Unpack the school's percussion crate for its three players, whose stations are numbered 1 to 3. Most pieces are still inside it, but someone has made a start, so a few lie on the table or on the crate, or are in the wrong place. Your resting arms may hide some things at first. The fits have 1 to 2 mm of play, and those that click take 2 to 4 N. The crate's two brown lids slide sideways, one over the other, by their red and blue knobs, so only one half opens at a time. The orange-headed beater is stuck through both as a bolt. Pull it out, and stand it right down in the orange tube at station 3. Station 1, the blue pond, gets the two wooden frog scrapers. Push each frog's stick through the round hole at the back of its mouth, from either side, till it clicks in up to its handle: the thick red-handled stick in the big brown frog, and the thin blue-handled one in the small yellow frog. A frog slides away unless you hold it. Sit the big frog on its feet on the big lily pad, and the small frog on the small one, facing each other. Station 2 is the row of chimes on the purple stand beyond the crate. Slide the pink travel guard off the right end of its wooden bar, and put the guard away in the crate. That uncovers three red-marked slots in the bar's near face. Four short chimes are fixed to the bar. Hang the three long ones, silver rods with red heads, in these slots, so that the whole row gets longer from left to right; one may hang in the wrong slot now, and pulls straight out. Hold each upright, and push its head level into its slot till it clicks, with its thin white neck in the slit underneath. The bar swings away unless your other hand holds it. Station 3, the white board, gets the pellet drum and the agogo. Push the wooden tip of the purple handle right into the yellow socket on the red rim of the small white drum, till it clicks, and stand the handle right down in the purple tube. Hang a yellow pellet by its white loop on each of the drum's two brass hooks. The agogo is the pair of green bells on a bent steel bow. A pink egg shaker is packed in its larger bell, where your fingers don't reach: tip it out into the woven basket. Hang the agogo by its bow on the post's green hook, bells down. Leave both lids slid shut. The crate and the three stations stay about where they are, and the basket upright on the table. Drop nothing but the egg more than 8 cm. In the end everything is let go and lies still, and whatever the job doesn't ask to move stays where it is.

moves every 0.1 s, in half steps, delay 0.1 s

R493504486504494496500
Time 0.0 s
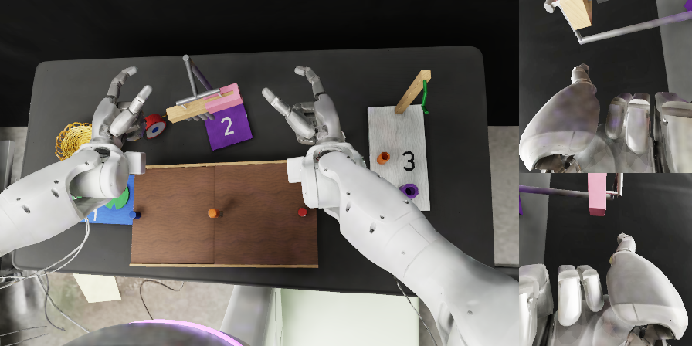C578 R485656314417507555454435439096e552601216 L413660321578507562445555563097e355601223

R484506475507486490500
R469512448515472479488
R457518425522458469488
R450522409526452464485
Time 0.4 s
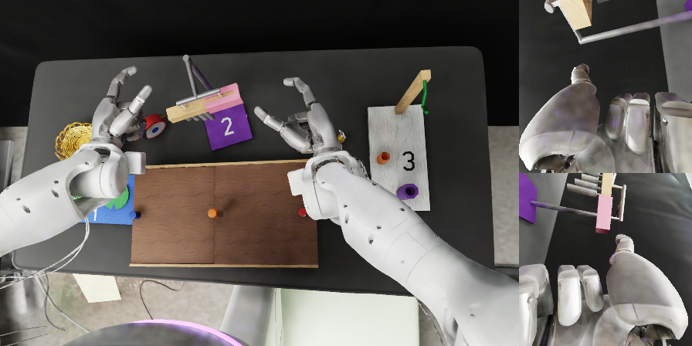C578 R480659305410514542458446427087e553600216 L413660321578507562445555563097e355601223

R446520403530448462489
R444522401529446460486
R444524401529446460490e502482506
R444522403529446460486e499482512
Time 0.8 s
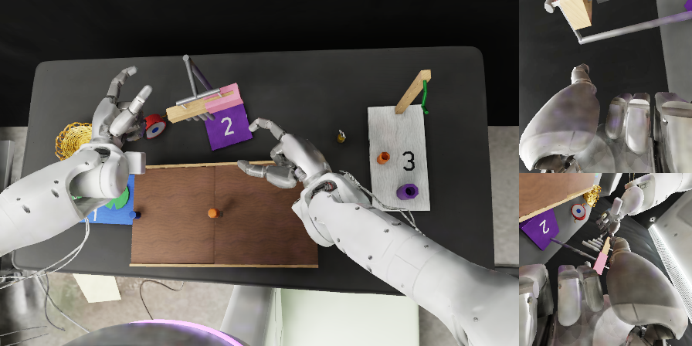C578 R467664283407536509481475405063e554595217 L413660321578507562445555563097e355601223

R444524401528448460490
R446518411526452464488
R451516419526454466491
R464512444519468477494
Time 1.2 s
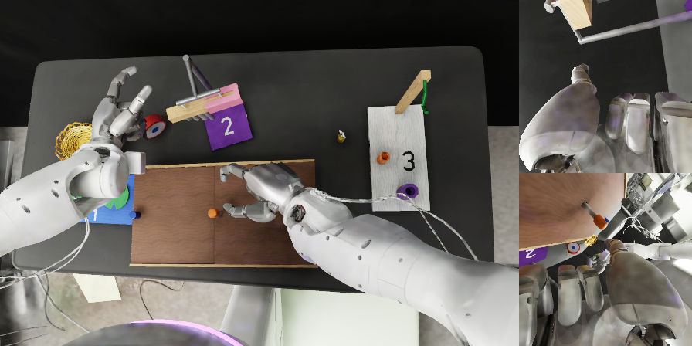C578 R456670262424563485516496401042e552590222 L413660321578507562445555563097e355601223

R476506465511482487500
R489502485504492494500
R496498496
hold
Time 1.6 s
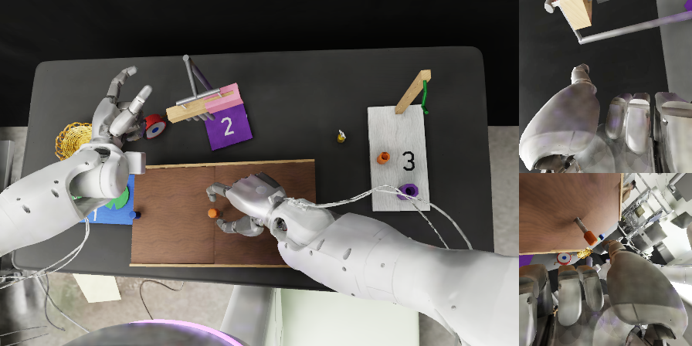C578 R452671255432571481527501404037e549588225 L413660321578507562445555563097e355601223

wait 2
R494514498
R488526497
R484528493500500498491
R482528493500500498491
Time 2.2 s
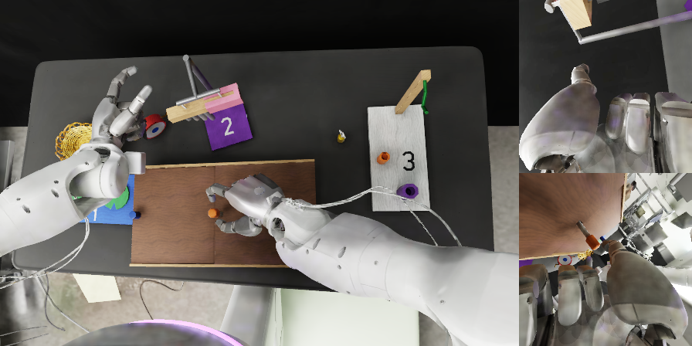C578 R450675255432571481527500404034e547590226 L413660321578507562445555563097e355601223

R484520495
R488512497
R494506500500500500474
R498502500500500500474
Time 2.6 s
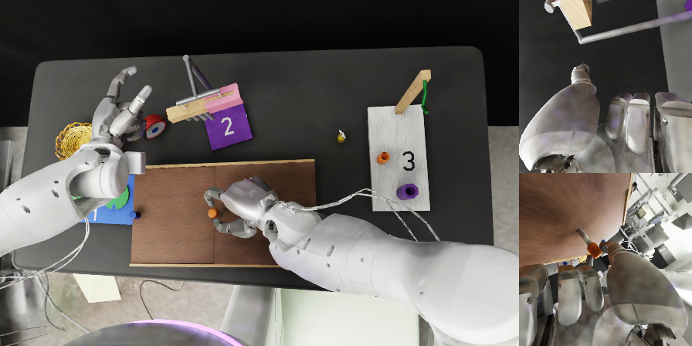C578 R448679254433571481528500404021e544593228 L413660321578507562445555563097e355601223

R500500500500500500488
R500500500500500500488
R500500500500500500488
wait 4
R500486500
R500470500
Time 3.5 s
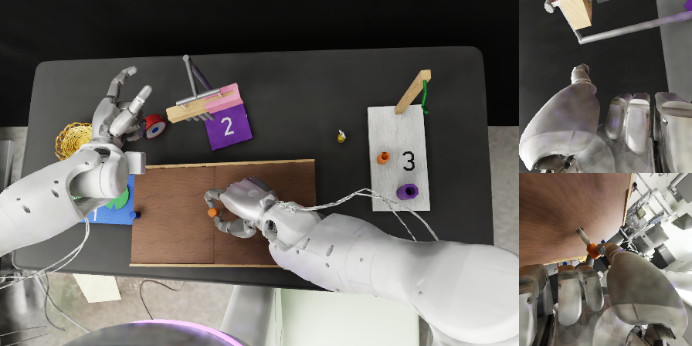C578 R447678254433571481528500404016e544592228 L413660321578507562445555563097e355601223

R500452502
R500438500
R502434502
R502432502
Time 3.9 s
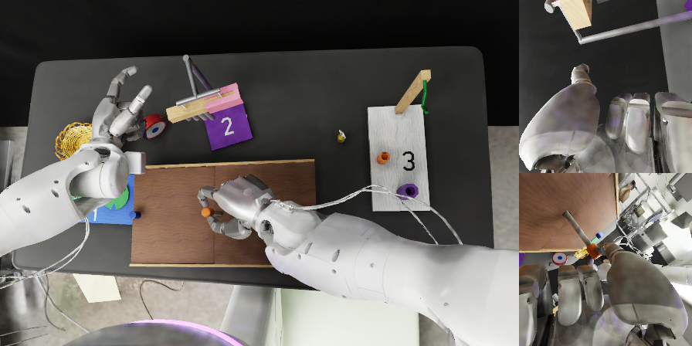C578 R447667254433571480528500404016e548586227 L413660321578507562445555563097e355601223

R525440510500508504490
R549446519500514506490
R584470529501524508490
R609492537499534512490
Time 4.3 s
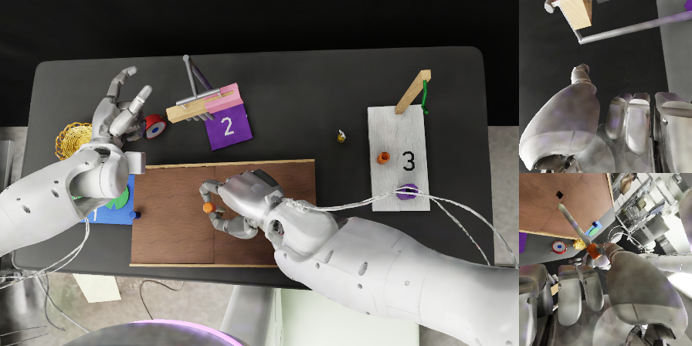C578 R455655257429569486520501402016e557579220 L413660321578507562445555563097e355601223

R617500539499536512490
R617500537499536512490
R617500537499536512490
R617500537499536512490
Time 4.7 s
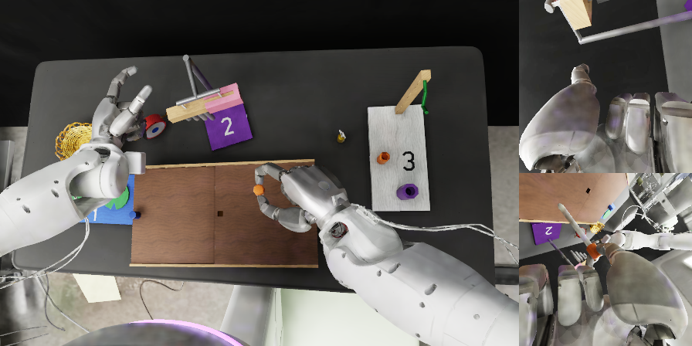C578 R476654264422563503497501400016e567579206 L413660321578507562445555563097e355601223

R617504537499536508490
R615508537498536504490
R611512537496536500490
R611516537496536494490
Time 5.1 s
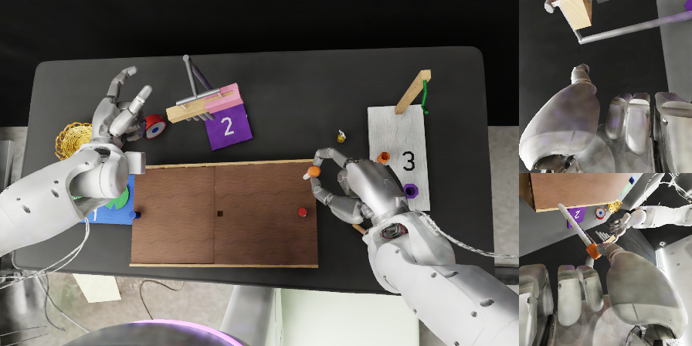C578 R504656273423558526467498406016e572578195 L413660321578507562445555563097e355601223

R611522539495538488490
R611526539493538484490
R598522536493534484490
R590520534495532486490
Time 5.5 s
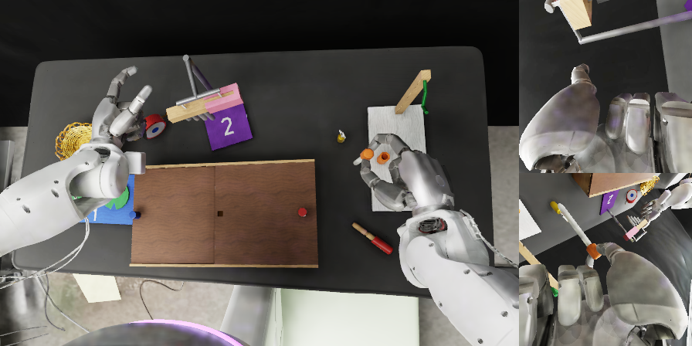C578 R528661282439566543441498419016e573577191 L413660321578507562445555563097e355601223

R562514524495522490490
R535510514498512494490
R516504505
hold
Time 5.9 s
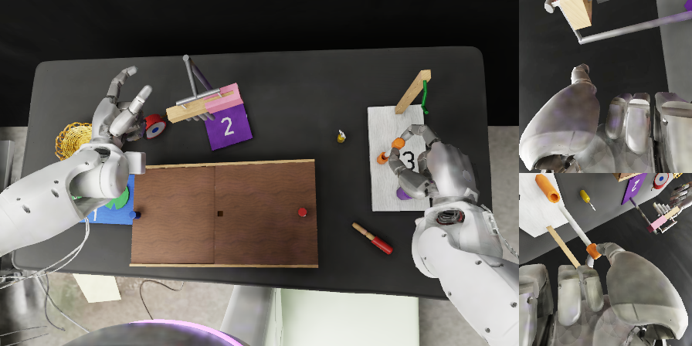C578 R540664287450571550430501429016e572578192 L413660321578507562445555563097e355601223

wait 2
R498502500
R498504500500500502490
R498506500
R498506500502500502490
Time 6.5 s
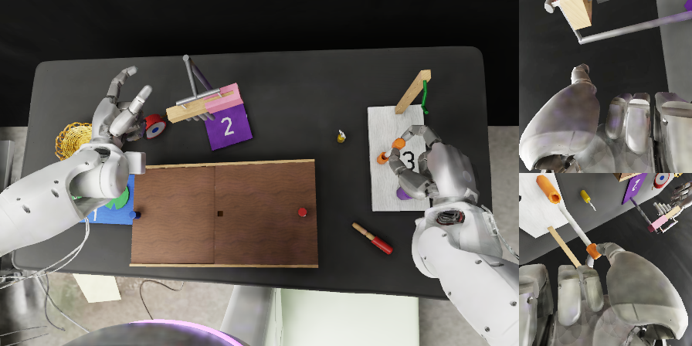C578 R540664287450570550430500429016e572578193 L413660321578507562445555563097e355601223

R496508502
R498512500
R498512500
R500512500
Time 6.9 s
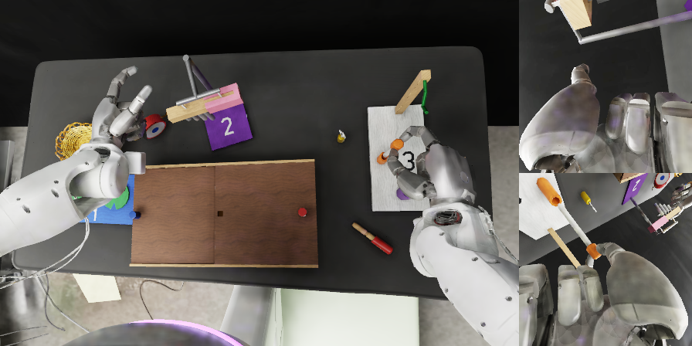C578 R540666287449570551430501429016e572579194 L413660321578507562445555563097e355601223

R498508500
hold
hold
hold
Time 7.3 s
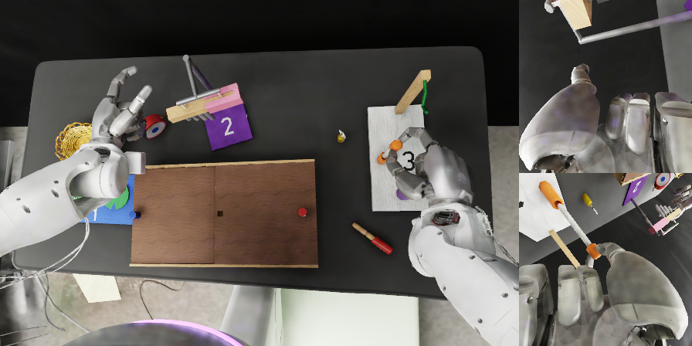C578 R540667287449570551430501429016e571580195 L413660321578507562445555563097e355601223

R500510502
R500520502
R500532500
R500542498
R498530498
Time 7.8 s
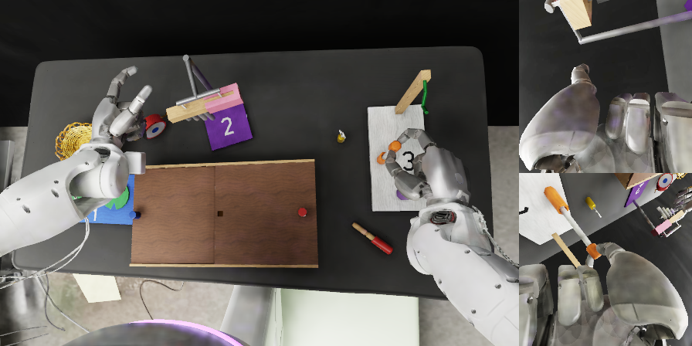C578 R540672287449570551430501429016e570582198 L413660321578507562445555563097e355601223

R498518498
R500508500502500500520
R498502500502500500520
R498500500500500500514
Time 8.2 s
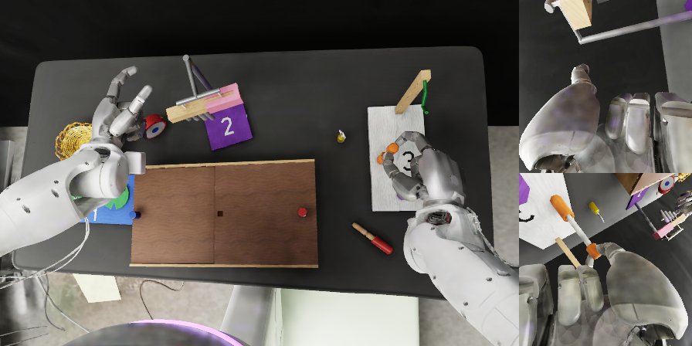C578 R540676287449569551430501429022e569585200 L413660321578507562445555563097e355601223

hold
hold
hold
hold
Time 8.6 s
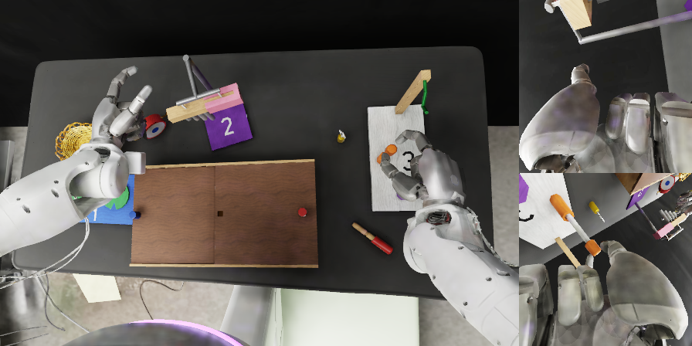C578 R540676287449569551430501429030e569584200 L413660321578507562445555563097e354601223

hold
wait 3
R500478500 L495506484503508508495
R500456500 L490510469505514514495
R506446502 L474520440508530530486
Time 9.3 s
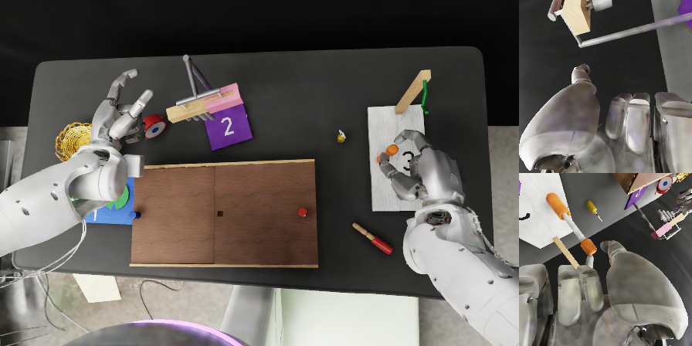C578 R539673287449569551430501428030e570583198 L412661318580510559446552566094e353600221

R506446500 L466528412513544543488
R504468502 L455532399515548549483e447466459
R504492502 L455534393515552551487e449466457
L449538389515552553482
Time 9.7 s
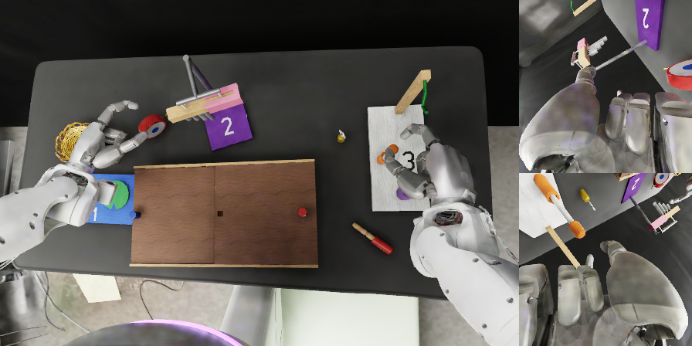C578 R540664287449569551430501429030e572578194 L406667298589534531459528587068e344593216

L455536389515554553486
L455534391515554553482
L455534393517554553487
L460530400517550549500
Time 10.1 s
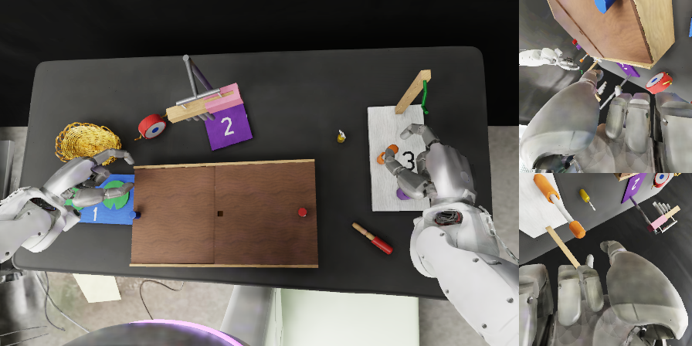C578 R540664287449569551430501429030e572578194 L397675273574567501493506600038e336584209

L462528406515546545500
L472518438510532531500
L484510465507518520500
Re501506492 L493506482503508510500
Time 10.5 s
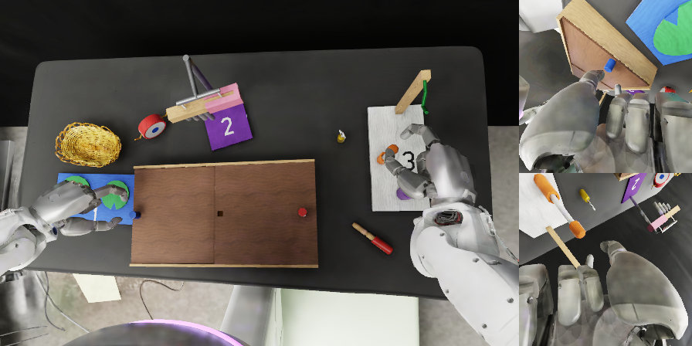C578 R540664287449569551430501429030e572579193 L391681256550586490523499597035e332578203

Re501506492
R500504498
R500498502
hold
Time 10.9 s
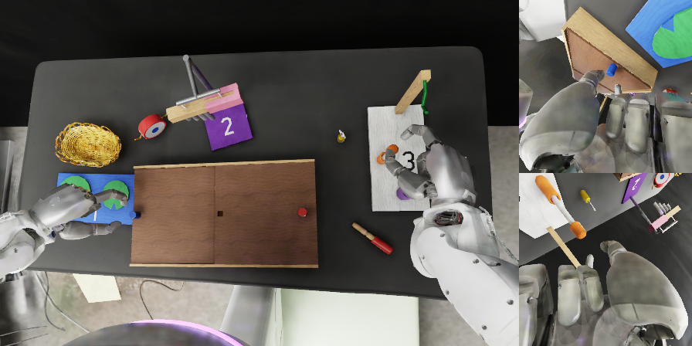C578 R540665287449569551430501429030e572579193 L390681254548587489525499597035e332578203

hold
hold
hold
hold
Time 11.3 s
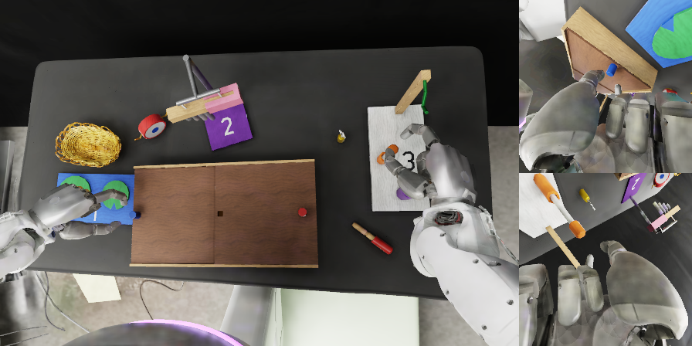C578 R540664287449569551430501429030e572579193 L390681254548587489524499597035e332578203

L508512499
L516524497
L520528495500500500489
L520526495500500500489
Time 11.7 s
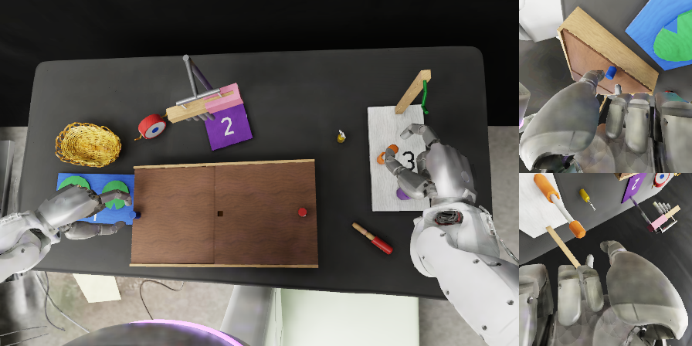C578 R540664287449569551430501429030e572579193 L392684254548587489524499597032e333579205

L518518497
L514512497
L506506500500500500488
L502502500500500500487
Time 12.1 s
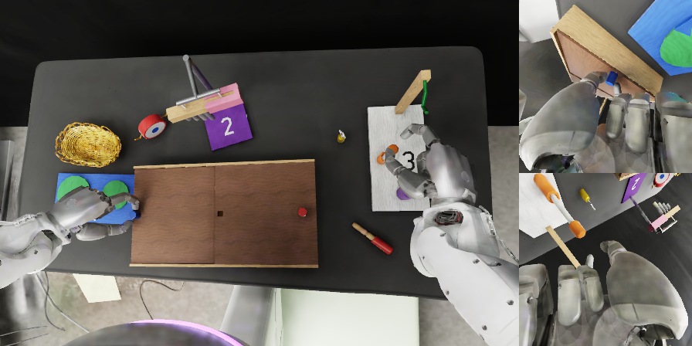C578 R540664287449569551430501429030e572579193 L395688254548587489524499597020e335582208

hold
hold
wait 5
L516500499
L530500500
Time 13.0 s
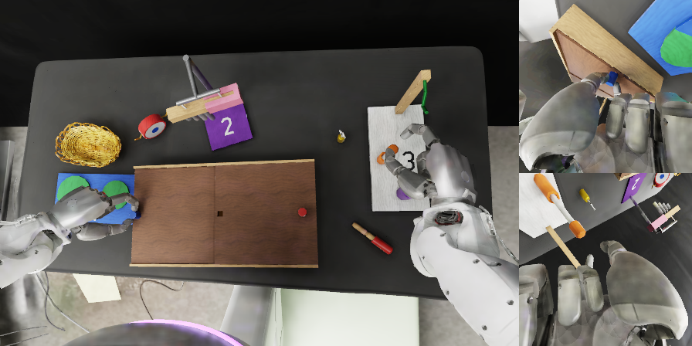C578 R540664287449569551430501429030e572579193 L396688254548587489524499597017e336582209

L558500500
L582500501
L592500502
L592500502
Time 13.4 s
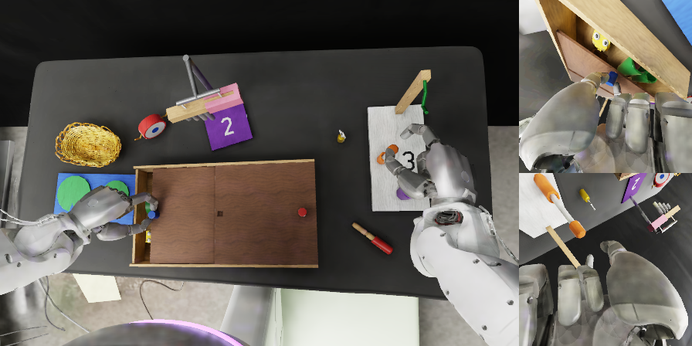C578 R540664287449569551430501429030e572579193 L410688254548587490524499597017e340584214

L592500500
L594500500
L588500500
L580500501
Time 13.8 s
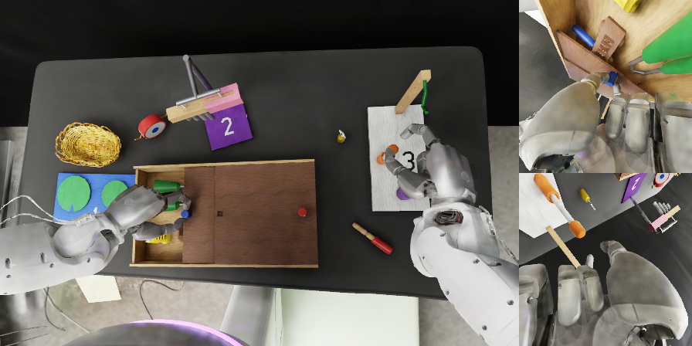C578 R540664287449569551430501429030e572579193 L429688255548587490524499597016e348588223

L556500498
L532500498
L520500499
L514500499
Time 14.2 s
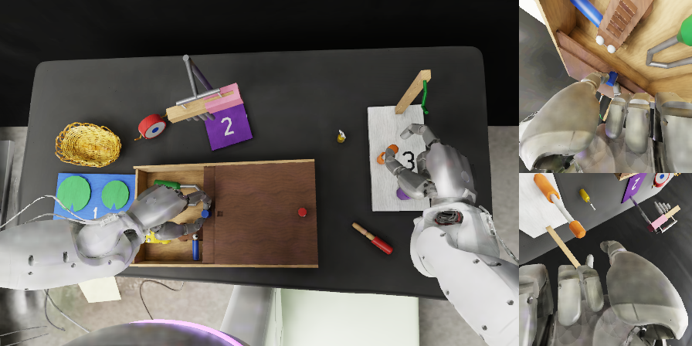C578 R540664287449569551430501429030e572579193 L440688255548587490524499597016e354590227

L508500499500502498522
L504500498500502498522
L502500498500500500510
hold
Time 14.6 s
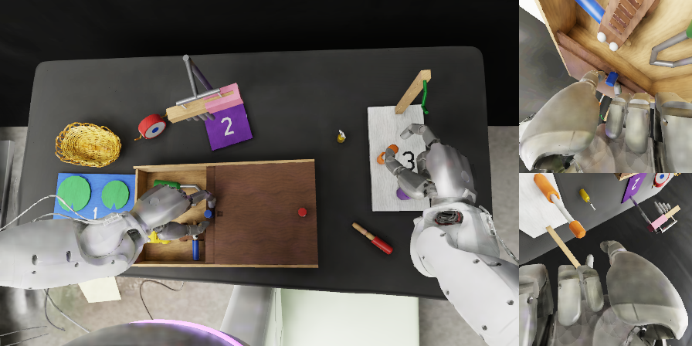C578 R540664287449569551430501429030e572579193 L441688255548587489524499597032e355591228

hold
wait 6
L494486502
L490472503
L477452514
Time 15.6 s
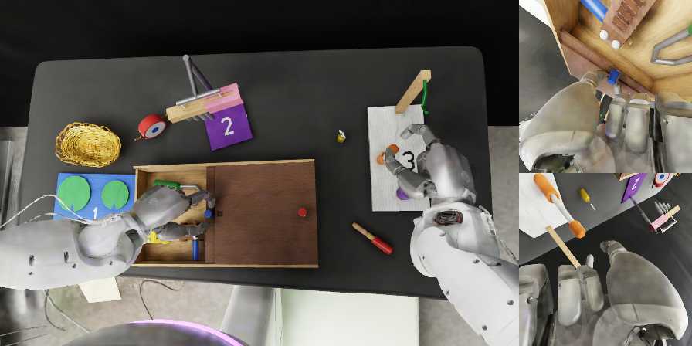C578 R540664287449569551430501429030e572579193 L441686254548587489524499597033e353589227

L465436524
L447434555504502502500
L433440576508504501500
L429440585508502501500
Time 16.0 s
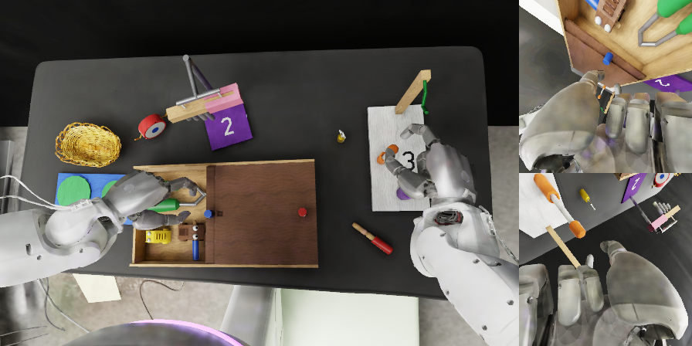C578 R540664287449569551430501429030e572579193 L432673262548587490526497596033e346580223

L429440583506502502500
L435444576506502502500
L440450570506502502500
L459464549
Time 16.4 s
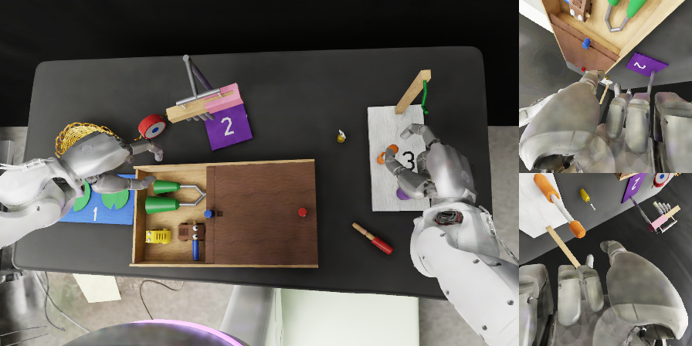C578 R540664287449569551430501429030e572579193 L418661279546588493529492595033e341573218

L476478530
L489490513
L496498502
hold
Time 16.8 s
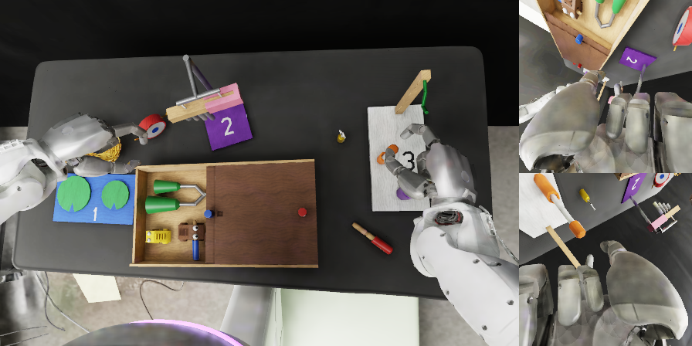C578 R540664287449569551430501429030e572579193 L413657285546589494529491595033e340571217

hold
L497512490500498504506
L497526482499494508506
L495554460495484516519
L494580442494478524517
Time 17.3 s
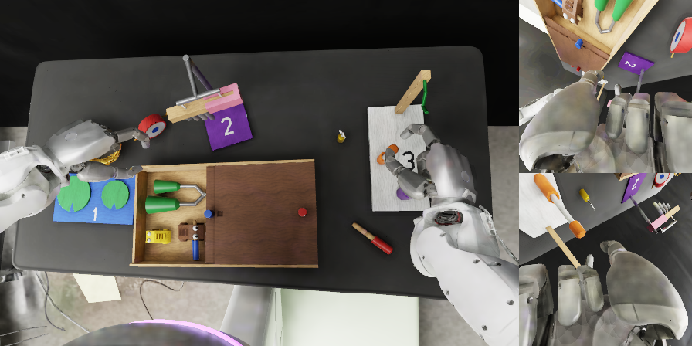C578 R540664287449569551430501429030e572579193 L413662282542591495525494597042e341572218

L494594432492474531526
L495600426490472533520
L498598434492478525520
L503594446493484520513
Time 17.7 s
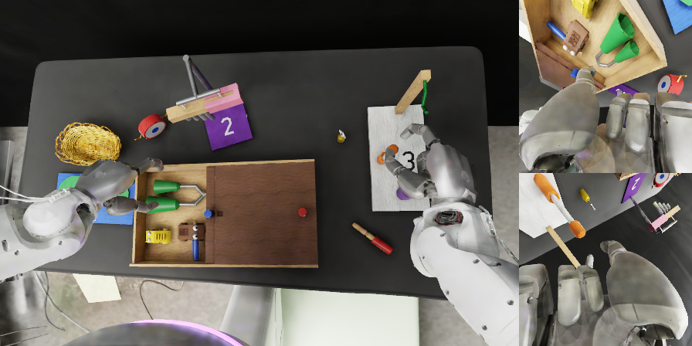C578 R540664287449569551430501429030e572579193 L411682268522598496506503600075e344577221

L506568470497492510506
L509544489
L504522498
L502506498
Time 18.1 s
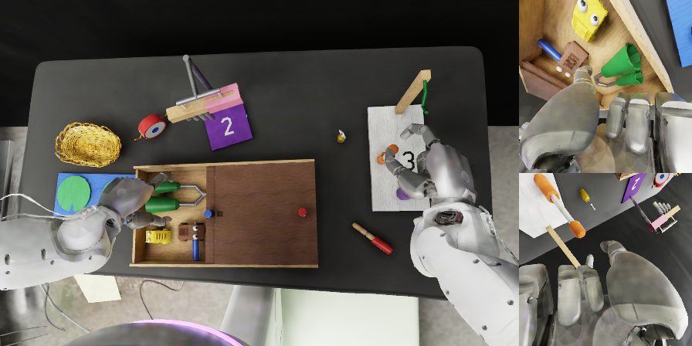C578 R540664287449569551430501429030e572579193 L412695262515599495500505600083e350584226

hold
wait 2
L500510504
L501522508498500502500
L499530508
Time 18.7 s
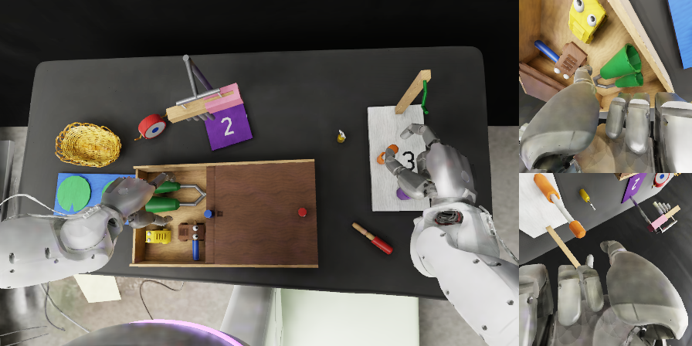C578 R540664287449569551430501429030e572579193 L412697263515599495500505600083e351586226

L497532508
L498524506
L502514506
L502506502500500500460
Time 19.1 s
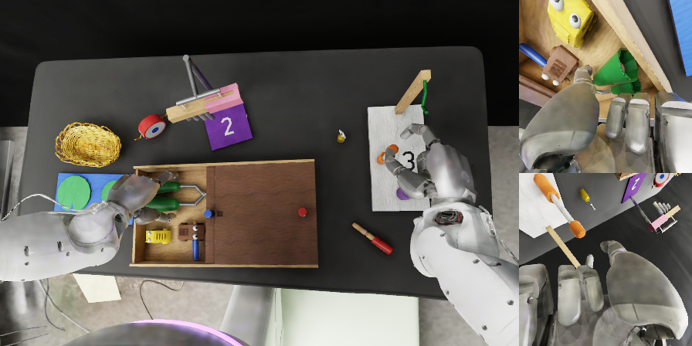C578 R540664287449569551430501429030e572579193 L411703265514599494500506600083e353589227

L500502500500500500460
L500502500500500500460
L500500500500500500460
L500500498500500500460
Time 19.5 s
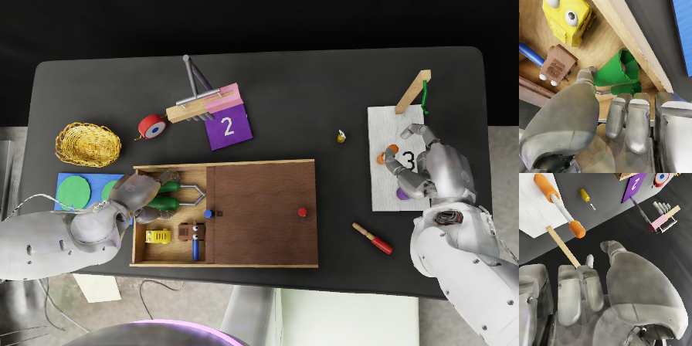C578 R540664287449569551430501429030e572579193 L412703265515599494500506600070e354590228

hold
hold
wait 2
L500484500
L500468500
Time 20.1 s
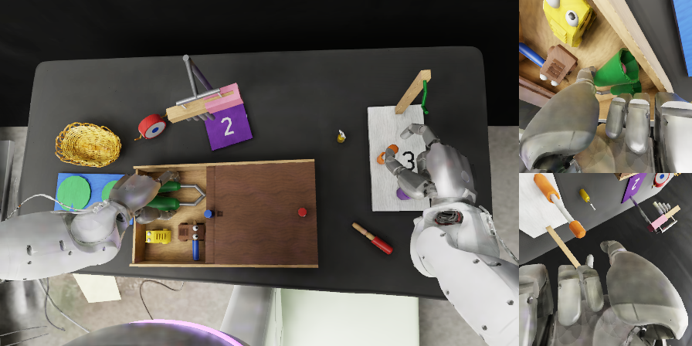C578 R540664287449569551430501429030e572579193 L412703265515599494500506600070e353589227

L498440504
L496418504
L478414527500492500490
L463420544498484498490
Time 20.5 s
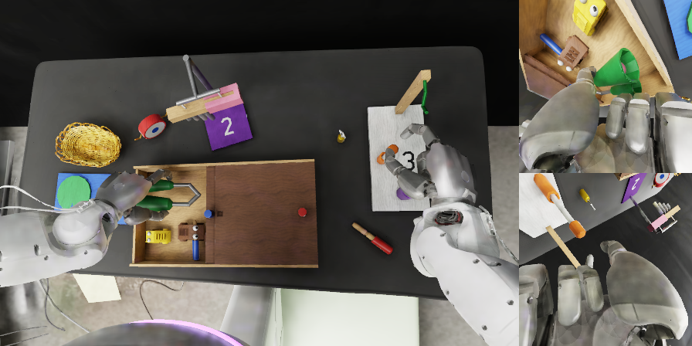C578 R540664287449569551430501429030e572579193 L411689265515599493500507600070e348581225

L450436557498478498490
L440452566498476498490
L435482572498474498490
L431506577496472498490e511498513
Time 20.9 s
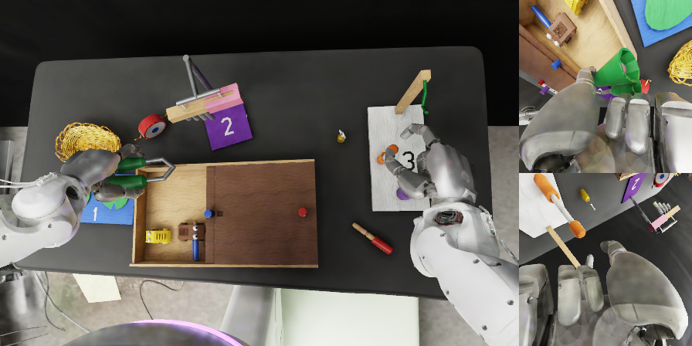C578 R540664287449569551430501429030e572579193 L399678278517598494483509598070e343574220

L431518575496472498490e520504523
L431520581498472500490
L431524579496472500490
L431524577494472498490
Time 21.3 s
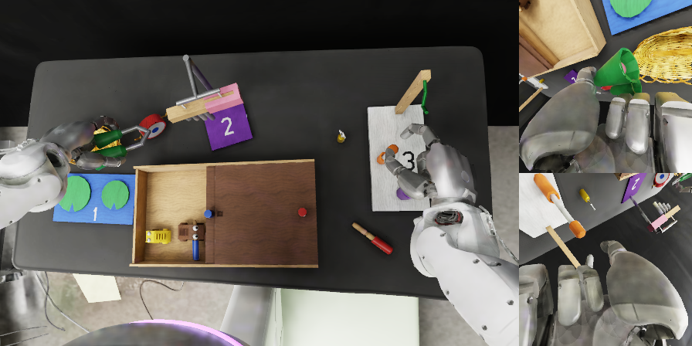C578 R540664287449569551430501429030e572579193 L383681296519598495462512592070e346576224

L435522572496474498490
L438522570496474498490
L459518549496482498490
L478512529498490498490
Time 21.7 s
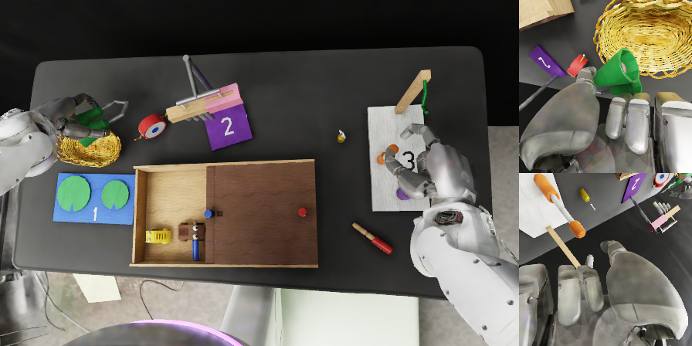C578 R540664287449569551430501429030e572579193 L369686311520598496445515582070e353583229

L491506515
hold
hold
hold
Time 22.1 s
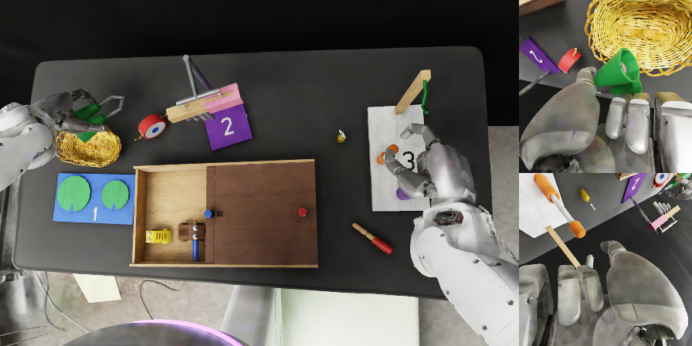C578 R540664287449569551430501429030e572579193 L367687314521598496442516580070e355585230

hold
L498496502508498493490
L498492502515494487490
L492488503523488477490
L490484505530484468490
L484486501528484470490
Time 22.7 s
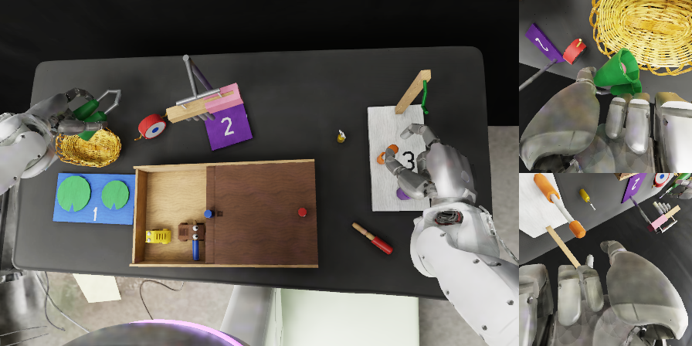C578 R540664287449569551430501429030e572579193 L367685315532594508440514579070e352586227

L486488501526486474490
L488490501527486476490
L488490497525486476490
L486490495525486476490
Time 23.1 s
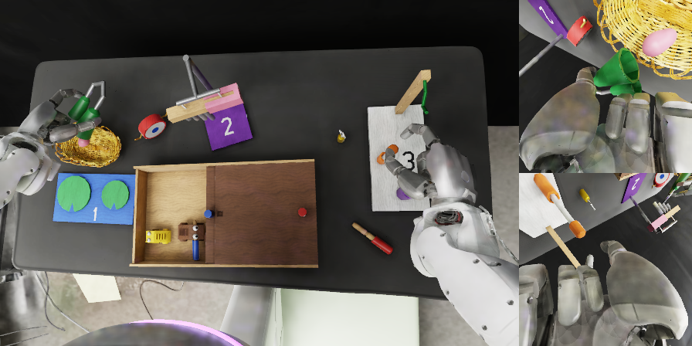C578 R540664287449569551430501429030e572579193 L365682316549581532434510575070e346590220

L484492495527486476490
L484494495527486476490
L486494493527486478490
L488496493521488483490
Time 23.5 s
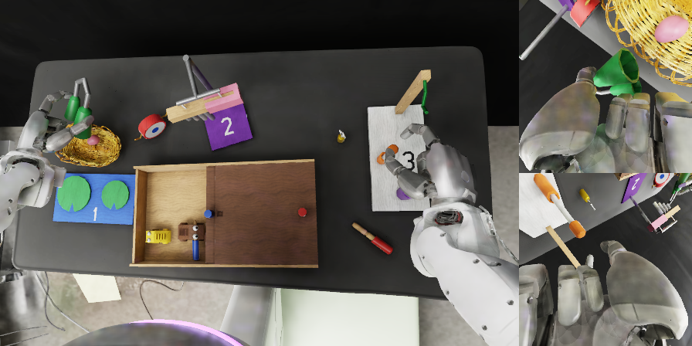C578 R540664287449569551430501429030e572579193 L361678315559560555428508568070e344597215

L492498493517492487490
L496498498510496493490
hold
hold
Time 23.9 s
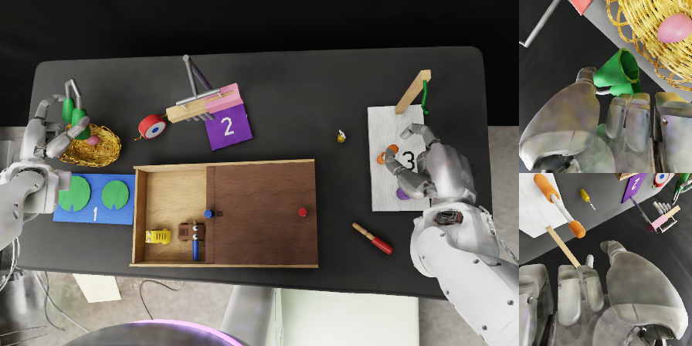C578 R540664287449569551430501429030e572579193 L359678314560549563425507565070e345601212

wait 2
L514494493500504504490
L529486488500506506490
L551474479501512512490
L570466469501518518490
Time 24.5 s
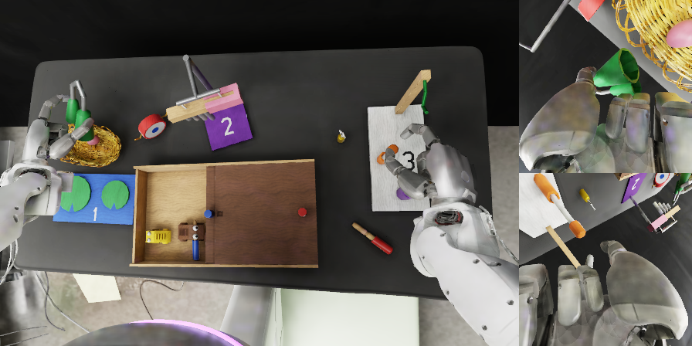C578 R540664287449569551430501429030e572579193 L365676312561551561427505569070e343598212

L586458462503522522490
L595454458504524524490
L598450460502524524490
L600450460502524524490
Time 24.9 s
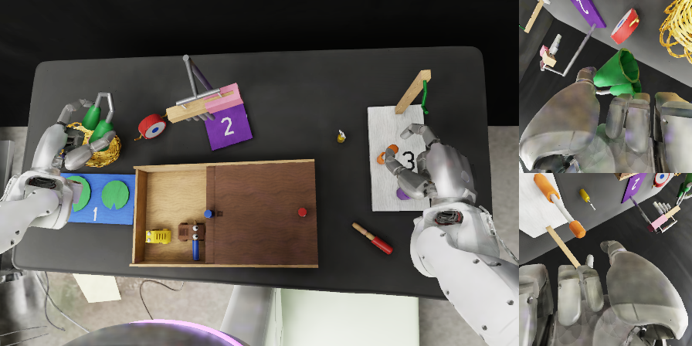C578 R540664287449569551430501429030e572579193 L385668303561561550441493580070e339589212

L600448462504524524490e494466502
L600450460504524524490e496474502
L599454458502524524490
L600452460502526524490
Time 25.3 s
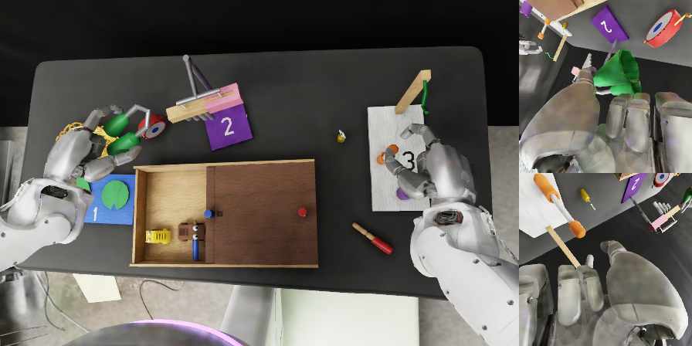C578 R540664287449569551430501429030e572579192 L407657294557572540459482589070e339581214

R488498495497502510500 L604452459503526522490
R475494488493506520500 L602456463503526522490
R448488477487514541505 L606468473505528520490
R428482469480518557505 L609478481507530518490
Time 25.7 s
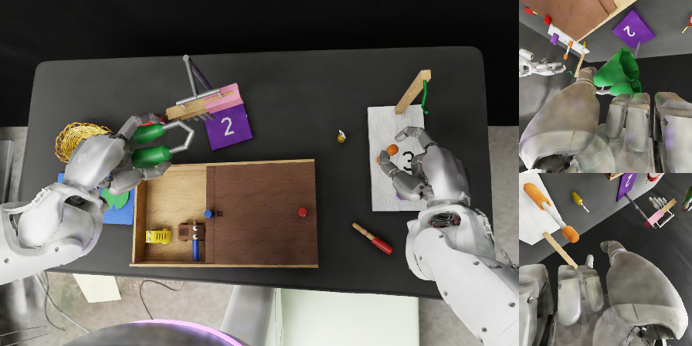C578 R536663285443564551427489432031e572579191 L430648285551580531481475595070e344575221

R415480461476520566507 L614494491509532515490
R411478458475524572505 L614506503511532511490
R409478458475524574507 L619514508513534509490
R409478458475522572505 L621522512512538507490
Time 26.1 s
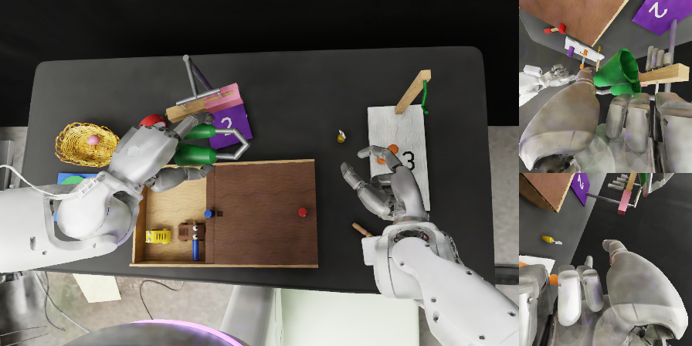C578 R517658277424538553436441451039e573580189 L454647285549583525507468594070e359573234

R407480464476522568507 L611524513510536505490
R406482468478522566505 L599522514510532505490
R410492502485512543500 L571514507506522504490
R414500536493504518500 L544508503504512502490
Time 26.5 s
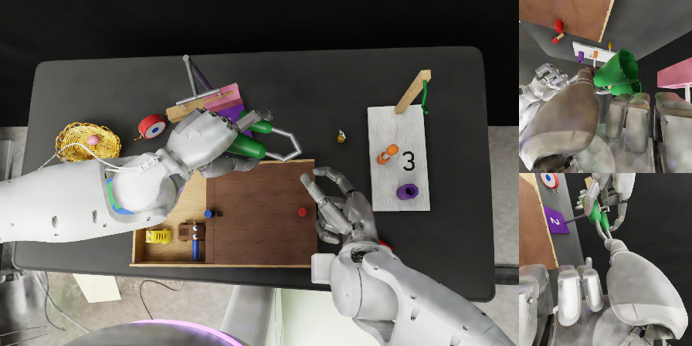C578 R497654271422509562467410472046e572584191 L476652288551584519531461587070e375577241

R436500536498500506500e474542540 L520506501502506502490
R458502525e483534521 L506502498
R483506509
R494500500
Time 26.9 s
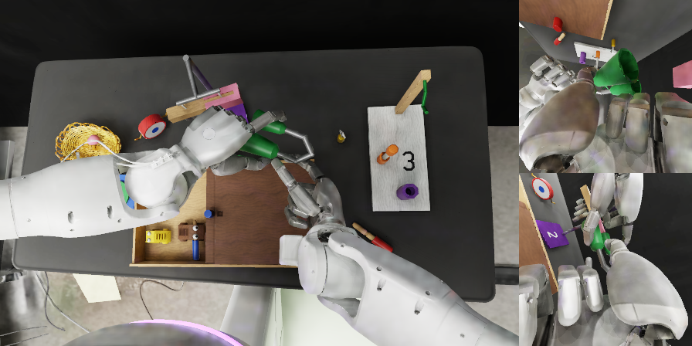C578 R486654277422506562472408473046e567591199 L480653288551584518535461585070e379579242

hold
hold
R491502511504500500500
R481502521506500498500
R477502523504500498493
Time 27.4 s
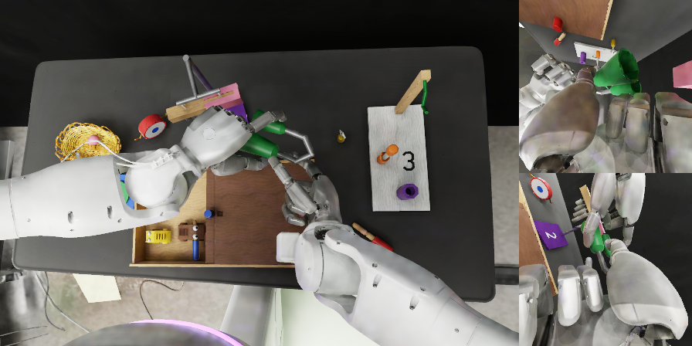C578 R484655279422505562471408472046e566592201 L480653288551584518535461585070e379579242

R477500523502500500493
R485500513500500500460
R494500502500500500460
R498500500500500500477
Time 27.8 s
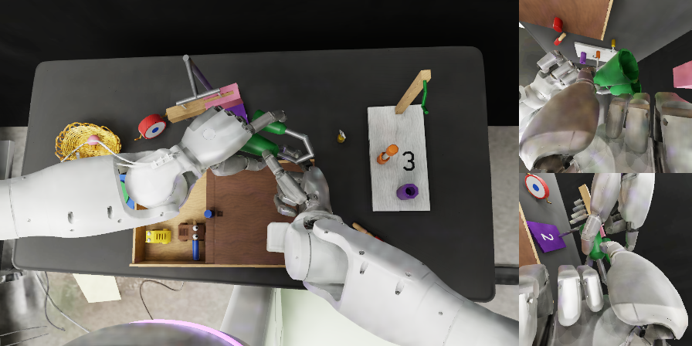C578 R481655282422505562471409471027e564594204 L480653288551584518535461585070e379579242

R500498500500500500477
R500500500500500500477
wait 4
L500500500500500500520
L500500500500500500520
L500500500500500500516
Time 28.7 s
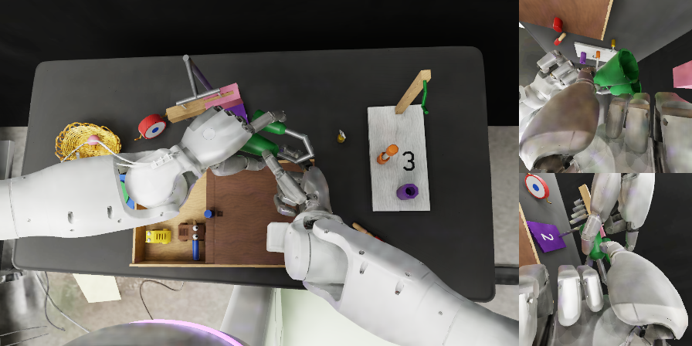C578 R481655282422505562471409471027e564594204 L480653288551584518535461585075e379579242

hold
hold
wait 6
R514500495494502498490 L492488499
R528500492488504495490 L486474495
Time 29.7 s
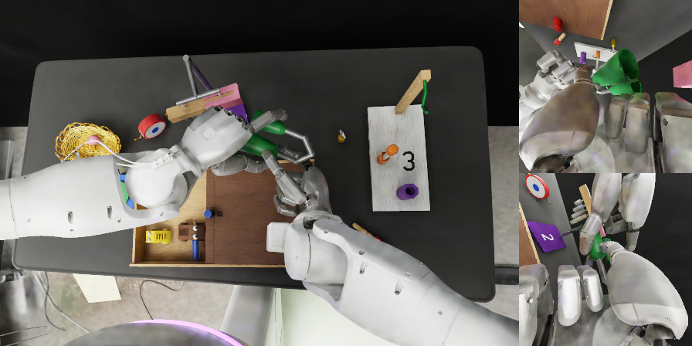C578 R481655282422505562471409471027e564594204 L480653288551584518535461585083e379579242

R557500486475506488490 L465478486496496500500
R581502479467508484490 L448486475494494500500
R588494490478498475490 L429522460488492503493
R584488499490486469490 L419556449482490505493
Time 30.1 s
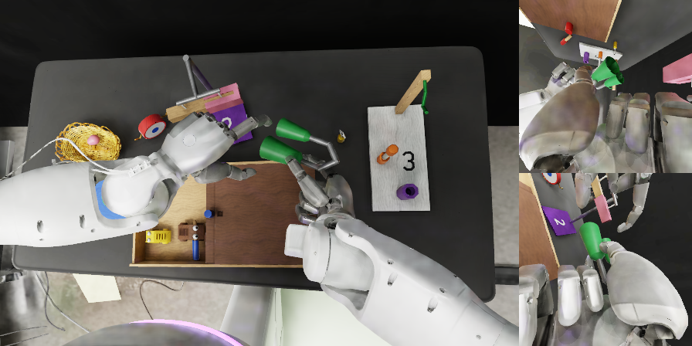C578 R494656279425526562460409490027e569585198 L472650283550585516533464587082e371575240

R579482509502472464490 L416568443480488505493
R573478517512460461490 L418566441482486503495
R574474521515460459490 L418566441482486503493
R573476519513458459490 L418568443480488503495
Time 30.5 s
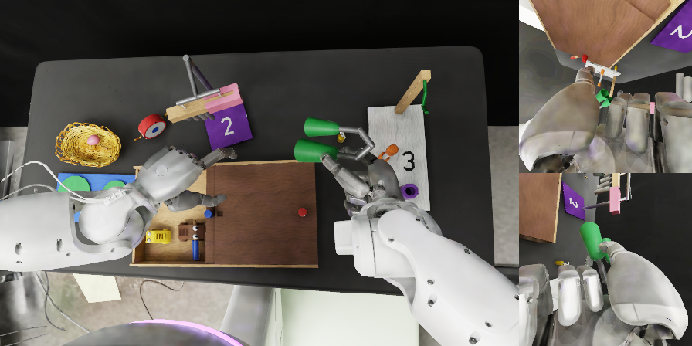C578 R510652280423546544440424475027e573577190 L454664271546588508526478594071e360577234

R573478517513458459490 L418568443480488503493
R573478517515458459490 L418566441482488505495
R571480517513458459490 L418568439482488505493
R571480517513460459490 L418568439480488503495
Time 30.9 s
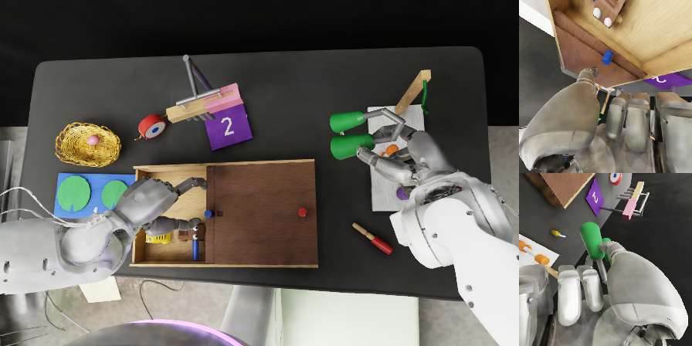C578 R526648284429566525433449446027e574574185 L436678258543590499518493598059e352581228

R569478518513458459490 L424562447482488503495
R569478516513458459490 L431556452484488503500
R569478516513458459490 L452538465488492503500
R571478517513456459490 L471524478494496502500
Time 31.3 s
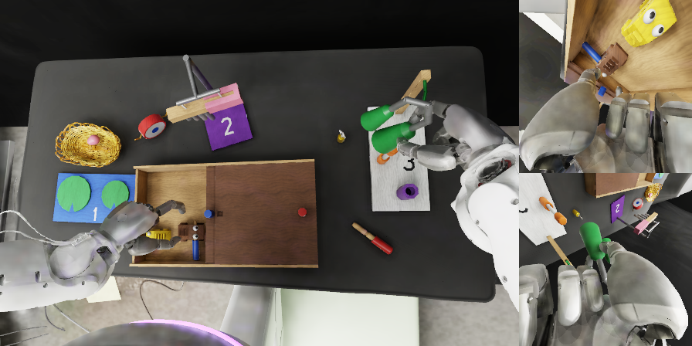C578 R539644287445582514441473424027e575573184 L422690248542591492510504599051e346585222

R569478518514458461490 L485512489
R567478516514458461490 L496504496
R573484489515476477490
R580492463514494495490
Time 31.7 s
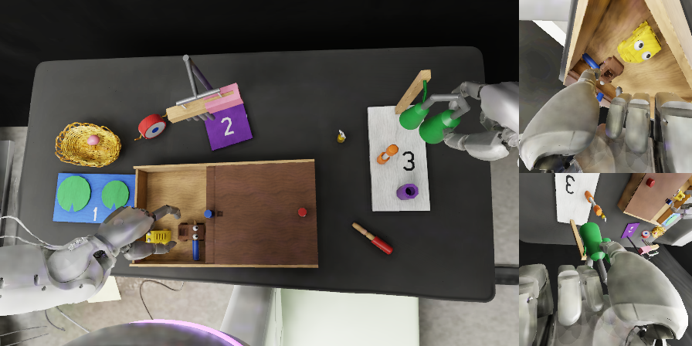C578 R557639290471595509466499406027e574572184 L418693245541591490508507599051e345586221

R573536455510502503490
R556576460507506508490
R512598495498502500490
R474604532493496490490
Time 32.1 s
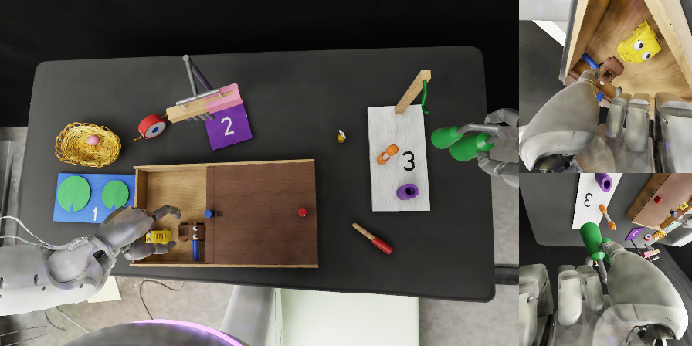C578 R570650282470594515465504406027e575573180 L418693245541591490508507599051e345586221

R447590542493492492490
R438578536494492494490
R452552527496494496490
R469530516498496498490
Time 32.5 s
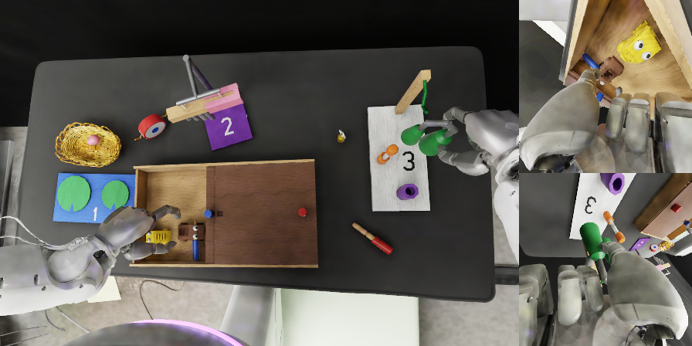C578 R560668290474596510470501405027e571577196 L418693245541591490508507599051e345586220

R489514509
R496504502 Le493502492
Le493502492
hold
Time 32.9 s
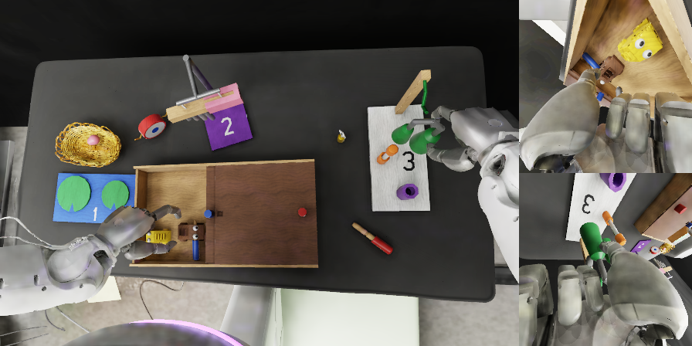C578 R558671291475596509471501404027e570578199 L418693245541591490509507599051e345586220

hold
hold
hold
hold
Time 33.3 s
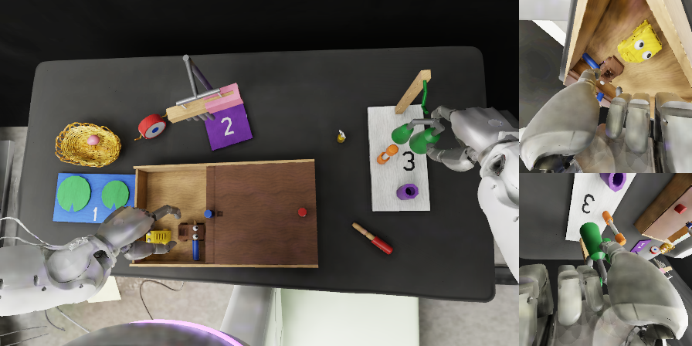C578 R558671291475596509471501404027e570578200 L418693245541591490508507599051e345586220

hold
R501500514498500498490
R500500530
R496506536
R496514536498500498490
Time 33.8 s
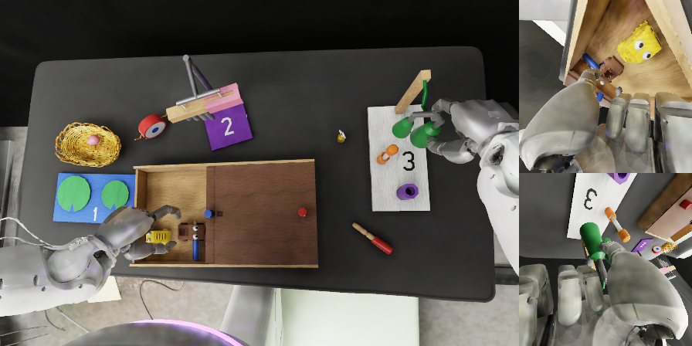C578 R558671295476597508470501405027e568579203 L418693245541591490508507599051e344586220

R496522530
R496524526
R497522514
R496518506
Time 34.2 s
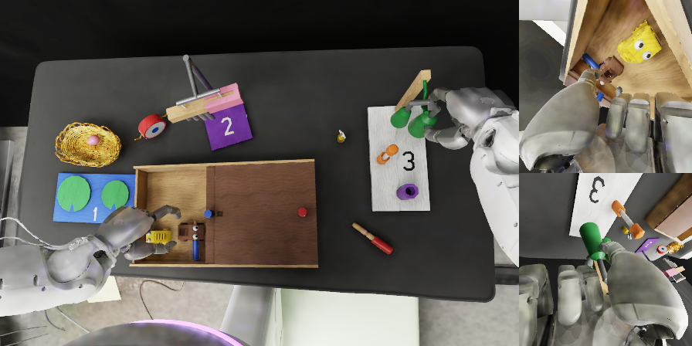C578 R558675301477597507470500405027e564583210 L418693245541591490508507599051e344586220

R498510502
R502504500
R504504498
R504504498
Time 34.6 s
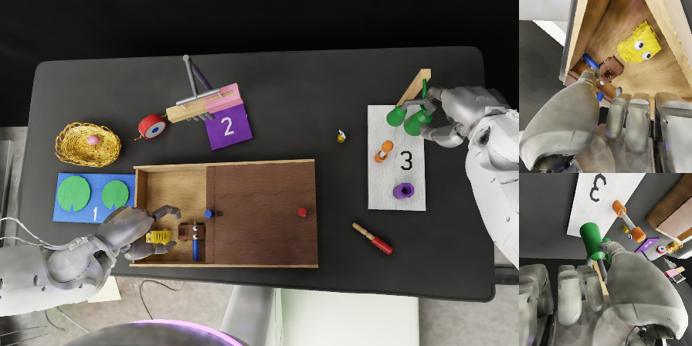C578 R557676303476597508471501404027e563584211 L418693245541591490508507599051e344586220

R506504498
R506504498
R506502498
R506502498
R504504498498500500524
R504504498498500500524
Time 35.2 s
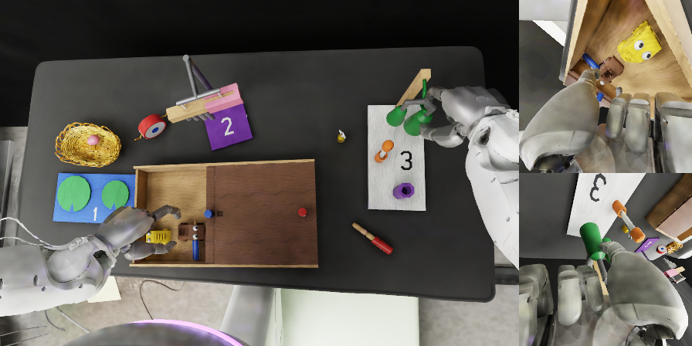C578 R557676303476597508471500404027e563584211 L418693245541591490508507599051e344586220

R506504496500502498518
R502500498
hold
hold
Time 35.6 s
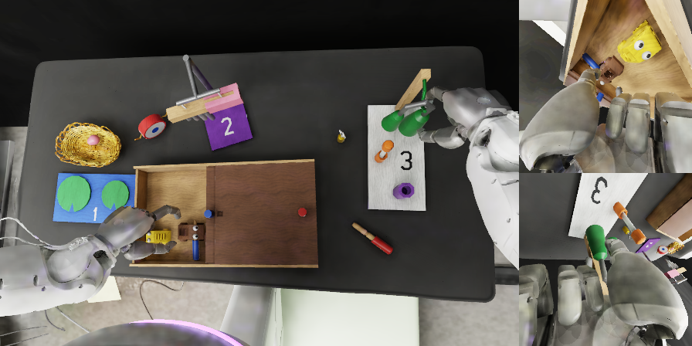C578 R558677302476597508470500405045e563584211 L418693245541591490508507599051e344586220

hold
hold
hold
hold
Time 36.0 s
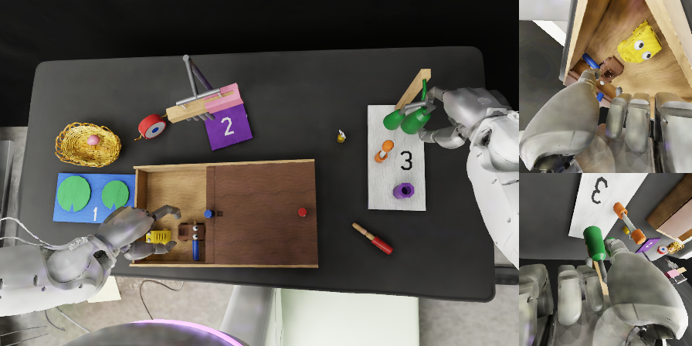C578 R558677302476597508470500405045e563584211 L418693245541591490508507599051e345587220

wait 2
R512482497 L508512495
R526464494 L516524493
R532456494 L520528493498500500495
R530456494 L518530495498500500495
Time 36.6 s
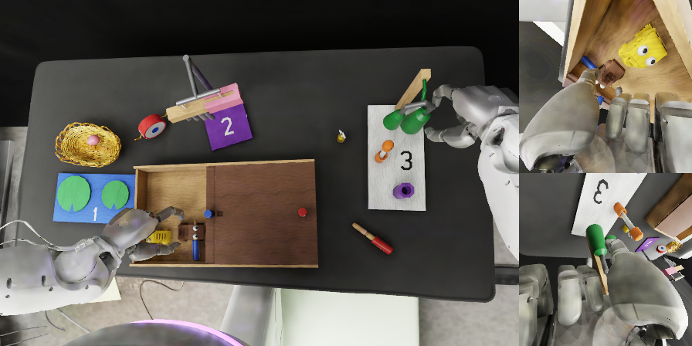C578 R561672301476597508470500405045e565582209 L420697244541591490508507599049e347589221

R516476497 L514522497
R504494500 L512514497
L508506499500498500460
L502502500500498500460e496506494
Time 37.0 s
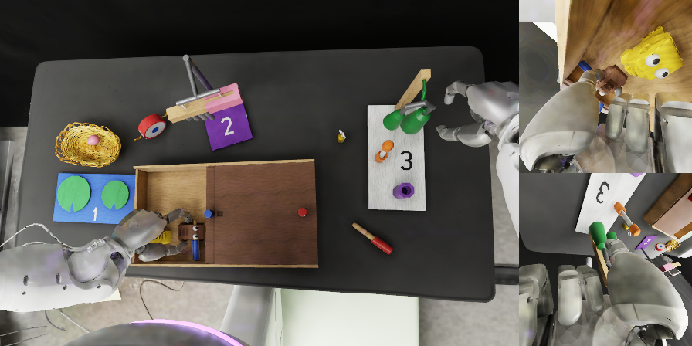C578 R564668301477597508470501405045e566579207 L422701244540591489508508599039e350593223

L500500500500500500470e495504492
L500500498500500500470
L500500500500500500470
hold
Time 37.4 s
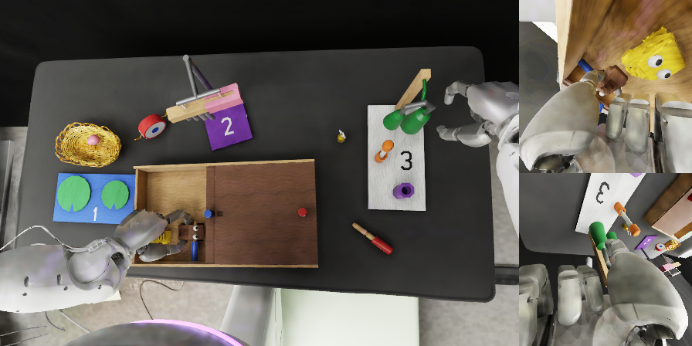C578 R564668301476597508470500405045e566579206 L423701243540591490508508599033e349593222

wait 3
R500484500 L496486506
R500470500 L493472512
R500436500500500500490 L491452523
R498408498500498500490 L490438529
R471420490502488494494 L497426542502502498490
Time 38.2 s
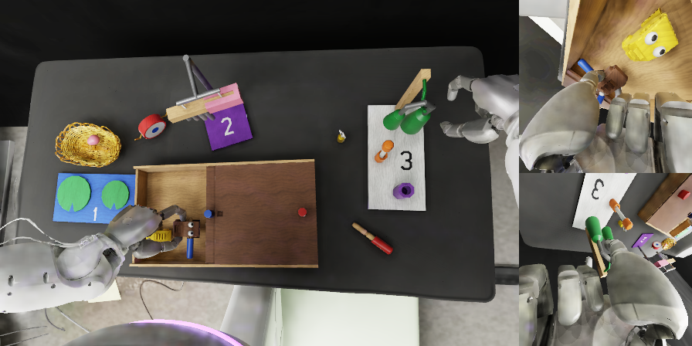C578 R563658300476597507471499404040e568575203 L422693246540591489508508599033e346588221

R438446478503478490500 L505416550
R412476468503468486500 L528414562504512494490
R393500459505462482500 L547416573505522488490
R385506457507460484500 L551422571505522488490
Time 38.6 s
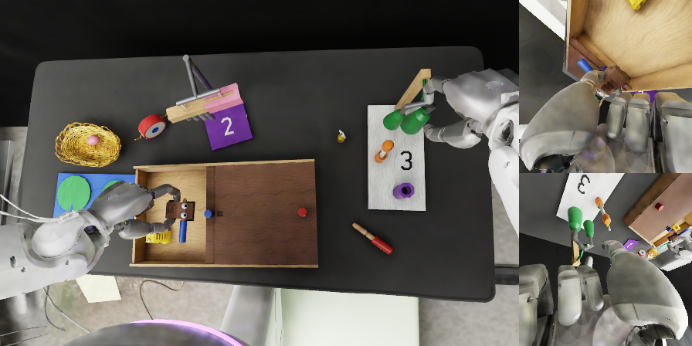C578 R547649294484599504491503400035e571571196 L425676258543589487515507599033e343578220

R387504457507460484500 L550428563503522490490
R385504457509460483500 L535450544503516492490
R385506457509460485500 L520470527502508496490
R385506457511458485500 L509488511
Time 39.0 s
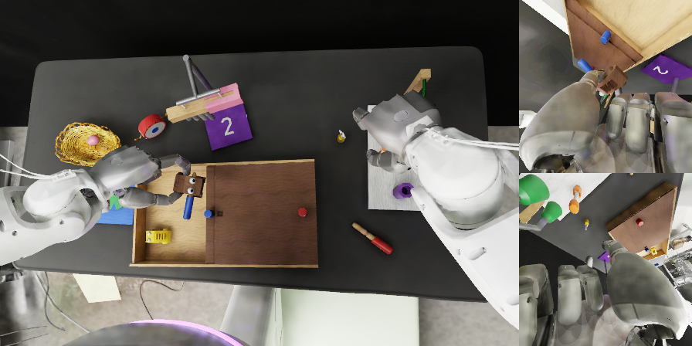C578 R522650285495600507523508403035e571570196 L434663269548586484528503596033e346574223

R385506457511458485500 L504496504
R383506457511458487500
R383508457513458489500
R383508457513458491500
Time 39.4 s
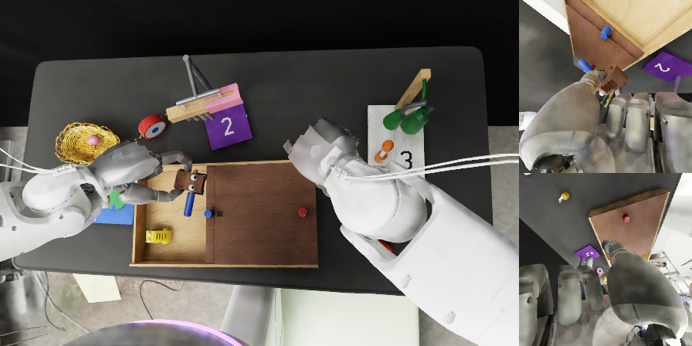C578 R500652276502599514550511414035e569570203 L435662270548586483529503596033e346573224

R381506456511456491500
R383506455511456491500
R383508455512458493500
R381508456512458493500
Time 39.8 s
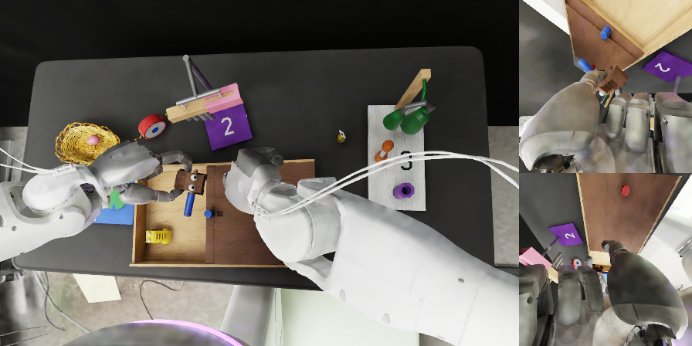C578 R472653266502597526578515440035e559570218 L435662270548586483529503596033e346573224

R381506456512456493500
R389506457508458495500
R397506459506462498500
R426504471506474500500
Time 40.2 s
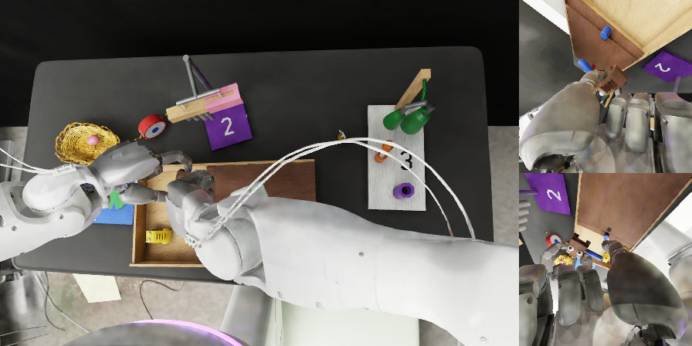C578 R447655257497594533594514468035e544570231 L435662270548586483529503596033e346573224

R455504483504484500500e452482525
R480502493502492500500e471480514
R494498498
hold
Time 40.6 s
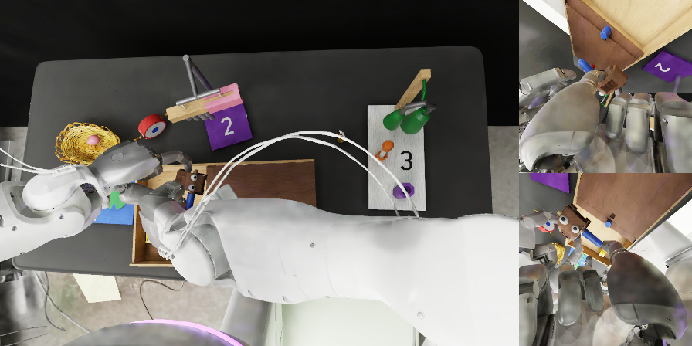C578 R439655253494594535597515479035e535569237 L435662270548586483529503596033e346573224

hold
R500510500508500497500
R502522498518500495500
R500528498514500497495
R498528502508500497495e467490514
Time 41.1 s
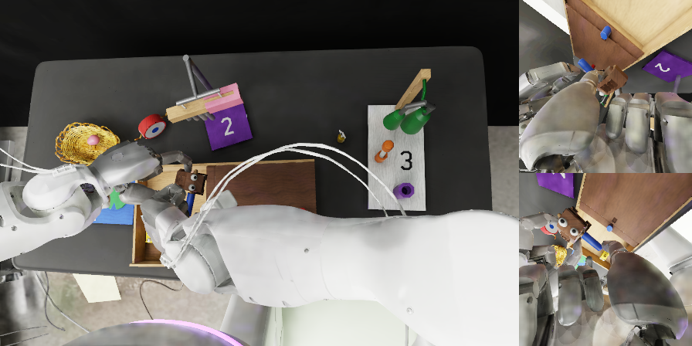C578 R439658254496591542597514480033e533570238 L435662270548586483529503596033e346573224

R498526506504500498494e463480514
R495520508
R498512504500500500476
R500504498500500500478
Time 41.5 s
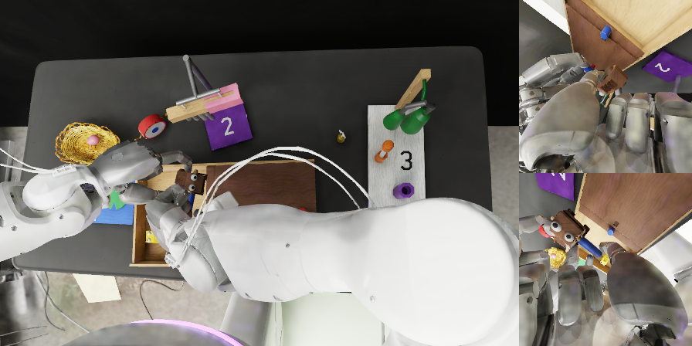C578 R439664255497590544597514480017e528569240 L435662271548586483529503596033e346573224

R498500498500500502494
R498498500500500502494
R500498500500500500494e494492502
Re494492502
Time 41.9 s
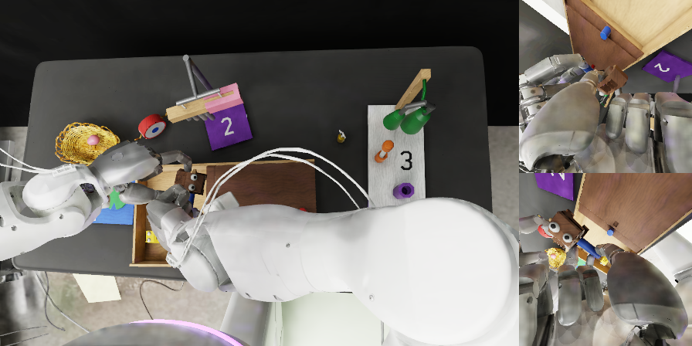C578 R439664255497589544597514480010e528569240 L435662271548586483529503596033e346573224

hold
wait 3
R497502490 L501498508
R495502480 L503498516
R494504474 L505498520
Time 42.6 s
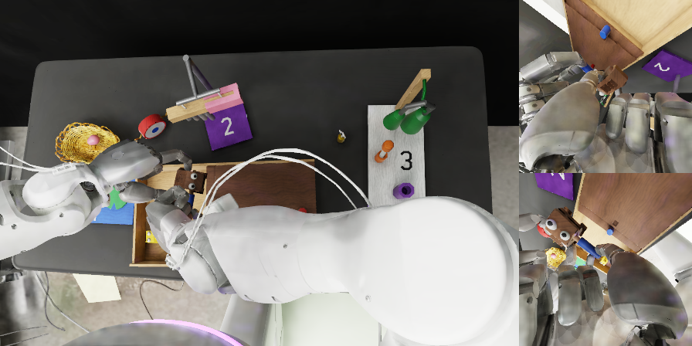C578 R439664254497589545597514480010e527568240 L435661272548586483529503596033e347573224

R494504474e480490505 L505498520
R494504474e478486505 L503498520
R494502476 L503500518
R499502488 L503500510
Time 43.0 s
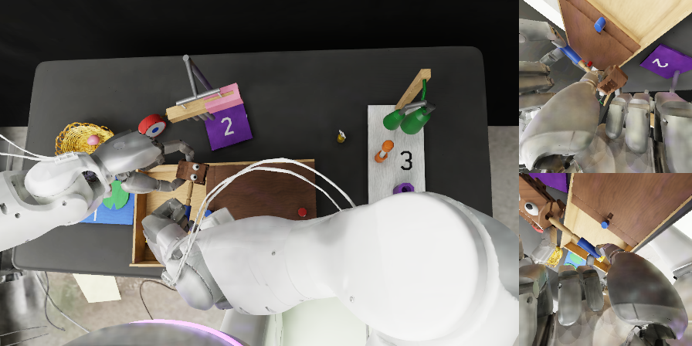C578 R437664248496589545597514480010e524568241 L436661276548586483529502596033e348574226

hold
hold
hold
R510502497492508501494
R516502497486514501494
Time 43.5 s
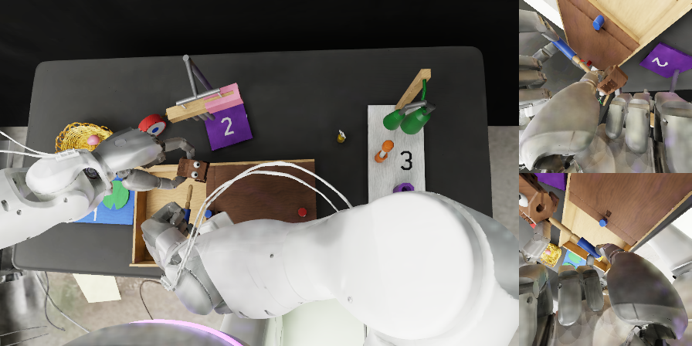C578 R437664247496589545597514480010e524568241 L436661277548586483529502596033e349574227

R528504494474528502494 L492512495
R539504489462542500494 L485522491500500502490
R545504489458546501494 L471548478498498506490
R547504489458546503494 L460568469499498510490
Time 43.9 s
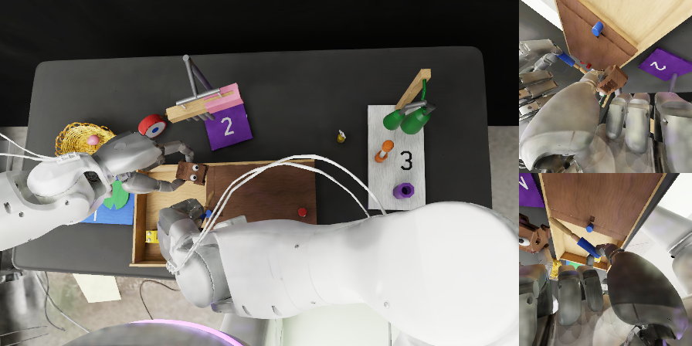C578 R444665245504598522588507453010e532570238 L434665275547587483529503596033e349575226

R543504489458546503494 L451582461497498512490
R541502489458546503494 L445588459497496512490
R533498490458546505494e548524469 L456588467499496510490
R527496490456546507494e544524469 L470582476499498508490
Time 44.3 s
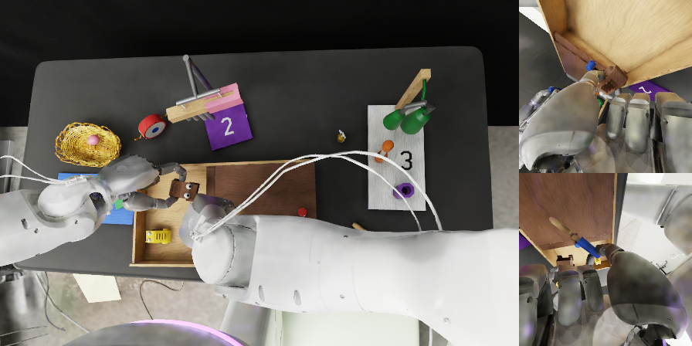C578 R452665242503599488566489426010e542573233 L424682267539590482526507596033e349581225

R519494489456544509494 L489558485
R509488489459544511494 L500538494
R503484488459544513494 L502518500
R497482490457544515494
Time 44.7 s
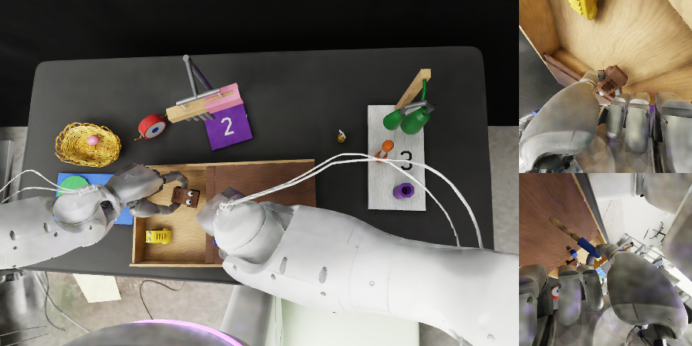C578 R455663240486589457540466415010e550577227 L421694265537591482526509596033e351587226

R494478496457544517494
R494476498459544517494
R492476505459544517494
R491474511459544519494
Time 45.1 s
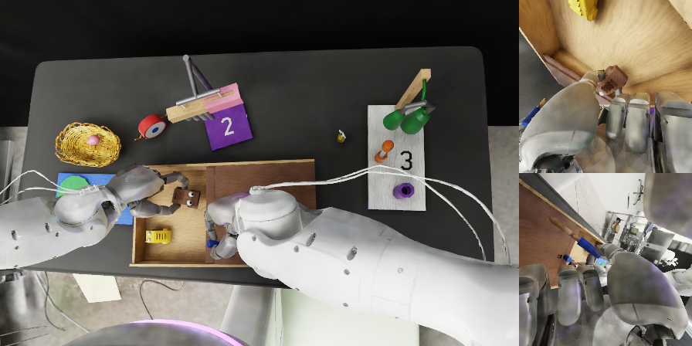C578 R453657239458569440518442421010e555580222 L421694265537591482526509596033e352587227

R491472517459544519494e513498487
R491472521459544519494e509496489
R490470529461544521494
R492472533461544521494
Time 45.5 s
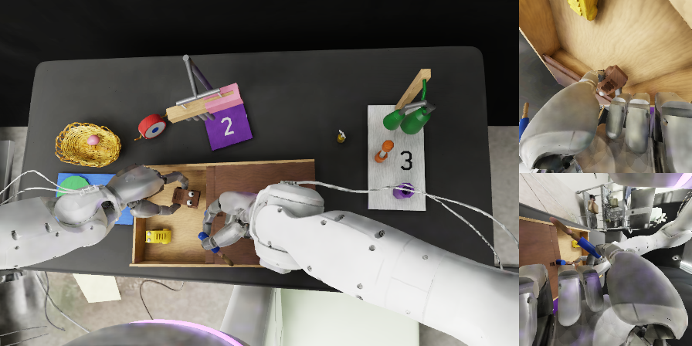C578 R451651243429541442504421439010e557582219 L421694265537591482526509596033e352587227

R496474536461544521494
R499476540459544521494
R503480544459542521494
R505482548459542521494
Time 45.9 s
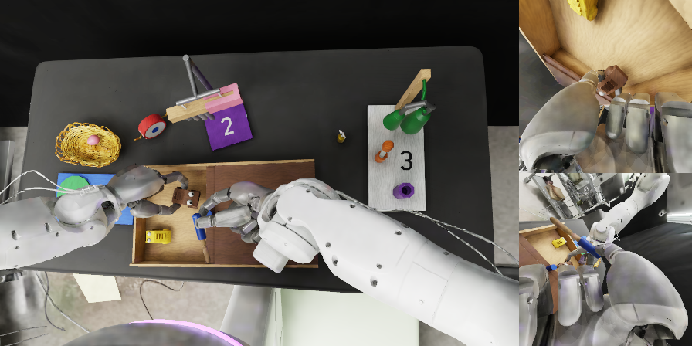C578 R450645252408512462502406466010e560584215 L421694265537591482526509596033e352587227

R507486552459542521494
R509490552459542521494e502506496
R511496551457542519494e500508498
R514500555457542519494
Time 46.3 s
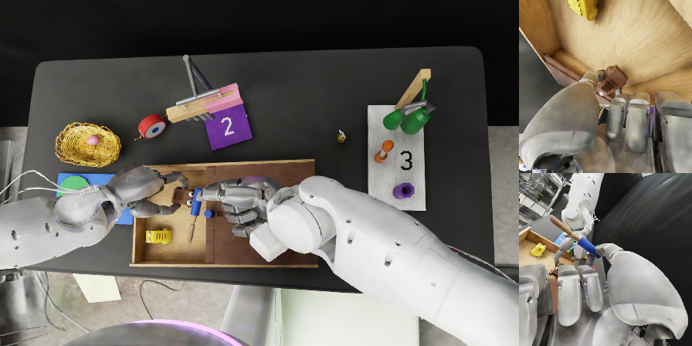C578 R452642263401489494511401496010e560587214 L421694265537591482526509596033e352587227

R517510551457540521494
R517516547455538521494
R517522543455536521494
R517528541453536521494
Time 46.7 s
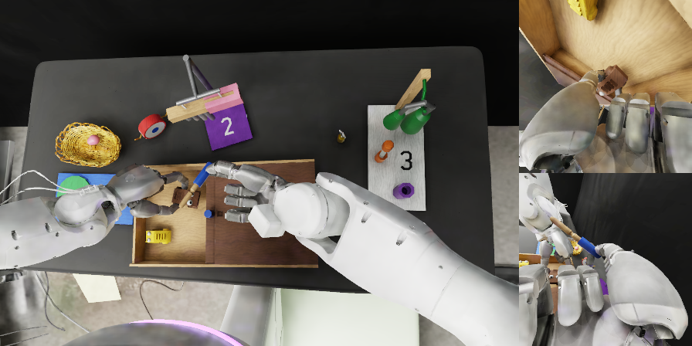C578 R455644274407478529530407523010e560591213 L421694265537591482526509596033e352587227

R512538535451534521494
R508542530453532523494
R499552518451530523494
R491560511449528523494
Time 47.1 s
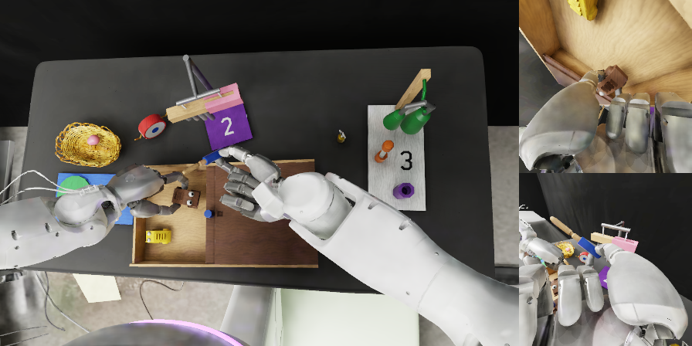C578 R458652282423479560553427543010e557598213 L421694265537591482526509596033e352587227

R482564501450524525494
R476568494452522525494
R480552493465516518494
R486532495477510514494
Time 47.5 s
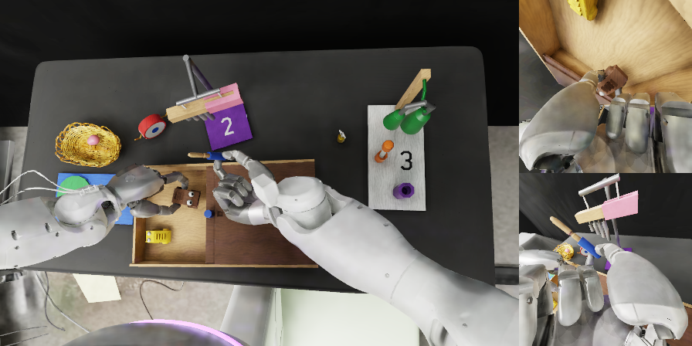C578 R455666283438492578573456553010e552606213 L421694265537591482526509596033e352587227

R494514498488504507494
R498504498
hold
hold
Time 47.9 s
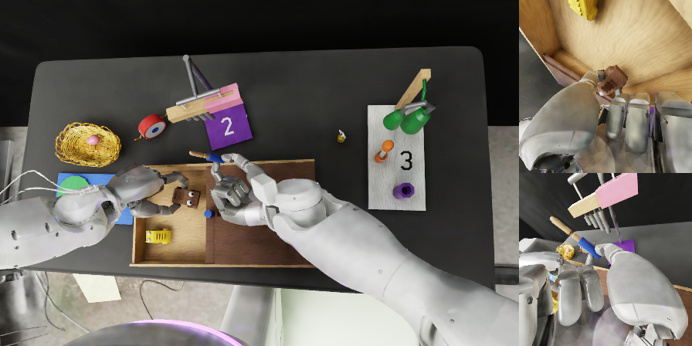C578 R453669282441496581576463554010e550608213 L421694265537591482526509596033e352587227

hold
L500512500
L500524500502500498490
L502528496
L502526496
L502520498
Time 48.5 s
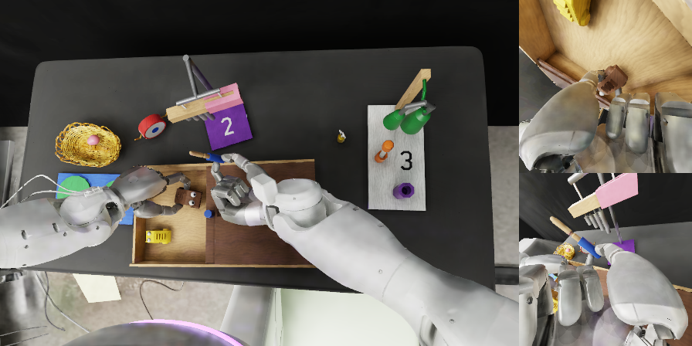C578 R453669282441496581576463554010e550608213 L421699265538591483526507596033e353590227

L500514500
L500506500500500500516
L500500498500500500516
L500500500500500500513
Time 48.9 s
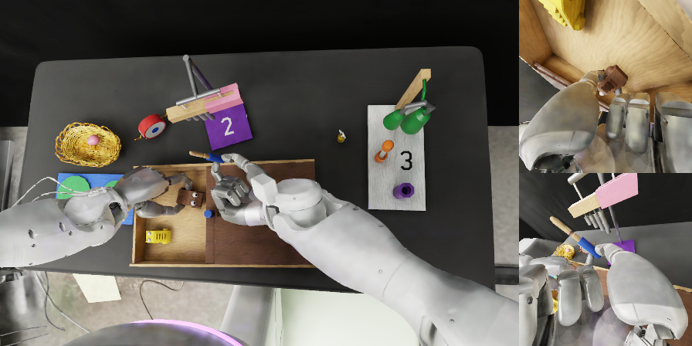C578 R453669282441496581576463554010e550608213 L421701265538591483526507596033e355592227

hold
hold
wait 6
L498488500
L494474500
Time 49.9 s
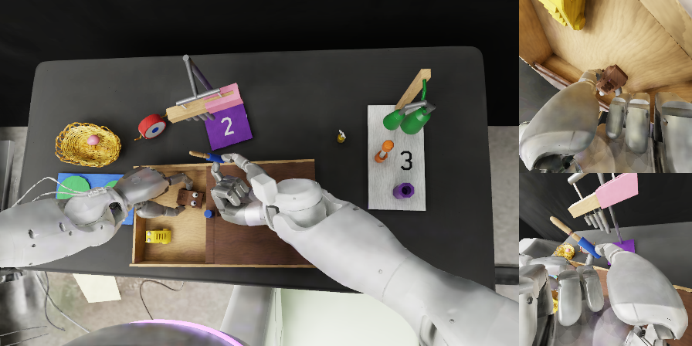C578 R453669282441496581576463554010e550608213 L421700265538591483526508596043e354591227

L486454499500498504500
L480440493500498506500
L461466458500494526500
L445496421497488546500
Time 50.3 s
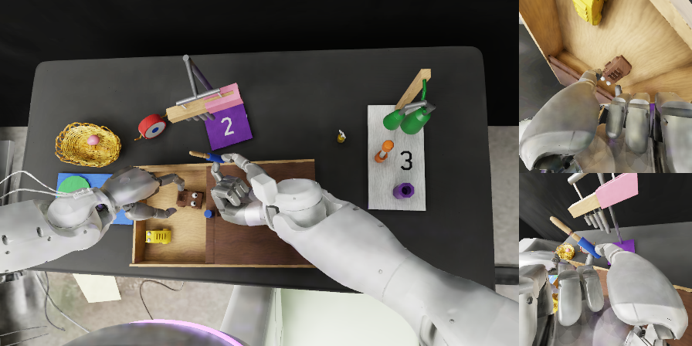C578 R453669282441496581576463554010e550608213 L418692262533593483524509597043e349584225

L445504419497488546500
L451506425499488542500
L466504446498492530496
L482502467499496518500
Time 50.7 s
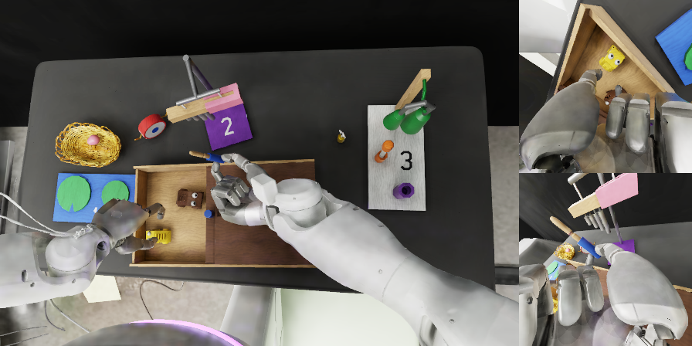C578 R453669282441496581576463554010e550608213 L407693245503598482511517598043e345579222

L491502487501498508500
L496502494
Le511488515
L498502496e527472538
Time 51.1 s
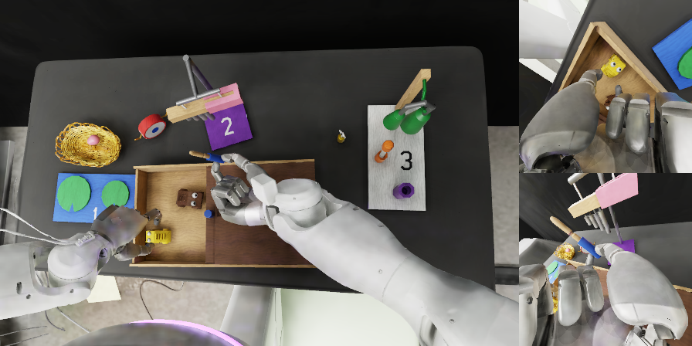C578 R453669282441496581576463554010e550608213 L406693242498598482509518598042e341583216

Le531466544
Le531466544
Le529468544
Le529468544
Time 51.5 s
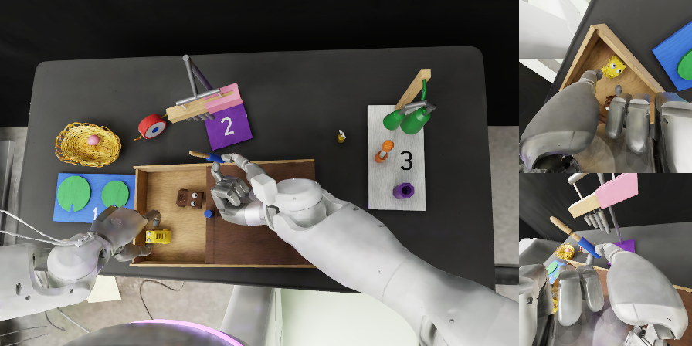C578 R453669282441496581576463554010e550608213 L405693242498598482509518598042e340584215

Le529468544
Le531466544
L500514498
L500528496
L499536490
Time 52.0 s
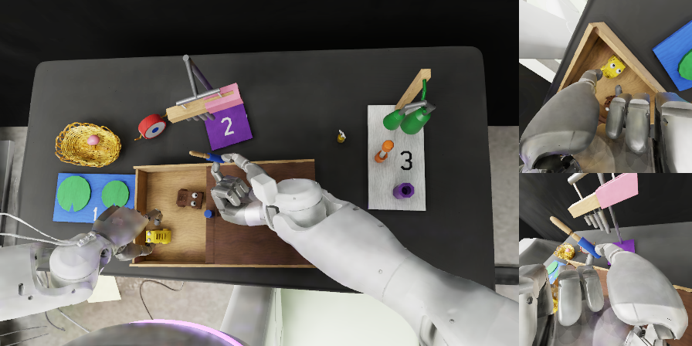C578 R453669282441496581576463554010e550608213 L405695242498598482509518598042e340586214

L501534492
L504524494
L506514498
L504508498500500498460
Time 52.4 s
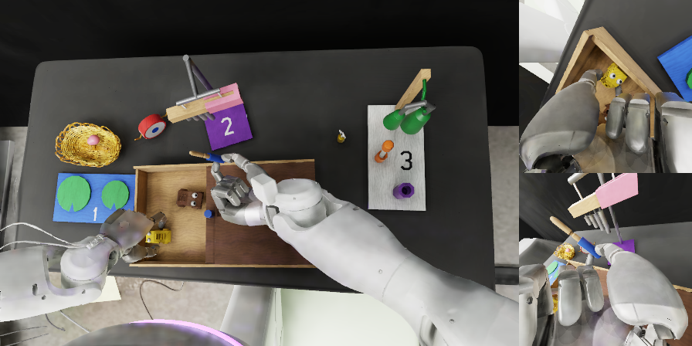C578 R453669282441496581576463554010e550608213 L406701241497598482509518598042e341591214

L500502498500500500460
L500500498500500500477
L500502498500500500477
L500502500498500500477
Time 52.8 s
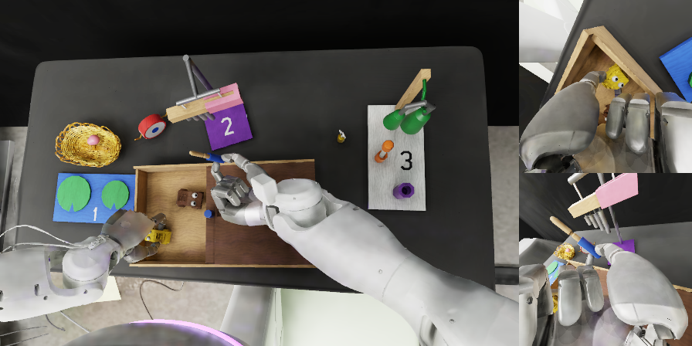C578 R453669282441496581576463554010e550608213 L406701241498598482509518598027e341592214

hold
hold
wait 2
R509498489495504508494 L500484500
R519496479489508515494 L500470500
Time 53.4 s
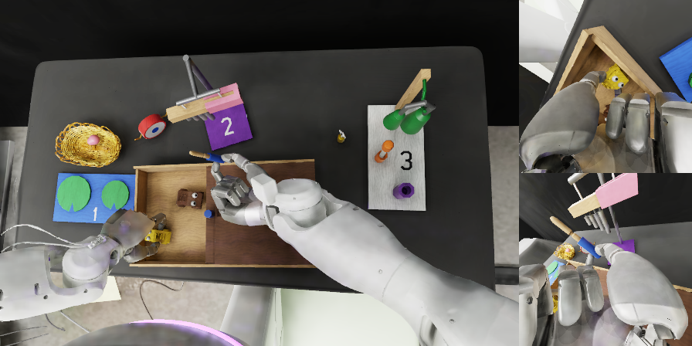C578 R454669282441495581577465554010e551608212 L406701241498598481509519598027e341591213

R538494462480512529494 L504444504498494496490
R551488449473518542494 L508422507493488492490e470470464
R543494457478516531494 L528418526481468479490
R530498472485510521494 L545420539468450466490
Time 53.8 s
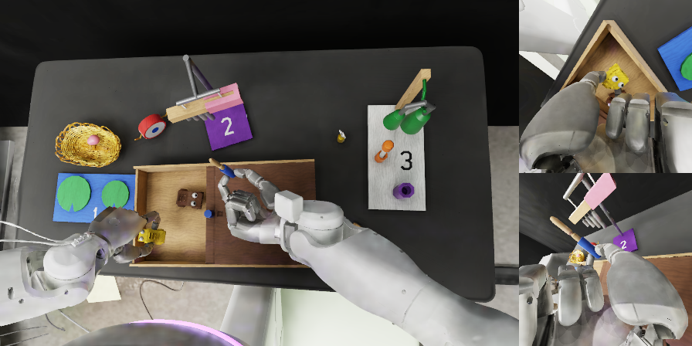C578 R461667273451496587587492549010e556608205 L408688242505597476501524597027e337586209

R515498487493504510494 L555416545464444462490
R506500498 L557416546461442460490
L555416547463444460490
L555418547464444462490
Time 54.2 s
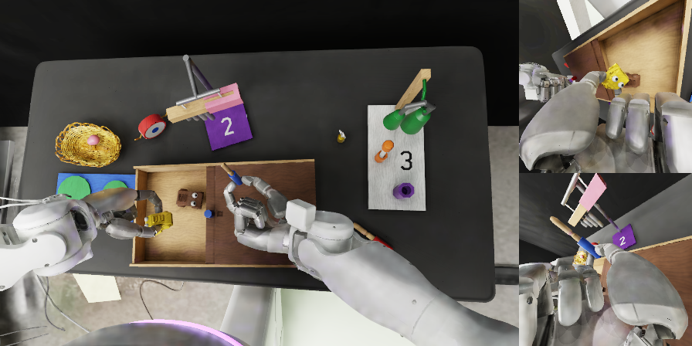C578 R464666271453497588588500547010e558608202 L418672251541583461476550583027e336583208

L557416548464442462490e512464527
Re499508490 L557414548464442462490
Re499508490 L557414546463444460490
R500504498 L557416544463444460490
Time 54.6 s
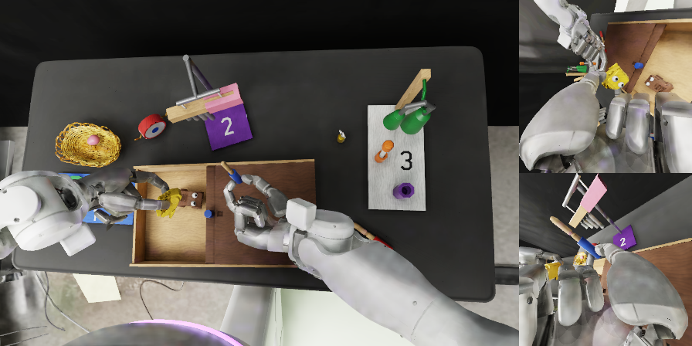C578 R464666271453497588589500547010e558608201 L432651262582550471466583545027e337577213

L555422545462442462490
L555424543462442462490e513486519
L557454542463444460490e520496527
L559478546463444460490
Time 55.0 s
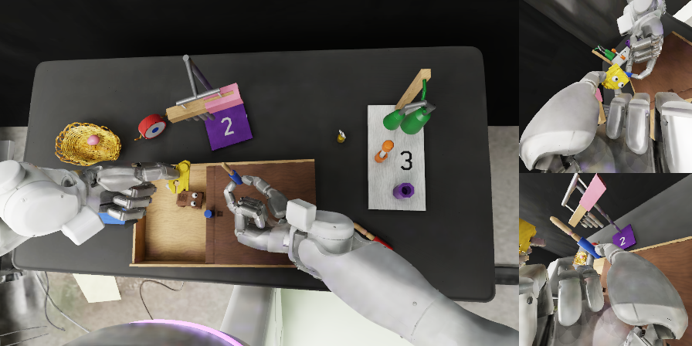C578 R464666271454497589589500546010e558609201 L444635272599517503483598505027e340578216

L555514539464448464490
L550538535468452468490
L535536522477466477490
L523522511485480487490
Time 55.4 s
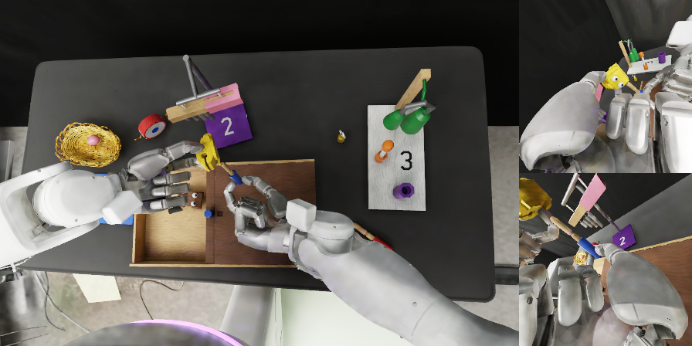C578 R464666271454497588589500546010e558609200 L454638280592497538512597479027e345587221

L510510505494492494490
Re499506492 L502504500
Re499506492
hold
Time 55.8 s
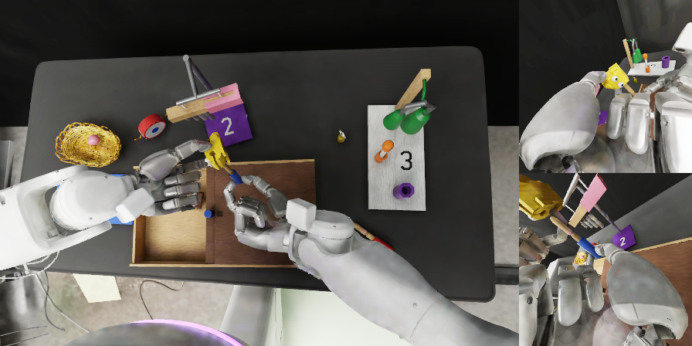C578 R464666271453497588588500547010e558609200 L456640281590495544517595476027e347591221

hold
hold
hold
hold
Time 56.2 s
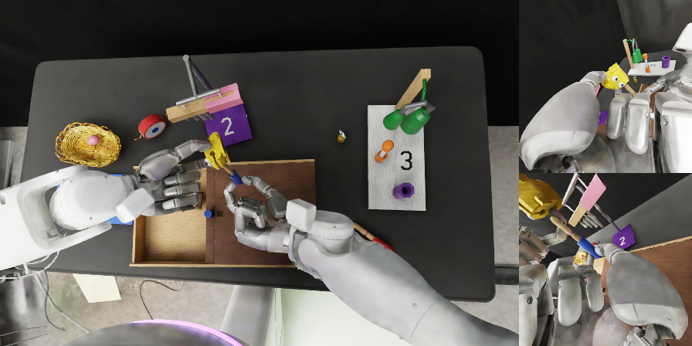C578 R464666271454497589589500546010e558609200 L456640281590495544517595476027e347591221

hold
R494498498498500504494
R488494499497502508494
R486492499495504510494
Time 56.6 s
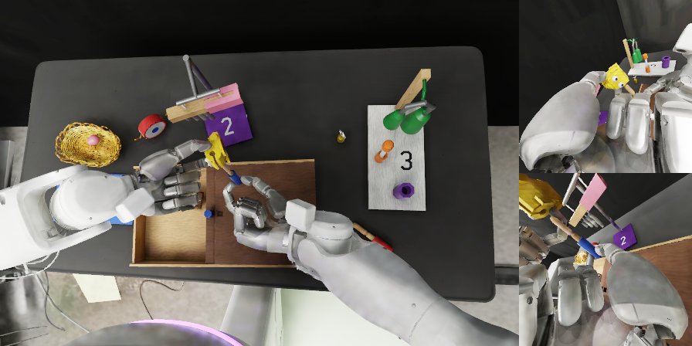C578 R463666271454497589589502546010e558610199 L456640281590495544517595476027e347591221

R484494499495504510494
R488490499497502508494
R494486500
R498484504
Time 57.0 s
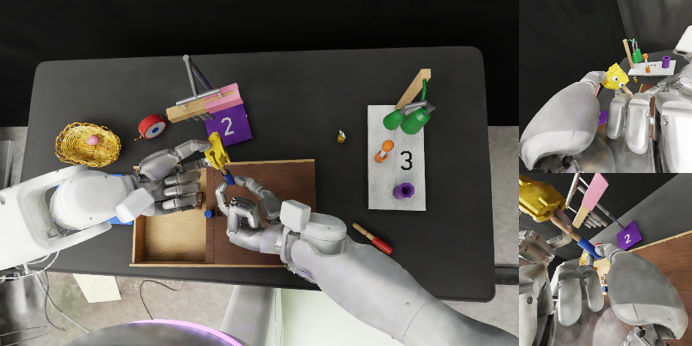C578 R460664271456497590589509544010e557611199 L456640281590495544517595476027e347591221

R498482506
R499474508e505500490
R499466508e507498490
R498468506
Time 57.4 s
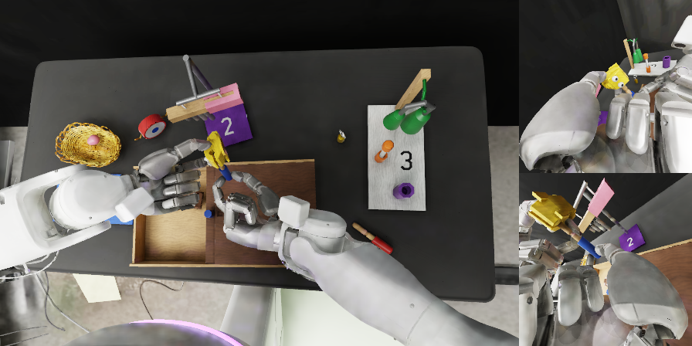C578 R460659272456497590589509544010e558611199 L456640281590495544517595476027e347591221

R499464508
R499472508
R498480506
R498484504
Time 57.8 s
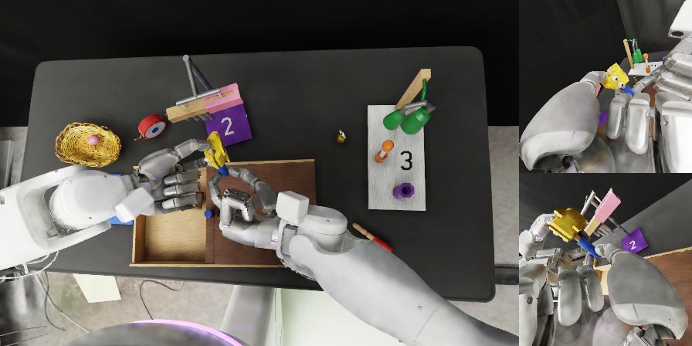C578 R460654274456497590589509544010e559609199 L456640281590494544518595476027e347591221

R498482504
R500492500
hold
hold
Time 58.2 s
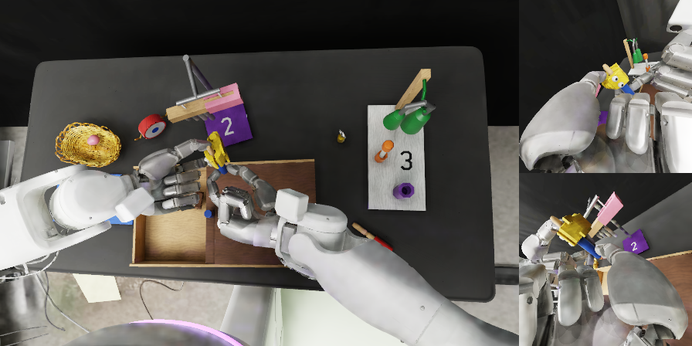C578 R460652274456497590589509544010e559608199 L456640281590495544517595476027e347591221

hold
R498496500
R498494502
R500496500
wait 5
R498498502500500502522
R498498500500500502522
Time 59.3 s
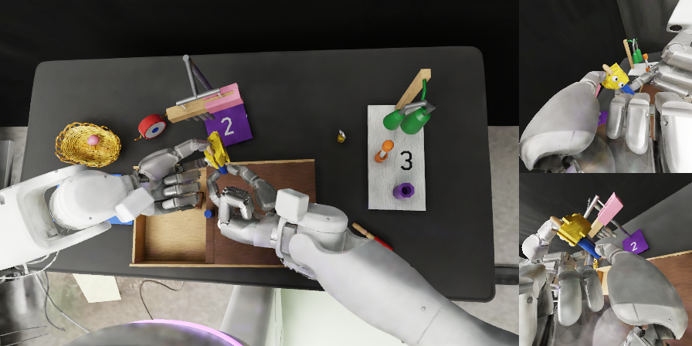C578 R460651274456497590589510544011e560608199 L456640281590494544518595476027e347591221

R500498500500500500513
R502504502
R502504500
hold
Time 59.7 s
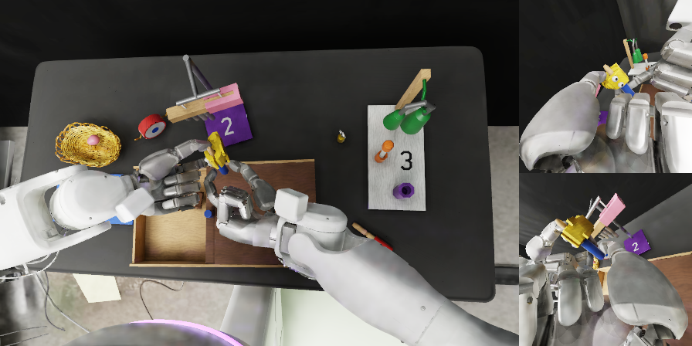C578 R460650274456496590589510544026e560607198 L456640281590495544517595476027e347591221

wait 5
R507500486
R514502471
R531510460507492488500
R547516453517482477500
R560528464529468460500 L490506499504506506490
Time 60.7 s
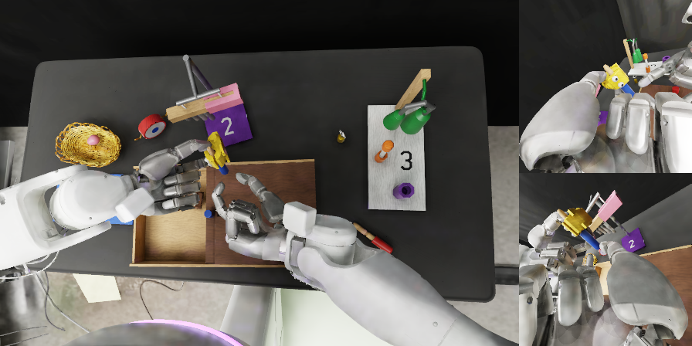C578 R464652267451496587587502549026e563604195 L456640281590495544517595476027e347590221

R566536474539458445500 L478514497509514509490
R569536478543456445500 L449530493519528521490
R569536478543456447500 L425544489530542532490
R571536477543454449500 L411552490534550538490
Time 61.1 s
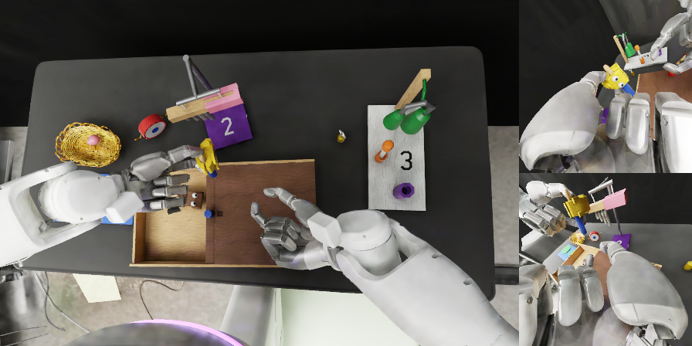C578 R476659261428496569565461566026e568595193 L451644279595500531506598482027e345587221

R573538475543452449500 L405554490537554542490
R571536475545450451500 L403556488537554542490
R571536475545450453500 L405556486537554542490
R571530483547450453500 L405556486537554542490e498462502
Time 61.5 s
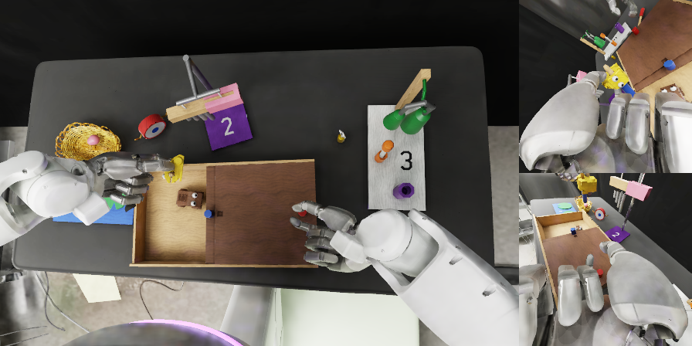C578 R492668254408511538516423562026e571587192 L431656277596527495474596514027e341580218

R571536477545450453500 L405556486537554540490e500462506
R571538475543450453500 L409550490537554540490
R571538475543450453500 L409554488537554542490
R571538475545450453500 L407556486537556542490
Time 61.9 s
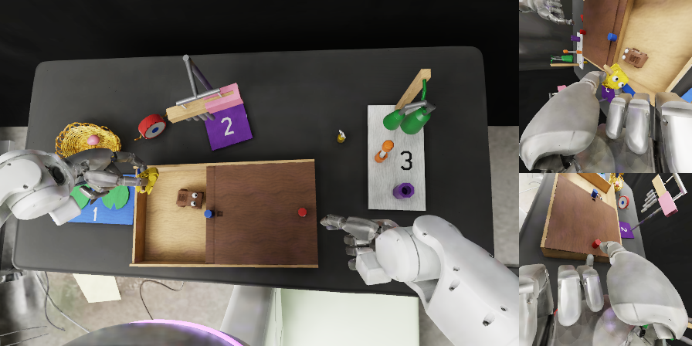C578 R509678248409541507461411522026e573582188 L408670273570564469461571558027e341573218

R570538473545450453500 L407558486537556540490
R570538473543450453500 L407556486537554540490
R568538472543450453500 L407556484537554540490
R570540471543448453500 L415552485533550538490
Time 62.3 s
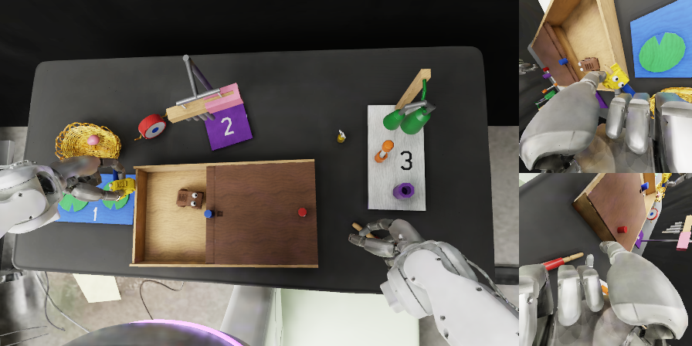C578 R525686243431572494432432471026e574579183 L388683270530590469475538589027e340572216

R570540471543450453500 L423548487528544534490
R562536474539454457500 L447534491521532523490
R556534474536458462500 L467522492513520513490
R541524481526470470500 L486510497507508508490
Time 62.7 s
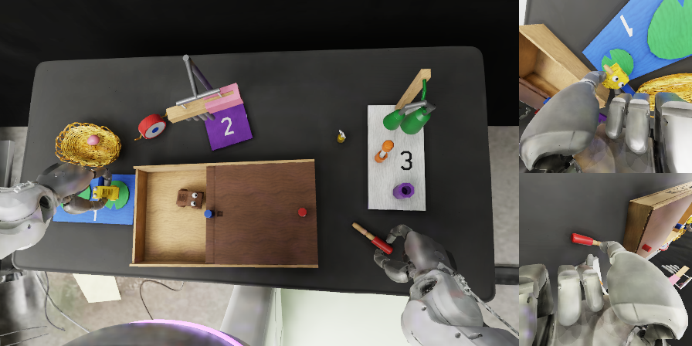C578 R540694237461592500434473430026e575579180 L374692267503599483497517598027e339573216

R525516486517480481500
R514508495509490491500
R502504498
hold
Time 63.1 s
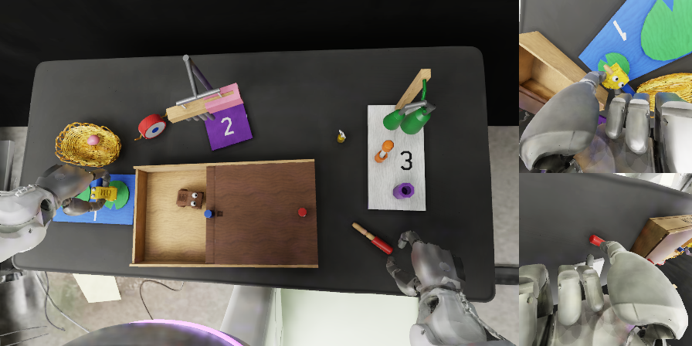C578 R545697235472596507441489420026e575580180 L372693267500599485498515599027e340573216

hold
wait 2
L502510502502502498490
L504522502504504496490
L506526500
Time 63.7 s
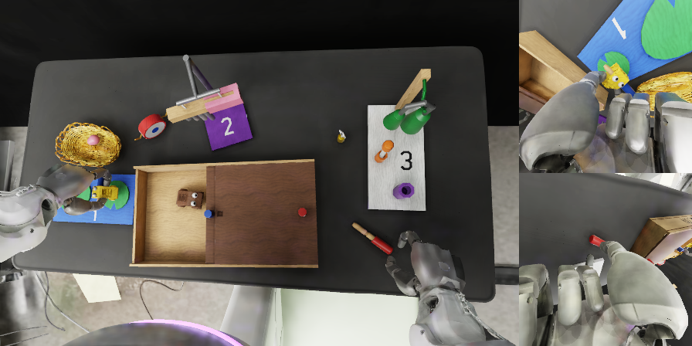C578 R544697235472596507441489420026e575580180 L373694268501599486500514599027e340574217

L506526500502502498490
L504520500
L500514498
L500506500500500500516
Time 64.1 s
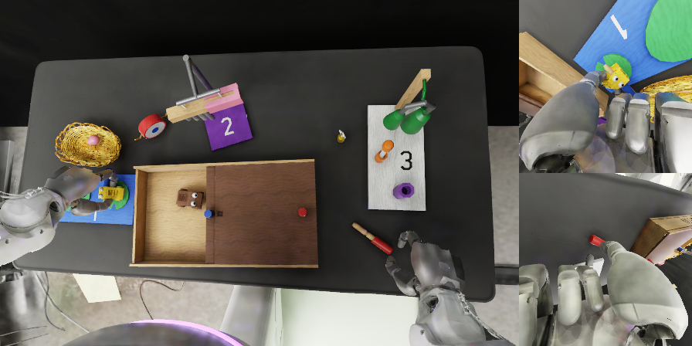C578 R544697235472596507441489420026e575580180 L374699268502599487501513599027e342578219

L500502498500500500516
L500500498500500500512
hold
hold
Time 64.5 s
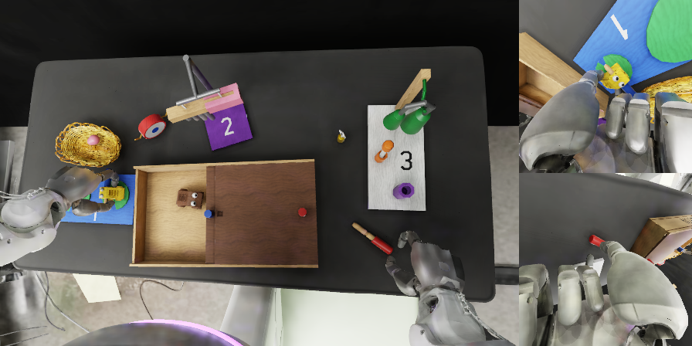C578 R544697235472596507441489420026e575580180 L374699267502599487501512599036e342578219

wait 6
L500484500
L500468500
L512448503502502496500
L524434504501506492500
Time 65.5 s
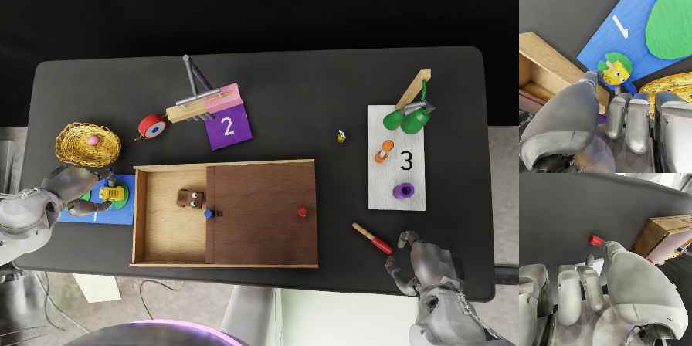C578 R544697235472596507441489420026e575580180 L374694267503599487502513599036e341576217

L569454506505520480508
L611478507508530467508
L624500498508522471506
L624512492509512481500
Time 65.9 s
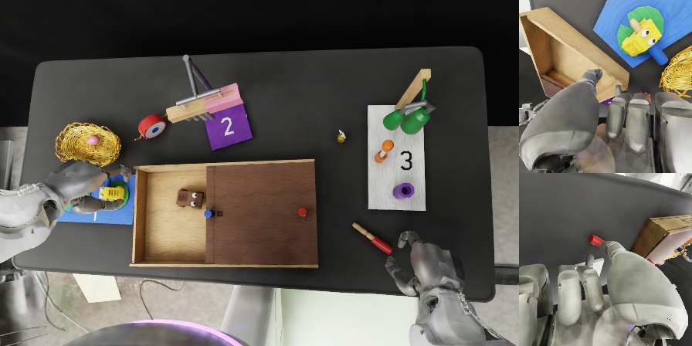C578 R544697235472596507441489420026e575580180 L392686268518598491518506598043e341574218

L617522484507504490500
L609528483506496494500
L577522485504496496500
L549514489
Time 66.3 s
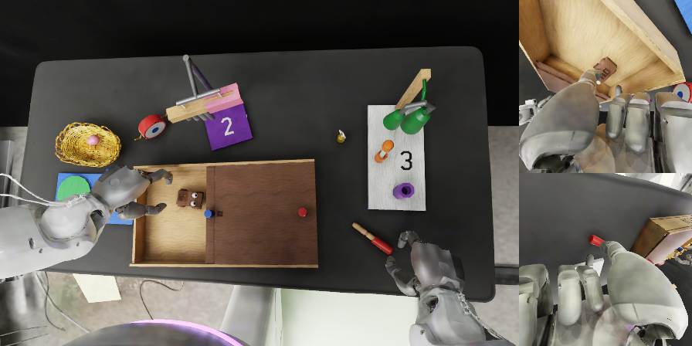C578 R544697235472596507441489420026e575580180 L415690266525597496519499598045e349580226

L524506496
L506502498
hold
hold
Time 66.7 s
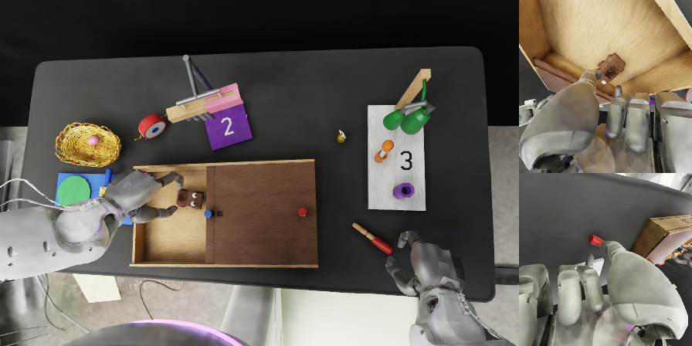C578 R544697235472596507441489420026e574581180 L419692265526597496519499598045e352583228

R496514500500502500500 L502514498500494500500
R492530501 L502530494502488498500
R488536501498502500496 L507534492500494498500
R488536503 L512534495
R488526503 L512524499
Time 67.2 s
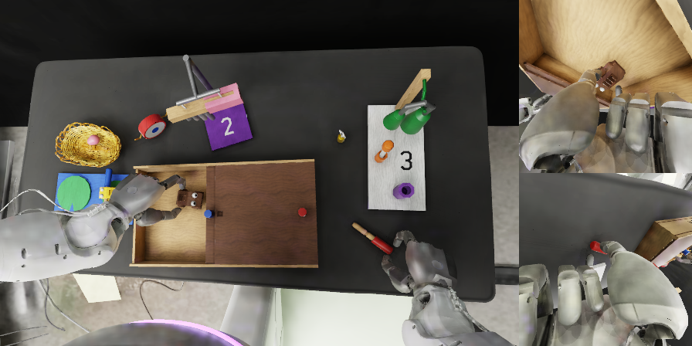C578 R543704235473596507440489421025e573585184 L420698264526597498514498599045e354587229

R490516503 L510514497
R496508502500500500477 L506506500500498500460
R498502500500500500477 L504502500500498500460
R500500500500500500490 L502500498500500500471
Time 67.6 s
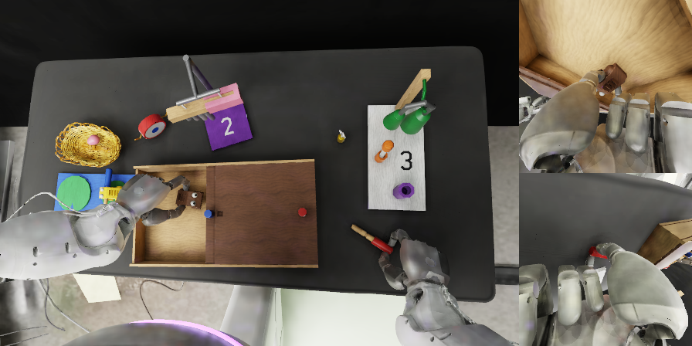C578 R542707235473596507440489421014e572588187 L421700264526596498514498599033e356590229

R500500500500500500490 L502500498500500500471
R500500500500500500490 L500502498500500500471
L500500500
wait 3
R500482500 L500486500
R500464500 L500472500
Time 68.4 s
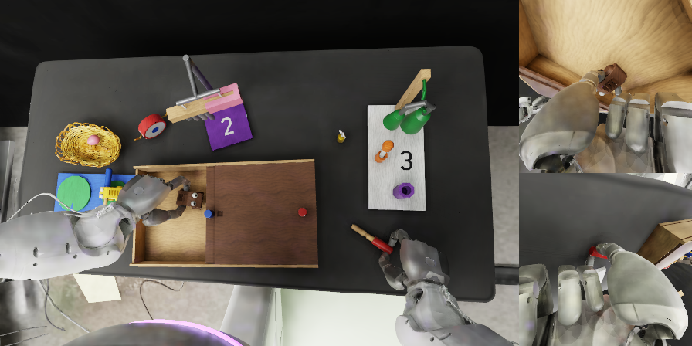C578 R541706235473596507440488421014e572587186 L421700264526596498514498599033e356589229

R490442505500502506490 L502444506502500498490
R479424509499504510490 L505422508504500496490
R445424524497508522490 L517404521513494483490
R414430536496512534490 L534396532518492473490
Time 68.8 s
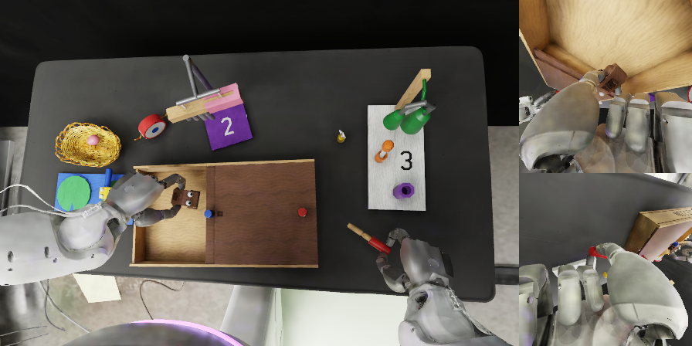C578 R536693237466594506440483422014e575580180 L423686265530595500513496599033e351582228

R400432538495510540490 L545398539524492466490
R398432539495510540490 L553402543528490462490
R398432539495512540490 L557408544529488458490
R398432539495510540490 L561412546531488456490
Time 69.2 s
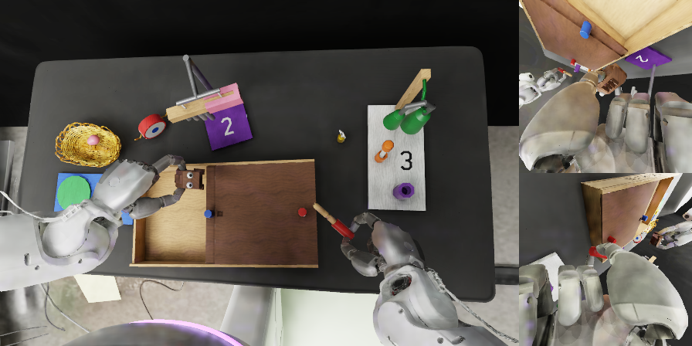C578 R515678245440580507441462429014e575578180 L434664273553582520503475597033e348580225

R396432539495510540490 L565414544531488454490e510552497
R396432539495510540490 L567412544531490454490e514564495
R396432539495510540490 L557426540525490458490
R394430539495510540490 L554430537524490462490
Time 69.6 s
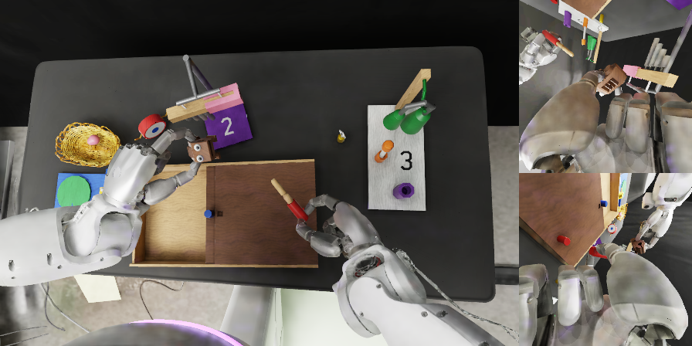C578 R493663254419558510450442436014e573581186 L447644283574552542482455587033e350590224

R402436534496510536490 L535456522516492475490
R408440532496510534490 L521476513509496483490e512558475
R433458522496506526490 L510488507503498492490e505538478
R459474513497502516490
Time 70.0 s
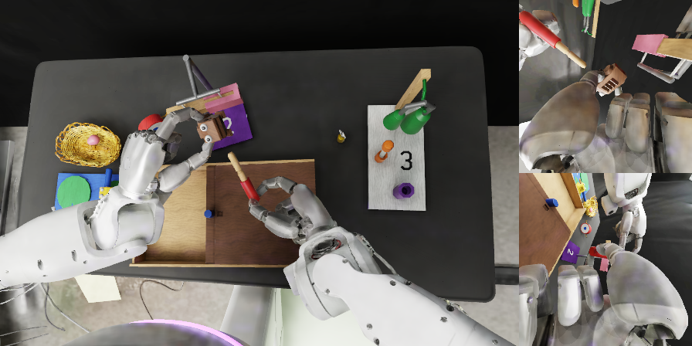C578 R473649261408535515463428441014e570586195 L454635288579534551470449581033e354604220

R482490507500502506490
R496498502
hold
hold
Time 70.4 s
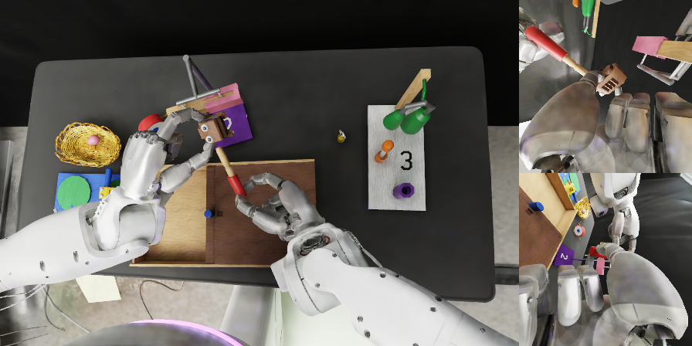C578 R469647263406531516466426442014e569588197 L454635288579533551470450581033e354606219

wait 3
R498496500496502500490
R498490502492504501490
R500488504490504499490
R500488504490506499490
R497488508494504500490
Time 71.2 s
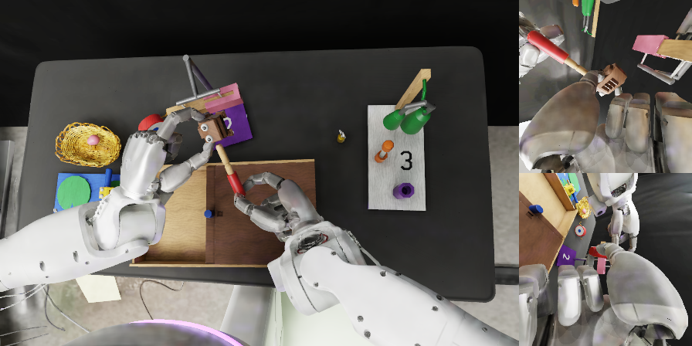C578 R469645263407532517464423448014e569587197 L454635288579533551470449581033e354606219

R495490512
R495490516
R493490518
R490486525
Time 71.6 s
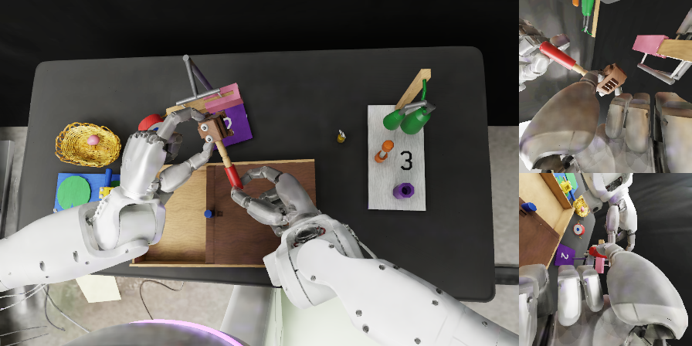C578 R468643266407532518464422449014e568587199 L454635288579533551470449581033e354606219

R490482529
R488482531
R488482531
R489484523
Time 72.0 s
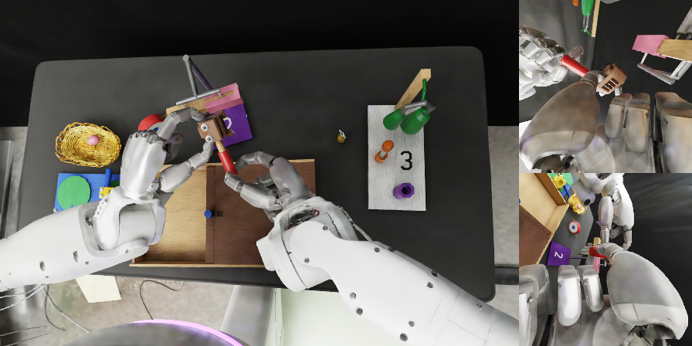C578 R466639273407532518463422449014e567587203 L454635288579533551470449581033e354606219

R493488518
R495492514e495486516
R495494510e495484516
R497492508
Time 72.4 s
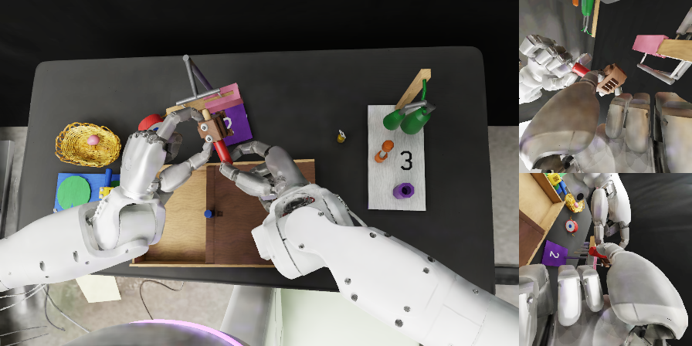C578 R464637276407532517464422449014e565586206 L454635288579533551469450581033e354606219

hold
hold
hold
R500500500500500500522
R500500500500500500522
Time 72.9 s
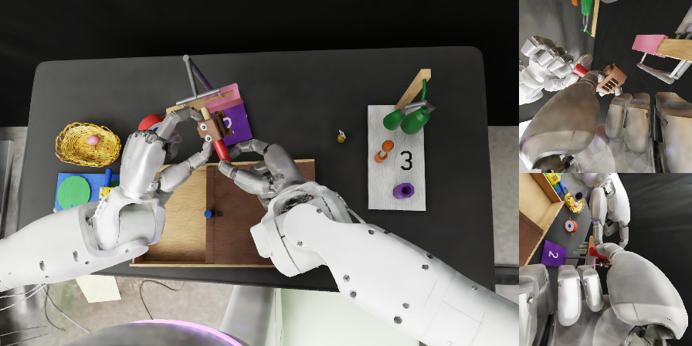C578 R464637276407532517464422450015e565585207 L454635289579533551469450581033e354606219

R500498502500500500514
hold
hold
hold
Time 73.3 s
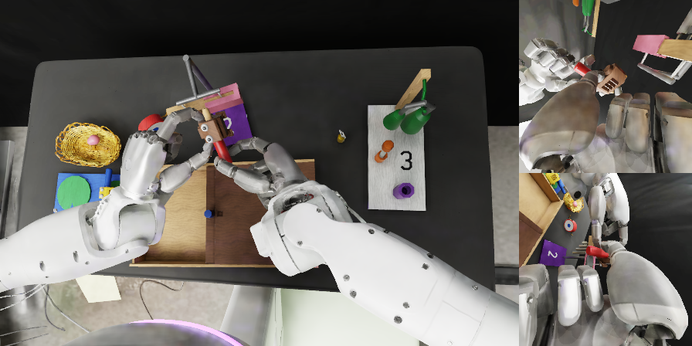C578 R464637277407532517464422449030e565585207 L455635288580533551470449581033e354606219

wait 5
R516496497
R530490494
R542486501509492489505
R549486507517484481505 Le498526474
R536494526530470464513 L480510495498502504490e483524461
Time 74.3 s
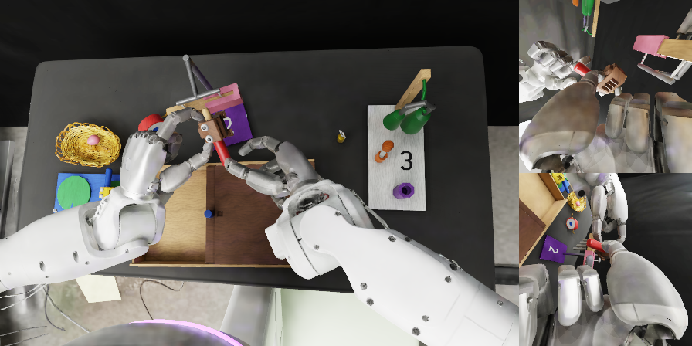C578 R471635276408536514462426444033e567582204 L455635289580533551470449581033e353606218

R519502543541458451512 L461526488494502506490
R496512564541456447506 L435532490491500513490
R479524580536456444500e448470590 L415542485487502517490
R466528588534454442500e428464603 L395550483485502521490e442476436
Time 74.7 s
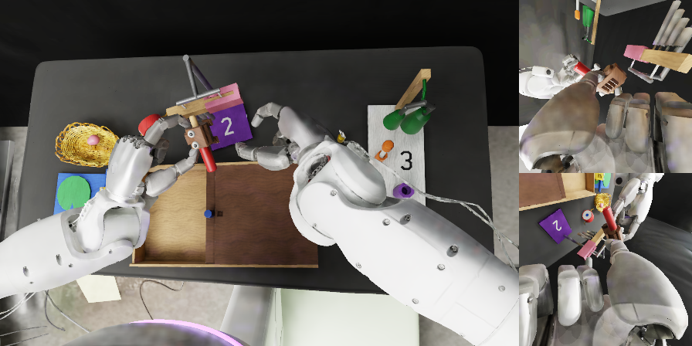C578 R474638287425566502462460416045e563578211 L445640286578541548474452584033e347605211

R460524599536454444500 L387554481485502523490e445472431
R457528587533450448500 L382562478483502523490
R459528575529448450500 L382556478483502523490
R467520542518442465500 L384556477483504523490
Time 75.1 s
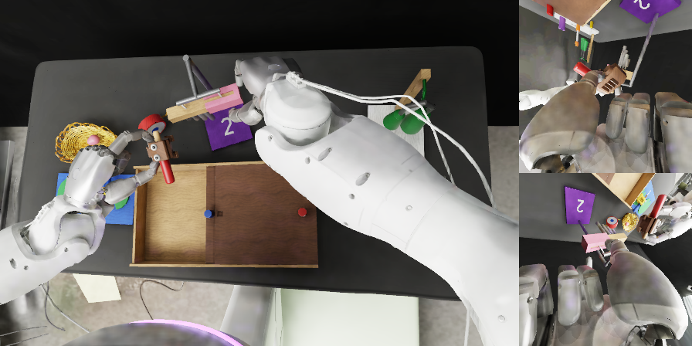C578 R467644307459591502487496401045e547573229 L421651283570558541482458589033e336598200

R473508512507436480500 L384556477483504523490
R482504501501454488500 L384556477483504523490
R490502499499472492500 L384558477481504523490
R496500498500486496500 L388556477481504523490
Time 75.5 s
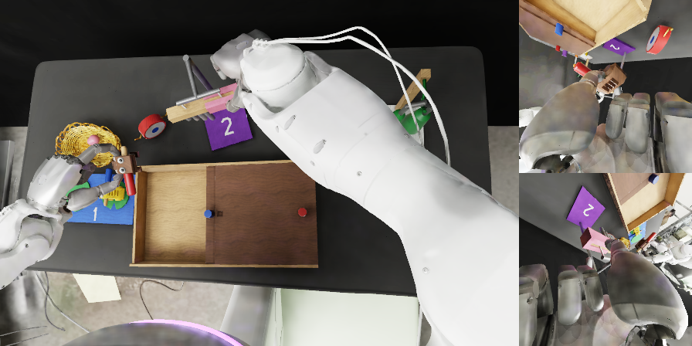C578 R463647310474596494525501403045e537571236 L395664278559574532490467594033e330590192

L388554477483504523490
L386556475483504523490
L386556475481504523490
L388556475481504521490
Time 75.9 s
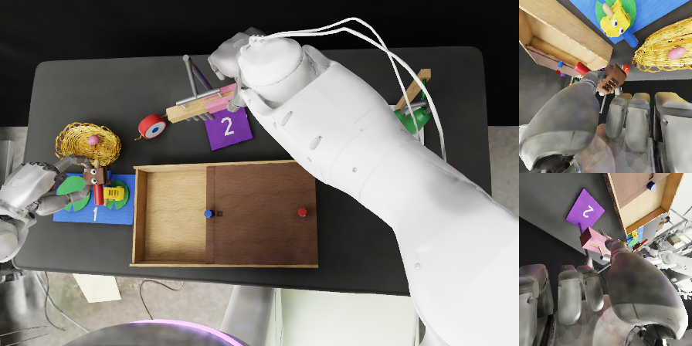C578 R462646310475597493529501404045e535570237 L370676274545587521497478598033e329586189

L388556475481504521490
L402550478483504519490
L413546480485502517490
L439536482489502513490
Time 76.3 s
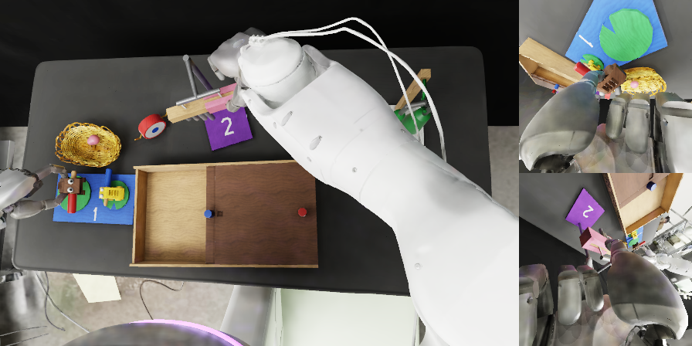C578 R462646310475597493529501404045e535570237 L347687270531595510500490599033e329588190

L457526487491502509490
L481514491494502502490
L497504492
L502502494
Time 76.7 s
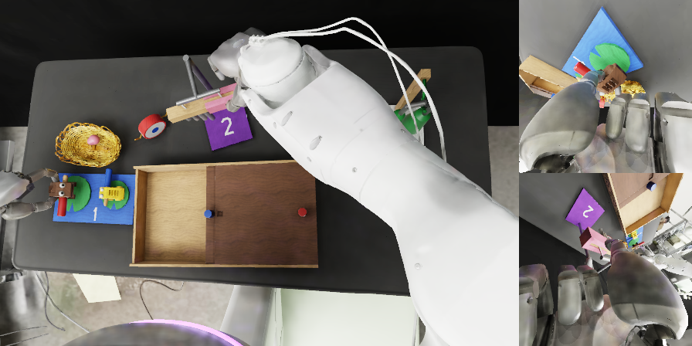C578 R462646310475597493529501404045e535570237 L339691269525597506502494600033e330590192

L502502494
L502502494
L504502494
L502502496
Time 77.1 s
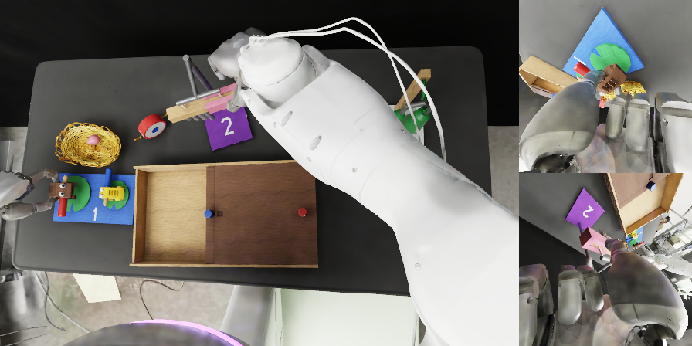C578 R462646310475597493529501404045e535570237 L339692268526596505502494600033e330590192

hold
hold
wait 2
L500510500
L502522500
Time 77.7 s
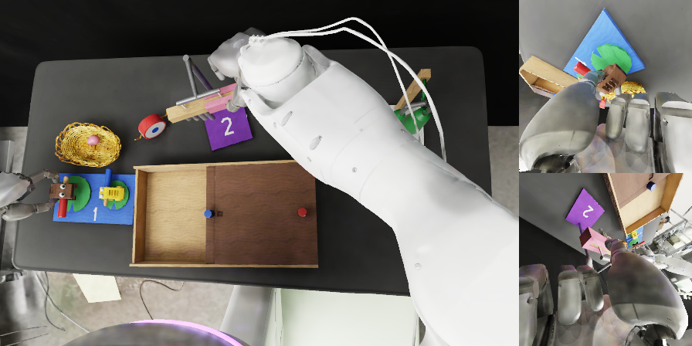C578 R462646310475597493529501404045e535570237 L339692268526596505502495600033e331591192

L504524502498500498490
L504522502
L502518500
L502512500
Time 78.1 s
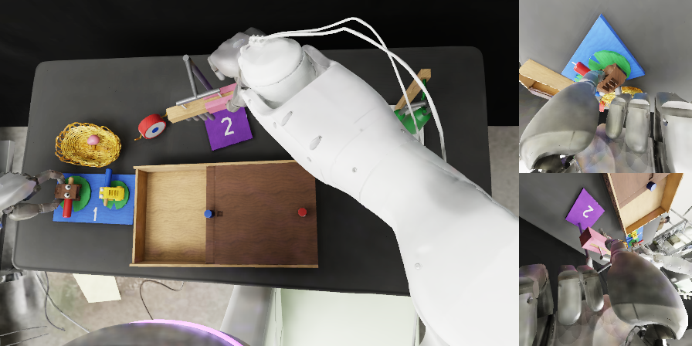C578 R462646310475597493529501404045e535570237 L339697268526596504502496600033e332594194

L502506500500500498516
L502502500500500498516
L500500500500500500513
hold
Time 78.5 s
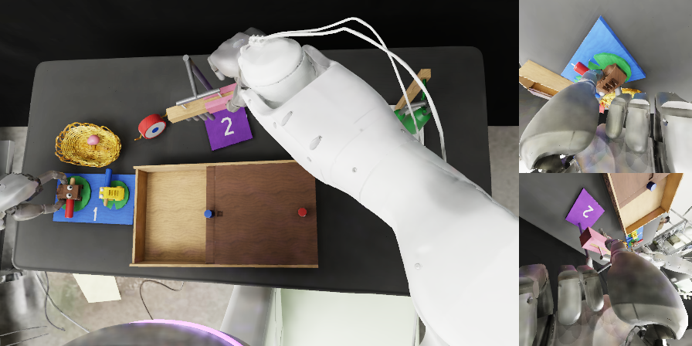C578 R462646310475597493529501404045e535570237 L339698268527596503502496600041e333595195

hold
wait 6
R498516500 L500478500
R496530498502500502500 L500456500
R496536498502500502495 L496446502
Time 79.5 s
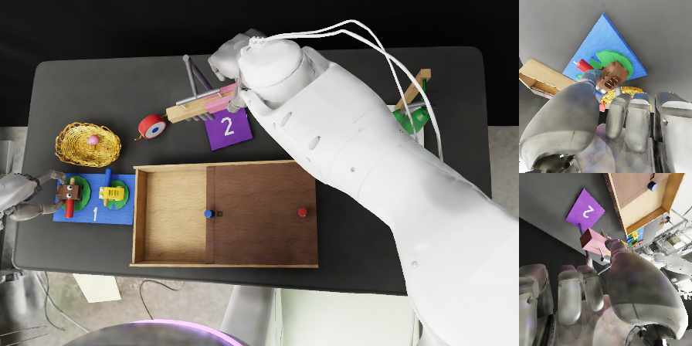C578 R462648311475597493529501404045e535571237 L340696268527596503502496600042e332594194

R498536500500502500495 L498446502
R494526498 L496470500
R494516498 L496494500
R496508500500500500460
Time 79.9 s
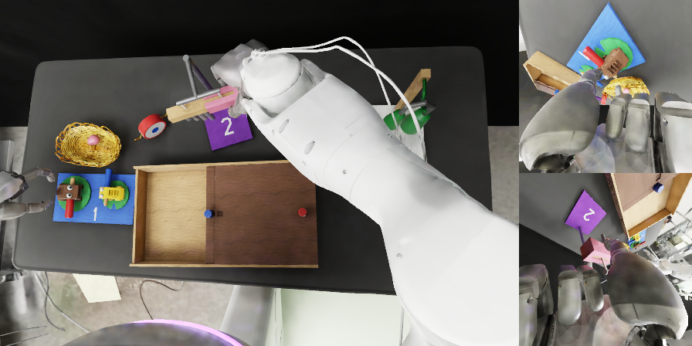C578 R461654310474596494528501404043e533575238 L339687268527596504502496600042e329587190

R500502502500500500460
R500500500500500500476
R500500500500500500476
R500500500500500500476
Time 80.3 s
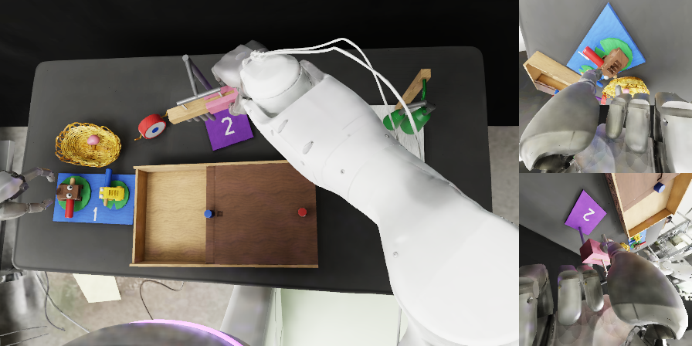C578 R461655310474596494528501404028e533575238 L339687268527596504502496600042e329587190

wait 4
R514500505
R531500510
R545500513
R553500515
R557500518
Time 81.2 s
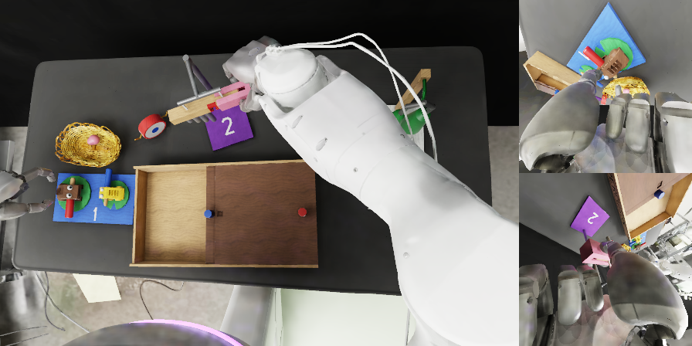C578 R468655312474596493528501404028e535575237 L339687268527596504502496600042e329587190

R555500518
R555500516
R557502516
R552500503502498502490
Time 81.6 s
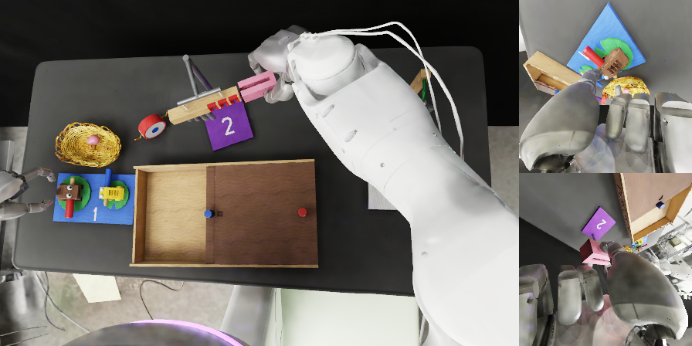C578 R480655316474596494528501404028e539575235 L339687268527596504502496600042e329587190

R544498491504494502490
R516496443508486505490
R487494395513478509490
R480494381513476511490
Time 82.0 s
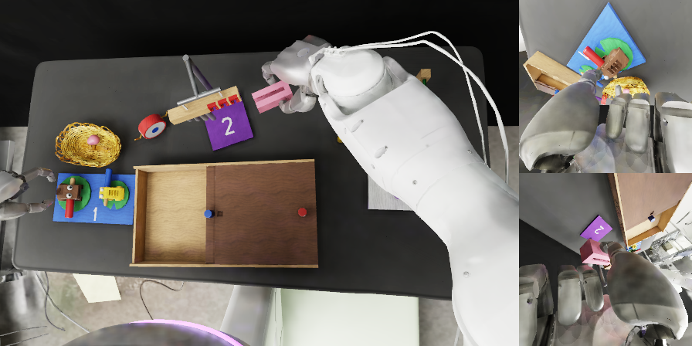C578 R485655307472596496537507407028e546574230 L339687268527596504502496600042e329587190

R478492383513478511490
R463500394510480505490
R448506405508482499490
R425514417501486492490
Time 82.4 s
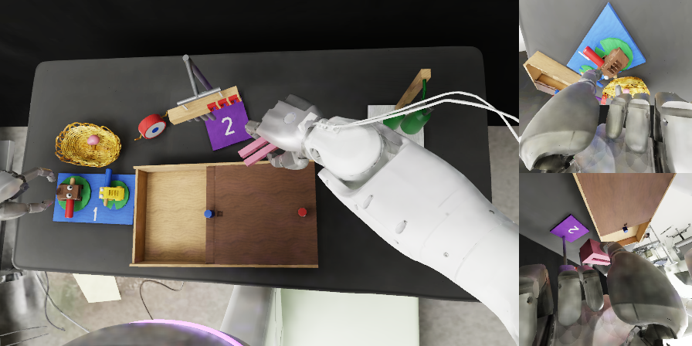C578 R477655282467594498552516416028e556572222 L339687268527596504502496600042e329587190

R409522430499490486490
R396526437497492482490
R392530439495492480490
R392538439495492484490
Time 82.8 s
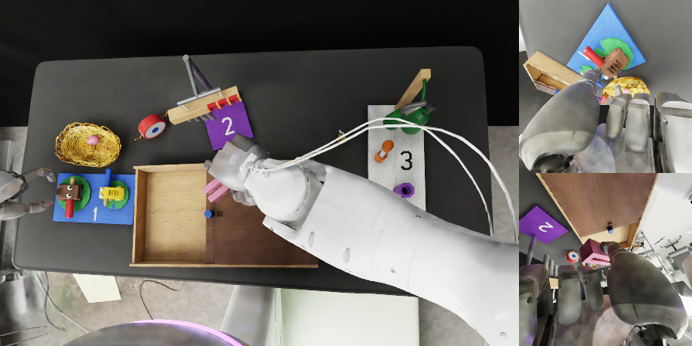C578 R457660267478598495558509419028e548572228 L339687268527596504502496600042e329587190

R394544439495492486490
R402558440493492490490
R408568442494494496490
R416582443492496505490
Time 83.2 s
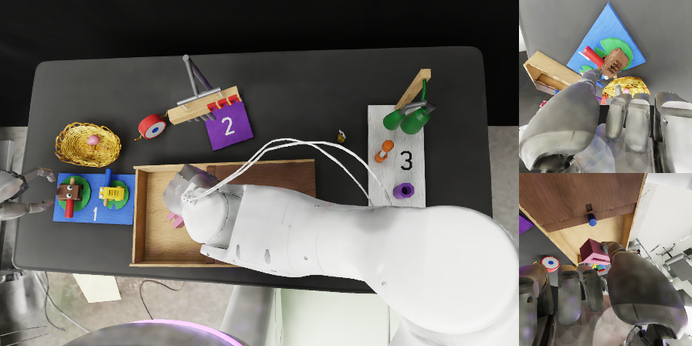C578 R436671255487599491563501422028e530580238 L339687268527596504502496600042e329587190

R420590443493494508490
R430590446493494508490
R433582450493496508490
R454560463494498506490
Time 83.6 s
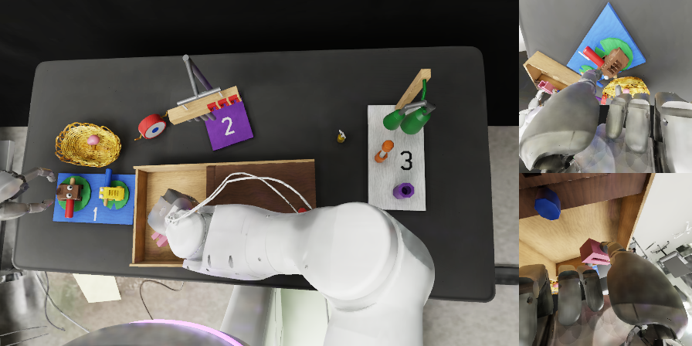C578 R420690245482597485565500424028e515595239 L339687268527596504502496600043e329587190

R470534474
R487516491
R496504496
hold
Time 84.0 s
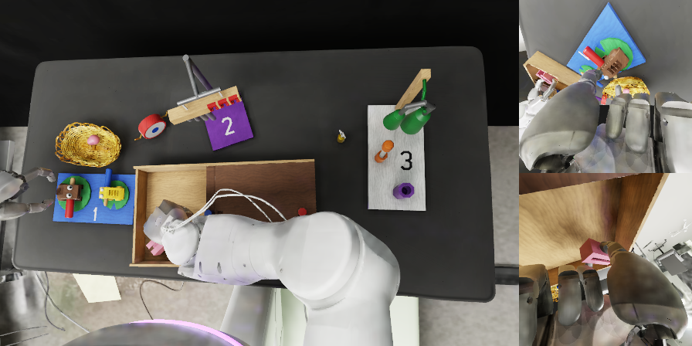C578 R414696240480597483566500425028e509603237 L339687268527596504502496600043e329587190

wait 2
R500510500502500504490
R500522498502502506490
R500528496502504506490
R500528496502504506490
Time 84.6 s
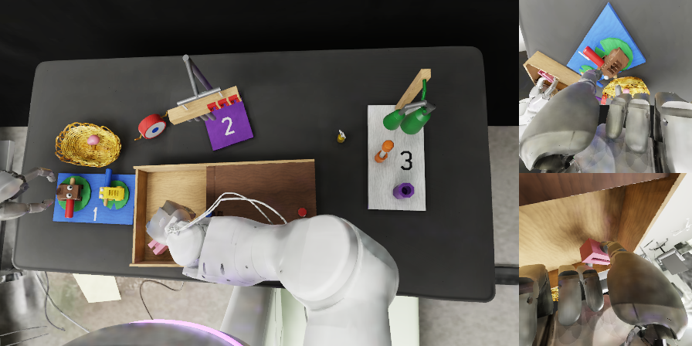C578 R414700240477596485565503424028e508605236 L339687268527596504502496600043e329587190

R500520498
R500512498e507520488
R498506498500500500516e509516489
R502504500498500500516
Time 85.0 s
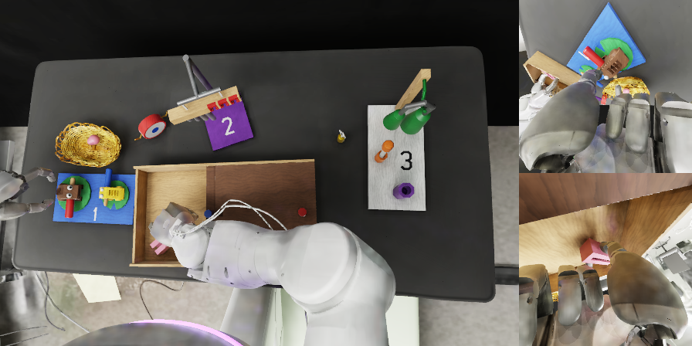C578 R414703240475596486564506423028e508609233 L339687268527596504502496600043e329587190

R500500502500500500513
hold
hold
hold
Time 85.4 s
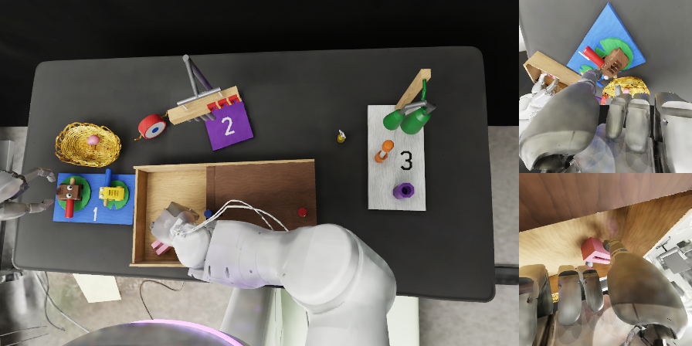C578 R414703240475596486564505423038e509609233 L339687268527596504502496600043e329587190

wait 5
R498482500 L518498497
R494466502 L536498496500502498500
R505446510500502502500 L564496492500504494500
R517430511498504502500 L587494488500506494500
R565436518496510504500 L605492485498508494500
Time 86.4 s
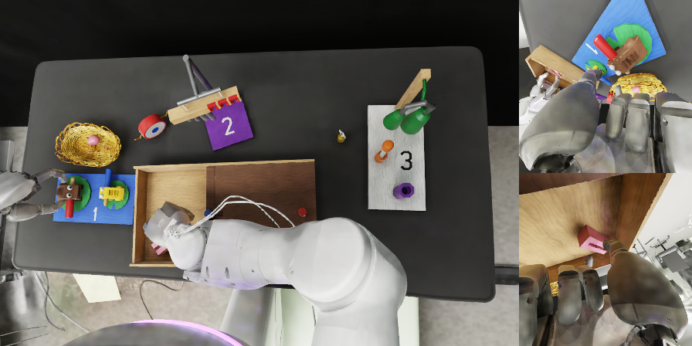C578 R414694240474596486563505423038e514604235 L350686267530595503504496600043e329586189

R608446525494514506500 L617490484497508492500
R624450530494518506500 L621490484497508490496
R622448528494518506500 L619492484497508492500
R624456528494518506495 L621492484497510492500
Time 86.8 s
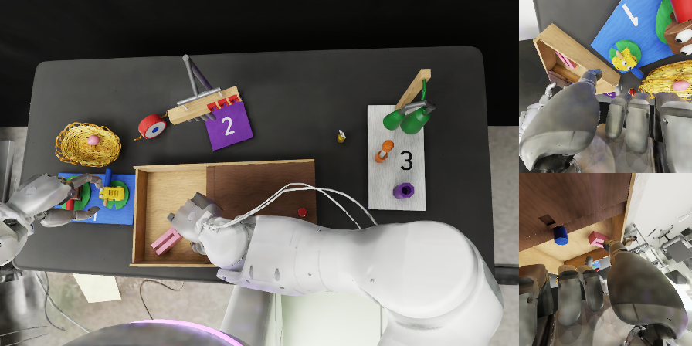C578 R432683244469594485556505418038e532595234 L372685264535594499509497600043e329586189

R624464528495518508495 L623492484497510490500
R628480528495518508500 L623492484499508492500
R630492528494518506500 L623492484499508492500
R628504526494518506500 L623492484497508490496
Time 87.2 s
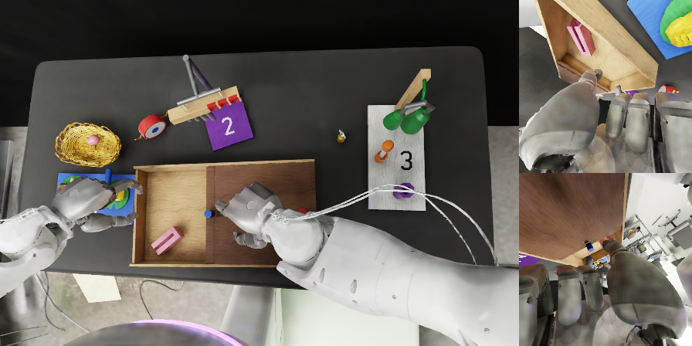C578 R462676249461591484544504410035e555585220 L402683260541591495516498599041e332591194

R630514526495518508500 L623492484497508490500
R622516522495518508500 L611492487497508492500
R616516521494516506500 L601494487500508494500e533528542
R581512513496510504500 L574496491500506496500e526520534
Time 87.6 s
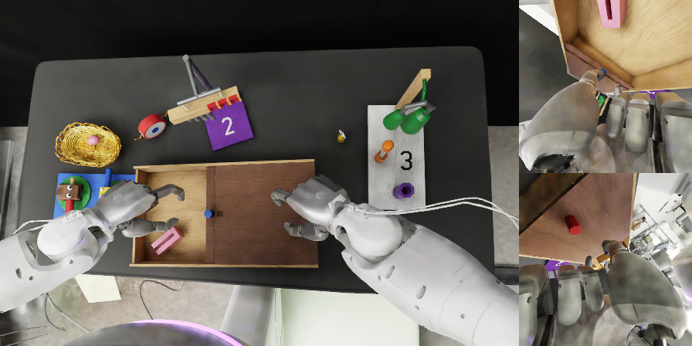C578 R489678255454588486532502405035e565582207 L427681256547588491522499598037e337599201

R549506507498506504500 L550492497500504496500
R520502505 L522498499
R504500502 L506500500
hold
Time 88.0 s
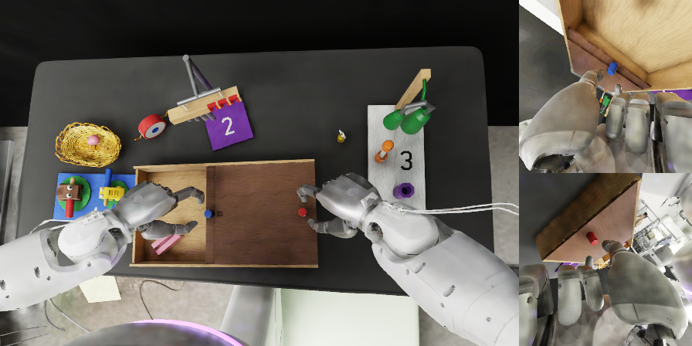C578 R498680256452587487529501404035e567582204 L436681255548587489524499597037e341602205

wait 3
L506514500
L514528497
L518530495500500500488
L518528495500500500488
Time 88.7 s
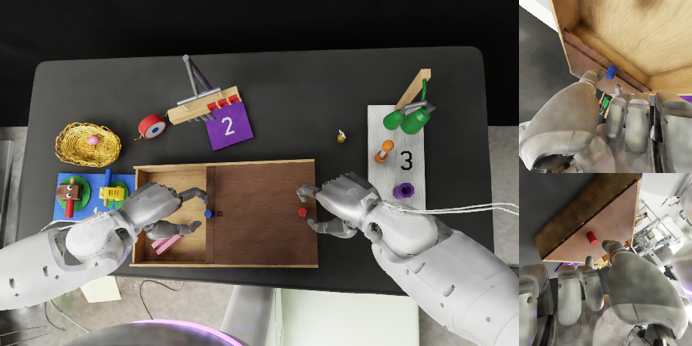C578 R498680256452587487529501404035e567582204 L438684255548587490524499597033e343604206

L516520497
L514512499
L508504499500500500488
L502500498500500500488
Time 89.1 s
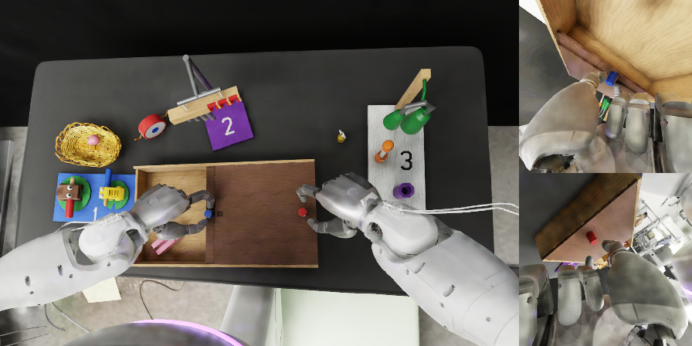C578 R498680256452586487529501404035e567582204 L441688255548587489524499597020e345607208

hold
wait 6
R500502500 L486500499
R498502500 L470500500
L440500500
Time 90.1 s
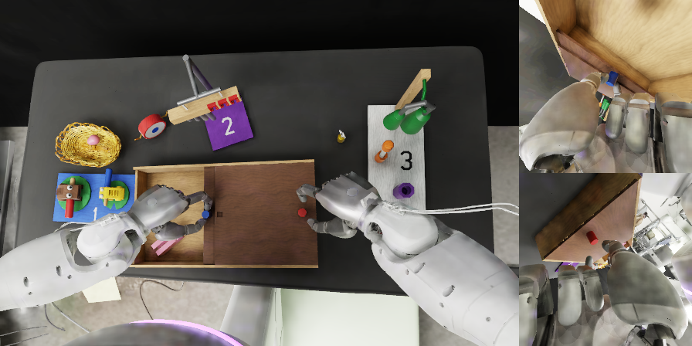C578 R498680256452586487529501404035e567582204 L439688254548587489524499597017e344606206

L418500499
L406502500
L404502500
L404500500
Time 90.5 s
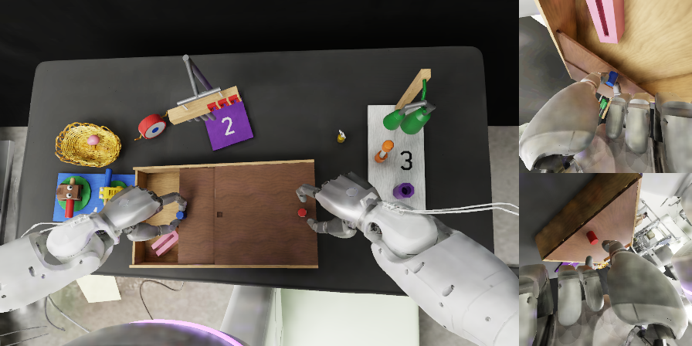C578 R498680256452586487529501404035e567582204 L422688254549587489524499597017e338600201

L402500500
L410502502
L418500501
L442500502
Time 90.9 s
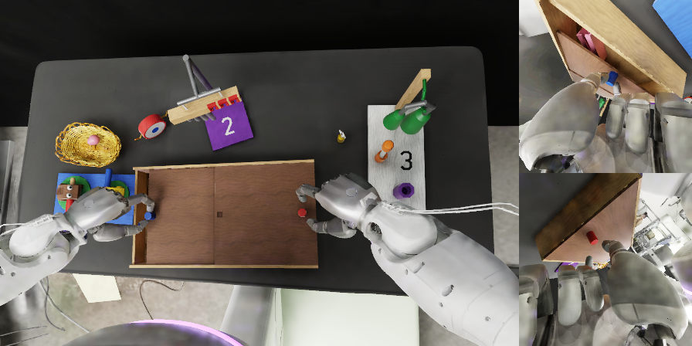C578 R498680256452586487529501404035e567582204 L403688253549587489525499597017e333594195

L464502502
L478502503
L482500503
L488500503500498500522
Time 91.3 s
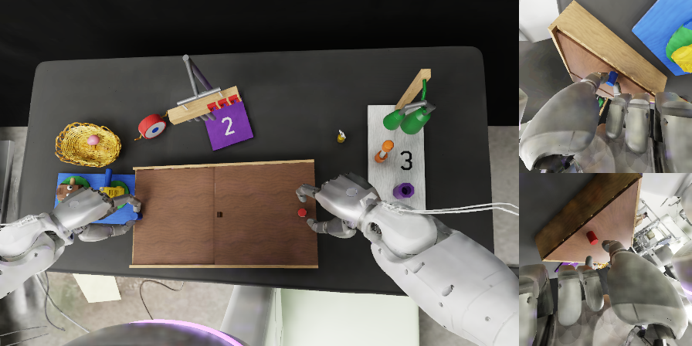C578 R498680256452586487529501404035e567582204 L397688253549587489525499597017e331592194

L494502502500498500522
L498502502500500500510
L498500504
hold
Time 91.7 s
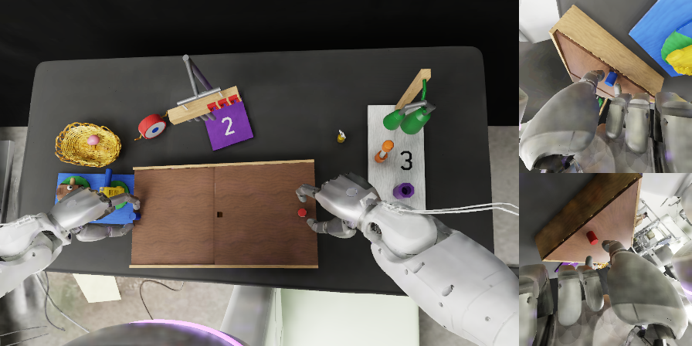C578 R498680256452586487529501404035e567582204 L395688253549587489525499597033e331591193

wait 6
R496514498 L492482501
R492528495 L486462503
R488532493498500500490 L484456503
R488532493498500500490 L484456503
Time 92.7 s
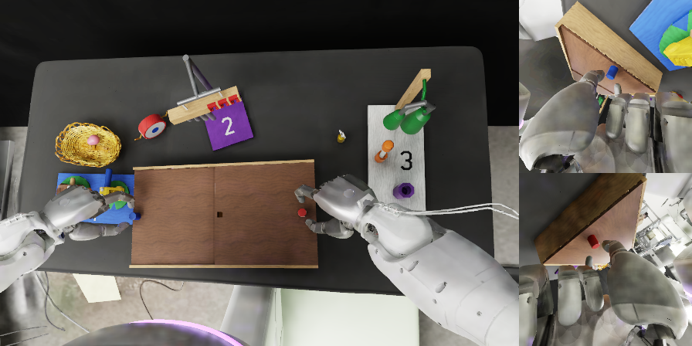C578 R497683256452586487528501404032e566584206 L393683254549587489524499597033e330589192

R488524495 L488476503
R490514497 L494494500
R496506500500500500488 L500500498
R498502500500500500488
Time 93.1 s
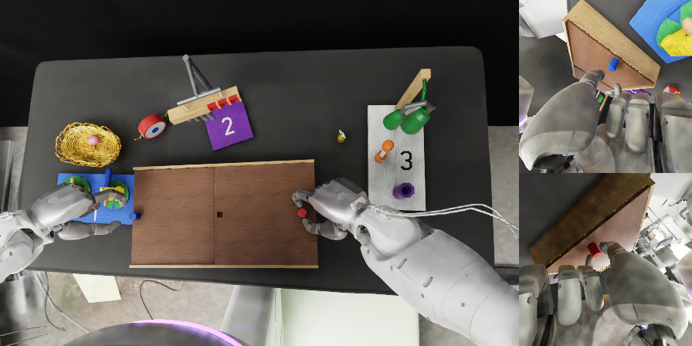C578 R495688255452586486528501404020e564587208 L392679254549587489524498597033e329585190

hold
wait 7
R486500499
R472500500
R444500500
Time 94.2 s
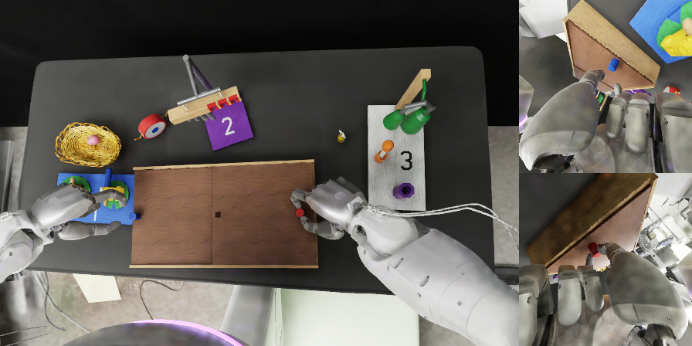C578 R492688255451586486528501404016e563587210 L392679254549587489524499597033e329585190

R420500497
R410500498
R408500498
R408500496
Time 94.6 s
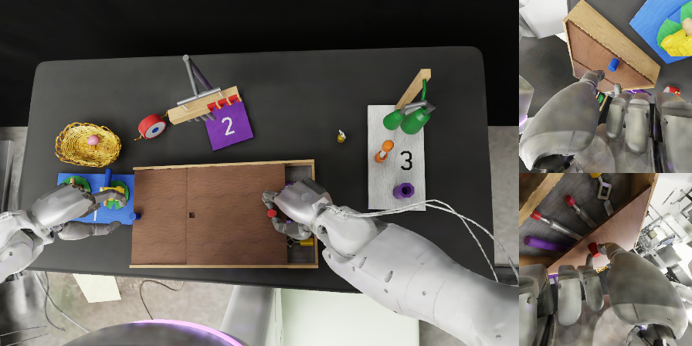C578 R475688254451586486528501404016e557591216 L392679254549587489524499597033e329585190

R408500496
R416500497
R422502497
R446502497
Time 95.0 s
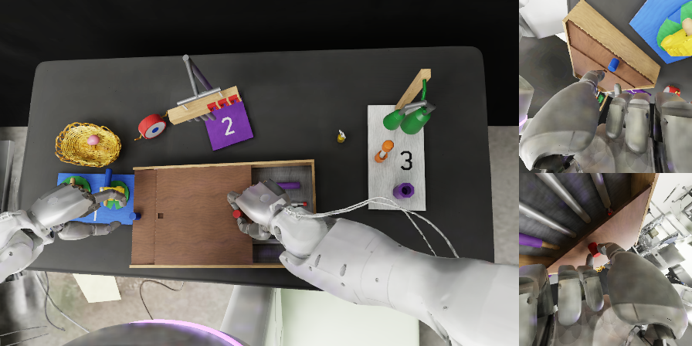C578 R456688254451586486528501404016e549595223 L392679254549587489524499597033e329585190

R470500500
R484500501
R488502501
R494502500500500498522
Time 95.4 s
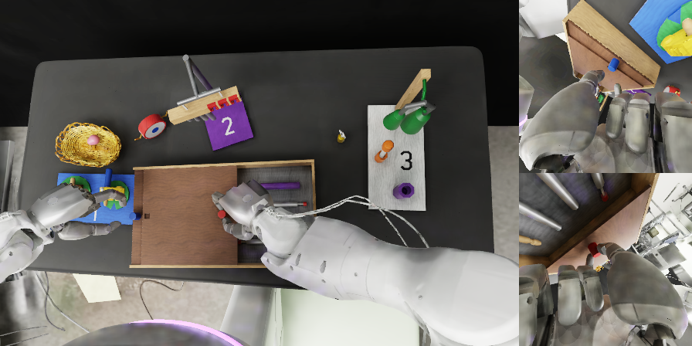C578 R450688254451586486529501404016e544597226 L392679254549587489524499597033e329585190

R500500500500500498522
R500500500500500500510
hold
hold
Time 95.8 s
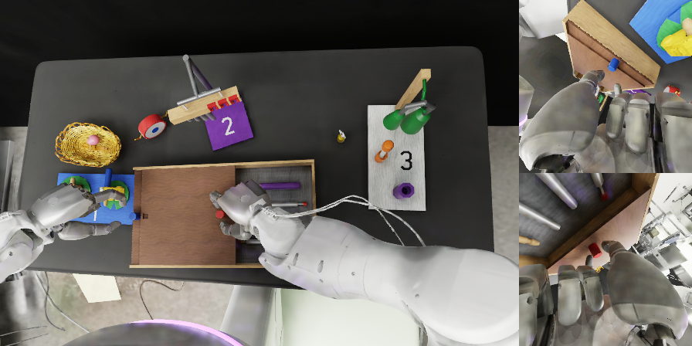C578 R449688254452587486529500404033e544597226 L392679254549587489524499597033e329585190

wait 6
R506482502
R512466503
R533450520
R550436533502500500500
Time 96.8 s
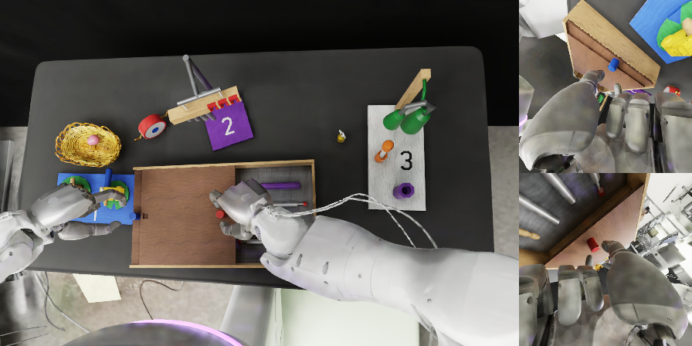C578 R451683254452587486529500404033e547593225 L392679254549587489524499597033e329585190

R576438555506500500500
R595446572508498497500
R599448578506498498500
R599448578506498498500
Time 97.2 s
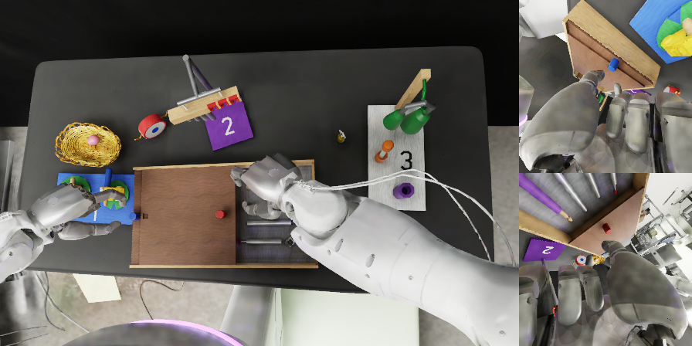C578 R465672264453587488531503405033e556584220 L392679254549587489524499597033e329585189

R593452570506498498500
R586454567506500500500
R561466546
R538480528502500500500
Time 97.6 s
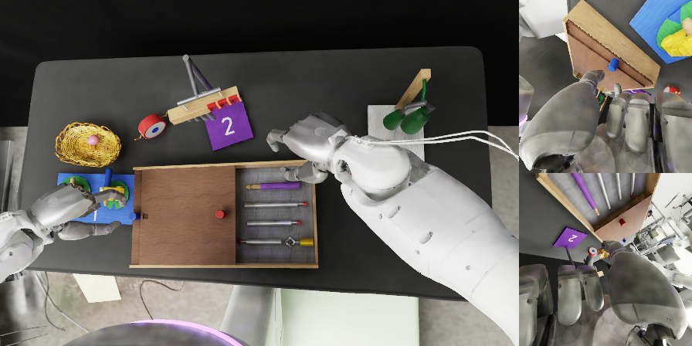C578 R487660281454588491532507406033e561577215 L392679254549587489524499597033e329585189

R517492513
R504498504
hold
hold
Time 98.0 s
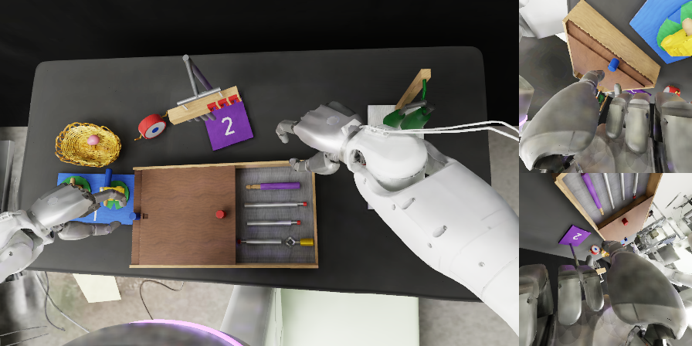C578 R490659284454588492532508406033e562577214 L392679254549587489524499597033e329585189

R499512492500500496500
R499524484499502492500
R498550464501506484496
R499574450503510478500
R500588440500512476495
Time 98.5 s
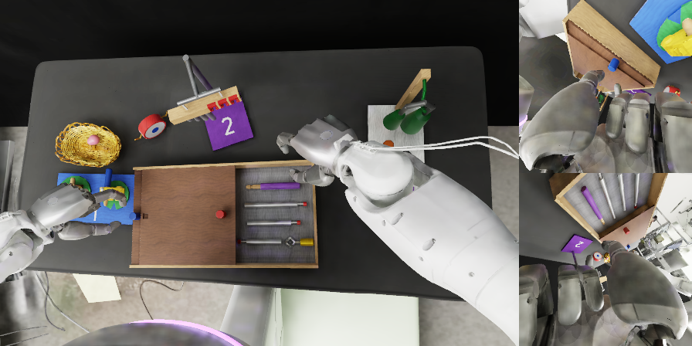C578 R490667278462592494529506405032e562578214 L392679254549587489524499597033e329585189

R498594434500512474500
R496590436502510474495
R496582442502510476500
R495556460501508484500
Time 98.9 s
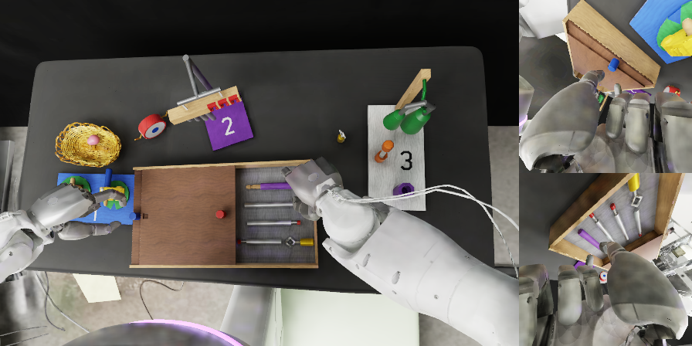C578 R490687265481598498521502402024e560583216 L392679254549587489524499597033e329585189

R496532474499504490500
R497514488
R498504496
hold
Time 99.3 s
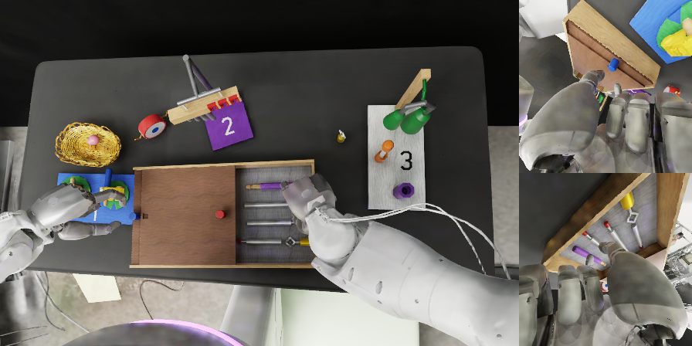C578 R489693260487599498519501402023e557587218 L392679254549587489524499597033e329585189

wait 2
R496514500
R494530500500498502500
R492534501500498502496
R492534499
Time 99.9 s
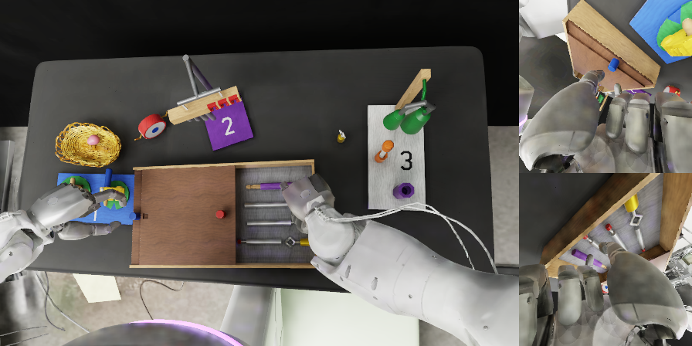C578 R489697260487599498519501402022e556589219 L392679254549587489524499597033e329585189

R494526498
R494516498
R496508498500500500495
R498504498500500500495
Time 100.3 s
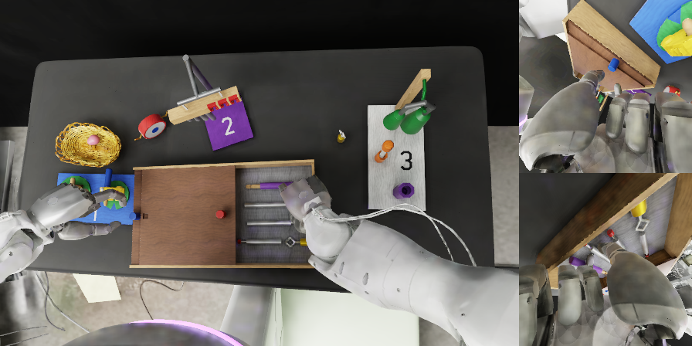C578 R488702260487599498520501402017e553592220 L392679254549587489524499597033e329585189

R500502500500500500487
R500502500500500500489
R500500500500500500495
R500500500500500500495
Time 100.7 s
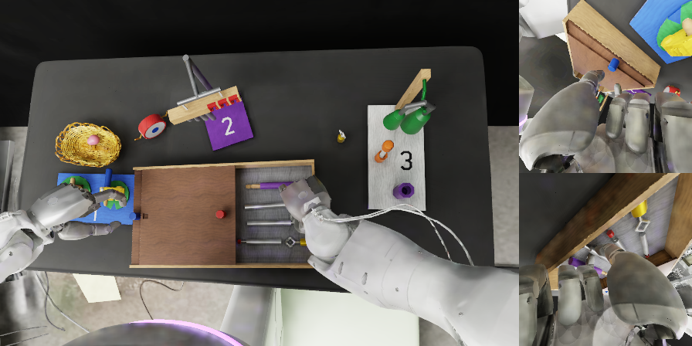C578 R487702260487599498519501402008e553592220 L392679254549587489524499597033e329585190

R500500500500500500495
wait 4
R500484500 L509492513502496494500
R500468500 L520484527501490488500
R502448506496506502495 L540470554500482474500
R501434508492510507496 L555458577502476462500
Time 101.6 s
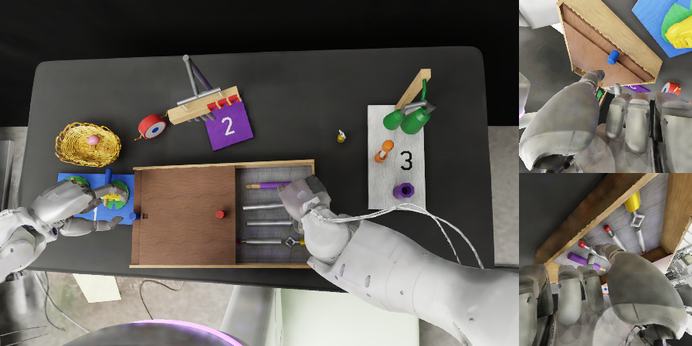C578 R487697260486599497519500402008e555590219 L395676259556583493518497598033e330587191

R493452522477530523496 L568450588503474456500
R488474531464550538496 L572446592501470454500
R486482531461554541496 L572446594501470454500
R484484529459554541496 L572448594503470454500
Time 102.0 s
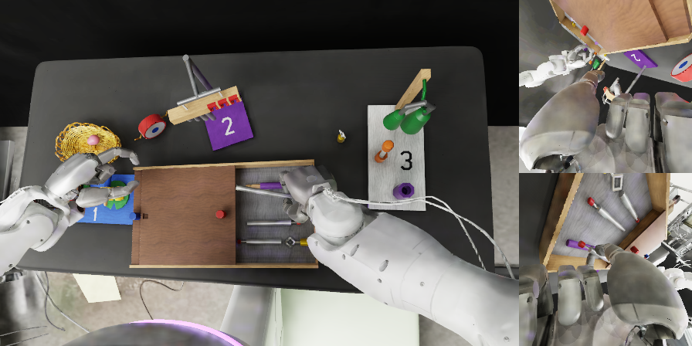C578 R485688265463592485494481402008e558587216 L408665278580560509494493600033e334595198

R484482529459554541496 L570450588503472456500
R484482529459552541496 L565454580501474458500
R484482529459552543496 L548466557500482470500
R484484529459554543496 L532480534501490482500
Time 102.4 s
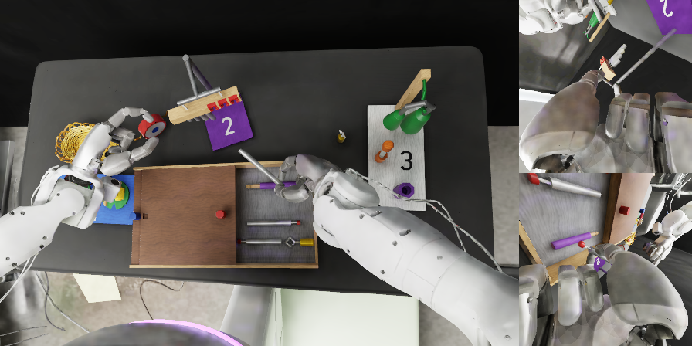C578 R481683272429568481468445423008e558592214 L421654297591532527472497596033e343605206

R484484529459554541496 L513490517499496492500
R484484529459554541496 L506498504
R482484529457554543496
R484484527457552541496
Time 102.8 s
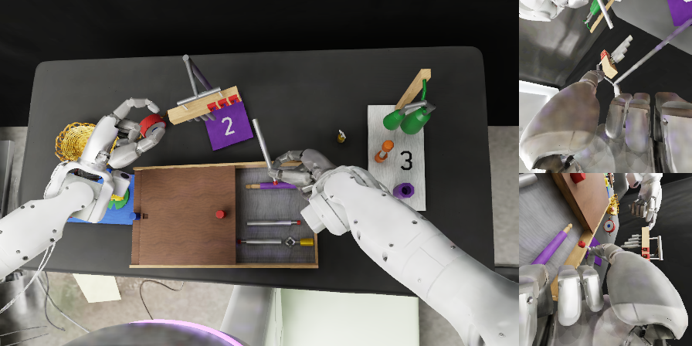C578 R478679279407537500466414461008e557597213 L424653300592527530469499595033e346608207

R484484527455548541496
R484486529453546545496
R484486527451542545496
R484486525449540545496
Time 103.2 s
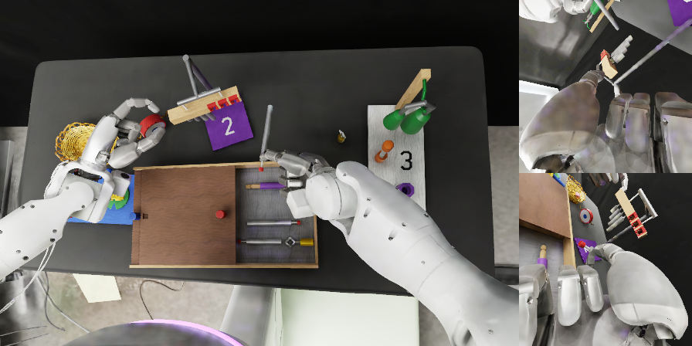C578 R474675286404509527491400504008e555602211 L424653300592527530469499595033e346608207

R484484527449540547496
R482484527449540547496
R482486525449540545496e486516505
R484486525449540547496e486514505
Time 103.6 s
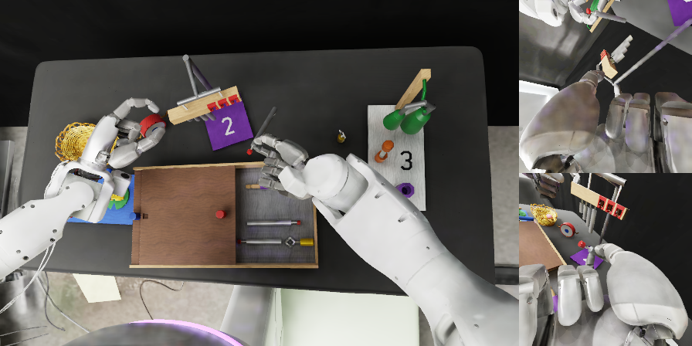C578 R471671293418493556533414538008e552608211 L424653300592527530469499595033e346608207

R484482529451540547496
R482484527449538547496
R482486527449538545496
R484486527449540545496
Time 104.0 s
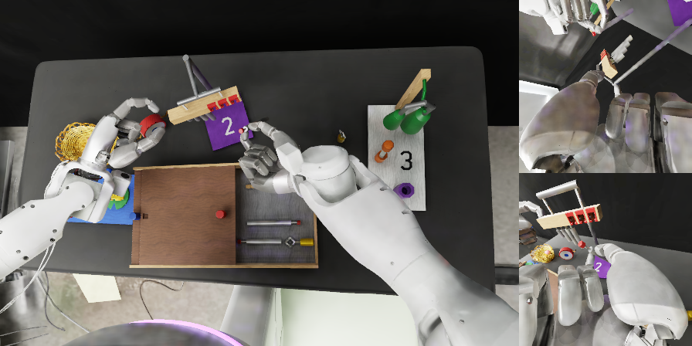C578 R468667299442494581573451548008e549612210 L424653300592527530469499595033e346608207

R483488523453536543496
R483488519456532539496
R489492513470524528496
R491496509481514517496
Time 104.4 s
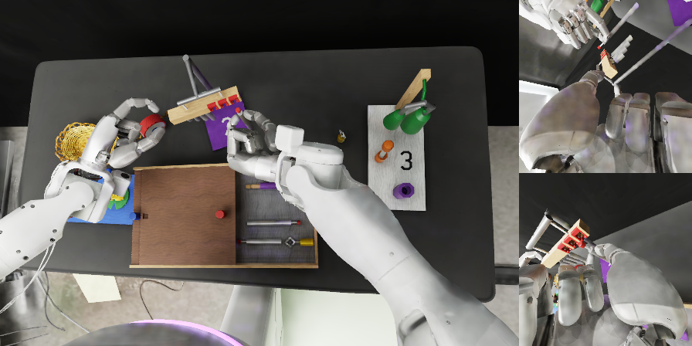C578 R465664304466510593593492535008e545618209 L424653300592527530469499595033e346608207

R496498504491506509496
hold
hold
hold
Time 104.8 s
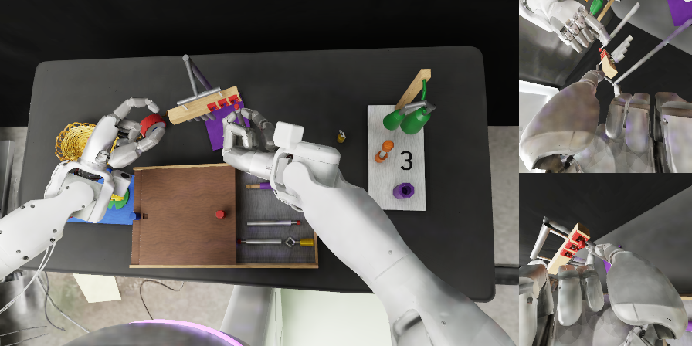C578 R464664305469513594595499531008e544619208 L424653300592527530469499595033e346608208

hold
L514504501496498498500
L528508504490498497500
L534508506494500496495
L535508508498500498495
L527504508
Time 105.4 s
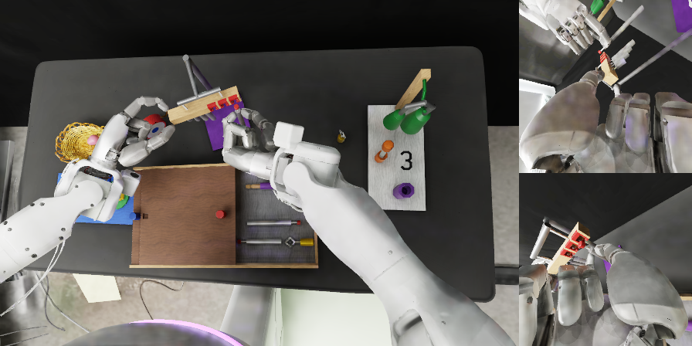C578 R464664305469513594595500531008e544619208 L429654301592527530468504595032e349610209

L518500507
L508500503502500500471
L502500500502500500471
L500500498500500500481
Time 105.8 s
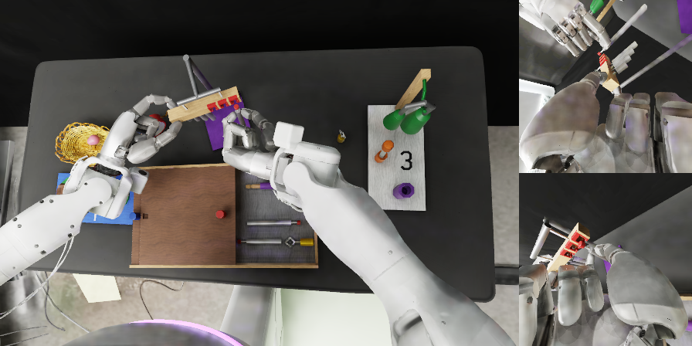C578 R464664305469513594595500531008e544619208 L432655302592526530468504595022e351611211

L500500498500500500481
L500500500500502500482
hold
hold
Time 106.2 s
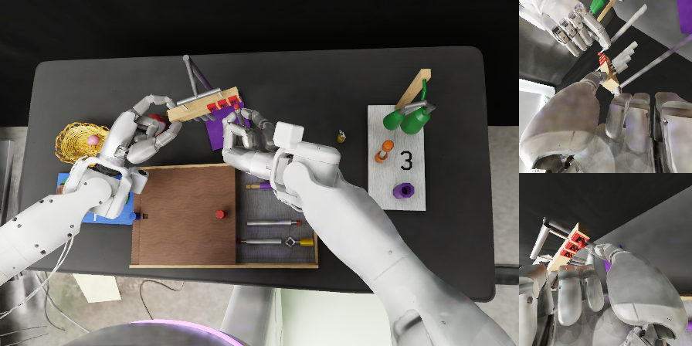C578 R464664305469513594595500531008e544619208 L432655302592526529469504595022e351611211

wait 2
R500500500498500496496
R502500502497500490496
R502496504497500488496
R502496502495498488496
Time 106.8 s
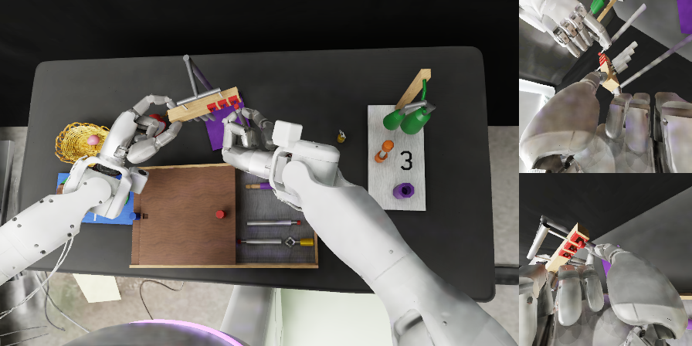C578 R464664305470516594595496531008e544618209 L432655302592526529469504595022e351611211

R499498508497498492496
R495500516
R493502518
R493500518
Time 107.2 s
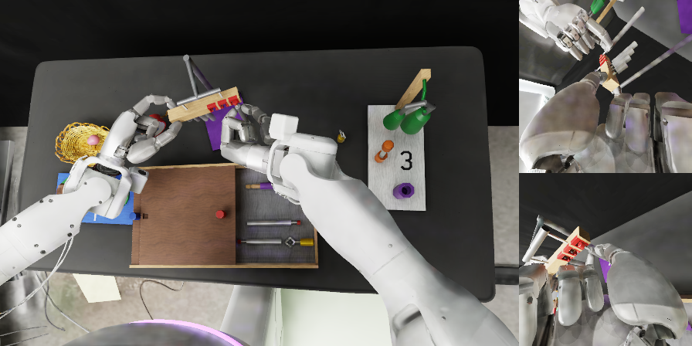C578 R464664308470519593594492532008e543618211 L432655302592526529469504595022e351611211

R493500518
R493500516
R497500508
hold
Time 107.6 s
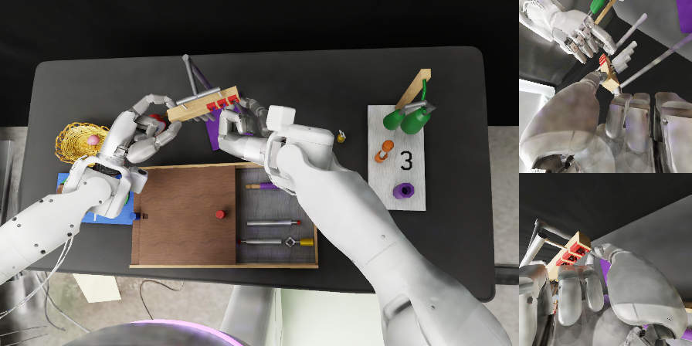C578 R463664311470519593594492532008e540618213 L432655302592526529469504595022e351611211

hold
hold
R500500502498502500514
R500500502498500500514
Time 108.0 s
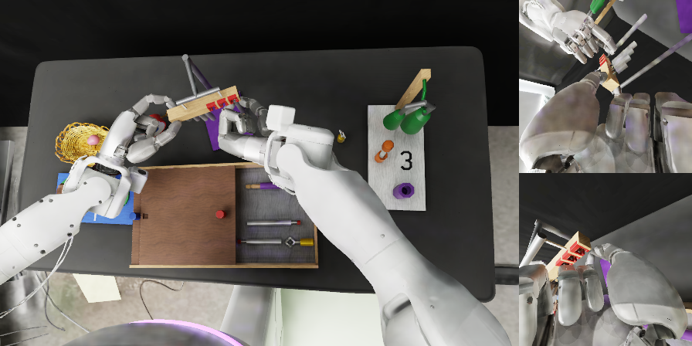C578 R463664311470519593594493532008e540618213 L432655302592526529469504595022e351611211

R500500500500500498508
hold
hold
hold
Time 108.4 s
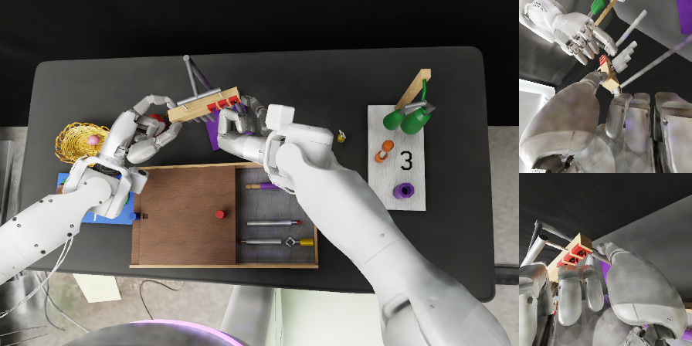C578 R462664311470519593594492532015e540618213 L433655302592526529469504595022e351611211

hold
hold
hold
hold
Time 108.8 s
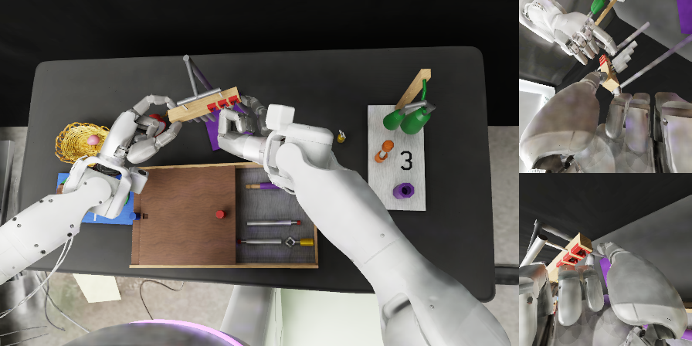C578 R463664311470519593594492532016e540618213 L433655302592526529469504595022e351611211

hold
hold
hold
hold
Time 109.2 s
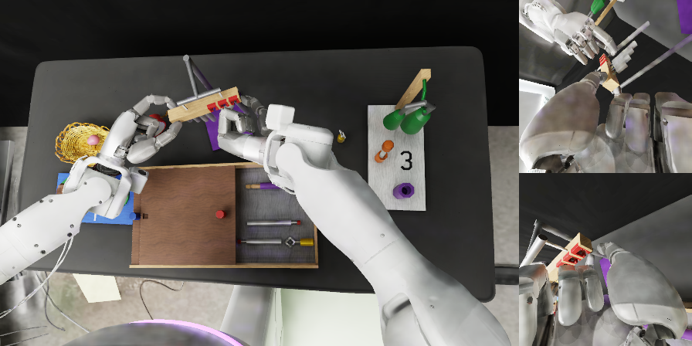C578 R463664311470519593594492532016e540618213 L433655302592526529469504595022e351611211

hold
hold
hold
hold
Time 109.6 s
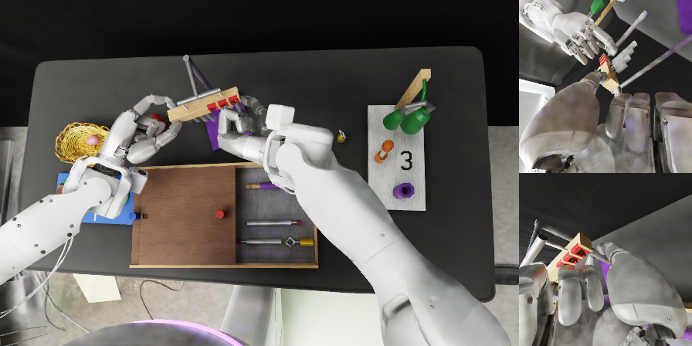C578 R463664311470519593594492532016e540618213 L433655302592526529469504595022e351611211

hold
hold
hold
hold
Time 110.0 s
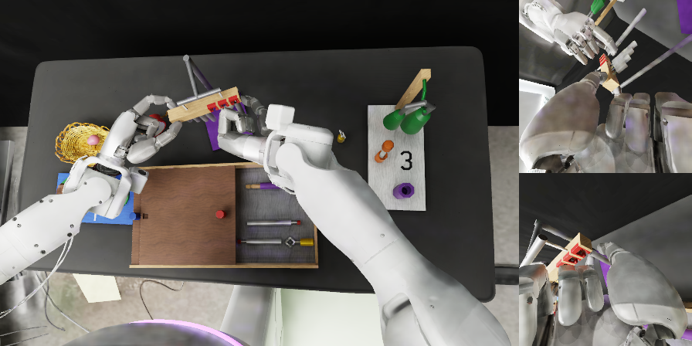C578 R463664311470519593594492532016e540618213 L433655302592526529469504595022e351611211

hold
hold
hold
hold
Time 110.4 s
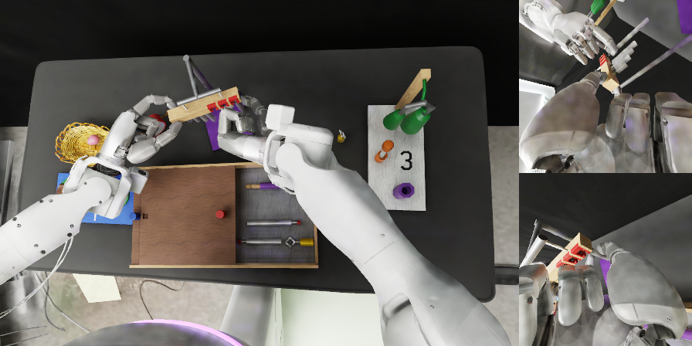C578 R463664311470519593594492532016e540618213 L433655302592526529469504595022e351611211

hold
hold
hold
hold
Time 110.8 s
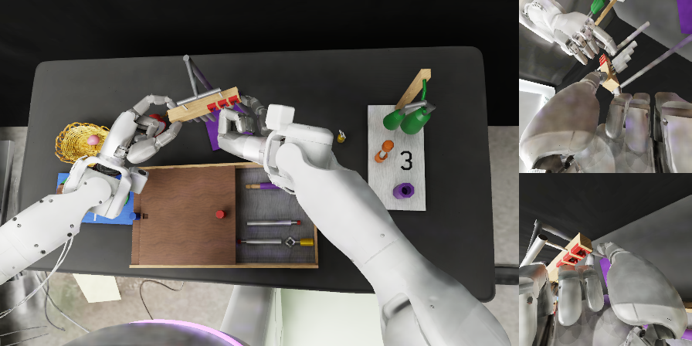C578 R463664311470519593594492532016e540618213 L433655302592526529469504595022e351611211

hold
hold
hold
hold
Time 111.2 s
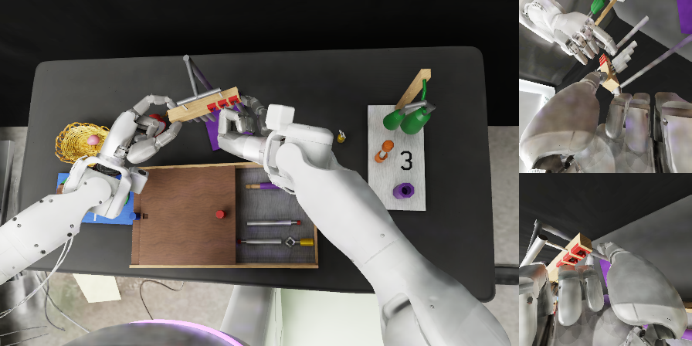C578 R463664311470519593594492532016e540618213 L433655302592526529469504595022e351611211

hold
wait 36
R503504486
R508506471
R519512453504496496500
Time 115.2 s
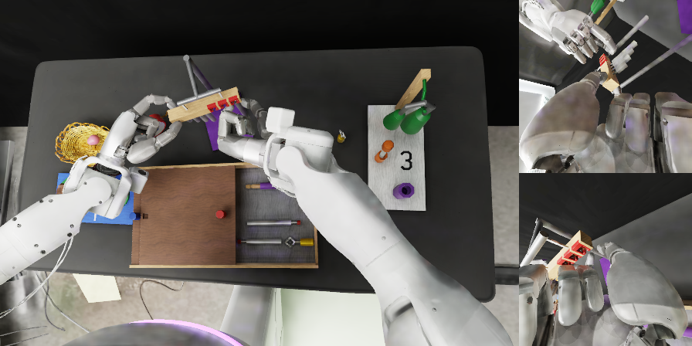C578 R463664309470519593594492532016e542618212 L433655302592526529469504595022e351611211

R524516436508494493500
R523520448525478476500
R518520463539462459500
R516516469545458455500
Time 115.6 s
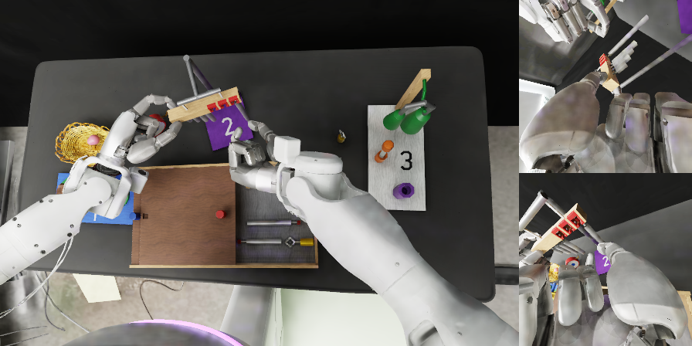C578 R467668298460511591587474542016e549615207 L433655302592526529469504595022e351611211

R514516469545456455500
R514514469545456457500
R516514471547456457500
R516516469547456455500
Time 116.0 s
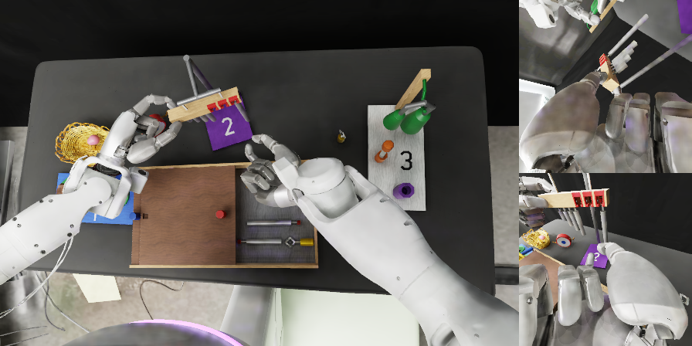C578 R469671291436501577559437550016e553610208 L433655302592526529469504595022e351611211

R514514469545456455500
R514514469545456455500
R514514471547456455500
R514514469547456455500
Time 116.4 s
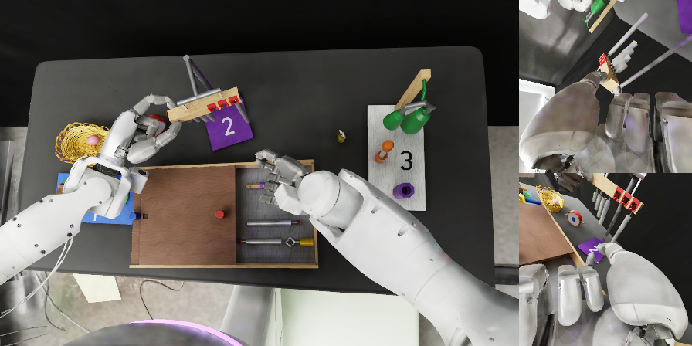C578 R473676283412507547510406531016e556603209 L433655302592526529469504595022e351611211

R514514469547456457500
R514516469545454459500
R514516469545452459500
R514516469546450461500
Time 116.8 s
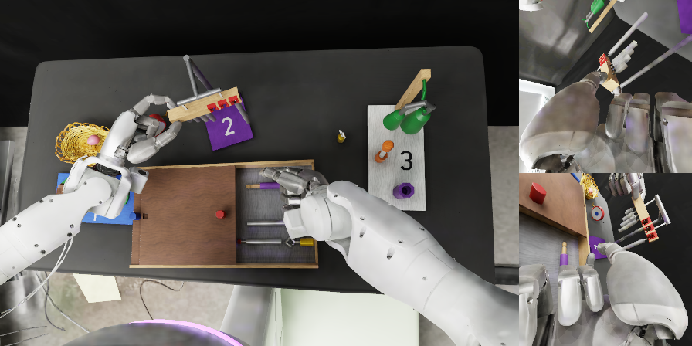C578 R475679276405526519472404492016e559598210 L433655302592526529469504595022e351611211

R514516467544448463500
R514516467544446463500
R516516467544446463500
R516516467544446465500
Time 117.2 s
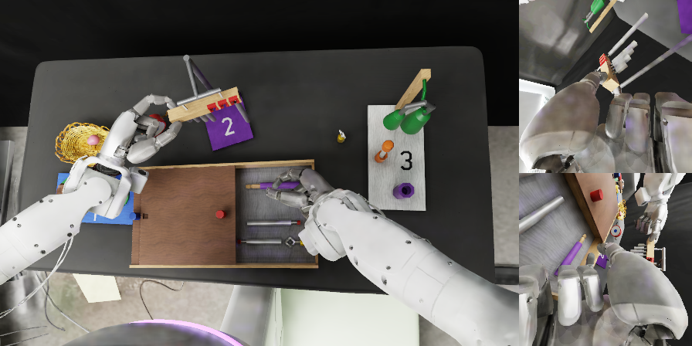C578 R478684268414551495459425447016e560593211 L433655302592526529469504595022e351611211

R514516467542446465500
R514518465542446463500
R514518467544446465500
R514516465544444465500
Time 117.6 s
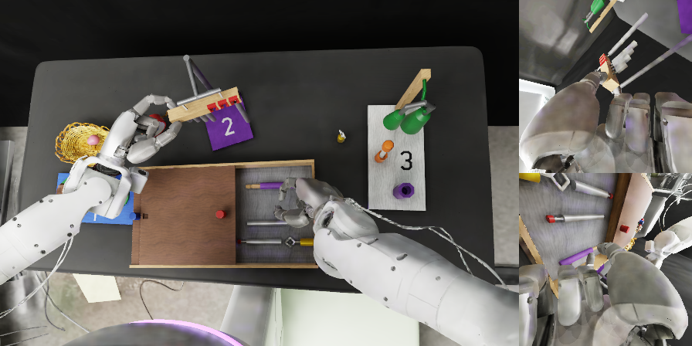C578 R482688260437576484473459413016e560589213 L433655302592526529469504595022e351611211

R514516465542446463500
R512516471538450467500
R510514473536454472500
R507508482525468480500
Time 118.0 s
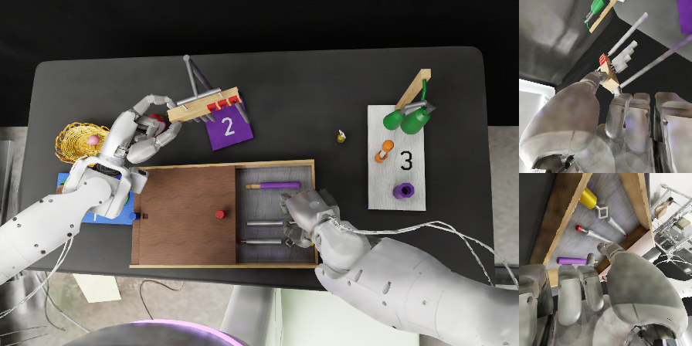C578 R485692252465593490506492401016e559586216 L433655302592526529469504595022e351611211

R503506490515482487500
R502504496508492493500
hold
hold
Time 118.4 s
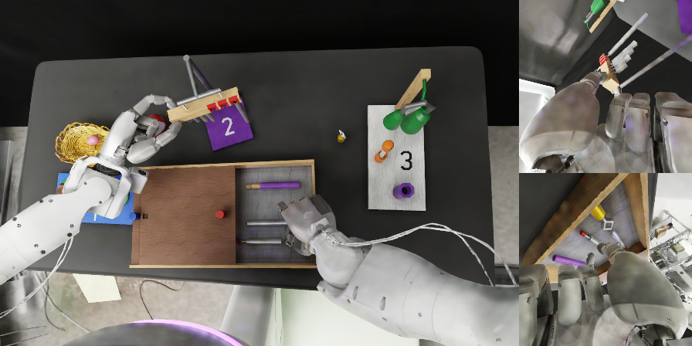C578 R486693249474596496518501402016e558586217 L433655302592526529469504595022e351611211

hold
R496514500
R492528501500496500500
R492534497
R492534497
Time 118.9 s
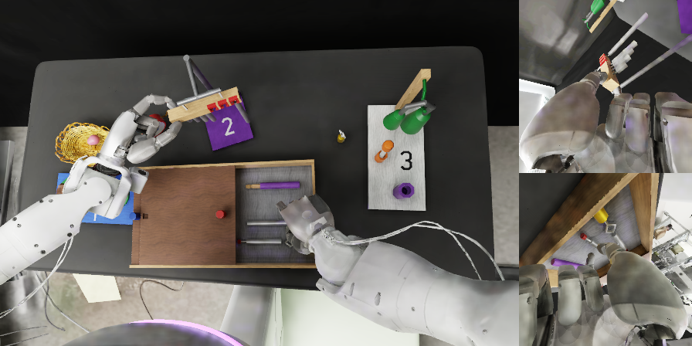C578 R485697250474596496519501402016e556588219 L433655302592526529469504595022e351611211

R492524497
R492516499
R496510500500500500495
R498504500500500500495
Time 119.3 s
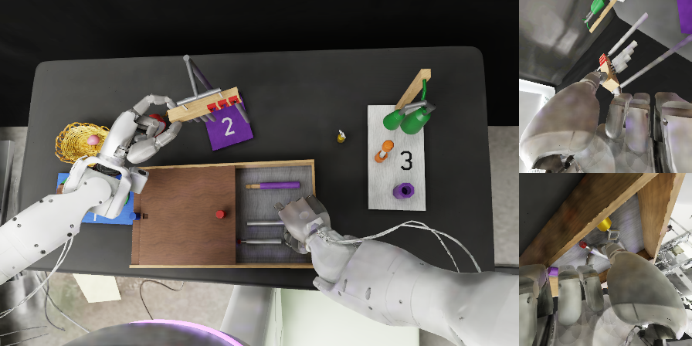C578 R484702249474596496519501402016e553592220 L433655302592526529469504595022e351611211

R500502500500500500486
R500502500500500500488
R502498496500500500495
R502498498500500500495
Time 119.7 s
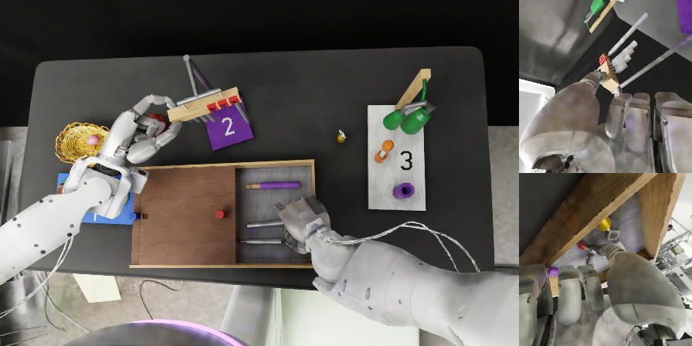C578 R484702249474596496519501402008e553592220 L433655302592526529469504595022e351611211

hold
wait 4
R500484500
R500466500
R498446504496504504496
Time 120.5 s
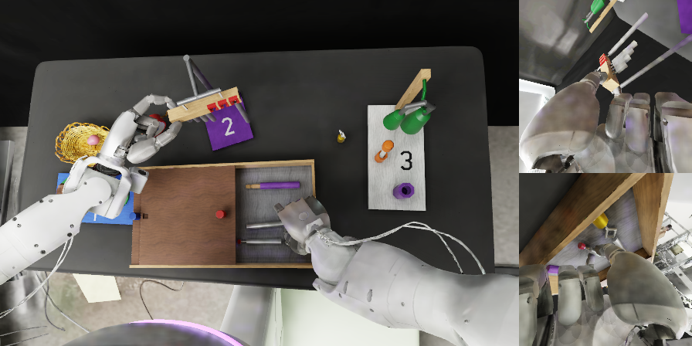C578 R483699249474596495519501402008e555590219 L433655302592526529469504595022e351611211

R499432510491510509496
R492446525472526528496
R486466537457540543496
R484472539453544547496
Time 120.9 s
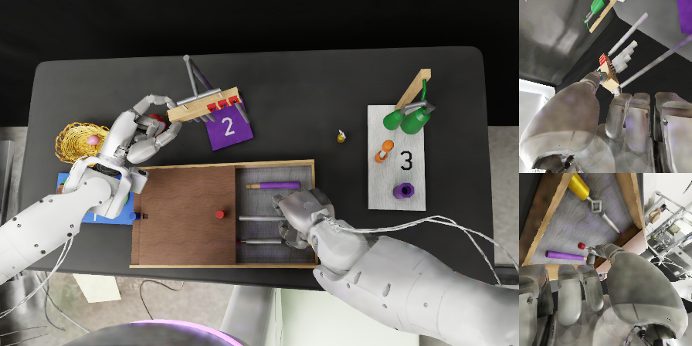C578 R482687253458589485506487401008e559585216 L433655302592526529469504595022e351611211

R482472537451544549496
R484474537451544547496
R482474535451544547496
R482474535451544549496
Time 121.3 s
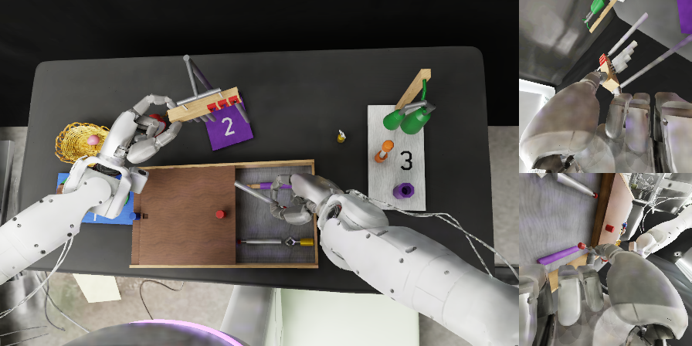C578 R478680262422559478485449415008e560589213 L433655302592526529469504595022e351611211

R482474535451544549496
R480474535451544547496
R480474535451544547496
R482478533451542547496
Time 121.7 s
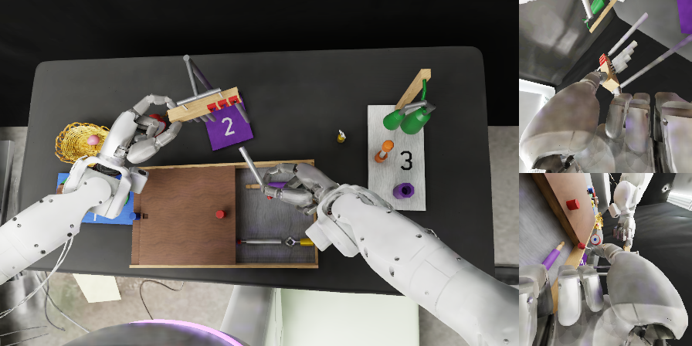C578 R474674271402519495487416447008e559594212 L433655302592526529469504595022e351611211

R482480533449542547496
R480484531447542548496
R480488531447540548496
R482490529447538548496
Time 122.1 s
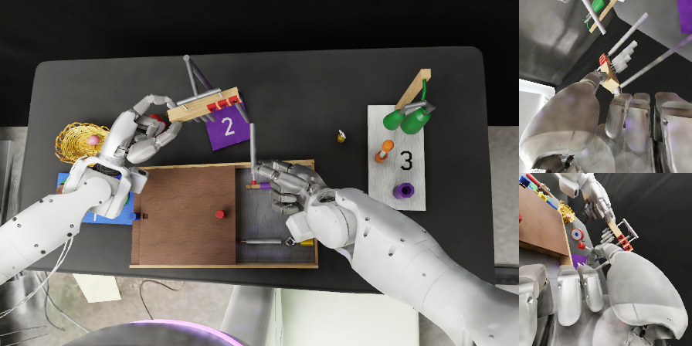C578 R470669279405486528510402485008e557600211 L433655302592526529469504595022e351611211

R482492529447538548496
R482494529447538548496
R482494529445538546496
R482494529445538548496
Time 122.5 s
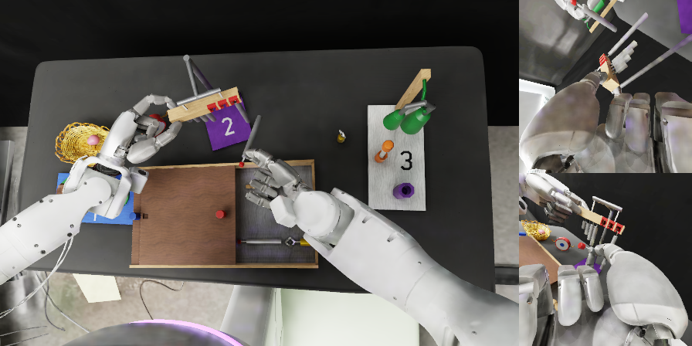C578 R467667287427473563546413516008e554606210 L433655302592526529469504595022e351611211

R480492529447538548496
R480492529445538548496
R480492529445538548496
R480494529445538546496
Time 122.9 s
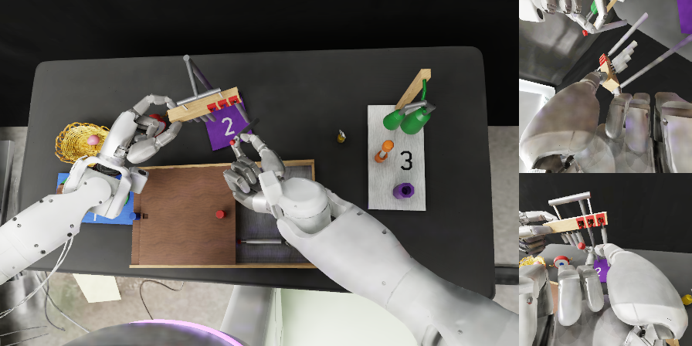C578 R464665294460485590580446527008e550612209 L433655302592526529469504595022e351611211

R480494529447538546496
R482492525451536543496
R481492523455532541496
R485496517468522530496
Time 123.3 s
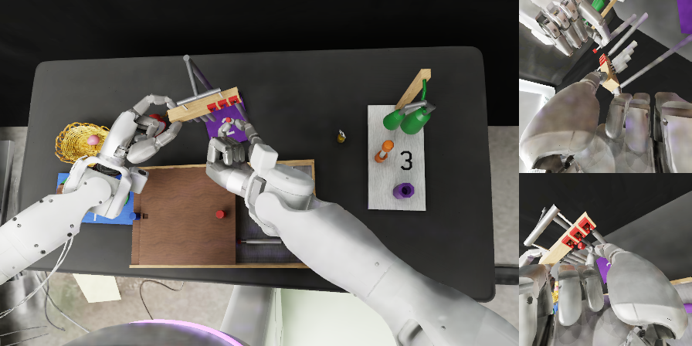C578 R461664301488514598598486514008e545617209 L433655302592526529469504595022e351611211

R491498511479514517496
R496498506491506509496
R496498502
R498500498
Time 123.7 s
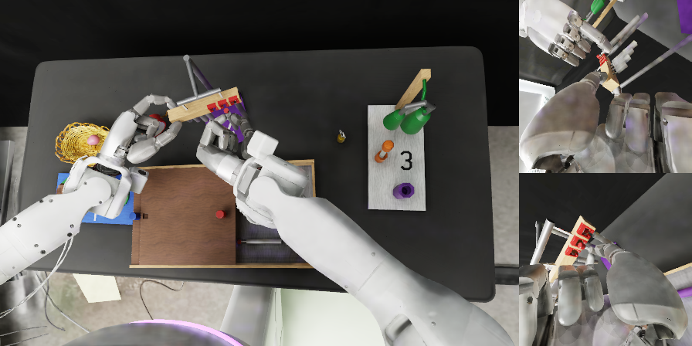C578 R459663303494526596600500506008e542619210 L433655302592526529469504595022e351611211

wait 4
R500500500496500496496
R500500502493500492496
R500500502493500490496
R500500502491500491496
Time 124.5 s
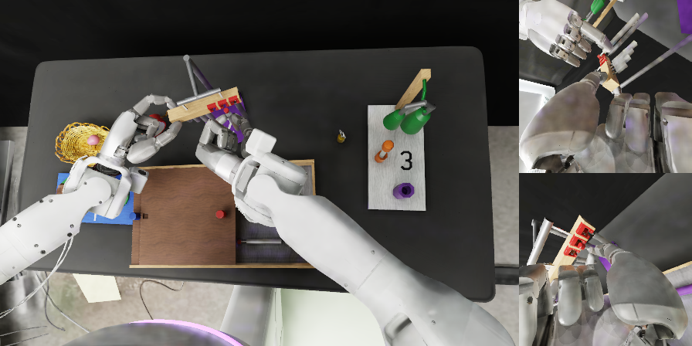C578 R459663303496529595600496506008e542618211 L433655302592526529469504595022e351611211

R497500508494498496496
R493498516
R493500518e482512503
R493500518e480512501
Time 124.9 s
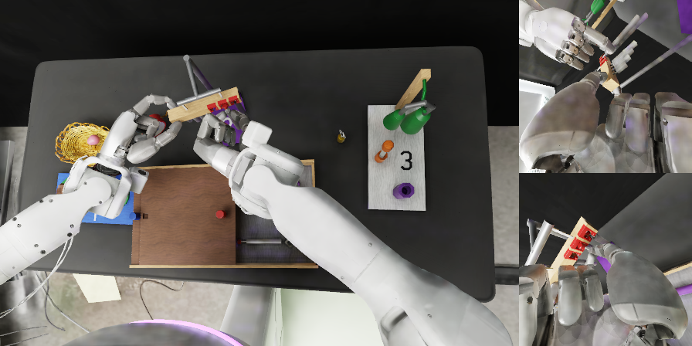C578 R459663305496533594600493507008e540618213 L433655302592526529469504595022e351611211

R493502516
R493500516
R497500510
hold
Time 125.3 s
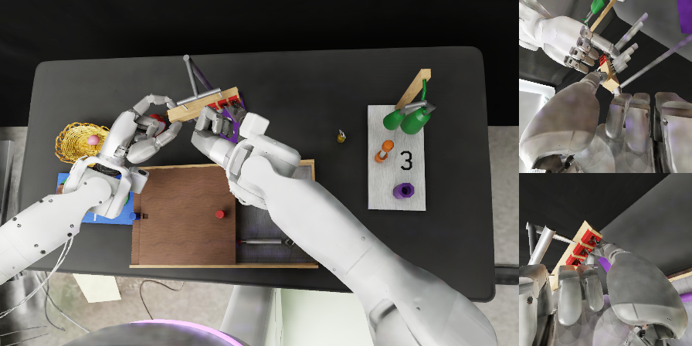C578 R457664309496533594600493507008e537619214 L432655302592526529469504595022e351611211

hold
hold
hold
hold
hold
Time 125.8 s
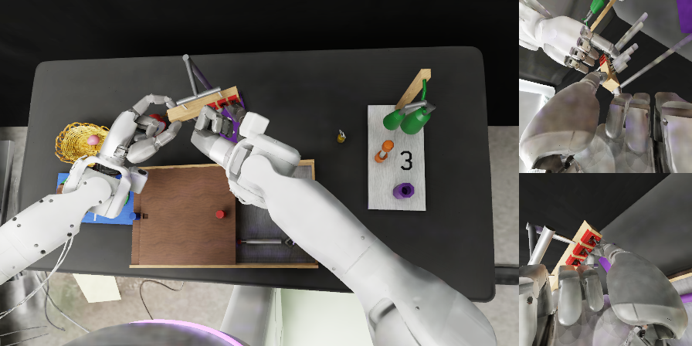C578 R457664309495533594600494507008e537619214 L432655302592526529469504595022e351611211

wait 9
R500498500500500500514 L500500500500500500522
R500498500500500500514 L500500500500500500522
R500500500500502500508 L500500500500500500516
hold
hold
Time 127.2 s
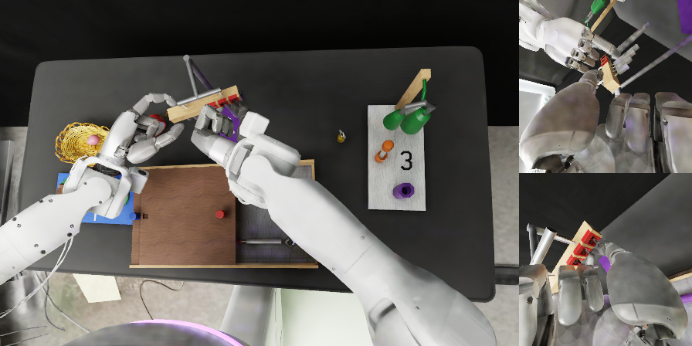C578 R458664309496533594600494506015e537619214 L433654302592526529469504595037e351611211

hold
hold
hold
hold
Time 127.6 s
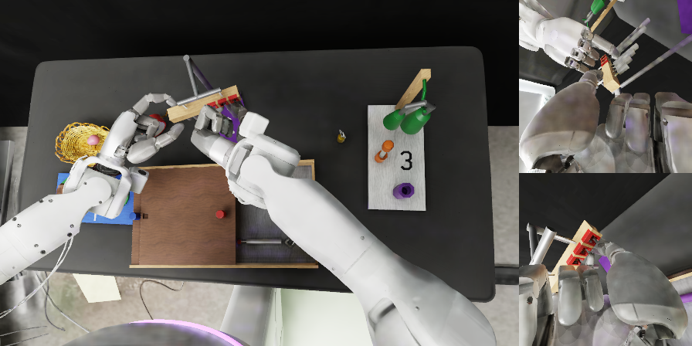C578 R458664309496533594600494506015e537619214 L433655302592526529469504595038e351611211

hold
hold
hold
hold
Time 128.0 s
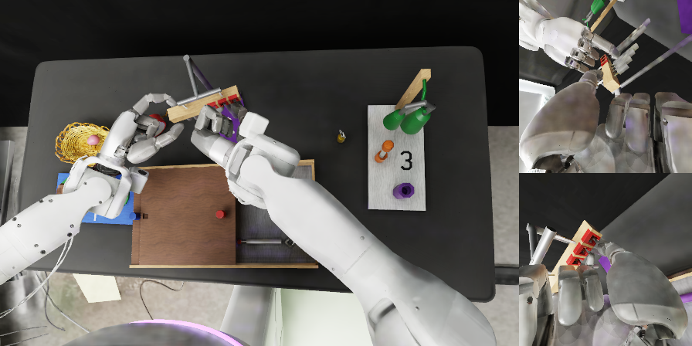C578 R458664309496533594600494506015e537619214 L433655302592526529469504595038e351611211

hold
hold
hold
hold
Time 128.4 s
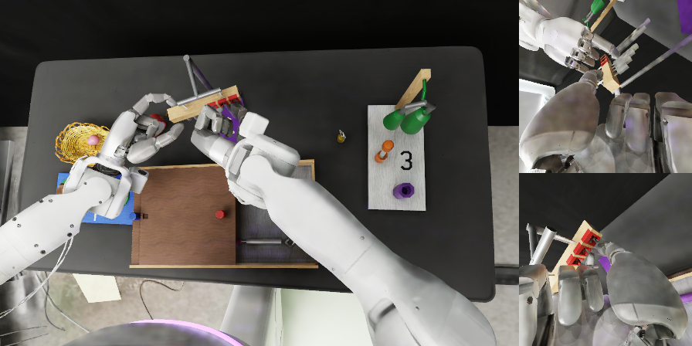C578 R458664309496533594600494506016e537619214 L433655302592526529469504595038e351611211

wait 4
R503502486 L488488495
R508506471 L477478491
R519512451504496496500 L467466480490500501495
R524514436509492491500 L464452466478502501495
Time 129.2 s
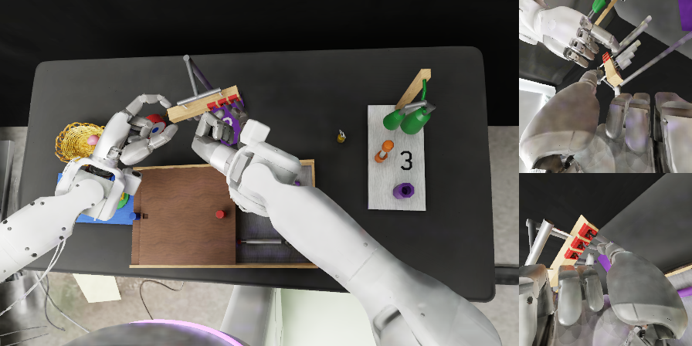C578 R458664306496533594600494506016e539620212 L430652301592526529469504595038e348609210

R523512446527476476500 L478478443452508501493
R515506459542462463500 L499506422428512501495
R514502463547458459500 L505530418422512501500
R514502463549456459500 L505546418422512501500
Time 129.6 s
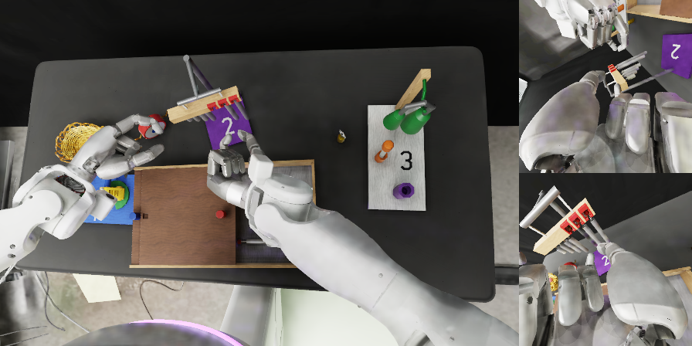C578 R462666293479511597592469523016e548616206 L427649287593535509475545586030e338598203

R516502463549456459500 L507548421428512501500
R516502465549456459500 L507544429434512500500
R514502465549456457500 L505532452452508499500
R514500465549458457500 L506516472472506500500e505490516
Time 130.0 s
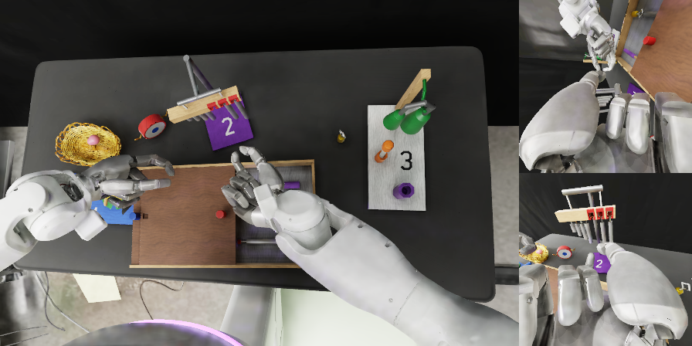C578 R464666285446487583565431532016e555609205 L428660271593533483481582553030e337595203

R514500463549458459500 L503508486488502499500e501486514
R514500463547456459500
R514500465547456459500
R514500467549456459500
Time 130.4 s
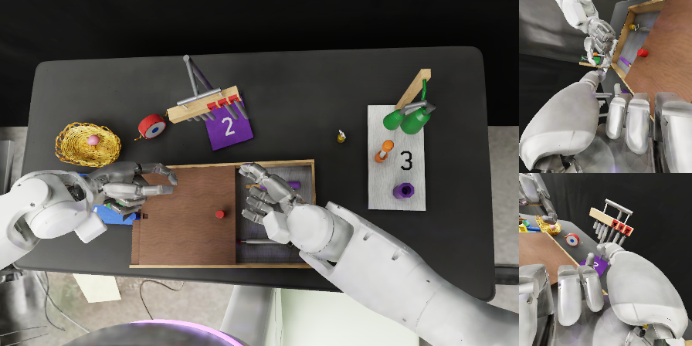C578 R466666276417483553530406516016e559603206 L429661268593531478482587546030e337594205

R514506465549456459500
R514512463549456459500
R514518461552456461500 Le501488508
R514524463552454461500 Le501486510
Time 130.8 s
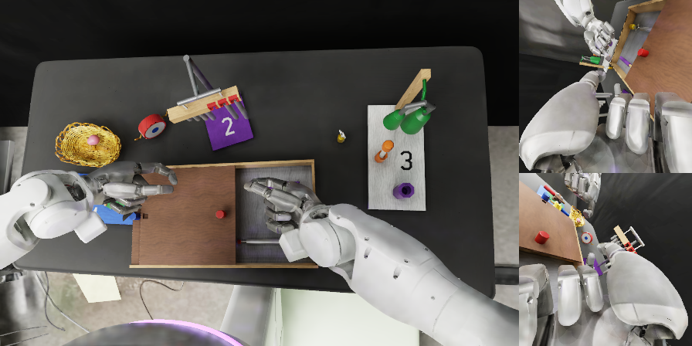C578 R468668267401499517498402482016e561597206 L429662268593530478482587546030e337594205

R514532461550454461500
R514534461550456463500
R514536461550454461500
R514536461550454461500
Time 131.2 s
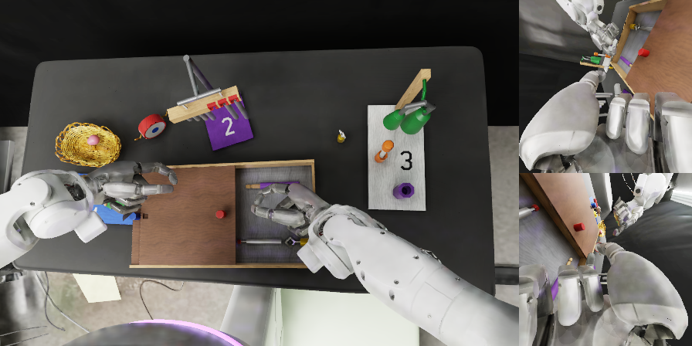C578 R471676258405529486484420443016e562594208 L429661268593530479482587546030e337593206

R514536461552454463500
R513536459550454463500
R511536459550454463500 Le501486510
R512536461552454463500 Le501486510
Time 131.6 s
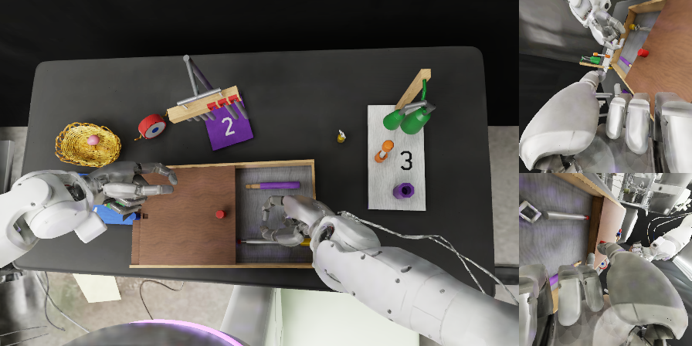C578 R474684248427563473492453412016e562592210 L429662268593530478482587546030e337592207

R510532465546458465500
R508530467542462467500
R507520478531474478500e496504504
R503512486517484487500e500506498
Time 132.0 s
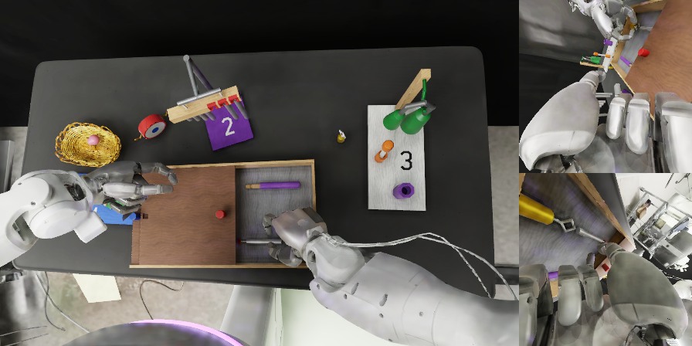C578 R476691240454586480513484402016e560590213 L429661268593530479482587546030e337591207

R503508492508494493500
hold
hold
hold
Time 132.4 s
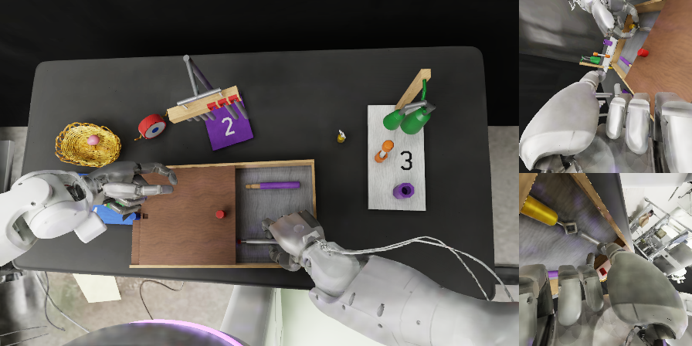C578 R476692239458589483517489402016e560591213 L429661268593531479482587546030e337591208

hold
R496514504
R489528509
R486532499
R489534489
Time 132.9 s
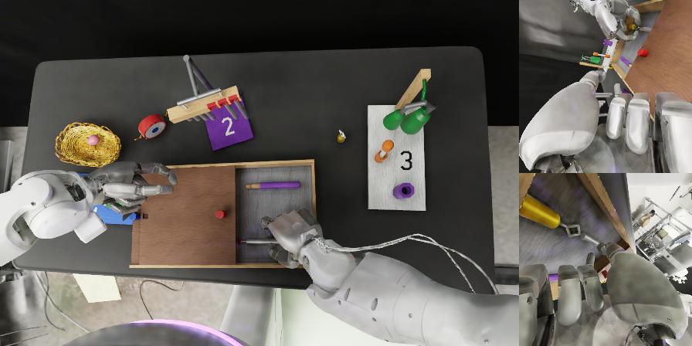C578 R475696240458589483517489402016e558594214 L429661268593530479482587546030e337591208

R493526488
R493514490
R496508496500500500495
R500504500500500500495
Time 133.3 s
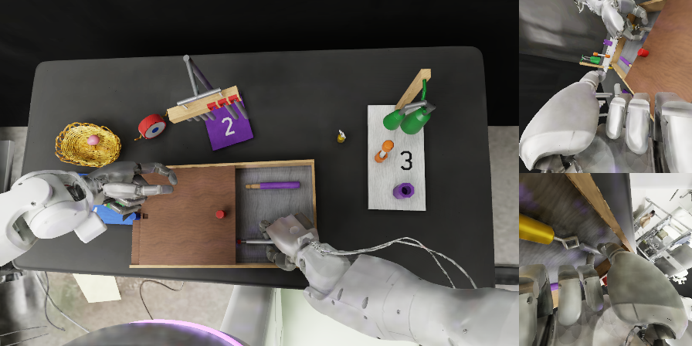C578 R473701238458589483517489402015e555597215 L429661268593530479482587546030e337591208

R500502500500500500487
R500502500500500500488
R500500500500500500495
hold
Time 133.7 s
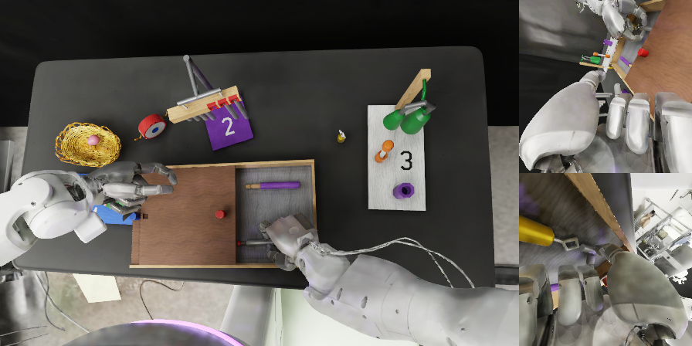C578 R473701238458589483517489402008e555597215 L429661268593530479482587546030e337591208

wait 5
R510486501 L514504497
R518472503 L526508492
R521448511 L529508490
R519428517 L530510492
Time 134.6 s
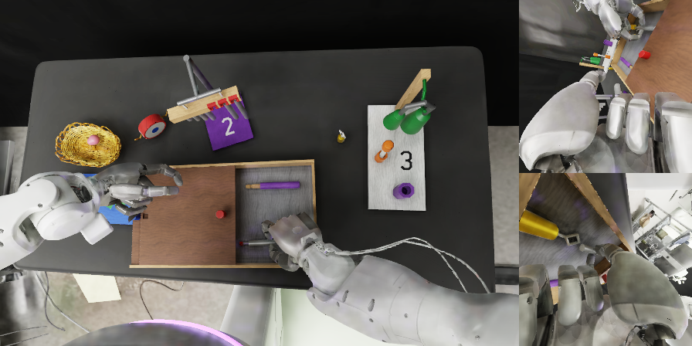C578 R476696238458589483517489402008e557594214 L432662268593530479482587546030e338592209

R489428541516476499496 L518506495
R458434559530450500496 L504502496e503490510
R436436566538436502496 Le501488510
R431438573544430501496
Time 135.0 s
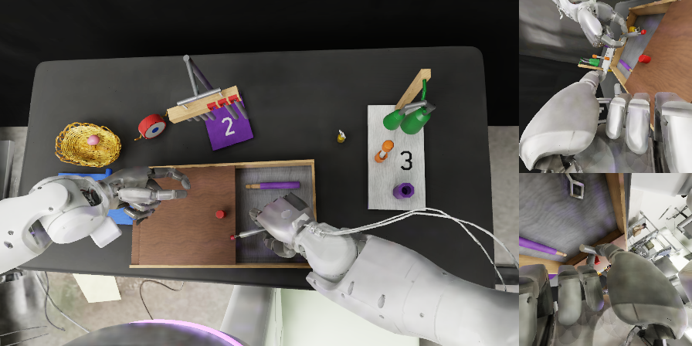C578 R471682247463592486541503409008e558585216 L435663266593530479482587546030e340592211

R427438573544428501496
R424438571544428501496
R428442567542432501496
R434446562538436502496
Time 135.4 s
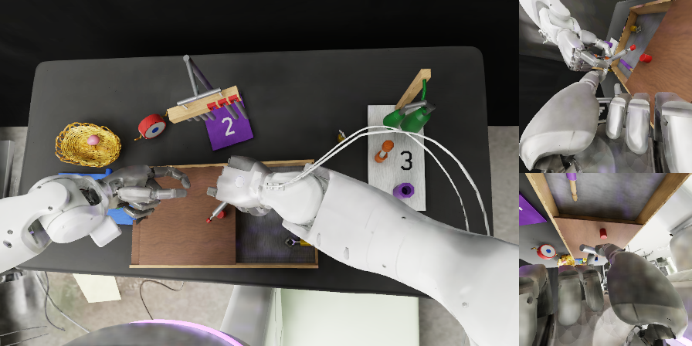C578 R456669263466594498581528449008e547580229 L435663267593530479482587546030e340591211

R453462543526454500496
R469478522516472501496 Le503490510
R487490511508486499496 Le503490510
R496496502
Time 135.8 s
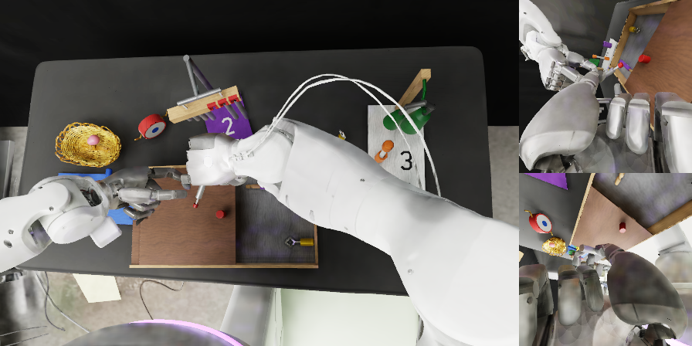C578 R448662271466594505592535480008e537578235 L435664266593530478482587546030e340591212

hold
hold
hold
hold
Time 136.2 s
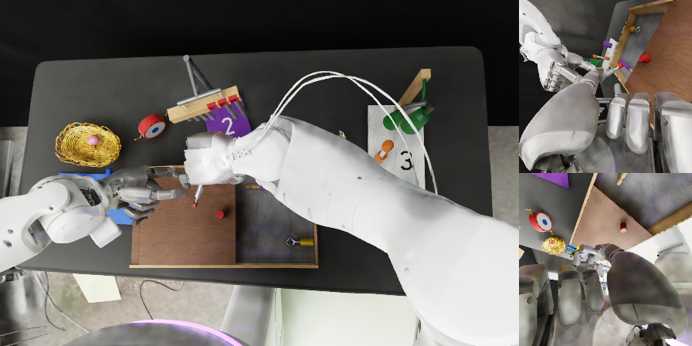C578 R447662272466594505592534482008e537578236 L435663266593531479482587546030e340590212

hold
hold
L508500499500506504500
L516500499500512506500
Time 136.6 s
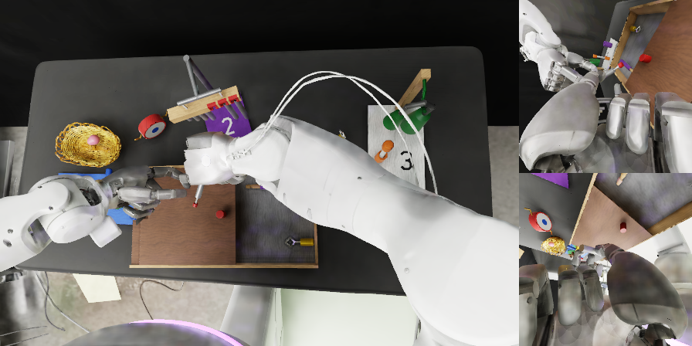C578 R447662272466594505592534482008e537578236 L436663266592531478482587546030e340590213

L522502497502510502495
L526506496502504502495
L524508496500502502495
L522508495
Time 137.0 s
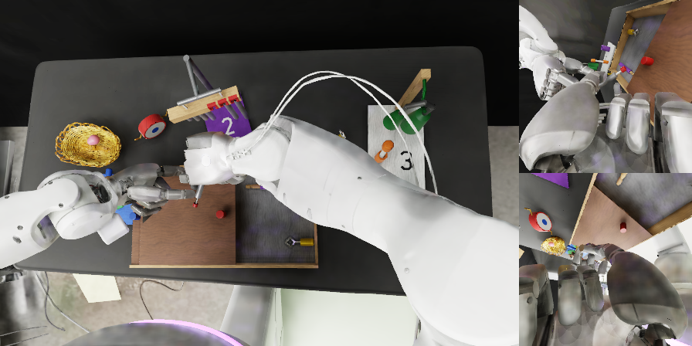C578 R447662272466594505592534482008e537578236 L440664266590533473483586548023e343591216

L512506497500500500480e509494513
L502502498500500500481e505490510
L500498502500500500495
L500500502500500500495
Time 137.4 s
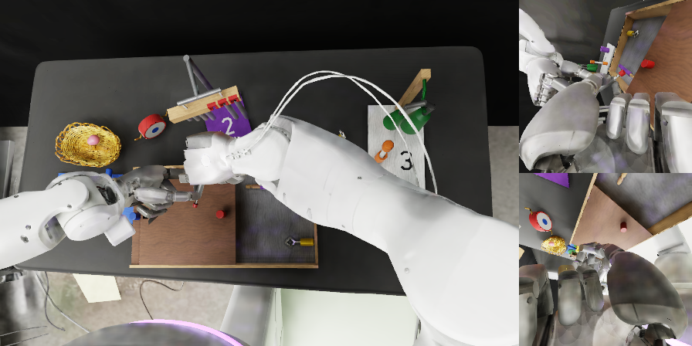C578 R447661272466594505592535482007e537578236 L443665265590533473483586548008e344590218

L500498500500500500495
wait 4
R500502500500500500520
R500502500500500500520
R500502500500500500511
hold
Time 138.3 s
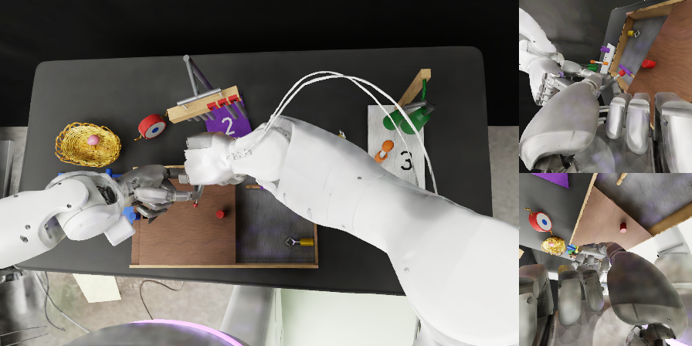C578 R447662272466594505592535482020e537578236 L443665265590533473483586548008e344590218

hold
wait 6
R506482500
R512464499
R533442518496518502512
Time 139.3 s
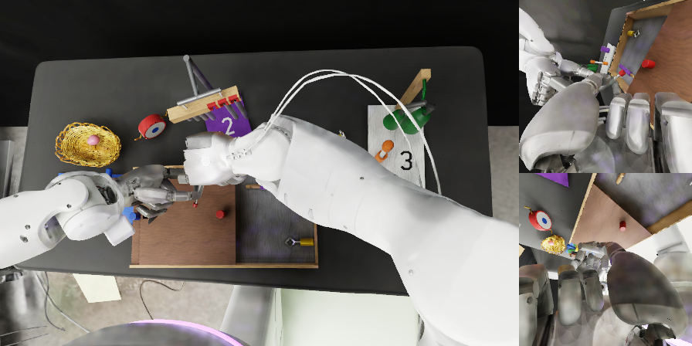C578 R448659271466594505592535482021e538576235 L443665265590533473483586548008e344590218

R550426537490536507512
R569436570478560507509 L500500504493494492495
R580450591468576506505e542476467 L503498510489488487495
R578476597460574505500e519488485 L507496516476478475495e504510500
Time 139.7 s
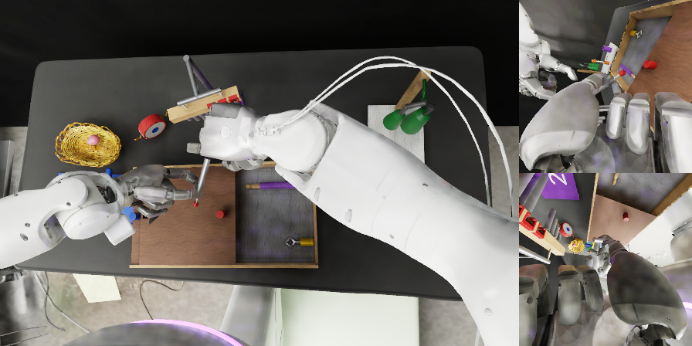C578 R459646282463593505578534447034e547571229 L443664266592529475484588544008e344591218

R571494600454570507500 L509492521466468464495e506518498
R534512596450558509500 L512490525461462456495
R500522598451548513500 L512490527457458453495
R478520564469526510500 L514492527455458453495
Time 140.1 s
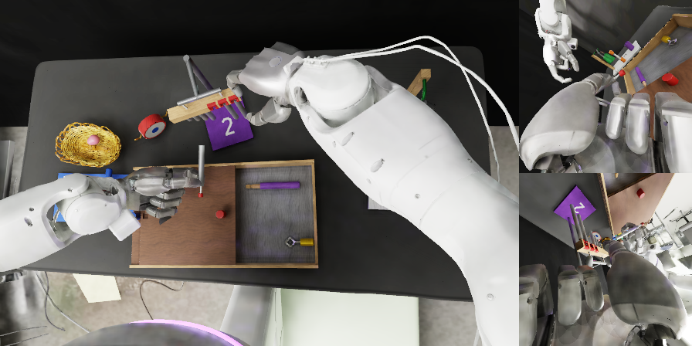C578 R471645305457590492539511408035e546572230 L444663272600497497504598517008e345596216

R474512538484512505500 L514492527455458453495
R483504517492504503500 L514492527455458453495
R494502500 L514492527455458453495
L514490527455456453495
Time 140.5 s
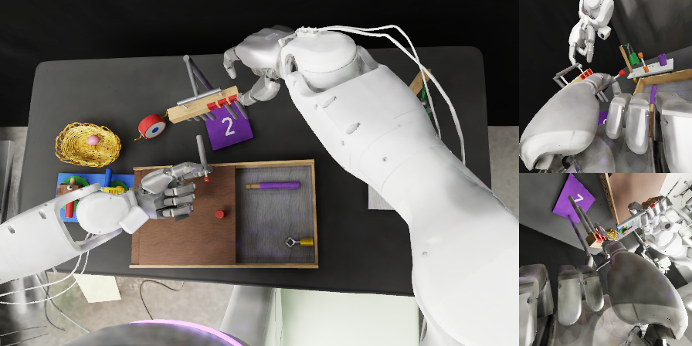C578 R467647312452587486530501405035e538577235 L447661278587467536539592490008e348605213

L514490527455456453495
L514494529457458453495
L514498531459456453495
L512502535459454451495
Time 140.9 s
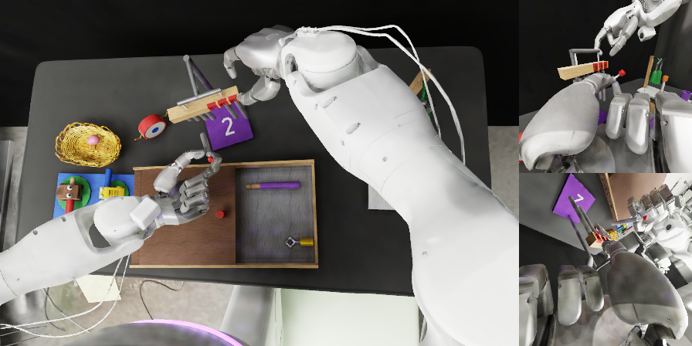C578 R467647312452587486530501405035e538577235 L449659285554460574574565482008e353614210

L512506537459456451495
L513512541461454450495
L513514543463452450495
L513514539465456454495
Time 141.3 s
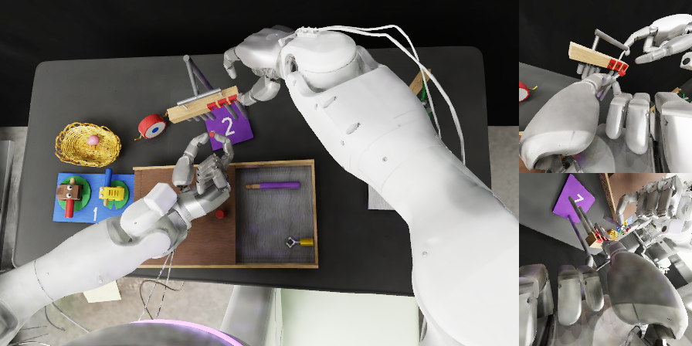C578 R467647312453587486530501405035e538577235 L451661294509474596596529499008e363624208

L512512537467460458495
L510508527478472471495
L509504515487484483495
L502504506493492492495
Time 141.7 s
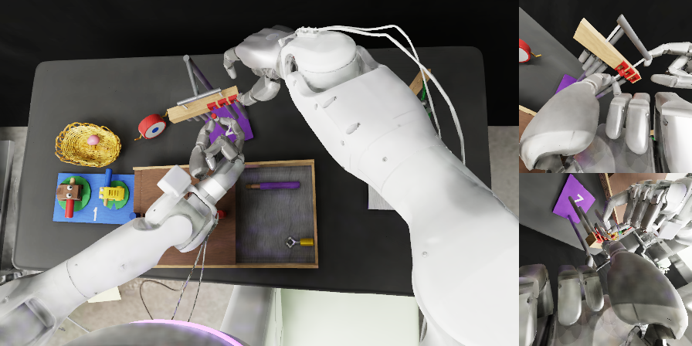C578 R467647312453587486530501405035e538577235 L453663301479496598598505521008e375630207

hold
hold
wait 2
R496514498
R494528496
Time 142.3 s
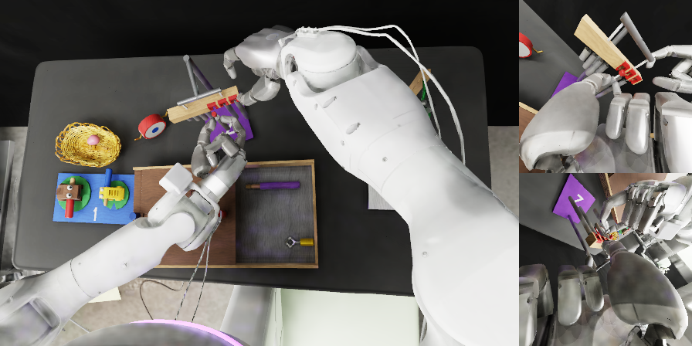C578 R467647312453587486530501405035e537577236 L453663301477498597597503523008e376631206

R490534495498502500493
R488532495498502500493
R488522497
R490514499
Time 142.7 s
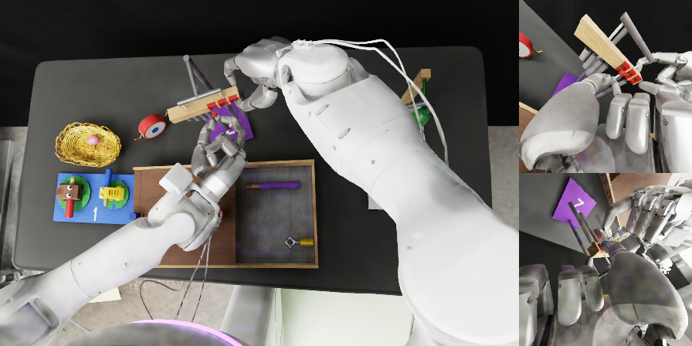C578 R465654311453587485529500404031e536580236 L453663301477498597597503523008e376631206

R494506500500500500471
R498502500500500500471
R498500500500500502483
R498500500500500502483
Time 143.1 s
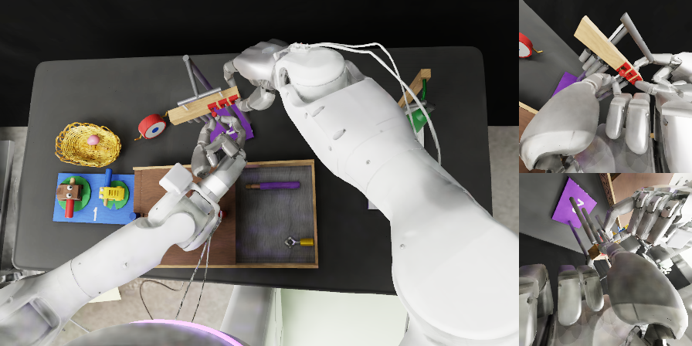C578 R464655311452587485529500404021e535581236 L453663301477498597597503523008e376631206

R498500500500500500483
hold
hold
hold
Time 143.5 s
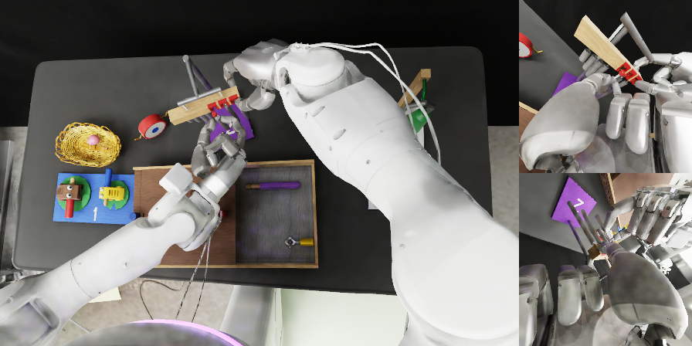C578 R464655311452587485529500404021e535581236 L453663301477498597597503523008e376631206

hold
hold
hold
hold
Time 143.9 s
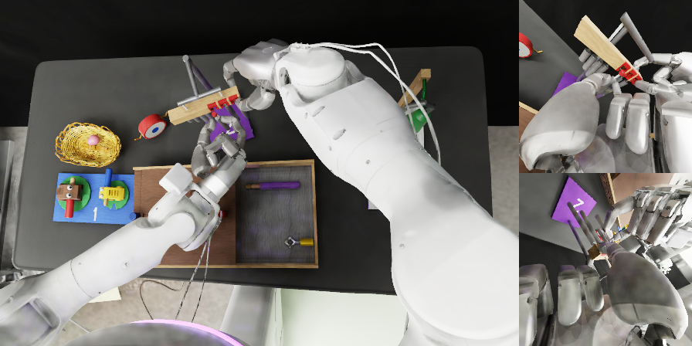C578 R464655311452587485529500404021e535581236 L453663301477498597597503523008e376631206

hold
hold
hold
hold
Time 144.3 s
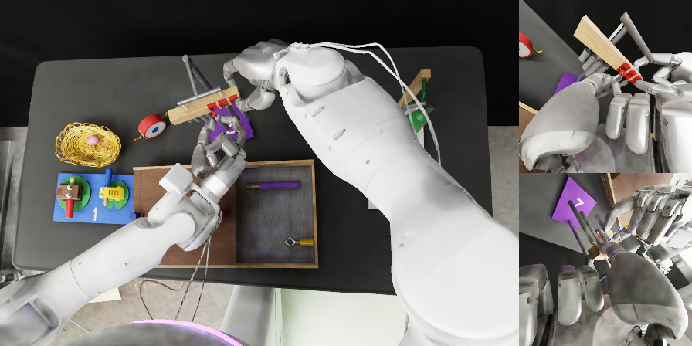C578 R464655311452587485529500404021e535581236 L453663301477498597597503523008e376631206

hold
hold
hold
hold
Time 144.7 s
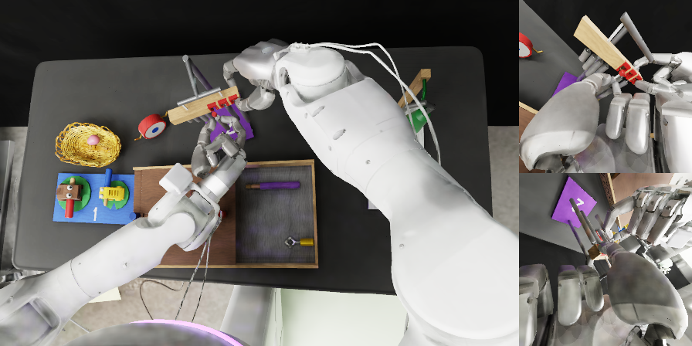C578 R464655311452587485529500404021e535581236 L453663301477498597597503523008e376631206

hold
hold
hold
hold
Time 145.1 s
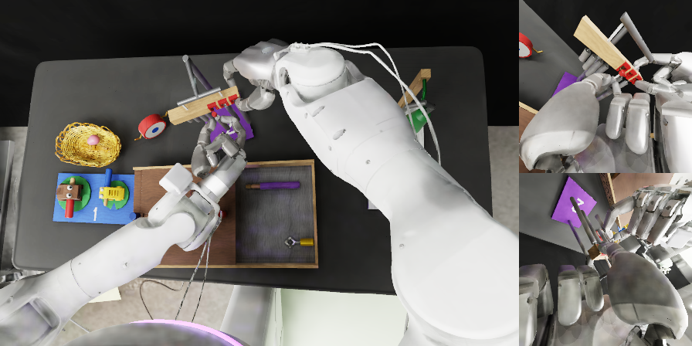C578 R464655311452587485529500404021e535581236 L453663301477498597597503523008e376631206

hold
hold
hold
hold
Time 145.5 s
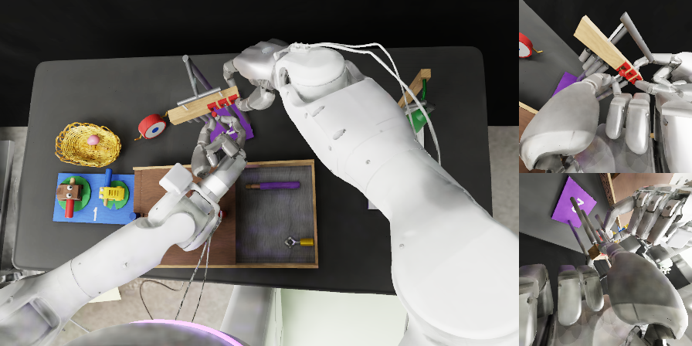C578 R464655311452587485529500404021e535581236 L453663301477498597597503523008e376631206

hold
hold
hold
hold
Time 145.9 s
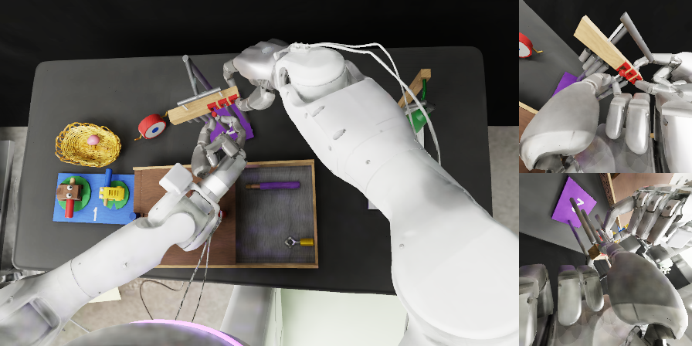C578 R464655311452587485529500404021e535581236 L453663301477498597597503523008e376631206

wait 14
L500498502
L502498502496500500496
L502498502
L500496504498500502496
L499498510
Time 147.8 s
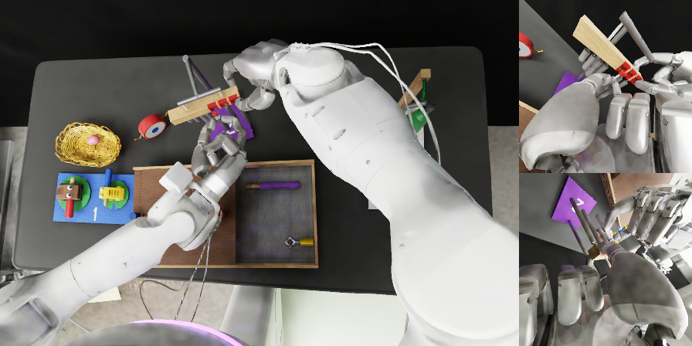C578 R464655311452587485529500404021e535581236 L454663302477500597597504523008e376631207

L497500516
L495500518
L495498518
L493498518
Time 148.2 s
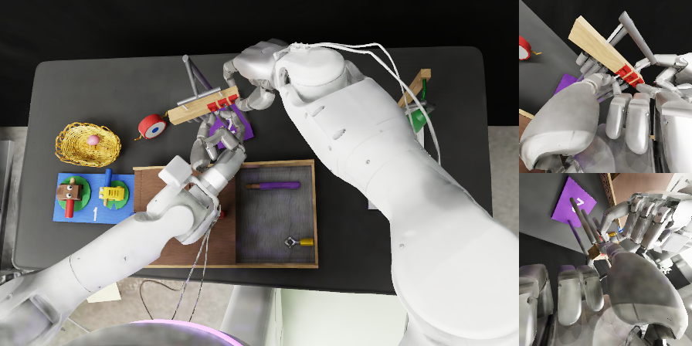C578 R464655311452587485529500404021e535581236 L453663305477500597597505523008e377630208

L493500518
L497500510
hold
hold
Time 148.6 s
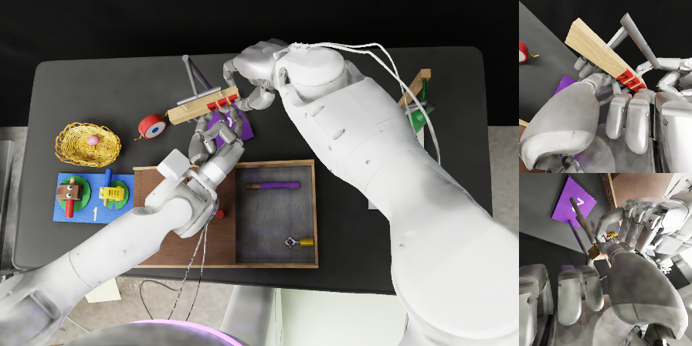C578 R464655311452587486529500404021e534581237 L452663307477500597597505523008e378630209

hold
hold
hold
R500500500500500500522 L500498500498500500514
R500500500500500500522 L500498500498500500514
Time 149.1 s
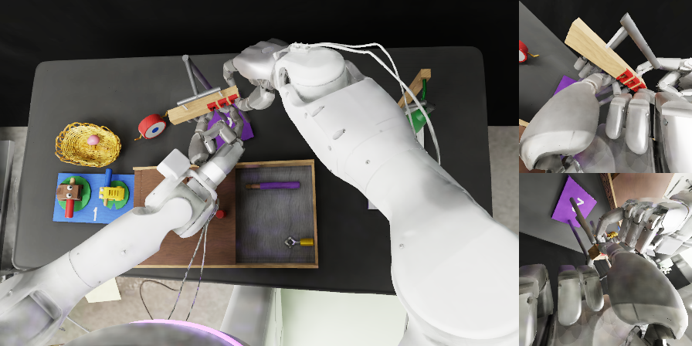C578 R464655311452587486529500404021e534581237 L452663307477500597597505523008e378630209

R500500500500500500516 L500500502500500500508
hold
hold
hold
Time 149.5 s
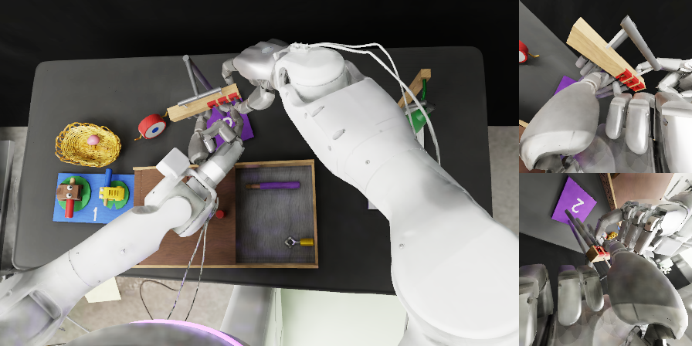C578 R464655311452587485529500404037e534581237 L452663308477500597597505523016e378630209

hold
hold
hold
hold
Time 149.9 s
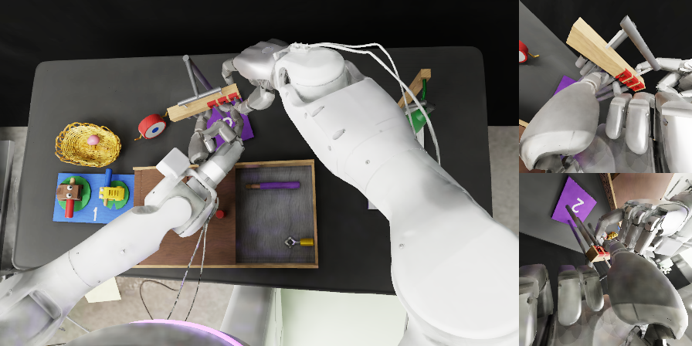C578 R464655311452587485529500404037e534581237 L452663308477501597597505523016e378630209

hold
hold
hold
hold
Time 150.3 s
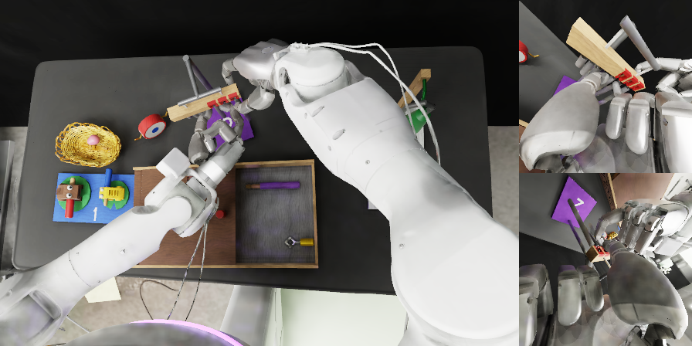C578 R464655311452587485529500404037e534581237 L452663308477501597597505523016e378630209

hold
hold
hold
hold
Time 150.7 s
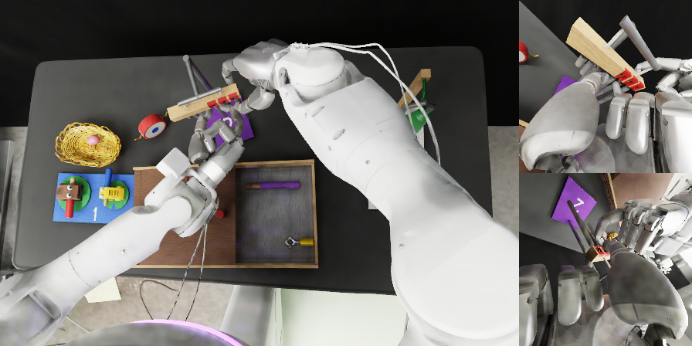C578 R464655311452587485529500404037e534581237 L452663308477501597597505523016e378630209

hold
hold
hold
hold
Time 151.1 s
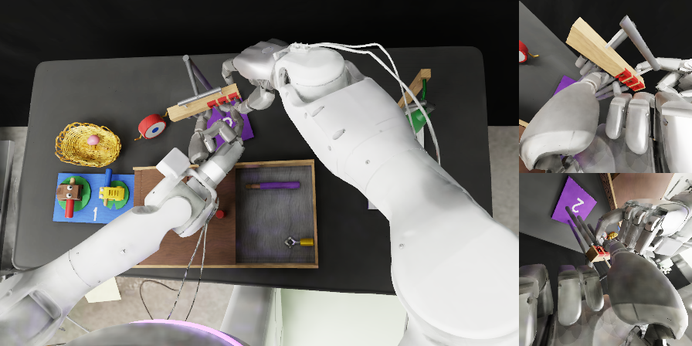C578 R464655311452587485529500404037e534581237 L452663308477501597597505523016e378630209

hold
hold
hold
hold
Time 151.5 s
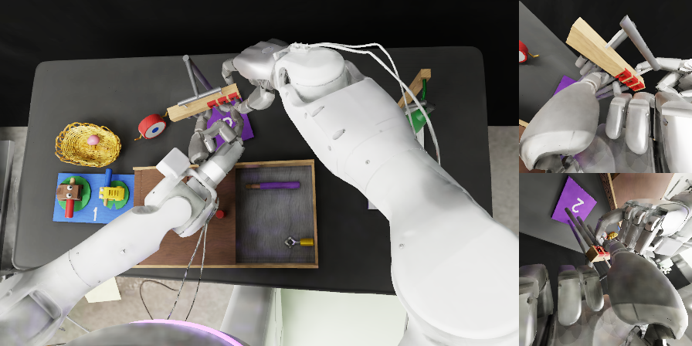C578 R464655311452587485529500404037e534581237 L452663308477501597597505523016e378630209

hold
hold
hold
hold
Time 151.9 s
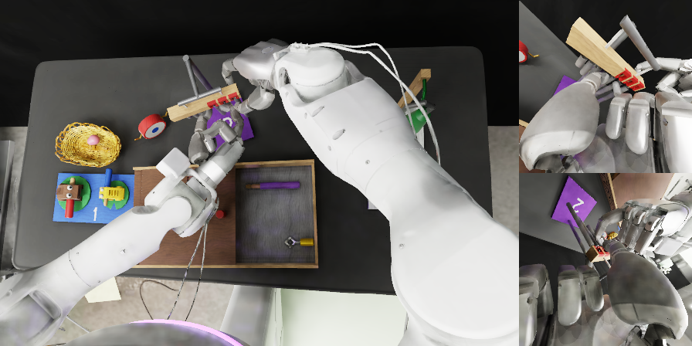C578 R464655311452587485529500404037e534581237 L452663308477501597597505523016e378630209

hold
hold
hold
hold
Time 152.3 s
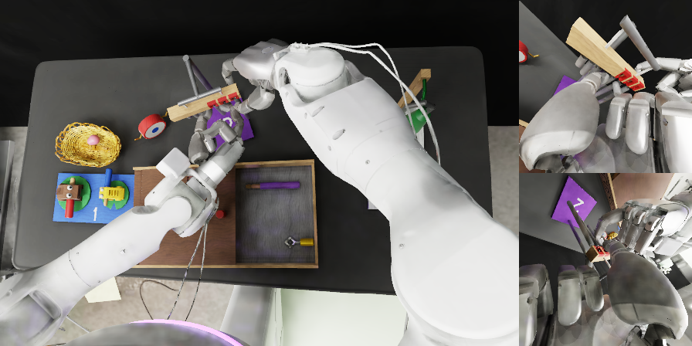C578 R464655311452587485529500404037e535581236 L452663308477501597597505523016e378630209

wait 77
R506486502 L505502484
R510470503 L510506467
R522454493502500498500 L509510449504506506500
R531446478502502496500 L506512437509512513500
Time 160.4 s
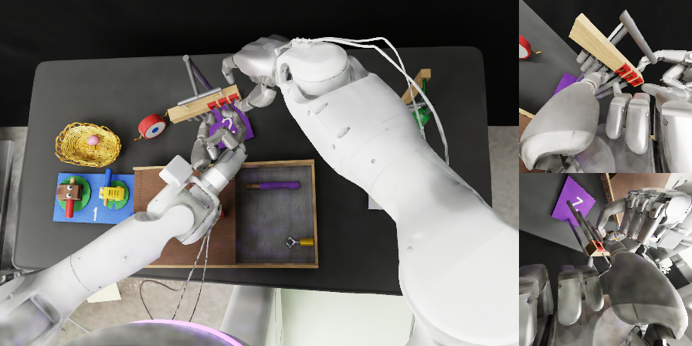C578 R465651311453587485530500405037e537578235 L454663303478500598597505522016e376630208

R534476440501504486490 L485504453520528533500
R534508402501506478490 L464494472533544550500
R521538396500504474500 L453490481538548556506
R508558403500502470500 L455490479536548556506
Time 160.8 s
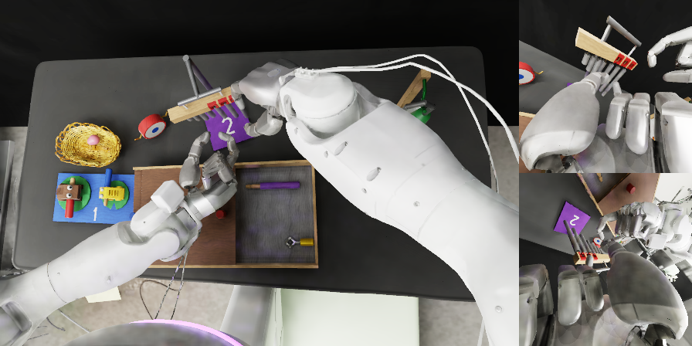C578 R471649295464592487527497404029e548571228 L450664293507479597595531500017e364624207

R500576412500498468500 L455488479536550556506
R501588422502494466500 L455490481536550556500
R503598430504490462500 L455490481538548556500
R508604441505488460500 L457488479538550556500
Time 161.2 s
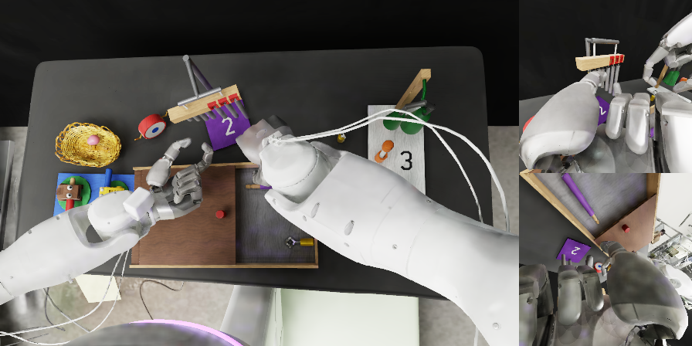C578 R472667277489599487528491404029e548572229 L441661288554467577569570482024e349611209

R504604462509482459500 L457486479536550556505
R498602476514476461500 L457486481536548556505
R495570486510482473500 L457486481538548556505
R493544492507488484500 L459486481538550554500
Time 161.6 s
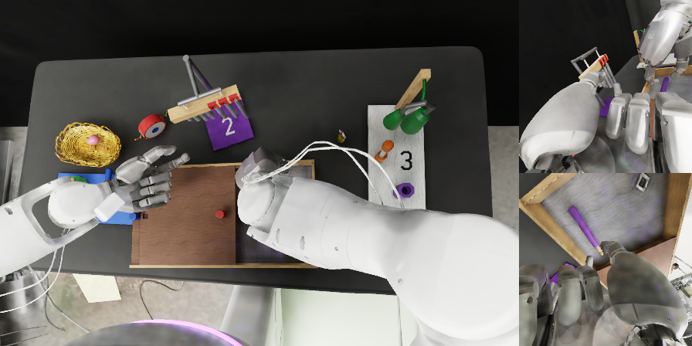C578 R473688269519598496537489408029e536578236 L432659283589482541526596487028e341597210

R498520500503494492500 L459486481536550554505
R498504498 L459486481536548556500
L459490493533544552500
L462492502529540548500
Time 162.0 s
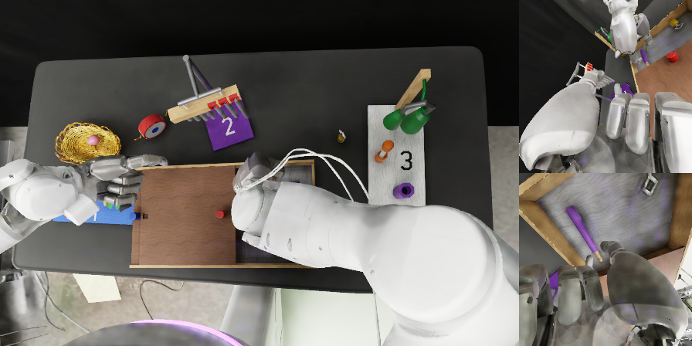C578 R473692269524597499540489409029e531581238 L424656279599517503483598513033e338587210

L466500528519528541500
L470506556512516533500e527464548
L475516584504506528500e547468569
L479516608499496522500
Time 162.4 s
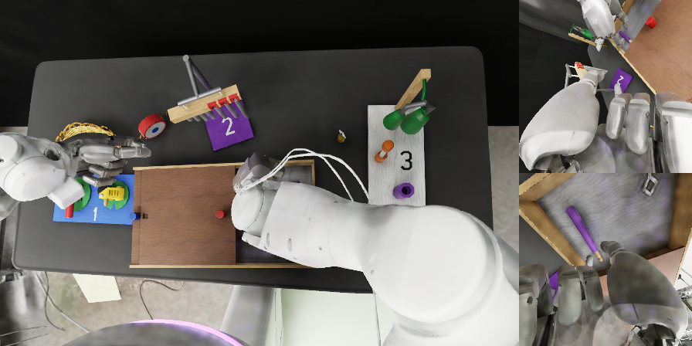C578 R473692269525597499540489409029e531581238 L416657288589545490459587529033e341580217

L478532594504498526500
L473544580510504531500
L471556552521514541500
L466566528531520548500e544482535
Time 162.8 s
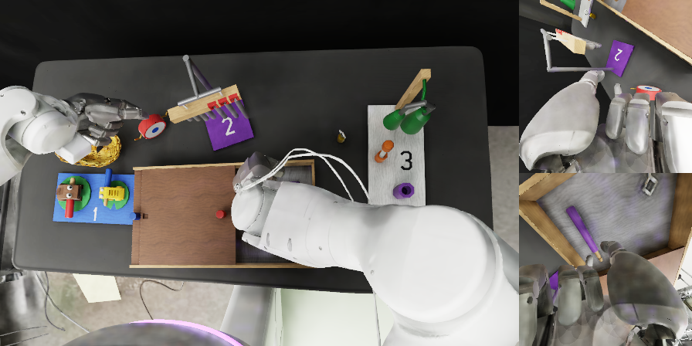C578 R473692269525597499540489409029e531581238 L409665307576565493441573534033e353579230

L461572511538528554500e542476531
L458572503544534559500
L460574497542532557500
L466570494540530554500
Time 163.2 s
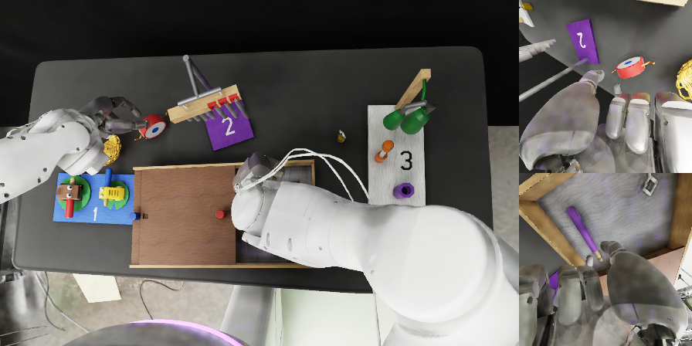C578 R473692269525597499540489409029e532581238 L400681309541591504429529564033e362578235

L476552494526520536500e552512523
Re508508495 L488532495515512521500e547504521
Re508508495 L496510502509508511500
hold
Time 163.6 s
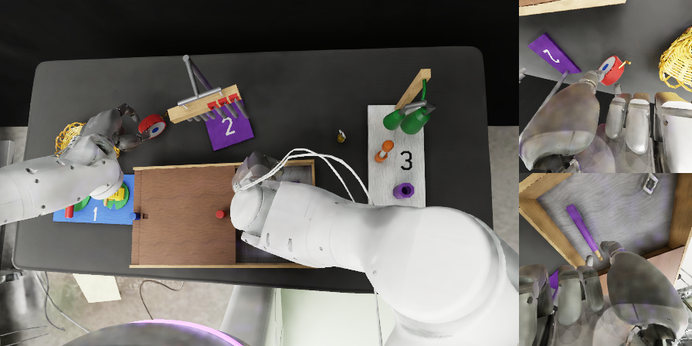C578 R473692269524597499541489409029e532582238 L395690308519597517435499576033e370580239

hold
hold
hold
hold
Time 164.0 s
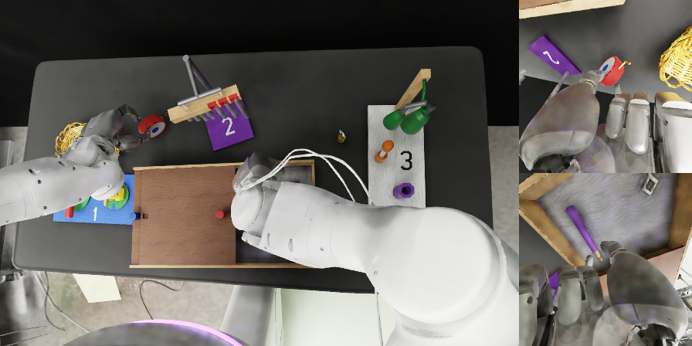C578 R473692269524597499540489409029e532582237 L395691308519597517436499576033e371581240

hold
hold
R504514506 L506514504
R509528509 L512528505
R510532507500500500494 L512534503
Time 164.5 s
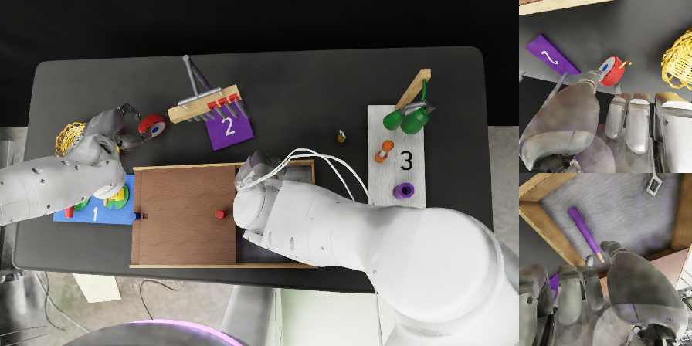C578 R474694270525597499540489409029e532583237 L396692309519597518436498577033e373582240

R510530507500500500494 L510534505e532526506
R506522506 L508526503e532516506
R502516502 L508514505
R500508500500500500478 L502506502500500500465
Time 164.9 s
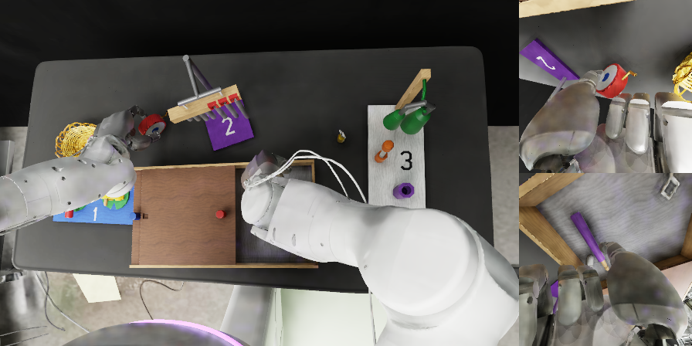C578 R476700271525597499540489409023e531586237 L398698310519597518436498577033e378587241

R498502500500500500478 L502504498498498500465
R498500500500500500489 L500502500498498500480
R500500500500500500489 L500500500500500500480
R500500500500500500489 L500502498500500498480
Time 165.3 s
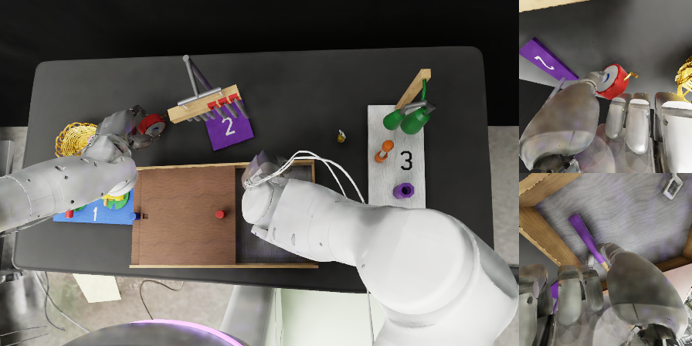C578 R476700271525597499540489409014e530587237 L398699311518597517436499576024e379588241

hold
hold
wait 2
R500486500 L500482498
R500472500 L500464498
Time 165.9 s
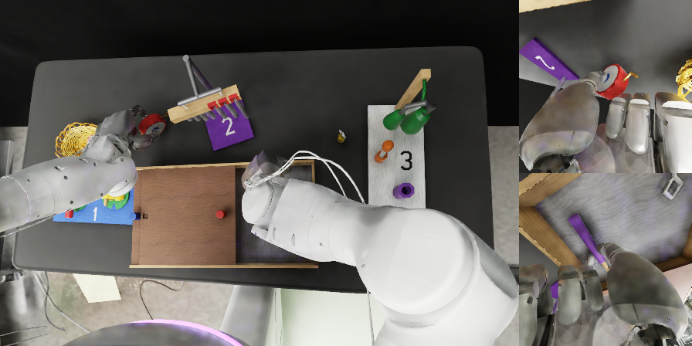C578 R476700271525597499540488409014e531586237 L399698310519597517436499577024e378587240

R500450500498502504490 L508440493498504494490
R498434498494502506490 L519424483495508486490
R487446487475512524490 L549428457490516465490e451428487
R476462471459522541490 L576436433483526447490e438448476
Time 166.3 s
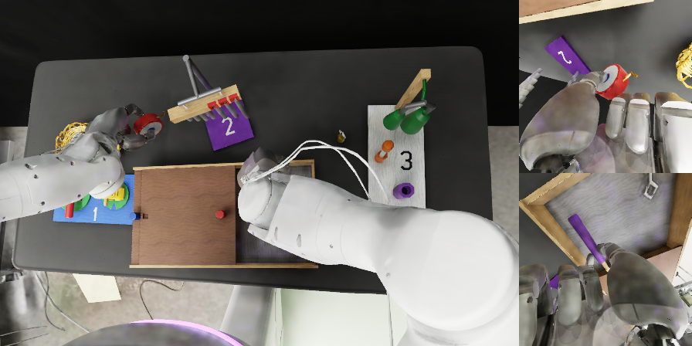C578 R474689270519598492539485409014e536581236 L403686306530595511441509580024e371576240

R476468465453526545490 L581440423478528443490
R474468466449526547490 L579440423478526443490
R472470464449526547490 L581442423480528443490
R472472464449526547490 L583442423480528443490
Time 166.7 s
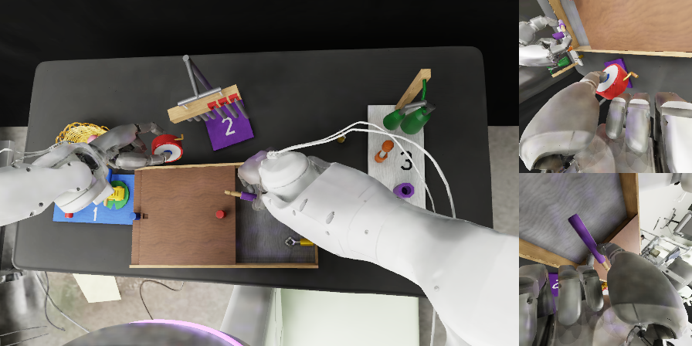C578 R467681262480588457531464412014e544582231 L422673289566573487471542586024e359570234

R476476465453524543490 L577448425481526447490
R478478469458522539490 L574452429481524451490
R485486479472514528490 L551466451486516465490
R493492484483508515490 L530480470491510479490
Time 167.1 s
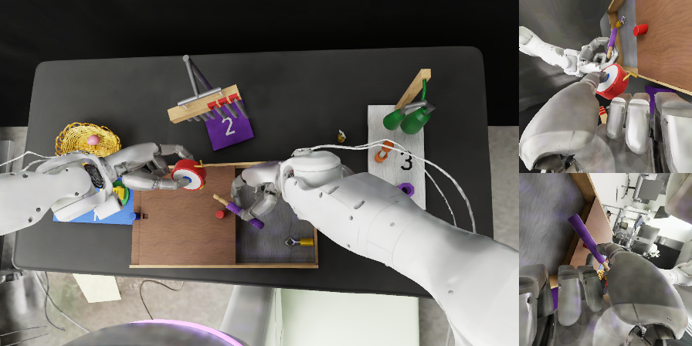C578 R462676255448559438531446422014e548588227 L438662273584541464507558581024e355573232

R496496494490504507490 L515490487495506490490
L504498498
hold
hold
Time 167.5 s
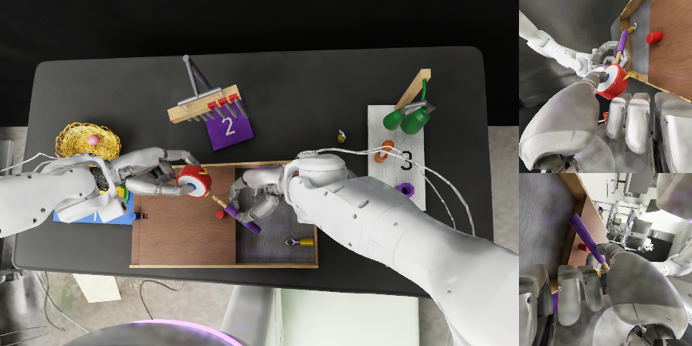C578 R461675254443552436532442425014e548590226 L441660270585534459514560579024e356575232

hold
R500496502
R498492502498500498490
R498492504498498496490
R498492504498498496490
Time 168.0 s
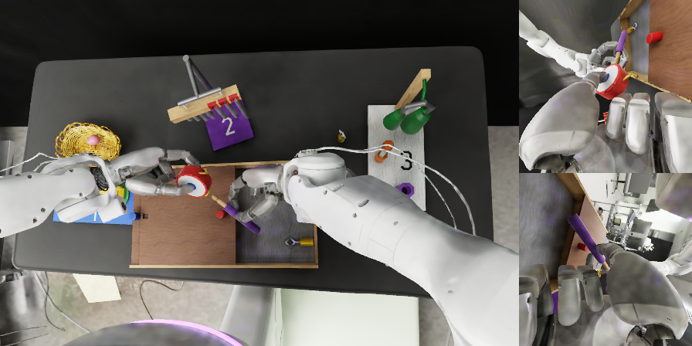C578 R461674255444552436531441425014e548589226 L441660270585534459514560579024e356575232

R492490507
R491490509
R489490511
R487490513
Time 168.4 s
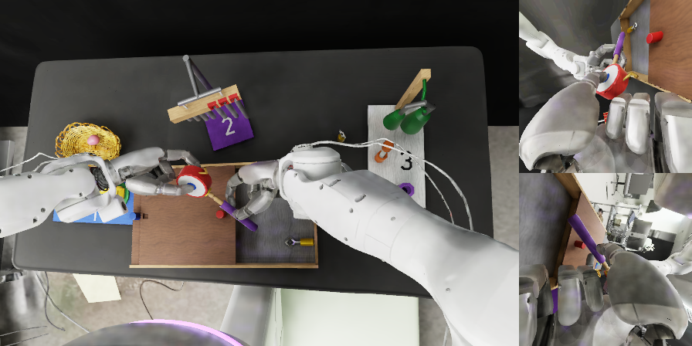C578 R459672256445552435531440426014e547588227 L441660270585534459514560579024e356575232

R481488515
R475484520
R479486515
R487490511
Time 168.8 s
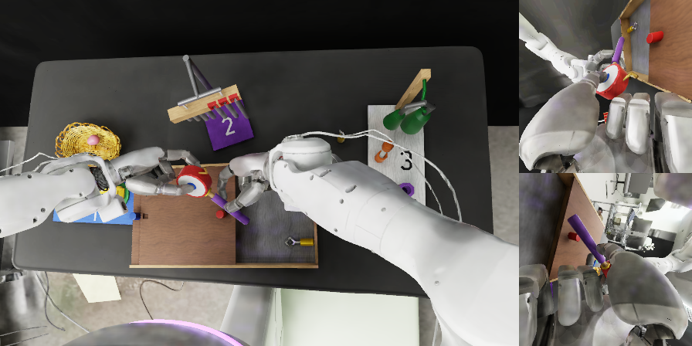C578 R455669259445552435531440426014e544588229 L441660270585533459514560579024e356575232

R489492509
R489492509
R492494505
R496496500
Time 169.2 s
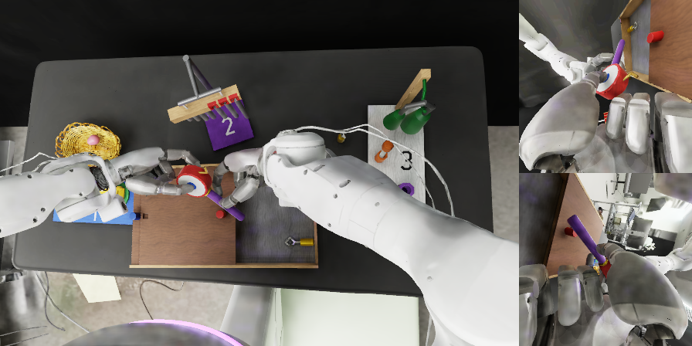C578 R453668261445552435531440426014e543588230 L441660270585533459514560579024e356575232

hold
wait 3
R498498502500500500522
R498498502500500500522
R500498500500500500514
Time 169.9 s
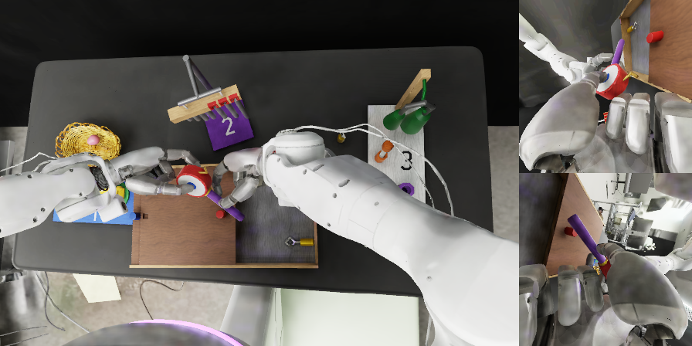C578 R453668261445553435531440426015e543587231 L441660270585533459514560579024e356575232

R504504500
R502504500
hold
hold
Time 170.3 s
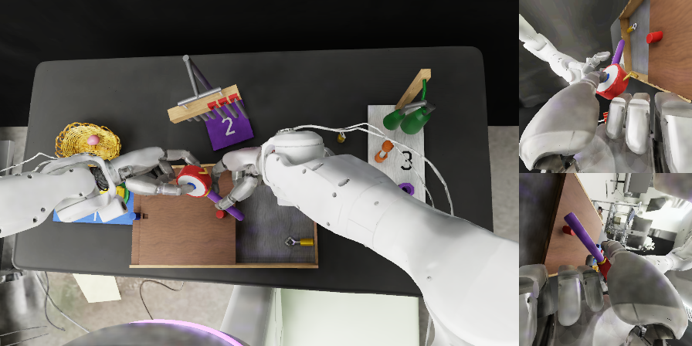C578 R453667261445552435531440426029e543587231 L441660270585534459514560579024e356575232

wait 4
R507494510
R515488517
R528478524494510500508
R538472528488518501508
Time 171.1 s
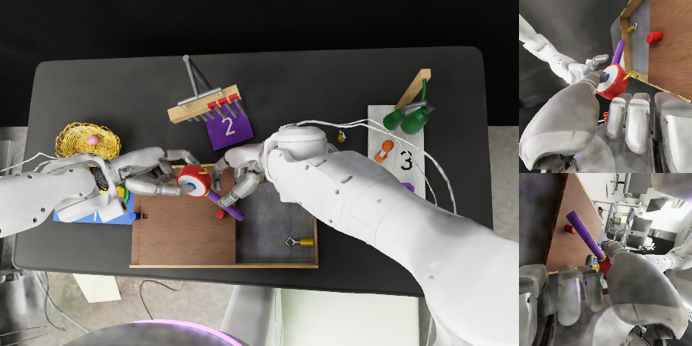C578 R455666264444552435530439426031e544586230 L441660270585534459514560579024e356575232

R547476511476538504526 L506500500512504499490
R552482495466556506524 L512500497522510501490
R552488491466556506528 L524500492542524503490
R546488493468550504519 L534500492561534506490e513510509
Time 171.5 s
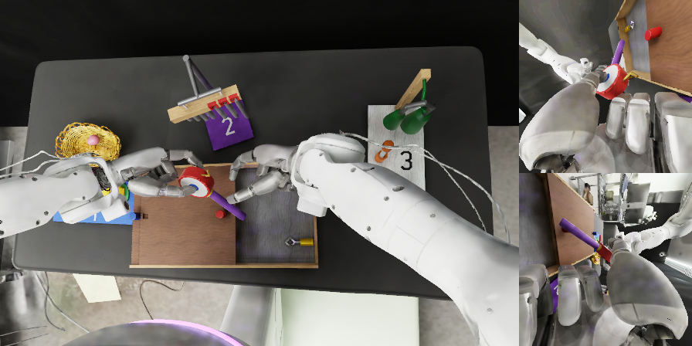C578 R464661265424538447510426434063e554585222 L443660270582540459519549585024e357575233

R532492496478534503514 L540500491569536506490e517510509
R520496499488520503508 L540500491572538505490
R508498499494510500500 L543498489574542505490
L544498491574540505490
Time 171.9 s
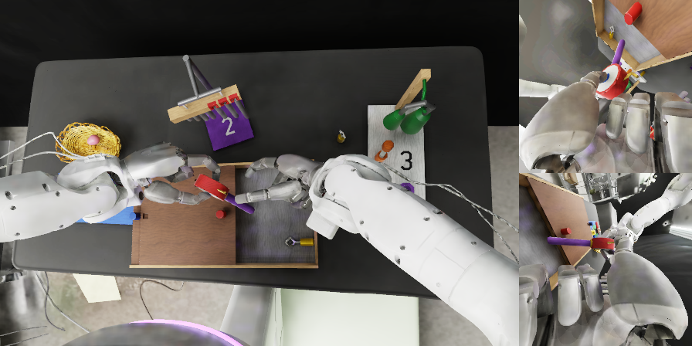C578 R470659264413529460498417444082e560584215 L452660267568565465545502590024e362575236

L542498491570538505490
L540498491566536504490e537490516
L528498494546526503490e518500507
L516500497528514502490
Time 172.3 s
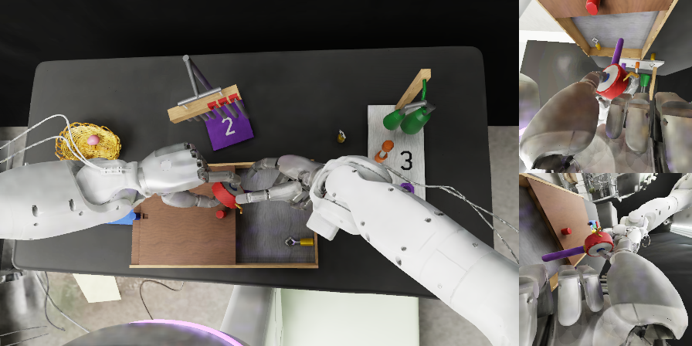C578 R470659264413529461497417445082e560584215 L460660264558580485568463564024e371572240

L508498499514506499490
Le496504498
hold
hold
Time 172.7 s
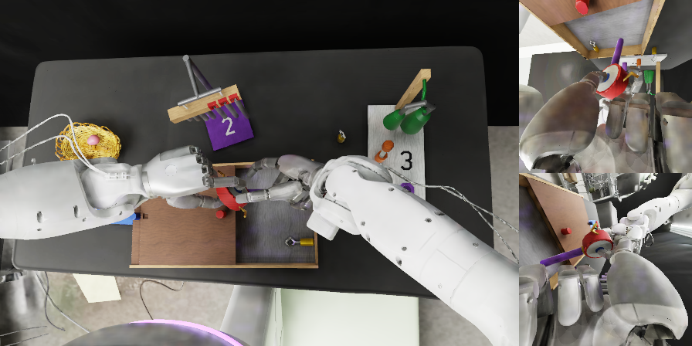C578 R470659264413529461497417445082e560584215 L462660264557581490570458557024e372572241

hold
hold
R487504491498502500500
R475508484496504502500
R469510484496502502492
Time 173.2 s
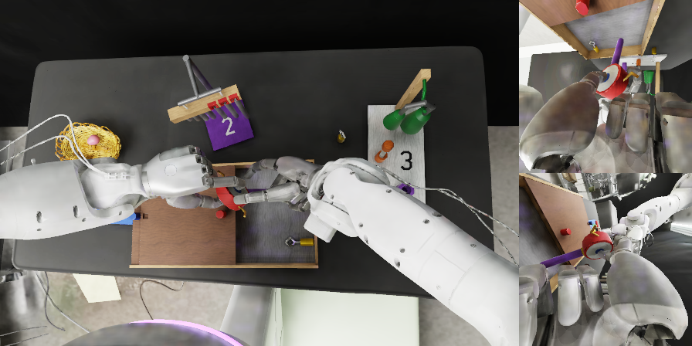C578 R469660263412529462496416445082e560584215 L462660264557581490570458557024e372572241

R467508488498500500492
R482504493500500500460
R494502498500500500460
R498502498500500500460
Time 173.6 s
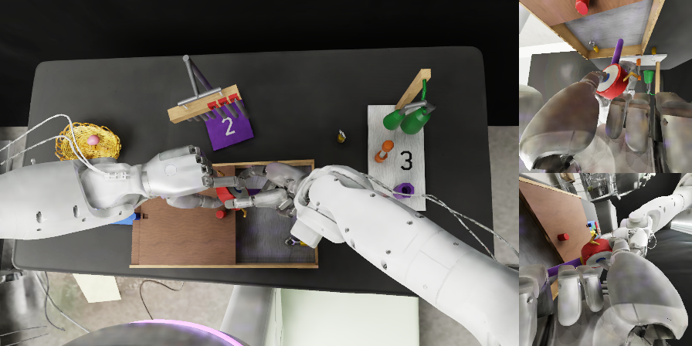C578 R464661261411528463496416446063e559586216 L462660264557581490570458557024e372572241

R500500498500500500460
R500500500500498500460
hold
hold
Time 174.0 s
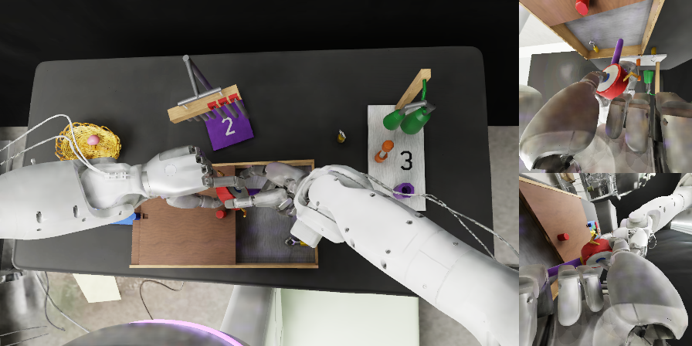C578 R464661261412528462497416446063e559586216 L462660264557581490570458557024e372572241

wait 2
L500500500500500500520
L500500500500500500520
L500500500500500500516
hold
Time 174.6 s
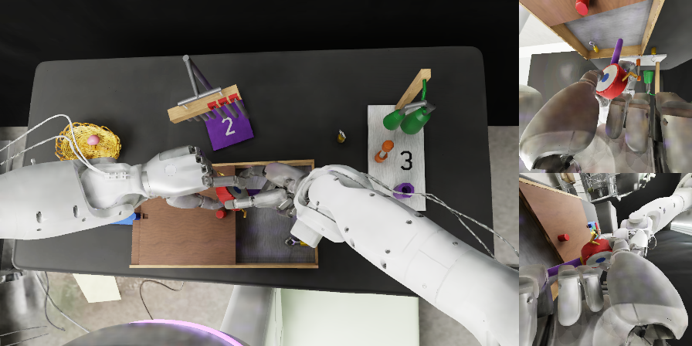C578 R464661261412528462497416446063e559586216 L462660264557581490570458557036e372572241

hold
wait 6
R512502495495508492490
R525504490493514486490
R551504487486524475490 L490486503
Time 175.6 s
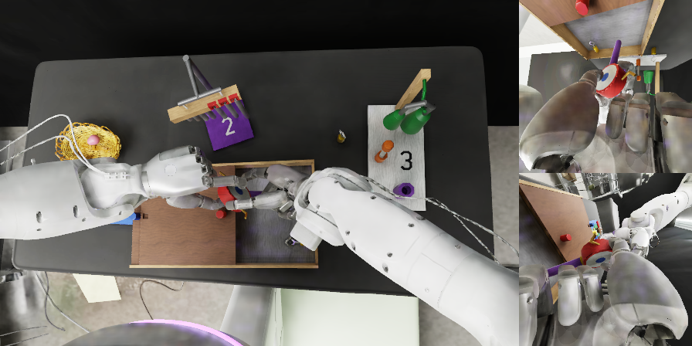C578 R465662260412530464492415448063e560584214 L462660264557581490570458557037e371572240

R569506482480534463490 L480472505e457496483
R583506487484534471490 L474468508e448496477
R586502490489532483490 L472470508
R590498500498526500490 L486482503
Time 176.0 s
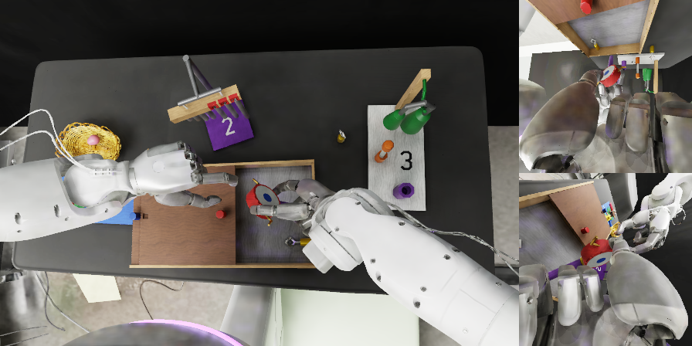C578 R480663257413545480463414464063e567579205 L458654265557581490570458557037e365571238

R595492506507520514490 L496494500
R599494510511518519490
R599492512516516525490 Le488512493
R599492512516516527490 Le486514493
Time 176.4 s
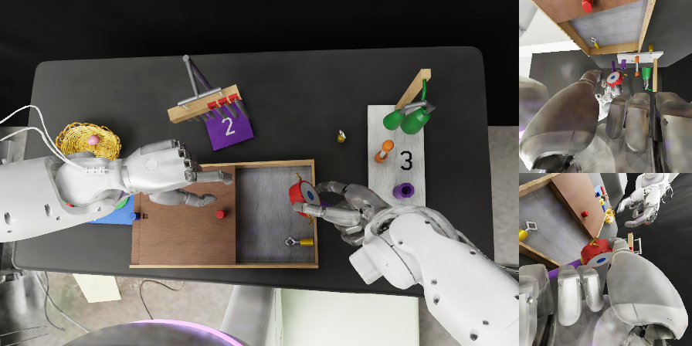C578 R500661259407536496468412464062e573577191 L457652265557581490570457557037e363570237

R597492512516516525490
R595492510516514525490
R595492510516514527490
R595492512516516527490
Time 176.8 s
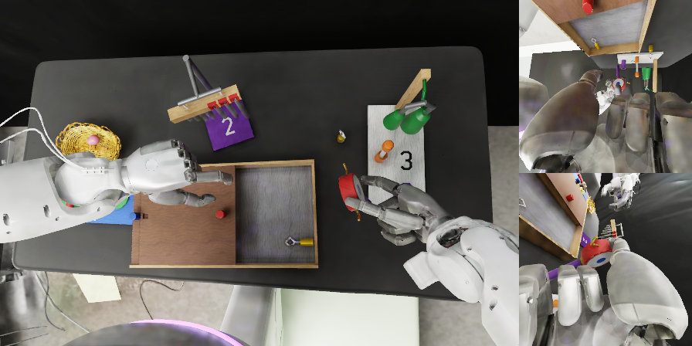C578 R522659261402516510481412456062e574577185 L456653265557581490570458557037e362571236

R593492512516514525490
R591492510516514525490 Le490512495
R587494510516514525490 Le490512493
R561498506511508517490
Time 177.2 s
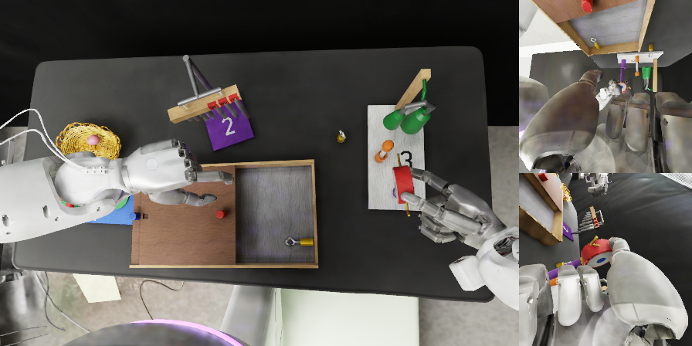C578 R543657264403494522493416447062e573580188 L457653265557581490570458557037e361572235

R534498504505504512490
R516498503503502508490
hold
hold
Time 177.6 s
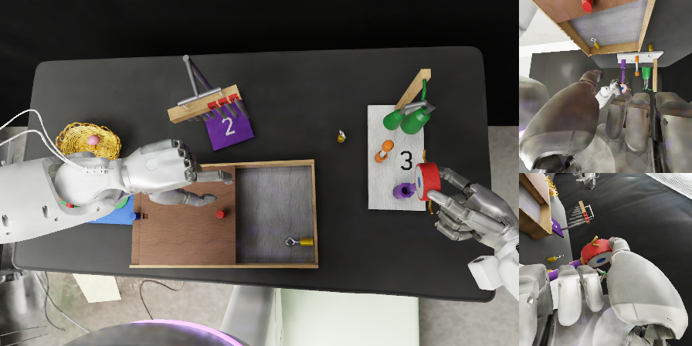C578 R550657265404486525498418443062e572584192 L457652265557581490570458557037e361572235

hold
hold
R502504498
R502508498498500504490
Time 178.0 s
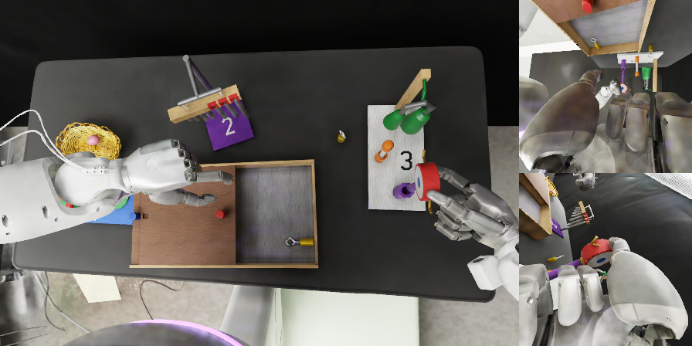C578 R550657265404485525498418443062e572584192 L457653265557581490570458557037e360573235

R500510498499500508490
R498510500501500508490
R498512500
R500512498498500504490e497522490
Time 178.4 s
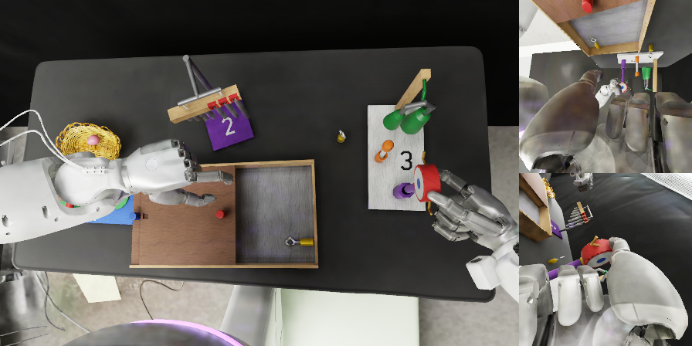C578 R550658265405481525501417444062e570587194 L457653265557581490570458557037e360573235

R500512498e499522488
R502518494
R498512500
R498510498
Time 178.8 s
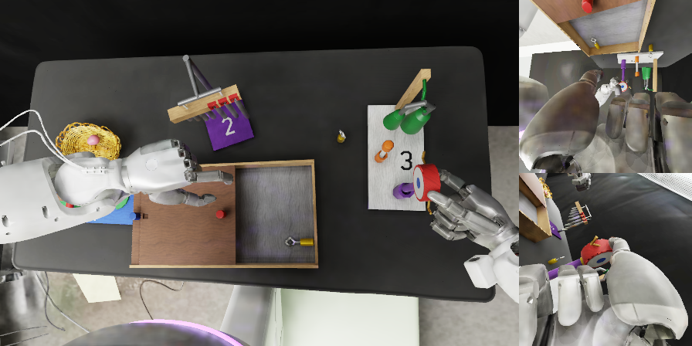C578 R550660265406478526504418443062e570590193 L456653265557581490570458557037e360573235

R500508496
R500508496
R498510496
R498510496
R500510496
R500508496
R498498496
R500490496
R502492498
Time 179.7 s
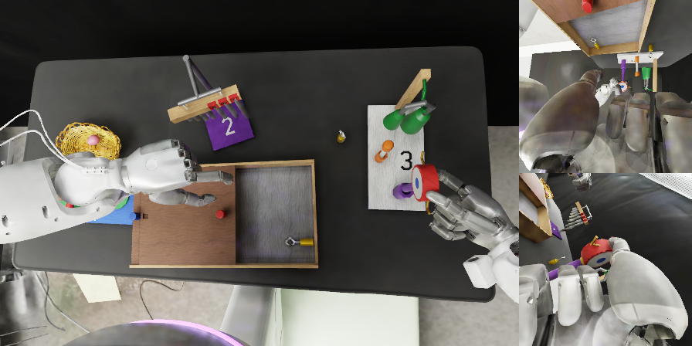C578 R550660265405479525503417444062e570590193 L456653265557581490570458557037e360573235

hold
hold
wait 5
R500504500
R500508500e499516490
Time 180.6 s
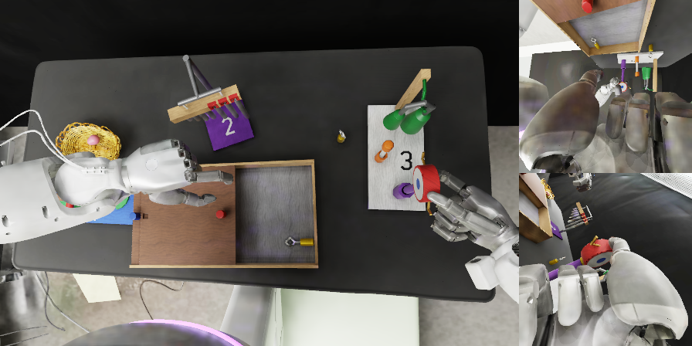C578 R550659265405480525503417444062e570589192 L456653265557581490570458557037e360573235

R498512500e497520490
R500520494
R498510498
R498508498
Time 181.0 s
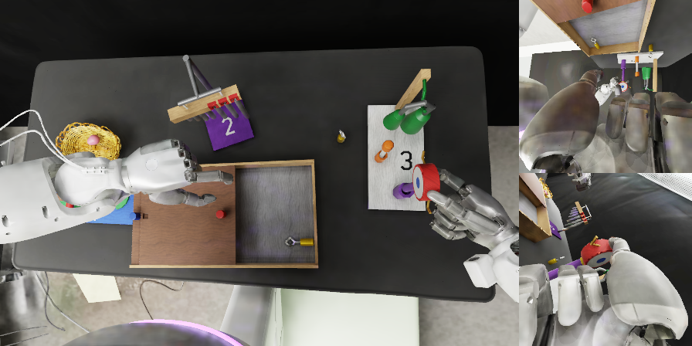C578 R550660265406478525504418443062e570592191 L456653265557581490570458557037e360573235

R500510496
R500510496
R498508496
R498508496
R500510498
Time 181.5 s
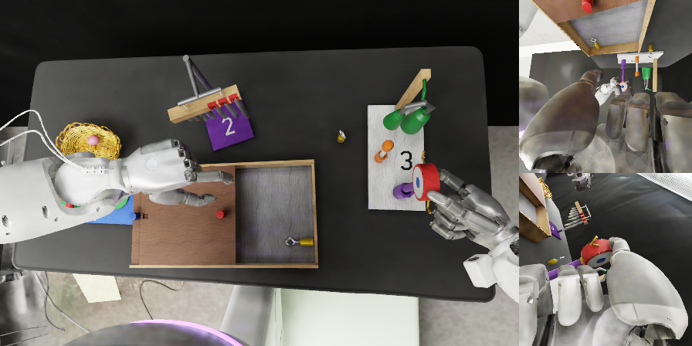C578 R550660265406478525504418443062e570592191 L456653265557581490570458557037e360573235

R500510498
R498508496
R498498496
R500490496
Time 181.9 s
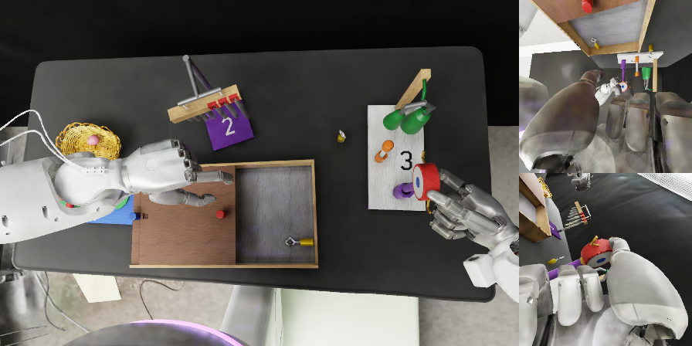C578 R550660265406479525503418443062e570591191 L456653265557581490570458557037e360573235

R502492498
hold
hold
hold
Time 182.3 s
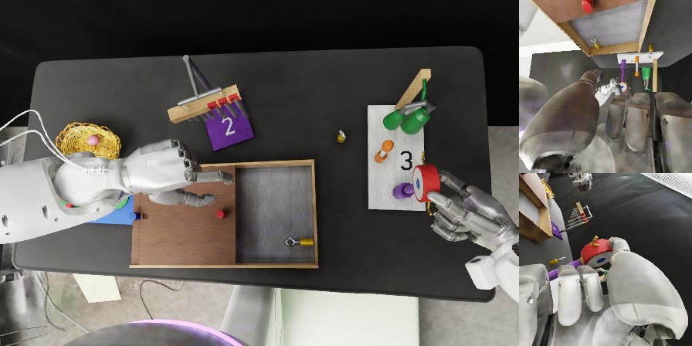C578 R550659265405480525503417444062e571590190 L456653265557581490570458557037e360573235

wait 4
R500504500
R500508500
R498512500e495520492
R498514500e495522492
R500512494
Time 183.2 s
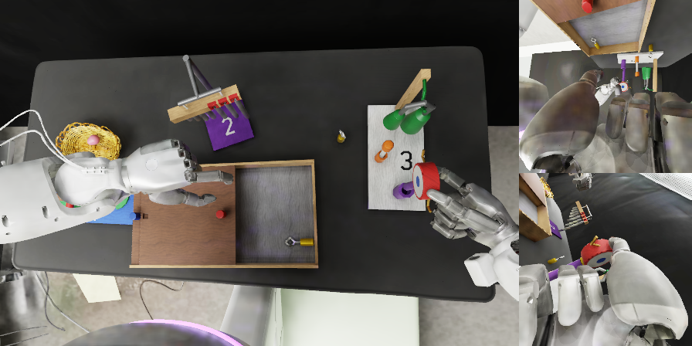C578 R550660266406479525503418443062e570592189 L456653265557581490570458557037e360573235

R498508494
R498508494
R500510496
R500510496
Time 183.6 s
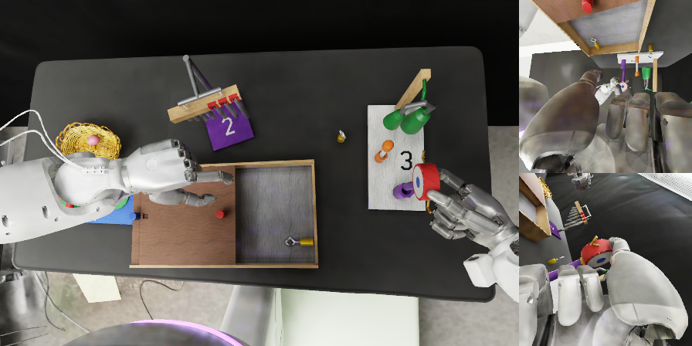C578 R550660266406478526503418443062e570593189 L456653265557581490570458557037e360573235

R498508496
R498508494
R498510494
R498500496
R498488496
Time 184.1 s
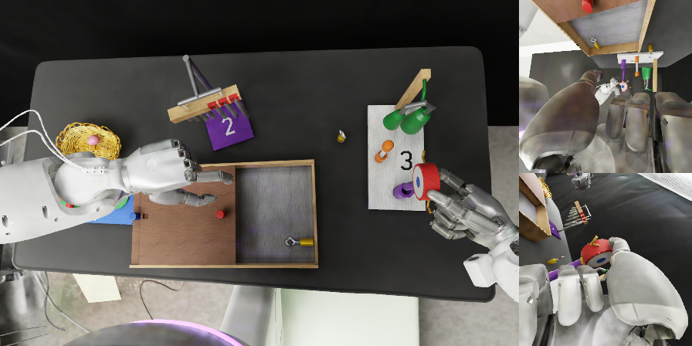C578 R550660265406478526503418443062e570593189 L456653265557581490570458557037e360573235

R500492496
R502498500
hold
hold
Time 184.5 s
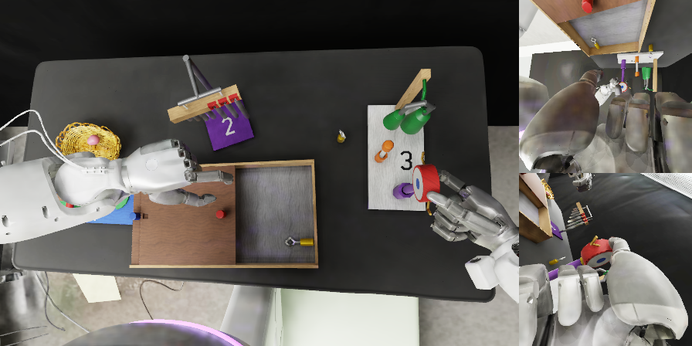C578 R550659265405480525503417444062e571591188 L456653265557581490570458557037e360573235

R500502498
R500506498
R500506498
R500506498
R500506498
R498504498
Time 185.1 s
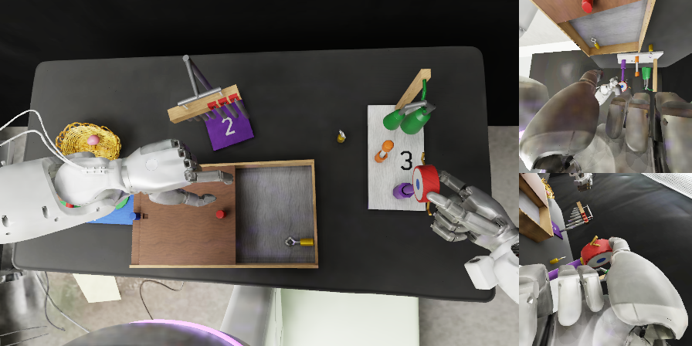C578 R550660265405480525503417444062e571592188 L456653265557581490570458557037e360573235

R500504500e497514492
R500506500e497516492
R500510494
R498506498
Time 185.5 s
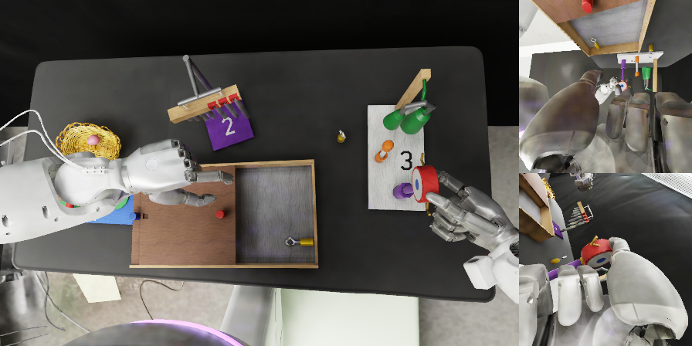C578 R550661265405480525503417444062e570594187 L456653265557581490570458557037e360573235

R498506500
R500504500
R500504498
R500506498
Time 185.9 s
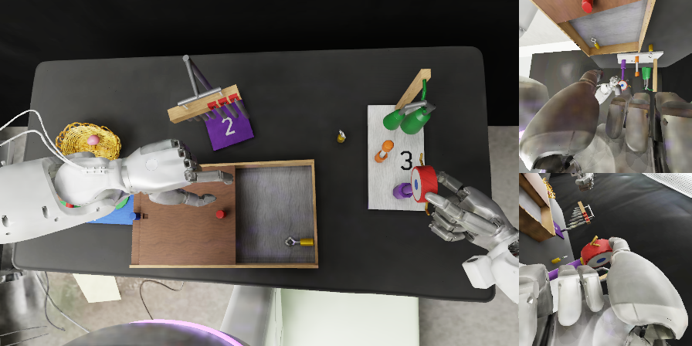C578 R550662265405480525503417444062e570595187 L456653265557581490570458557037e360573235

R498504500e497512492
Re497510492
R500504494
hold
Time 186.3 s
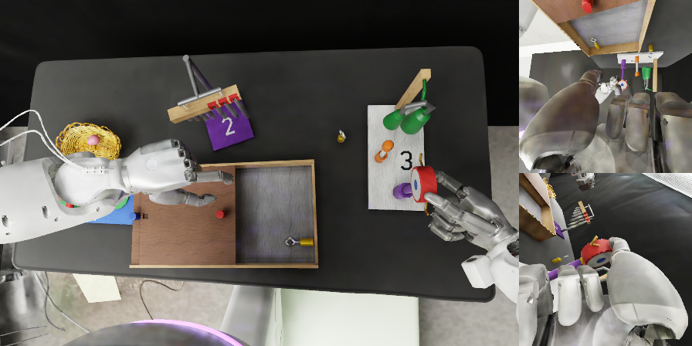C578 R550663265405480525503417444062e570596187 L456653265557581490570458557037e360573235

hold
hold
hold
hold
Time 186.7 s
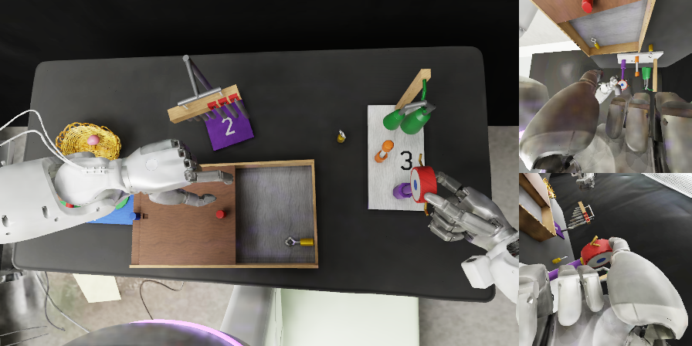C578 R550663265405480525503417444062e569596187 L456653265557581490570458557037e360573235

R500510500
R500520500
R498520500
R498516500
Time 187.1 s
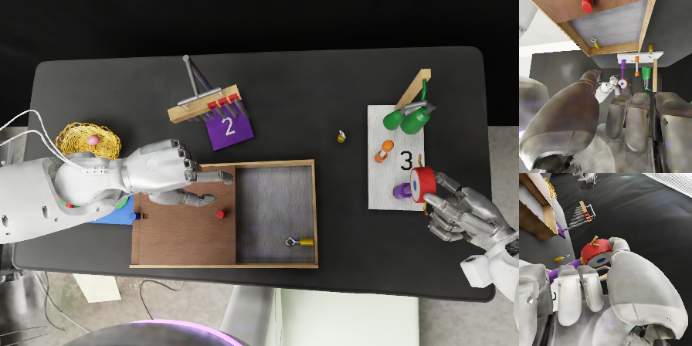C578 R550665265405480525503417444062e569598187 L456653265557581490570458557037e360573235

R498508500500500502520
R498502500500500502520e496510494
R500500500500500500516
R500504496
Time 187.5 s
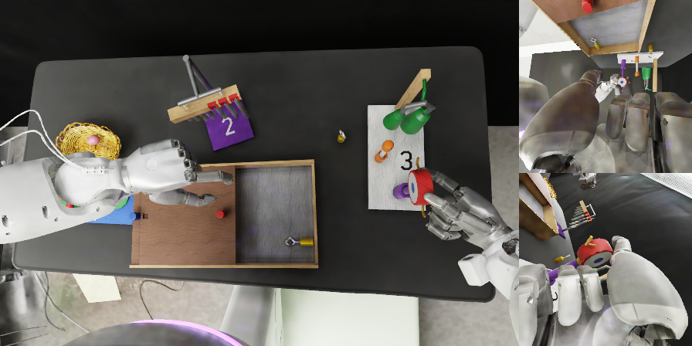C578 R550666265405479525503417444074e568600188 L456653265557581490570458557037e360573235

hold
hold
hold
hold
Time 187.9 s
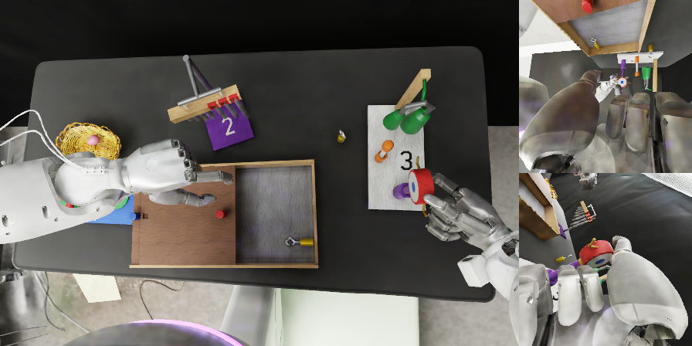C578 R550667264405479525503417444075e568600187 L456653265557581490570458557037e360573235

hold
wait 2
R514498507
R527496514
R536484526500498498500
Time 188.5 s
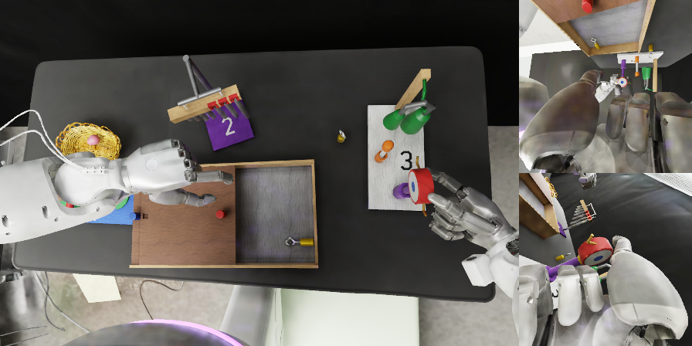C578 R552666265405480525503417444075e567600188 L456653265557581490570458557037e360573235

R542474535498496494500
R504448536493488482484
R464426532490480473484
R464418528490480467481
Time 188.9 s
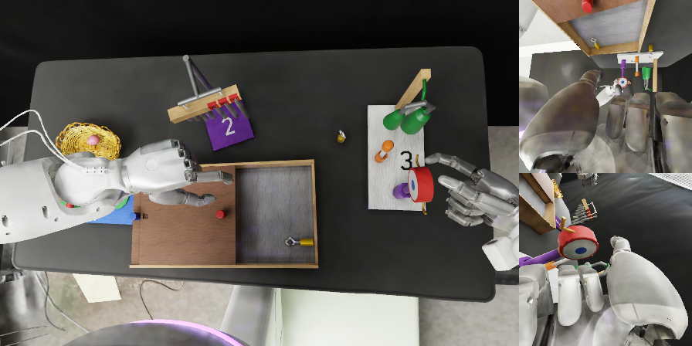C578 R554659272402490519499414448065e568596190 L456653265557581490570458557037e360573235

R462420529490480467487
R458438531492480464482
R454458533496482462487
R452482533501484460494
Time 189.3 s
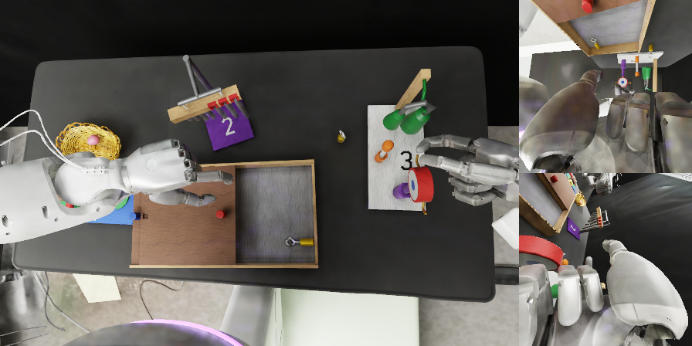C578 R545645278402518503483413454035e573584188 L456653265557581490570458557037e360573235

R450502533505486460500
R446528534509488457500
R444546536513488453500
R442558536513488451500
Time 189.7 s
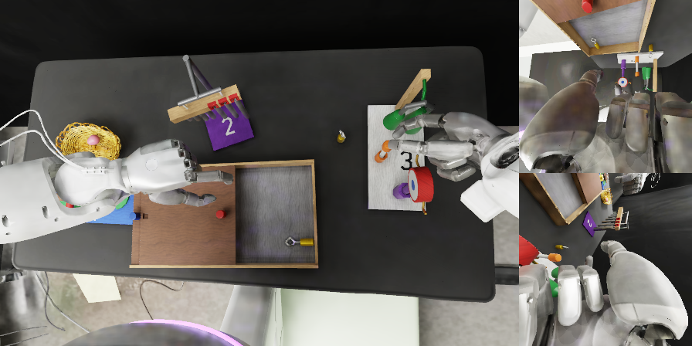C578 R534648286413550495460425447031e572584191 L456653265557581490570458557037e360573235

R440564536515488453500
R440568534517488453500
R440568534517488453500
R436566534517488453500
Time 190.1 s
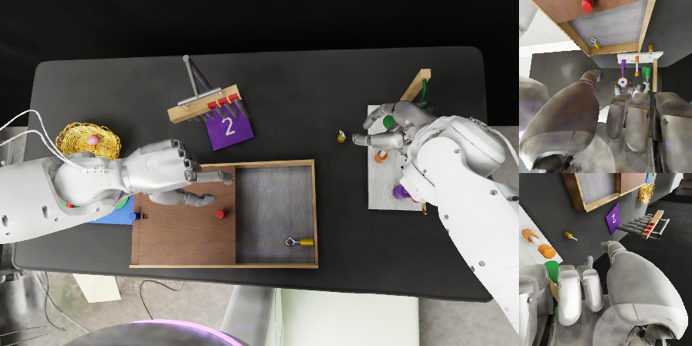C578 R522663293439579496441452435031e567589201 L456653265557581490570458557037e360573235

R436566534517488453500
R438566536515488453500e435458612
R438568536515488453500e392398657
R467562546521490451500e371408649
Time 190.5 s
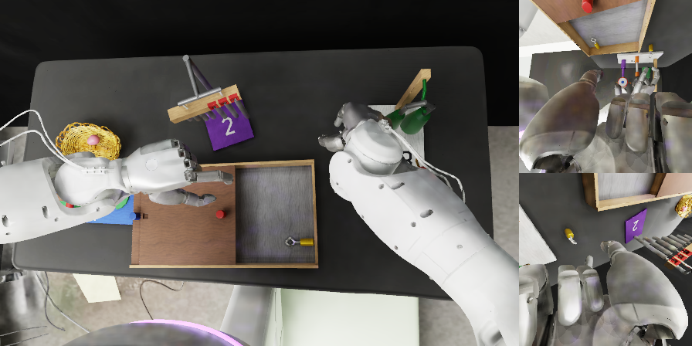C578 R509679298466594500436477427031e556592216 L456653265557581490570458557038e360573235

R493566549523490448500e360442625
R527562542518492465500e396486573
R543558519507494488500e457524521
R538548502
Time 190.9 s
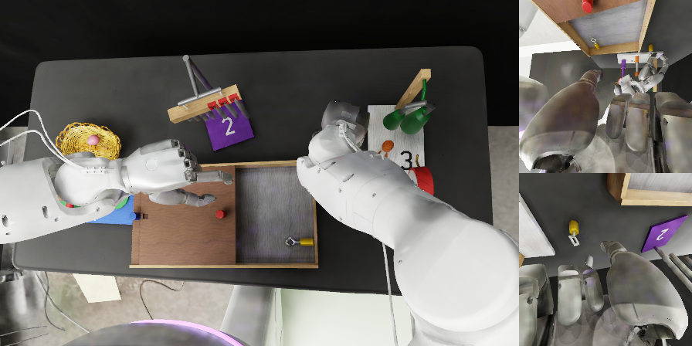C578 R510693305490599509437501423031e537584234 L456653265557581490570458557038e360573235

R524532496
R512514499
R502504500
hold
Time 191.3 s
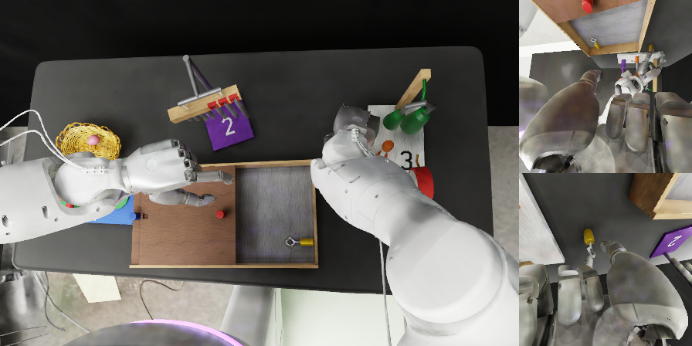C578 R515698304490599509437501422031e536588234 L456653265557581490570458557038e360573235

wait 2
R501512492
R505522486500498498500
R509526483500498498494
R509528483500500500494
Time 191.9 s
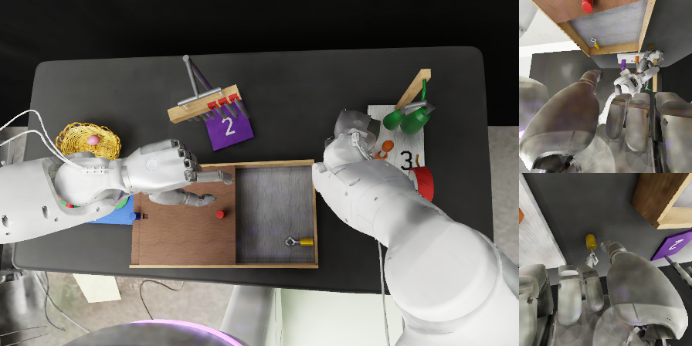C578 R516701302491599509437501422029e536590234 L456653265557581490570458557038e360573235

R507522490e486506505
R504514496e483500509
R498504500502498500477
R500500500500498500477
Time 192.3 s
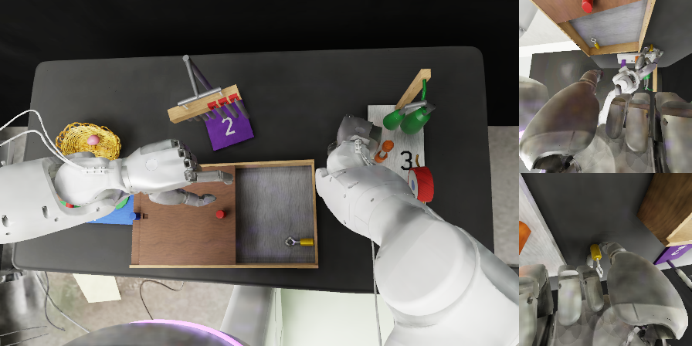C578 R517705301491599509437501422019e534592234 L456653265557581490570458557038e360573235

R500500500500500500490
R500500500500500500490
R500500500500500500490
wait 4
R500484500
R500468500
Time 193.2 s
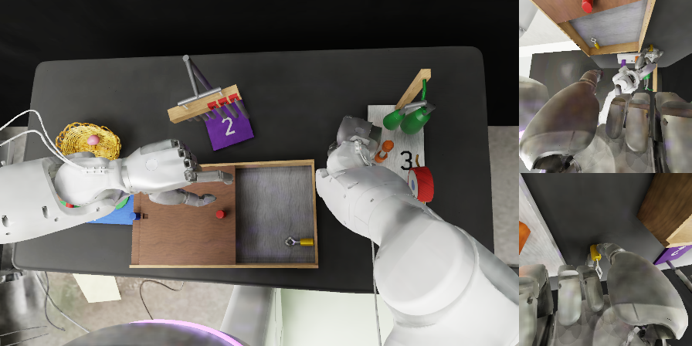C578 R517706300491599509438502422014e534592234 L456653265557581490570458557038e360573235

R502440502
R502416504
R476416526e487424517
R447424544e456436527
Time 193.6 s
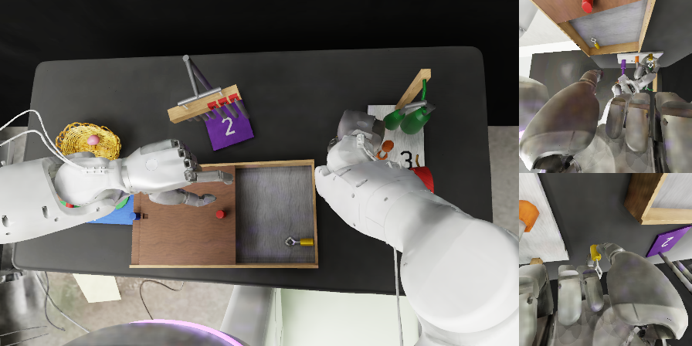C578 R516692301491599508437501422014e538579235 L456653265557581490570458557038e360573235

R454422535510484499490
R487420519516474497490
R540416493526458496490
R574412473534444496490e563422452
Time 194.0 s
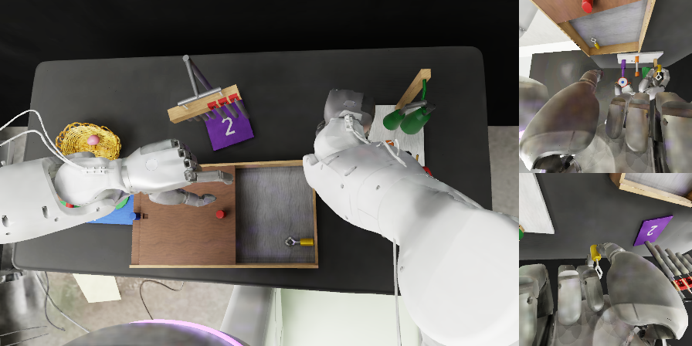C578 R511675305490598516451509413014e537566235 L456653265557581490570458557038e360573235

R592416468534444492490e564434442
R586418470531440490490
R590442464525440484490
R594460464523440477490
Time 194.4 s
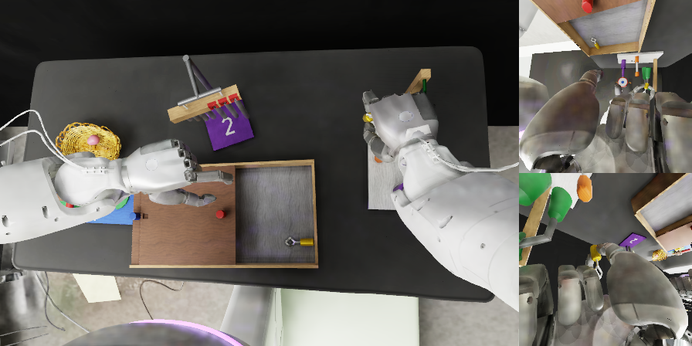C578 R529659298486593533496532405014e551554223 L456653265557581490570458557038e360573235

R596480462518436467490e549506449
R598496460515436459490e543518455
R586516462512444461490
R566528470510450465490
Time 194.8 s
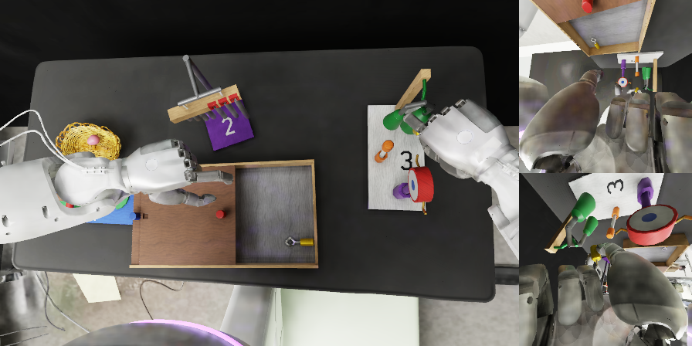C578 R550656289493592539549538421014e559555214 L456653265557581490570458557038e360573235

R515556485505470480490e523556486
R478578497502492494490e503562512
R472564500
R480544499
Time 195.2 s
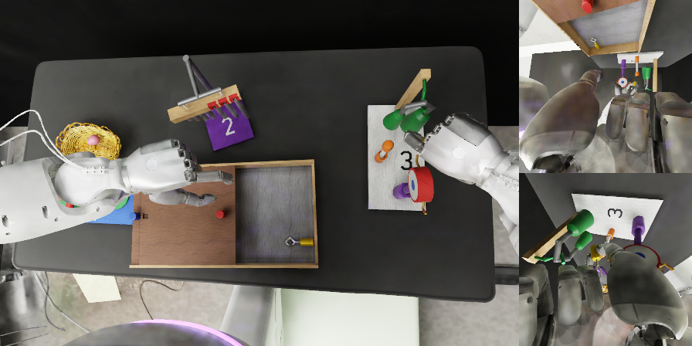C578 R552667287497591542567533434014e562564214 L456653265557581490570458557038e360573235

R488520501
R496504498e509508489
Re511506487
R504502498
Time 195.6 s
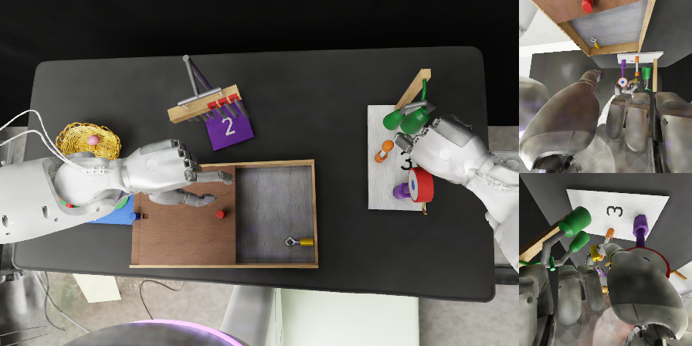C578 R549671288497591542568533434014e561568215 L456653265557581490570458557038e360573235

hold
hold
hold
hold
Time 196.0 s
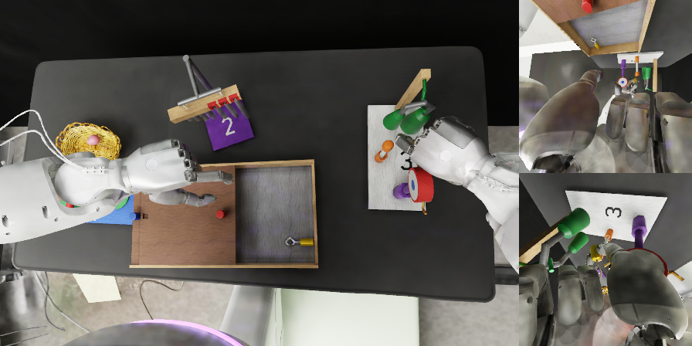C578 R550671287497591542568533434014e561568215 L456653265557581490570458557038e360573235

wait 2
R502510496498500498490
R503520492
R501520488498500498490
R501520484e518520475
R501518488e522524469
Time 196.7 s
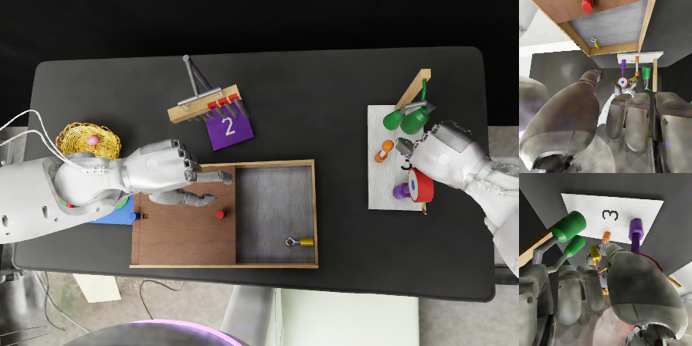C578 R550675286498591541568531434014e561570215 L456653265557581490570458557038e360573235

R507518486
R503512488498500498518
R501508492498500498518
R502506494498500500512
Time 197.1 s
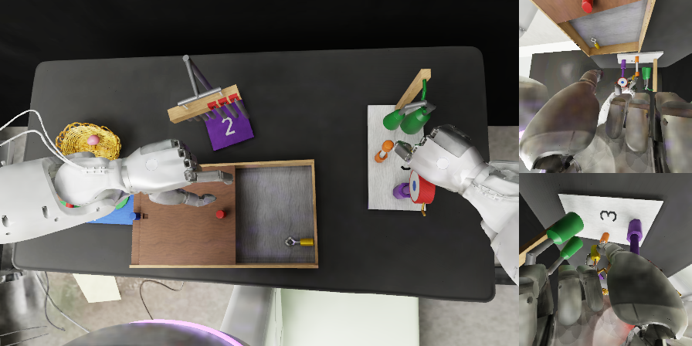C578 R550677284498591541568531433019e564573212 L456653265557581490570458557038e360573235

hold
hold
hold
hold
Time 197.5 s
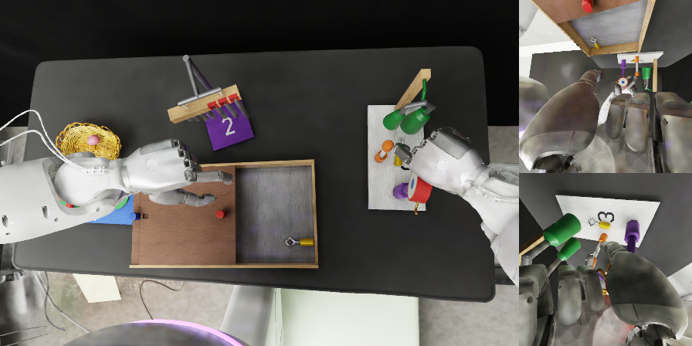C578 R550677284498591540568531433026e564573212 L456653265557581490570458557038e360573235

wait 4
R512498507494508500500
R527496512488516503500
R543494519480526505500
R554494525474532506500e502514496
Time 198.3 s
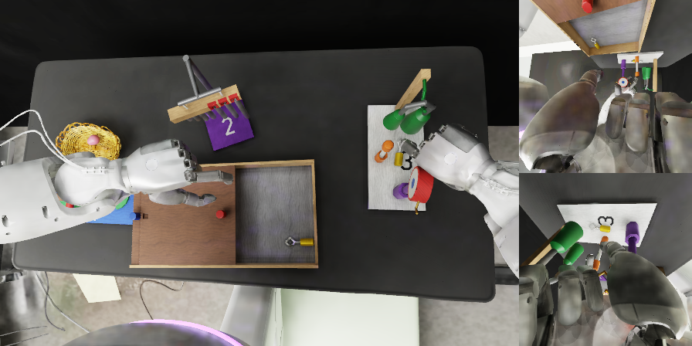C578 R553677285499593536563529428026e564573212 L456653265557581490570458557038e360573235

R535518508472530508508e498524500
R519542485469528512508
R504556476467526512510
R496562472465524512507
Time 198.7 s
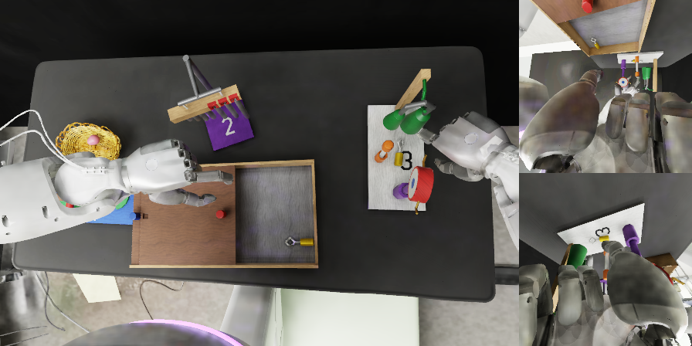C578 R561682286498599512540512409034e562578213 L456653265557581490570458557038e360573235

R487556479479518515506
R479548489493516516500
R480536497501512516500
R478528503509508515500
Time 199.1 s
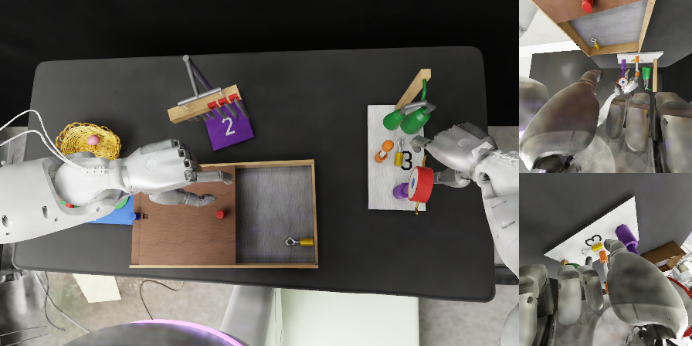C578 R559692283487599501525505403041e559587216 L456653265557581490570458557038e360573235

R488516503507504508500
R498506498
hold
hold
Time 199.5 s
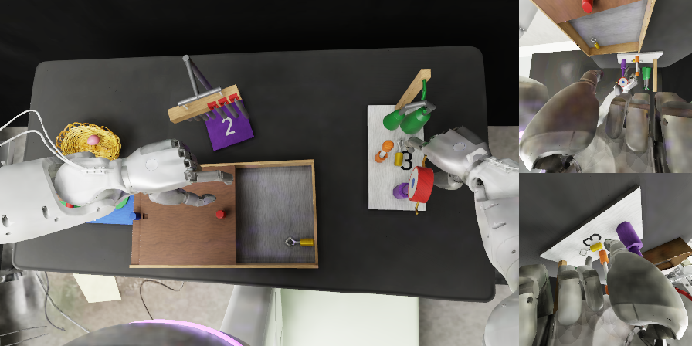C578 R557695284482598505523509403041e557592216 L456653265557581490570458557038e360573235

hold
R492508507496504500500
R487516511492510501500
R481524513490514503500
R479528513488514503500
R480522507492508501500
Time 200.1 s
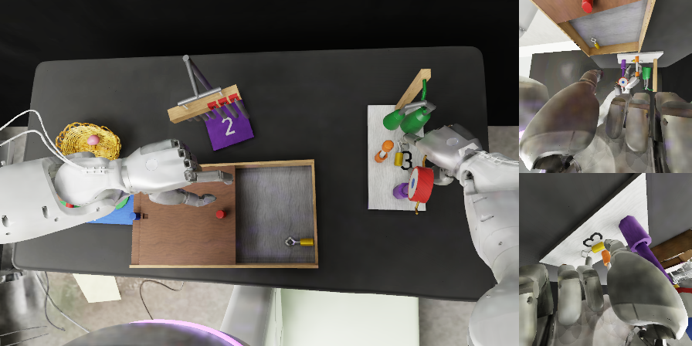C578 R554698286482598501515503401041e555594217 L456653265557581490570458557038e360573235

R484516503498504500500
R488514501
R490512499
R492510499
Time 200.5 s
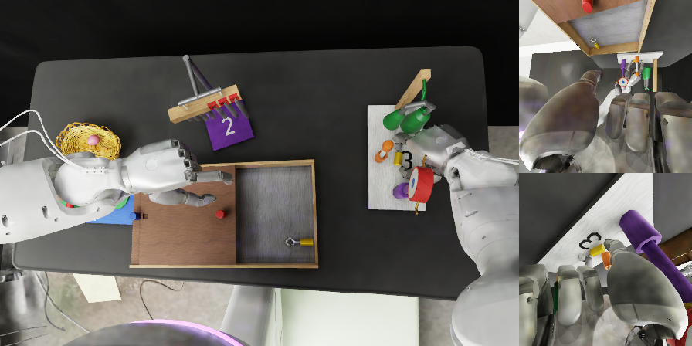C578 R551702287481598499512501401041e552597219 L456653265557581490570458557038e360573235

R490510501
R494506500500500500478
R498502500500500500478
R500500500500500500493
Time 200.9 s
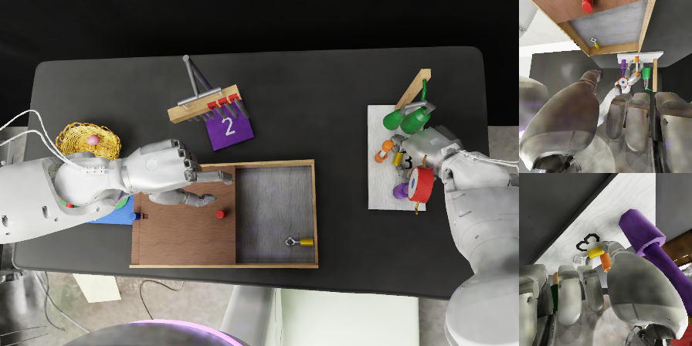C578 R549704287481598499512501401030e551598219 L456653265557581490570458557038e360573235

hold
hold
hold
R500500500500500500506
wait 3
R510494497
R518488493
R531484486500498498500
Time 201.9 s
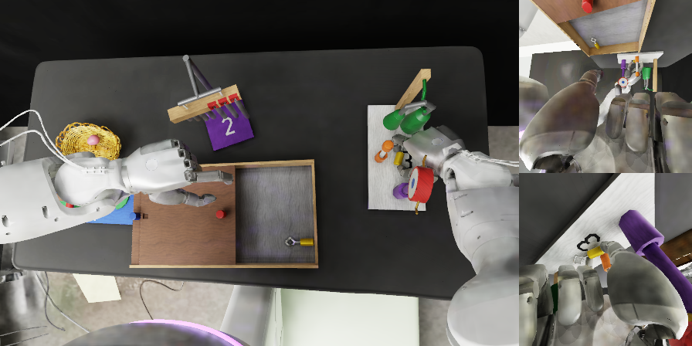C578 R550703286481598499512501401029e552597219 L456653265557581490570458557038e360573235

R541482481502494494500
R550482473501488492500
R558482468501486490500
R557488452503476482500
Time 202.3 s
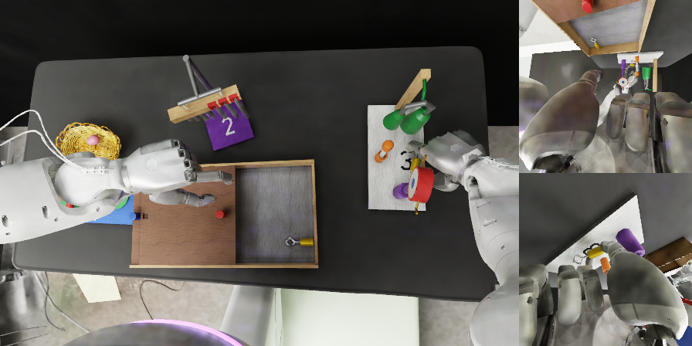C578 R559699281486599498518501402029e556593216 L456653265557581490570458557038e360573235

R552494439504466476500
R549500425506460472500
R546504411506454468500
R536510409506454466500
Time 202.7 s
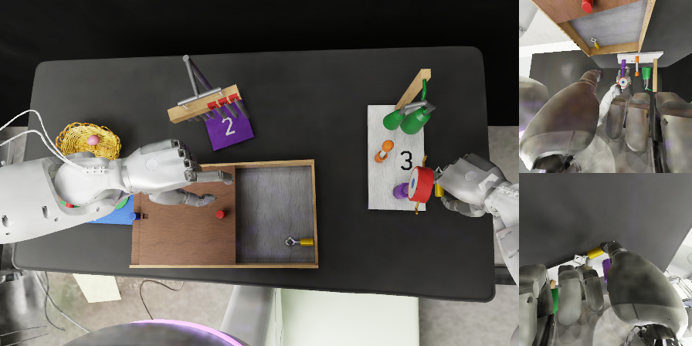C578 R571699265507600500545497411029e562586212 L456653265557581490570458557038e360573235

R524514412508454465500e526466468
R512510437507466478500e522480469
R511508455503480486500
R505504480501490492500
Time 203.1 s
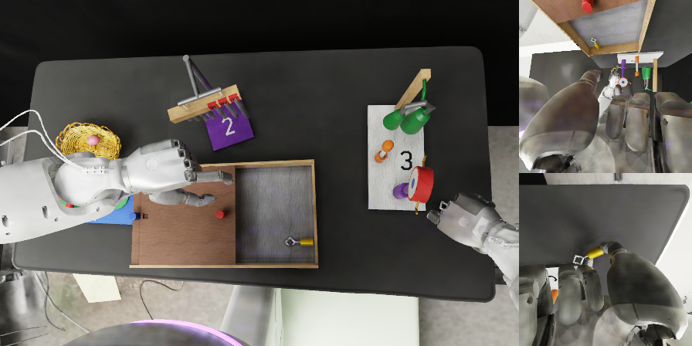C578 R575702249526596509568489427029e566580207 L456653265557581490570458557038e360573235

R502500496
hold
hold
hold
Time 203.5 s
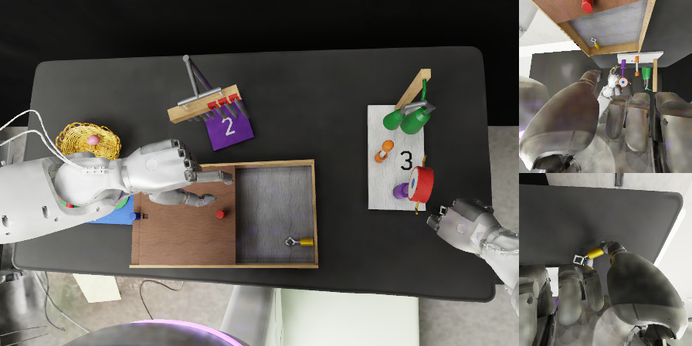C578 R576702248528596510570488429029e566579207 L456653265557581490570458557038e360573235

R493502492495504508500
R487506485489510515500
R481508479485512521500
R476508475484512525500
R480510477485512521500
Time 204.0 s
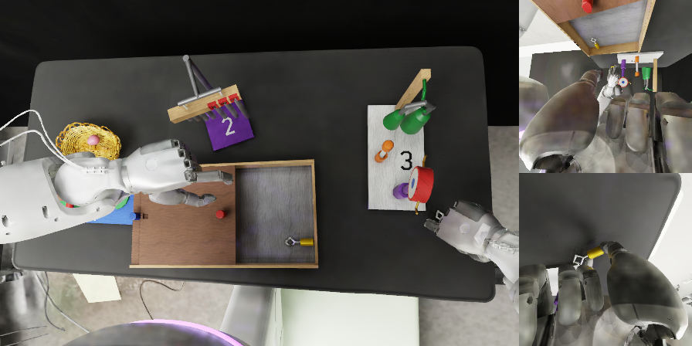C578 R572703244515599500565490425029e566582207 L456653265557581490570458557038e360573235

R485510481489510517500
R489512487495504508500e501518490
R493512492e501514490
R500506494498500500517
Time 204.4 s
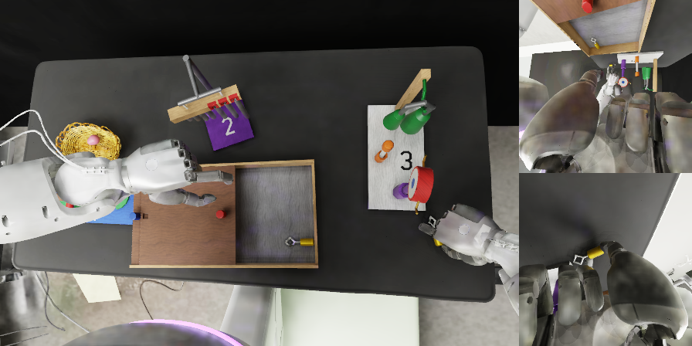C578 R569705241505600493562491422029e566585206 L456653265557581490570458557038e360573235

R500502500500500500517
R500500500500500500508
hold
hold
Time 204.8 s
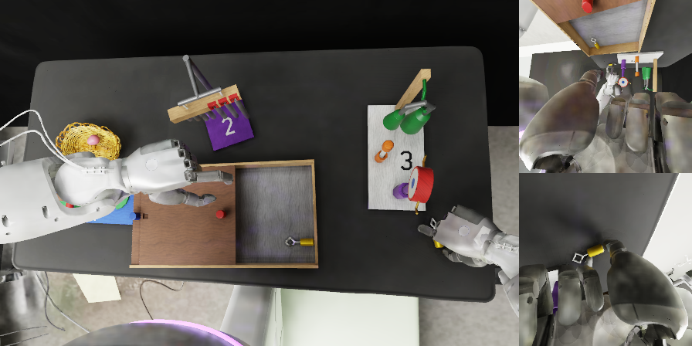C578 R569706240505600493562491422040e566586205 L456653265557581490570458557038e360573235

hold
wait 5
R500484500
R500466500
R502464502500516502500
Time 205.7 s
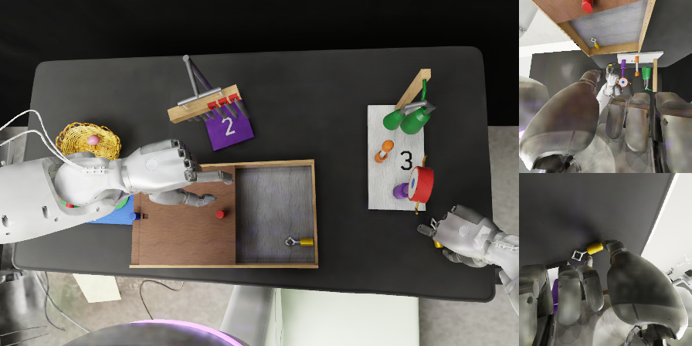C578 R569704240505600492562491422040e567584204 L456653265557581490570458557038e360573235

R502468502502532506500
R502482500503556510495
R502494500503576514495
R502500496501582512495
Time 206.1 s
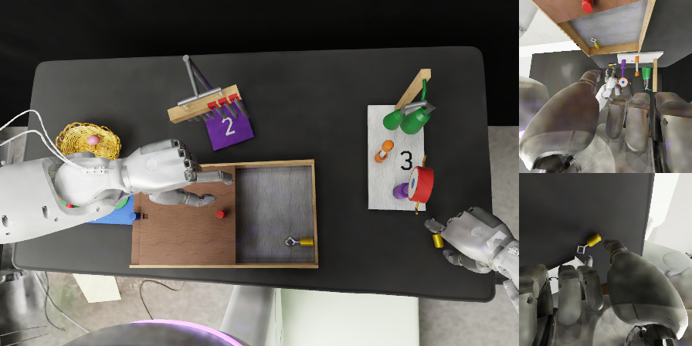C578 R569698241497600493534495406039e571579196 L456653265557581490570458557038e360573235

R504500496501582510500
R504498498500580504500
R502498496496580496500
R502498498491578487500
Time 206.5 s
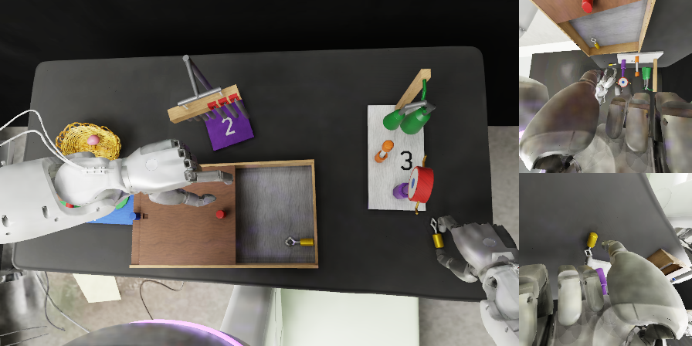C578 R569698241489599498472495404034e574577188 L456653265557581490570458557038e360573235

R502498498487576479500
R498498500484576475500
R498498500484576473500
R496500498484570473500
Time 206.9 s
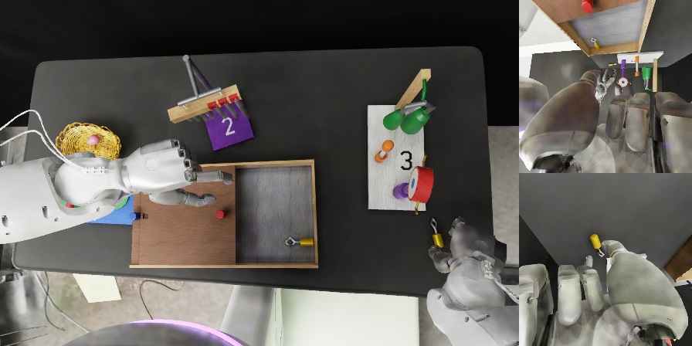C578 R568699239500600490423494437034e571576193 L456653265557581490570458557038e360573235

R523478519483576459500e329458741
R533472520485566459500e341472681
R529472516490554465500e366486627
R515480517496530476500e414492572
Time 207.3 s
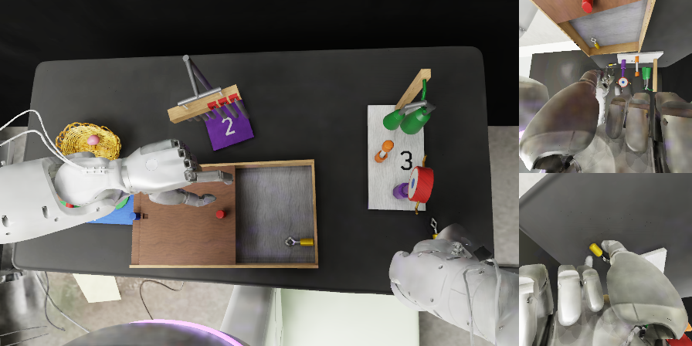C578 R568700238508597478404501471034e553572224 L456653265557581490570458557038e360573235

R501492514499508492500e467498524
hold
hold
hold
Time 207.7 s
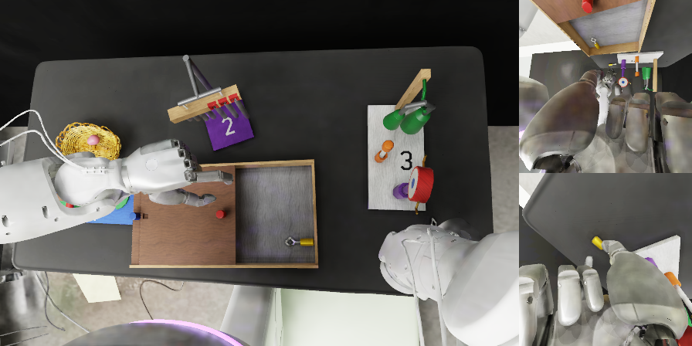C578 R569698240512596476403507479034e544572232 L456653265557581490570458557038e360573235

R500514498500504500500
R500530498502510500500
R502536494500508500491
R503534492498502500491e471534516
R502526496e463524520
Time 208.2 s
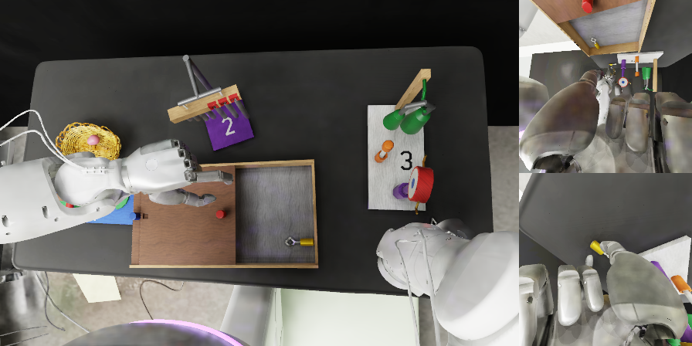C578 R569704240511596476402507484026e543577232 L456653265557581490570458557038e360573235

R496518504
R500508500500500500477
R500502500500500500477
R500500500500500500490
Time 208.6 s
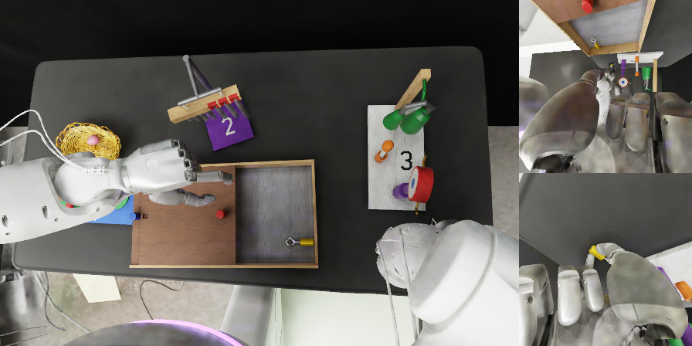C578 R569707240511596476402507483013e539580234 L456653265557581490570458557038e360573235

R500500500500500500490
R500500500500500500490
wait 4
R500484500
R500468500
R507448520507484508490
R515430539513470513490e502424500
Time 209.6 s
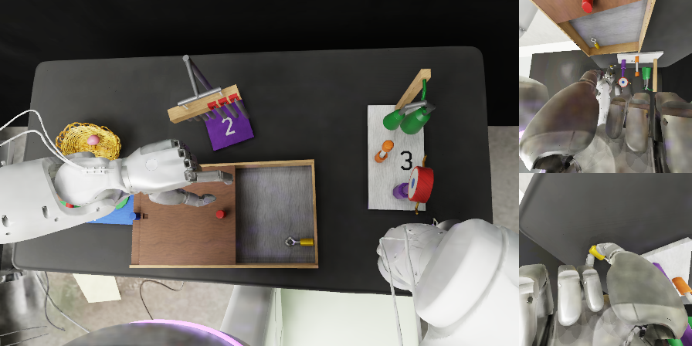C578 R570702241511597477402506480013e540575234 L456653265557581490570458557038e360573235

R522426557519458519490e511422489
R521430571522444525490
R526430568522444527490
R526430568522446527490
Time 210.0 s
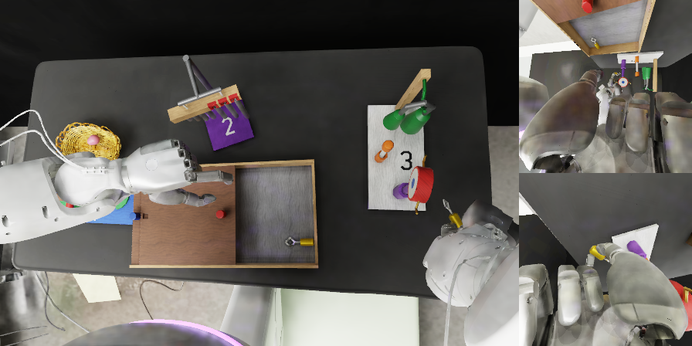C578 R574687253500600492415496447013e545560230 L456653265557581490570458557038e360573235

R520434567522448525490
R516438567520446525490
R492452563514450523490
R470464558509454519490
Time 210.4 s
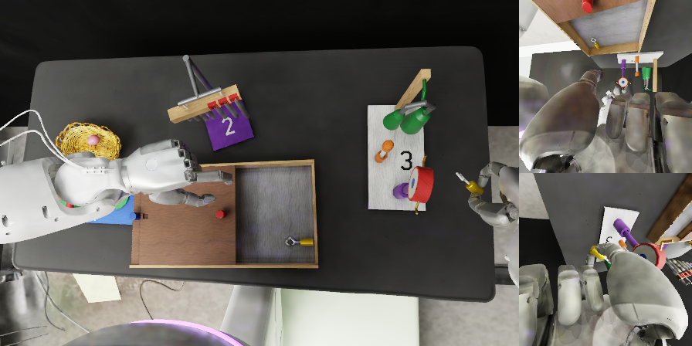C578 R577673268481598503446493416013e554555221 L456653265557581490570458557038e360573235

R445476556505458518490e517518487
R429488553501462516490e512522493
R448492537499472512490
R467496520498482506490
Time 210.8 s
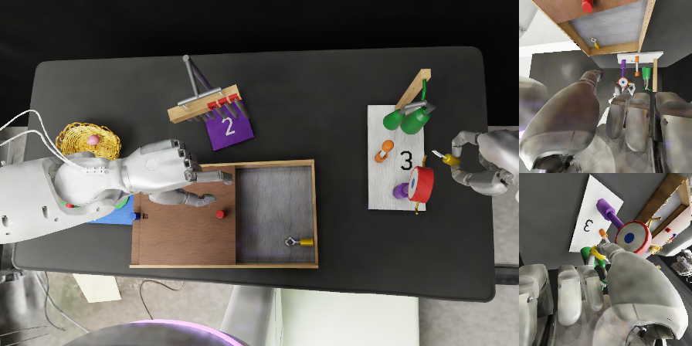C578 R565668280468595499475490404013e556558219 L456653265557581490570458557038e360573235

R485500509500492502490
R496500502e511504489
Re513504487
hold
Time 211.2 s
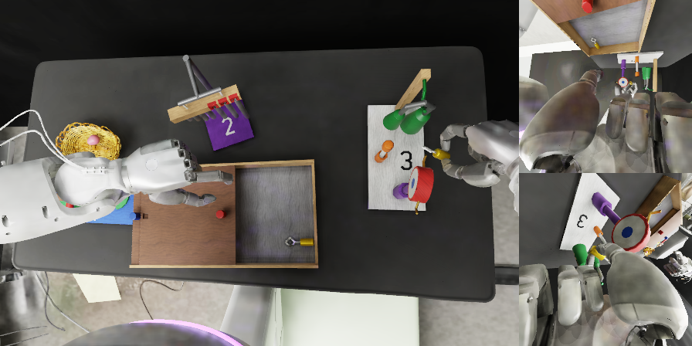C578 R561668282467594497481490402013e556560220 L456653265557581490570458557038e360573235

hold
hold
hold
hold
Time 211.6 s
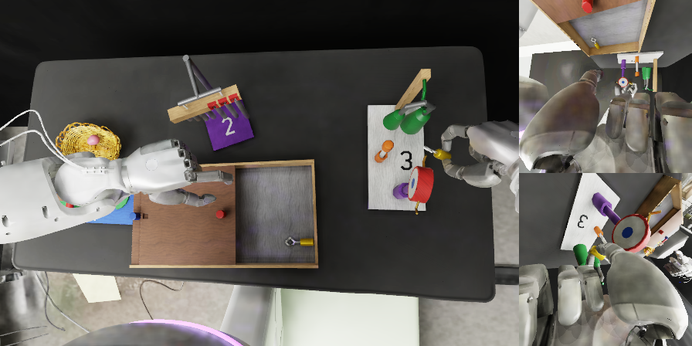C578 R562668282467594497481490402013e557560219 L456653265557581490570458557038e360573235

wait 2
R502502498496500500490
R502504498494500500490
R500504498492498501490
R500502498492498501490e515510485
R500502498494498500490e521512479
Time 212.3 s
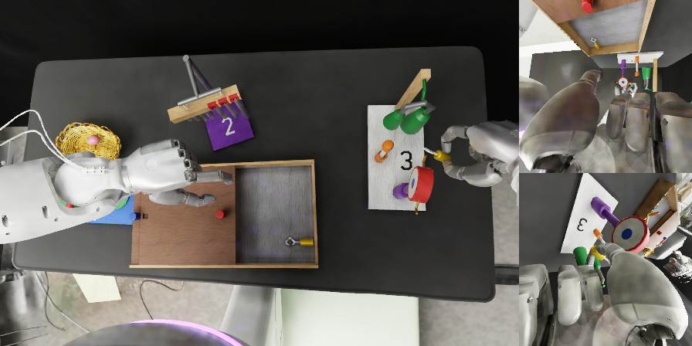C578 R561668281466594492482485403013e557561219 L456653265557581490570458557038e360573235

R506506496494500500490
R499510492
R497512490
R497512490e517512481
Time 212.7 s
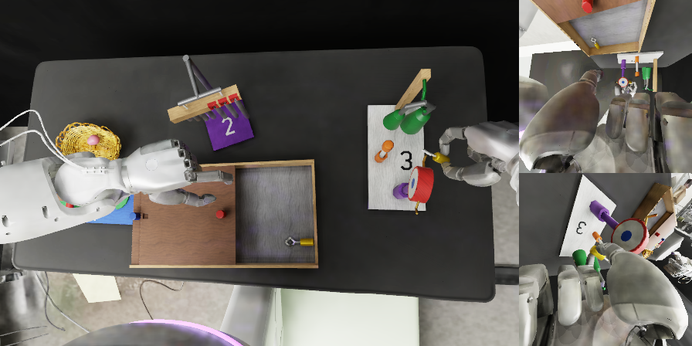C578 R562670280466593488482482403013e559562217 L456653265557581490570458557038e360573235

R497512488e520514475
R501512486
R499512488
R500506496
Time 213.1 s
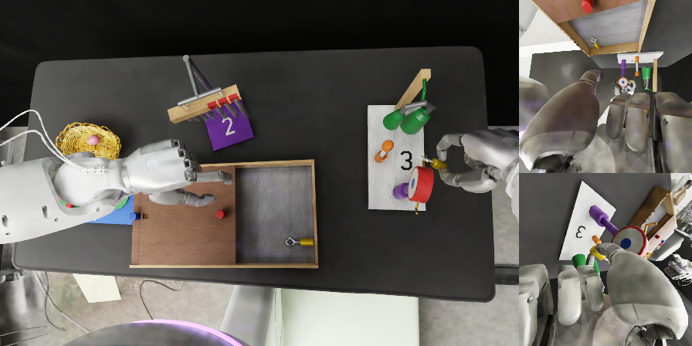C578 R561672278466593488482482403013e562564214 L456653265557581490570458557038e360573235

hold
hold
hold
R500502500500498506490
R498506500501496512490
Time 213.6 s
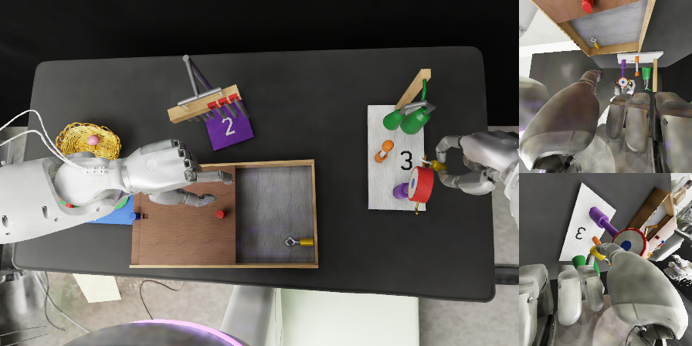C578 R561673277465593488483482403013e562565214 L456653265557581490570458557038e360573235

R498510498501496516490
R498510500501496516490e518548475
R498510498501496514490e533562446
R503512492501498514490
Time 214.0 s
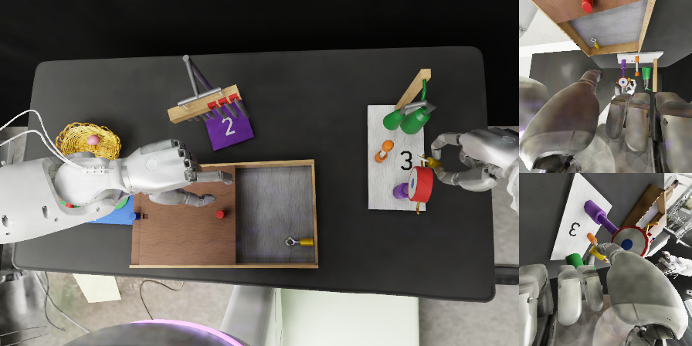C578 R559674279456589488489482402013e564573211 L456653265557581490570458557038e360573235

R507510490498500506520
R507506492498500502520
R502502496500500500513
hold
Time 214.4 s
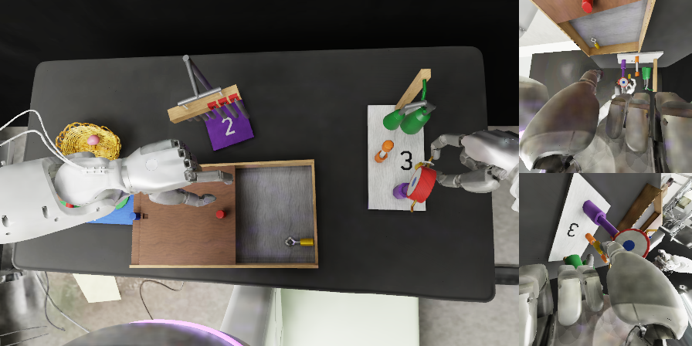C578 R560675278452587488490481402026e567581204 L456653265557581490570458557038e360573235

hold
hold
hold
hold
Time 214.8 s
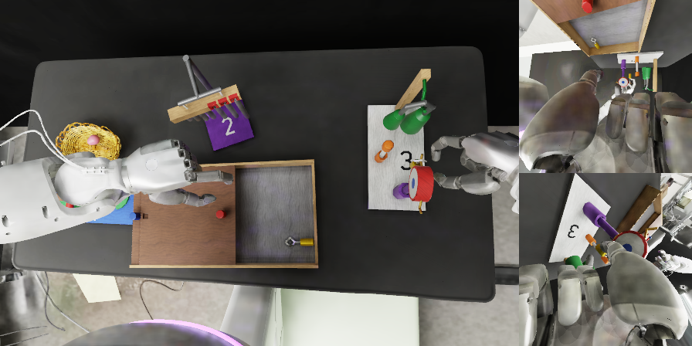C578 R560675277452587488490481402027e568581203 L456653265557581490570458557038e360573235

hold
hold
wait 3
R504484502
R510468503
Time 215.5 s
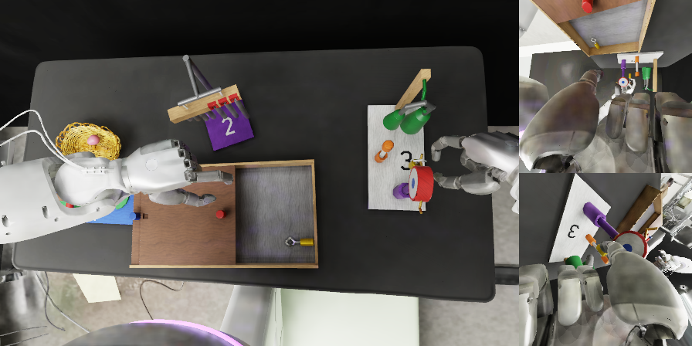C578 R560674277452587488490481402027e568581203 L456653265557581490570458557038e360573235

R514440505
R512416503
R496400496500498498500
R477394487502496498500
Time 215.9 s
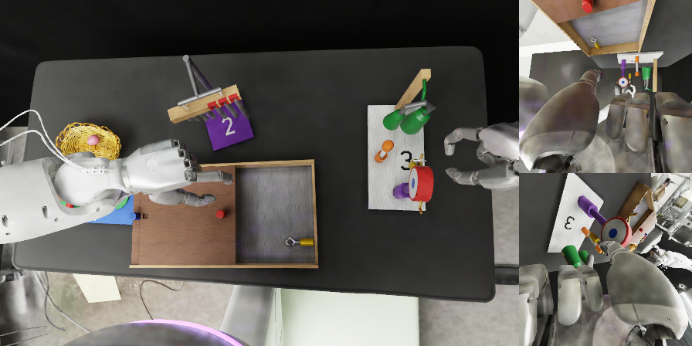C578 R562660278453587487491480402027e571575196 L456653265557581490570458557038e360573235

R450436473504494494500
R427482459505492490500
R410516446505488490500
R400534442503488490500
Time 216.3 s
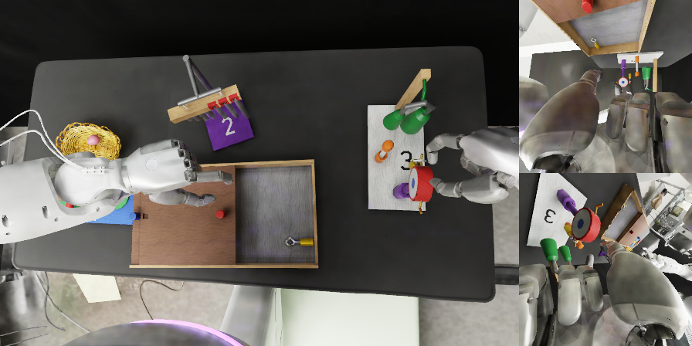C578 R548651270459590486496483401027e575572182 L456653265557581490570458557038e360573235

R396540441503488490500
R398540440503486488500
R396540441503486488500
R398542440503486488500
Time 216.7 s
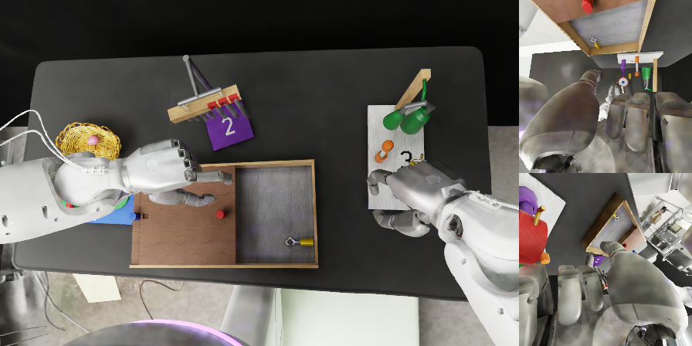C578 R526659257469594486505486401027e575573178 L456653265557581490570458557038e360573235

R396542441503486488500
R396542441503486488500
R410558448501488492500
R427574459502490494500
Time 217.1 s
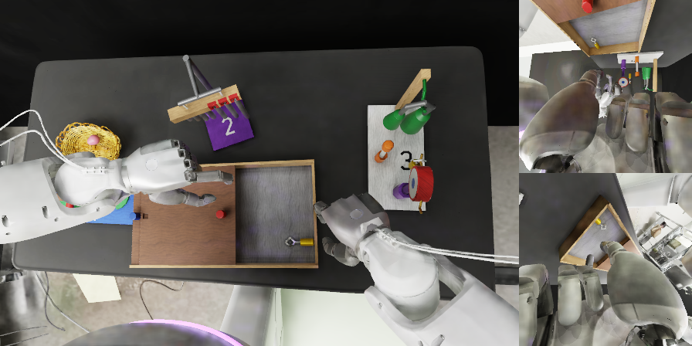C578 R504669245479597486513488402027e574574187 L456653265557581490570458557038e360573235

R450590469502492494500e471546580
R471600480500494496500e466558568
R483578483
R487546491
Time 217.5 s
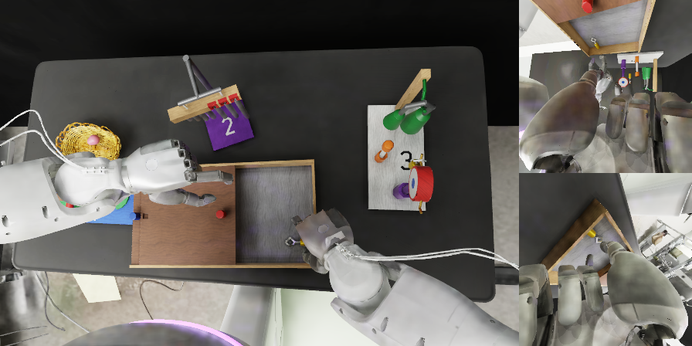C578 R495688240483598486517489402027e568582202 L456653265557581490570458557038e360573235

R494522496
R498506498
hold
hold
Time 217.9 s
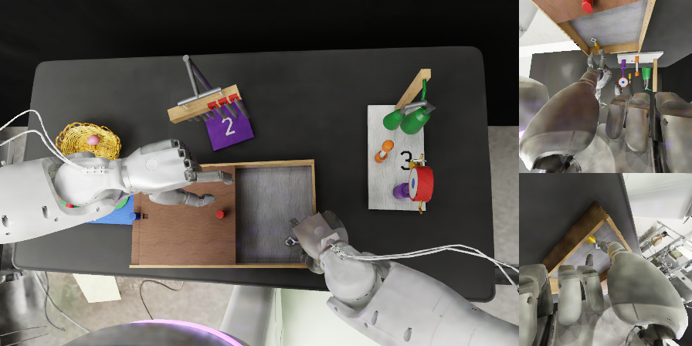C578 R494692239483598486518489402027e566585206 L456653265557581490570458557038e360573235

hold
R502514500498500500500
R504528498496500500500
R502532496496500500495
R502532496498500500495
R500524498
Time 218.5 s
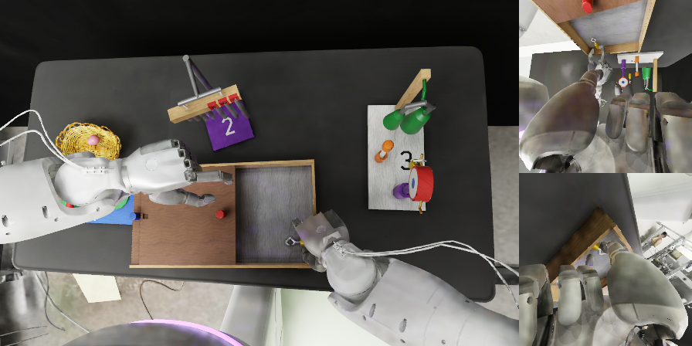C578 R495697239483597484517487402025e564587207 L456653265557581490570458557038e360573235

R498516498
R498508498500500500477
R498502498500500500477
R500500500500500500492
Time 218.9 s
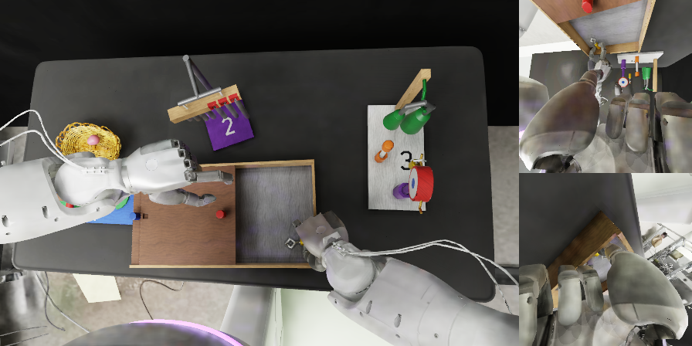C578 R495700239483597484517487402012e563589209 L456653265557581490570458557038e360573235

R500500500500500500492
R500500500500500500492
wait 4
R498490500
R496478502
R498474502
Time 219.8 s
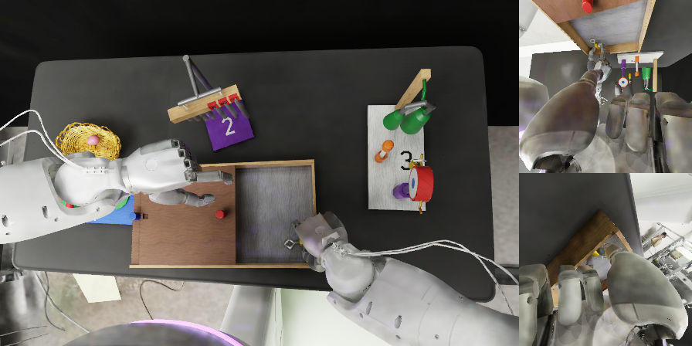C578 R494699239483597484518487402012e563589208 L456653265557581490570458557038e360573235

R498474502
R500486502
hold
hold
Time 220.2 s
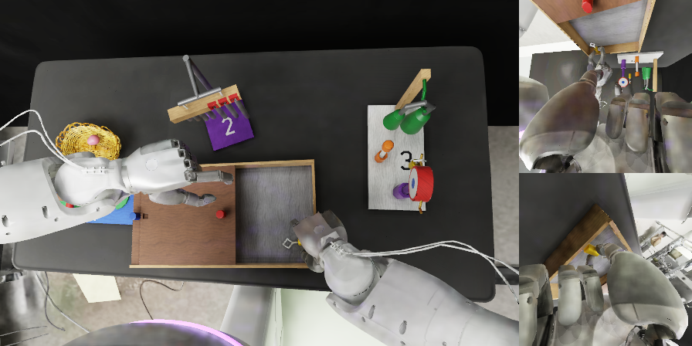C578 R494695239483597484518487402012e565586207 L456653265557581490570458557038e360573235

hold
R500484500 L494516494492490501500
R498468500 L485530489484482499500
R512456503505510508492 L471558478466466496500
R524450506507522516492 L458582469454450495500
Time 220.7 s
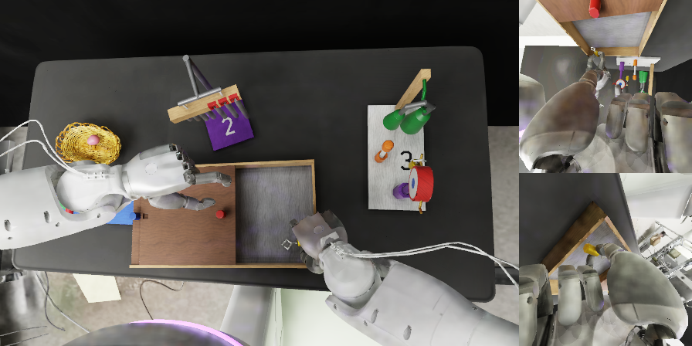C578 R494690239482597484516487402012e567584204 L454658264559580488563463569038e359576234

R547462509512540527492 L454592463450448497496
R561474510516554537492 L456588465450448495500
R567482508517556539492 L468564474466462496500
R567482508517556539492 L479542481478476497500
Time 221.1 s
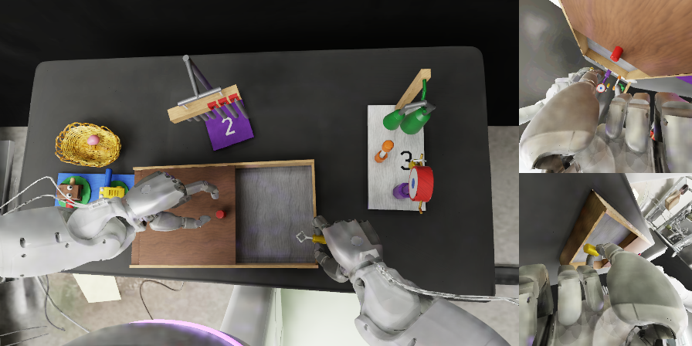C578 R504682241458591504486498401012e573581190 L445675257567573485531492595036e354587228

R565480508517556539492 L490520493490488499500e487522483
R565480506517556539492 L498506498e489512487
R565480508513552539492
R534492502509530521492
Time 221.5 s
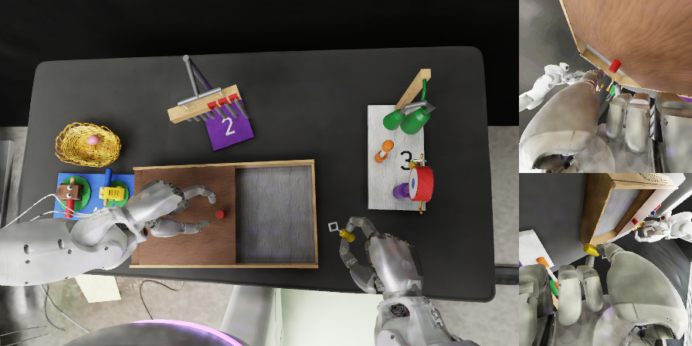C578 R517677245441572536447500415012e574582183 L443679256569571485523498597036e352591225

R552492495512540525492e496542402
R543500487509534519492e494538412
R571492489514552531492e484550381
R600486492517570545492e471560360
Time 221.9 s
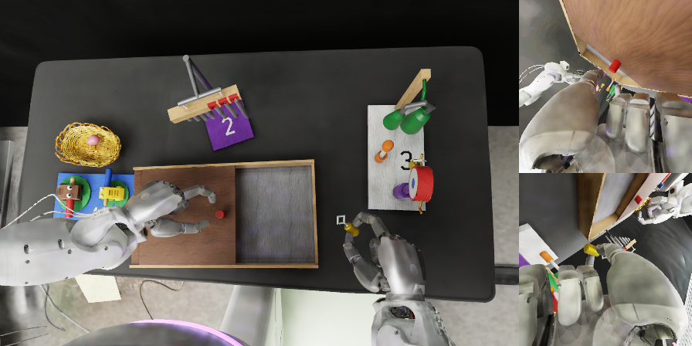C578 R519675247438562548437497422012e573587174 L443679256569571485523498597036e352591225

R626480492521586553492e456566343
R650476488522598557492e439570332 Le493506490
R654474488522598555492e423570337 Le491506491
R635480483519588551492e411568365
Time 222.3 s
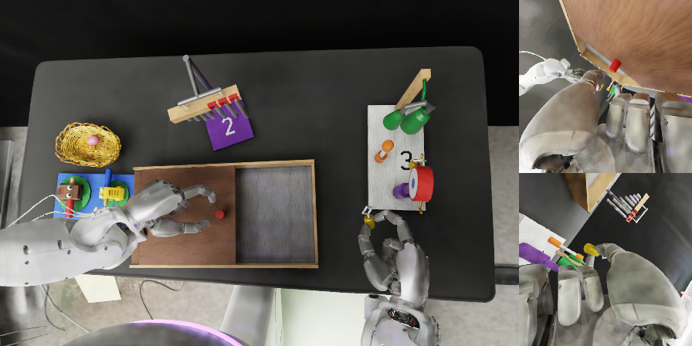C578 R532670250450536578414481453012e567599156 L443679256569571485523498597036e351592225

R565494488512550531492
R524494500507524518492
R510496501503510508492
Re485508487
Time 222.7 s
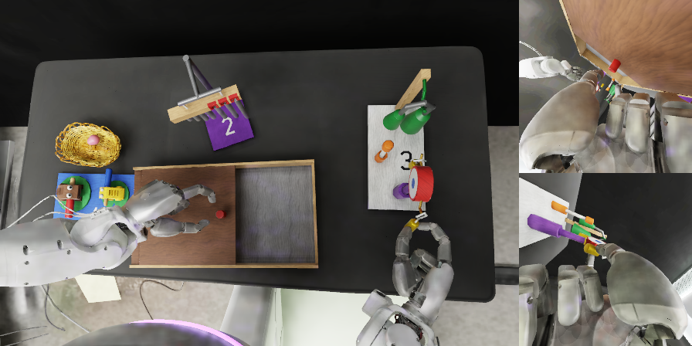C578 R547668249474521594408464482012e556608140 L443679256569571485523498597036e351592224

Re487508489
hold
hold
hold
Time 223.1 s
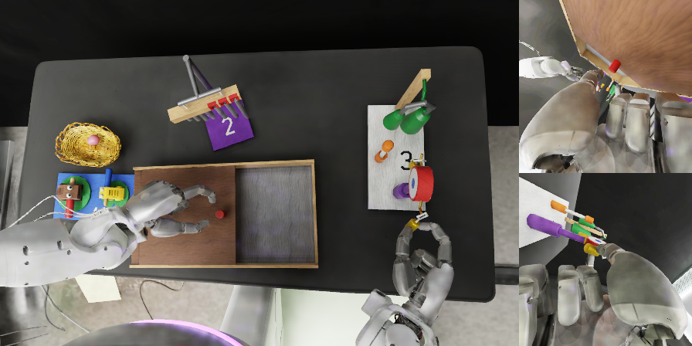C578 R547668249474521594408464483012e554609139 L443679256569571485523498597036e351592224

hold
hold
R500502500500502500492 L506512496
R500506500500504502492 L514526493
R500508500498506502492 L520530493498500500489
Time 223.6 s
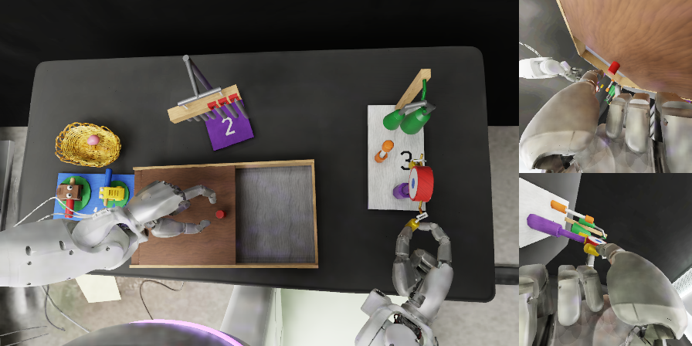C578 R547668249475521594408464483012e553610138 L444681255569571485523498597036e352593224

R500508500498506502492e467522480 L520528495498500500489
R500508504e461528480 L516520497
R500514506 L514512497
R501512512 L508504499500500500488
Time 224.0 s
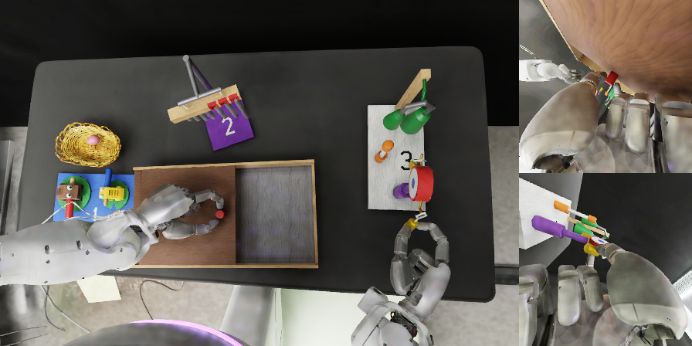C578 R547670249477521595408463486012e548613136 L447687254568571485523499597024e356598226

R501514512e472526498 L504500500500500500487e495510490
R501514512e466528494 Le491510489
R501514510
R500506506
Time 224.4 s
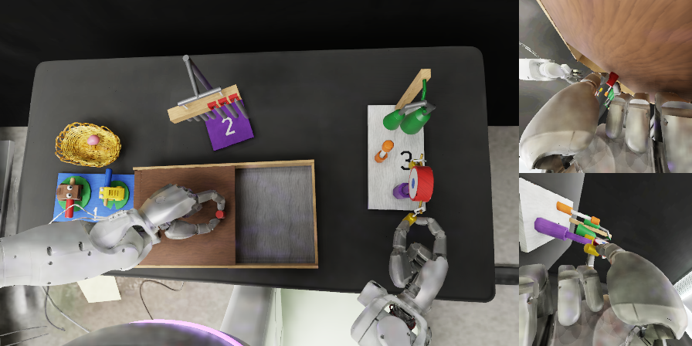C578 R547673252477521595408463486012e544617136 L448687255568571485523499597016e355599225

hold
hold
hold
R500504500498504500492 L516500501
R498508500498506500492 L530500500
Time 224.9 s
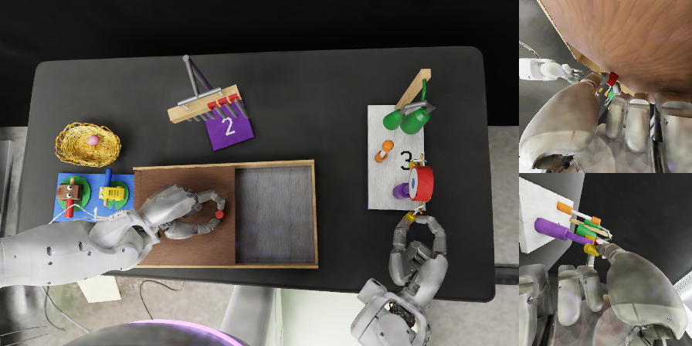C578 R547673252478522595408462487012e543619137 L449687255568571485523499597016e356599225

R498504500500504500522e474514494 L560500500
R500502500500502500522e471514488 L582500503
R500502500500500500515 L592500502
L594498502
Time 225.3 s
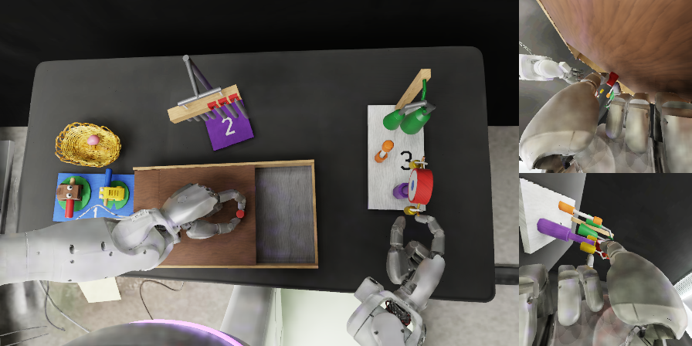C578 R547674252480522595408462489027e539621136 L462687255568571485523499597016e365603229

L596498502
Re471510490 L596500502
R503500488e465508478 L588500500
R504504474 L582500501
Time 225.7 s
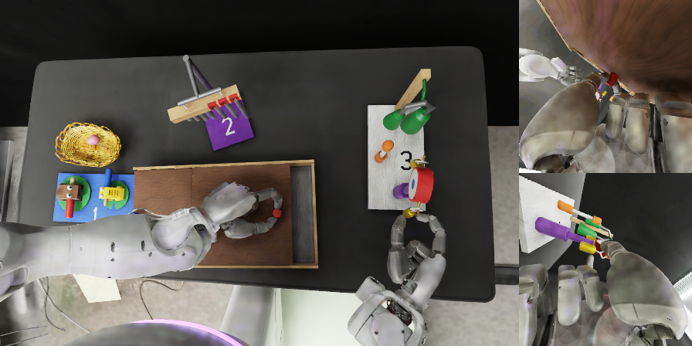C578 R547674252480522595408463489028e537621134 L483687256568571485523499597016e379607232

R506500464 L556500500
R507500453 L532498498
R507500459e470488466 L520500501
R506500470e470492474 L516500501
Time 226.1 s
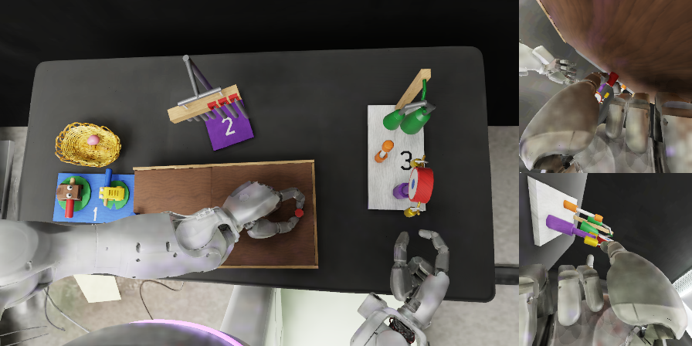C578 R548674244480522595408463489028e534619129 L493687256568572485523499597016e387609233

R503502484 L508500499500500500522
R502500496 L502500500500500500522
R500500498 L500500500500500500510
hold
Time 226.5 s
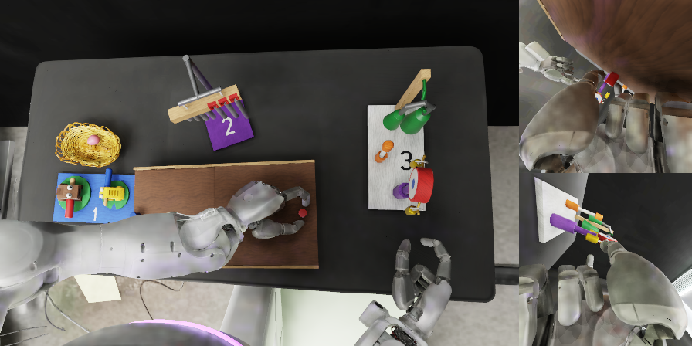C578 R549674241480522595408462489028e531618126 L495687256568571485523498597031e389610233

hold
hold
hold
hold
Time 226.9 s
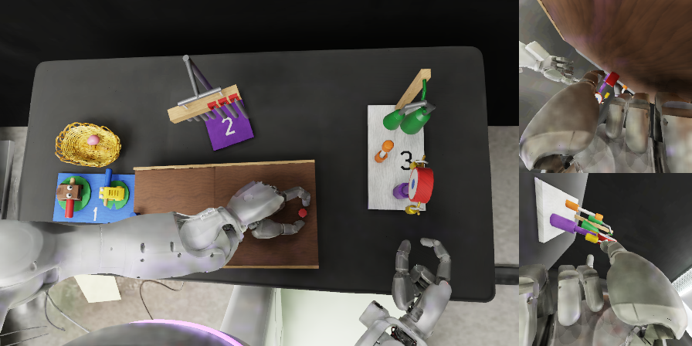C578 R549674241480522595408463489028e531618126 L495687256568571485524498597032e389610233

hold
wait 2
L494488502
L488476503
L475456510
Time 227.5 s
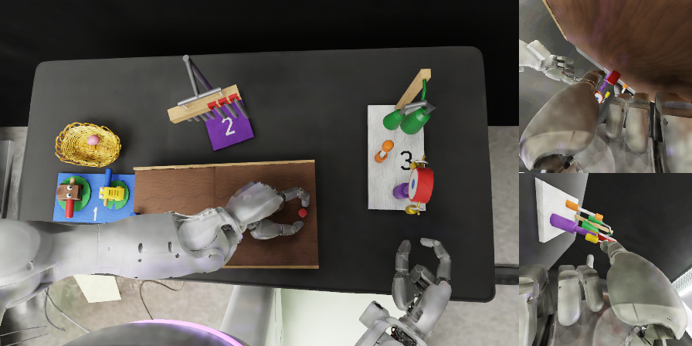C578 R549674241480522595408463489028e531618126 L494685256568571484523499597032e387608234

L465438514
L454430529
L450430537
L450432537
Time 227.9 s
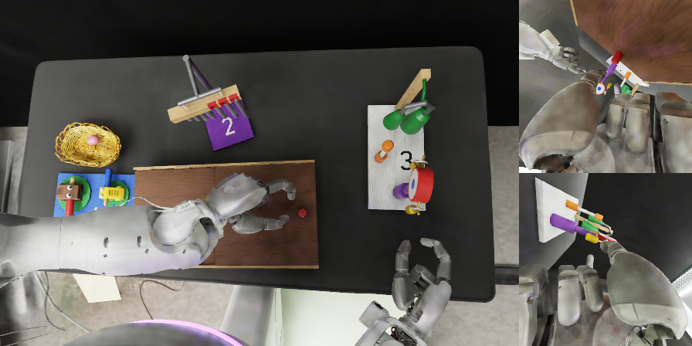C578 R549674241480522595408463489028e531618126 L486672259568571484524499597032e377599236

L452436535
L466454526
L479470517
L490486507
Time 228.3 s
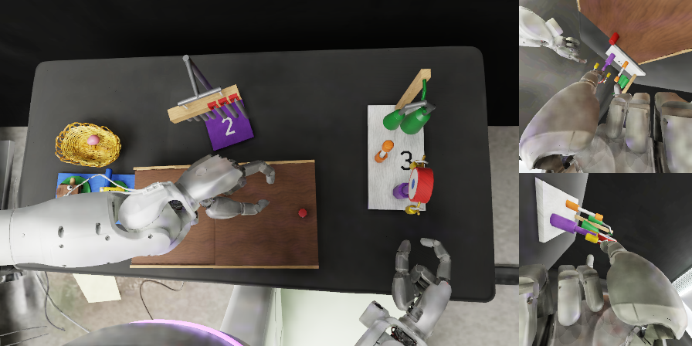C578 R549674241480522595408463489028e531618126 L478660265568571485523498597032e368591236

L498498502
hold
hold
hold
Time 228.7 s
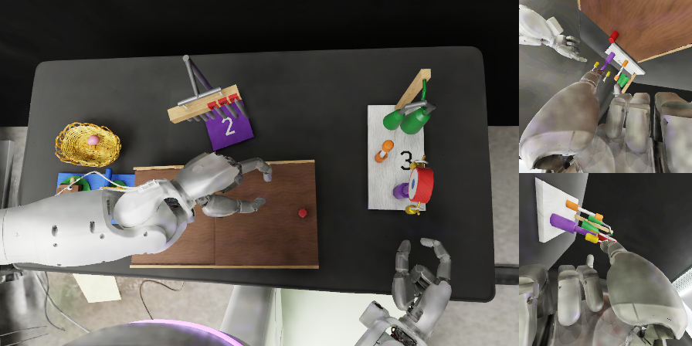C578 R549674241480522595408463489028e531618126 L477659266568571485523498597032e367590236

hold
hold
hold
hold
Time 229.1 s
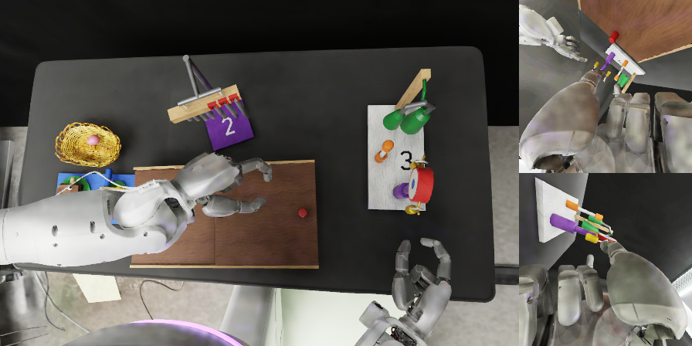C578 R549674241480522595408463489028e531618126 L477659266568571485523498597032e367590236

hold
hold
hold
hold
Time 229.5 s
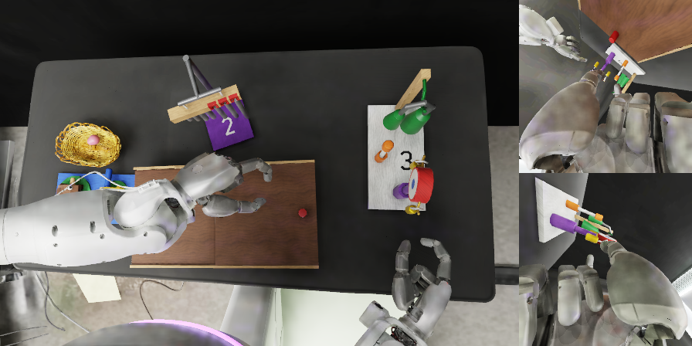C578 R549674241480522595408463489028e531618126 L477659266568571485523498597032e367590236

hold
hold
hold
hold
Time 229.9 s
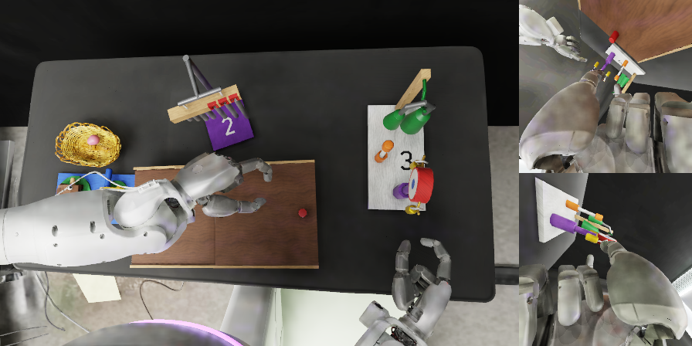C578 R549674241480522595408463489028e531618126 L477659266568571485523498597032e367590236

done
